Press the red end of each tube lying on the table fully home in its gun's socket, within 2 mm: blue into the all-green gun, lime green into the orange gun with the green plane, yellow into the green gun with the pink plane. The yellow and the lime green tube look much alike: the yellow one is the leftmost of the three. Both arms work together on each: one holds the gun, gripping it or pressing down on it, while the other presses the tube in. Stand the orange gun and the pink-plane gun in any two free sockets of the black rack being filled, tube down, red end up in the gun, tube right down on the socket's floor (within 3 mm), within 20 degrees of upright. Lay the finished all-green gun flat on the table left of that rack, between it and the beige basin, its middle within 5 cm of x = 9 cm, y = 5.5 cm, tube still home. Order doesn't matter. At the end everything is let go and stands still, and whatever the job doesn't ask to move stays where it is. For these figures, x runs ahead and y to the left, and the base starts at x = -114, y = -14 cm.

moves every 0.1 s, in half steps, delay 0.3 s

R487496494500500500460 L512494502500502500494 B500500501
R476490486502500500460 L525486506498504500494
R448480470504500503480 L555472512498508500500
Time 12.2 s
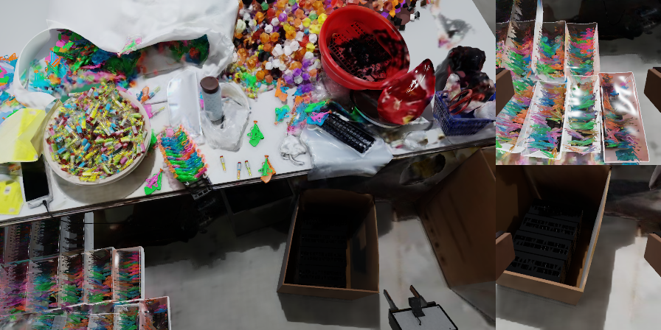C566 R616781271491566574599497515074e640746133 L384797216487567573599503515074e401749076 E500536

R423472458506500503494 L578458520498512500500
R408466450506500503500 L592450522496514499500
R403464445506500503500 L597444525496514499500
R401462447508498503500 L599444525496514499500
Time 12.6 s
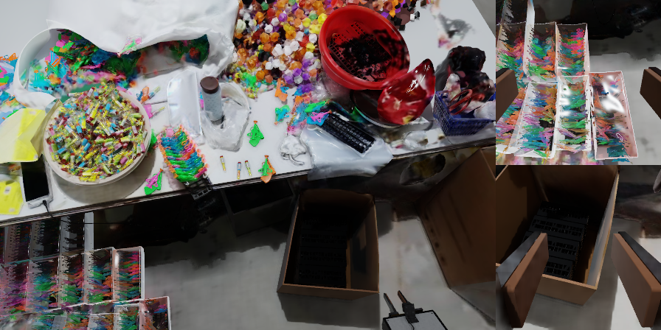C566 R608777266490565576599497515035e635747129 L393793217490568573599503510070e403749079 E500536

R401462447506498503500 L601444525496516499500
R401464445506500503500 L601444525496516497500
R401464447508500503500 L599444525496514497500
R399462444506500503500 L601442525498514500500
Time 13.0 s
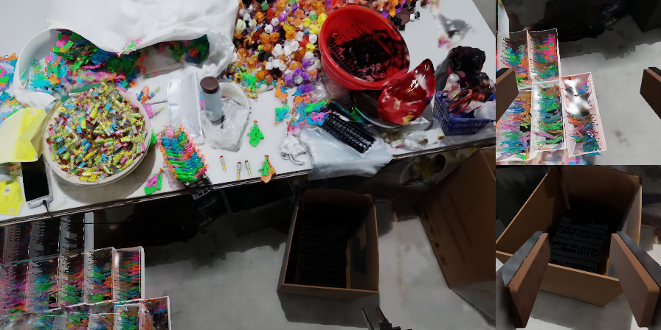C566 R587769255489561579599498516034e622749119 L414782222498571570600503499070e408749087 E500536

R403462445506500503500 L599442525498514500500
R401462445506498503500e453488461 L601444525496516499500e516484571
R401464445506498503500e464490470 L599444527496516499500e507480576
R407464449508500503500 L591446524496514499500
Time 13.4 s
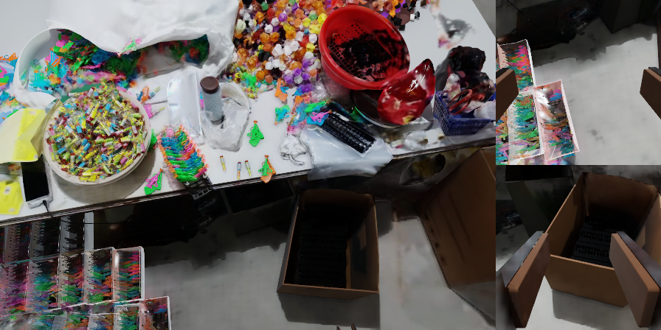C566 R566760243488556582599498515034e607747109 L436770226507573568599502488070e416748099 E500536

R412468452506500503500 L586450521498512498500
R429474461e486496498 L570460519498510500500e503478557
R442478469504498503500e508506515 L556468515498508500500e485478556
R464482482 L535478511
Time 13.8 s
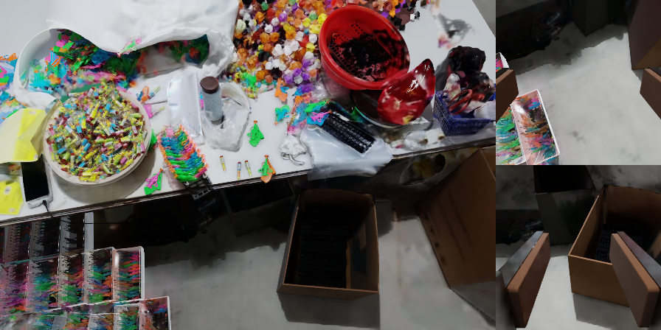C566 R546752232487552584599499516034e597744101 L456759231515576564597501477070e420743114 E500536

R480492487 L521486507500504500500
R491498495e511508518 L510494503e485494516
Re517510523 Le484496512
hold
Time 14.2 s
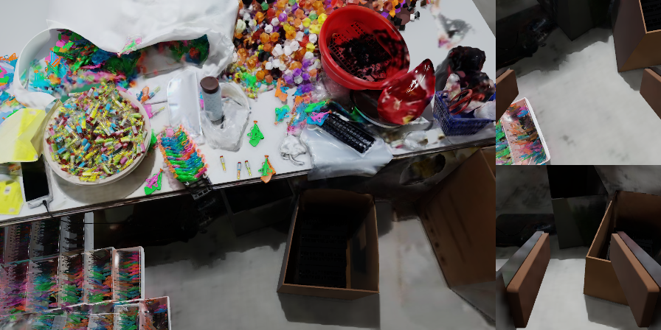C566 R535748226486550585599500517034e595743101 L467753234518576562596500472070e421740123 E500536

hold
hold
B505498502
B510497504
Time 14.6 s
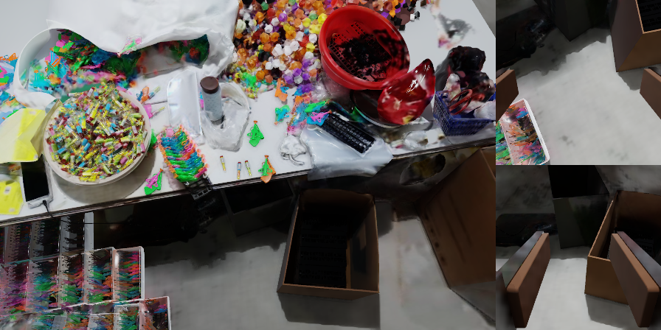C566 R534748226485550585599500517034e596744103 L468753234519577562596500471070e419739124 E500536

B514495505
B518494506
B519493506
B519493506
B520493506
B519493506
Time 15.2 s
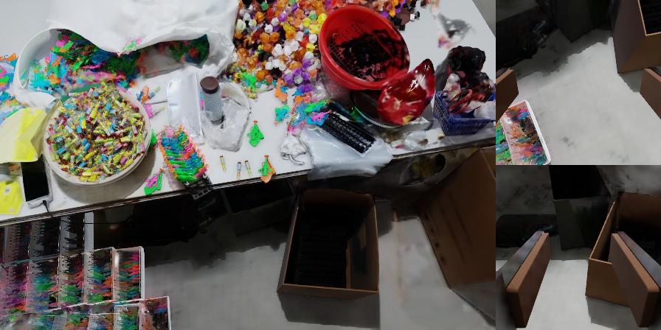C566 R533748229485550585598500518034e596744106 L467753236518576562596500472070e419739126 E500536

B520493507
B519493507
B519493507
B519493506
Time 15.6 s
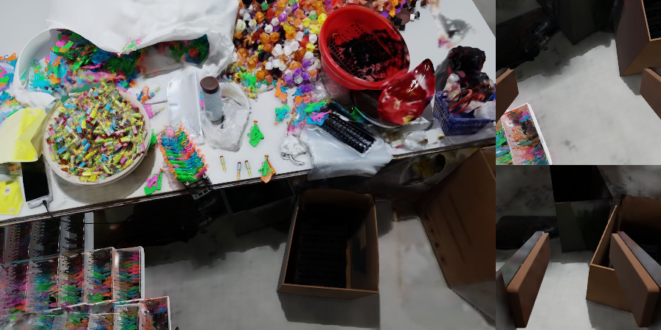C566 R533748233484550585598500519034e597744112 L466753240517576562596500473070e419739130 E500536

B519492506
B520492506
B520492506
B520493507
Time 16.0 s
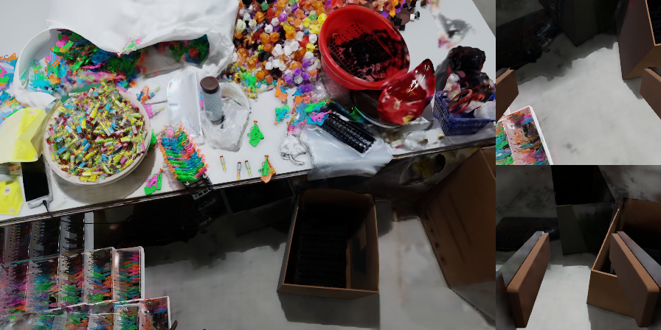C566 R531748238483550585598500520034e597744118 L465753244517576562597500474070e419739133 E500536

B520493507
B519493507
B519493506
B519493506
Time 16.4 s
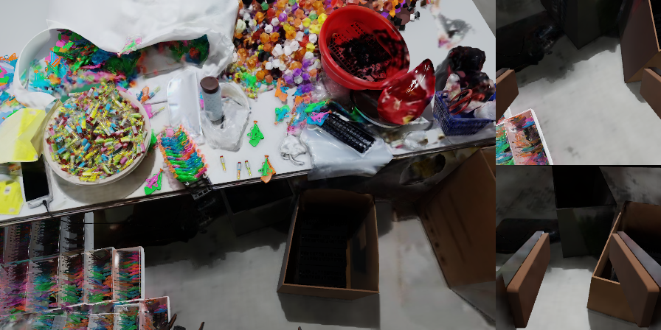C566 R530748243482550585598500521034e598744123 L464753249516576562597500475070e420739137 E500536

B519493506
B519493506
B520493507
B520492507
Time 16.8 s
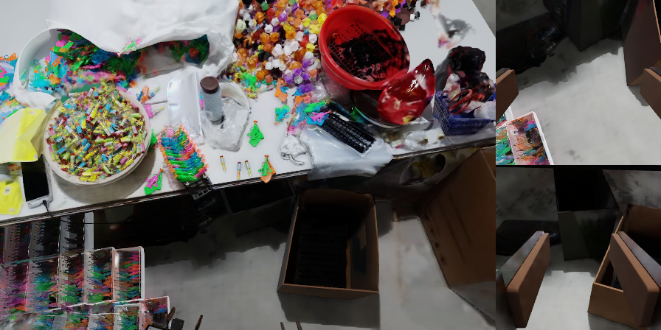C566 R529748248481550584598500522034e598744129 L462753253515576563597500476070e420739141 E500536

B520492507
B520492506
B519493506
B519493506
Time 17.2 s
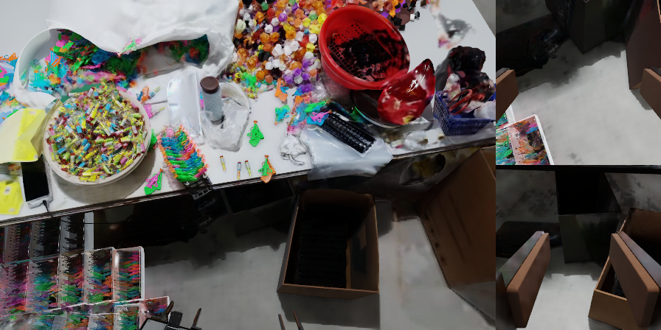C566 R528748253480550584597500523034e598744135 L461753257515576563597500478070e420739144 E500536

B519493506
B519493507
B519493507
B519493507
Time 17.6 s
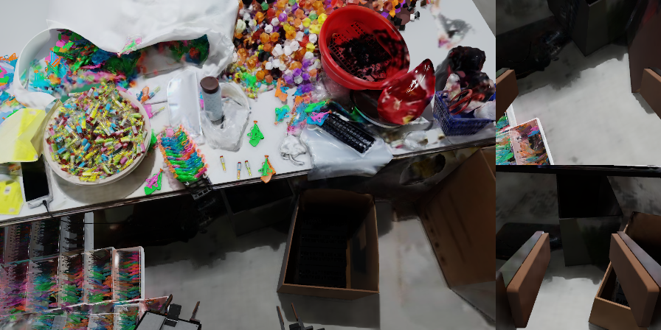C566 R527748258479550584597500524034e598744140 L460753261514576563598500479070e420739148 E500536

B519493506
B519492506
B520492506
B520492507
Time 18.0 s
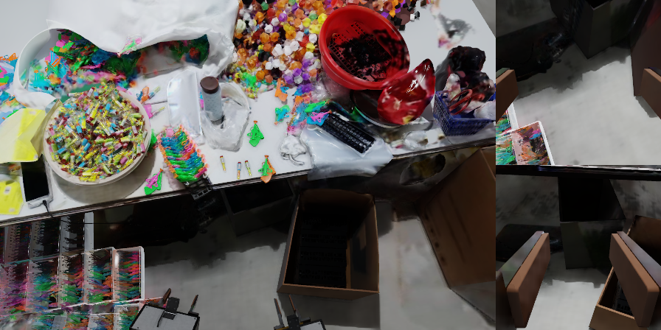C566 R525748262478550584597500525034e598744146 L458753265513576563598500480070e420739151 E500536

B520493507
B519493506
B519493507
B519493506
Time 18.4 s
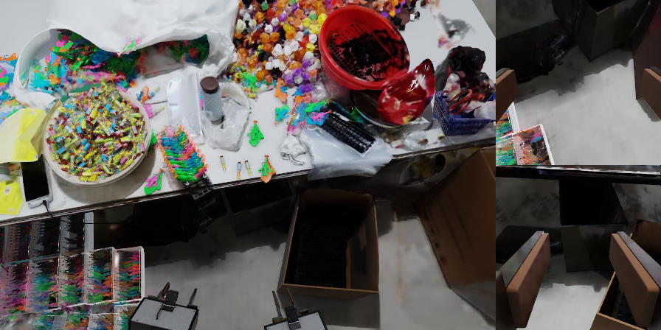C566 R524748267477550583596500526034e598744151 L457753269512576563598500481070e420739155 E500536

B519492506
B519492506
B519492507
B519493506
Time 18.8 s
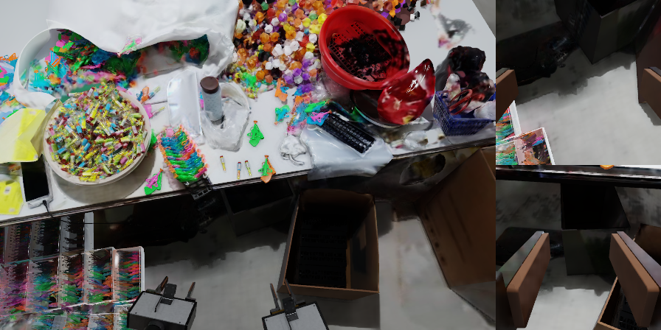C566 R523748272476550583596500528034e598744157 L456753273512576563598500482070e420739158 E500536

B520493507
B520493507
B520493506
B519493506
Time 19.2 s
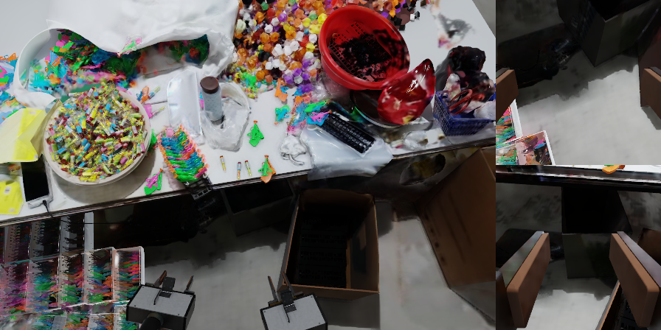C566 R522748277475550583596500529034e598744163 L454753277511576563599500483070e420739162 E500536

B519493506
B519492507
B519492507
B519492507
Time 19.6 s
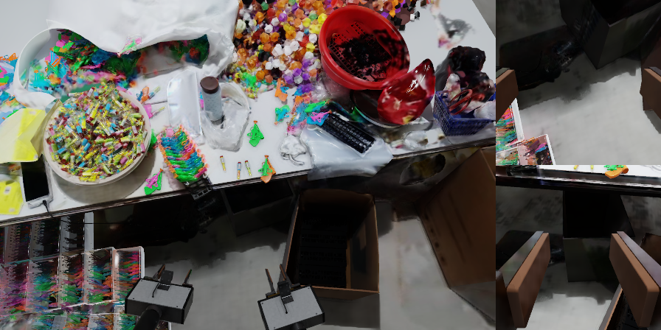C566 R520748282474550583595500530034e598744168 L453753281510576564599500484070e419739166 E500536

B519493506
B519493506
B519493506
B519493506
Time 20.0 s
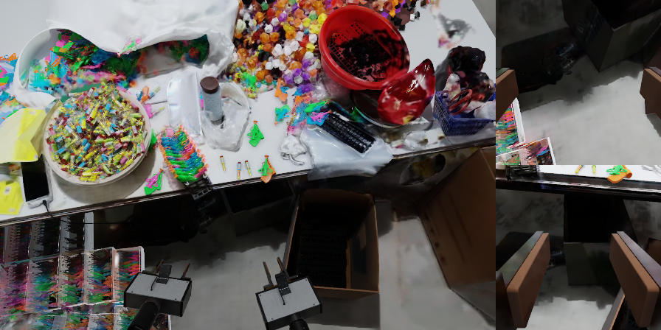C566 R518748286473550582595500531034e598744174 L451753285509576564599500485070e419739169 E500536

B519492507
B519492507
B519492507
B520493506
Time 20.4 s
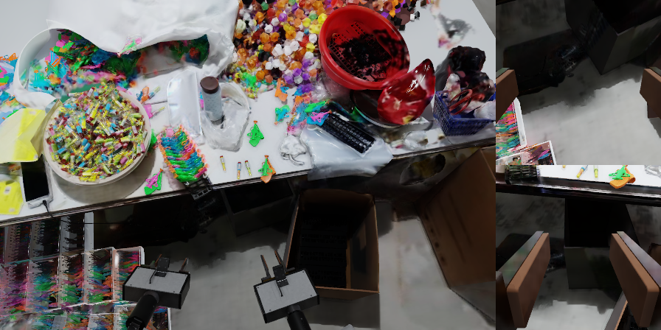C566 R517748291472550582595500532034e597744180 L450753289509576564599500487070e419739173 E500536

B520493506
B520493506
B519493506
B519492507
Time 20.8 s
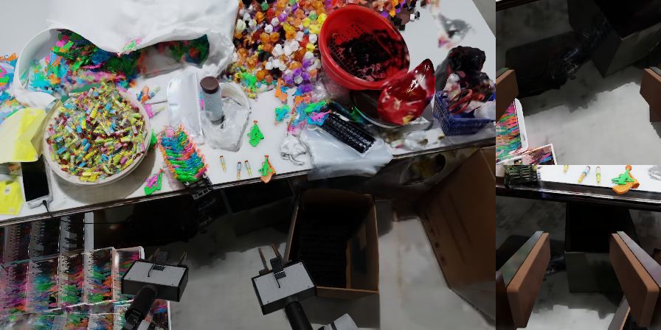C566 R515748296471550582594500533034e597744185 L448753293508576564599500488070e419739176 E500536

B519492507
B519492507
B519492506
B519493506
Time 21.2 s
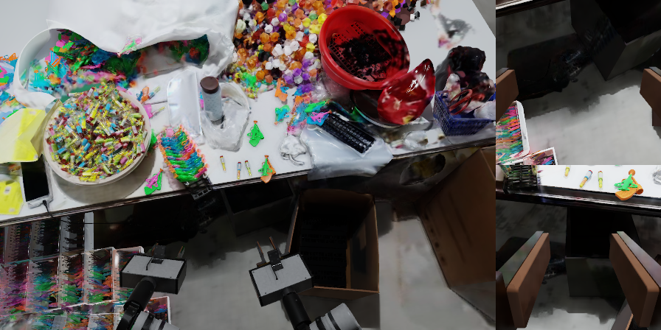C566 R513748300470550581594500534034e596744191 L446753296507576564599500489070e418739180 E500536

B519493506
B519493506
B519493506
B519492507
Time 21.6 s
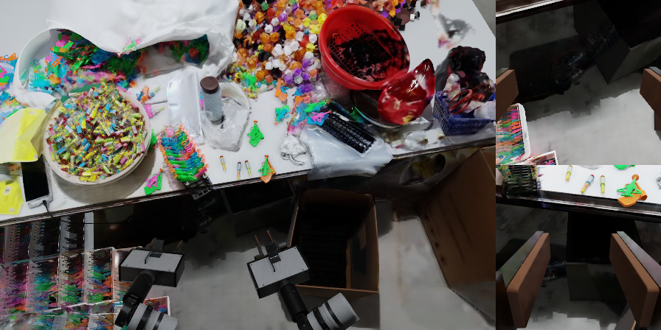C566 R512748305469550581594500535034e596744196 L445753300507576564599500490070e418739183 E500536

B519492507
B519492507
B519493507
B519493506
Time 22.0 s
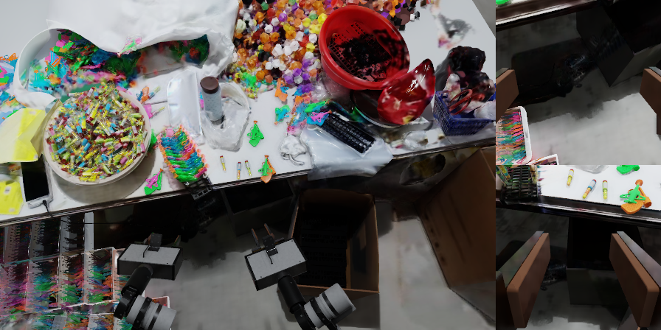C566 R510748310468550581593500536034e595744202 L443753304506576564600500491070e417739187 E500536

B519493506
B519493506
B520492506
B520492506
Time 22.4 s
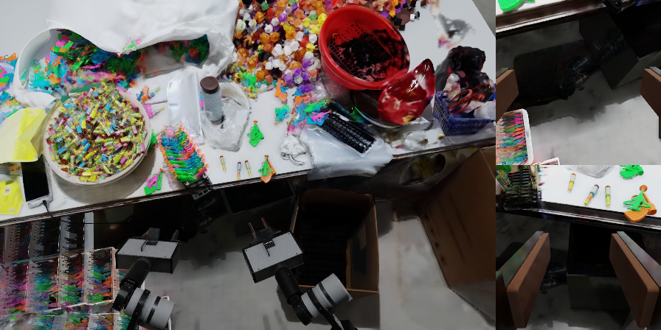C566 R508748314467550580593500537034e595744208 L441753308505576564600500492070e417739190 E500536

B520492507
B519492507
B519493506
B519493506
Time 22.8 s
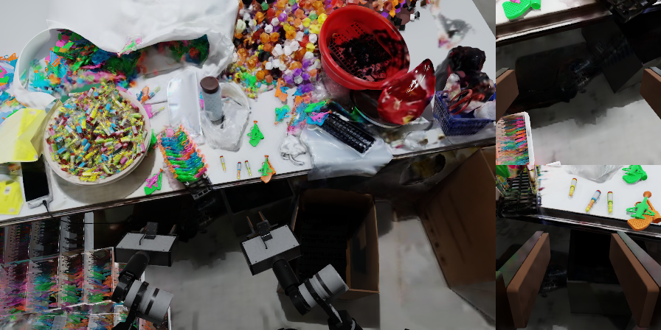C566 R506748319467550580592500538034e594744213 L439753312504576564600500493070e416739194 E500536

B519493506
B519493507
B519492507
B519492507
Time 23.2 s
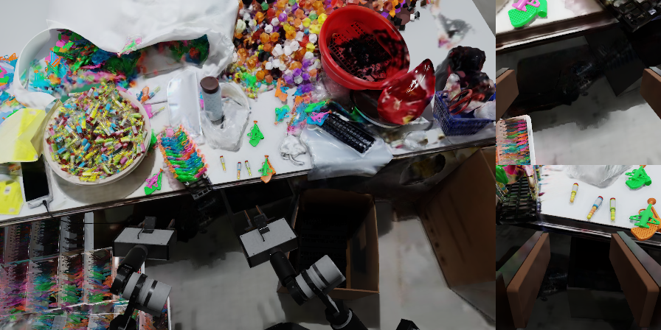C566 R504748323466550579592500540034e593744219 L437753316504576564600500495070e416739198 E500536

B519492506
B519492506
B519493506
B519493506
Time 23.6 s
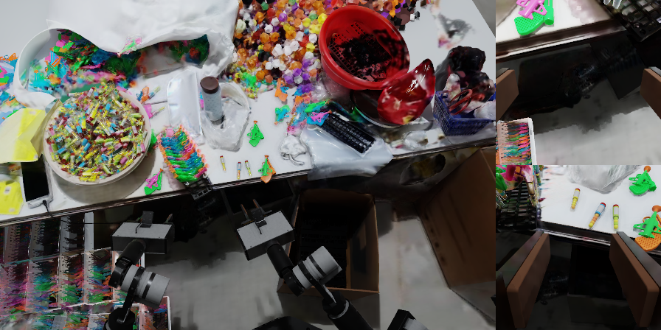C566 R502748328465550579591500541034e592744224 L435753319503576564600500496070e415739201 E500536

B519493507
B519492507
B519492507
B519492506
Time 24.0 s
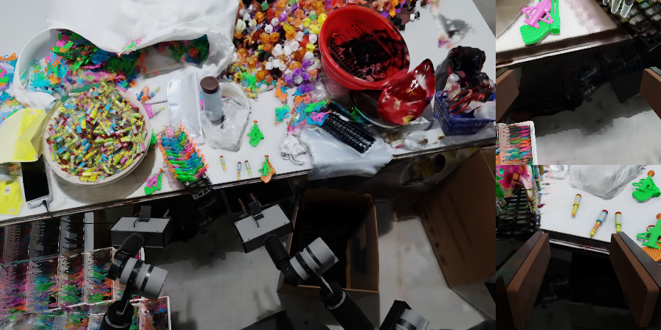C566 R500748332464550579591500542034e591744230 L433753323502576564600500497070e415739205 E500536

B519492506
B519493506
B519493506
B519493507
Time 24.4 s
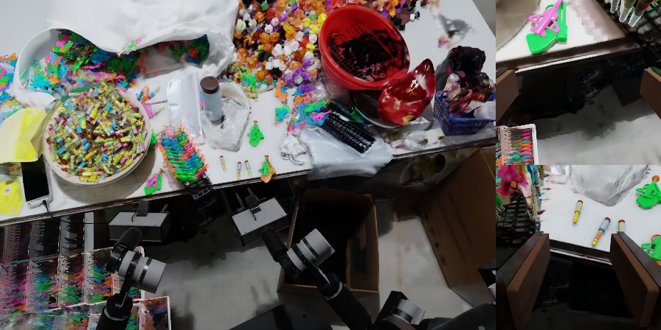C566 R498748337463550578590500543034e590744236 L431753327501576564600500498070e414739208 E500536

B519492506
B519492507
B514494505
B510496503
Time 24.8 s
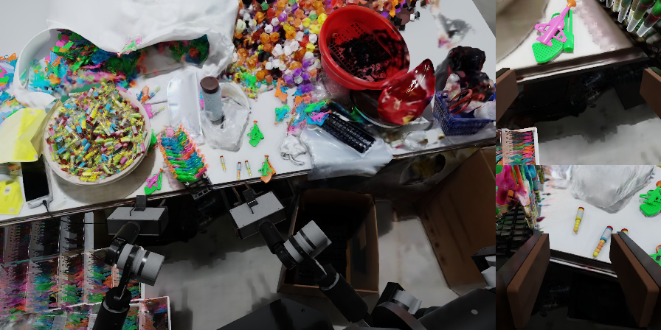C566 R495748341462550578590500544034e589744241 L429753331501576564600500499070e413739212 E500536

B505497502
hold
hold
hold
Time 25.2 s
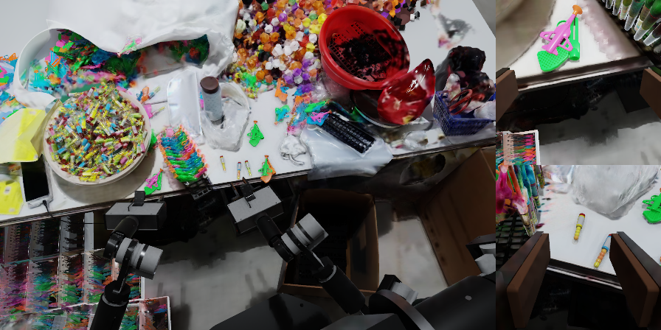C566 R494748345461550577590500544034e589744245 L428753333500576564600500500070e413739214 E500536

hold
R496508509 L497506505
R491516520496500498500 L495510511
R480532542491500496500e487504574 L491522524
R469544561490500493500e483504601 L487534536e464488516
R467546573490500493500 L481542544e458482522
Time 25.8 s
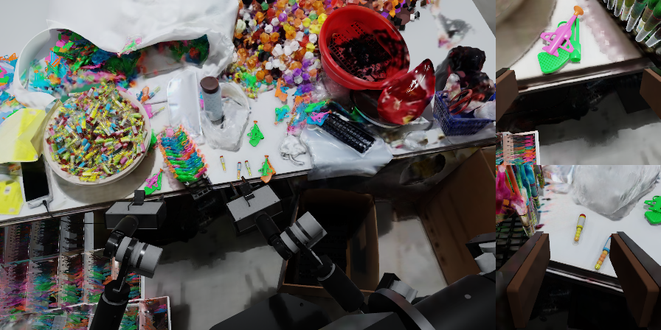C566 R493749346461551577589500545034e588744248 L427753334500576564600500500070e412739215 E500536

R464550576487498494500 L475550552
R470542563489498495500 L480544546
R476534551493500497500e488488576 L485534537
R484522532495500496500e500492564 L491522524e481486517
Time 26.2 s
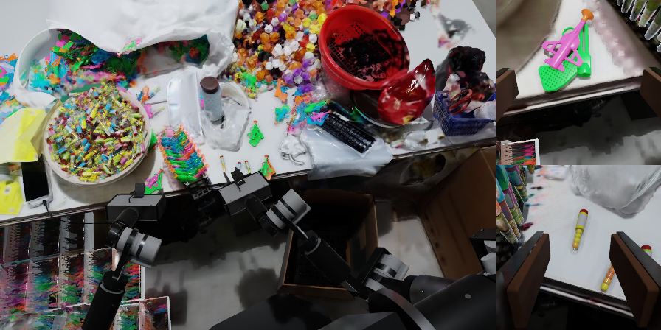C566 R487760359464559572589500545034e583743265 L424761343500576565600500500070e407736218 E500536

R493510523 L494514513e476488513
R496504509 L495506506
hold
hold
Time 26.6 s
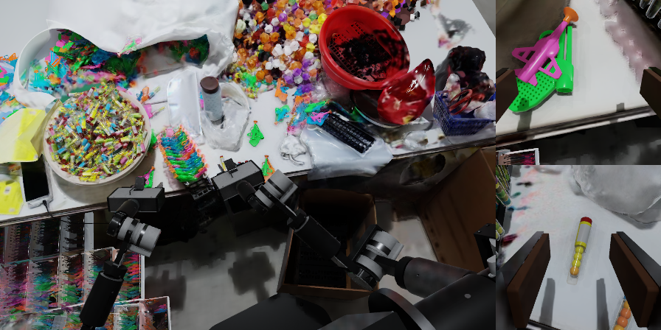C566 R482766368465564569589499546034e580741278 L421768350500576564600500500070e404733222 E500536

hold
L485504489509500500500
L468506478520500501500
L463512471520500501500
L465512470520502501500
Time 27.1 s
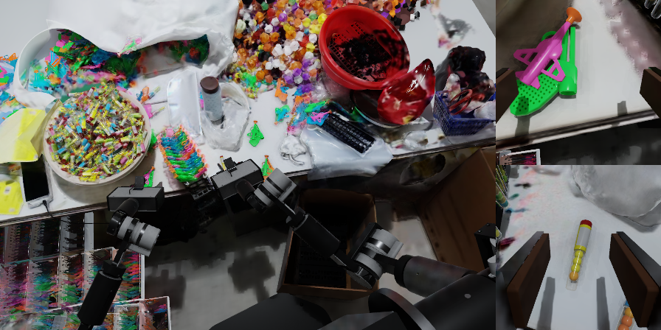C566 R482767369465564569589499545034e580740279 L420768350500575566600500500070e403734221 E500536

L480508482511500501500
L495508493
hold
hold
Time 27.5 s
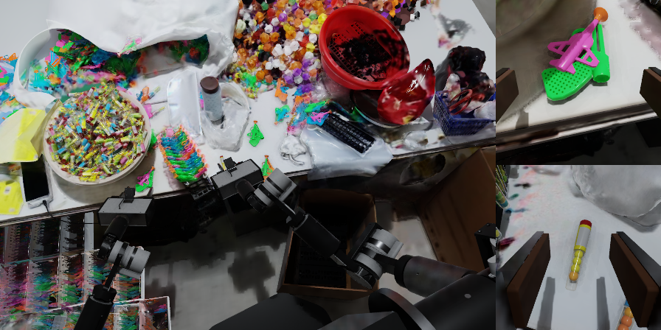C566 R482767369465564569589499546034e580740279 L414769345500565576600500500070e398739208 E500536

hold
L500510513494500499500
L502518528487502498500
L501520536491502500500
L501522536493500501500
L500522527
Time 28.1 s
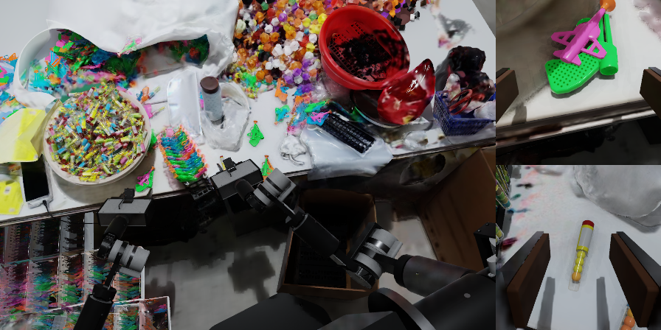C566 R481767369465564569589499546034e580740279 L413771347500568574600500500070e398739209 E500536

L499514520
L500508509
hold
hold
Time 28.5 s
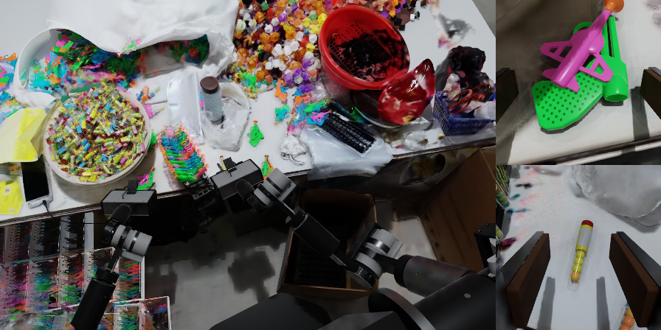C566 R482767369465564569589499546034e580740279 L413776353500571571600500500070e399735217 E500536

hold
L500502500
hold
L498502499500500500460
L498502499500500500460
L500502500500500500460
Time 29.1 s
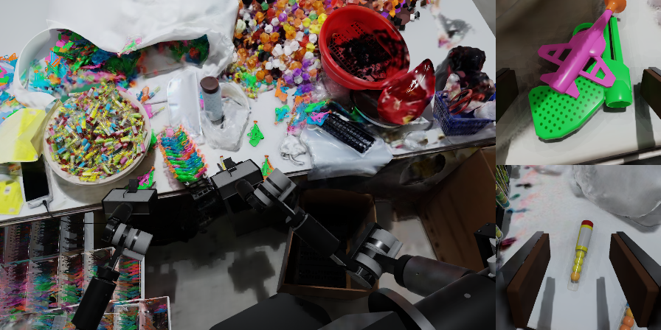C566 R482767369465564569589499546034e580740279 L414777354500571571600500500070e400735218 E500536

L500502500500500500460
L500502500500500500460
hold
hold
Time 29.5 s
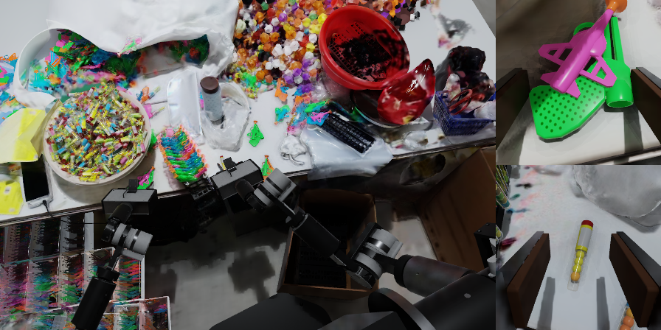C566 R482767369465564569589499546034e580740279 L413777354500571571600500500056e401735218 E500536

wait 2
L504498495504478502490
L507496490505456504490
L518498486507450503490
L519498487509446504460e591502508
L516502490505456503460e550490520
L512500494505470503460
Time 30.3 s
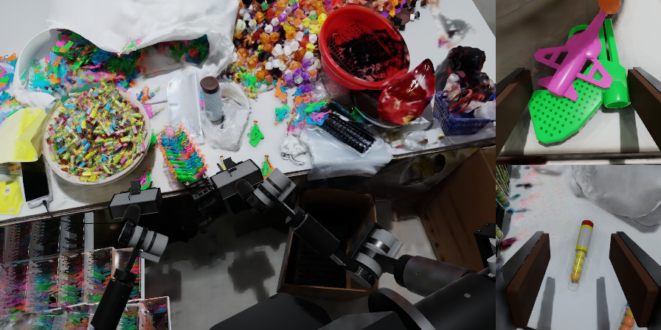C566 R482767369465564569589499546034e580740279 L413776353483568571598502522053e412737217 E500536

L507500499502484501522
L504502500500498500522e494496508
L499498502500500500514e486500502
hold
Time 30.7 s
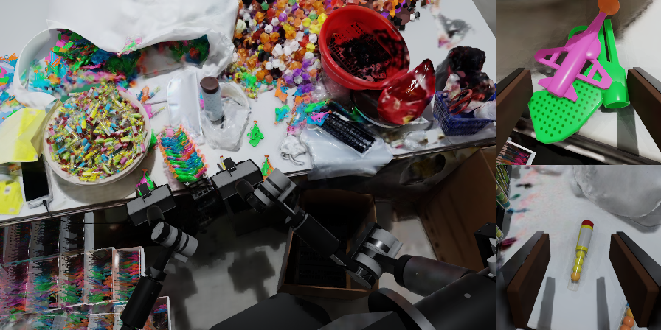C566 R481767369465564569589499546034e580740279 L416776350461565565587503549056e425736220 E500536

hold
hold
L507492490
L511482481
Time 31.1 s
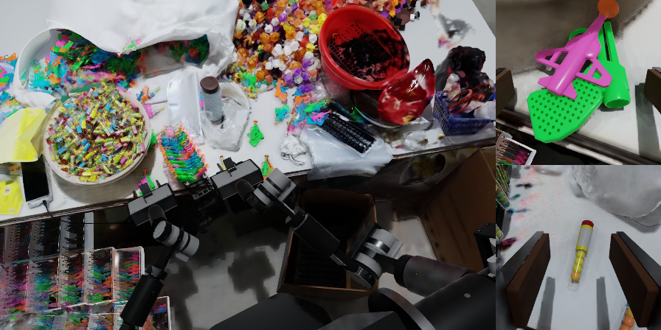C566 R481767369465564569589499546034e580740279 L416776350460565565587503550074e424736220 E500536

L506468492495500493500e469494514
L499458506489500486500e456476541
L495470511495502493500
L498490504
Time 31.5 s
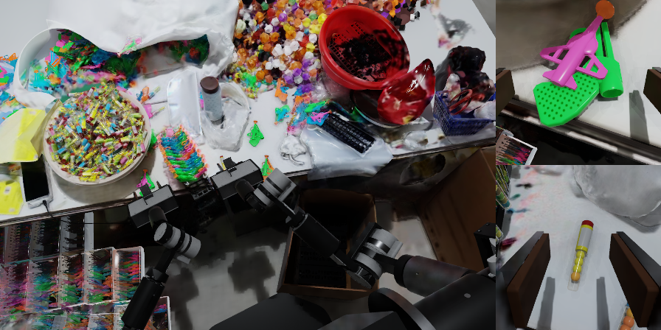C566 R481767369465564569589499546034e580740279 L418773348461567564587502550074e424736220 E500536

hold
hold
hold
R497512507495492497492 L491512509500496500494
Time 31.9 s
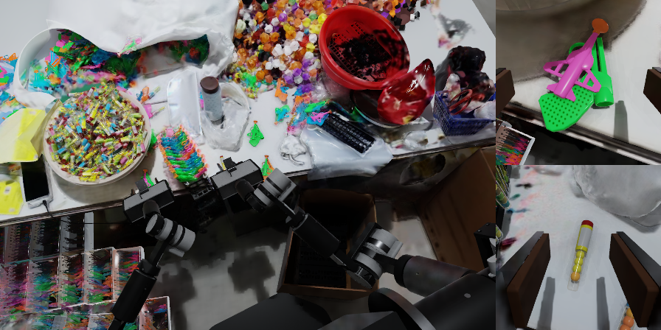C566 R482767369465564569589499546034e580740279 L417769349465571562587500549074e419734224 E500536

R494524513489484495492 L484524519500492500494
R495530520489484495500 L482526523500494500500e474480527
R493536523491484496500e516494554 L482526523500496500500e464478529
R494530517497492496500e514496540 L482520518
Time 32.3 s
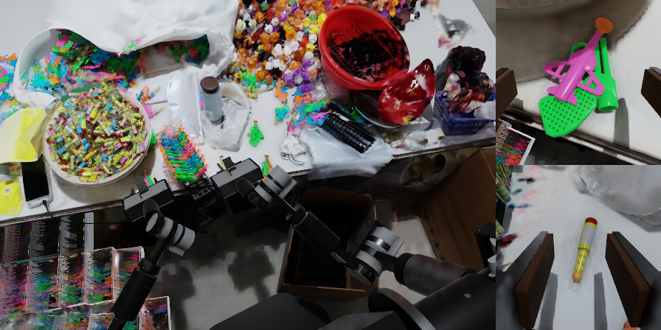C566 R481769370463567565587500550028e580740282 L416771350464571561586500551070e419733225 E500536

R496522513 L489516514
R497512505 L494508508
Le488494507
Le488494506
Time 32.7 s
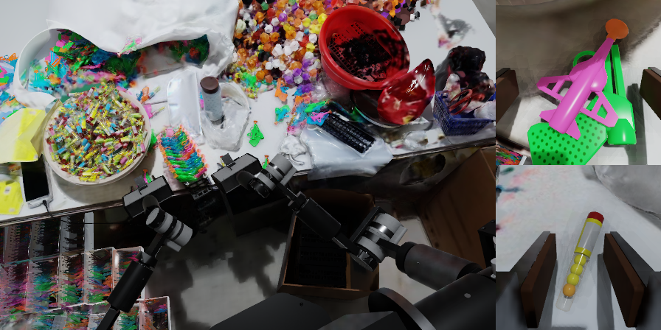C566 R479775373460570559582500557026e582739290 L413776355462571560585500553069e415730229 E500536

hold
hold
hold
hold
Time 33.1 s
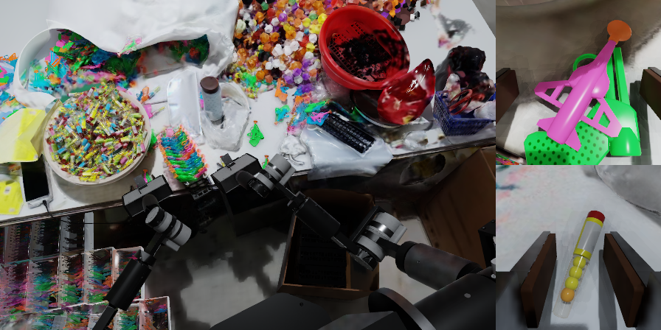C566 R479776374460570559582499557026e582739290 L412777355462571560585500553069e413729231 E500536

hold
R500502500 L500502500
R500504500
hold
R501504498 Le482492509
R501506498 Le480492510
R500506500e507500512
R500506500e508500515
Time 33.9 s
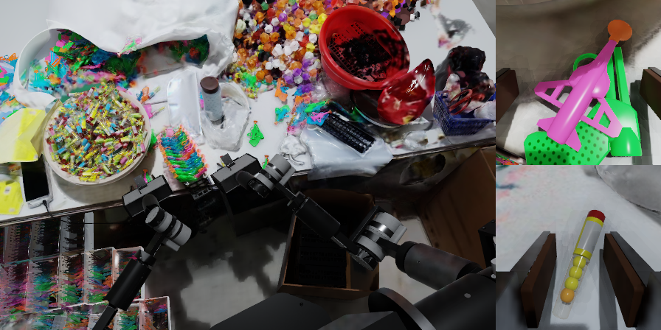C566 R479776374460570559582499557026e583739290 L413777355462571560585500553069e413729231 E500536

R500500500 L500500500
hold
R500500500
hold
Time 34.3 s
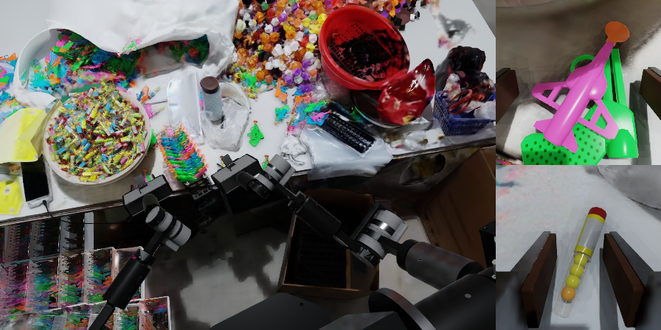C566 R479777374460570559582500557026e584739292 L413777356462571560585500553069e411728231 E500536

R500500500500500500474 L500500500500500500460
R500500500500500500474 L500500500500500500460
R500500500500500500491 L500500500500500500460
R500500500500500500491 L500500500500500500460
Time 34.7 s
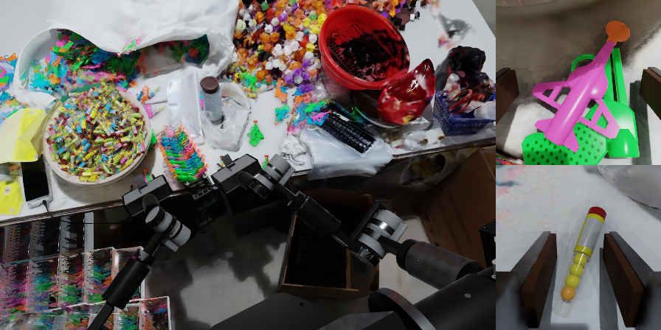C566 R479777374460570559582499557018e583739292 L413777356462571560585500553061e411728232 E500536

R500500500500500500491 L500500500500500500460
R500500500
hold
hold
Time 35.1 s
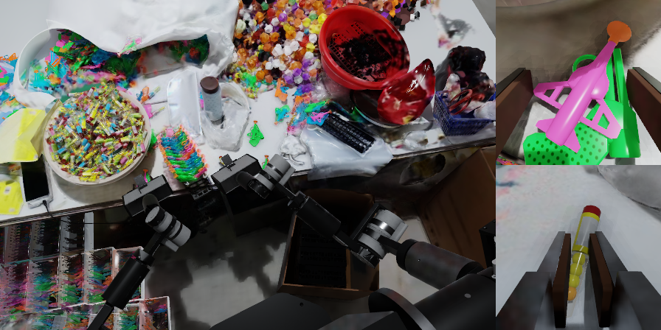C566 R479777374460570559582499557010e584739291 L413777356462571560585500553052e411728231 E500536

hold
R502488496504500502491 L507488490505500503490
R506476492508500506491 L512476479508500506490
R510456478511496510491 L525458466515500501490
R512440470514492509491 L535438459522498495490
R505426458510480507491 L548422456528496478490
R498412448506470505491 L556406458532498462490
R497406445506468505491 L545414471535498459490e526538432
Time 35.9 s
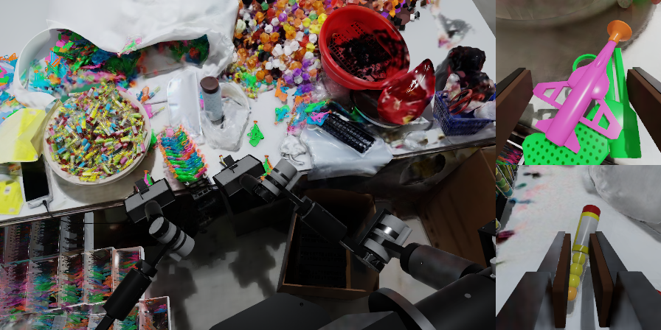C566 R481768371455564562581500558010e588741289 L416768350461564566584496554052e411733225 E500536

R495404446506466505491 L536424484539496461490e531536435
R479416450506470505491 L521446501542494463490
R464426450506472505491 L508456520546494464490
R436442452506476505491 L502464523545494466490
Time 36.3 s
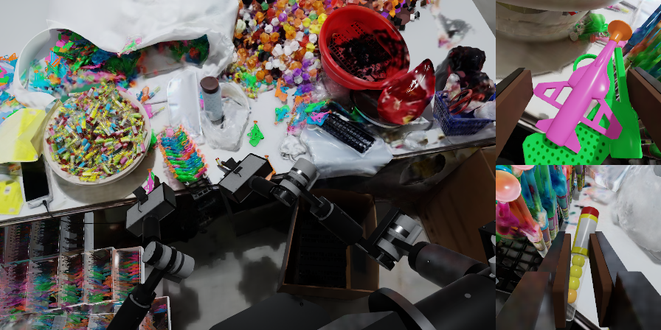C566 R480749359440559554566500575010e595743292 L427748344475553581577460549052e413741212 E500536

R417458456506482505491 L502466523546492464490
R405464453506484505491 L504466524543492465490
R403464453505484507491 L504466524542494467490e552502485
R422472474505488504491 L502472519538494472490e525498499
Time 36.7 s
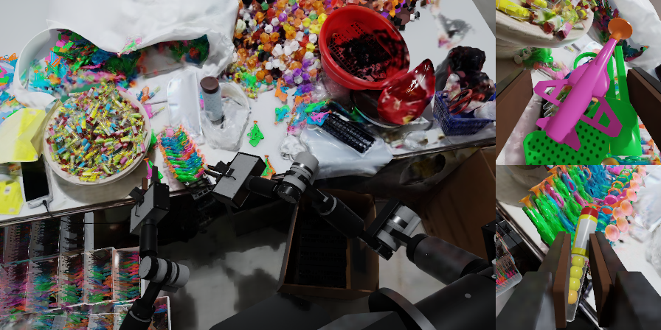C566 R470735348428554543550498586010e592740297 L429737348483526595559425531052e419745201 E500536

R441478494504494502491 L501478516530496479490
R464486505 L501486512518498486490
R480492508 L501490507510498494490
R493496505 L501496503506500496490e471498510
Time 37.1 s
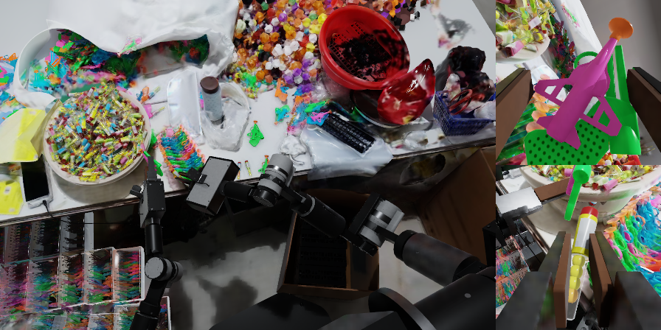C566 R451729341422550538542497591009e581736299 L430729353481500598537407507052e428746198 E500536

Le477500507
hold
hold
hold
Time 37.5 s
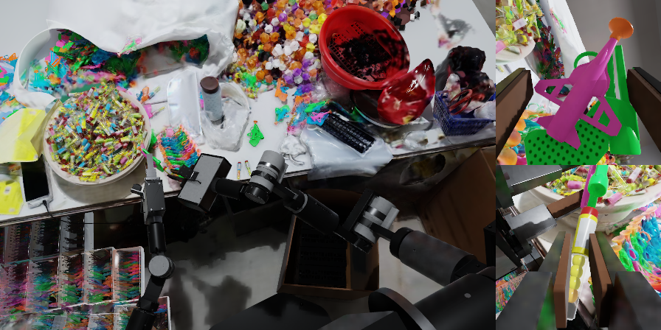C566 R448727342422549538541496591009e578733300 L430728354480494598532405500052e425745200 E500536

R490498506499502502491
R483496512499504502491
R486496511
R487496509499502502491
R489498508
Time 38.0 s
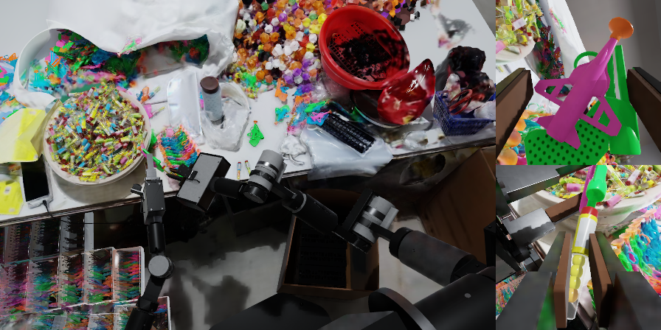C566 R446727343422549538542497591009e577733300 L430728354480493598532405500052e424745200 E500536

R493498505e500490522
R494498504e503490526
R496500503
hold
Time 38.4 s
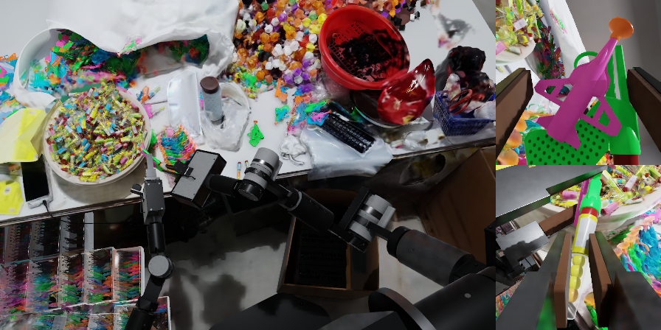C566 R444726345422548539544497590009e575731301 L430728354480494598532405500052e424745200 E500536

hold
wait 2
L502500501500500500520
L502500501500500500520
L502498501500500500513
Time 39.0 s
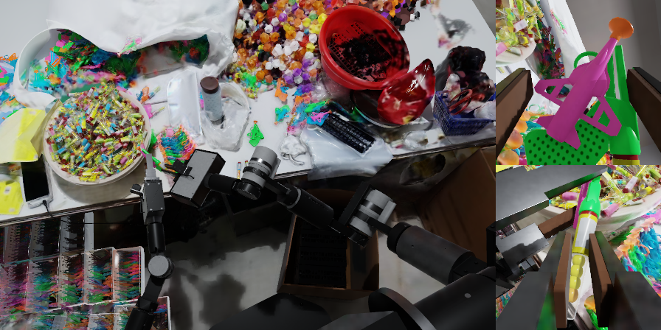C566 R443726346422549539543497590009e575730304 L430728354480494598532405500052e424745200 E500536

hold
hold
hold
L500500500498502499500
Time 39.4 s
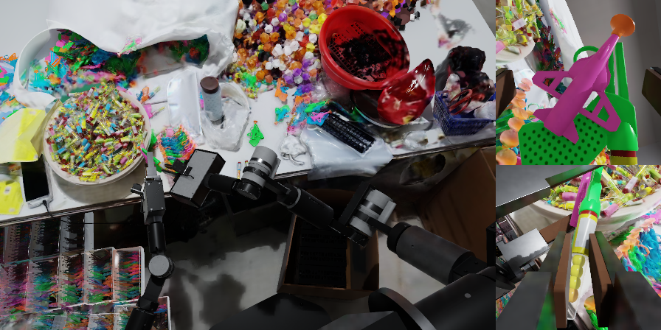C566 R443726346422549539544497590009e575730304 L430728354480494598532405500072e425745200 E500536

L500500500498504499500
L502502501493524501500
L504502502488546501500e398500491
L499498502487552500500e307472514
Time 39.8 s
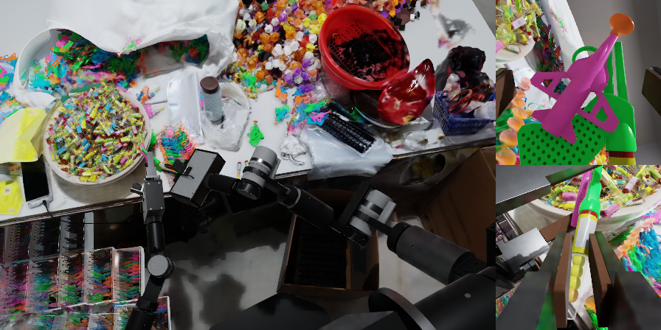C566 R443726346422549539544497590009e575730304 L430728354481494598532405501072e422745200 E500536

L502496501486556502500
L500494500488556503500
L497494501488554503500
L497494501486556502500
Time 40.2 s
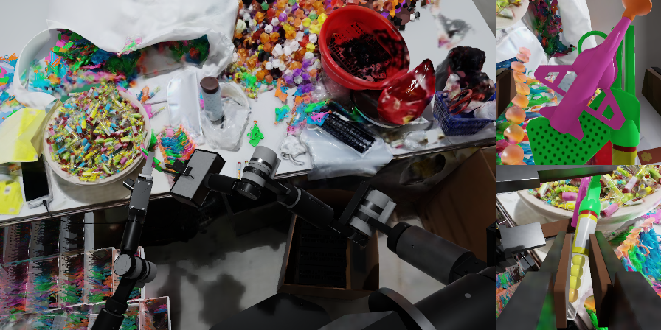C566 R443726346422549539544497590009e575730304 L432729355514504599531405499072e397740202 E500536

L495494502486556502500
L495492502488554503500
L496490503488552501500
L497488505491542500500
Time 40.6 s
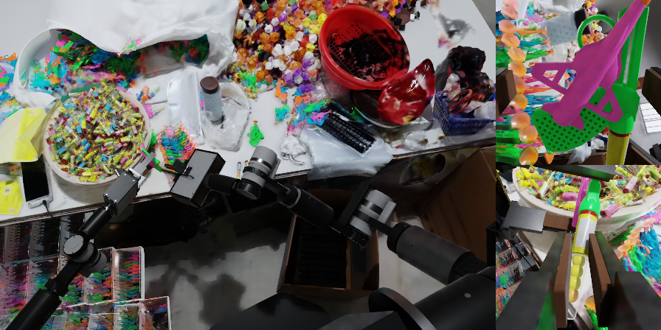C566 R443726346422549539543497590009e575730304 L433729355554515583531405497072e362717214 E500536

L500488504494534499500
L504488502496524498500
L504488502498514499500e527500526
L503490499501506498500e518512509
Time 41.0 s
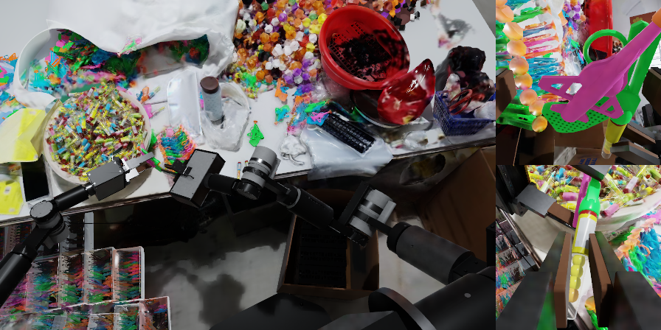C566 R443726346422549539543497590009e575730304 L432730354580522556530405495072e357698230 E500536

L504492500
L504492495
L504492495
L504492497
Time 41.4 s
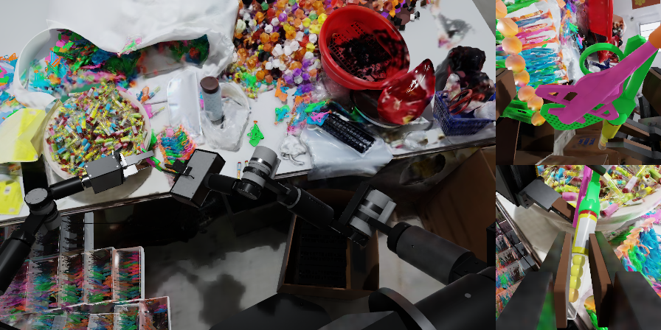C566 R443726346422549539544497590009e575730304 L432729355584524549530405495072e361695236 E500536

L503494499
hold
hold
hold
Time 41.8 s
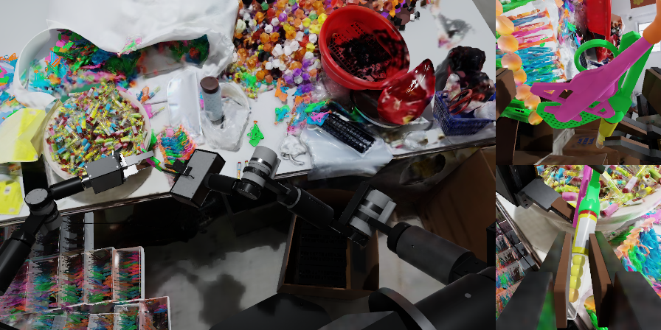C566 R443726346422549539544497590009e575730304 L433729355584523549529405494072e361696236 E500536

hold
L498500499498498504460
L497500501499494506460
L498500499501496503460
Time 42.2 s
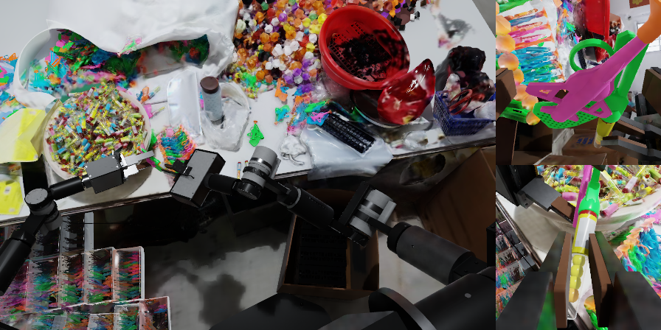C566 R443726346422549539544497590009e575730304 L433728355584522549529405494072e361695235 E500536

L501502498498500499460e504510495
L500502500497500501460e505508498
hold
hold
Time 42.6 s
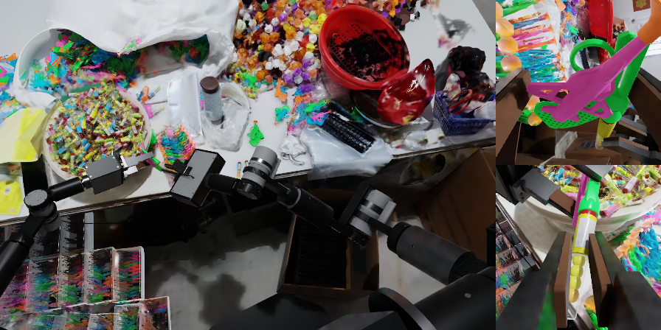C566 R443726346422548539544497590009e575730304 L432728355583524550531405494053e359695234 E500536

hold
hold
hold
hold
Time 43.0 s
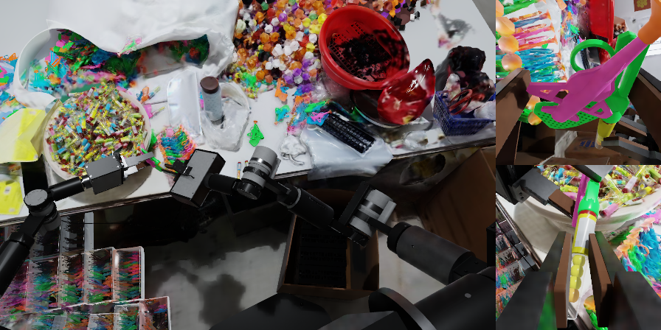C566 R443726346422549539544497590009e575730304 L432728355583525550531405495053e360696234 E500536

hold
R500500500500500500524
R500500500500500500524
R500500500500500500511
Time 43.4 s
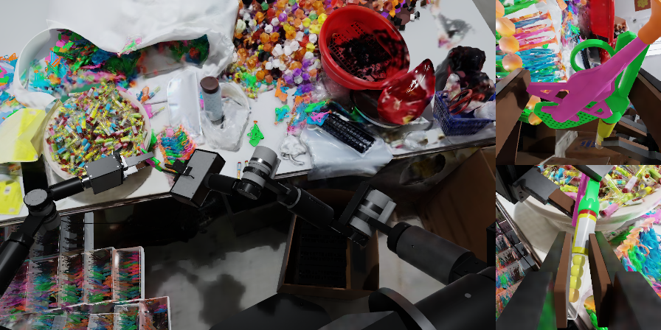C566 R443726346422549539544497590009e575730304 L432728355583525550532405495053e360696234 E500536

hold
hold
hold
R514492493
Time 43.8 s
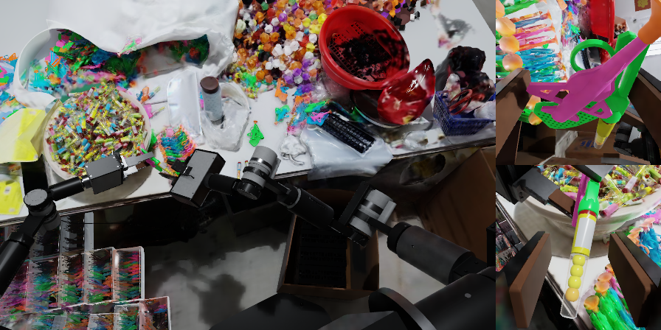C566 R443726346422549539544497590032e575730304 L432728355583525550532405495053e360696234 E500536

R528482487
R554486493495506496500 L505502494508492506490
R579490498493510492500 L511504485515484511490e479538448
R593506522485516489500 L518510471523476517490e472550424
R603524545479522483500 L524512465529468523490
R607528549478524481500 L530514457532466526460
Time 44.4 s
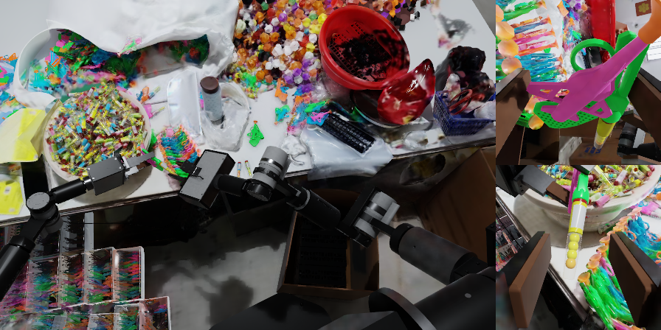C566 R453723344424551540546498589032e578732304 L433728354579526555535407493053e358699230 E500536

R607528549478524481500 L532514456532464526460
R602528551477522483500 L532514456530466525460
R601530553477522483500 L532514456530466525490
R581540563480524482535 L534518456530466525477
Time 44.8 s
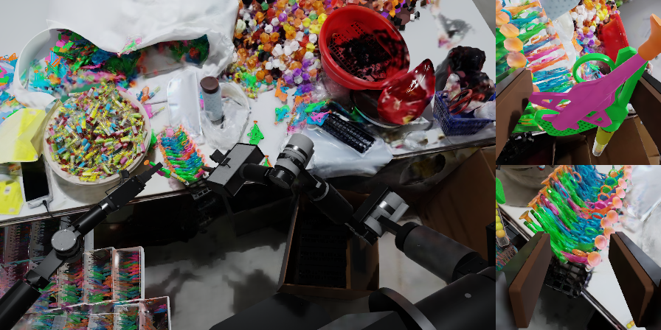C566 R475728352439567542560504580032e583733306 L438730348557523579555418484052e355709215 E500536

R560550573480522482535 L535516459530466525484
R500500500500500500513 L500500500500500500500
R500500500500500500500 L500500500500500500500
R516520517492506494500 L494494495513486511500
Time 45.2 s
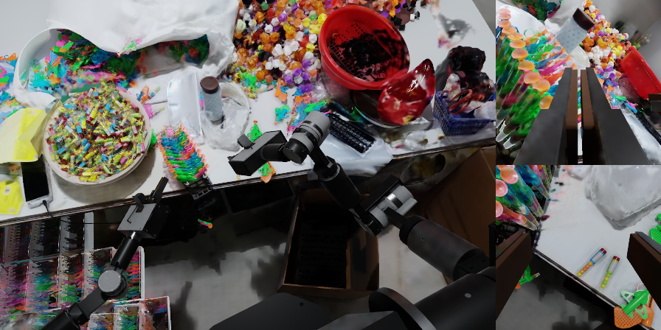C566 R495737365457582538573506568061e586731312 L443732340528510596575436484001e364724206 E500536

R508506511 L511506492
hold
hold
hold
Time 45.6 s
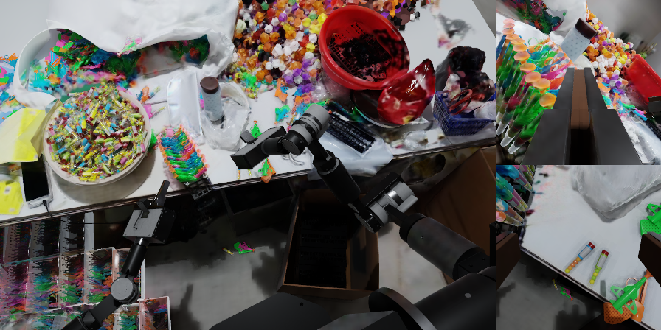C566 R497738367460584537575507566067e586730313 L444733339524507597577438485000e369729203 E500536

R500494500502500501465 L498514490494494499533
R501488498504500502465 L494528480489490499533
R504472497505498503486 L488560456477480498516e541542455
R506458496506498505500 L480588440466470497500e566558441
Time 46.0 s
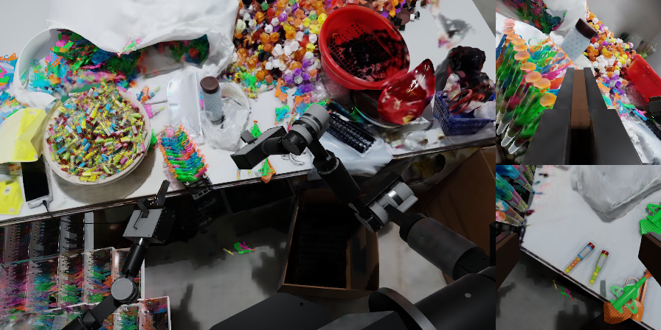C566 R497738367459583537575507566057e586730313 L444733338523508597577438487009e370730202 E500536

R509442495512498508500 L485600429462468495500
R511432492514498509500 L483604425459464494500
R511426492513498511500 L484602426461464494500e611556440
R512424493515496511500 L484600426462466495500e630556431
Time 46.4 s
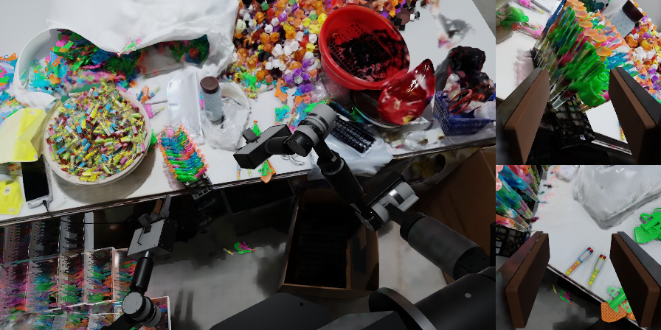C566 R498730366456580541574506567034e586729314 L439748328505527596577437514033e379737194 E500536

R512424493515496510500 L484604422460464492500
R511422492514498509500 L482604422459462494500
R511422492513498511500 L482600427462464495500e625518467
R511422492515496511500 L484600428462464495500e631512467
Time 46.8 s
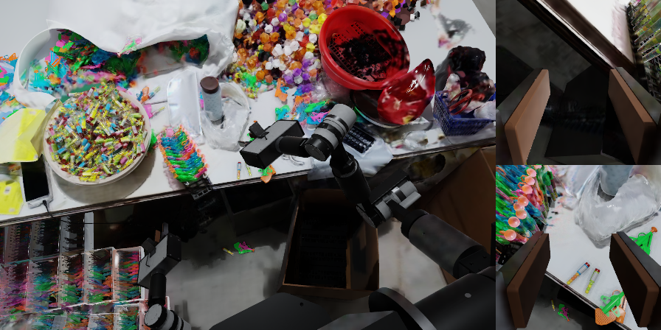C566 R500714364449572548572504570034e587728317 L434771311481555581565445553033e401747184 E500536

R510430494514498509500 L485604420459464494500
R510436494512498508500 L483600425461464494500
R508444493512498508500 L481596429462464495500
R507452495510498507500 L483594430462466495500
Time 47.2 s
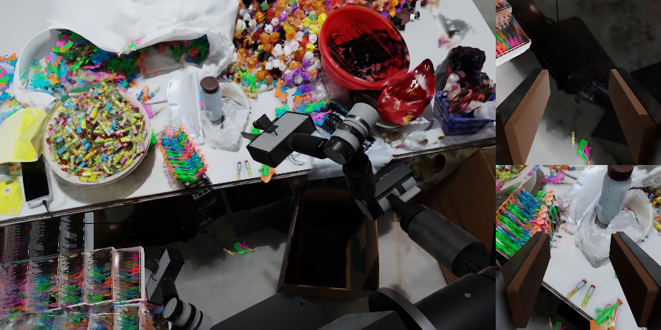C566 R503698362443563554570502571034e586724321 L429793294464577552543465583033e423750180 E500536

R506462496506498505500 L485576444470472497500
R505470498505498504500 L488560456477478498500
R503480499 L491538472484486497500e480498528
R501488498504500502500e489500495 L494522484490492497500e466500524
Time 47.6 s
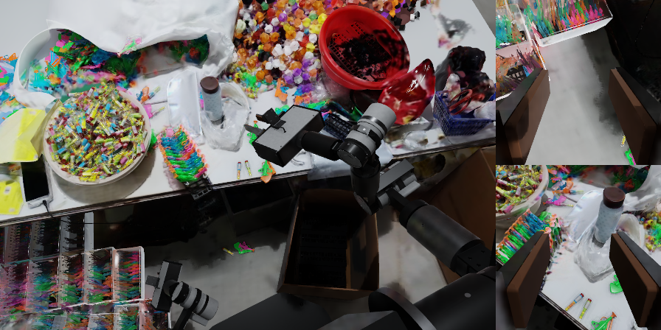C566 R504686361439555557569501572034e584721324 L425814278457589517518490598033e434749185 E500536

R500494500e491502491 L493508497
hold
hold
hold
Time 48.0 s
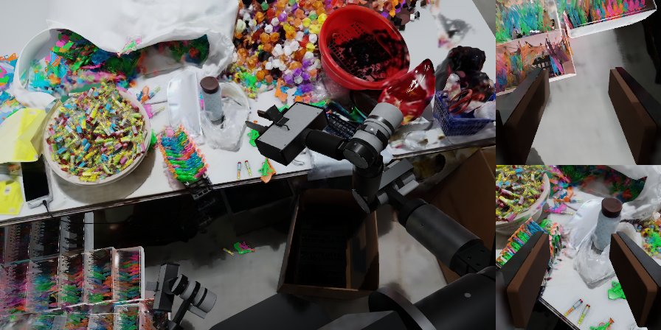C566 R505682360438553558568500573034e583720324 L424822273458591503509501600033e432748190 E500536

B500500494
B500500489
B500500484
B500500481
B500500479
B500500478
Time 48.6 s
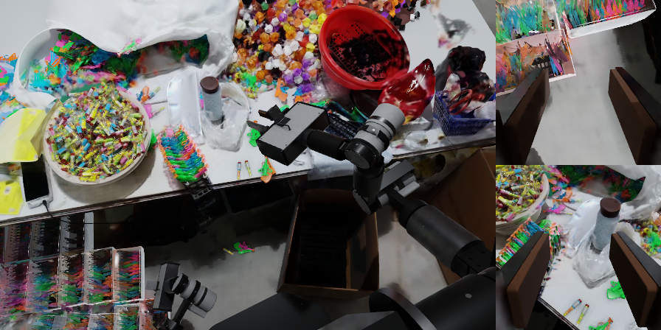C566 R506682361438552559569500572034e584720323 L424822274458591503510501600033e432748191 E500536

B500500478
B500500478
B500500478
B500500478
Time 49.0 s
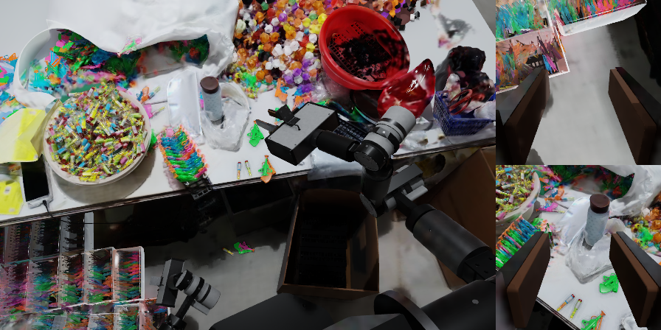C566 R512682361441552561572500570034e588720321 L427822277458591505513501599033e431748194 E500536

B500500478
B500500478
B500500478
B500500478
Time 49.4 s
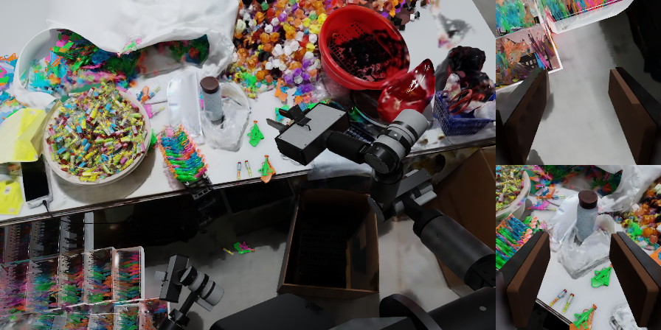C566 R518682362443552563574500567034e593720319 L430822281458591506517501599033e431748198 E500536

B500500478
B500500478
B500499478
B500499478
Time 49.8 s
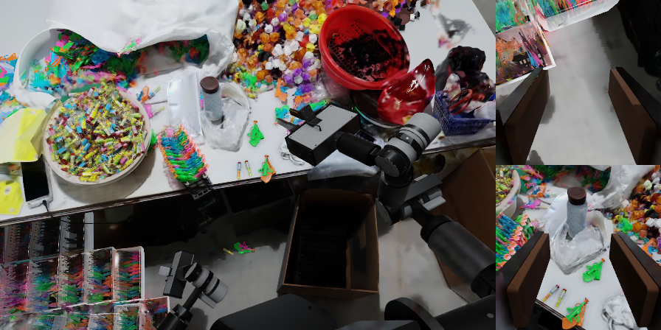C566 R525682362446552565577500564034e598720316 L433822285459591508521501598033e431748202 E500536

B500499478
B500499478
B500499478
B500499478
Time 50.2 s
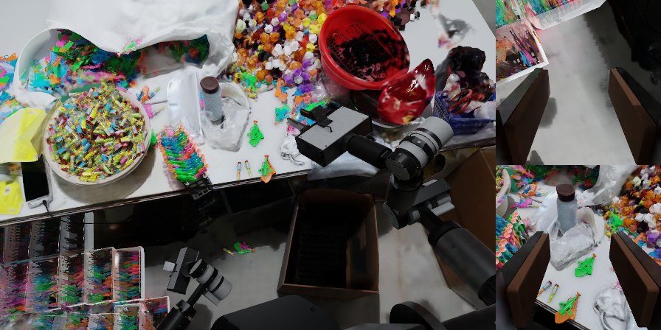C566 R531682362448552568579500561034e602720313 L437822289459591510525501597033e432748206 E500536

B500499478
B500499478
B500499477
B499499478
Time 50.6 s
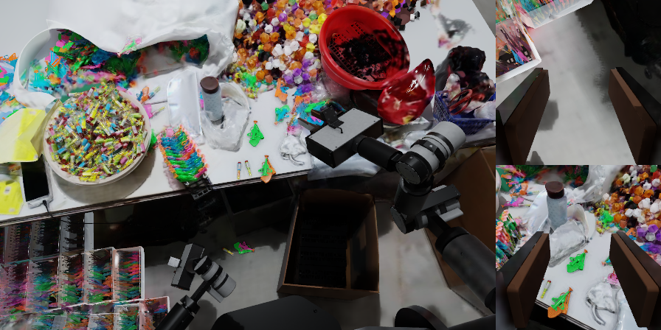C566 R538682362451552570582500558034e607720310 L440822292459591511529501596033e432748210 E500536

B499499478
B499499478
B499499478
B499499478
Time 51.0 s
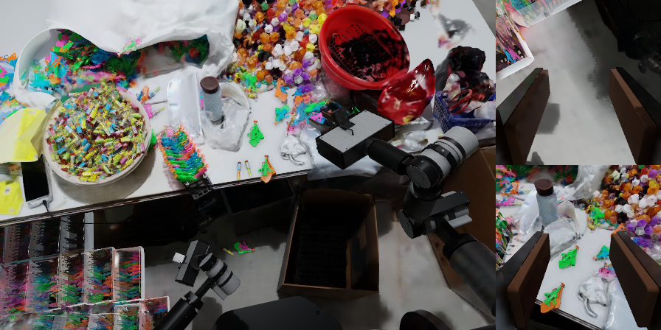C566 R544682361454552571584500554034e611720307 L444822296460591513532501595033e432748213 E500536

B499499478
B499499477
B499499478
B499499478
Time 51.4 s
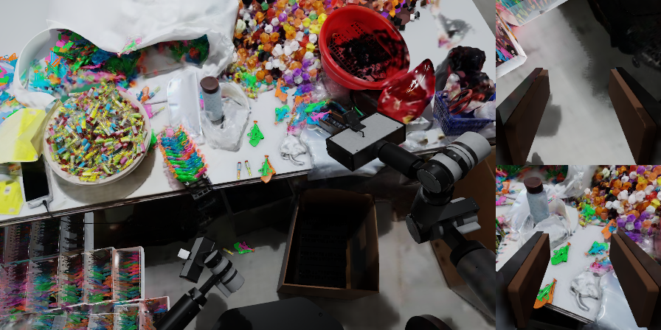C566 R551682361457552573586500551034e615720304 L448822299460591515536501593033e433748217 E500536

B499499478
B499499478
B499499478
B499499478
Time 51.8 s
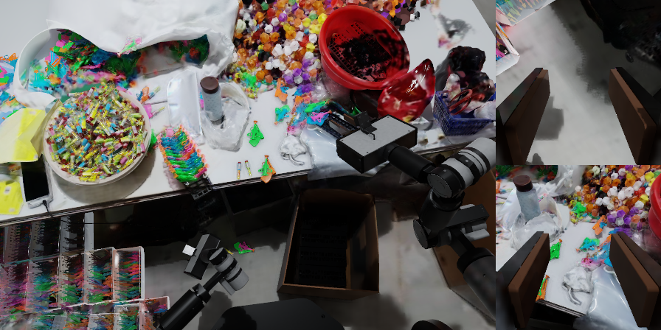C566 R557682360459552575588500548034e619720300 L452822302461591516540501592033e434748221 E500536

B499499477
B499499478
B499499478
B499499478
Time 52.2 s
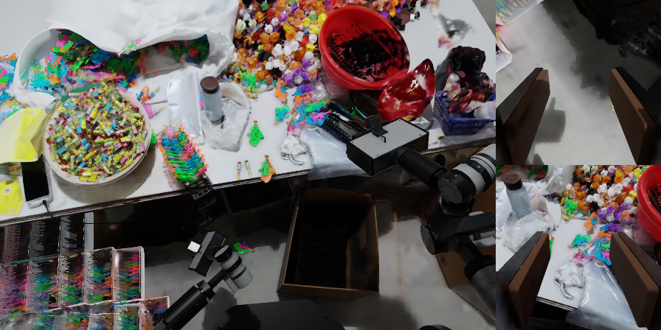C566 R563682358462552576590500544034e623720297 L456822305462591518543501590033e435748225 E500536

B499499478
B499499478
B499499478
B499499478
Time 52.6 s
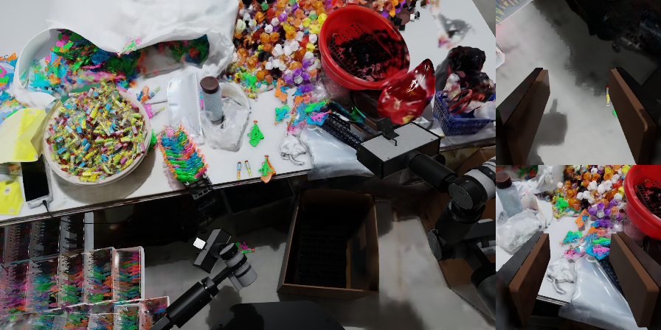C566 R570682357466552578591500540034e627720293 L461822308462591519547501588033e436748228 E500536

B499499478
B499499478
B499499478
B499498478
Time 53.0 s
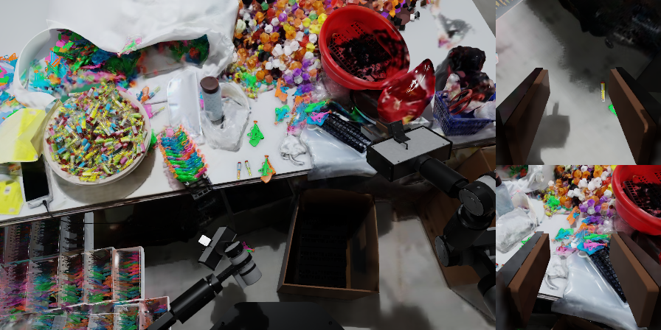C566 R576682355469552579593500537034e631720289 L465822311463591521550501586033e437748232 E500536

B499498478
B499498478
B499499478
B499499477
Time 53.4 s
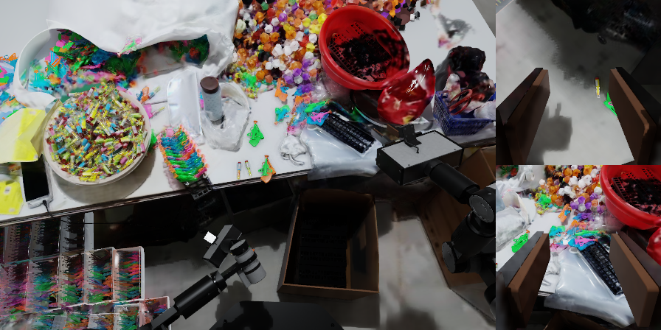C566 R582682353472552580594500533034e634720285 L469822313464591522554501584033e439748236 E500536

B499499477
B499499478
B499499478
B499499484
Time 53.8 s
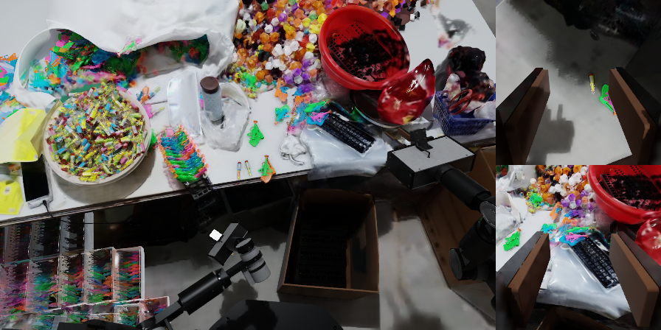C566 R588682351475552581596500529034e638720281 L474822315465591523557501582033e440748239 E500536

B499499489
B499499494
hold
hold
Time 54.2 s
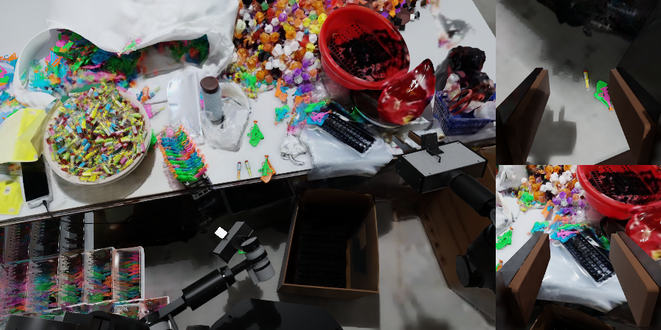C566 R594682349478552582597500526034e640720277 L478822317466591525560501580033e442748242 E500536

hold
hold
R500514500e498512502 L500514500e502514498
R500528500e498526502 L500528500e502528498
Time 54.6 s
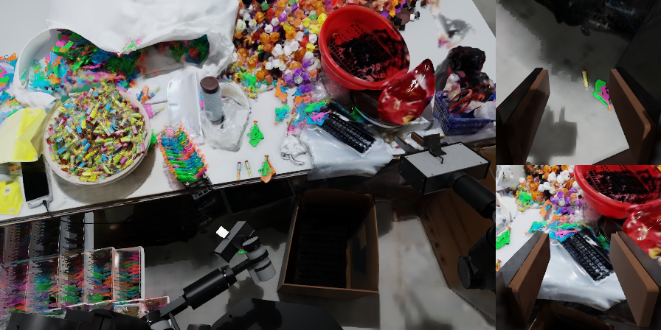C566 R595682348479552582597500525034e641721276 L479822318466591525560501580033e442748243 E500536

R500536500e498534502 L502538498e500536500
R500536500e498534502 L502536498e500536500
R500534500e500532502 L500536500e500534500
R500534500e500532502 L500536500e500534500
R500536500e498534500 L500536500e500534500
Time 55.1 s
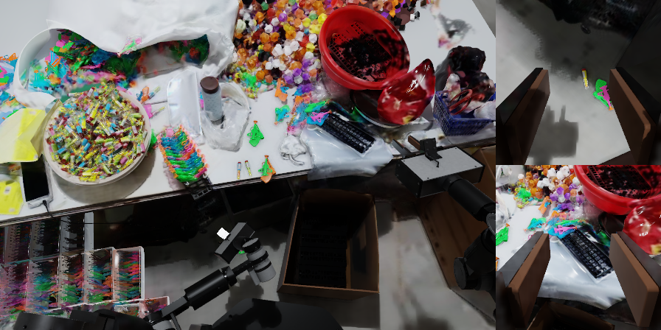C566 R595687348478552582597500525034e641726276 L479827317466591525560501580033e442753243 E500536

R500536500e498534500 L500536500e500536500
R500536500e500534502 L500536500e500536500
R500536500e500534502 L500536500e500536500
R500536500e498534500 L500536500e500534500
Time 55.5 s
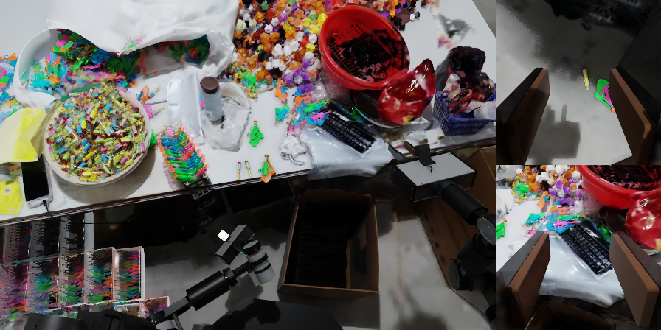C566 R595694348479552582597500525034e641733276 L479834317466591525561501580033e442760243 E500536

R500536500e498534500 L500536500e500534500
R500536500e500534500 L500536500e500534500
R500536500e500534502 L500536500e500536500
R500536500e498534502 L500534500e500536500
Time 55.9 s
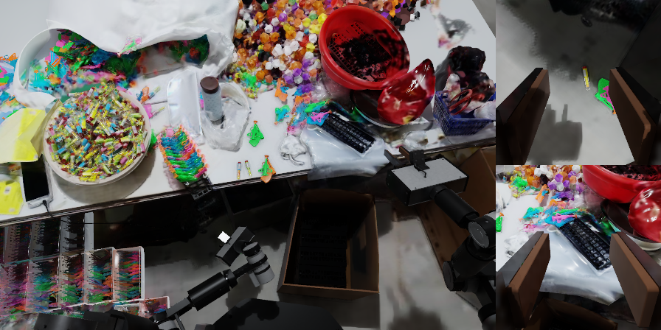C566 R595701348479552582597500525034e641740276 L479841317466591525561501580033e442767243 E500536

R500536500e498534500 L500536500e500536500
R500536500e500534500 L500536500e500534500
R500536500e500534500 L500536500e500534500
R500538498e500534500 L500536500e500536500
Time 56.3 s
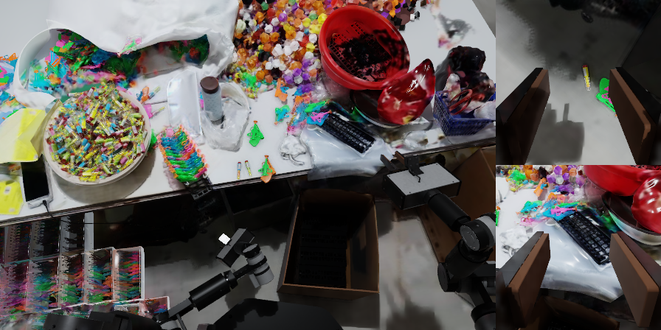C566 R595708348479552582597500525034e641747276 L479848317466591525560501580033e442774243 E500536

R500538498e498534500 L500536500e500536500
R500536500e498534500 L500536500e500536500
R500536500e498534502 L500536500e500534500
R500536500e500534502 L500536500e500534500
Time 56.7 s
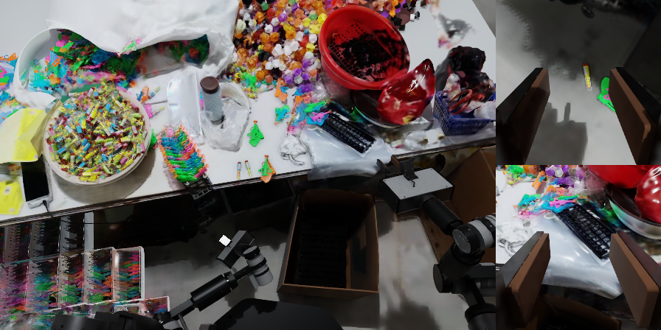C566 R595715348479552582597500525034e641754276 L479855317466591525560501580033e442781243 E500536

R500536500e500534502 L500536500e500534500
R500536500e498534502 L500536500e500534500
R500536500e498534502 L500536500e500534500
R500536500e498534502 L500536500e500534500
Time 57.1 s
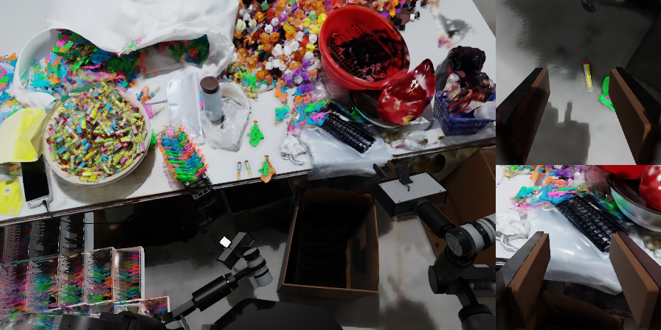C566 R595722348479552582597500525034e641761276 L479862317466591525560501580033e442788243 E500536

R500536500e498534502 L500536500e500534500
R500536500e498534502 L500536500e500534500
R500536500e498534502 L500534500e500534500
R500536500e498534502 L500534500e500534500
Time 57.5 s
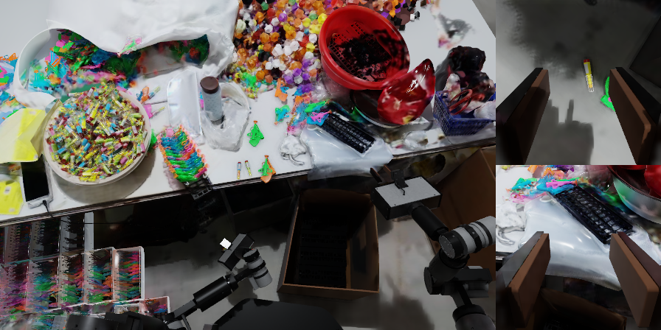C566 R595729348479552582597500525034e641768276 L479869317466591525560501580033e442795243 E500536

R500536500e498534502 L500536500e500534500
R500536500e500532502 L500536500e500534500
R500536500e500532502 L500536500e500534500
R500536500e498534502 L500536500e500534500
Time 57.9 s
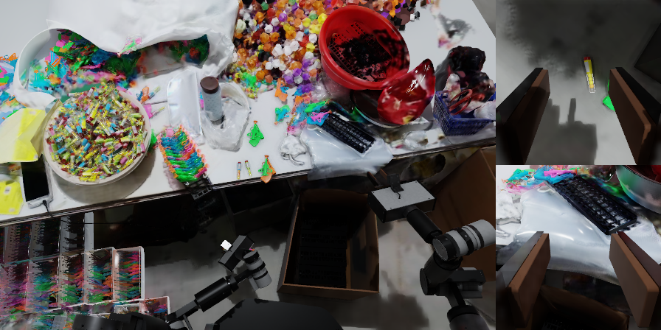C566 R595736348479552582597500525033e641775276 L479876318466591525560501580033e442802243 E500536

R500534500e498534502 L500536500e500534500
R500534500e498534502 L500536500e500534500
R500524500e498522502 L500524500e500524500
R500512500e500510502 L500512500e500512500
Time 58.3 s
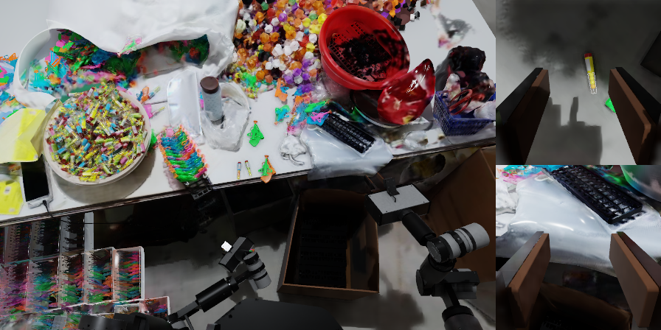C566 R595743348479552582597500525033e641781276 L479883318466591525560501580033e442809243 E500536

R500506500e498504502 L500506500e500506500
R500506500e498504504 L500506500e500508500
R500506500e499504506 L500504500e500510500
R500506500e497506506 L500504500e500512500
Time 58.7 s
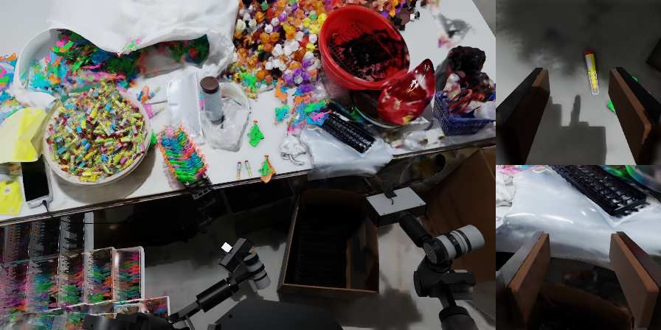C566 R595747348479552582597500525033e641785276 L479887317466591525561501579033e442813243 E500536

R500506500e498506504 L500508500e500510500
R500506500e498504502 L500506500e500506500
R500506500e498504504 L500506500e500508500
R500506500e499504506 L500506500e500510500
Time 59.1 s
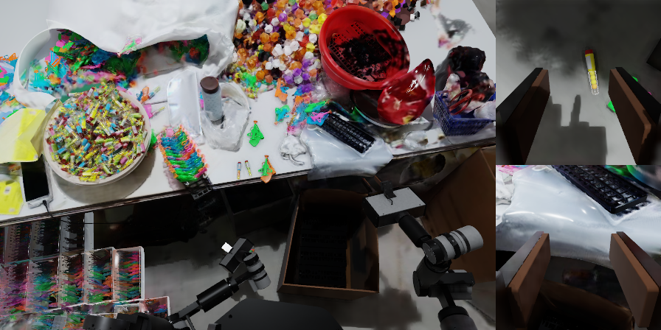C566 R595748348479552582597500525033e641787276 L479888318466591525561501580033e442814243 E500536

R500506500e497506506 L500506500e500512500
R500506500e498506502 L500508500e500510500
R500506500e498504502 L500506500e500508500
R500506500e498504504 L500506500e500508500
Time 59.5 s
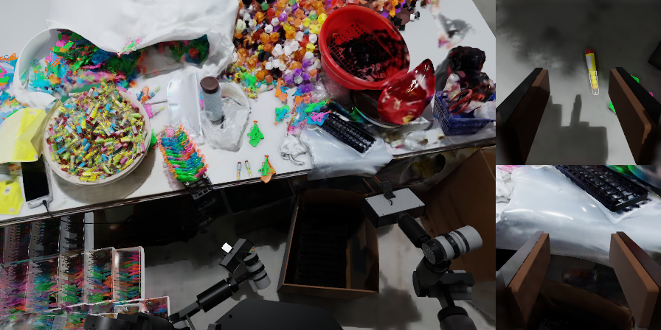C566 R595749348479552582597500525033e641787276 L479889318466591525561501580033e442815243 E500536

R500506500e499506506 L500506500e500512500
R500506500e499506506 L500506500e500514500
R500506500e498504502 L500506500e500508500
Re500500502 Le500502500
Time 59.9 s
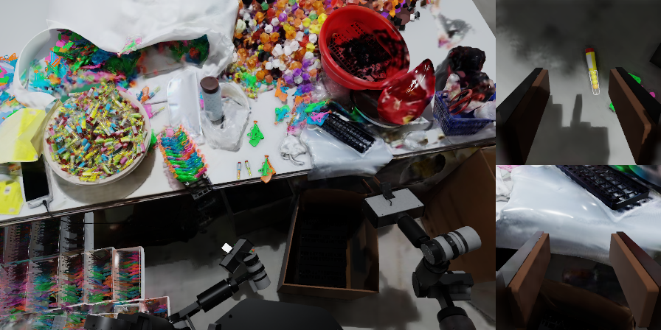C566 R595750348479552582597500525033e641788275 L479890317466591525561501580033e442815243 E500536

Re498498502 Le500502500
Re498498502 Le500502500
Re498498502 Le500502500
hold
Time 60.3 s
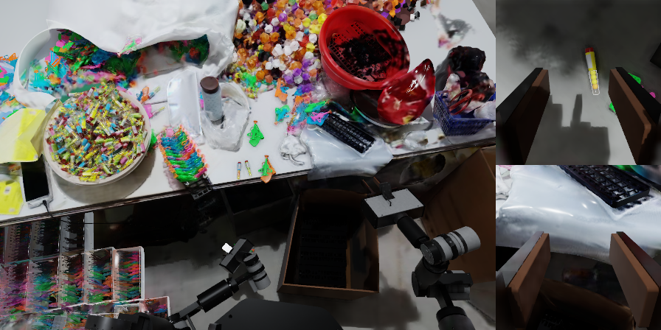C566 R595751348479552582597500525033e641789276 L479890318466591525561501580033e442816243 E500536

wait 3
L502514502502498500500
L505528506
L507554511500496500500
L508576515e508492547
L508570513500496500500e506490552
L506562515500496502500
L505542511
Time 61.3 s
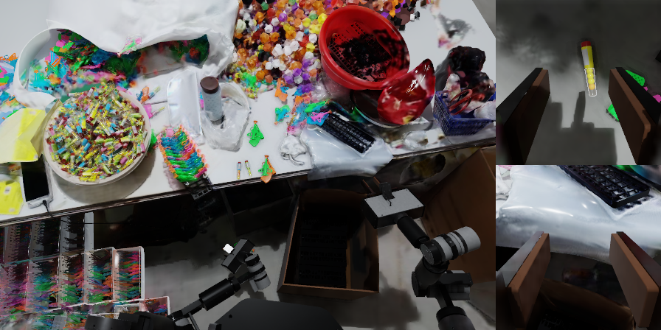C566 R595751348479552582597500525033e641789276 L481900319466591525559500581033e444816246 E500536

L503522508500498500500
L500512504e496498517
Le491500513
hold
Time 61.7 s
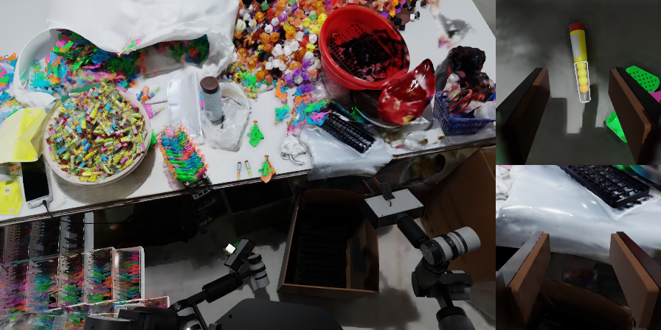C566 R595751348479552582597500525033e641789276 L482911321465591524557500582033e446813254 E500536

hold
hold
L495512505500500500493
L489524507500500500493
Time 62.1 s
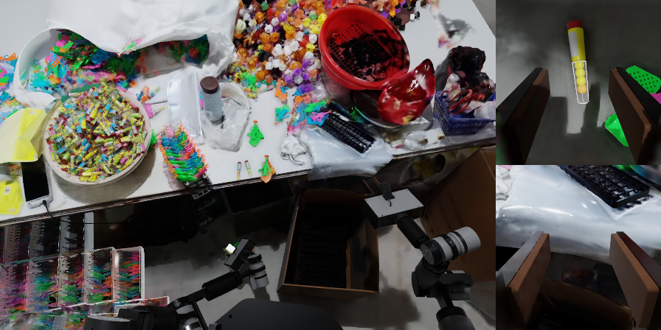C566 R595751348479552582597500525033e641789276 L482912321465591524556500583033e446813256 E500536

L485528510
L485530510
L489524507e493494525
L493518507e493496525
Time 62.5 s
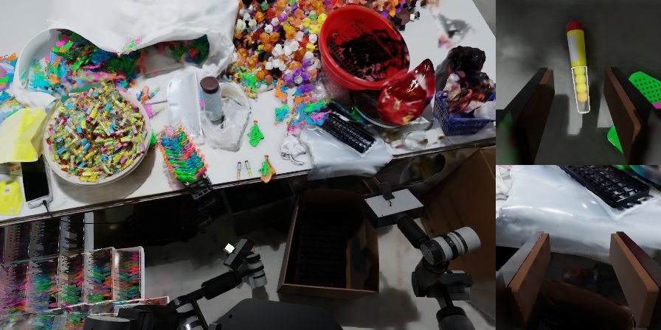C566 R595751348479552582597500525033e641789276 L480915322465591524556500583028e446813257 E500536

L495510507
hold
hold
hold
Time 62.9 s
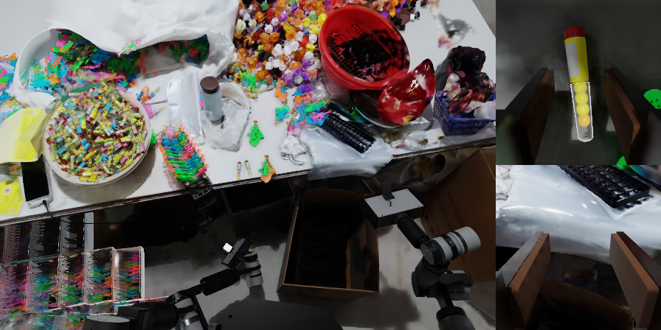C566 R595751348479552582597500525033e641789276 L478920324465591524556500583028e445811261 E500536

hold
L500504500
L500504500
L500504500
L500506500
L500506500
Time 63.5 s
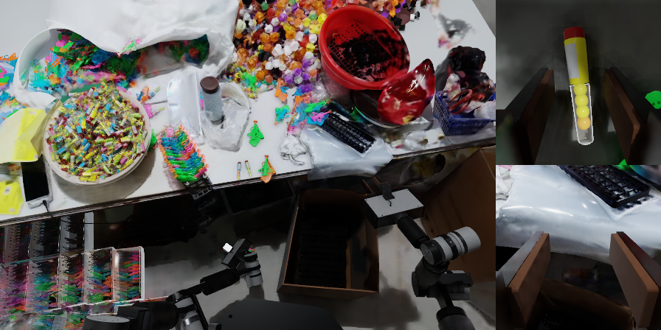C566 R595751348479552582597500525033e641789276 L478920324465591524556500583028e446811262 E500536

L500500500
hold
hold
hold
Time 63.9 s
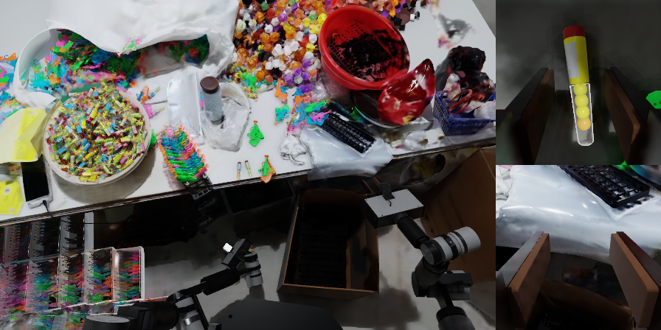C566 R595751348479552582597500525033e641789276 L478921324465591524556500583028e446811262 E500536

L500504500500500500473
L500502500500500500473
L500500500500500500491
L500500500500500500491
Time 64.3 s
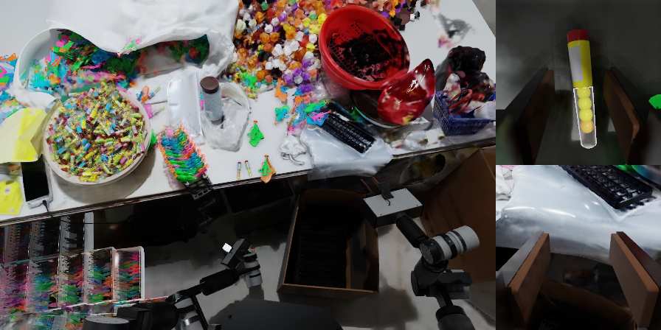C566 R594751348478552582597500526033e641789276 L478921324465591524556500583019e445811261 E500536

L500498500500500500491
hold
hold
hold
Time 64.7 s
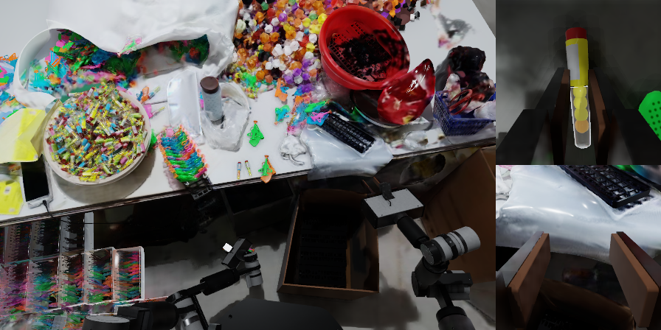C566 R595751348478552582597500525033e641789276 L478920324465591524556500583010e445811261 E500536

hold
L500486498
L501472494
L501452492500502500491
L499432492500504500491
L497410494500510498491
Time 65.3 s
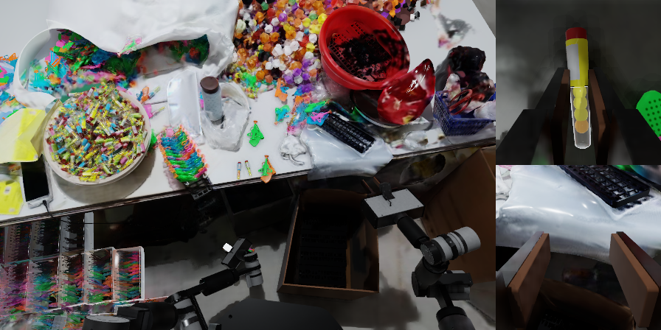C566 R595751348479552582597500525033e641789276 L478918323465591524556500583010e444812260 E500536

L493390495500514498491
L494388497500514500491
L494388499502516500491
L494384501502518500491e481508478
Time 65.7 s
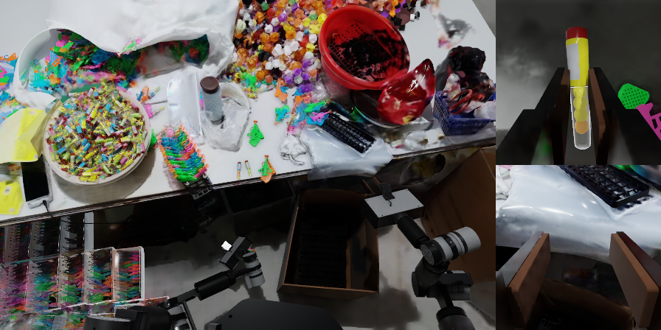C566 R595751348479552582597500525033e641789276 L478900322466591525561501579010e437815255 E500536

L492384501500520500491e493506479
L492384501502522498491
L493384505502522500491
L491382507502524500491e505498509
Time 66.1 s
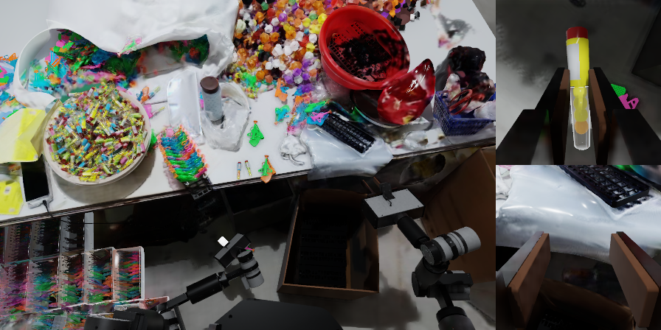C566 R595751348479552582597500525033e641789276 L476874322469590530571501570010e430817252 E500536

L493384509504524500491e515498506
L493384505502522500491
L493382509502524500491
L495382511504524500491e533486540
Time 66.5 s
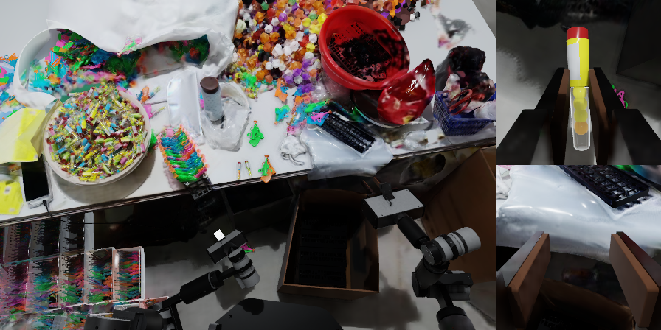C566 R595751348479552582597500525033e641789276 L474848323475590536583501556010e430816254 E500536

L497382510504522500491e610490475
L509382511502512500491
L519388506502504498491e613434481
Re509488471 L528388517506502497491e549430545
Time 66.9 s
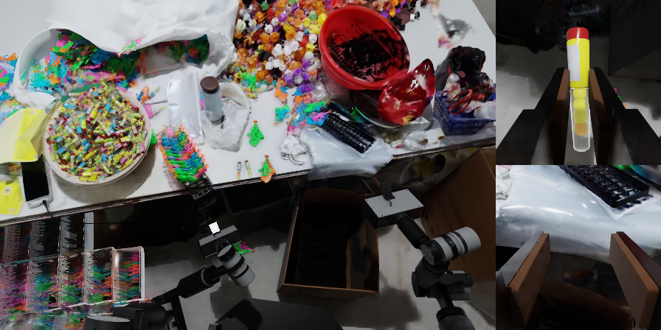C566 R595751348479552582597500525033e641789275 L472822325481589542592501540010e436813260 E500536

Re506488481 L532382516506498499491e521430598
L531378525506500503491
R500506500 L535380524506498501491
R500508500 L531392529506496501491
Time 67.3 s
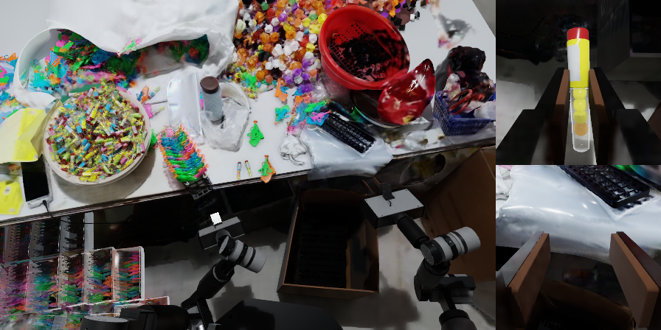C566 R595751348479552582597500525033e642788273 L476798327482588544593501537010e461803260 E500536

R500508500 L528400537506492501491
R500504500 L520426552504484498491
L516448565500478498491
L509478577498470496491
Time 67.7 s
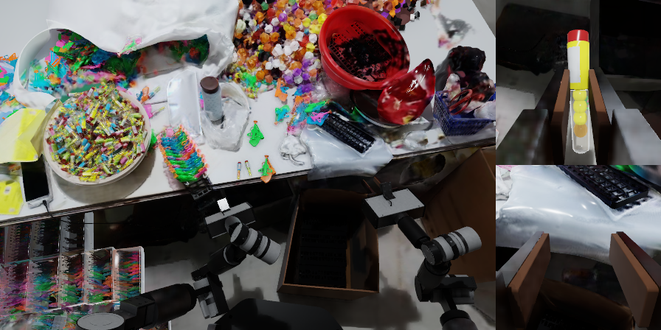C566 R595751348479552582597500525033e642788272 L483775332479586546592501539010e469787281 E500536

L505496592495466495491
L503504592493464495491
L503506592493462495491
L501506578494468497491
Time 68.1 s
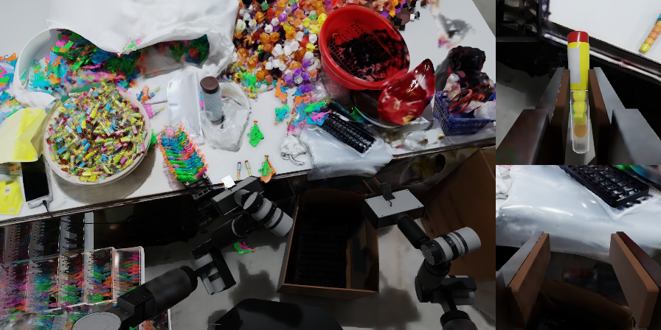C566 R595751348479552582597500525033e643788272 L486767347473587541583499556010e469773296 E500536

L502502566494474499492
L501500544498482498492e486458534
L499498526500490498492e479472527
L497498512
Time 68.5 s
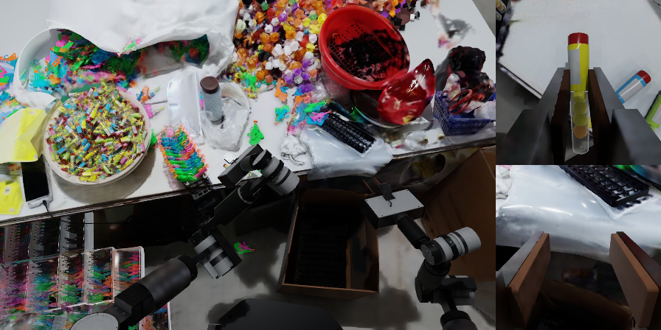C566 R595751348479552582597500525033e643788272 L487769365467590529566500575010e469763305 E500536

hold
hold
hold
L500500500
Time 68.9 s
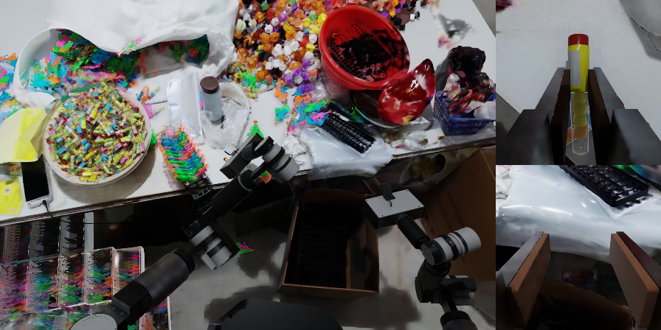C566 R595751348479552582597500525033e643788272 L487769370466591526561500579010e466758310 E500536

L498502502
L498502502
L498504502500498500492e470490522
L496504502e465488526
L492500503
L496502502
hold
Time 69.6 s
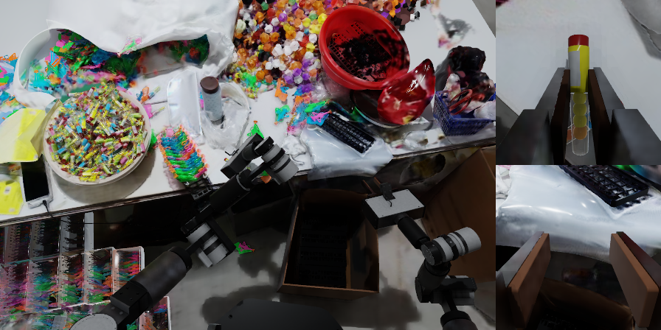C566 R595751348479552582597500525033e643788272 L487770371466591525560500580010e464757311 E500536

L498502500500498500492e476488517
L498504502e470486522
L495502505
hold
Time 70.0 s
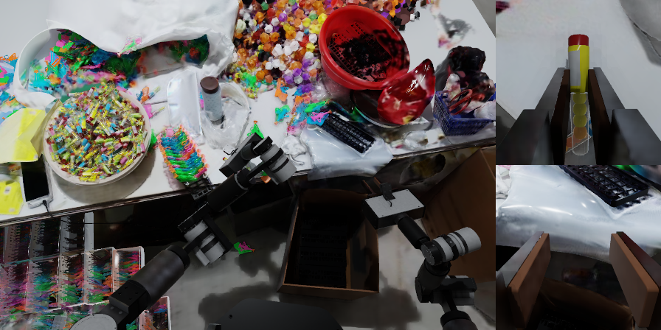C566 R595751348479552582597500525033e643788272 L486770371466591525560500580010e461757313 E500536

L498502500
L498502502e480488514
L498502502498498500492e476484517
L494500503
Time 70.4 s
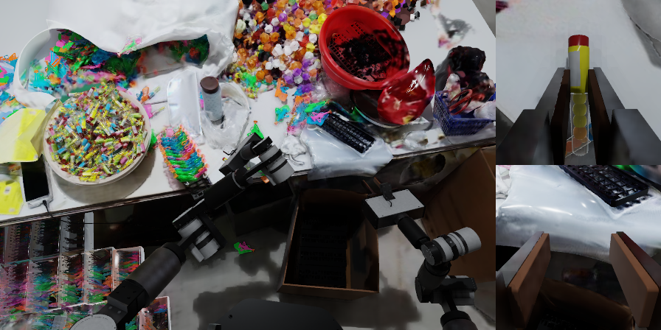C566 R595751348479552582597500525033e643788272 L485771372466591525559500581010e457755315 E500536

L496502502
L496504502
L498504502e481492510
L498502502e479488512
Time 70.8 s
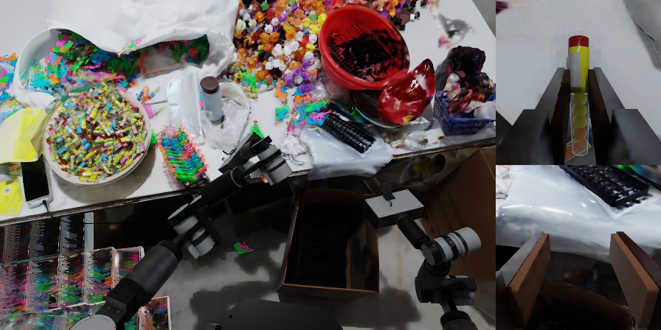C566 R595751348479552582597500525033e643788272 L485772372466591524558501581010e454754317 E500536

L494500503502498500492
L496502500
L498504502
Le487488510
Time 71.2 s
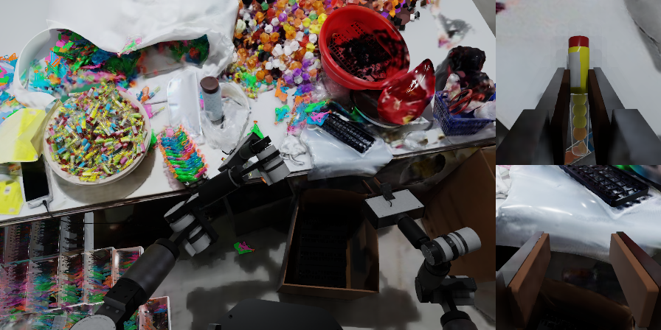C566 R595751348479552582597500525033e643788272 L484772372466591524558500581010e451753319 E500536

L498502500e483486512
L496500502500498502492
L496502502
L498502502
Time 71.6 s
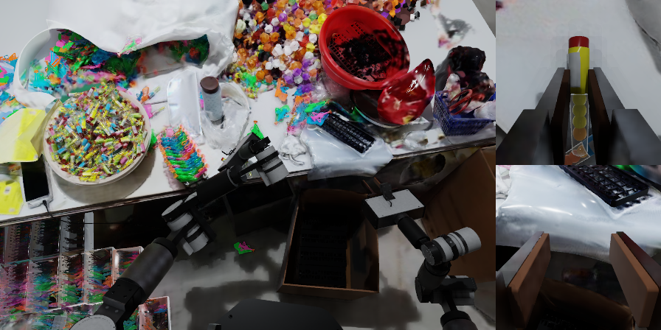C566 R595751348479552582597500525033e643788272 L484773373466591524558500582010e450752320 E500536

L498502502
L496504500e487492508
L496504500e485490508
L496502502500498500492
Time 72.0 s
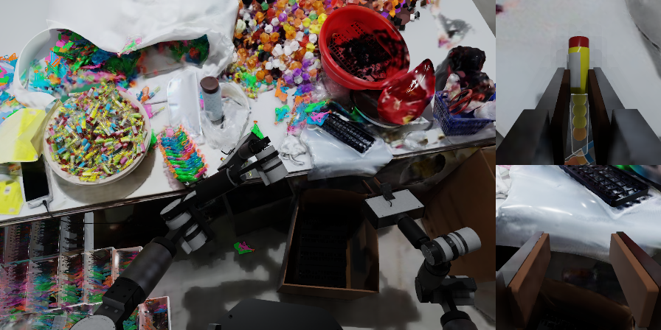C566 R595751348479552582597500525033e643788272 L483774373465590524557500582009e449751320 E500536

L498502502
L498502502
hold
L498502502
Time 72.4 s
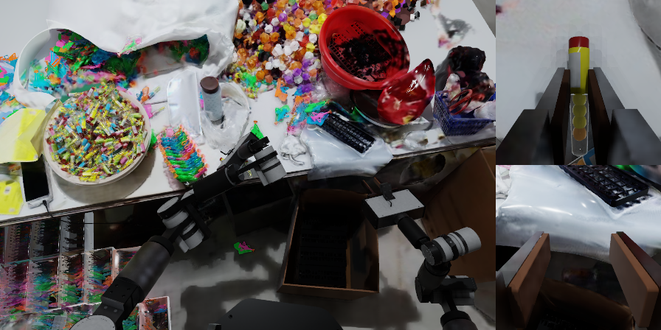C566 R595751348479552582597500525033e643788272 L483775373465591524557500582009e447751321 E500536

L498504502
L498504500e489494505
L498504500e489494505
L496502502
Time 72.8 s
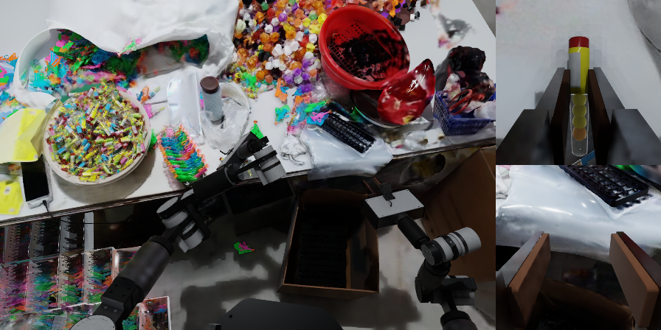C566 R595751348479552582597500525033e643788272 L482775374465591524556500583009e446751321 E500536

L498504500
L500504500
L500504500
L500504500
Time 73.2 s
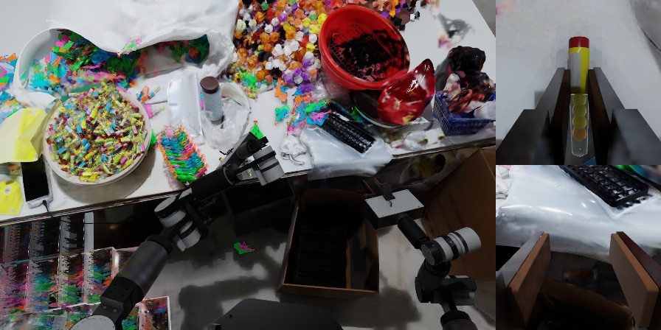C566 R595751348479552582597500525033e643788272 L482776374465591524556500583009e445750322 E500536

L500504500
L500504500
hold
L500504500
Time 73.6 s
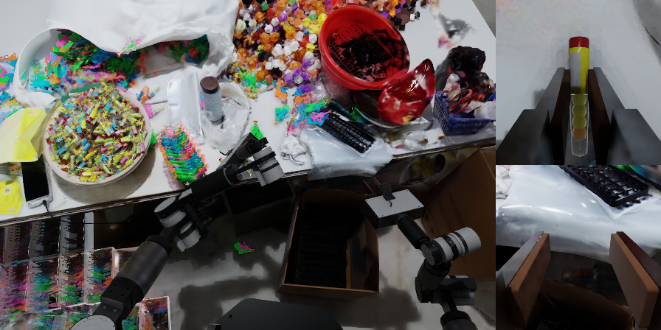C566 R595751348479552582597500525033e643788272 L482777374465591524556500583009e445751322 E500536

hold
L500500500
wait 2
L500496500
hold
L502498500500500500519
L502500500500500500519
L500500500500500500509
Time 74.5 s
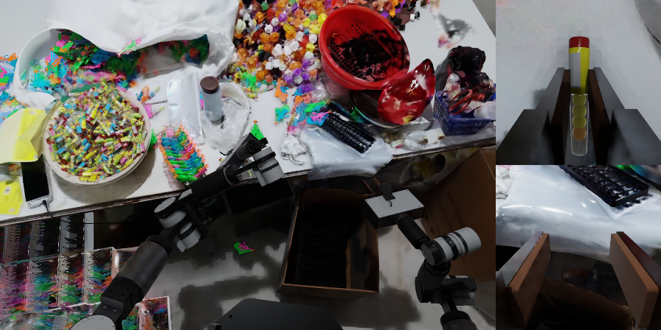C566 R595751348479552582597500525033e643788272 L482777374465591524556500583009e444751322 E500536

hold
hold
hold
hold
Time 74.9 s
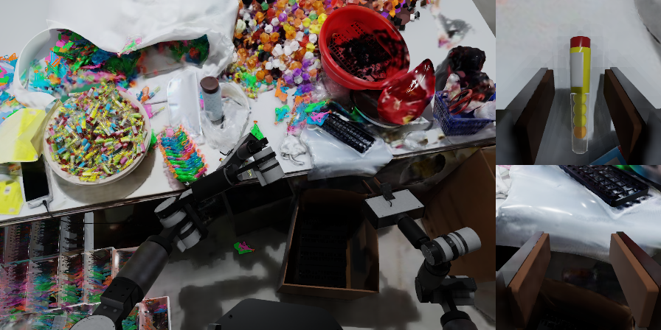C566 R595751348479552582597500525033e643788272 L482777374465591524556500583028e445751322 E500536

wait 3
L504484498
L507468495
L514454486502506500500
L519446476502512500500
L525466457502534502538
L531490440504552502538
L532500432504556502516
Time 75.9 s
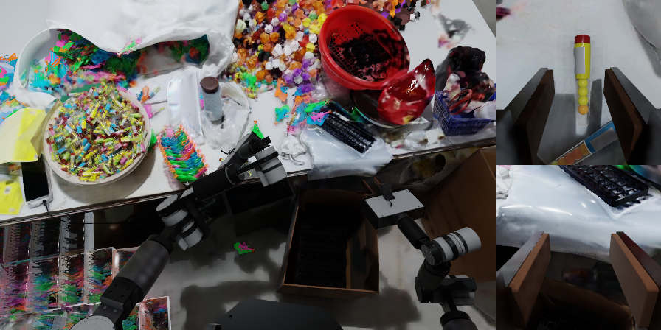C566 R595751348479552582597500525033e643788272 L484770372465590525559500581028e446749322 E500536

L530500430504556502500
L532498428504558502500
L532500430504558502500e502538482
L530502432504556502500e505542477
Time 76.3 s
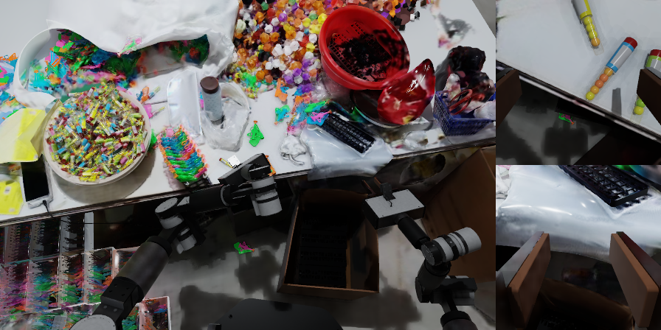C566 R595751348479552582597500525033e643788271 L491767359477589539585499553066e445753321 E500536

L532506430502554502500
L519526441500546502500
L508544451498540502500
L492574463494530503500e589672312
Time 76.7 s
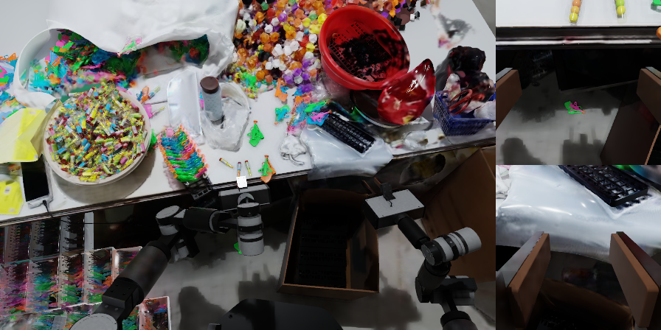C566 R595751348479552582597500525033e643788271 L498767343495587548599499512066e444762316 E500536

L482594470490520501500e636692238
Re497500508 L465638462482516504500e594660255
R498506500e497508508 L457658461480512504500e528620309
R500508500e497508506 L468640466484510502500e458576402
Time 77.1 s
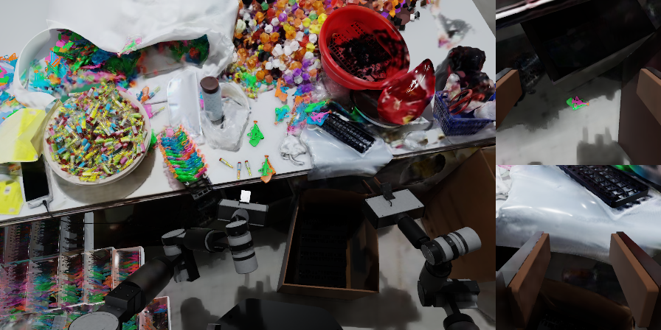C566 R595750348479552582597500525033e644787269 L500775336507587548599500484066e446778300 E500536

R500510502 L473626479488514503500
R500504500 L478622480492518503500e402544455
L482624482496520500500e392538454
L486624482498526500500
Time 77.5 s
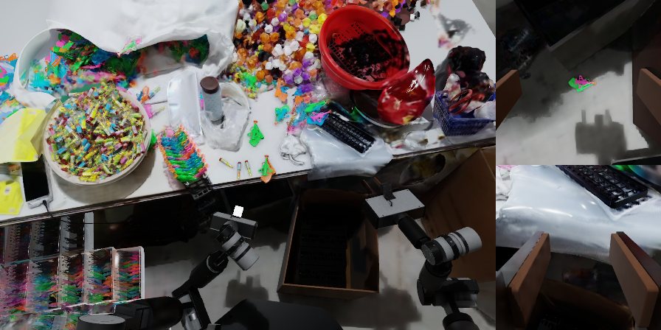C566 R595751348479552582597500525033e643787270 L494804330510592538597500474066e450801265 E500536

L492624483502530500500
L494624483504530500500
L496626480504530498500
L496626482504530498500
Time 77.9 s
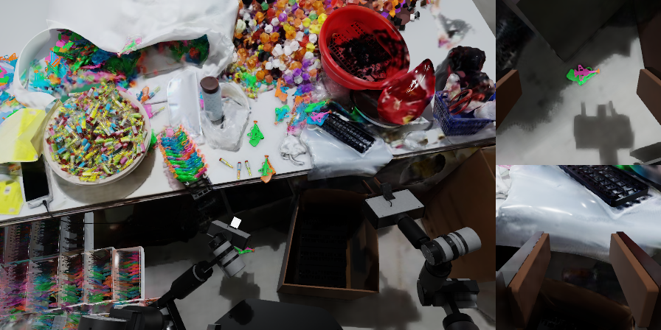C566 R595751348479552582597500525033e643787269 L492831327517592534590499457066e429809254 E500536

L496626482506532499500
L496622484506532497500
L494620487505532493500
L492614497509534489500
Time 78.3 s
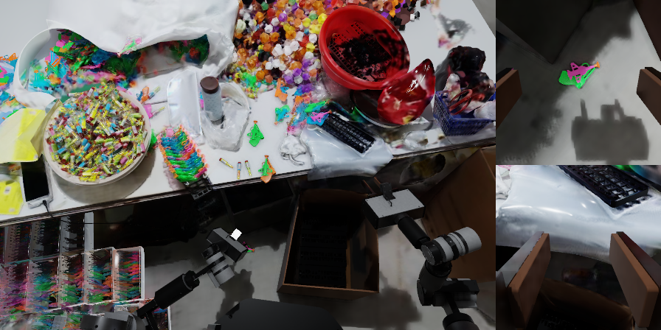C566 R595751348479552582597500525033e643787269 L492857323528590533577499436066e410810246 E500536

L490608501512536484500
L489604507512536480500
L485600512512536479500
L485584514512532481500
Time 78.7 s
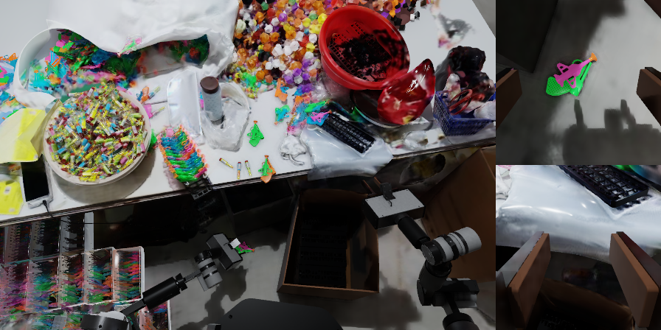C566 R595751348479552582597500525033e643787269 L493882322544585529558498418066e396807247 E500536

L485572512510528485500e488454620
L489546511507518491500e506460604
L489530513506510495500
L495514509504506500500
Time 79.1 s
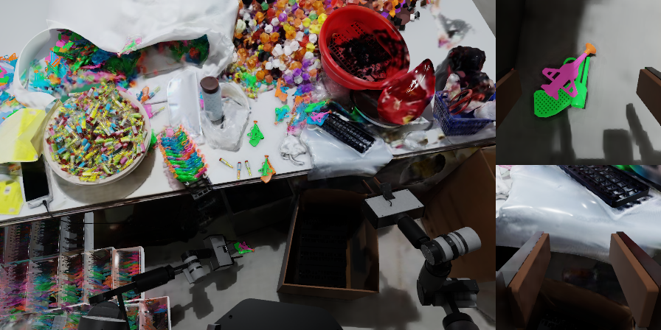C566 R595751348479552582597500525033e643787270 L492901322564574522534498406066e387800263 E500535

L501502506
hold
hold
hold
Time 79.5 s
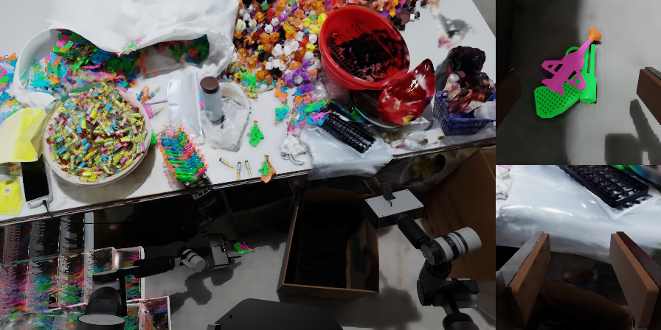C566 R595751348479552582597500525033e643787269 L490907324568571520528501404066e388795276 E500535

hold
L507510505
L513520509
L520526514e549538458
L524530515e565544450
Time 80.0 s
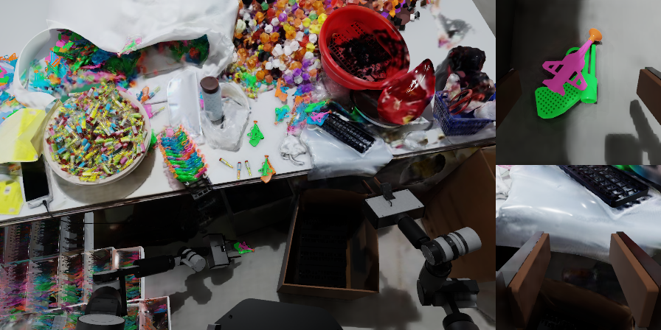C566 R595751348479552582597500525033e643787269 L491907324568571520527501404066e390795276 E500535

L526530513
L524530513
L521524512
L521520508
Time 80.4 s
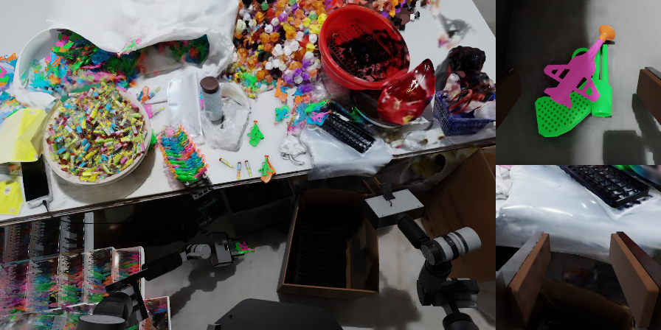C566 R595751348479552582597500525033e643787269 L494913327568571520527501404066e400801270 E500535

L519516506
L515512504
L508506503
hold
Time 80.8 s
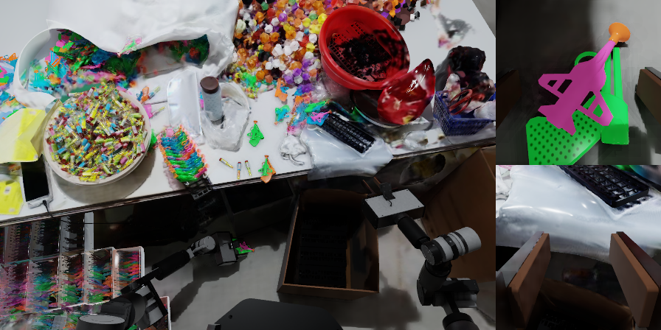C566 R595751348479552582597500525033e643787269 L498918329568571520527501404066e411803270 E500535

hold
hold
hold
hold
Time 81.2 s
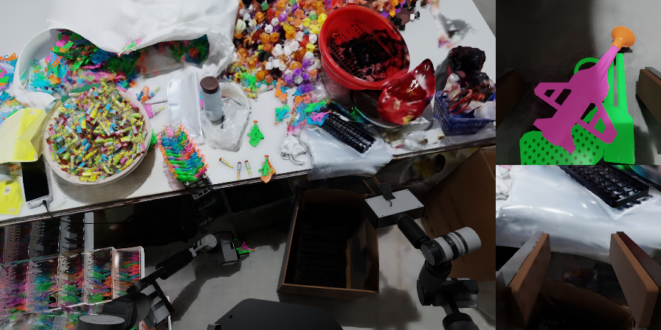C566 R595751348479552582597500525033e643787269 L500919330568571520528500404066e415803270 E500535

L502502500
L502502500498500500460
L500502500498500500460
L500502502500500500460
L500502500500500500460
L500502500500500500460
hold
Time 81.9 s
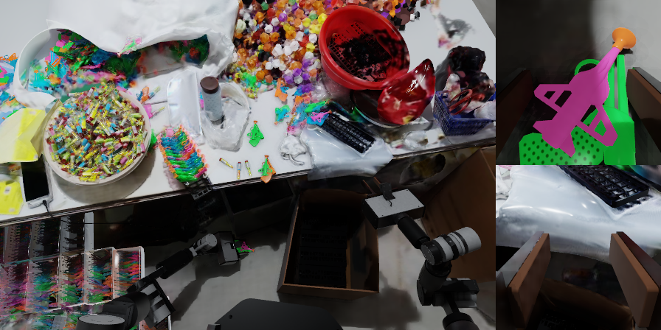C566 R595751348479552582597500525033e643787269 L500919330568571519527500404052e415803270 E500535

hold
hold
hold
L494488497502500496490
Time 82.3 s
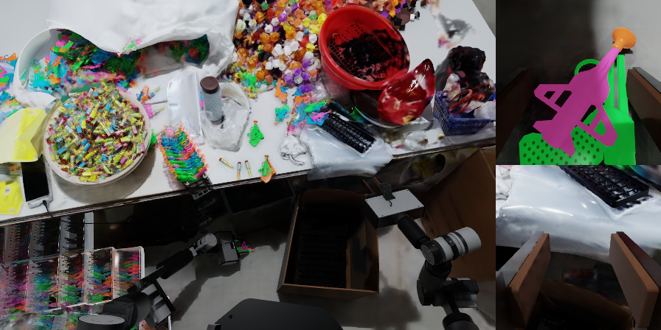C566 R595751348479552582597500525033e643787269 L500919330568571520528500404052e415803270 E500535

L487476493503500492490
L480464488503502490490
L478456486503504488490
L477440478501512492490
L481424474500518496490
L489412477502514498490
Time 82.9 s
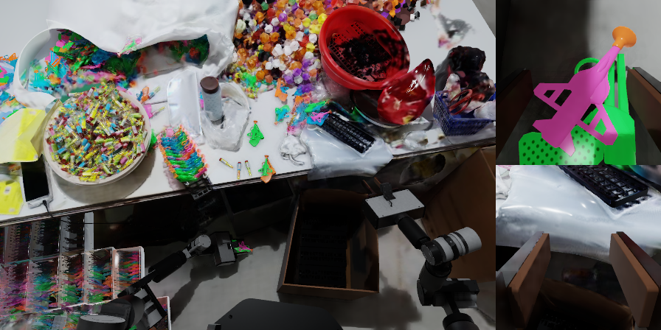C566 R595751348479552582597500525033e643787269 L498913328573565520526500404052e406803266 E500535

L500404484502506500490e421474497
L511398487500500500490e437484481
L519396492500494500490
L517394494502480500490
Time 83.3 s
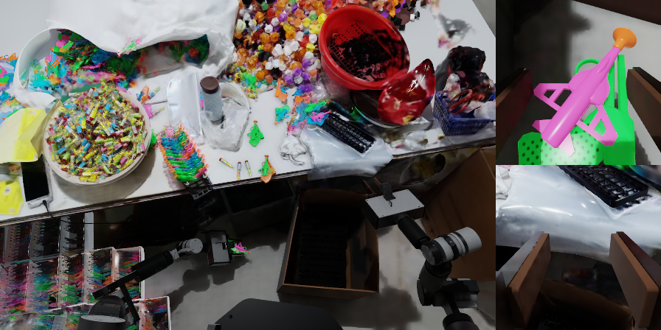C566 R595751348479552582597500525033e643787269 L496894324577563513518499402052e388799265 E500535

L512396499500466500490e522548364
L510406497500458500490
L506410501500450500490
L504440498498464498490
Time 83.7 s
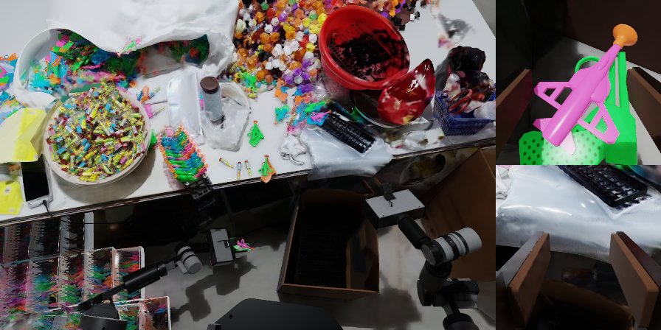C566 R595751348479552582597500525033e643787269 L499871323574563522528500404052e382800253 E500536

L504466498500480496490
L502486500500490500490
hold
hold
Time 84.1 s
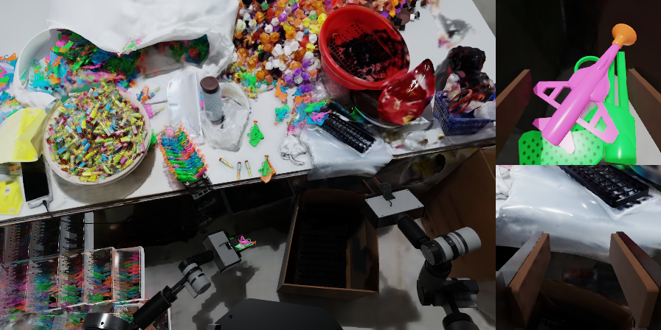C566 R595751348479552582597500525033e643787270 L500855323565563542555500416053e398809225 E500536

hold
hold
R500488500e498486502 L498488500e498486500
R500474500e498472502 L500474500e498472500
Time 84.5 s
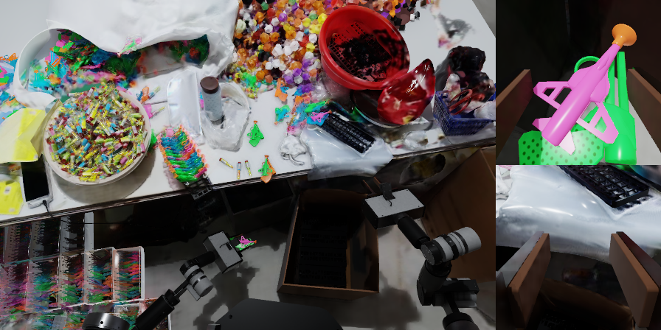C566 R595751348479552582597500525033e643787270 L500853323564563544557500418053e401809222 E500536

R500464500e498462502 L500466500e500464500
R500464500e498462502 L500464500e500462498
R500464500e498462502 L500464500e500462500
R500464500e498462502 L500464500e500464500
R500464500e498462502 L500464500e500464498
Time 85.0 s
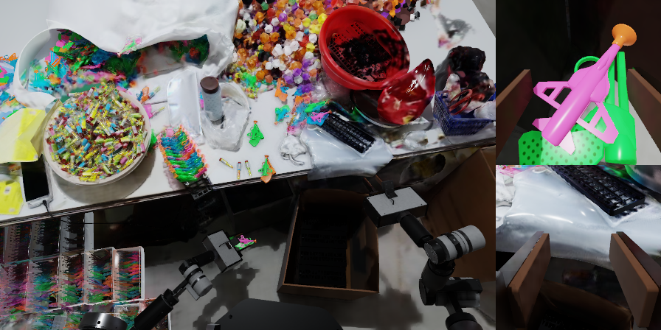C566 R595746348479552582597500525033e643782270 L500849323564563544557500418053e401805222 E500536

R500464500e500462502 L500464500e500462500
R500464500e500462502 L500464500e500462500
R500464500e498462502 L500464500e500464498
R500464500e498462502 L500466500e500464498
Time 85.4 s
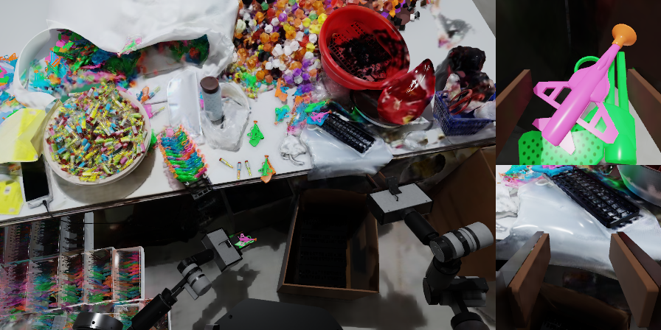C566 R595739348479552582597500525033e643775270 L500841323564563544557500418053e401798222 E500536

R500464500e498462500 L500466502e500462500
R500464500e498462500 L500464500e500462500
R500464500e498462502 L500464500e500464498
R500466500e498462502 L500464500e500464498
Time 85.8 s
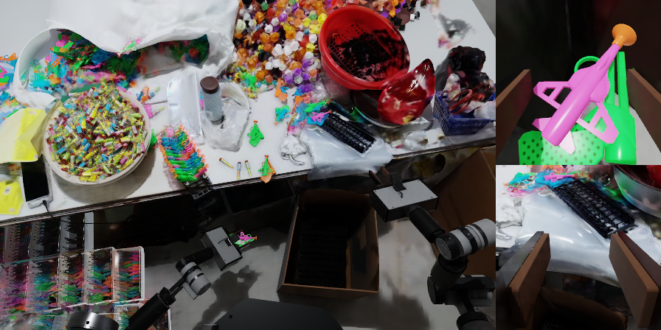C566 R595732348479552582597500525033e643768270 L500835323564563544557500418053e401791222 E500536

R500466500e500462502 L500464500e500464498
R500464500e498462502 L500464500e500462498
R500464500e498462502 L500464500e500462498
R500464500e498462502 L500464500e500462498
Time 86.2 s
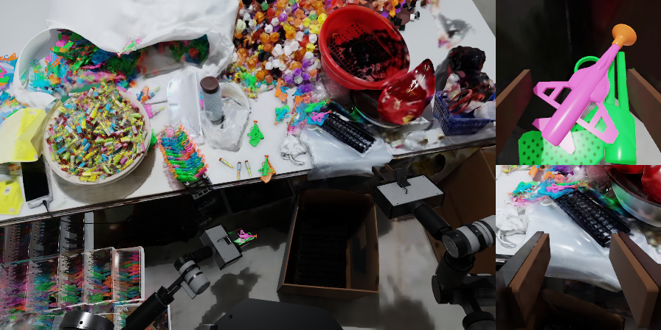C566 R595725348479552582597500525033e643761270 L500827323564563544557500418053e401784222 E500536

R500464500e498462502 L500466500e500464500
R500464500e498462502 L498466500e500464500
R500466500e498462500 L498464500e500462500
R500466500e500462500 L500464500e500462500
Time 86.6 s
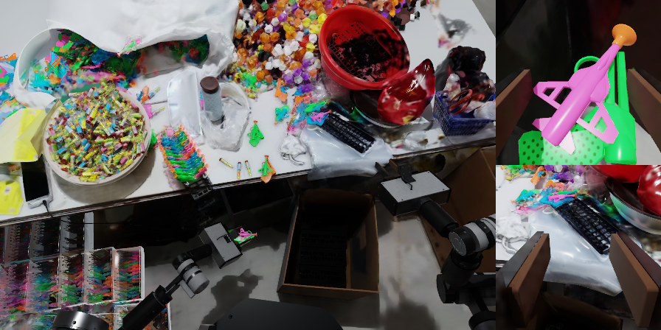C566 R595718348479552582597500525033e643754270 L500820323564563544557500418053e401776222 E500536

R500464500e498462502 L500464500e500464500
R500464500e498462502 L500464500e500464500
R500464500e498462502 L500464500e500464500
R500464500e498462500 L500464500e500462500
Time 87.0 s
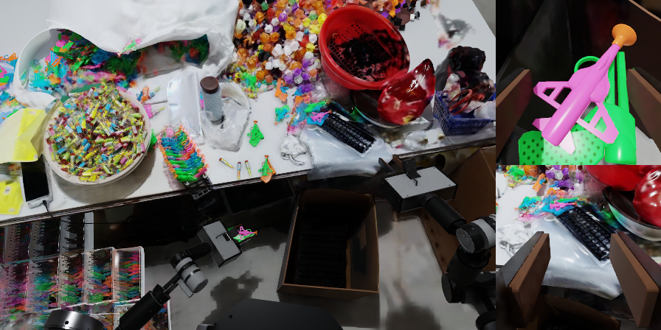C566 R595711348479552582597500525033e643747270 L500814323564563544557500418053e401769222 E500536

R500464500e500462500 L500464500e500462500
R500466500e500462502 L500464500e500464500
R500466500e498462502 L500464500e500464500
R500464500e498462502 L500464500e500464500
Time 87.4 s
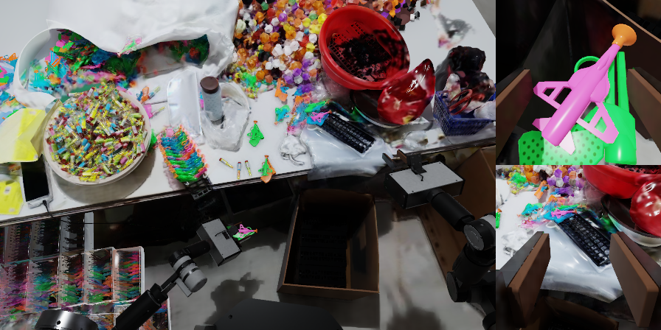C566 R595704348479552582597500525033e643740270 L500806323564563544557500418053e401762222 E500536

R500464500e498462502 L500464500e500462500
R500464500e498462500 L500464500e500462500
R500464500e498462500 L500464500e500462500
R500464500e498462502 L500464500e500464500
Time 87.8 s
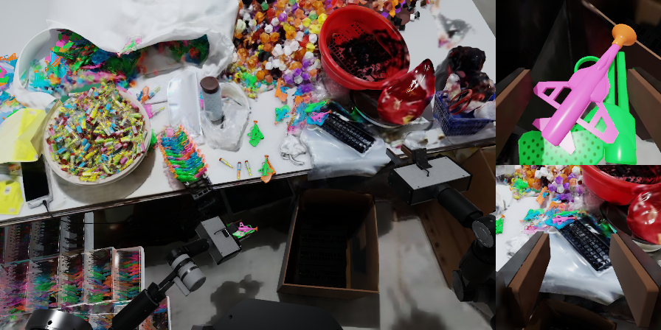C566 R595697348479552582597500525033e643733270 L500799323564563544557500418053e401756222 E500536

R500478500e498476502 L500478500e500478500
R500492500e498490500 L500492500e500492500
Re500498500 L500500500e500498500
Re500498500 Le500498500
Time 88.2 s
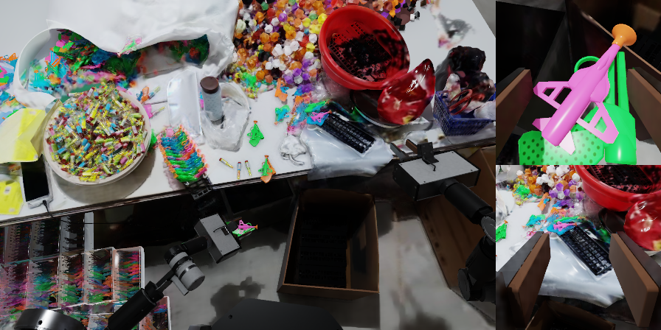C566 R595690348479552582597500525033e643727270 L500793323564563544557500418053e401749222 E500536

Re500498500 Le500498500
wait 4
B500500505
B500502511
B501503516
B501504519
B501504521
B502505522
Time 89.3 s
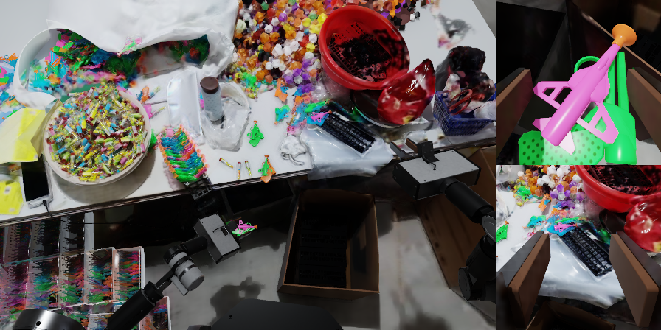C566 R594690348478552582597500526033e643726271 L499793322563563544557500418053e401749221 E500536

B502505522
B502505522
B502505522
B503505522
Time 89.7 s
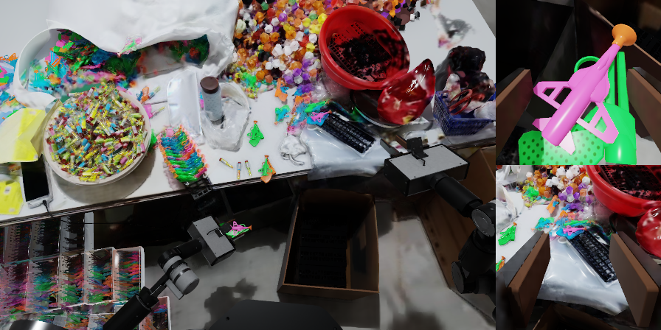C566 R588690351475552581596500529033e639726275 L494793321562563547560500420053e400749216 E500536

B503505522
B503505522
B503505522
B502505522
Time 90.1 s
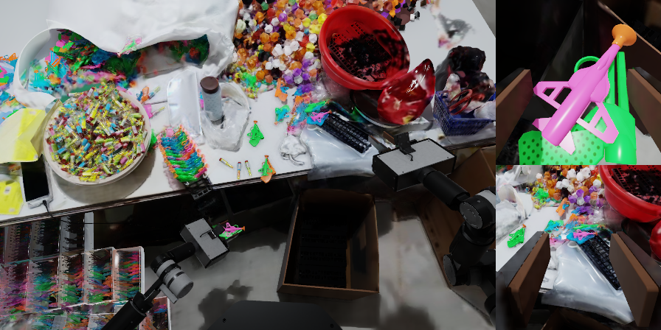C566 R581690353472552580594500533033e635726279 L488793320560563549563500423053e398749212 E500536

B502505522
B502506522
B503506523
B503506523
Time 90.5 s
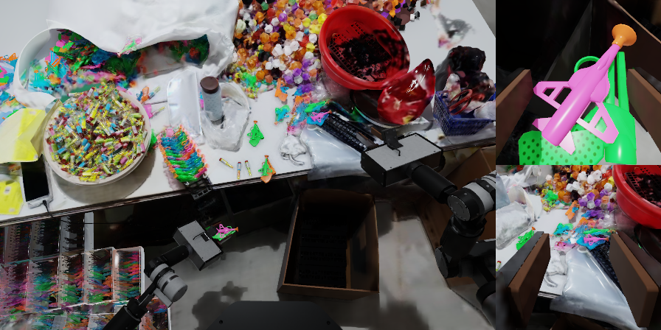C566 R574690356469552579593500537033e631726284 L482793319558563551566500425053e397749207 E500536

B503505523
B502505522
B502505522
B502505522
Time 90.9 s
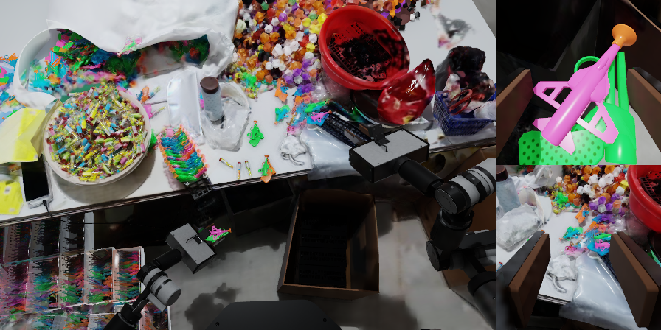C566 R566690358466552578591500540033e626726288 L476793318556563554569500428053e395749202 E500536

B503505522
B503505522
B503505522
B503505522
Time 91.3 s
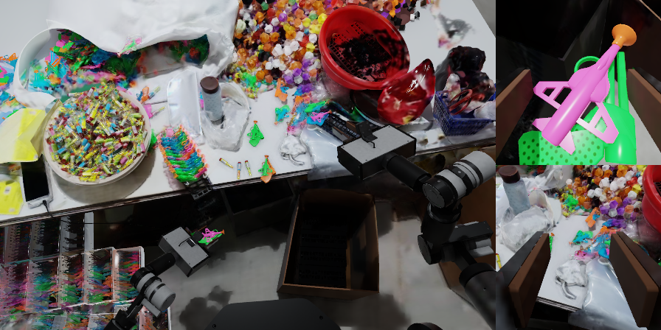C566 R559690360463552576590500544033e622726293 L471793316554563556572500431053e394749197 E500536

B503505522
B503505522
B502505523
B502505522
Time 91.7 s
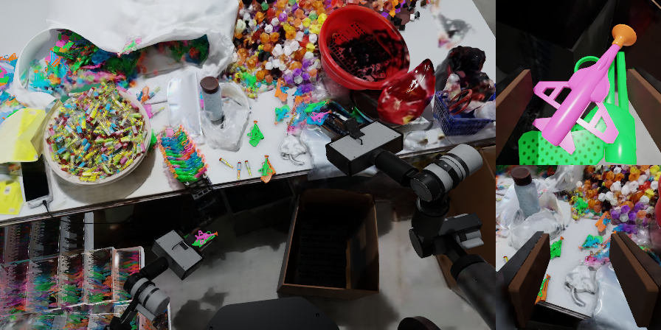C566 R552690361460552575588500547033e617726297 L465793314551563558575500434053e394749192 E500536

B502505522
B503505522
B503505522
B503505522
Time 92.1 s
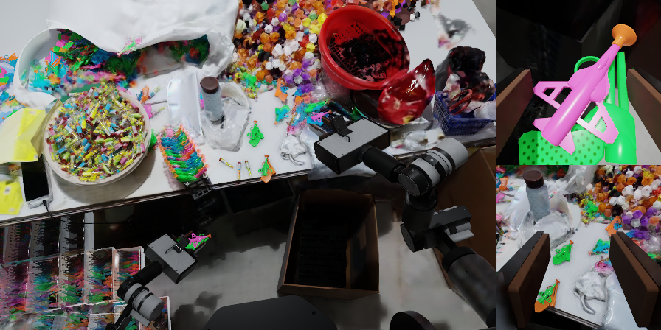C566 R544690362457552573586500551033e612726301 L460793312549563560577500437052e393749187 E500536

B503505523
B503505523
B503505522
B503505522
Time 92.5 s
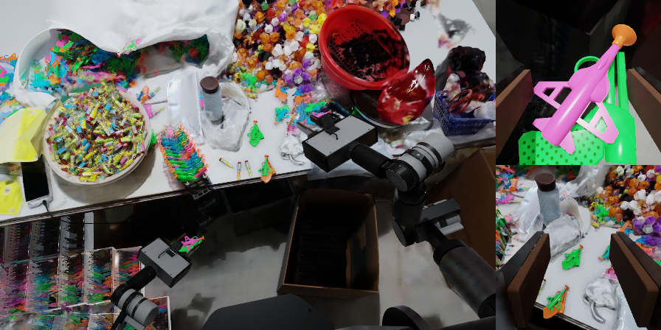C566 R537690363454552571584500554033e607726304 L454793309547563562580500440052e392749182 E500536

B503505522
B503505522
B503505522
B503505522
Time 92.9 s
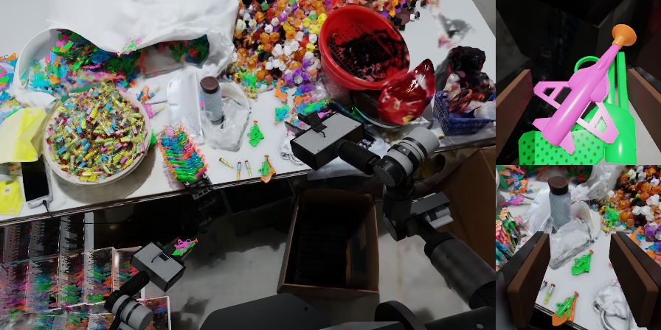C566 R529690364451552570582500558033e602726308 L449793307544563564582500443052e392749177 E500536

B503504522
B502504522
B502504523
B503505523
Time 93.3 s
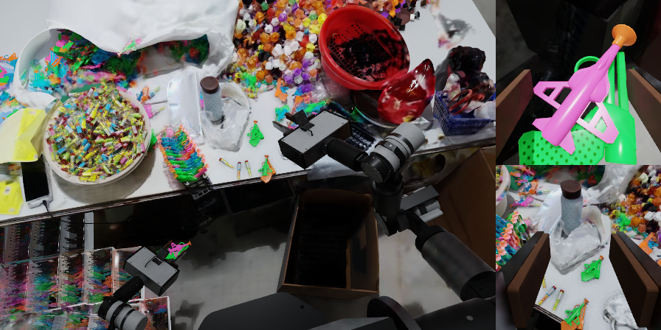C566 R521690364448552568579500561033e596726311 L444793304542563565584500446052e392749172 E500536

B503505523
B503505522
B503505522
B502504516
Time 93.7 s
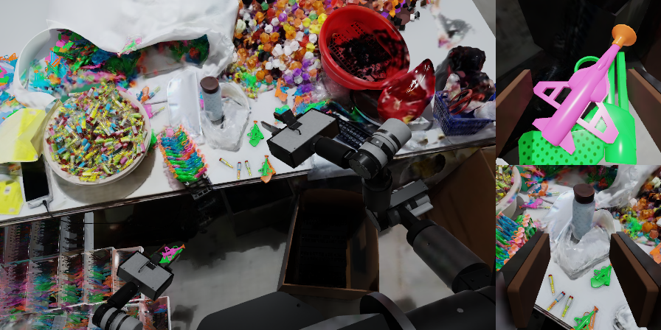C566 R514690364446552565577500564033e591726314 L439793301539563567586500450052e392749167 E500536

B502503511
B502502506
hold
hold
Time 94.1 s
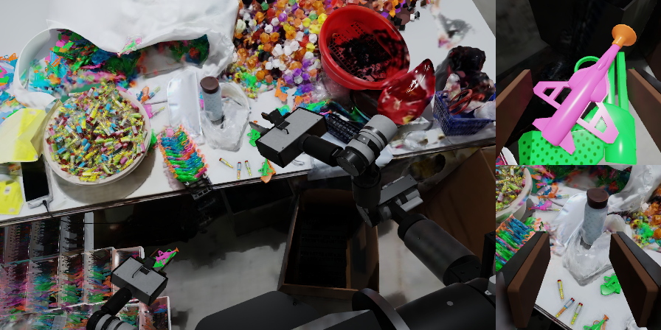C566 R507690364443552563574500567033e586726317 L434793298536563568588500453052e393749163 E500536

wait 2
R497508501 L499486513501494496490
R495518502499498497500 L498472523503488493490
R492540503497496497500 L497446546506474485490
R488554504497496497500 L496424565505462481490
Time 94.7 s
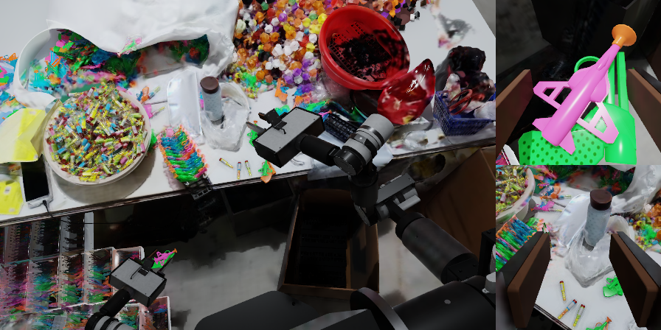C566 R505690364443552563574500567033e585727317 L433792298536563569589500454052e395749162 E500536

R485574505494494493500 L497410574507458477490
R480586507494494493500 L495404580509456476490e624492550
R480590507494494493500 L494404581509454476490e622482562
R481592505494492493500 L496402582509454476490
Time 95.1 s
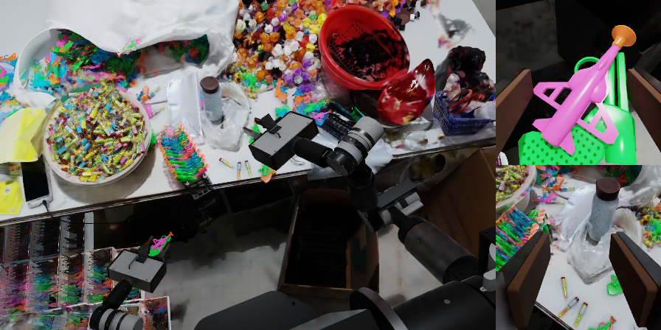C566 R503699365442555560572500570033e589731313 L432779309526557578596490475052e413750167 E500536

R481592505494492493500 L498404578510456474490
R481590505494492493500 L496408578511456472490e538482573
R480590507496492494500 L498424566517464466490e485502550
R482590508496494494500 L501438554524474464490
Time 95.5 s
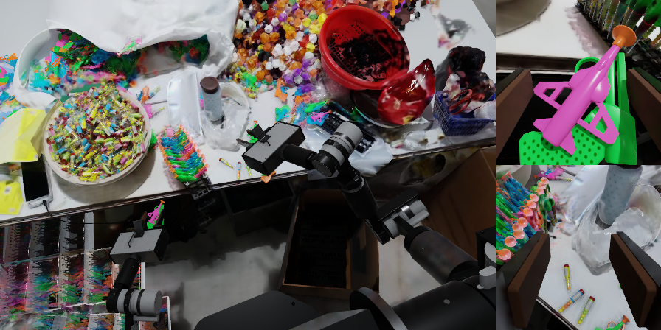C566 R498719367441560555568500573033e595736307 L430759326506548588596473508052e439746180 E500536

R483590506494494493500 L501454543526478461490
R481588505494492493500 L502460539530480456490e488502508
R481588505494492493500 L500462539532480457490e484504509
R483584506494494493500e495506485 L501462537531482458490
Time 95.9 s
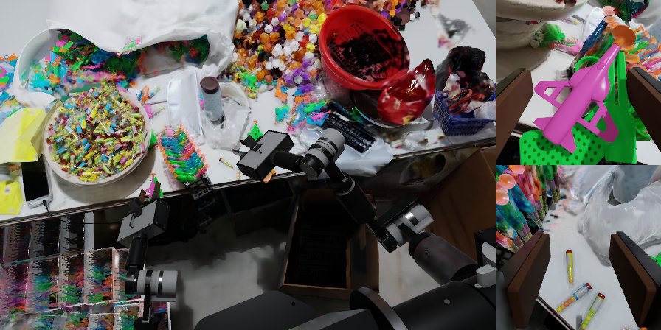C566 R493738369441564549564499577033e599739302 L430743340494534594580445525052e444744189 E500536

R485572505496494494500e492504486 L502464535530482460490
R483564504497494497500 L501464537530482460490e484500530
R488550504497496497500 L502466535527484463490e471504536
R491540501 L503468531526486467490e459506540
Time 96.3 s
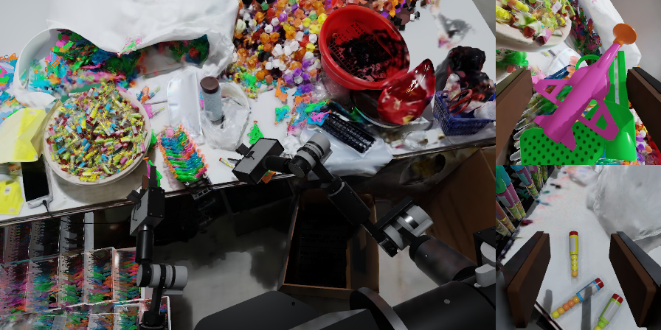C566 R489756370442568544560500580033e599741300 L430735348487514598552417518052e442744192 E500535

R493524502499498497500 L502476522519490479490
R498516499 L501486513510496491490
R497506501 L502494505504498495490e466506515
L501496503e473506509
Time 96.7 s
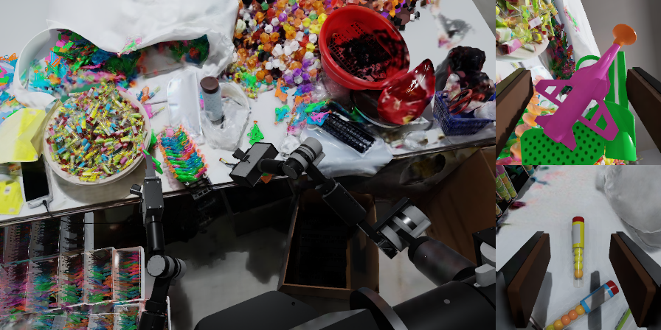C566 R487766371442570541558500582033e599741299 L429729354478501598529404507052e437744198 E500535

hold
hold
hold
hold
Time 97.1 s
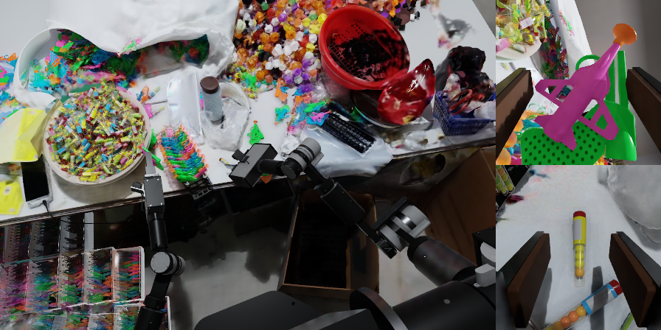C566 R486768371442571540557500582033e598741299 L430728355477498597525403505052e432745201 E500535

R494510504500500500493
R488522508500500500493
R486528508
R486530508
R489524506
R492518505
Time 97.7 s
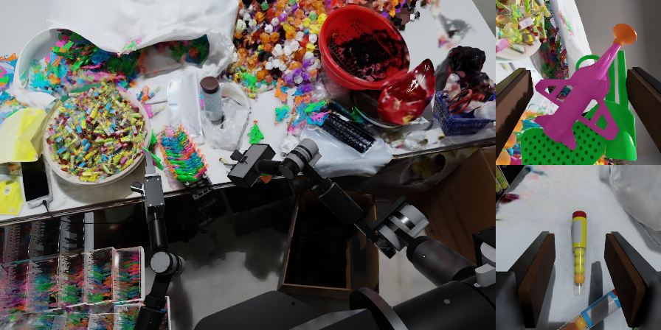C566 R485771372442571541557500582028e597741299 L430728355477498597525403505052e432745201 E500535

R497510503
hold
hold
hold
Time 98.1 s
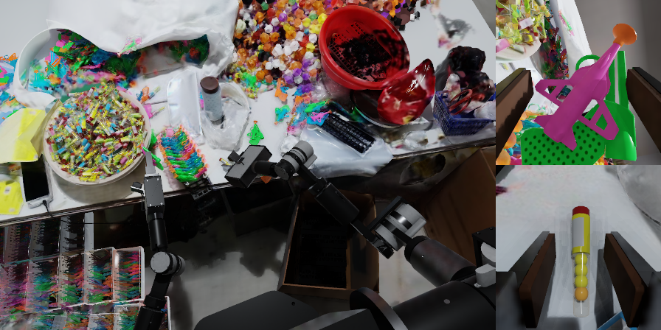C566 R483776374442571541557500582027e596741299 L430728355477498597525403505052e432745201 E500535

hold
R500502500
hold
R500504500
R500504500
R500504500
R500500500
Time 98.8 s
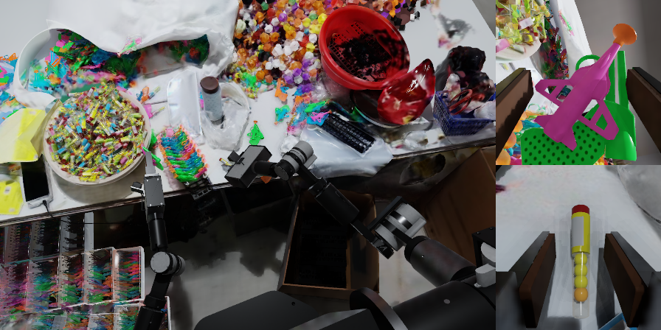C566 R483777374442571541557500582027e596741299 L430728355477498597525403505052e432745201 E500535

hold
R499500502
hold
R500500500500500500473
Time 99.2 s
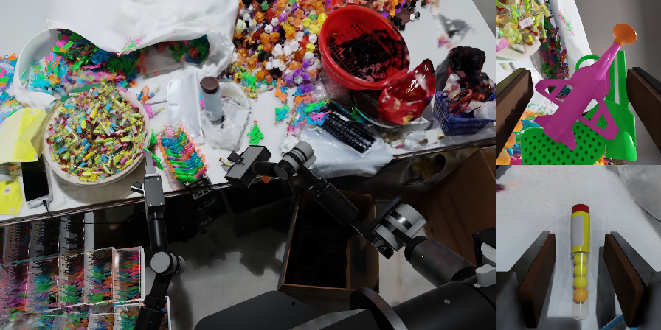C566 R483777374442571541557500582027e596741298 L430728355477498597525403505052e432745201 E500535

R500500500500500500473
R500500500500500500492
R500500500500500500492
R500500500500500500492
hold
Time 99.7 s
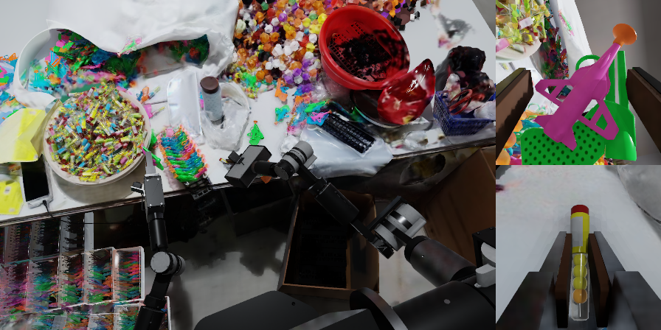C566 R482777374442571541557500582009e596741298 L430728355477498597525403505052e432745201 E500535

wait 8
R503496499
R503492499501500503492
R509470493505500508492
R518452486509500514492
R508432469505502515492
R497416454499502514492
R484402447498502516492
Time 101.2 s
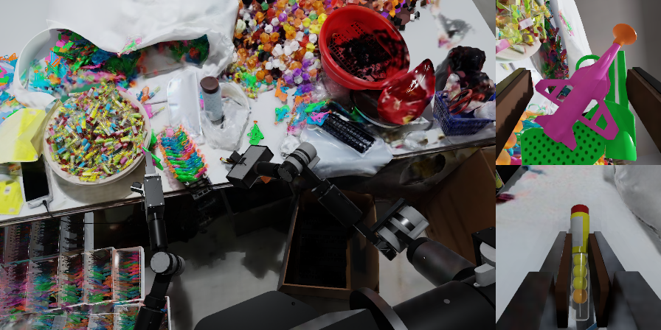C566 R484772373439567542557500582009e598742297 L430728355477498597525403505052e432745201 E500535

R480398441496502516492
R470402439494502515492
R464408443495502513492
R439426447497502514492
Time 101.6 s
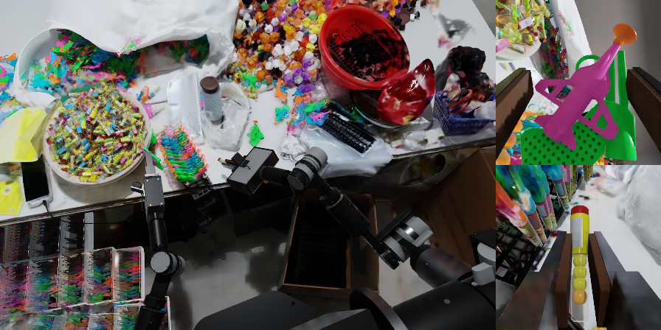C566 R483753362432560543558507581009e599744291 L430728355477498597525403505052e432745201 E500535

R414442450499502513492
R404456450500500511492
R395458451499500513492
R412466468499500508492
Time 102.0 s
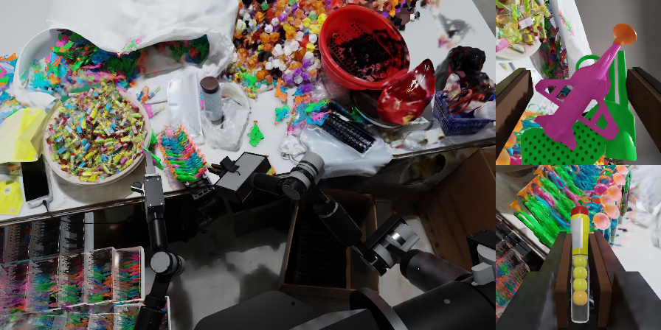C566 R472736350428554543558515580009e589743287 L430728355477498597525403505052e432745201 E500535

R429472485500500506492
R456482502
R477490510e491486535
R491494507e503490531
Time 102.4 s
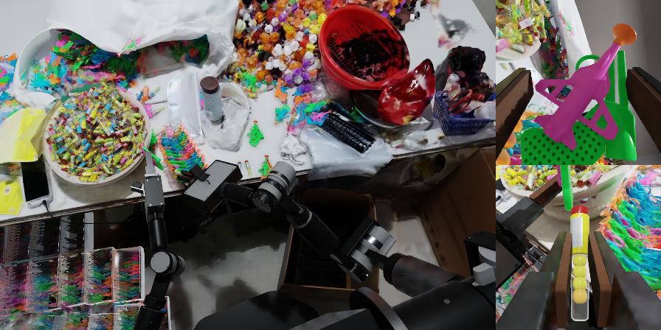C566 R452729342424549543558520579009e574740283 L430728355477498597525403505052e432745201 E500535

R499496504
hold
hold
R493494508
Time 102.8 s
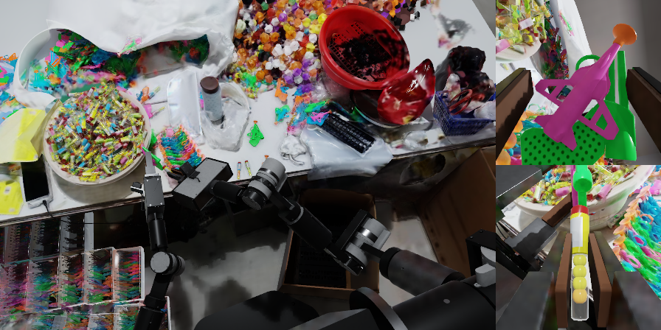C566 R447727343424548543557520579009e571737287 L430728355477498597525403505052e432745201 E500535

R488492515
R486492514
R487492512e500488532
R490494509e505488536
R493494508
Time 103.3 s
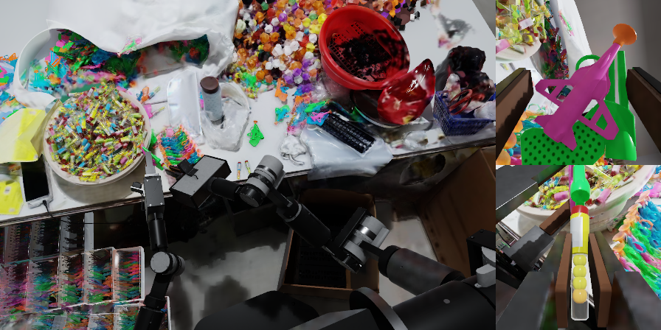C566 R446726345424548543557521579009e570736289 L430728355477498597525403505052e432745201 E500535

R496496505
R497498503
Re505496515
Re507496516
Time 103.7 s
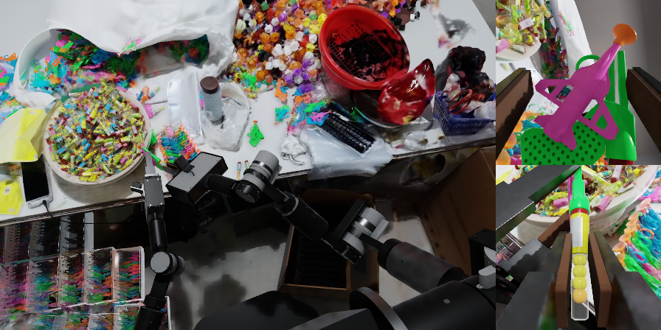C566 R444725347424548543557520579009e570734293 L430728355477498597525403505052e432745201 E500535

hold
hold
hold
L501500498500500500520
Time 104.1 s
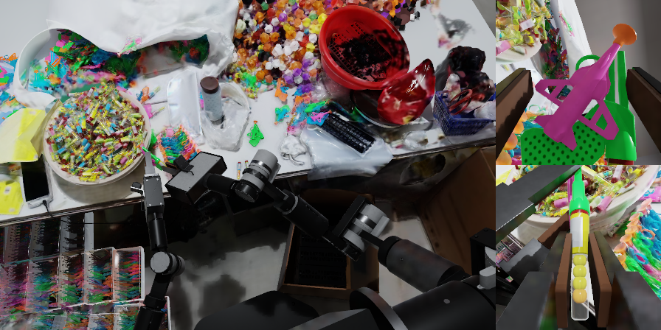C566 R443726347424548543557520579009e570734295 L429728355476499597525403505052e432745201 E500535

L501500498500500500520
L500500500500500500513
hold
hold
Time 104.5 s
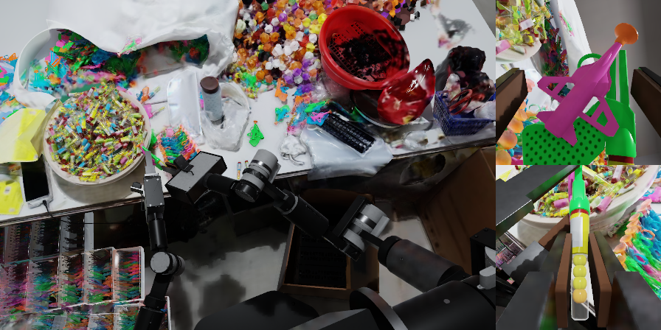C566 R443725347424548543557520579009e570734295 L429728355476498597526403505065e432745201 E500535

hold
L500498500500502500500
L500498500499506502500
L502500501493526502500e429514496
L503500503489546500500e345520507
L505496504489556502500
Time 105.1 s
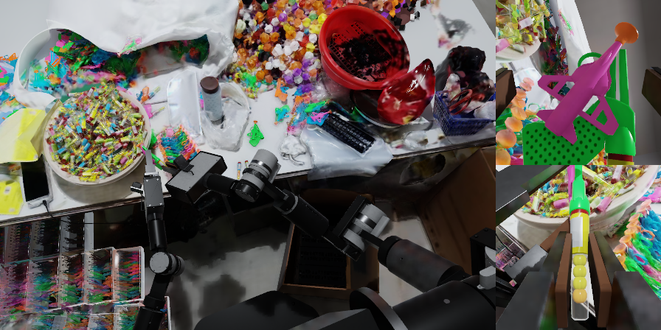C566 R443725347424548543557520579009e570734295 L430727355478498598526403504072e428746201 E500535

L503496503488558504500
L499496502488558504500
L497494503490556505500
L495494502488556504500
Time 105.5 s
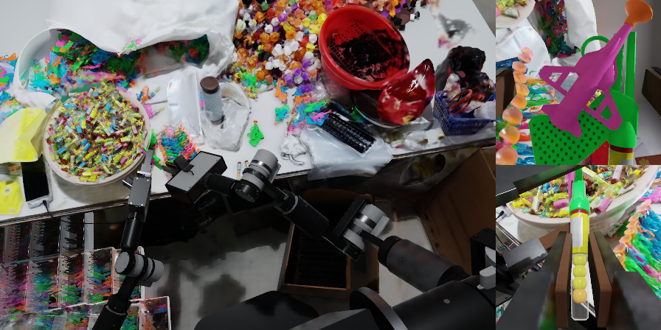C566 R443725347424548543557520579009e570734295 L431728356513507599526404504072e395745206 E500535

L493496502488556504500
L492494505490552505500e398336587
L491494507488552504500
L492494505490544503500
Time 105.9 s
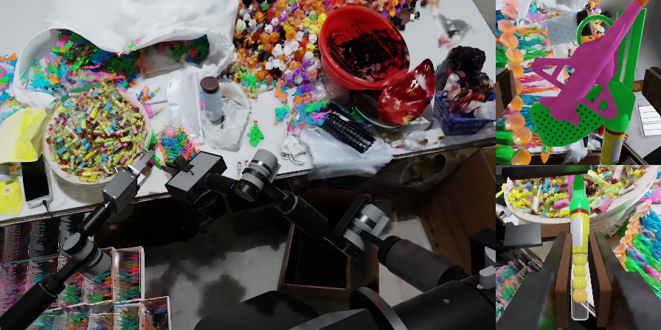C566 R443725347423548543557520579009e570734295 L433729355554516582528404500072e349720222 E500535

L495498507492532503500
L500496504496522500500
L499494504498514499500
L500496500500506500500
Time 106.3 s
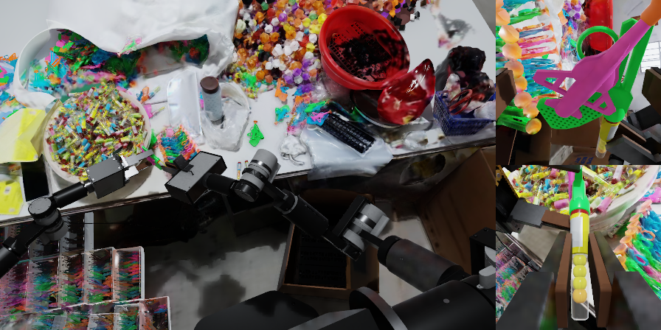C566 R443725347423548543557520579009e570734295 L432729356580524555530404498072e338697237 E500535

L502496501e505510498
Le506512496
hold
hold
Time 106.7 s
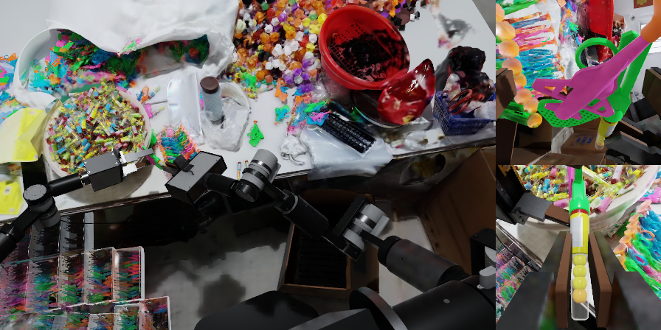C566 R443725347424548543557520579009e570734295 L432728356584525548530405497072e341694242 E500535

hold
hold
hold
hold
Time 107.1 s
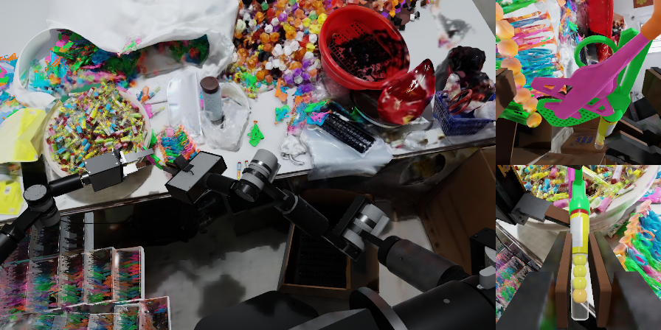C566 R443725347424548543557520579009e570734295 L432728356584524548530405497072e341695242 E500535

L499498502501502503460
L500496504503502503460
L500496504504502501460
L499498502502502501460e507508498
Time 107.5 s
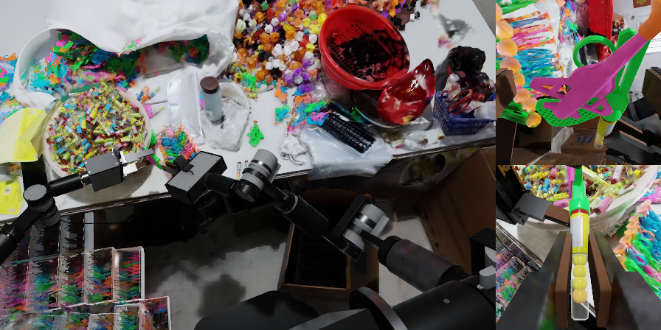C566 R443725347424548543557520579009e570734295 L432728356584525548530405496063e341695242 E500535

L500498500500500500460e503508497
hold
hold
hold
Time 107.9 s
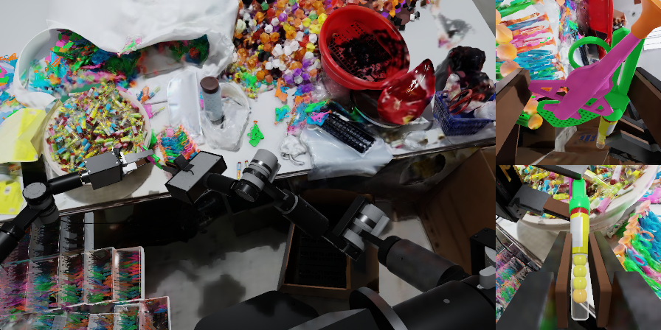C566 R443725348424548543557520579009e570734295 L432728357585525547531405494054e342696242 E500535

hold
hold
R501500498500500500525
R501500498500500500525
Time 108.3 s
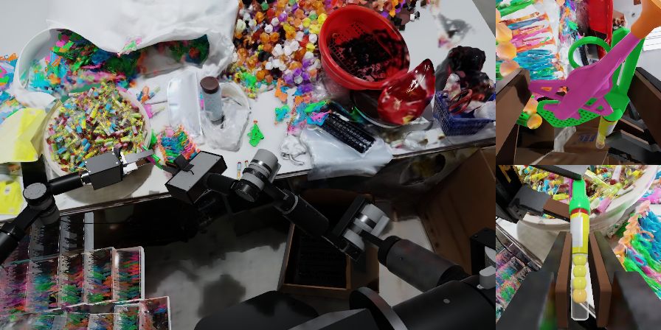C566 R443725348424548543557520579009e570734295 L432728357585525547531405495054e342696242 E500535

R500500500500500500511
hold
hold
hold
R514488491
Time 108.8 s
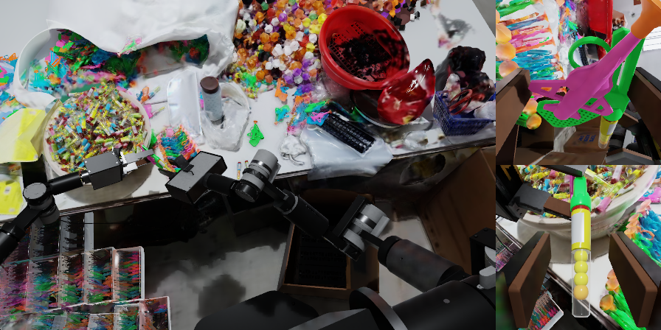C566 R443725347424548543557520579033e570734295 L432728357585525547531405495054e342696242 E500535

R531480482
R535478481
R535478481
R519488490e515502510
R503496499e508498514
hold
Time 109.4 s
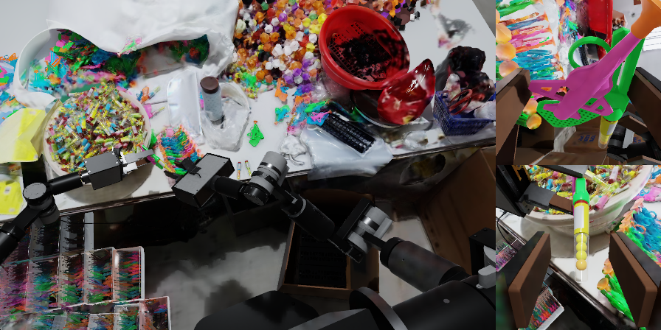C566 R449721344424548543557520579033e572735295 L432728357585525547531405495054e342696242 E500535

hold
hold
R517504506497504497500 L501500496503496503490
R531508514496506494500 L504498491508490507490
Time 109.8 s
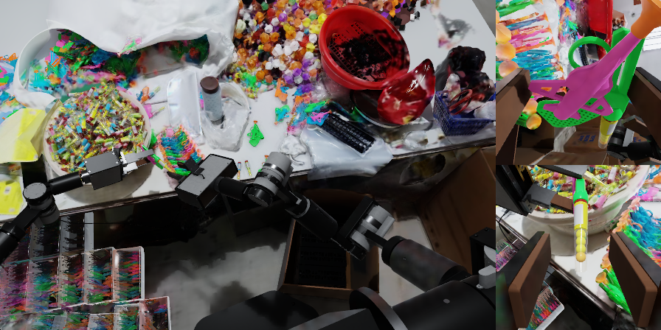C566 R451720343424548543557520579033e574735296 L432728357585525547531405495054e341696241 E500535

R564518529490508487500 L512496470519476516490
R592526540482512480500 L518496453531466525490
R603526549481514478500 L520496443532464527460
R609528551482514476500 L521496446539466521460
R564512529491508486500e528474511 L515492467518480514460e526542450
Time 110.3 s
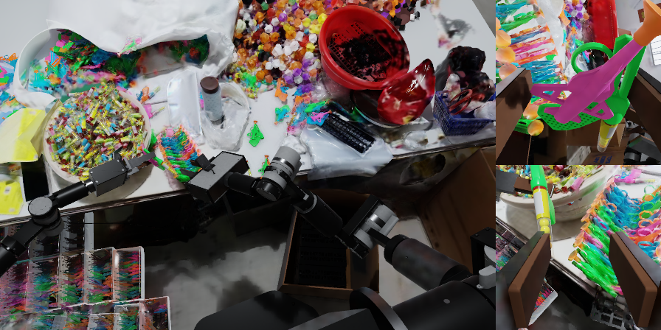C566 R462724347430557543563521575033e577735298 L434727354574526562541410489052e338699234 E500536

R561514530490508487500 L516500465512476518490
R599526543483514478500 L520500454525464529490e581608429
R587538564483516476535 L531502443529466524490
R568550574481514478535 L525496446532462523490
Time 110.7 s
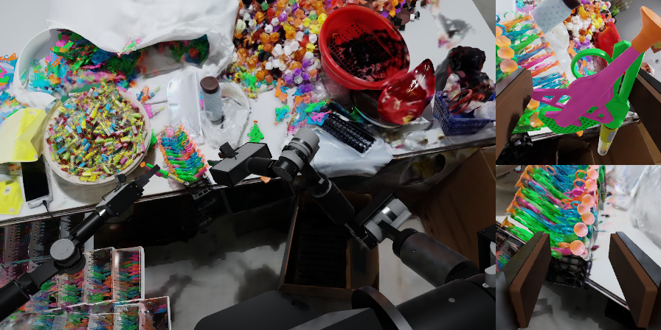C566 R480729355443571541572519567033e582731303 L436725345553520582559421481052e340709220 E500535

R546562586483514478513 L525506458523464528490e649604418
R528570594483514478500 L527514470512464530490e655584431
R523572595481512478500 L528530489493464529490
R523572597483512478500 L531544508475466531490
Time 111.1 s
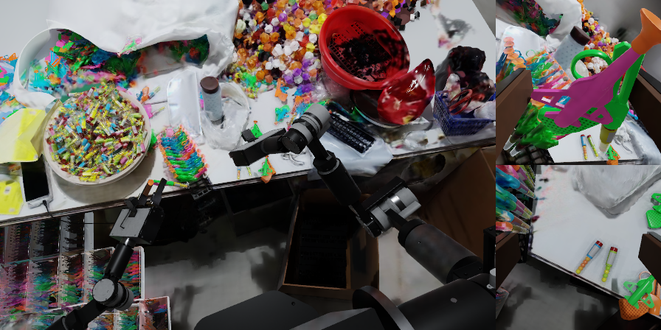C566 R497740369461585535582514556068e585726311 L440724335524508597579441485052e362731206 E500535

R520568592485512479500 L534546517469468531490e667520522
R519564585485512479500 L535544520468468533490e690510514
R513548565487510484500 L534550517466466532490
R511534549490506487500 L533546519467468530490
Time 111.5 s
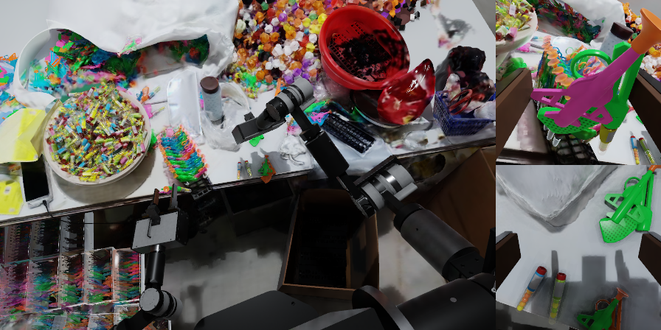C566 R502756390479594526589507546068e579716322 L445732334494519598592464513052e393741204 E500535

R507520531494504493500e467460513 L525538523473474524490e619462548
R502508516e478480502 L517534524479480520490e588462543
R499504504 L506528517489490511490
L498514516
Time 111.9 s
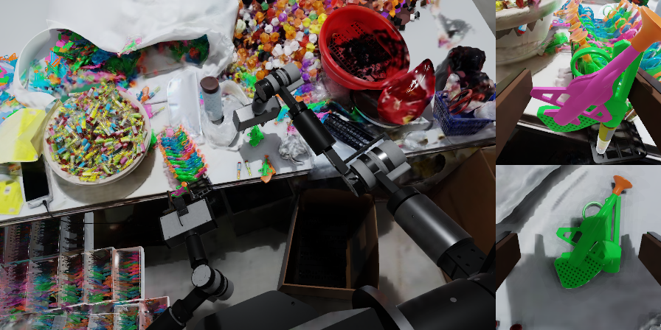C566 R505767403492598518592501539068e571703330 L451743338463537585591494542052e425739211 E500535

L495508509
hold
hold
hold
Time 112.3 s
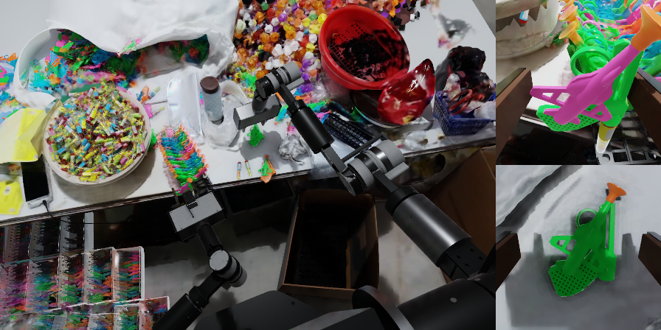C566 R506768405492598518592501539068e569702330 L452749342455540580588503548052e434735217 E500535

L500506504503500499490
L501512509507500498490
L499514508509500499490
L500512506509500499490
L500506504
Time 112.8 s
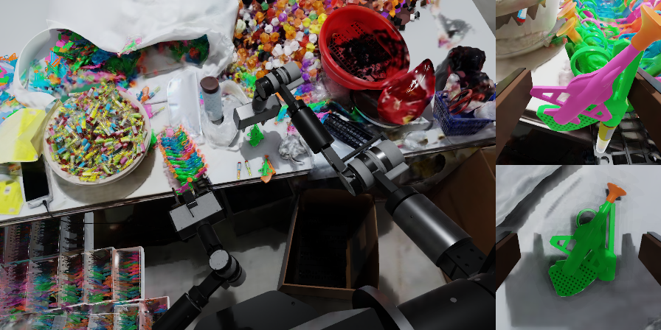C566 R506768405492598518592501539068e569702330 L452750343456539581588501548052e434735217 E500535

hold
hold
hold
L499500502494500498490
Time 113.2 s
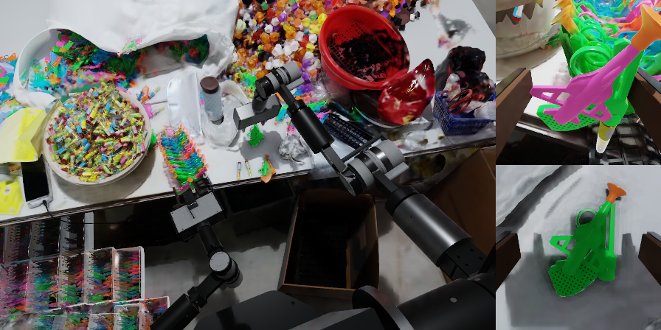C566 R506768405492598518592501539068e569702330 L452752344456535583588498548052e432735217 E500535

L499502504487500495490
L499500504493500497490
hold
hold
hold
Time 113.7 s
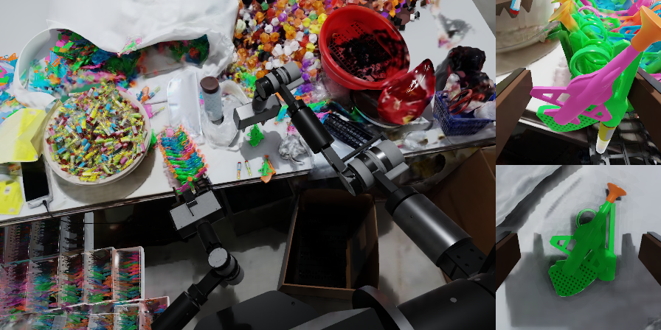C566 R506768405492598518592501539068e569702330 L452752344457540581588499548052e433735218 E500535

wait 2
L499500497
L499502497
L500504500
L500504500
L500504500
hold
L500502500
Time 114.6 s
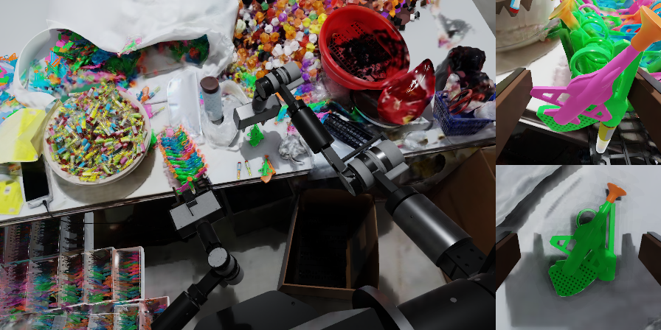C566 R506768405492598518592501539068e569702330 L451753344457540581588499548052e433735218 E500535

L500504500
L498504499
hold
L500502500
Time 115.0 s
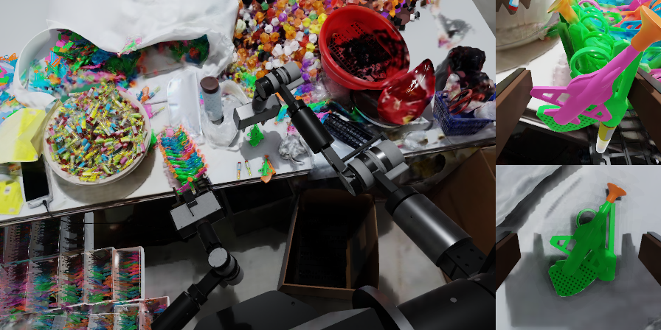C566 R506768405492598518592501539068e569702330 L452754344457540581588499548052e433735218 E500535

L500504500
L500504500
L500504500
L500504500
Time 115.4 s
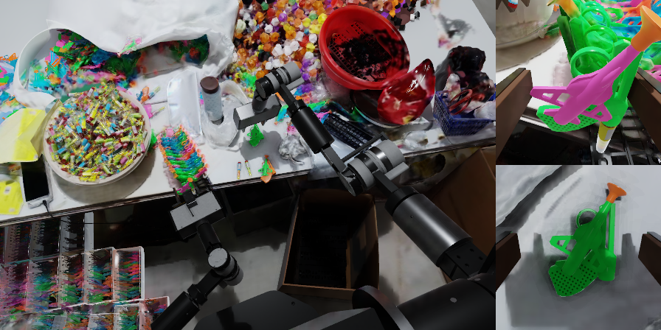C566 R506768405492598518592501539068e569702330 L451755344457540581588499548052e433735218 E500535

hold
L500500500
hold
hold
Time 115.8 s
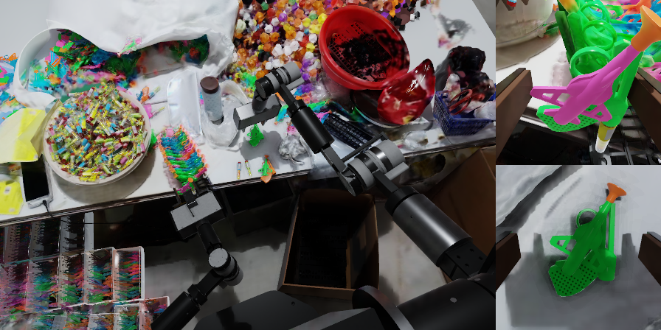C566 R506768405492598518592501539068e569702330 L452755344457540581588499548052e433735218 E500535

hold
L500500500500500500515
L500500500500500500515
L500500500500500500510
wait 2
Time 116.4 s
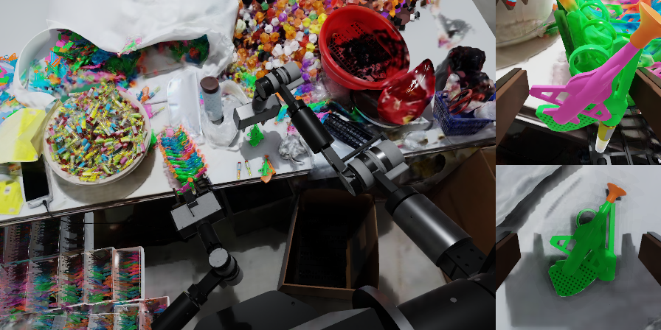C566 R506768405492598518592501539068e569702330 L452755345457540581588499548062e433735218 E500535

hold
L502496494
L504494489
L515488473
L522480459
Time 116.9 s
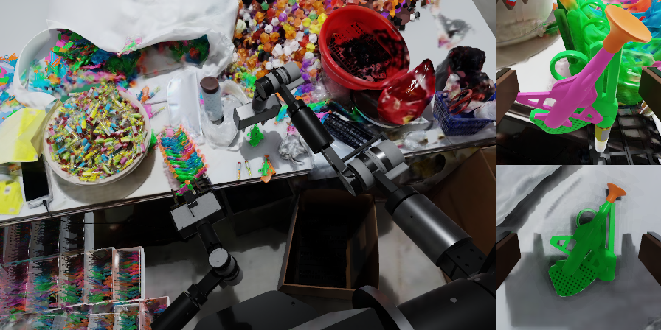C566 R506768405492598518592501539068e569702330 L452755344457540581588499548068e433735217 E500535

L541490467496512500500
L556500477492524499500
L571514495488540498500
L586526512486554499500e481510482
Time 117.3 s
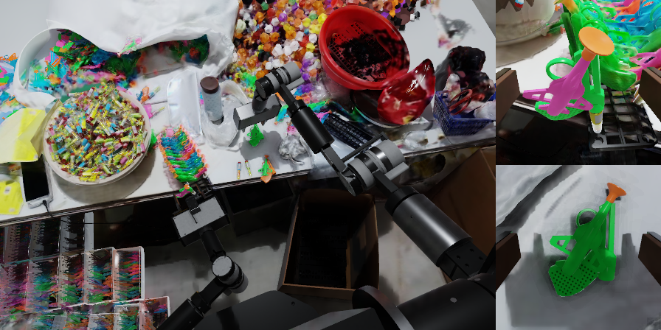C566 R506768405492598518592501539068e569702330 L456752338458541581589499546068e434736213 E500535

L585528520486554499500e486504499
L580532525486550499500
L570532557489538500465
L555532586493526502465
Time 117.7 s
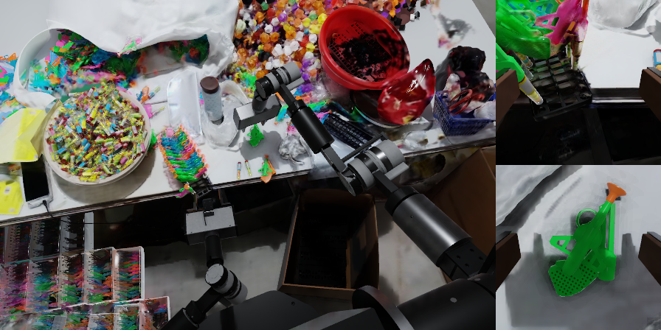C566 R506768405492598518592501539068e569702330 L473756339487549586599501514068e432738211 E500535

L546526591494520500486
L536522585496514500500e516452579
L524514559498508499500e507462559
L515506534500504500500
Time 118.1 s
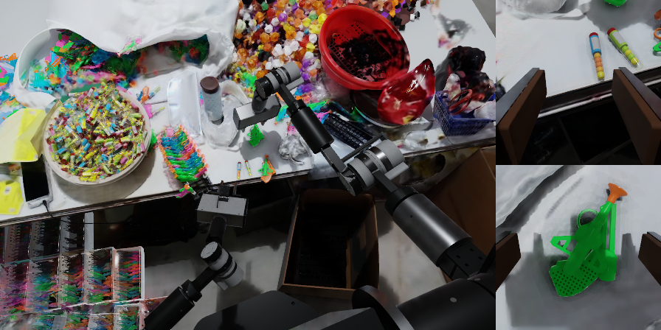C566 R505768404492598518592501539068e569702330 L488764352511556582599500487036e429734223 E500535

L507502516
L500498504
hold
hold
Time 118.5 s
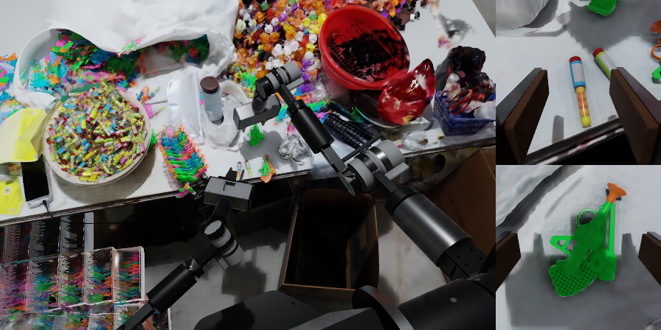C566 R506768404492598518592501539068e569702330 L493768363516557580598500481034e430727235 E500535

R502514501499500497500 L504512501493506502492
R504530501 L505524504486510503492
R502534501500498500500 L503526510488508504500
R500536500 L504526512493504502500
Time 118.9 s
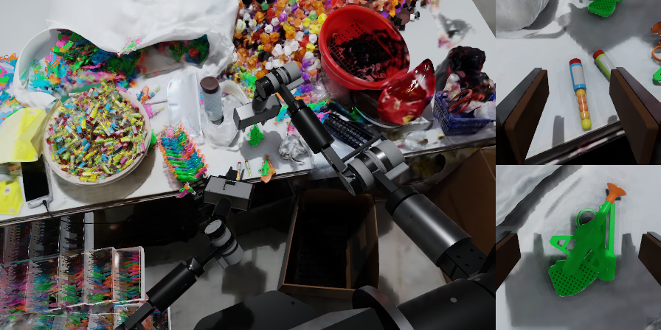C566 R506768405492598518592500539068e569702330 L493768363517558580598500480032e429726236 E500535

R501530498 L502522511
R501522498 L501516509
R500512500 L500506504
hold
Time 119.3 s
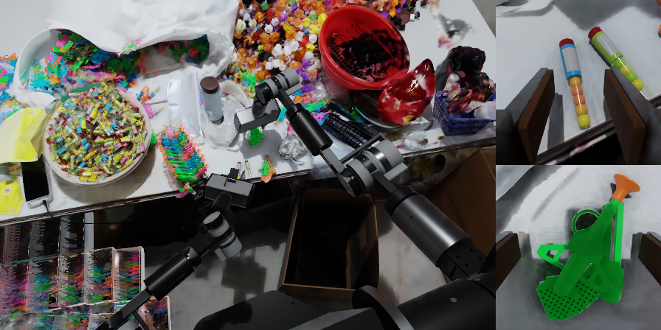C566 R506775405492598518592500539068e568702329 L494775365519564574597499475028e427721243 E500535

hold
hold
R500500500 L500502500
R500502500 L502504501
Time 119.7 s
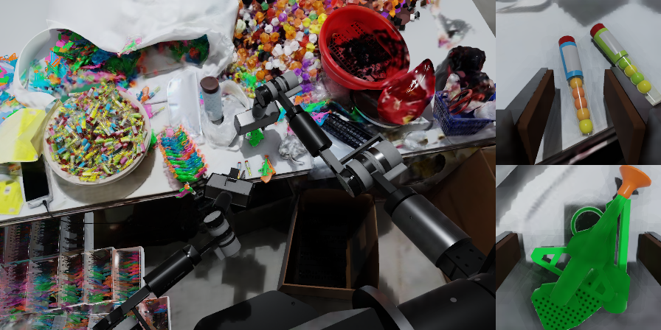C566 R506778405492598517592500539068e568702329 L494776366519564574597499475028e427720244 E500535

L502504501
L500504500
L500500500
hold
hold
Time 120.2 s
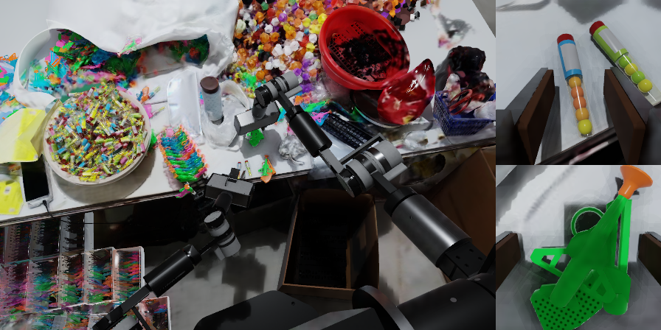C566 R506778405492598518592500539068e568702329 L494777366519564574597500475028e427720245 E500535

hold
R500500500500500500460 L500500500500500500473
R500500500500500500460 L500500500500500500473
R500500500500500500460 L500500500500500500492
R500500500500500500460 L500500500500500500492
R500498500500500500460 L500500500500500500492
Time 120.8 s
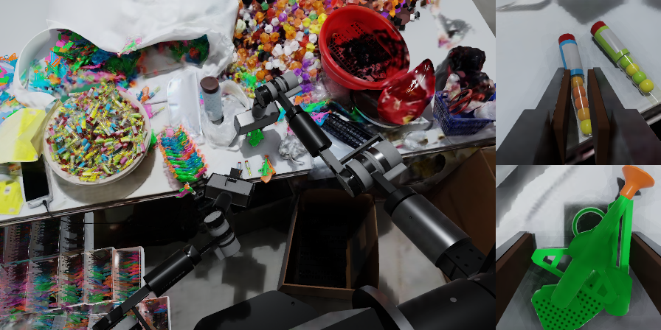C566 R506778405492598518592500540052e568702329 L494777366519564574597500475009e426720245 E500535

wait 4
R500482500 L500492496503500499492
R500464500 L498484493505500498492
R501450487502512501490 L498470484510502497492e500534457
R499444474504522501490 L499458476514502497492e499544442
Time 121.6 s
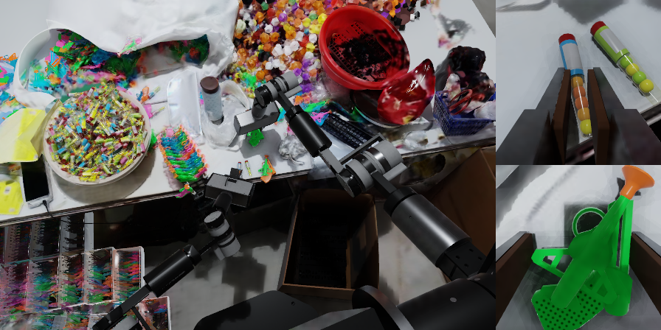C566 R506777405492598517592500540052e568702329 L494776366519564575597500475009e426720244 E500535

R498458450506540500490 L513460460510514495492
R499470431509556499490 L528458451505528498492
R497474424508556501490 L535458449502534501492e462518483
R497474424508556501490e471536437 L538460452500536500492e470510488
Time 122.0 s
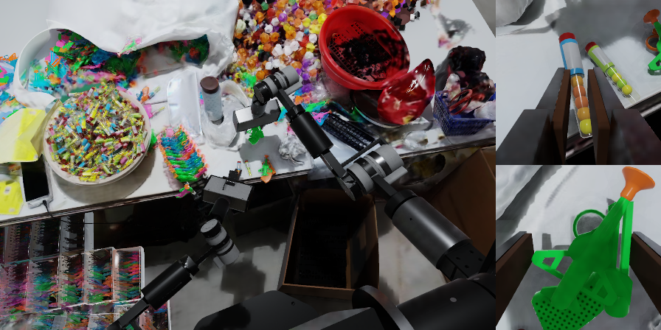C566 R506767400495598520596500527052e569705326 L495769362523557579596500472009e424726237 E500535

R497478437508548501490e470524445 L528474483499522497492
R495482447506538502490 L514488514502508501492
R499488465504524500490 L509492516e529496498
R498492478503514499490 L506496513e534502490
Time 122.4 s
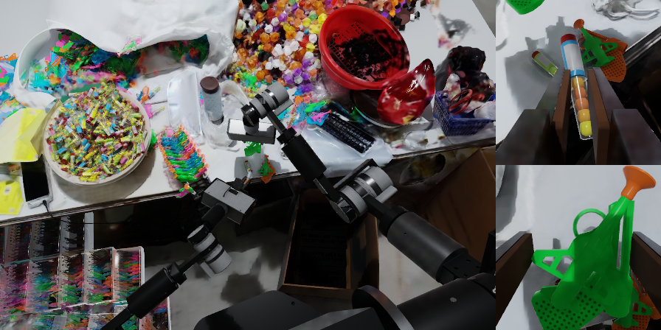C566 R506761385505596527599499483052e565714315 L502761352542556572587500450009e417730234 E500535

R500496489500506500490 L505500504
hold
hold
hold
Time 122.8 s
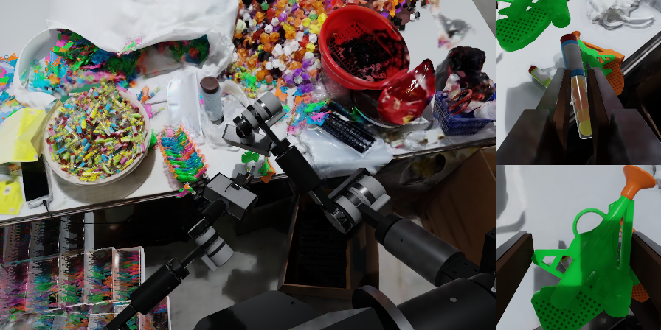C566 R506759378510596528594500467052e562716310 L504759355543556571585500448009e420728235 E500535

hold
L503496510498496499492
L504494519498494499492
L505494519
L505496515
L504496512
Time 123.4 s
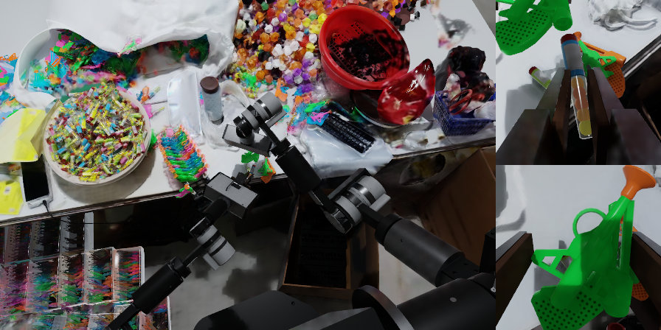C566 R506759378510596528594500467052e562716310 L504759356542556571586500449009e422728236 E500535

L503498510e514494501
L502498507e513496499
L501498503
hold
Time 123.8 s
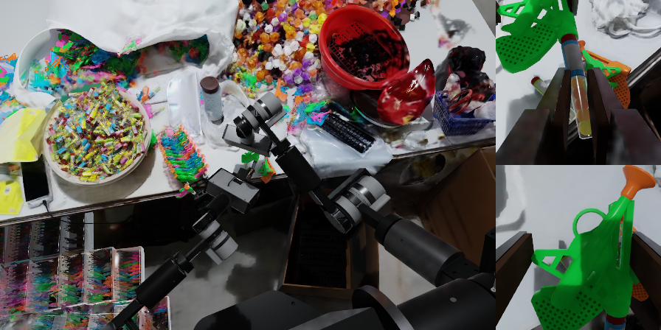C566 R506759378510596528594500467052e562716310 L505759359541556572587500450009e424726238 E500535

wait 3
L499498502500500500540
L499498502500500500540
L498492499500500500540
L496488499500500500522
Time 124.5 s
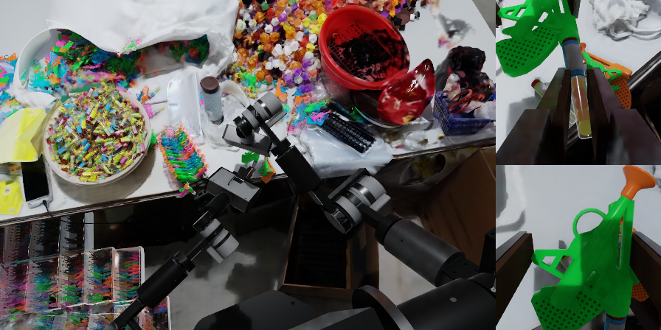C566 R506759378510596528594500467052e562716310 L505759360541556572587500450017e425726237 E500535

L493486506505494498510
L491486512511490494500
L489492522520482488500
L486496531527474485500
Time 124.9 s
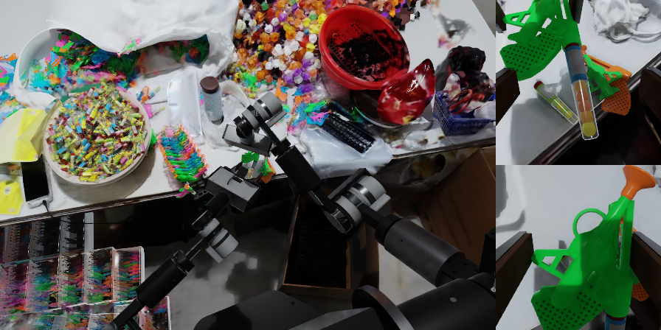C566 R506759378510596528594500467052e562716310 L504757360541555573587500451069e425726237 E500535

L494508526520480488500
L500516522512490492500
L504514523506496496500
L505520521
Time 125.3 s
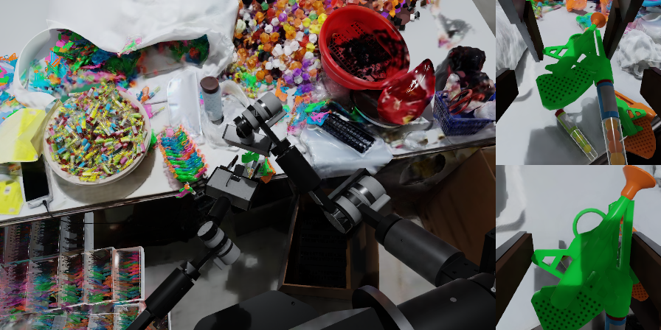C566 R506759378510596528594500467052e562716310 L502755366534539586593498464070e431729231 E500535

L505512519
L505510515
L503506510502500501460
L500502504502500501460
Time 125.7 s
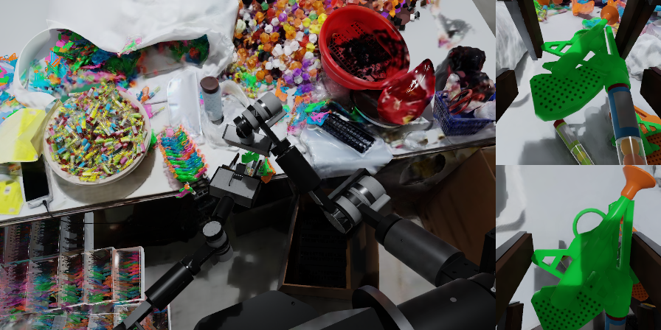C566 R506759378510596528594500467052e562716310 L503759370532535588594497467070e429726236 E500535

L501500503500500500460
L499500502499500502460
L500500500499500502460
hold
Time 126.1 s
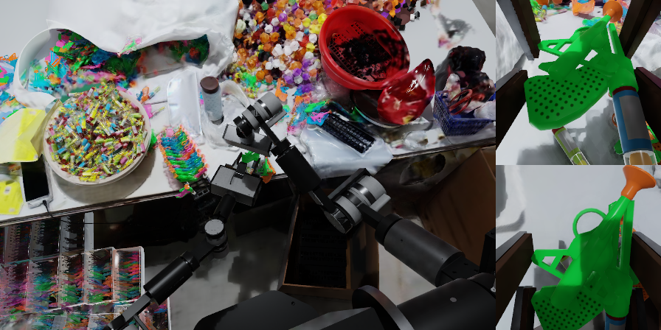C566 R506759378510596528594500467052e562716310 L504760372532534588594498467056e428724240 E500535

hold
hold
R498498499500500500518
R498498499500500500518
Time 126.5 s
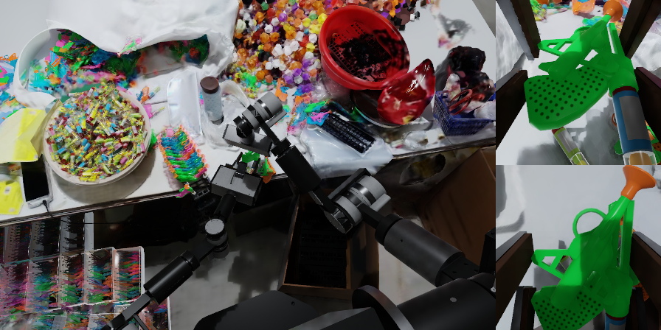C566 R506759378510595528594500467052e562716310 L504760372532535588594498467056e428723240 E500535

R498498499500500500511
hold
hold
hold
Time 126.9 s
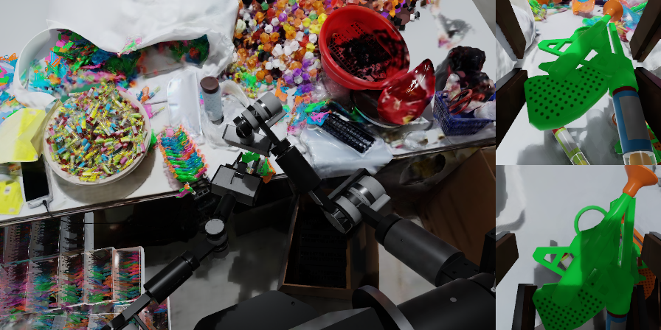C566 R506759378510596528594500467070e562715310 L504760372532535588594498467056e428723240 E500535

R501482503
R502466505
R523462502 L495490485
R545464496 L493482469
R566476491 L485464440
R575484489 L476444418498498499490e470552428
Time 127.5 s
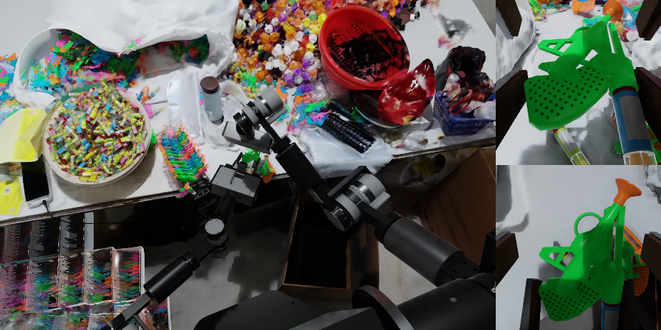C566 R507754378510596528594500467070e563715311 L504759371531535588594498467056e427724239 E500535

R557492490 L470424435494494500490e490536443
R534496494e533512504 L463406458491490501490
R516510493489486500500e523500513 L445410470491490501490
R503524493477474499500 L430426477493490502490e494508487
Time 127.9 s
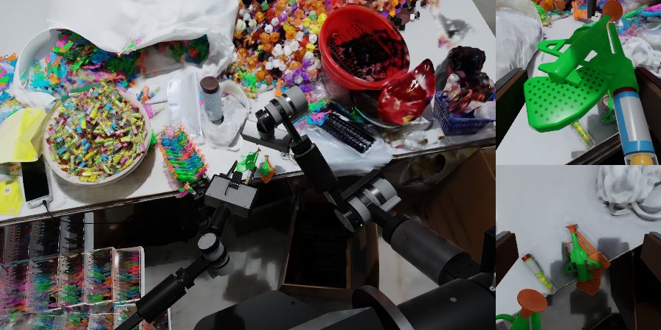C566 R520749376510596528594500467070e570719312 L499749359530536588595499469056e421731230 E500536

R501532487468466498500 L404458476493490502490e486516469
R501536487464458499500 L390488474491492501490
R501538487461456500500 L379498475490490503490
R501538487462458498500 L378498477493490502490e455516467
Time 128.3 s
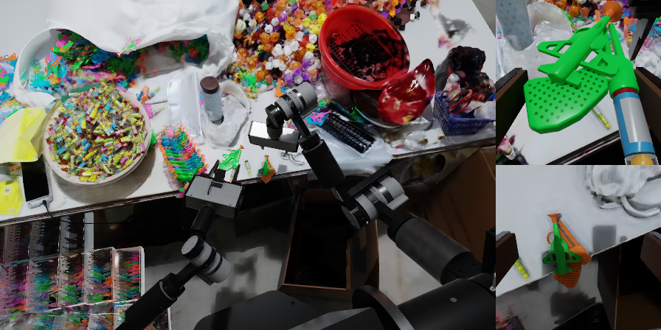C566 R523753374507598517598496481070e575719315 L485732352522543588597498477056e418734227 E500536

R499536487464460499500 L376498478493490502490e457514466
R499532487466460500500 L376500476492490503490
R500526489473468498500 L378498477492490503490
R500518494479478498500 L380498477493490502490
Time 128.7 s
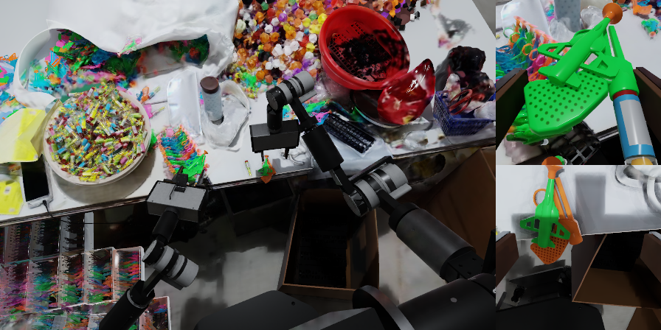C566 R523762370507599490599495516070e574713321 L459732347515549586599498484056e407737221 E500536

R500510496487486499500 L398524482495494502490e457508462
R501504498494494500500 L417550487495496502490e467512453
R500502500 L443588491
L467612498
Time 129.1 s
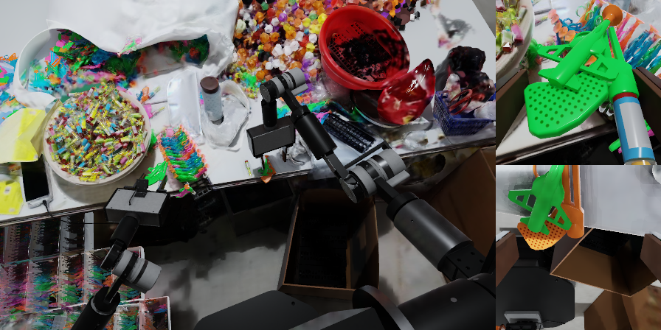C566 R523767368511596473593499537070e571706327 L433733342508554584600500491056e395738216 E500536

Re493502491 L474614505
Re491504490 L477608515
L487580538
L495556556
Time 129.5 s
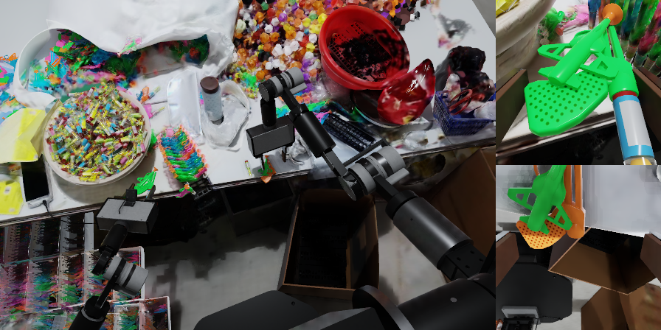C566 R523767368512595471592500539070e570705328 L423752341507555583600500492056e390741206 E500535

L498538561
L499532562
L500518545
L501508526
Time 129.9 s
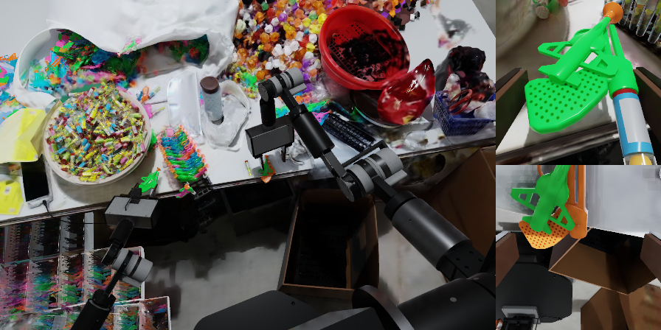C566 R523767368512595471592500539070e569705327 L420768350507555583600500492056e391740208 E500535

L499504513
hold
hold
hold
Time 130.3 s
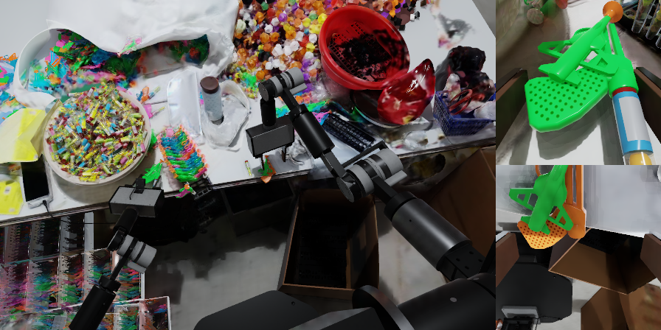C566 R523767368512595471592500539070e569705327 L420772358507556583600500492056e393738215 E500535

L502506507
L501514513502498501490
L501516513
L504518512502500501490
L501508509
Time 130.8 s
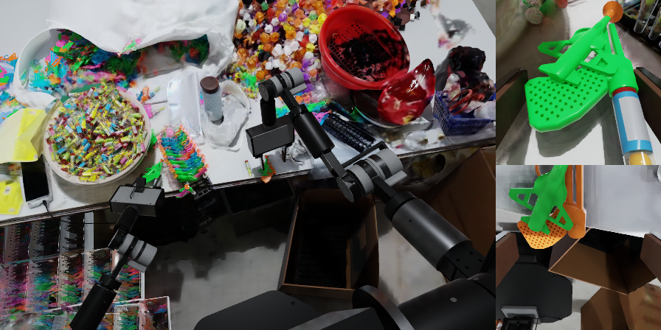C566 R523767368512595471592500539070e569705327 L420773360506555583600500493056e394738216 E500535

hold
L500500500500500500514
L500500500500500500514
L500500500500500500510
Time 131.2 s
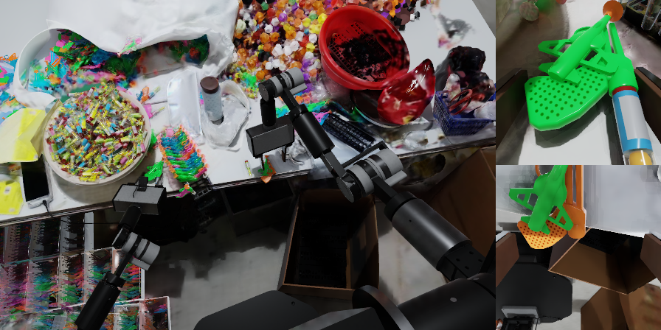C566 R523767368512595471592500539070e569705327 L421776362506554584600501493056e396738217 E500535

hold
hold
hold
hold
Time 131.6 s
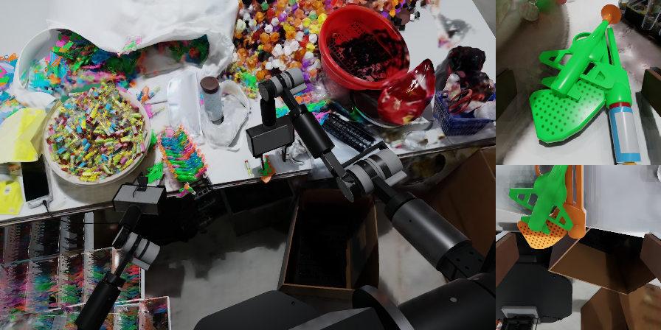C566 R523767368512595471592500539070e569705327 L421776362506554584600501493071e396738216 E500535

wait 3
L500488489
L499476476
L498464461
L498454450
L505454425487502501500
L513456404476504501500
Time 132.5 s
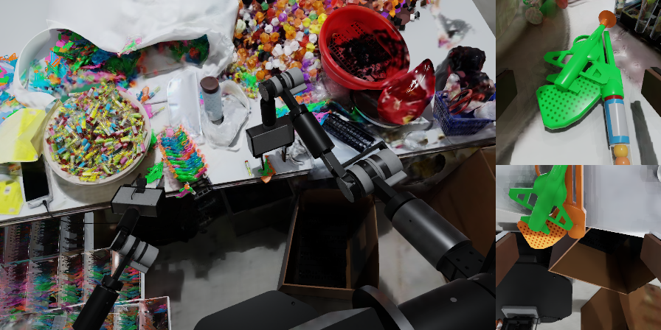C566 R523767368512595471592500539070e569705327 L421772358506554584600501493071e394739214 E500535

L532458407476506501500
L546466415476506501500
L578476436480506501462
L603486461487504501462
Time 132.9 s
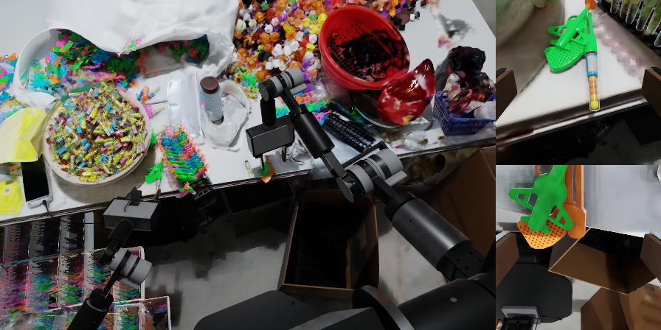C566 R523767368512595471592500539070e569705327 L422763341506564576600501491071e390740209 E500536

L614492478489502500483e598502519
L618496490492502499500e604498519
L619500508
L618502522
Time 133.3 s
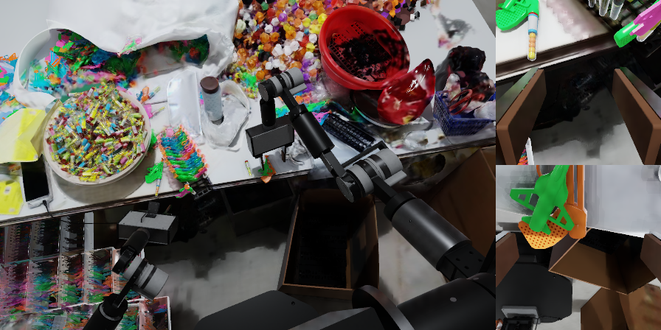C566 R523767368512595471592500539070e569705327 L440759328507575566599501488037e400740211 E500536

L616504532
L612506537
L595512554503504499500
L576520570506506500500
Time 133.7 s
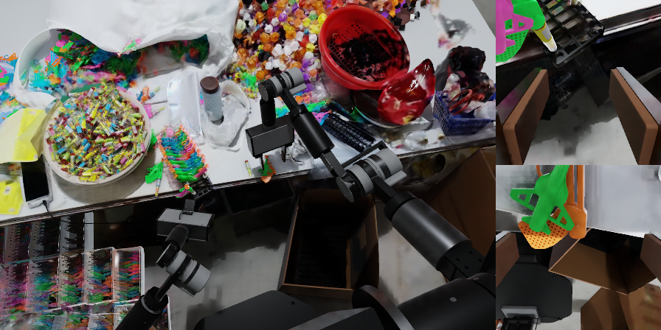C566 R523767368512595471592500539070e569705327 L465760331508576564599500488034e419738217 E500535

L551526584509508499500
L535526591509510499500
L520518566506506500500
L508508540504502500500
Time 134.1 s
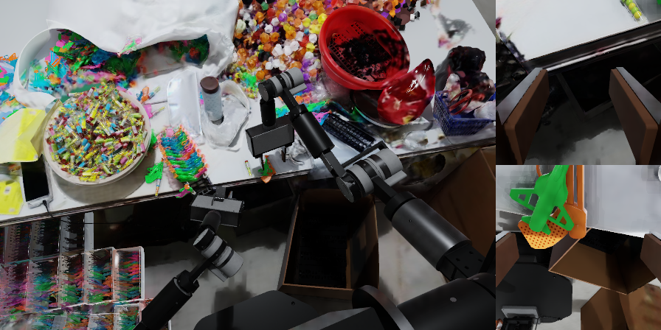C566 R523767368512595471592500539070e569705327 L485764344511574566599500484034e430731227 E500535

L504504519
L500500504
hold
hold
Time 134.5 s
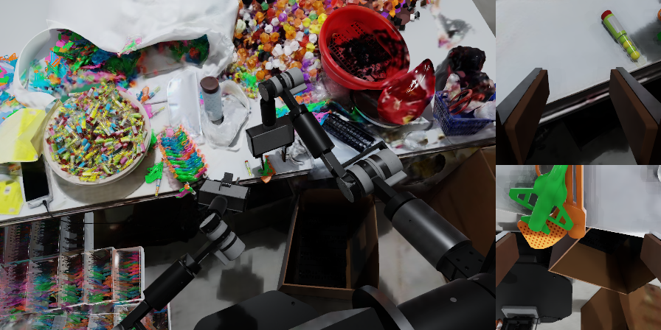C566 R523767368512595471592500539070e569705327 L489768356514571569598500481034e429726236 E500535

hold
L510498502500502500500 B500500505
L520498504500504500500 B500500510
L522498504502504501500 B501500514
L523498502502504501500 B501500516
L523500503500504500500 B501500517
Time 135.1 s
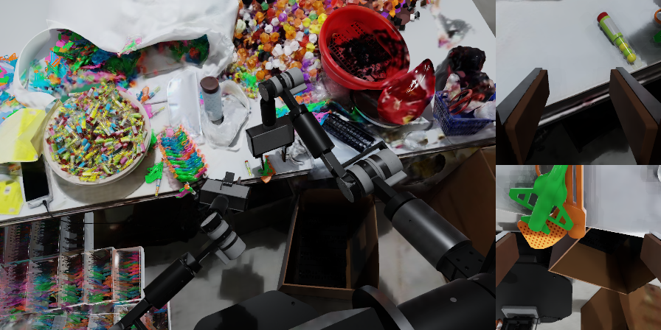C566 R523767368512595471592500539070e568705327 L491768356515571569598500480034e429725238 E500535

L512498503 B501500513
B501500508
hold
hold
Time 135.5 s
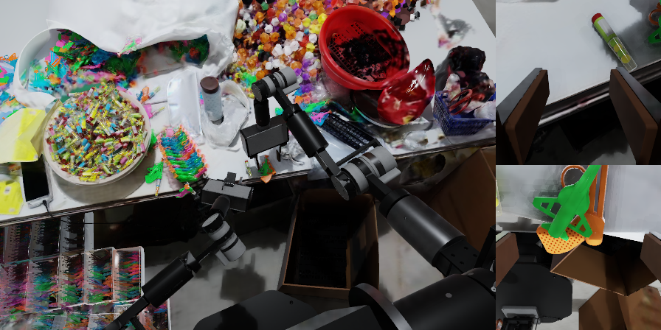C566 R518767368513595472591500542070e565705328 L491768356515571569598500480034e427722239 E500535

hold
hold
hold
R506498487515500500500
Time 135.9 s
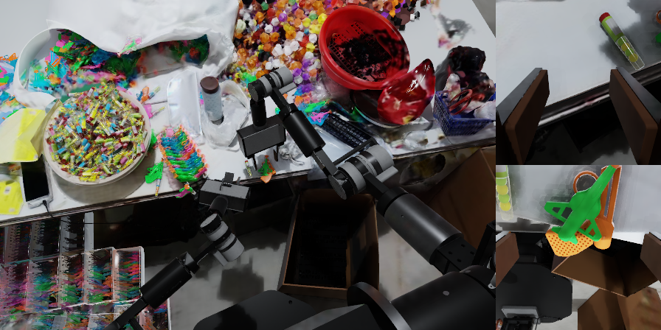C566 R517767368513595472591500542070e564706327 L490768356514571569598500481034e426722238 E500535

R510498476530500500500
R513504471532500501500
R513502471532500501500
R508502482518500499500
R503502493
hold
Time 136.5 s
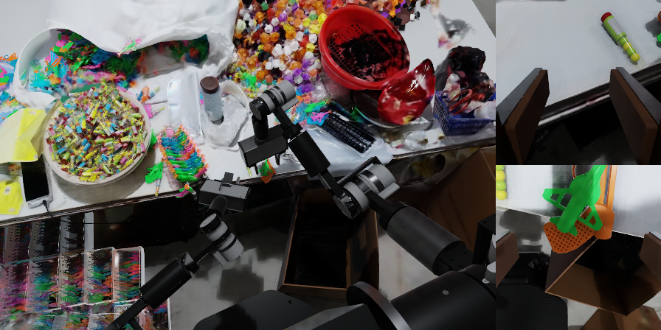C566 R518767364513599492590492542070e569717319 L489768356514571569598500481034e426722238 E500535

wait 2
R500514500
R500530500
R502536501502500501500
R502536501
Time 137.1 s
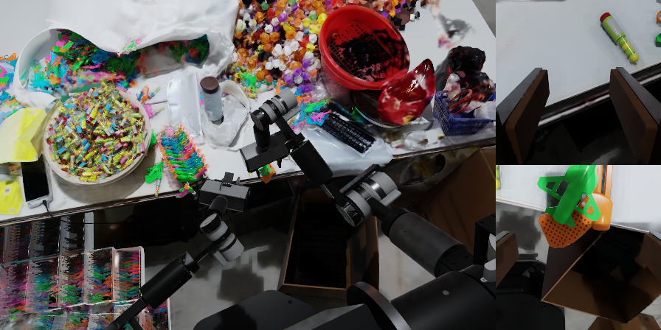C566 R519768362513599497590489541070e571721315 L489768356514571569598500481034e426722238 E500535

R503528499
R501522498
R500512500
hold
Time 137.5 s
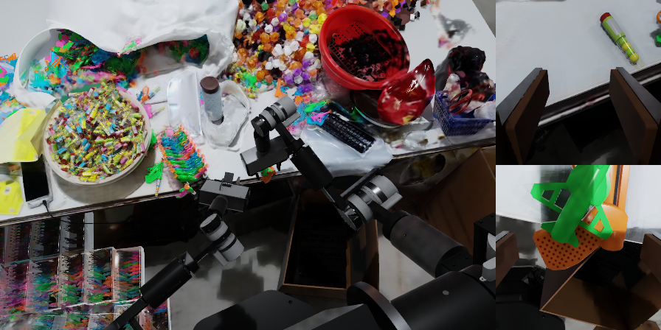C566 R519775363512599498590490541070e573723314 L489768356514571569598500481034e426722238 E500535

hold
hold
hold
R500500500
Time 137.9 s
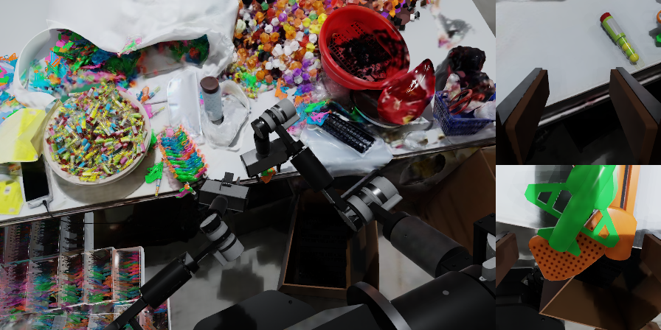C566 R519777363513599498591489541070e573724313 L489768356514571569598500481034e426722238 E500535

R500500500500500500460
R500500500500500500460
R500498500500500500460
R500500500500500500460
R500498500500500500461
R500498500500500500461
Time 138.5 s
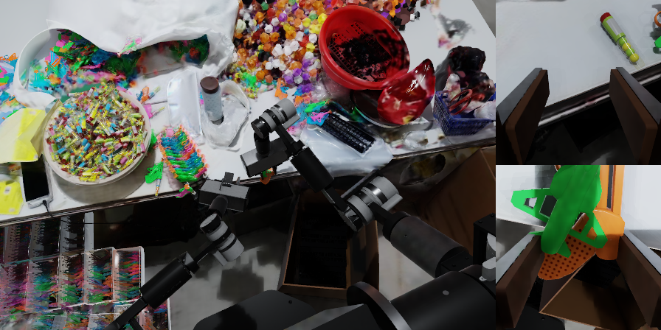C566 R519777362513599498590489541040e573724313 L489768356514571569598500481034e426722238 E500535

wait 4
R500492500498500506490
R500486500495500511490
R508490508495500511490
R514496517495500511490
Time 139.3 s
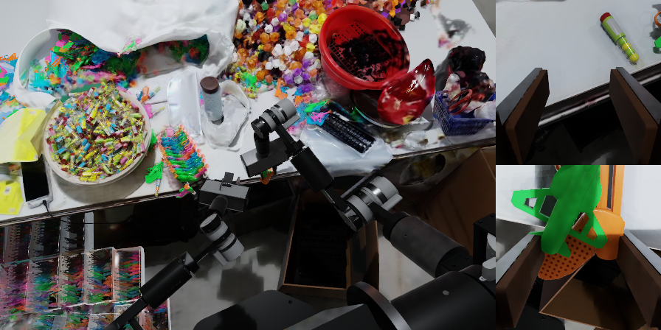C566 R519776362512599497591490541040e573724313 L489768356514571569598500481034e426722238 E500535

R519500521496500509490
R519500521497500507490
R511504514
R507510505
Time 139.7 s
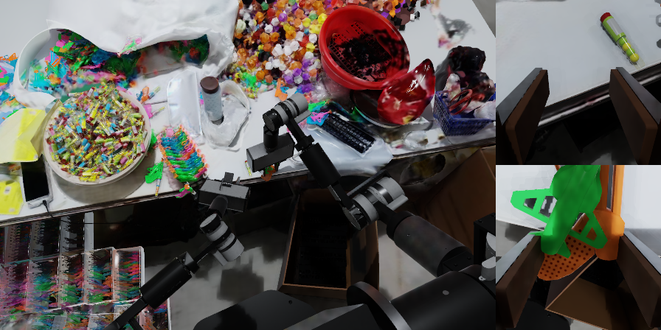C566 R521775365503600494591499541040e577724314 L489768356514571569598500481034e426722238 E500535

R504508502
R502506501
R500502500500498500528
R501500498500498500528
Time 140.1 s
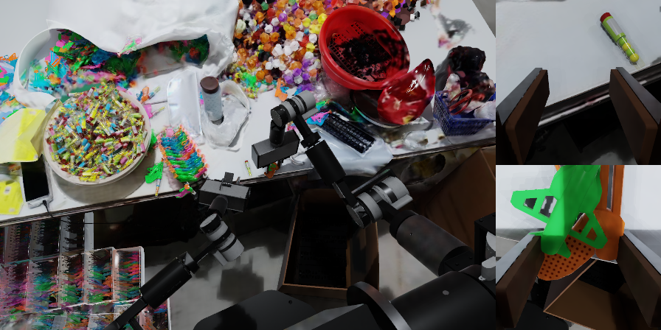C566 R523776367501600493591502541040e579724315 L489768356514571569598500481034e426722238 E500535

R501500498500500500520
hold
hold
hold
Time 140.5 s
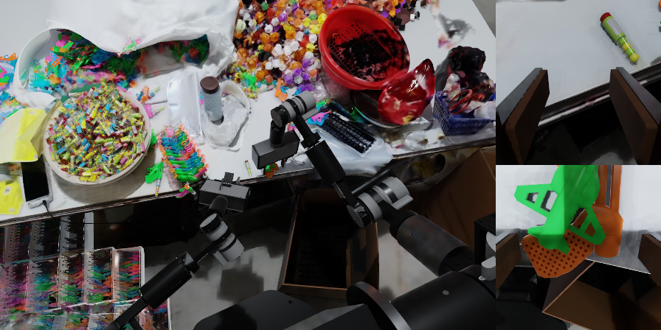C566 R523776367501600493591502542067e579724315 L489768356514571569598500481034e426722238 E500535

hold
R500498500
R500480500
R500462500
R488458517486496492500
R476462531470492483500
R476468531472492484500
R481478524480494487500
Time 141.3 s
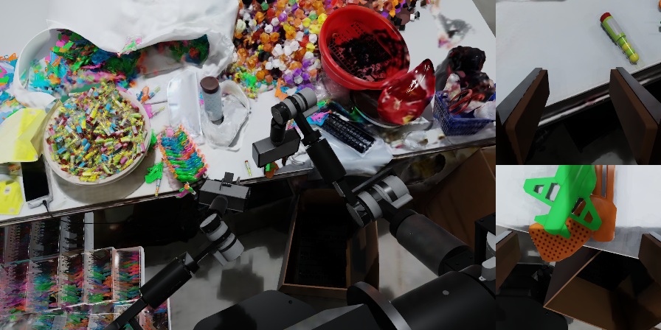C566 R523772368503599490591502542067e577721318 L490768356514571569598500481034e426722238 E500535

R490488513490496493500
R496492505
hold
hold
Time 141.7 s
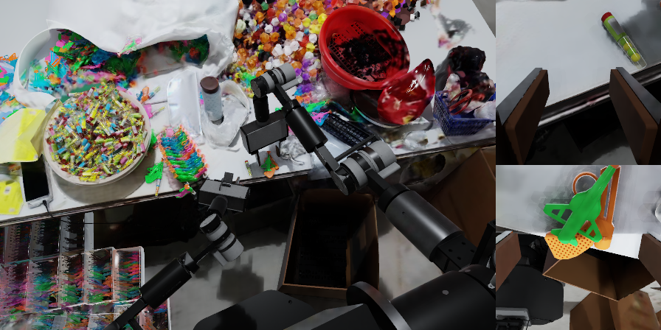C566 R519767373514595473589500546067e565703331 L489768356514571569598500481034e426722238 E500535

R500512500500502500500
R502528501
R502536501
R500538500500502500500
R500528500
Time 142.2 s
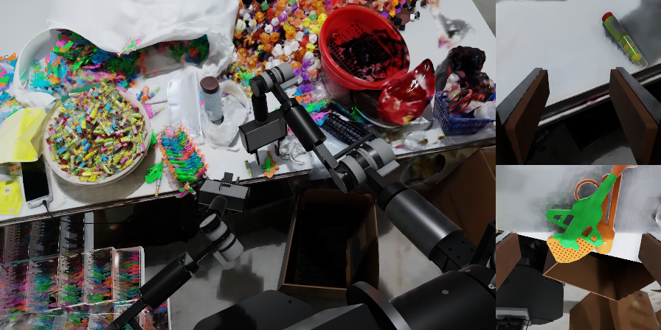C566 R519769373514595473589500546067e564702332 L489768356514571569598500481034e426722238 E500535

R501522498
R500510500
hold
hold
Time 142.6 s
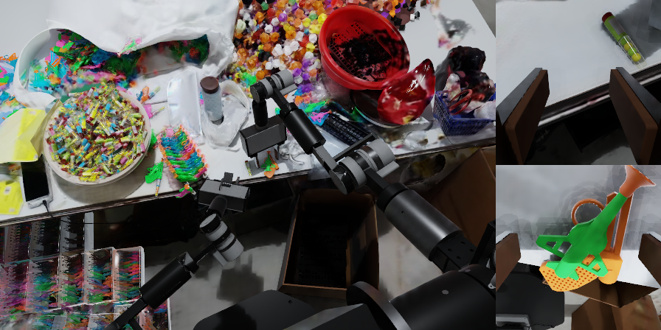C566 R519776374514595473589500545067e564703331 L489768356514571569598500481034e426722238 E500535

hold
R500502500
R500504500
R501502498500500500460
R501500498500500500460
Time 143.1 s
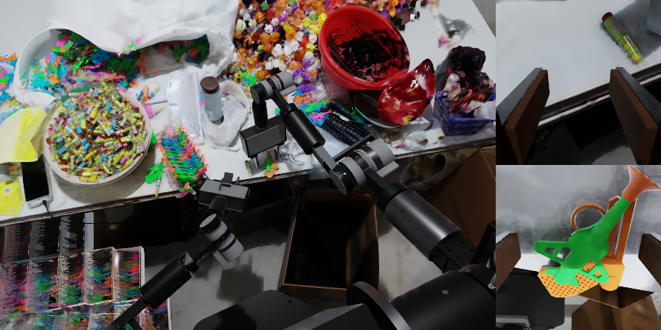C566 R519777373514595473589500545067e564703331 L489768356514571569598500481034e426722238 E500535

R500500500500500500460
R500500500500500500460
R500500500500500500460
hold
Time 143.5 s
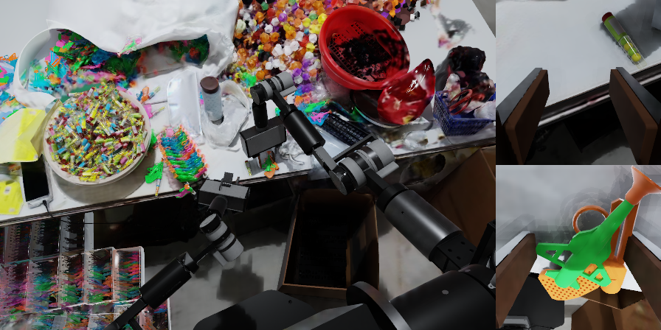C566 R519777373514595473589500545049e564703331 L489768356514571569598500481034e426722238 E500535

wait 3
R500498500500500500514
R500498500500500500512
R500500500500500500507
hold
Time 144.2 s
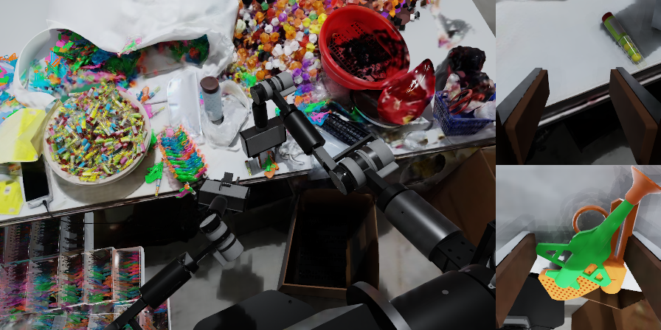C566 R519777373514595473589500545051e564703331 L489768356514571569598500481034e426722238 E500535

hold
hold
hold
hold
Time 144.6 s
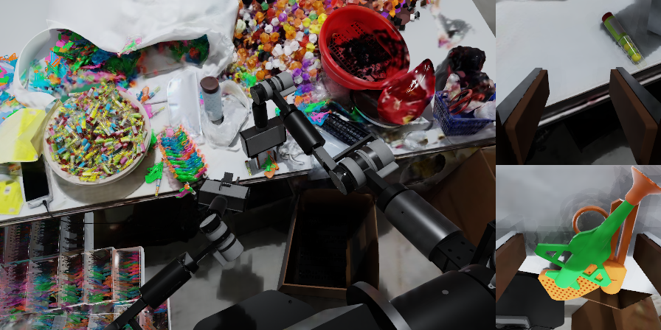C566 R519778373514595473589500545061e564703331 L489768356514571569598500481034e426722238 E500535

R500502500
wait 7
R501500498
R501502498
hold
hold
hold
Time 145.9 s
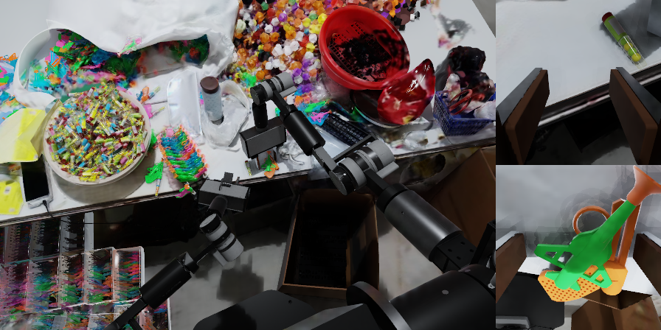C566 R519778373514595473589500545061e564703331 L489768356514571569598500481034e426722238 E500535

R500498500
R500496500
hold
R500498500500500500460
R500498500500500500460
R500498500500500500460
R500498500500500500460
R500500500500500500460
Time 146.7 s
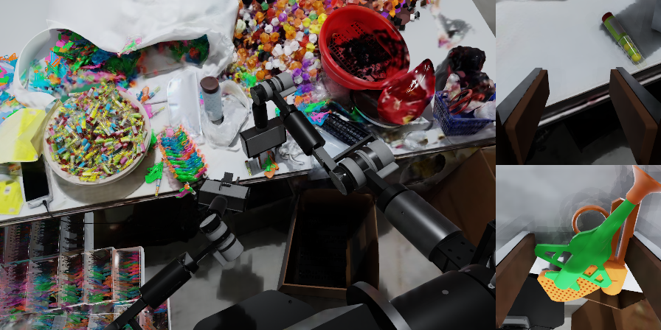C566 R519778373514595473589500545049e564703331 L489768356514571569598500481034e426722238 E500535

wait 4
R500482500
R500464500
R497450507506508501490
R492442514514516504490
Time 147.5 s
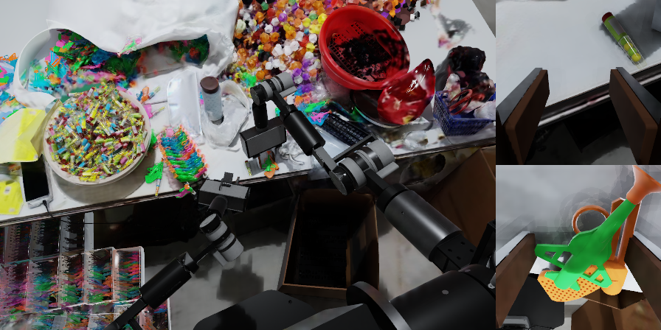C566 R519777373514595473589500545049e564703331 L489768356514571569598500481034e426722238 E500535

R485450524525530507490
R481460533534544508490
R482464536535546509490
R482466536534544508490
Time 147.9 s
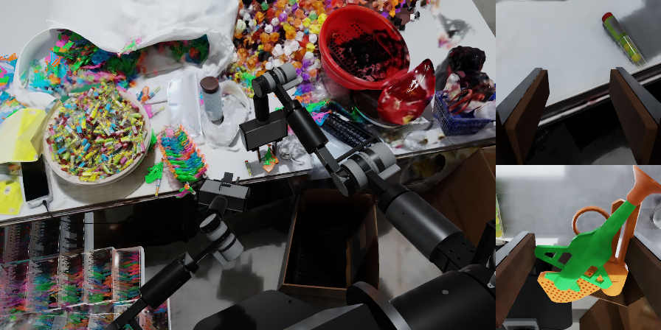C566 R517766375510597479593498536049e566705330 L489768356514571569598500481034e426722238 E500535

R484470528527536508490
R486474522523530508490e487516470
R492484514515520505490e486510477
R494492504508510501490
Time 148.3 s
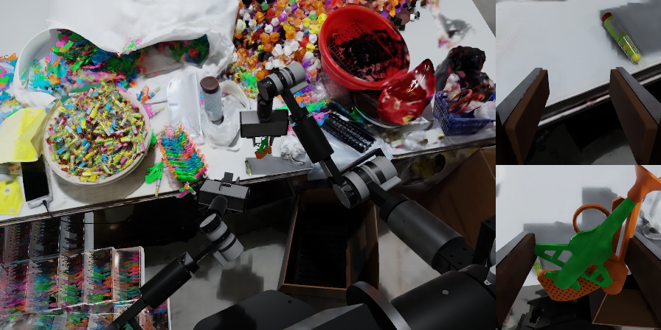C566 R513758383501600504600499503049e568712324 L489768356514571569598500481034e426722238 E500536

R497496503504506500490
hold
hold
hold
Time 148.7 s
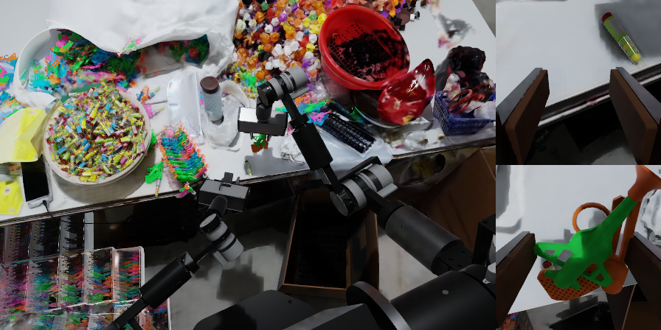C566 R512755386499599514599502490049e566714321 L489768356514571569598500481034e426722238 E500536

hold
R483500499500498500490 L486500498 B500499495
R464500497500494500490 L469500495500496500500 B499497489
R460496498 L463500495500494500500 B499495484
R459496500500494500490 L464500493500494500500 B498494481
R458498497 L466500494 B498493480
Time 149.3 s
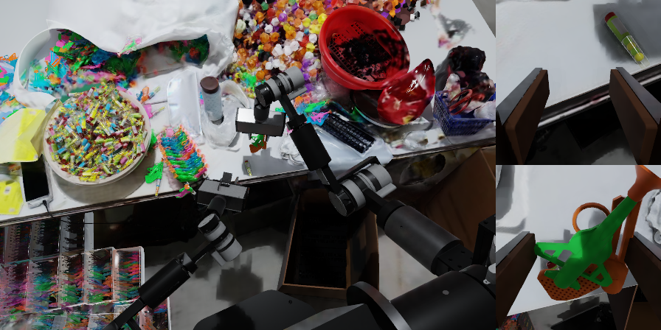C566 R510755386499599514599502490049e565713320 L487768356514571570598500481034e425723238 E500536

R458498498500494500490 L466500494500496500500 B498493479
R458498498500494500490 L464502494500494500500 B497493479
R458498497500494500490 L464502492500494500500 B497493478
R458498497 L464500493500494500500 B497493478
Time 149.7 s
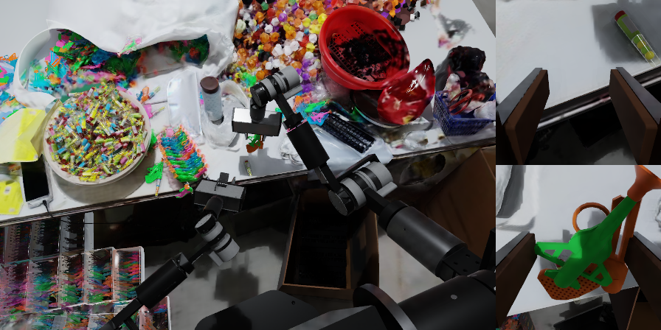C566 R508755386499599514600502491049e564709320 L486767356513570570598500482034e423725239 E500536

R460496498500496500490 L464500493 B497493478
R458496498500494500490 L464500494500496500500 B496493478
R458498498500494500490 L464500494500494500500 B496493478
R459498497500494500490 L465500492498494499500 B496493478
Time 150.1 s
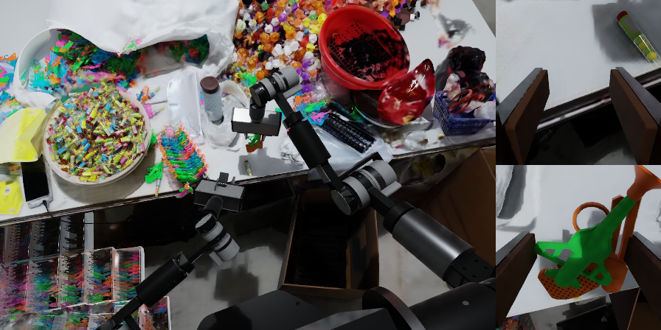C566 R507755387499599514600502491049e565704318 L485768356513570570598500482034e422728240 E500535

R459498497500494500490 L465500493498494499500 B496493478
R459498498500494500490 L464500493500494500500 B496493479
R459496498 L464500493 B496493478
R459496498500496500490 L464500494500496500500 B496493478
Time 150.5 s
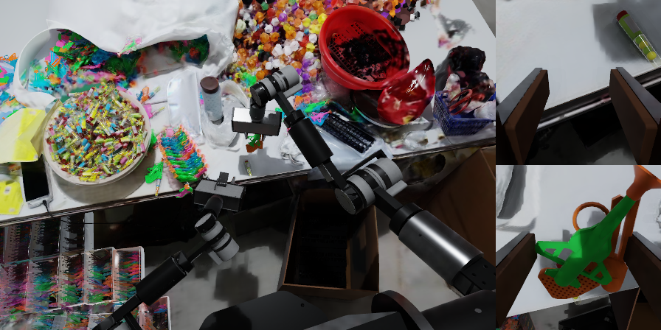C566 R507755387499599514600502491049e566699317 L485768356513571569598500482034e421730241 E500535

R459496497500494500490 L464502494500494500500 B496493478
R476496498 L480502497 B497495484
R494498500 L494500498 B497496490
B498497494
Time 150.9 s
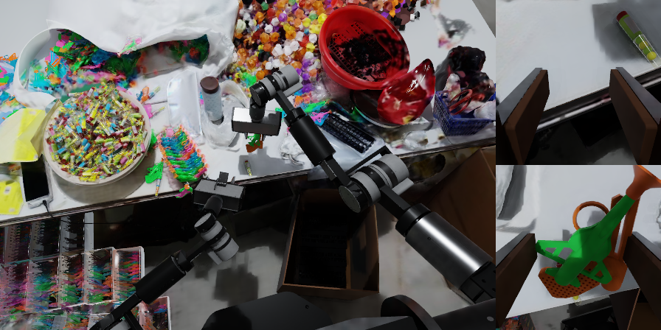C566 R507755387499599514600502491049e567692316 L485768356513571569598500482034e420732243 E500535

hold
hold
hold
hold
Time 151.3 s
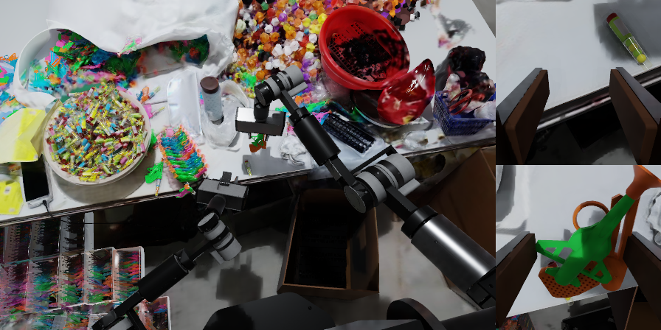C566 R510755387499599514599502489049e569690315 L488768357514571569598500481034e421732244 E500535

hold
L513500507500496500500
L525500514500492500500
L548498530502482500500
L568498541501476502500e613456527
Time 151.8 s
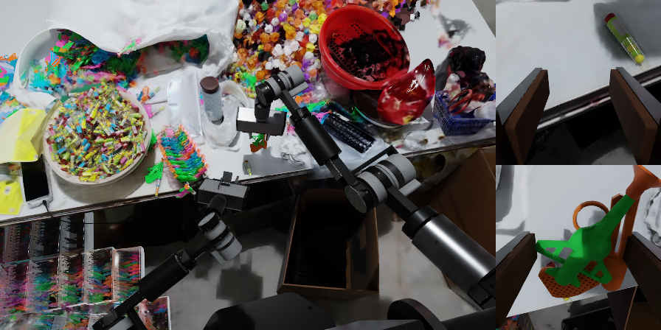C566 R511755387499599514599502489049e569690315 L489768357514571569598500481034e423732245 E500535

L557494530500484500500e582458528
L538494520500490498500
L518498510
L503496505
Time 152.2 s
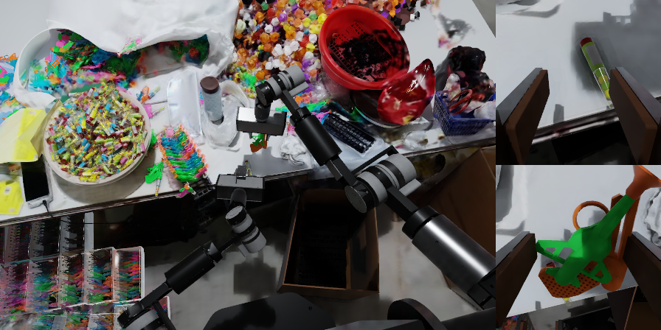C566 R511755387499599514599502489049e569690315 L499768363504571571600500494034e438726249 E500535

hold
hold
L498510508500498500492
L499522514500496500492
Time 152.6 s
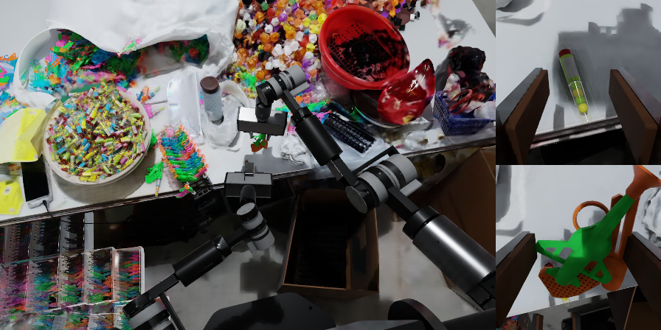C566 R511755387499599514599502489049e570690315 L503768365502570571600500498034e441722254 E500535

L498526516
L498528518500498502500
L499524514
L497516512
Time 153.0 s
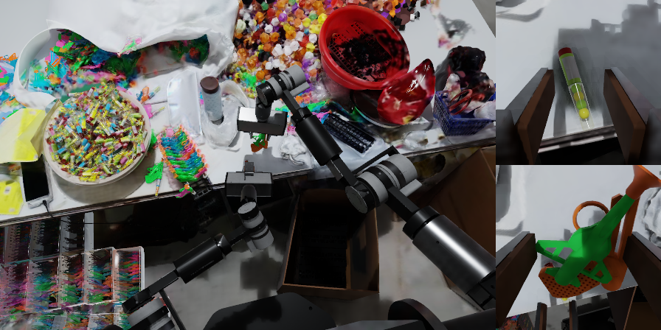C566 R511755387499599514599502489049e570690315 L503771367501570571600500499028e441720256 E500535

L499506506
hold
hold
hold
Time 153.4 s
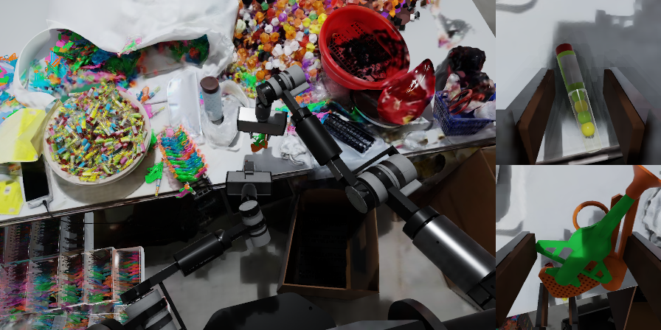C566 R511755387499599514599502489049e570690315 L503776370500571571600501500027e440717260 E500535

hold
L500502500
L500504498
L500504500
L500504500
hold
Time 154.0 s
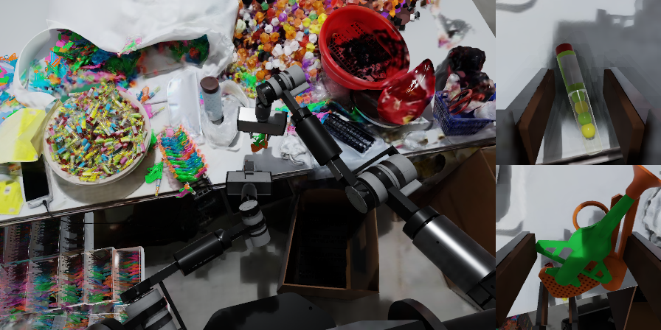C566 R511755387499599514599502489049e570690315 L503776370499571571600501500027e440717260 E500535

hold
L500498500
L499496498
hold
L500500498500500500474
L500500500500500500474
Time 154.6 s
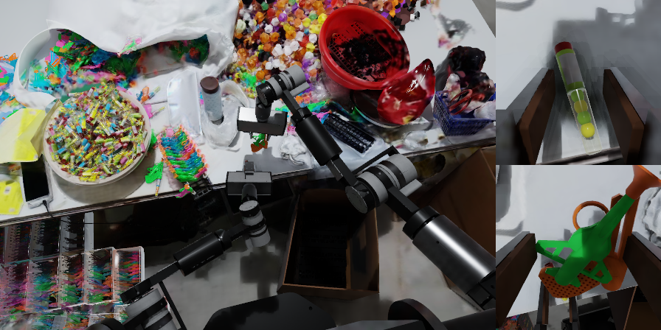C566 R511755387499599514599502489049e570690315 L503777370499571571600501500027e440717260 E500535

L500500500500500500491
L500500500500500500491
L500500500500500500491
hold
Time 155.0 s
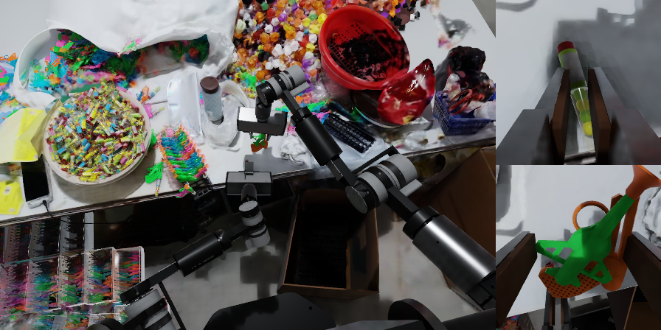C566 R511755387499599514599502489049e570690315 L503776370499570571600501500010e440718260 E500535

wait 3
L500482492506500499491
R500498498 L502466484512500501491
L511458478518510500491e485544449
R500500498498500501490 L522452476527522498491e476556435
R500500498 L535466475529536499491
R500500498499500504490 L546476480531548501491
R501500496 L538476495526540502491e459526472
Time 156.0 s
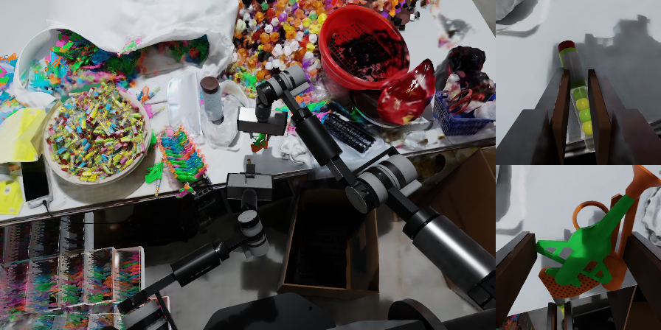C566 R511755387499599514599503489049e570690315 L505768366504561579600501494010e436723254 E500535

R503502497 L527480506518530502491e490518473
L517486514508516500491
R500500498498500501490 L501492521
L501492515e522500493
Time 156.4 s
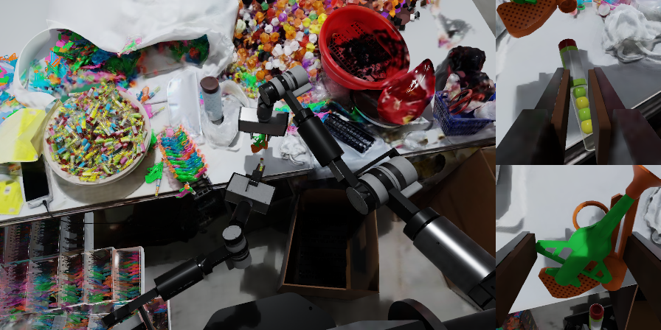C566 R512755386497599513599504489049e571691315 L514762364530544585593505465010e427730247 E500535

L501496504e520504484
hold
hold
hold
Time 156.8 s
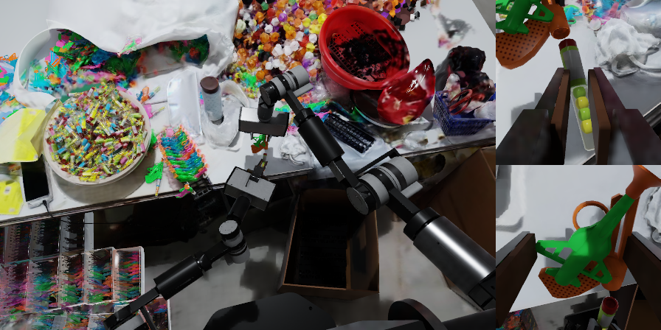C566 R512755386497599513599505489049e571691315 L515760367533542585592506461010e428731246 E500535

L502500511499496498491
L502502519497490497491
L502498517499492498491e534494496
L503496513e524496495
L502498511
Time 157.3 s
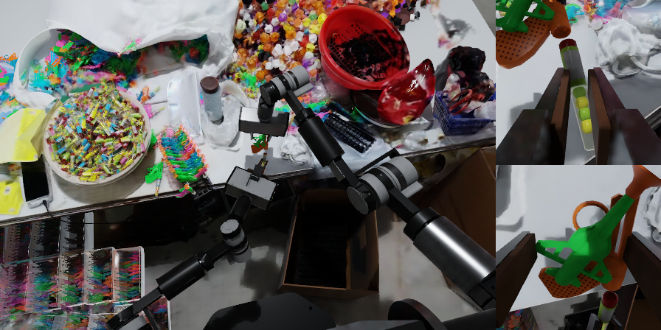C566 R512755386496599512599505489049e571691315 L515760368531542585593505463010e430731246 E500535

L502496511
L500494508
L499498504
hold
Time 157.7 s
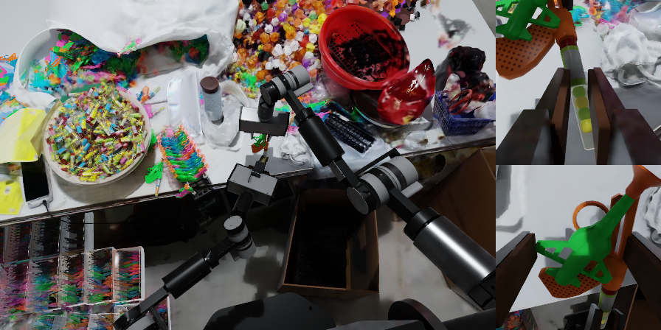C566 R512755386497599513599505489049e571691315 L516760371530542586594504465010e435730246 E500535

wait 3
L500496502
L500496502
hold
hold
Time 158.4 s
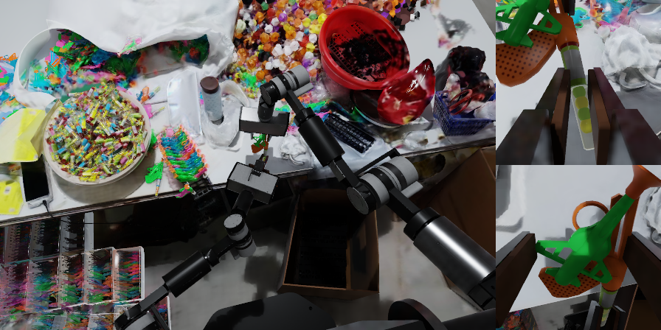C566 R512755386497599513599505489049e571691315 L516760372530542586594504465010e435729246 E500535

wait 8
L500496500500500500524
L500496500500500500524
L500498502500500500511
L500500500
hold
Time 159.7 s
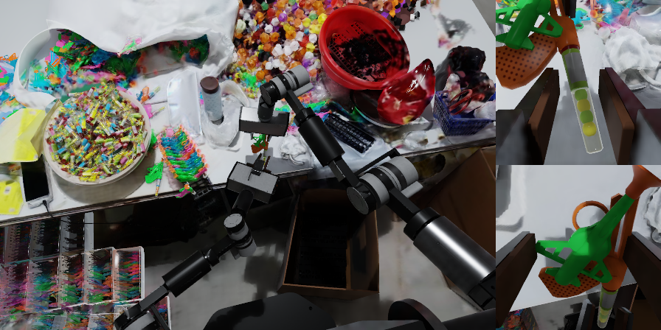C566 R512755386496599512599505489049e571691315 L516759372530542586594504466027e435729246 E500535

hold
L495490485
L489484469
L470482444493496503500
R499498498 L453480423485492503500
R487496485509494504490 L436488413473486502500e498530438
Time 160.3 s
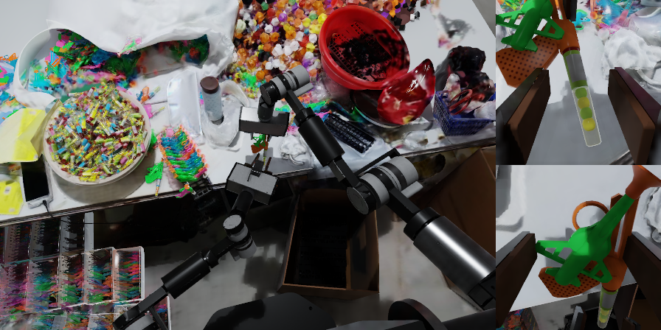C566 R512755386496599512599505489049e571692315 L515758370530542586594504466033e434730244 E500535

R478494472519486507490 L423496410464480504500e519524439
R463494448528476511490 L421498409464480504500
R450488435537470517490 L418496415466482504500
R446488425541468518490 L410498427467486502535
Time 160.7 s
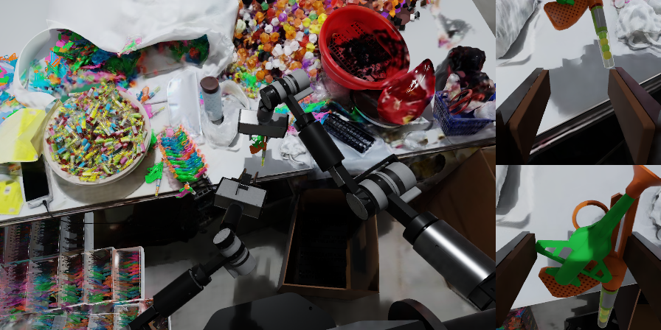C566 R510754384494598517599508493049e572698311 L502755353520557580597502474033e431736235 E500536

R446488423543466518490e559592426 L404500438468490503535
R446490423541466518490e570578441 L396500453474496504514
R448490424543466517490 L388500459475500502500
R447488421543466517490 L390502463475500502500
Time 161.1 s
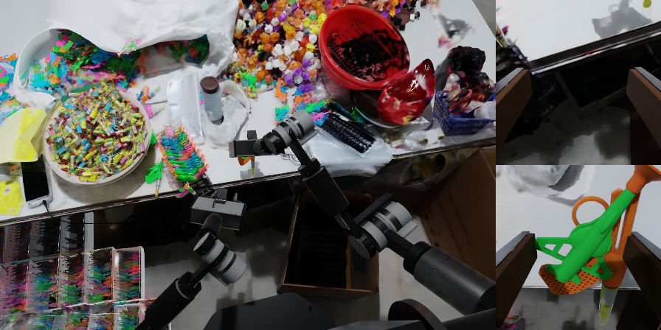C566 R498750371475587542596518519049e578719293 L482755336509577564599500486061e431738229 E500536

R450490424541468516490 L395500467479500503500e431496523
R450488424541468516490e570536465 L412500473483500504500e431494523
R448488424541466516490e567528477 L427500480485500503500
R451498445538470515490 L452500486489500502500
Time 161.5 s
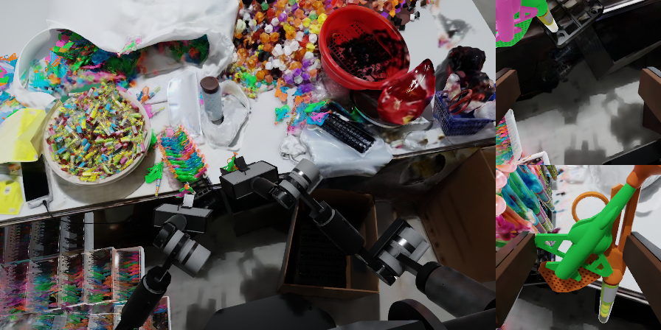C566 R486747355451565558584520550049e592733280 L459756326507588547599500487068e422739230 E500536

R456508467534474512490 L471498491494498501500
R462516495529478509490 L486498497
R467522517525480508490 L496498501e478496507
R477518517517486506460 Le475496509
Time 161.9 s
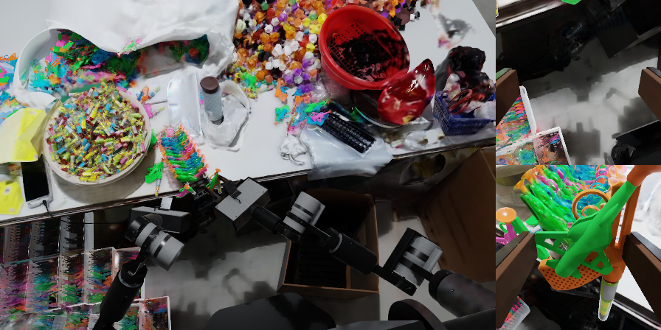C566 R474744342429538560568511573049e605739275 L445756321505593538599500487068e413738233 E500536

R487512511510492502483
R493504504506496501495
R500500500500500500500
R500500500500500500500
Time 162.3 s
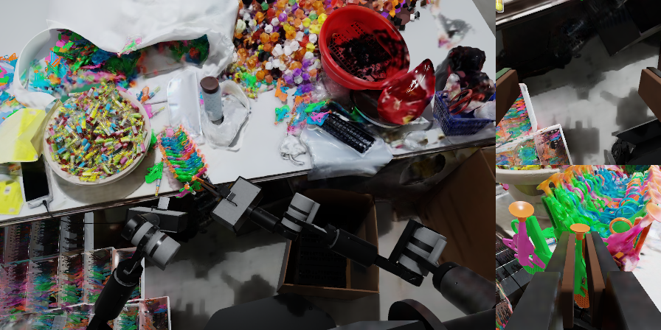C566 R468748343420524555557502582003e609738280 L444756321505593537599500487068e410738234 E500536

hold
hold
hold
hold
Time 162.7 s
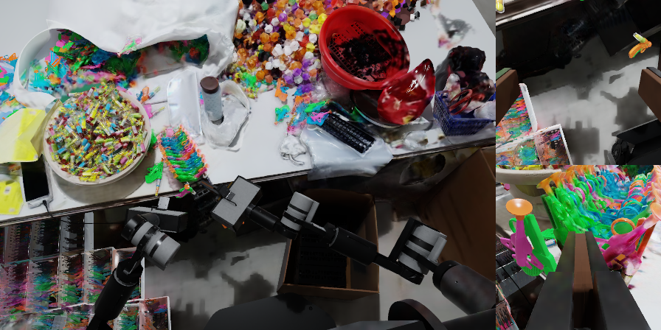C566 R467749344420523555556501583000e610738281 L444756321505593537599500487068e410738234 E500536

hold
hold
hold
hold
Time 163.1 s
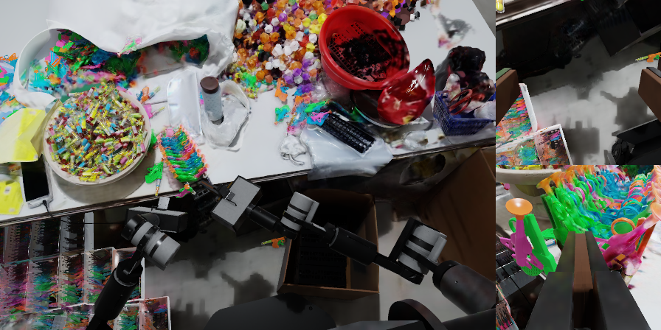C566 R467749344420523555556501583000e610738281 L444756321505593537599500487068e410738235 E500536

hold
R516488492500500500540 L512512501502504499500
R535478484500500500540 L523524499504510499500
R557456477500500498540 L545550494507520498500
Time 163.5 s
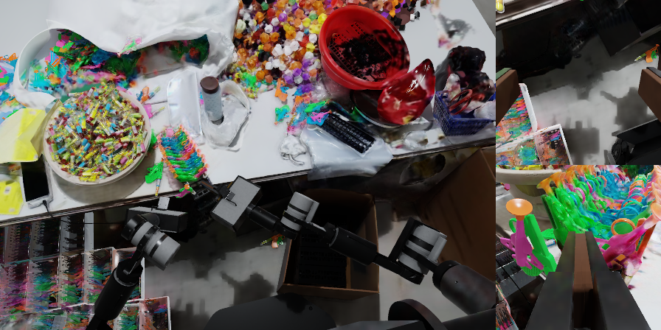C566 R467749344419523555556501583000e611738281 L444756321505593537599500487068e409738234 E500536

R576436475499502498527 L567570493512528495500
R568414500495504495513 L577584490512532495500
R552400523494506492500 L578588490512534495500
R544390533496506493500e490476549 L580590490514534495500
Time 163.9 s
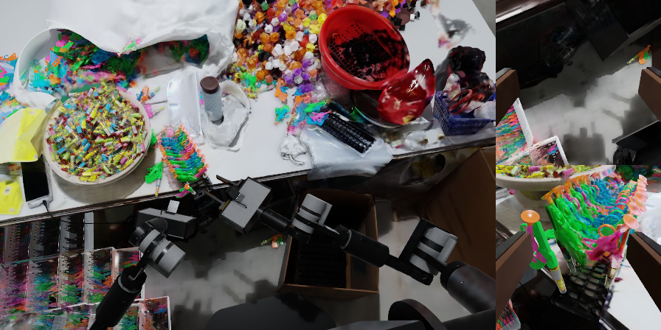C566 R477741340420524555557501582059e617739282 L453764322512590541597498476068e408740229 E500536

R543388537494506492500 L583592489514534495500e508512457
R543388537494506492500 L573582489511530496500e519510463
R543386537496506491500 L566574491509526496500
R543384537496508491500e452450563 L553558494509522496500
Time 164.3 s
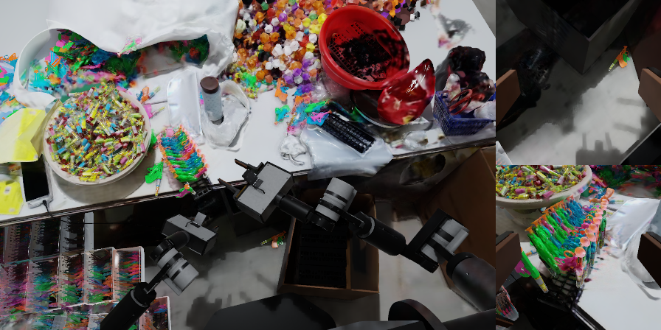C566 R489720344424532557561502579066e620735291 L471782321528584546587498451068e404743220 E500536

R541386536496508493500e447446559 L536542494507516497500
R541386534494506492500 L524526495504510499500e524504485
R541384534494506492500 L511512498e529504482
R539390534496506493500 L507506497
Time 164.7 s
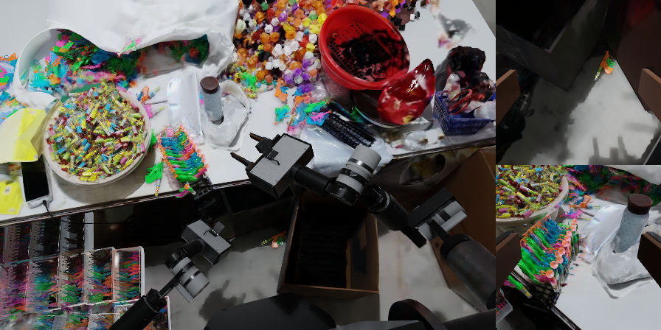C566 R499697352431541559565501576066e612724305 L485797319539579546577499436068e406744216 E500536

R539394534496506493500e440424545
R530412528495506495500e441442525
R522430520495504497500 Le515502489
R515454514 Le517502488
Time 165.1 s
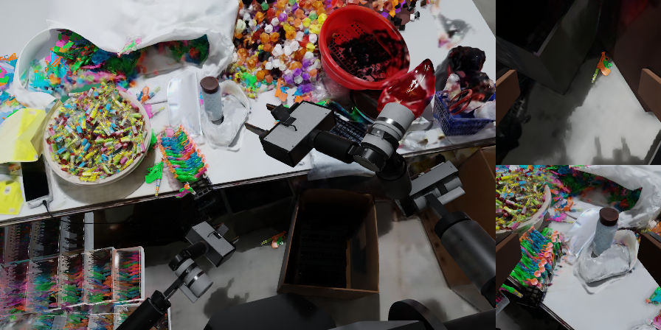C566 R508674360437549560569500572066e602708320 L487799319541579546575500434068e410744214 E500536

R508472508500500498500e470486497
R505488503e472498489
R499496498
hold
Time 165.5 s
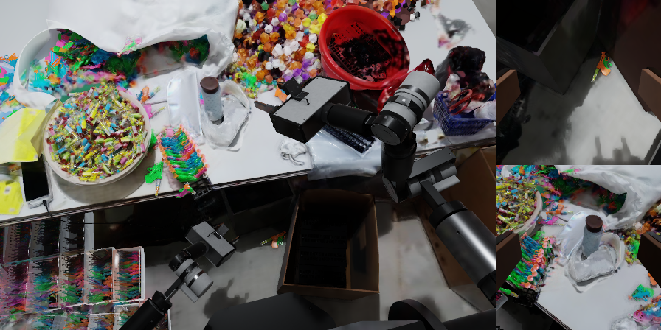C566 R513662364440552560571500570066e594698324 L487800319541579546575500434068e411744213 E500536

hold
hold
B499500494
B499500489
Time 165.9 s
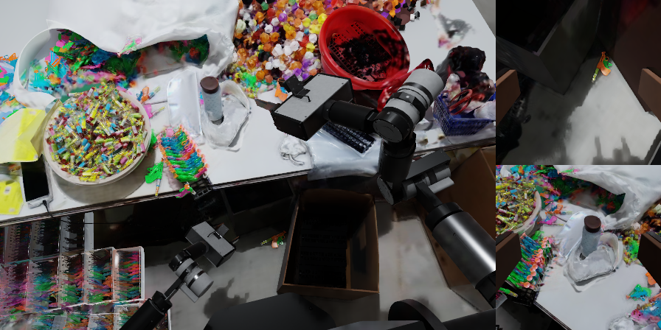C566 R513661364440553560571500571066e592698323 L487800319541579546575500434068e412744213 E500536

B499500484
B499500481
B499500479
B499500479
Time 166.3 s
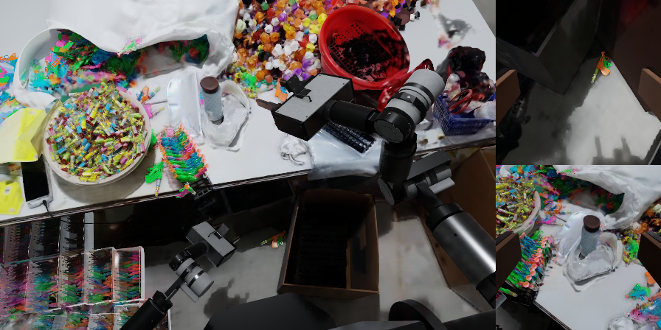C566 R514661364441553561571500570066e592698323 L488800319541579546574500433068e412744213 E500536

B499500478
B499500478
B499500478
B499500478
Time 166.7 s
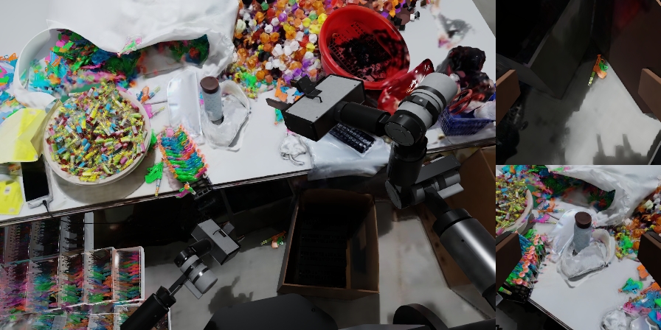C566 R520661364443553563574500567066e597698320 L492800320543579544572500430068e412744217 E500536

B499500478
B499500478
B499500478
B499500478
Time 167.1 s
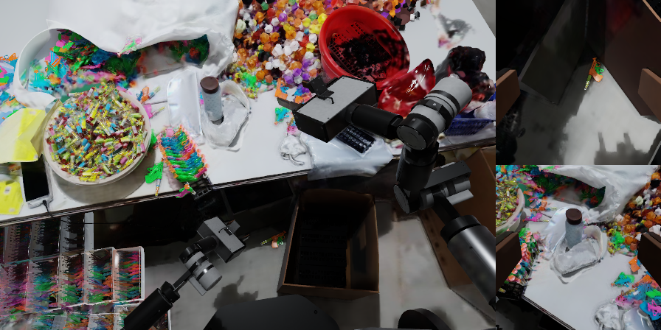C566 R527661364445553565576500565066e601698317 L497800322544579543569500428068e413744222 E500536

B499500478
B499500478
B499500478
B499500478
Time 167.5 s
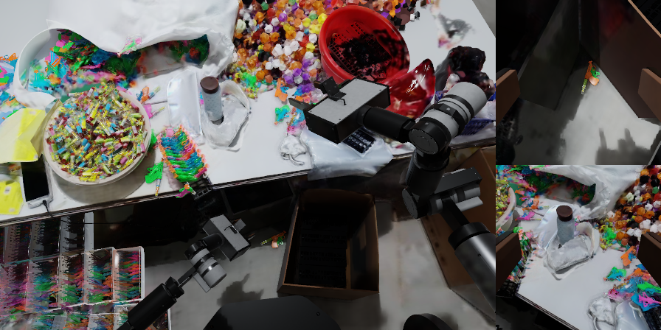C566 R533661364448553567579500561066e606698314 L501800323546579541566500425068e414744226 E500536

B499500478
B499501478
B499501478
B499501478
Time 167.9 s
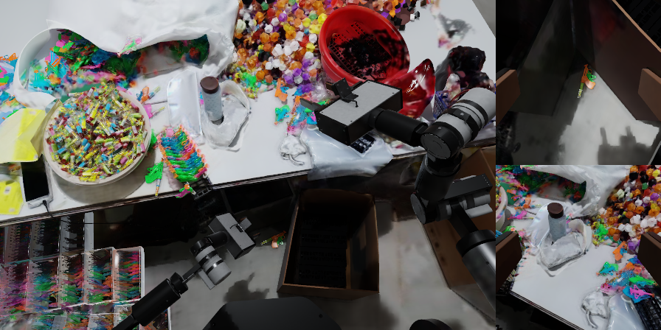C566 R540661364451553569581500558066e610698311 L506800323548579539563500422068e415744230 E500536

B499501478
B499501478
B499501478
B499501478
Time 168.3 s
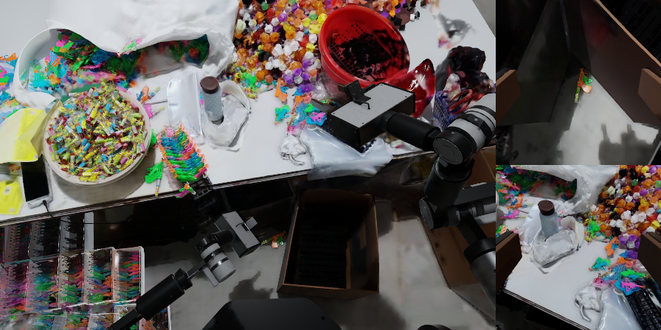C566 R546661363453553571583500555066e614698307 L511800324549579537560500420068e416744234 E500536

B499501484
B499501490
B499501494
hold
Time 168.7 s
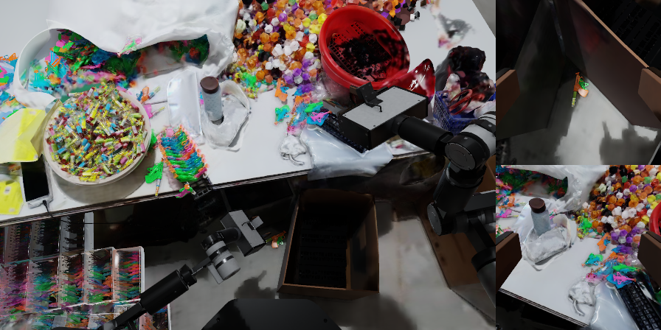C566 R552661362456553573586500552066e618698304 L516800324551579535557500418068e417744238 E500536

hold
hold
hold
R500514500e498512500 L500512500e496512504
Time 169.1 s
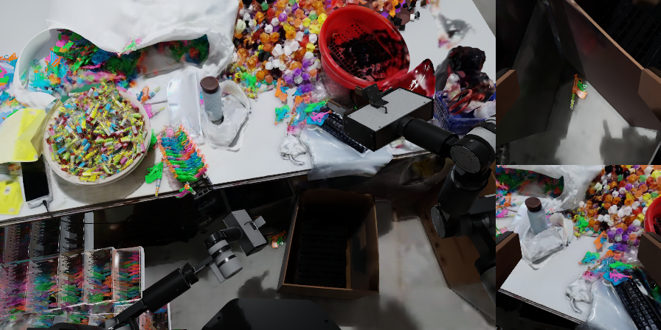C566 R554661361457553573586500551066e620698302 L517800325551579534556500417068e418745240 E500536

R500528500e498526500 L500526500e496526504
R500536500e500534500 L500536500e498536502
R500536500e500534500 L500536500e500536500
R500536500e500534500 L500536500e500536500
R500536500e500536500 L500536500e500536500
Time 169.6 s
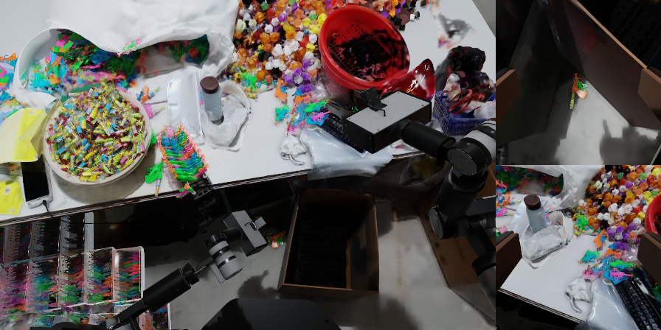C566 R554664361457553573586500551066e620701302 L517803324551579534556500417068e418748241 E500536

R500536500e500536500 L500536500e500536500
R500536500e500534500 L500536500e500536500
R500536500e500534500 L500536500e500536500
R500536500e498534500 L500536500e500536500
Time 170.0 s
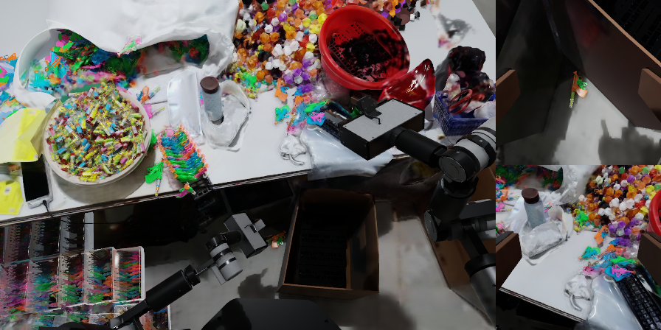C566 R554671361457553573586500551066e620708302 L518810324551579534556500417068e418755241 E500536

R500536500e498534500 L500536500e500536500
R500536500e500534500 L500536500e500534500
R500536500e500534500 L500534500e500534500
R500536500e498534500 L500534500e500536500
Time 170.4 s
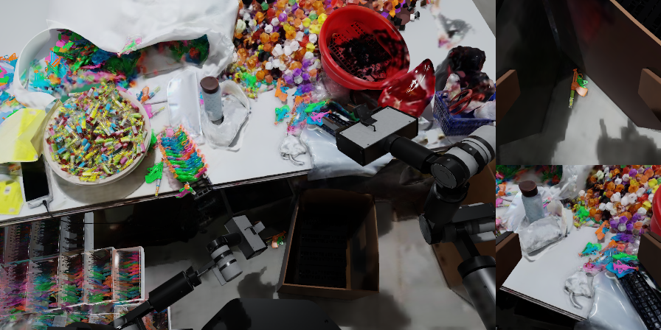C566 R554678361457553573586500551066e620716302 L518817324551579534556500417068e418762241 E500536

R500536500e498536500 L500536500e500536500
R500536500e498536500 L500536500e500536500
R500536500e500534500 L500536500e500536500
R500536500e500534500 L500536500e500536500
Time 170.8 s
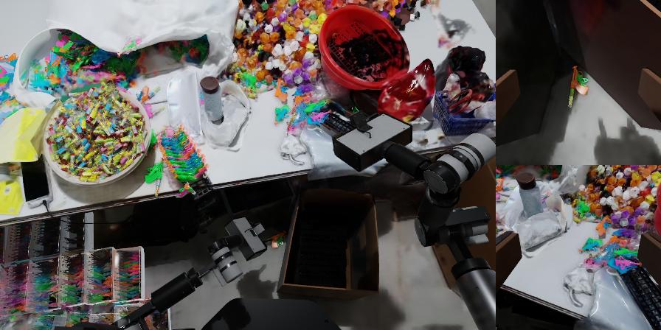C566 R554685361457553573586500551066e620722302 L517824324551579534556500417068e418769241 E500536

R500536500e500534500 L500536500e500536500
R500536500e500534500 L500536500e500536500
R500536500e500534500 L500536500e500536500
R500536500e498534500 L500536500e500536500
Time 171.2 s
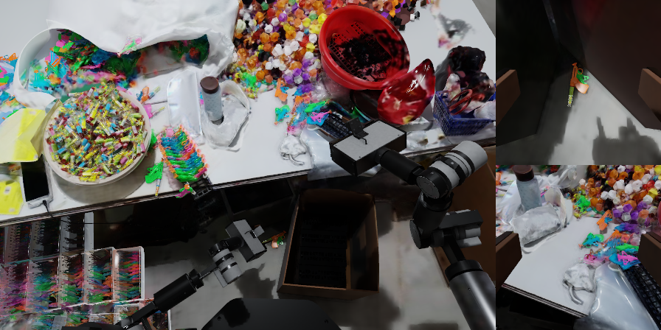C566 R554692361457553573586500551066e620730302 L517831324551579534556500417068e418776241 E500536

R500536500e498534500 L500536500e500536500
R500536500e500534500 L500536500e500534500
R500536500e500534500 L500536500e500534500
R500536500e498534500 L500536500e500536500
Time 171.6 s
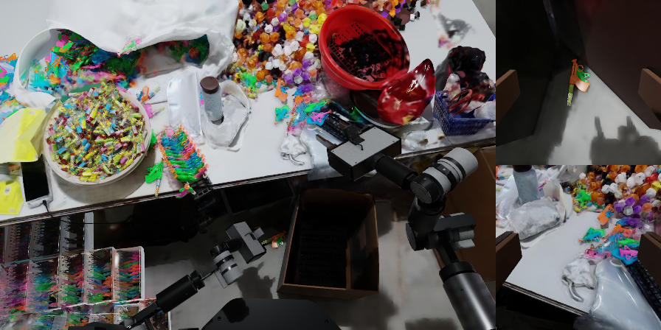C566 R554699361457553573586500551066e620737302 L517838324551579534556500417068e418783241 E500536

R500536500e498534500 L500536500e500536500
R500536500e498534500 L500536500e500536500
R500536500e498534500 L500536500e500536500
R500536500e500534500 L500536500e500536500
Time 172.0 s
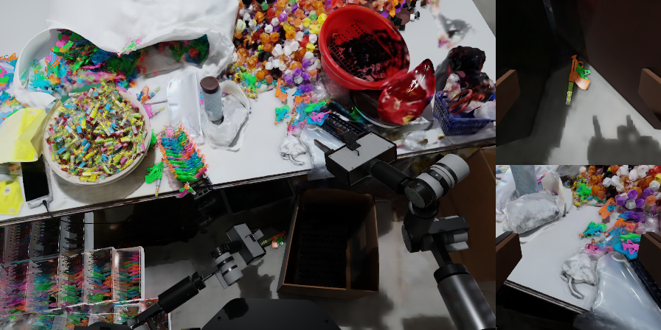C566 R554706361457553573586500551066e620744302 L517845324551579534556500417068e418790241 E500536

R500536500e500534500 L500536500e500536500
R500536500e500534500 L500536500e500536500
R500536500e500534500 L500536500e500536500
R500536500e500534500 L500534500e500536500
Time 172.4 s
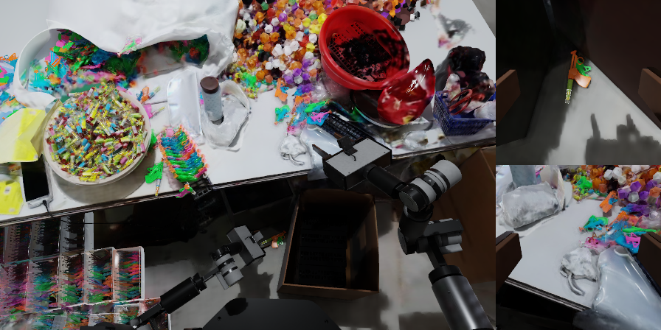C566 R554713361457553573586500551066e620751302 L517852324551579534556500417068e418797241 E500536

R500536500e498534500 L500536500e500536500
R500534500e498534500 L500536500e500536500
R500534500e498534500 L500536500e500536500
R500536500e500534500 L500536500e500536500
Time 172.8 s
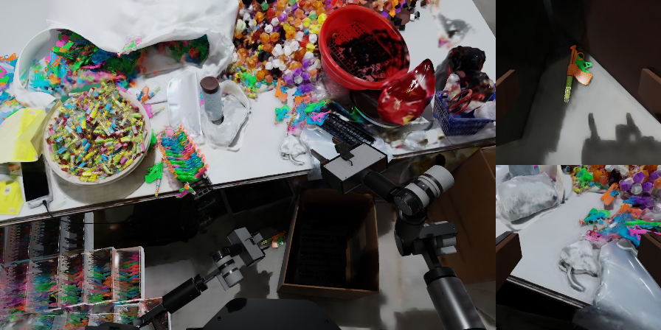C566 R554720361457553573586500551066e620758302 L517859324551579534556500417068e418804241 E500536

R500536500e500534500 L500536500e500536500
R500536500e500534500 L500536500e500536500
R500536500e500534500 L500536500e500536500
R500536500e500534500 L500536500e500534500
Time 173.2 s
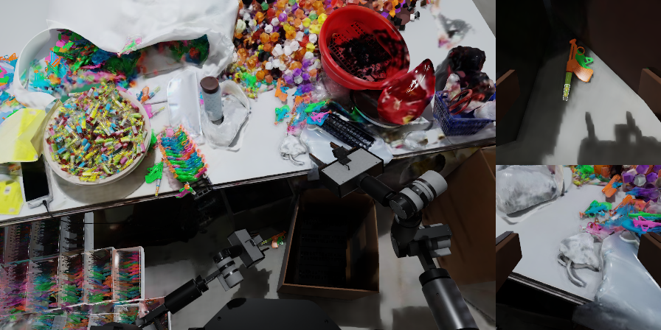C566 R554727361457553573586500551066e620764302 L517866324551579534556500417068e418811241 E500536

R500536500e498534500 L500534500e500534500
R500536500e498536500 L500534500e500536500
R500536500e498534500 L500536500e500536500
R500536500e500534500 L500536500e500536500
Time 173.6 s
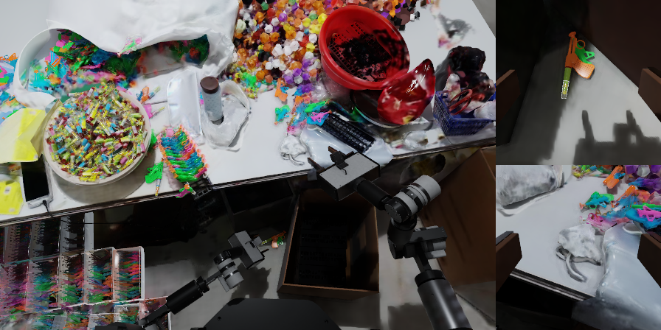C566 R554734362457553573586500551066e620771302 L517873324551579534556500417068e418818241 E500536

R500536500e500534500 L500536500e500536500
R500536500e500534500 L500536500e500536500
R500536500e498534500 L500536500e500536500
R500524500e498522500 L500524500e500524500
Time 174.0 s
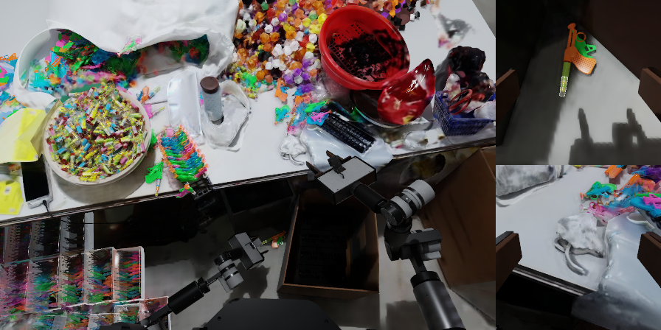C566 R554741362457553573586500551066e620778302 L517880324551579534556500417068e418825241 E500536

R500512500e500510500 L500512500e500512500
R500506500e498504502 L500506500e500506500
R500506500e498506502 L500506500e500508500
R500506500e498506504 L500506500e500510500
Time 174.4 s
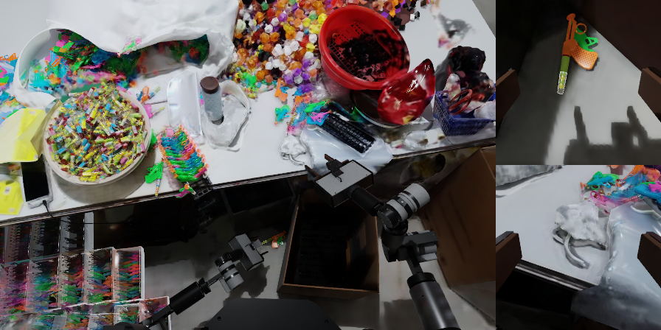C566 R554747362457553573586500551066e620784302 L517885324551579534556500417068e418830241 E500536

R500506500e498506504 L500506500e500512502
R500506500e498506502 L500506500e500510500
R500506500e498506500 L500504500e500506500
R500506500e498506502 L500506500e500508502
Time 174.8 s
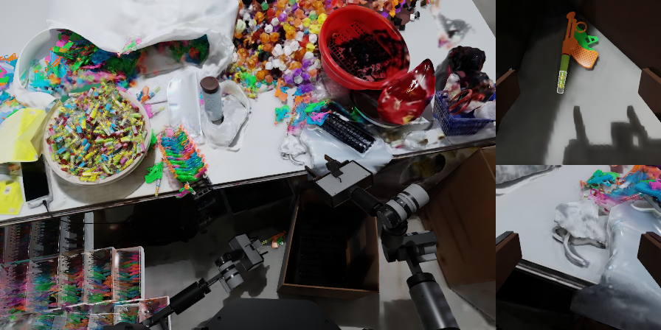C566 R554748362457553573586500550066e620785302 L517886324551579534556500417068e418831240 E500536

R500506500e498506504 L500506500e500510502
R500506500e498506504 L500506500e500512502
R500508500e500506502 L500508502e500510500
R500506500e500506502 L500506502e500506500
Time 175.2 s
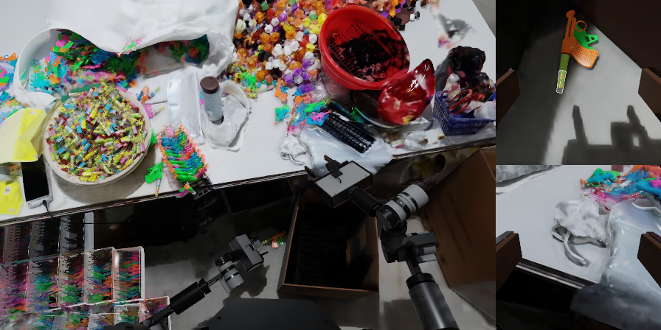C566 R554748362457553573586500550066e620786302 L518887324551579534556500417068e418831240 E500536

R500506500e498506502 L500506500e500508500
R500506500e498506502 L500504500e500510500
R500506498e498506504 L500504500e500512502
R500504500e498504502 L500504500e500508500
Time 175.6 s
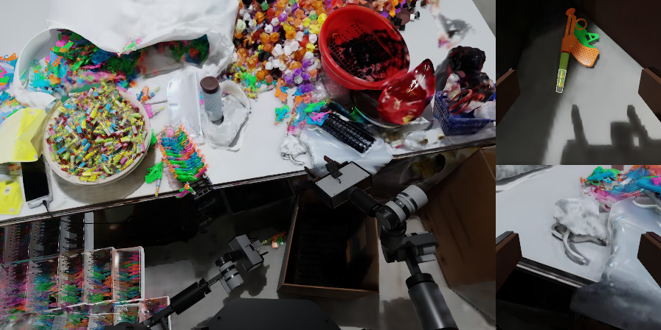C566 R554749362457553573586500551066e620787302 L518888325551579534556500417068e418833240 E500536

Re498500502 Le500504500
Re498500502 Le500502500
Re498500502 Le500502502
Re498500502 Le500502502
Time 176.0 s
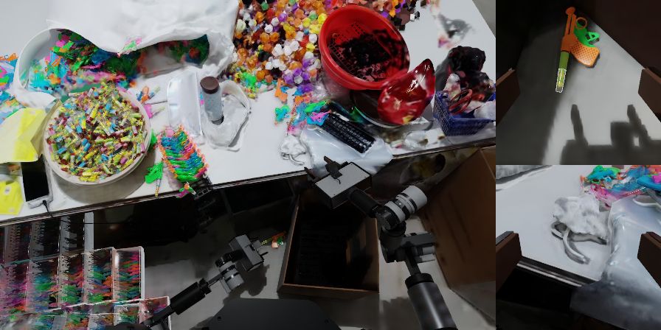C566 R555750362457553573586500551066e620788302 L517889324551579534556500417068e418833241 E500536

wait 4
L510516508500504498500
L520530514500508498500
L532548523500512498500
L543562531502514498500
L541562531502514498500e537484549
L539558527502514498500
L528540521500508498500
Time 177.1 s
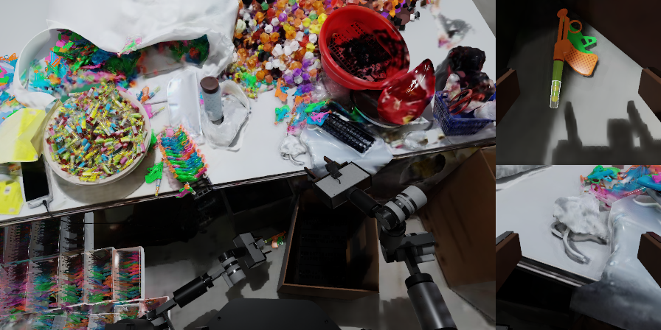C566 R555750362457553573586500551066e620788302 L523897328555578531550499413068e420832248 E500536

L516524514500504500500
L508512506
L502504500
hold
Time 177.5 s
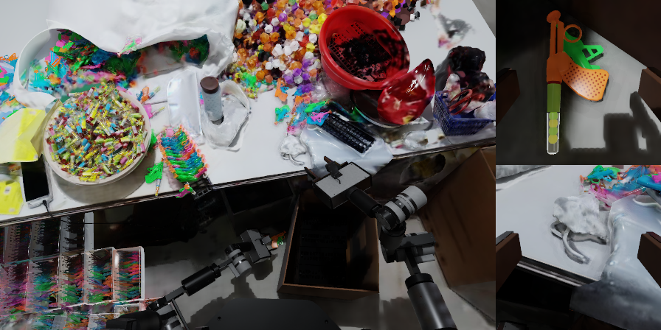C566 R555750362457553573586500550066e620788302 L530907333558577527542499409068e426829257 E500536

hold
L506516502
L510530504
L512534506
L514538506
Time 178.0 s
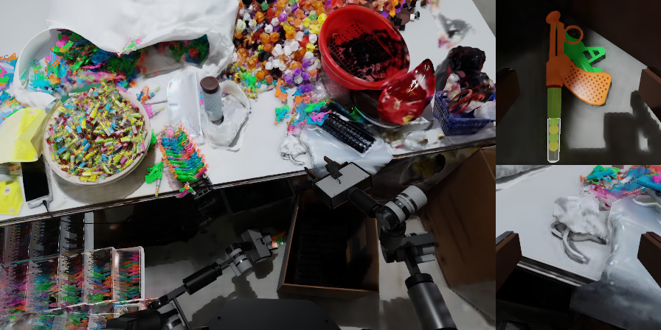C566 R555750362457553573586500550066e620788302 L531909334559577527542500409068e428828258 E500536

L516530508
L516522508
L512518506
L510514504
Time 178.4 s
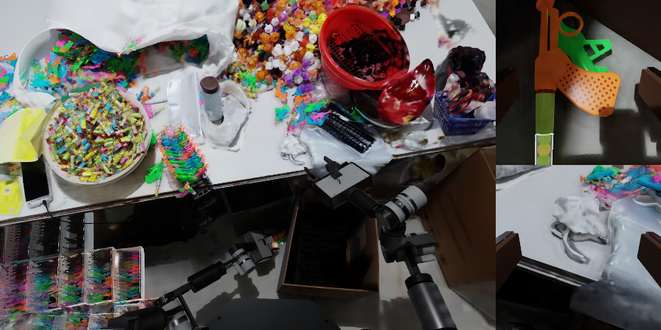C566 R555750362457553573586500550066e620788302 L534916335559577527542500409068e433826261 E500536

L506508504
hold
hold
hold
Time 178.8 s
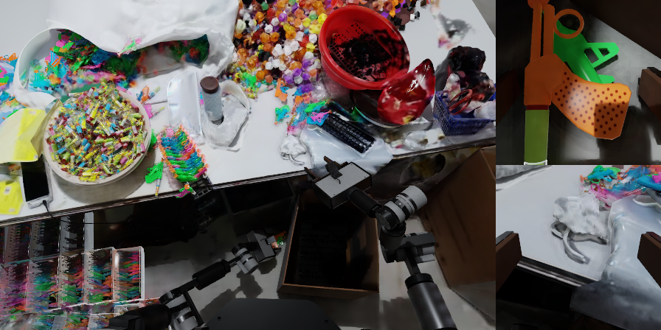C566 R555750362457553573586500550066e620788302 L536920336558577527542500409068e437824264 E500535

hold
hold
L500502500
L500504498
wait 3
L500502500500500500460
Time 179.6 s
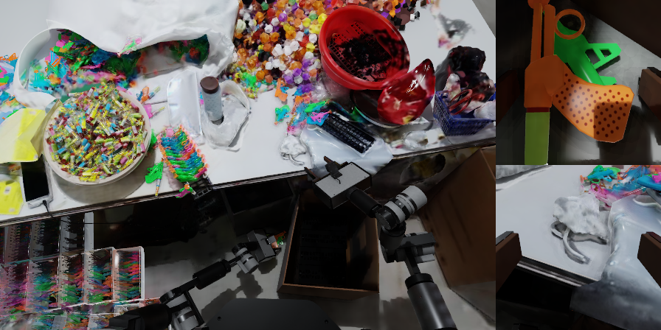C566 R555750362457553573586500550066e620788302 L536920336559577527542500409068e438823264 E500536

L500502500500500500460
L500502500500500500460
L500502500500500500460
L500502500500500500460
hold
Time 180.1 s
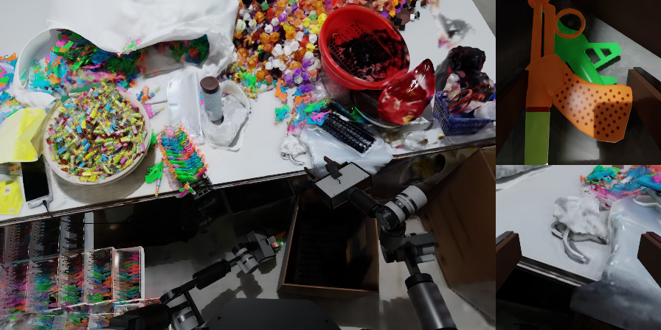C566 R555750362457553573586500551066e620788302 L537920336559576527542500409053e438823264 E500536

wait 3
L494492498
L490482496
L486476492
L484472490
L476462482500498498490
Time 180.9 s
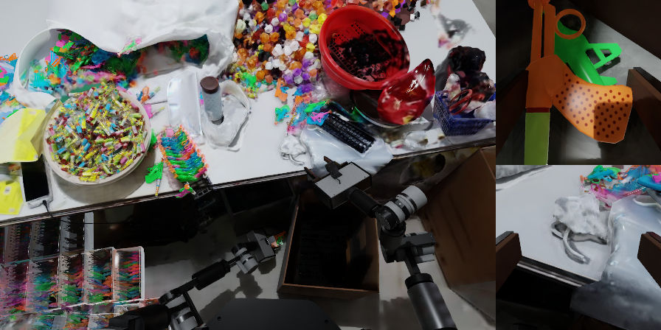C566 R554750362457553573586500551066e620788302 L536919336559577527542500409053e436824263 E500536

L468452477502494498490
L461448473502492498490
L461446469502492496490
L463442473502486496490
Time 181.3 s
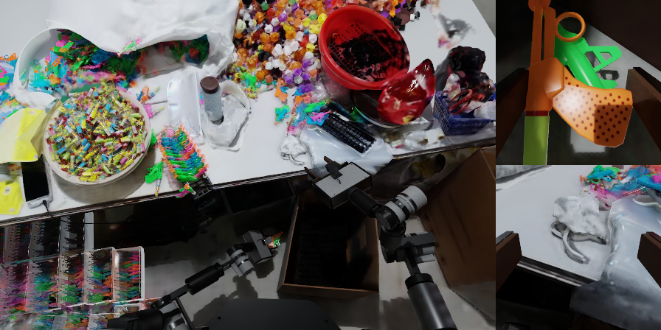C566 R555750362457553573586500550066e620788302 L531910333559576528543500410053e428828256 E500536

L466438477502480496490
L468428481502470496490
L468424483500464496490
L474428483502466496460
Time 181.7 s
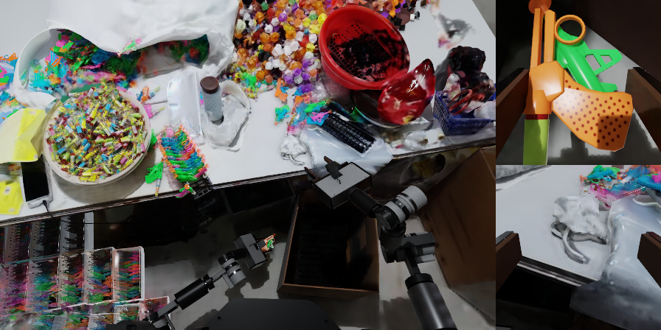C566 R555750362457553573586500550066e620788302 L523897327557574535551500414053e421833242 E500536

L478438486502468498460
L486456490500478498460e509500470
L494474494500488498460e484504500
L496490500
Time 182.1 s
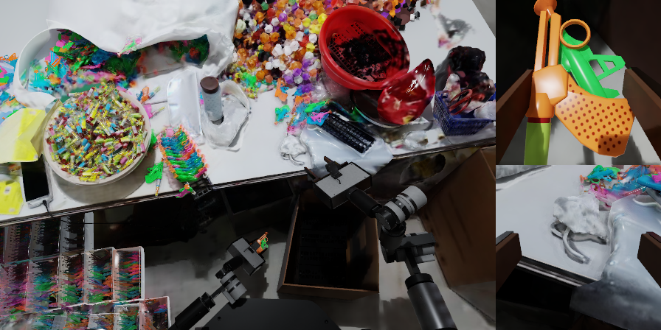C566 R555750362457553573586500550066e620788302 L516881324548572549571501430049e426835223 E500536

hold
hold
hold
L494512498498508500507
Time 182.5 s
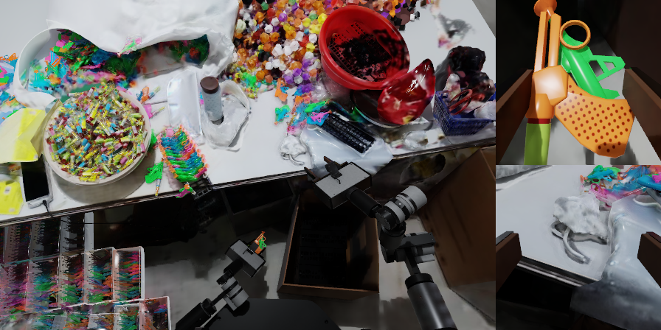C566 R554750362457553573586500550066e620788302 L515876323544572553577500436049e427835219 E500536

L488524496498516500500
L474548497496532500500
L464572493492546500507
L448586489496538502500
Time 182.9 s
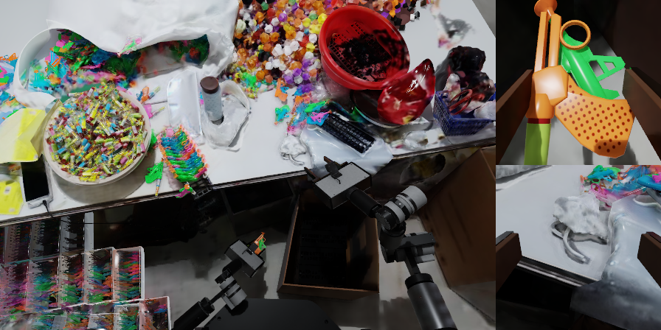C566 R554750362457553573586500550066e620788302 L514878323547573551574499433050e422835222 E500536

L440596481498528502500
L437608467496522500500
L433610465498516502500
L449590471498510502500e470494501
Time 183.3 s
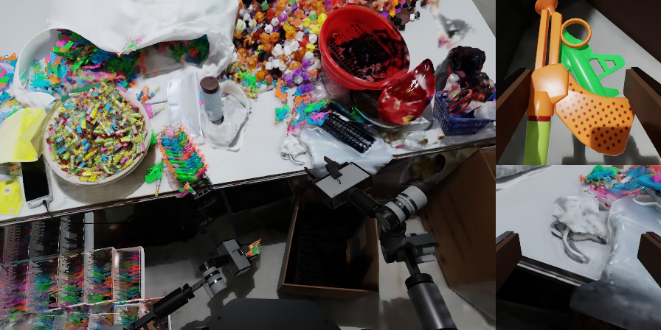C566 R555750361457553573586500550066e620788302 L506894319559574533552496415051e401833237 E500536

L468568483498506502500e492500496
L486542490
L496524498
L500510500
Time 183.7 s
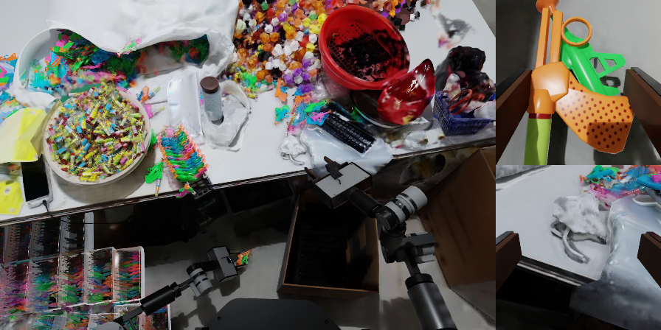C566 R555750361457553573586500550066e620788302 L495915313562575525543494410051e390831241 E500536

hold
hold
hold
L500500502500500500518
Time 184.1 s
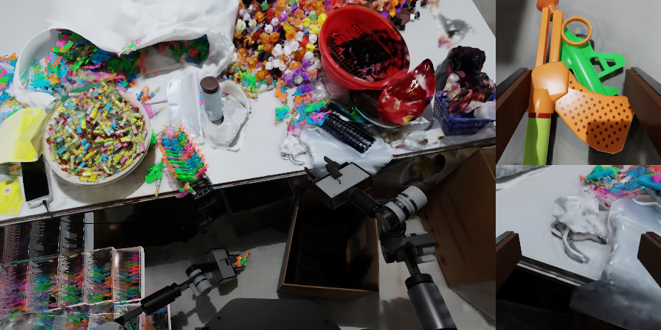C566 R555750361457553573586500550066e620788302 L494919312562575524542494410051e390831241 E500536

L500500502500500500518
L500502500496502510506
L498502498492502520500
L500498500487502534500e564512507
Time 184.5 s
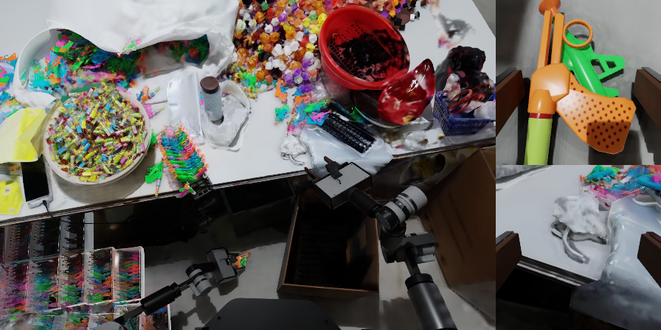C566 R555750361457553573586500550066e620788302 L494919312562575524542494410065e391831241 E500536

L498498500483504546500e589510526
L502494502483504546500
L502494502483504548500
L502496504483504550500
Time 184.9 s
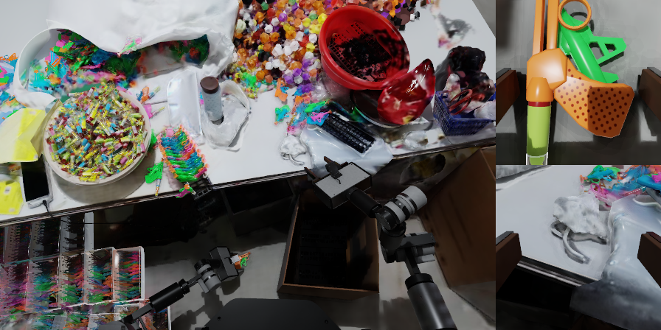C566 R555750361457553573586500550066e620788302 L492920311544589516541496409068e400832244 E500536

L502500502483506550500e631472557
L504498504485504542500e619468544
L506498500487504536500
L502498502492502524500
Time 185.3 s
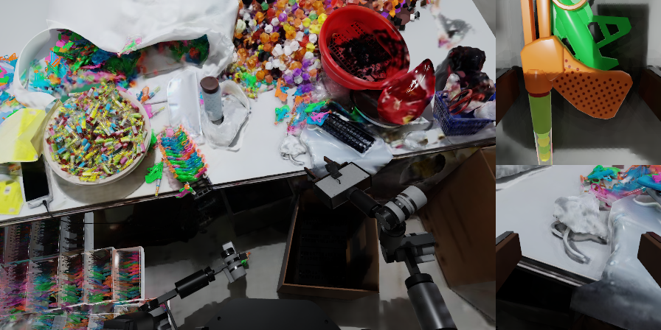C566 R555750361457553573586500550066e620788302 L490920311506600501539499408068e421829257 E500536

L502498502496500514500
L500500502498500506500
hold
hold
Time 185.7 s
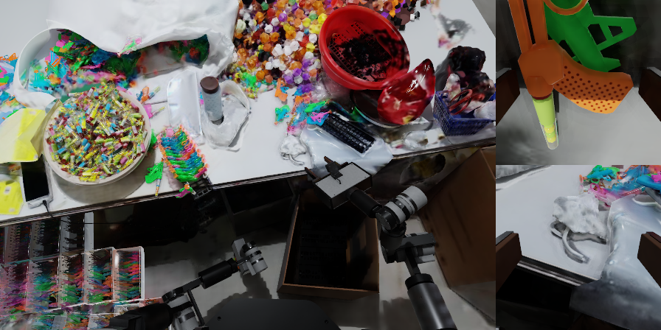C566 R555750361457553573586500550066e620788302 L491920310482598493537500407068e440822265 E500536

hold
L500502500
L500504500500502500500
L500506500
L500504500
L500504500
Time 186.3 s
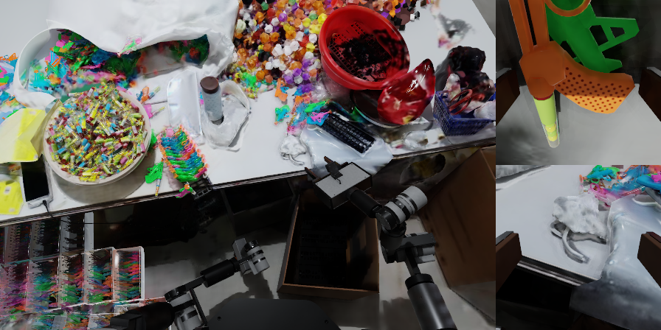C566 R555750361457553573586500550066e620788302 L491920311481598493536500407068e442821266 E500536

L500506500
L500504500
L500502500500502500495
L500502500500502500495
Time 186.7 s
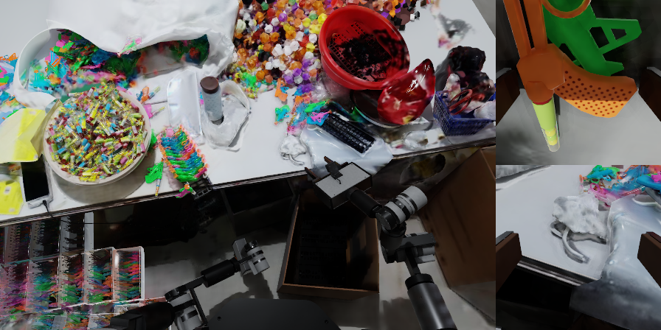C566 R555750361457553573586500550066e620788302 L491921311481598493536500407068e442821266 E500536

L500502500500500500491
L500502500500500500491
L500502498500500500491
L500500498498500500491
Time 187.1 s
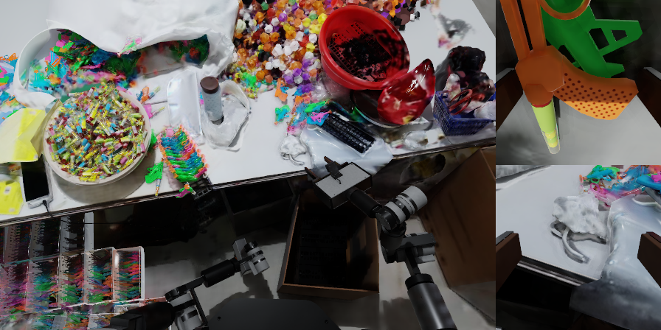C566 R555750361457553573586500550066e620788302 L491921311481598493535500406063e443821266 E500536

L500500500498500500491
L500502500500500500491
L500502500500500500491
L500502500500500500495
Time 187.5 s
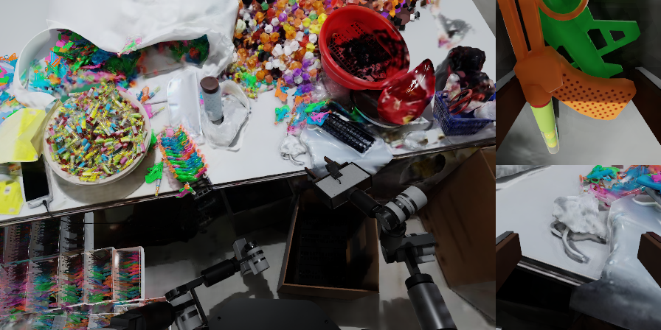C566 R555750361457553573586500550066e620788302 L491921311481598492535500406055e443821266 E500536

L500500500500500500495
L500500498500500500495
L500502500500500500506
hold
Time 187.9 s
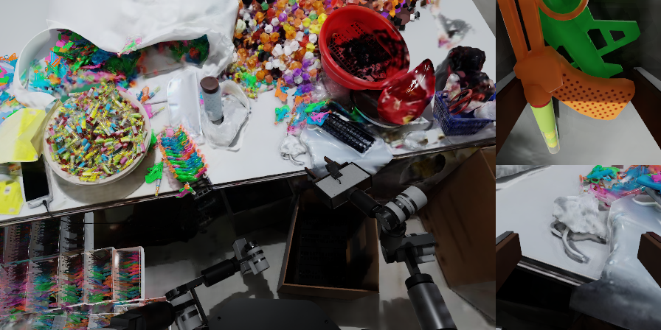C566 R555750361457553573586500550066e620788302 L491921311481598493535500407054e443821266 E500536

hold
hold
hold
L500494500
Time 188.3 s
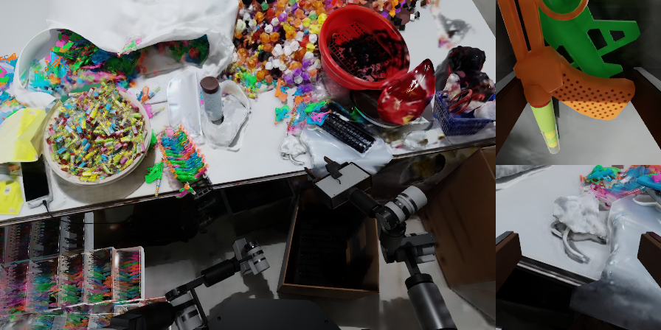C566 R555750361457553573586500550066e620788302 L491921311481598492536500407054e443821266 E500536

L500488500
L500484500
L500482500
L500486500
L500488500
L500494500
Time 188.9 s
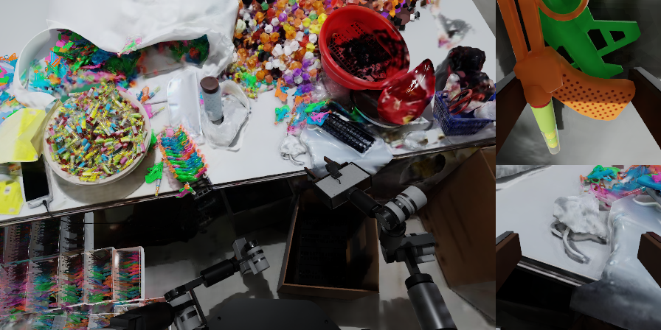C566 R555750361457553573586500550066e620788302 L491919311481598492536500407054e442821266 E500536

hold
hold
hold
R500488500e498486500 L500486500e502486500
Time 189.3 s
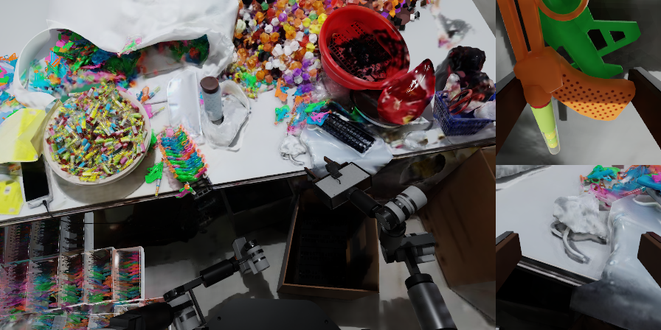C566 R555750361457553573586500550066e620787302 L491917311481598493536500407054e441821266 E500536

R500474500e498472500 L500472500e502472500
R500464500e498462502 L500464500e500464500
R500464500e498462502 L500464500e500464502
R500464500e498462502 L500464500e500464500
R500464500e498462502 L500464500e502464500
R500462500e498462502 L500464500e502464500
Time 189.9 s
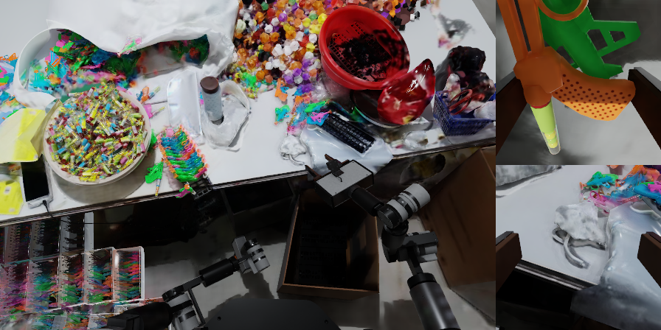C566 R555745361457553573586500550066e620783302 L490912311481598492536500407054e441817266 E500536

R500464500e498462502 L500464500e502464502
R500464500e500462500 L502464500e502464502
R500464500e500462500 L500464500e502464502
R500464500e500462500 L500462500e500464500
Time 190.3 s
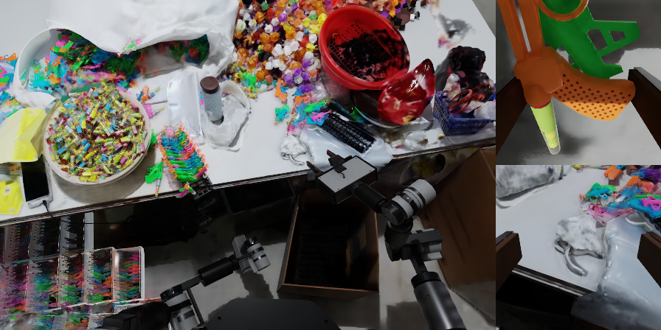C566 R555738361457553573586500550066e620776302 L490905311481598492536500407054e441810266 E500536

R500464500e500464500 L500462500e502464502
R500464500e498464500 L500464500e502464502
R500464500e498464502 L500464500e502464502
R500464500e500464502 L500464500e502464502
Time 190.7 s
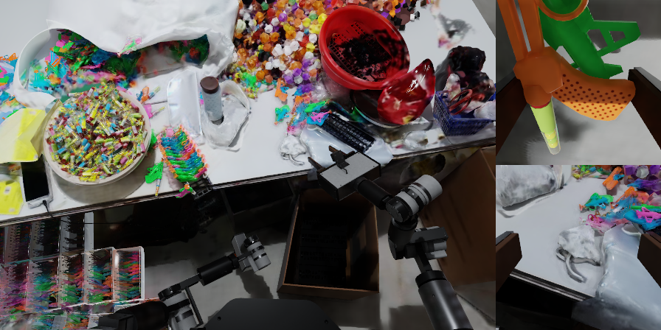C566 R555731361457553573586500550066e620769302 L491897311481598492535500406054e441803266 E500536

R500464500e500464502 L500464502e502464502
R500464500e500464502 L500464502e502464500
R500464500e500464500 L500464500e502464500
R500464500e500464500 L500464500e500464500
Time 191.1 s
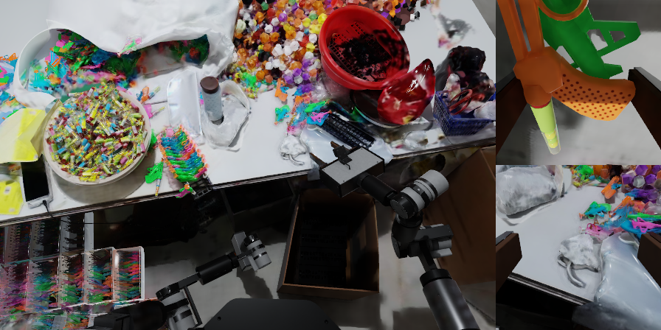C566 R555724361457553573586500550066e620762302 L490890310481598492536500407054e441796266 E500536

R500466500e500464502 L500464500e500464502
R500466500e500464500 L500464500e500464502
R500464500e498462500 L500464500e502464500
R500464500e498462502 L500464500e502464500
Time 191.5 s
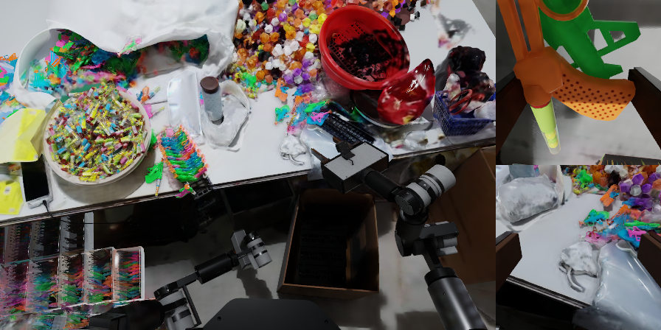C566 R555717361457553573586500550066e620755302 L491883311481598492536500407054e441788266 E500536

R500464500e498462502 L500464500e502464500
R500464500e498462502 L500464500e502464502
R500464500e498462502 L500464500e502464502
R500464500e498464502 L500464500e502464502
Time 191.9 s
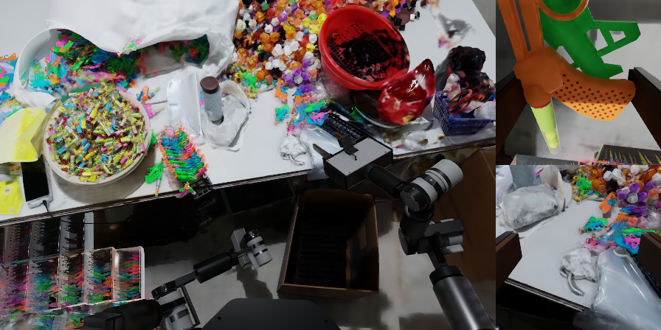C566 R555710361457553573586500550066e620748302 L490876311481598493536500407054e441782266 E500536

R500464500e498462502 L500464500e502464502
R500464500e500462502 L500464500e502464502
R500464500e500462502 L500464500e502464502
R500464500e498464502 L500464502e502464502
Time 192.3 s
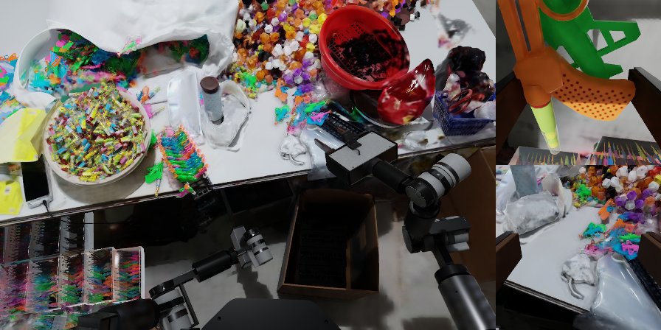C566 R555703361457553573586500550066e620741302 L490870310481598492536500407054e441775266 E500536

R500464500e498464502 L500464502e502464502
R500464500e500464502 L500464500e502464500
R500474500e500472502 L500474500e502474500
R500488500e498488500 L502488500e502488500
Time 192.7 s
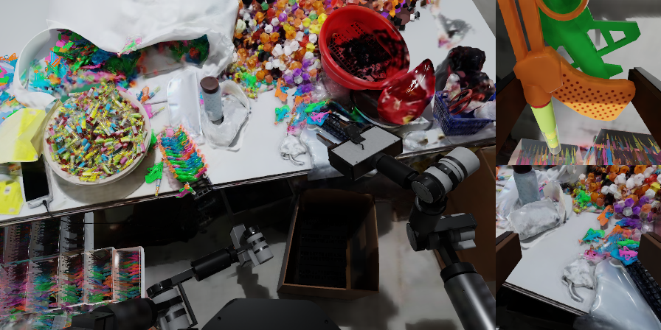C566 R555696361457553573586500550066e620734302 L490863311481598492536500407054e441768266 E500536

Re498496500 Le502494500
Re500498500 Le502494500
Re500498500 Le502496500
Re500498500 Le502496500
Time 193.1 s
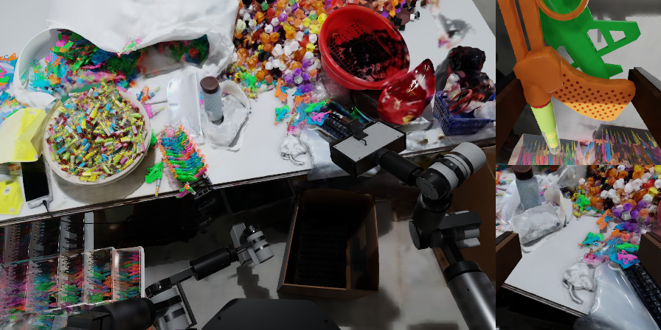C566 R555692361457553573586500550066e620730302 L491859311481598492536500407054e441764265 E500536

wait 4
L500484502504496496500
L502468502506490492500
L506438504512478482500
L508412510519470474500
L508402510521468470500
L508398510521466470500
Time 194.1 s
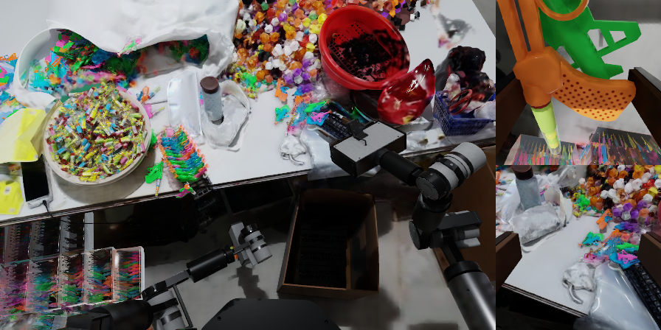C566 R555692361457553573586500550066e620730302 L491853311487599495541501409054e437767262 E500536

L508396510523466469500
L508396510523466467500
L504398510525464471500
L502402510528464477500
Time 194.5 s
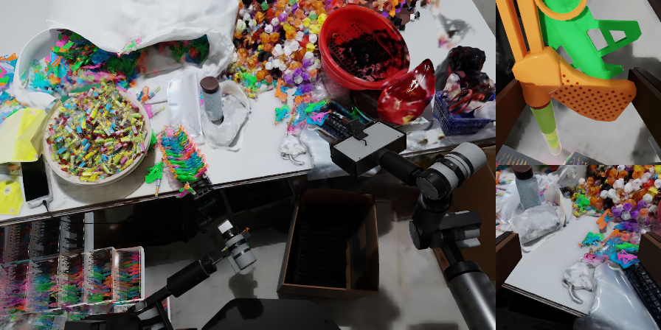C566 R555692361457553573586500550066e620730302 L494831314508599512564504423054e427773250 E500536

L498404510532462483500
L494402514534460485500
L494404512536460487500
L494404512536460487500e543496431
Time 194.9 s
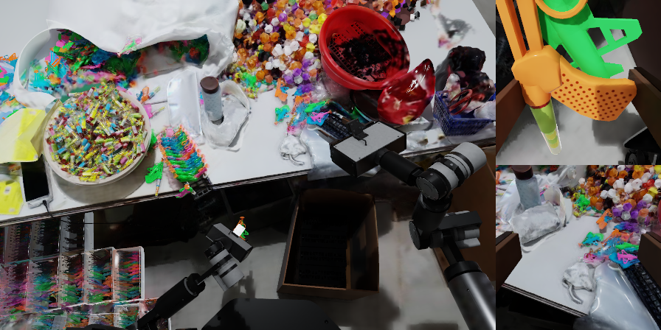C566 R555692361457553573586500550066e620730302 L494808318520591537583504445054e426776236 E500536

L494404512536460487500e551492435
L494406512536460487500
L492406516536460489500
L490410518534460491500
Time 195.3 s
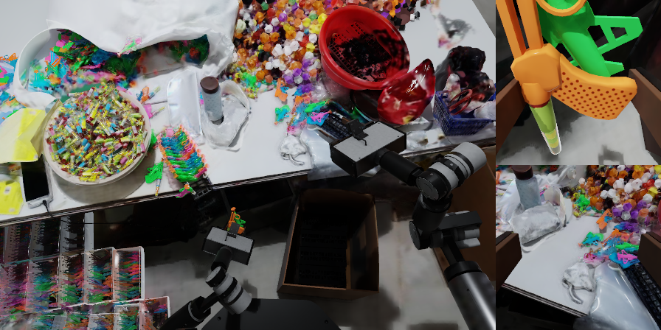C566 R555692361457553573586500550066e620730302 L492787322512574566597507475054e433776223 E500536

L485420530530460499500
L481430540526460503500e565480523
L477436548524460505500e563476541
L475442551522458508500
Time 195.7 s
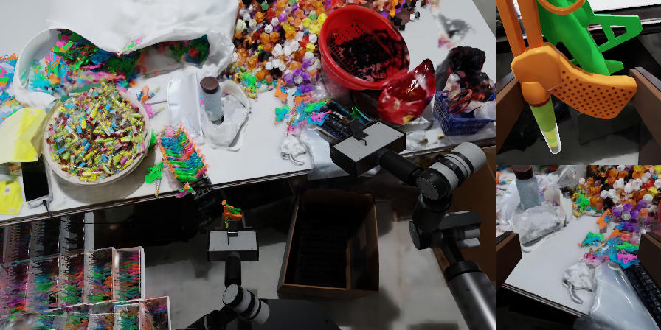C566 R555692361457553573586500550066e620730302 L490767326492553584600503507054e443774218 E500536

L475450551518464508500
L477460548516470508500
L477480544512480506500
L477500540506492502500
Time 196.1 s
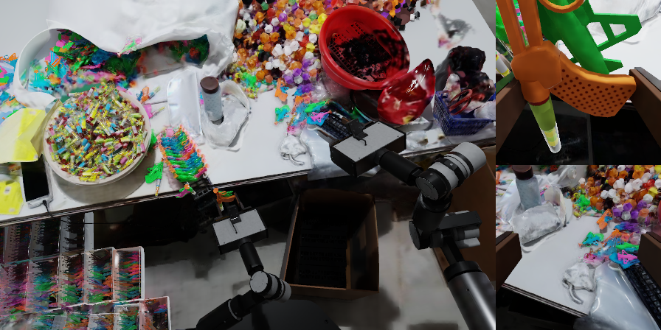C566 R555692361457553573586500550066e620730302 L484754336463537585592503538054e454769227 E500536

L475512535504494500500e473502543
L477514533504494502500e469502547
L483508526
L486506518
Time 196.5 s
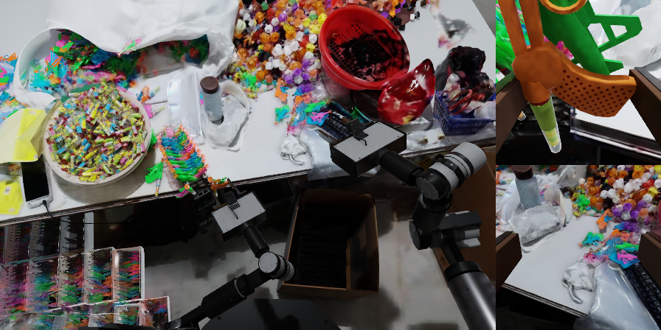C566 R555692361457553573586500550066e620730302 L479752345452530582587503550054e455768240 E500536

L492502510
Le494498512
hold
hold
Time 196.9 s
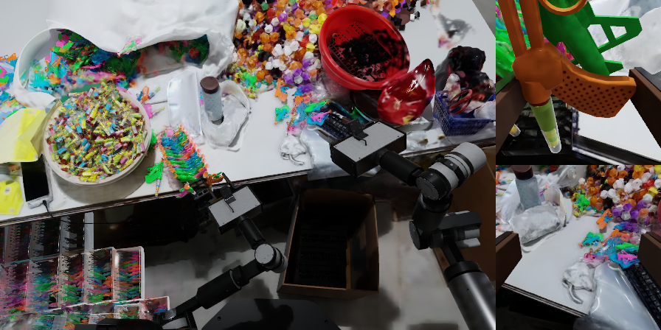C566 R555692361457553573586500550066e620730302 L476754350450529582586503552054e450768246 E500536

hold
hold
L498506504
L496514508502498502500
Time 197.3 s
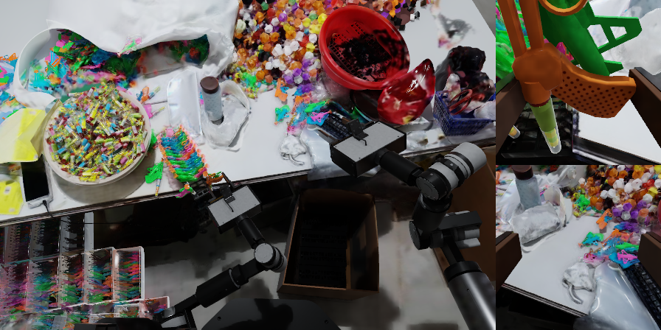C566 R555692361457553573586500550066e620730302 L475754350450529582586503552054e449768247 E500536

L496516510
L494516512502500504500
L494516510e480500518
L494514508500500504500e482500518
L498504506
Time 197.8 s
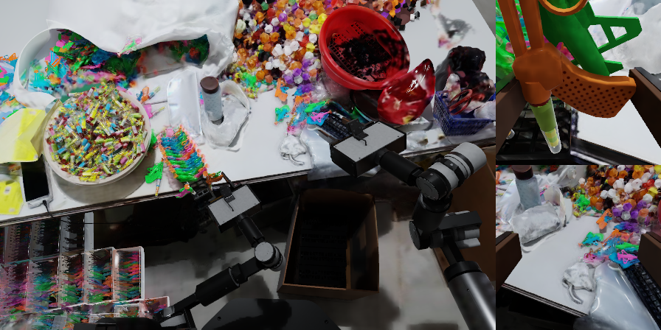C566 R555692361457553573586500550066e620730302 L475757352449527581585504552054e448768248 E500536

hold
hold
hold
L498500502
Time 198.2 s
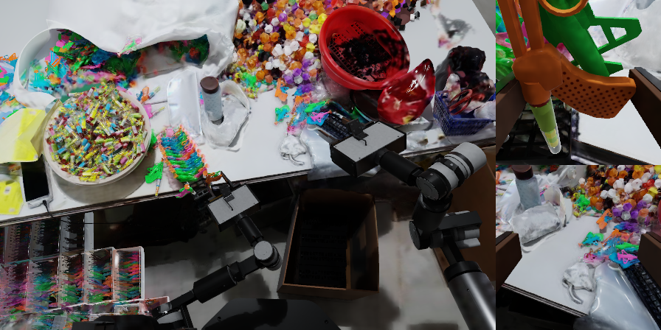C566 R555692361457553573586500550066e620730302 L474760353448526582585505552054e446769250 E500536

L498500504
hold
L498502502
L498504500
L500502500
L500504500
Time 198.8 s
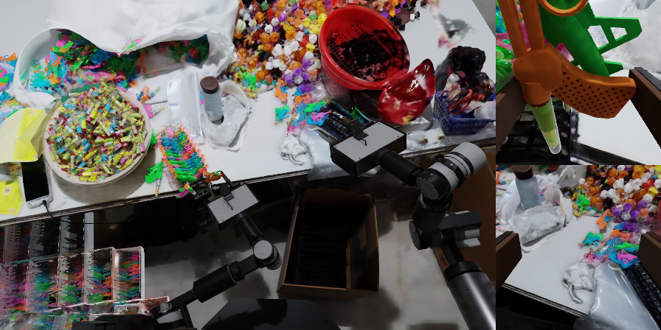C566 R555692361457553573586500550066e620730302 L474760354448526582585505552054e446769251 E500536

L500504500
L500504500
L500504500
L500504500
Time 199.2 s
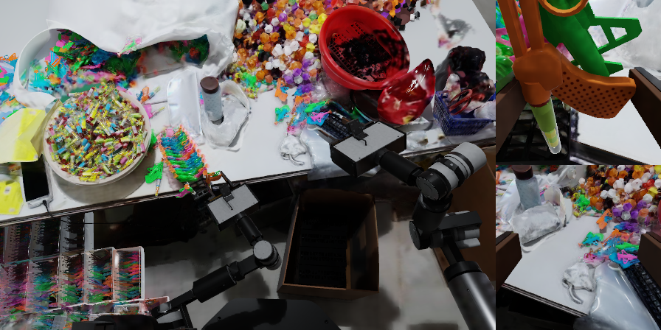C566 R555692361457553573586500550066e620730302 L474761354448526582585505552054e445769251 E500536

hold
L500504500
L500506500
L498504500
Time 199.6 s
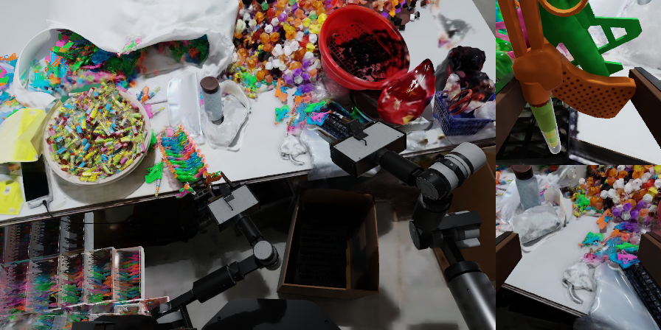C566 R555692361457553573586500550066e620730302 L474761354448526582585505552054e445769250 E500536

L498504500e492500506
hold
L500502500
L500504500
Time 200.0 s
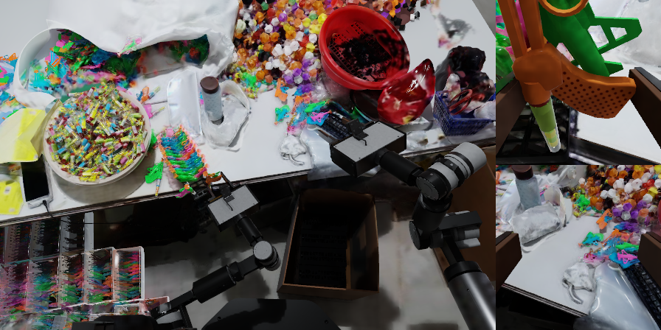C566 R555692361457553573586500550066e620730302 L473762354448526582585505552054e445769250 E500536

L500504500
L500500500
hold
hold
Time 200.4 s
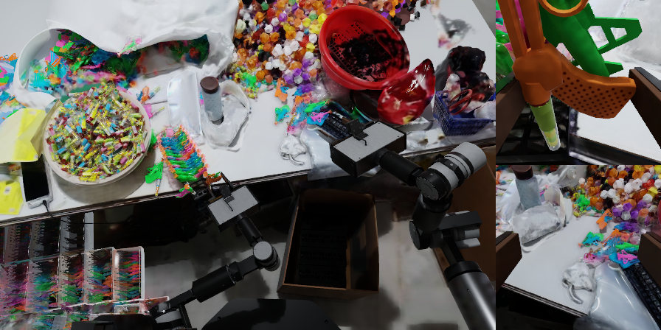C566 R555692361457553573586500550066e620730302 L474763354448525582585505552054e444769251 E500536

hold
L500502500500500500518
L500500500500500500518
L500500500500500500507
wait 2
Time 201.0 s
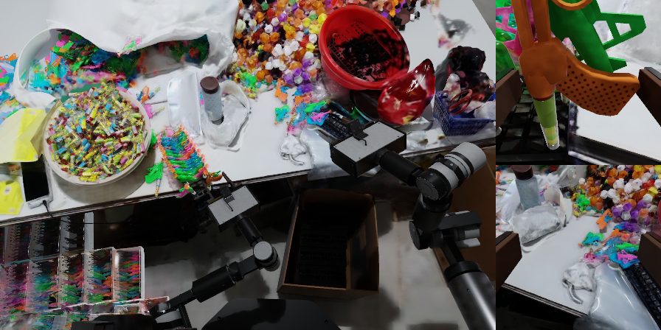C566 R555692361457553573586500550066e620730302 L474763354448525582585505552068e444769251 E500536

hold
L502498496
L504496494
L514492480
L521488468
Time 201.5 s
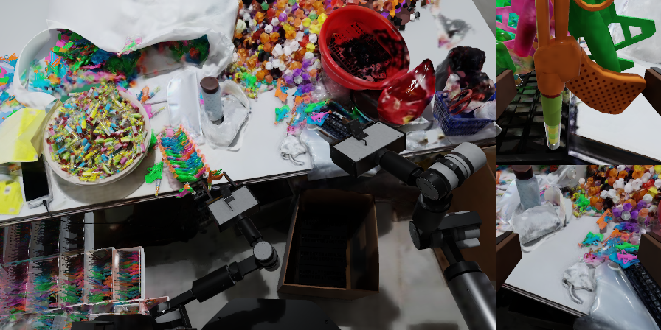C566 R555692361457553573586500550066e620730302 L474763354448525582585505552072e444769251 E500536

L529484457
L533480449
L537470443
L537462443
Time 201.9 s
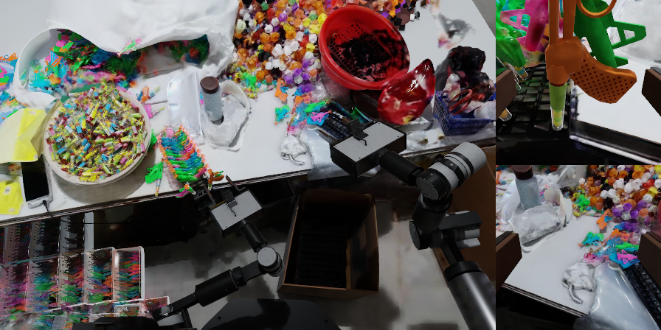C566 R555692361457553573586500550066e620730302 L477761348448525582585505552072e447769248 E500536

L527472459e533494465
L517484476e525494467
L508494488
L502498496
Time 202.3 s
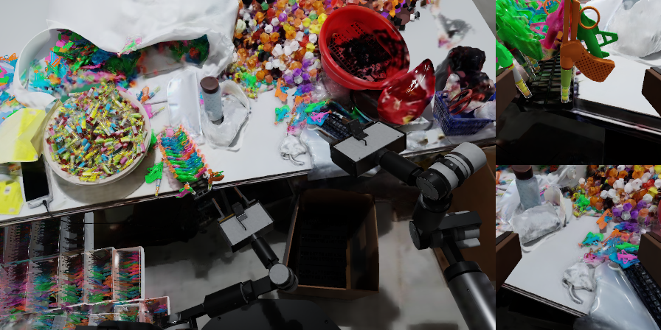C566 R555692361457553573586500550066e620730302 L484755337448525582585505552072e453768243 E500536

hold
hold
hold
hold
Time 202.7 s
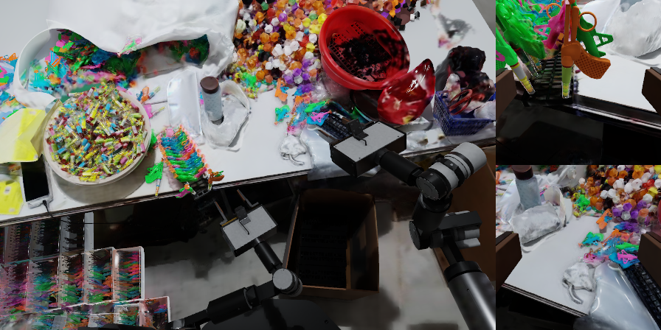C566 R555692361457553573586500550066e620730302 L486754334448525582585505552072e456768240 E500536

hold
hold
hold
hold
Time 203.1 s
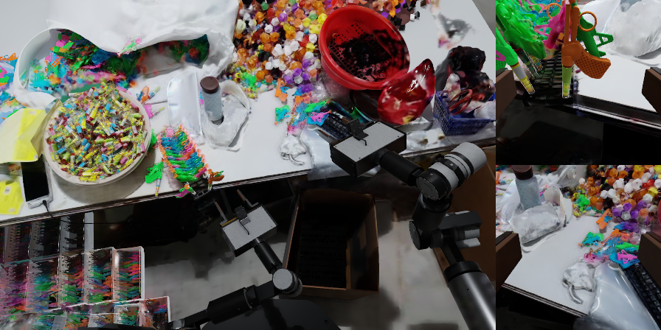C566 R555692361457553573586500550066e620730302 L486754334448525582585505552072e456768240 E500536

hold
hold
hold
hold
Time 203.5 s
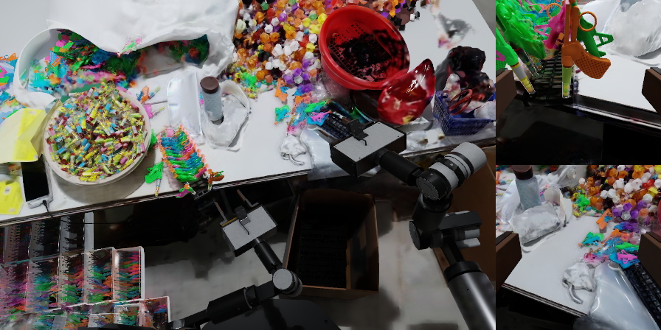C566 R555692361457553573586500550066e620730302 L486754334448525582585505552072e456768240 E500536

hold
hold
hold
hold
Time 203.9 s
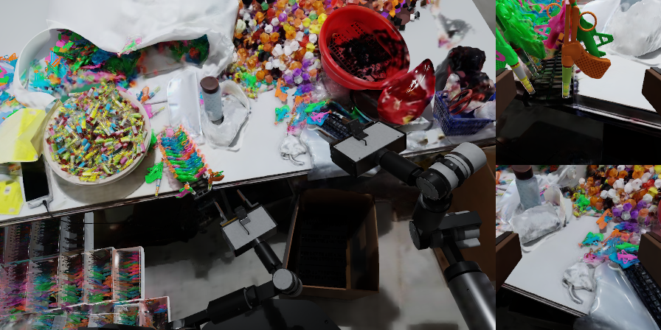C566 R555692361457553573586500550066e620730302 L486754334448525582585505552072e456768240 E500536

done
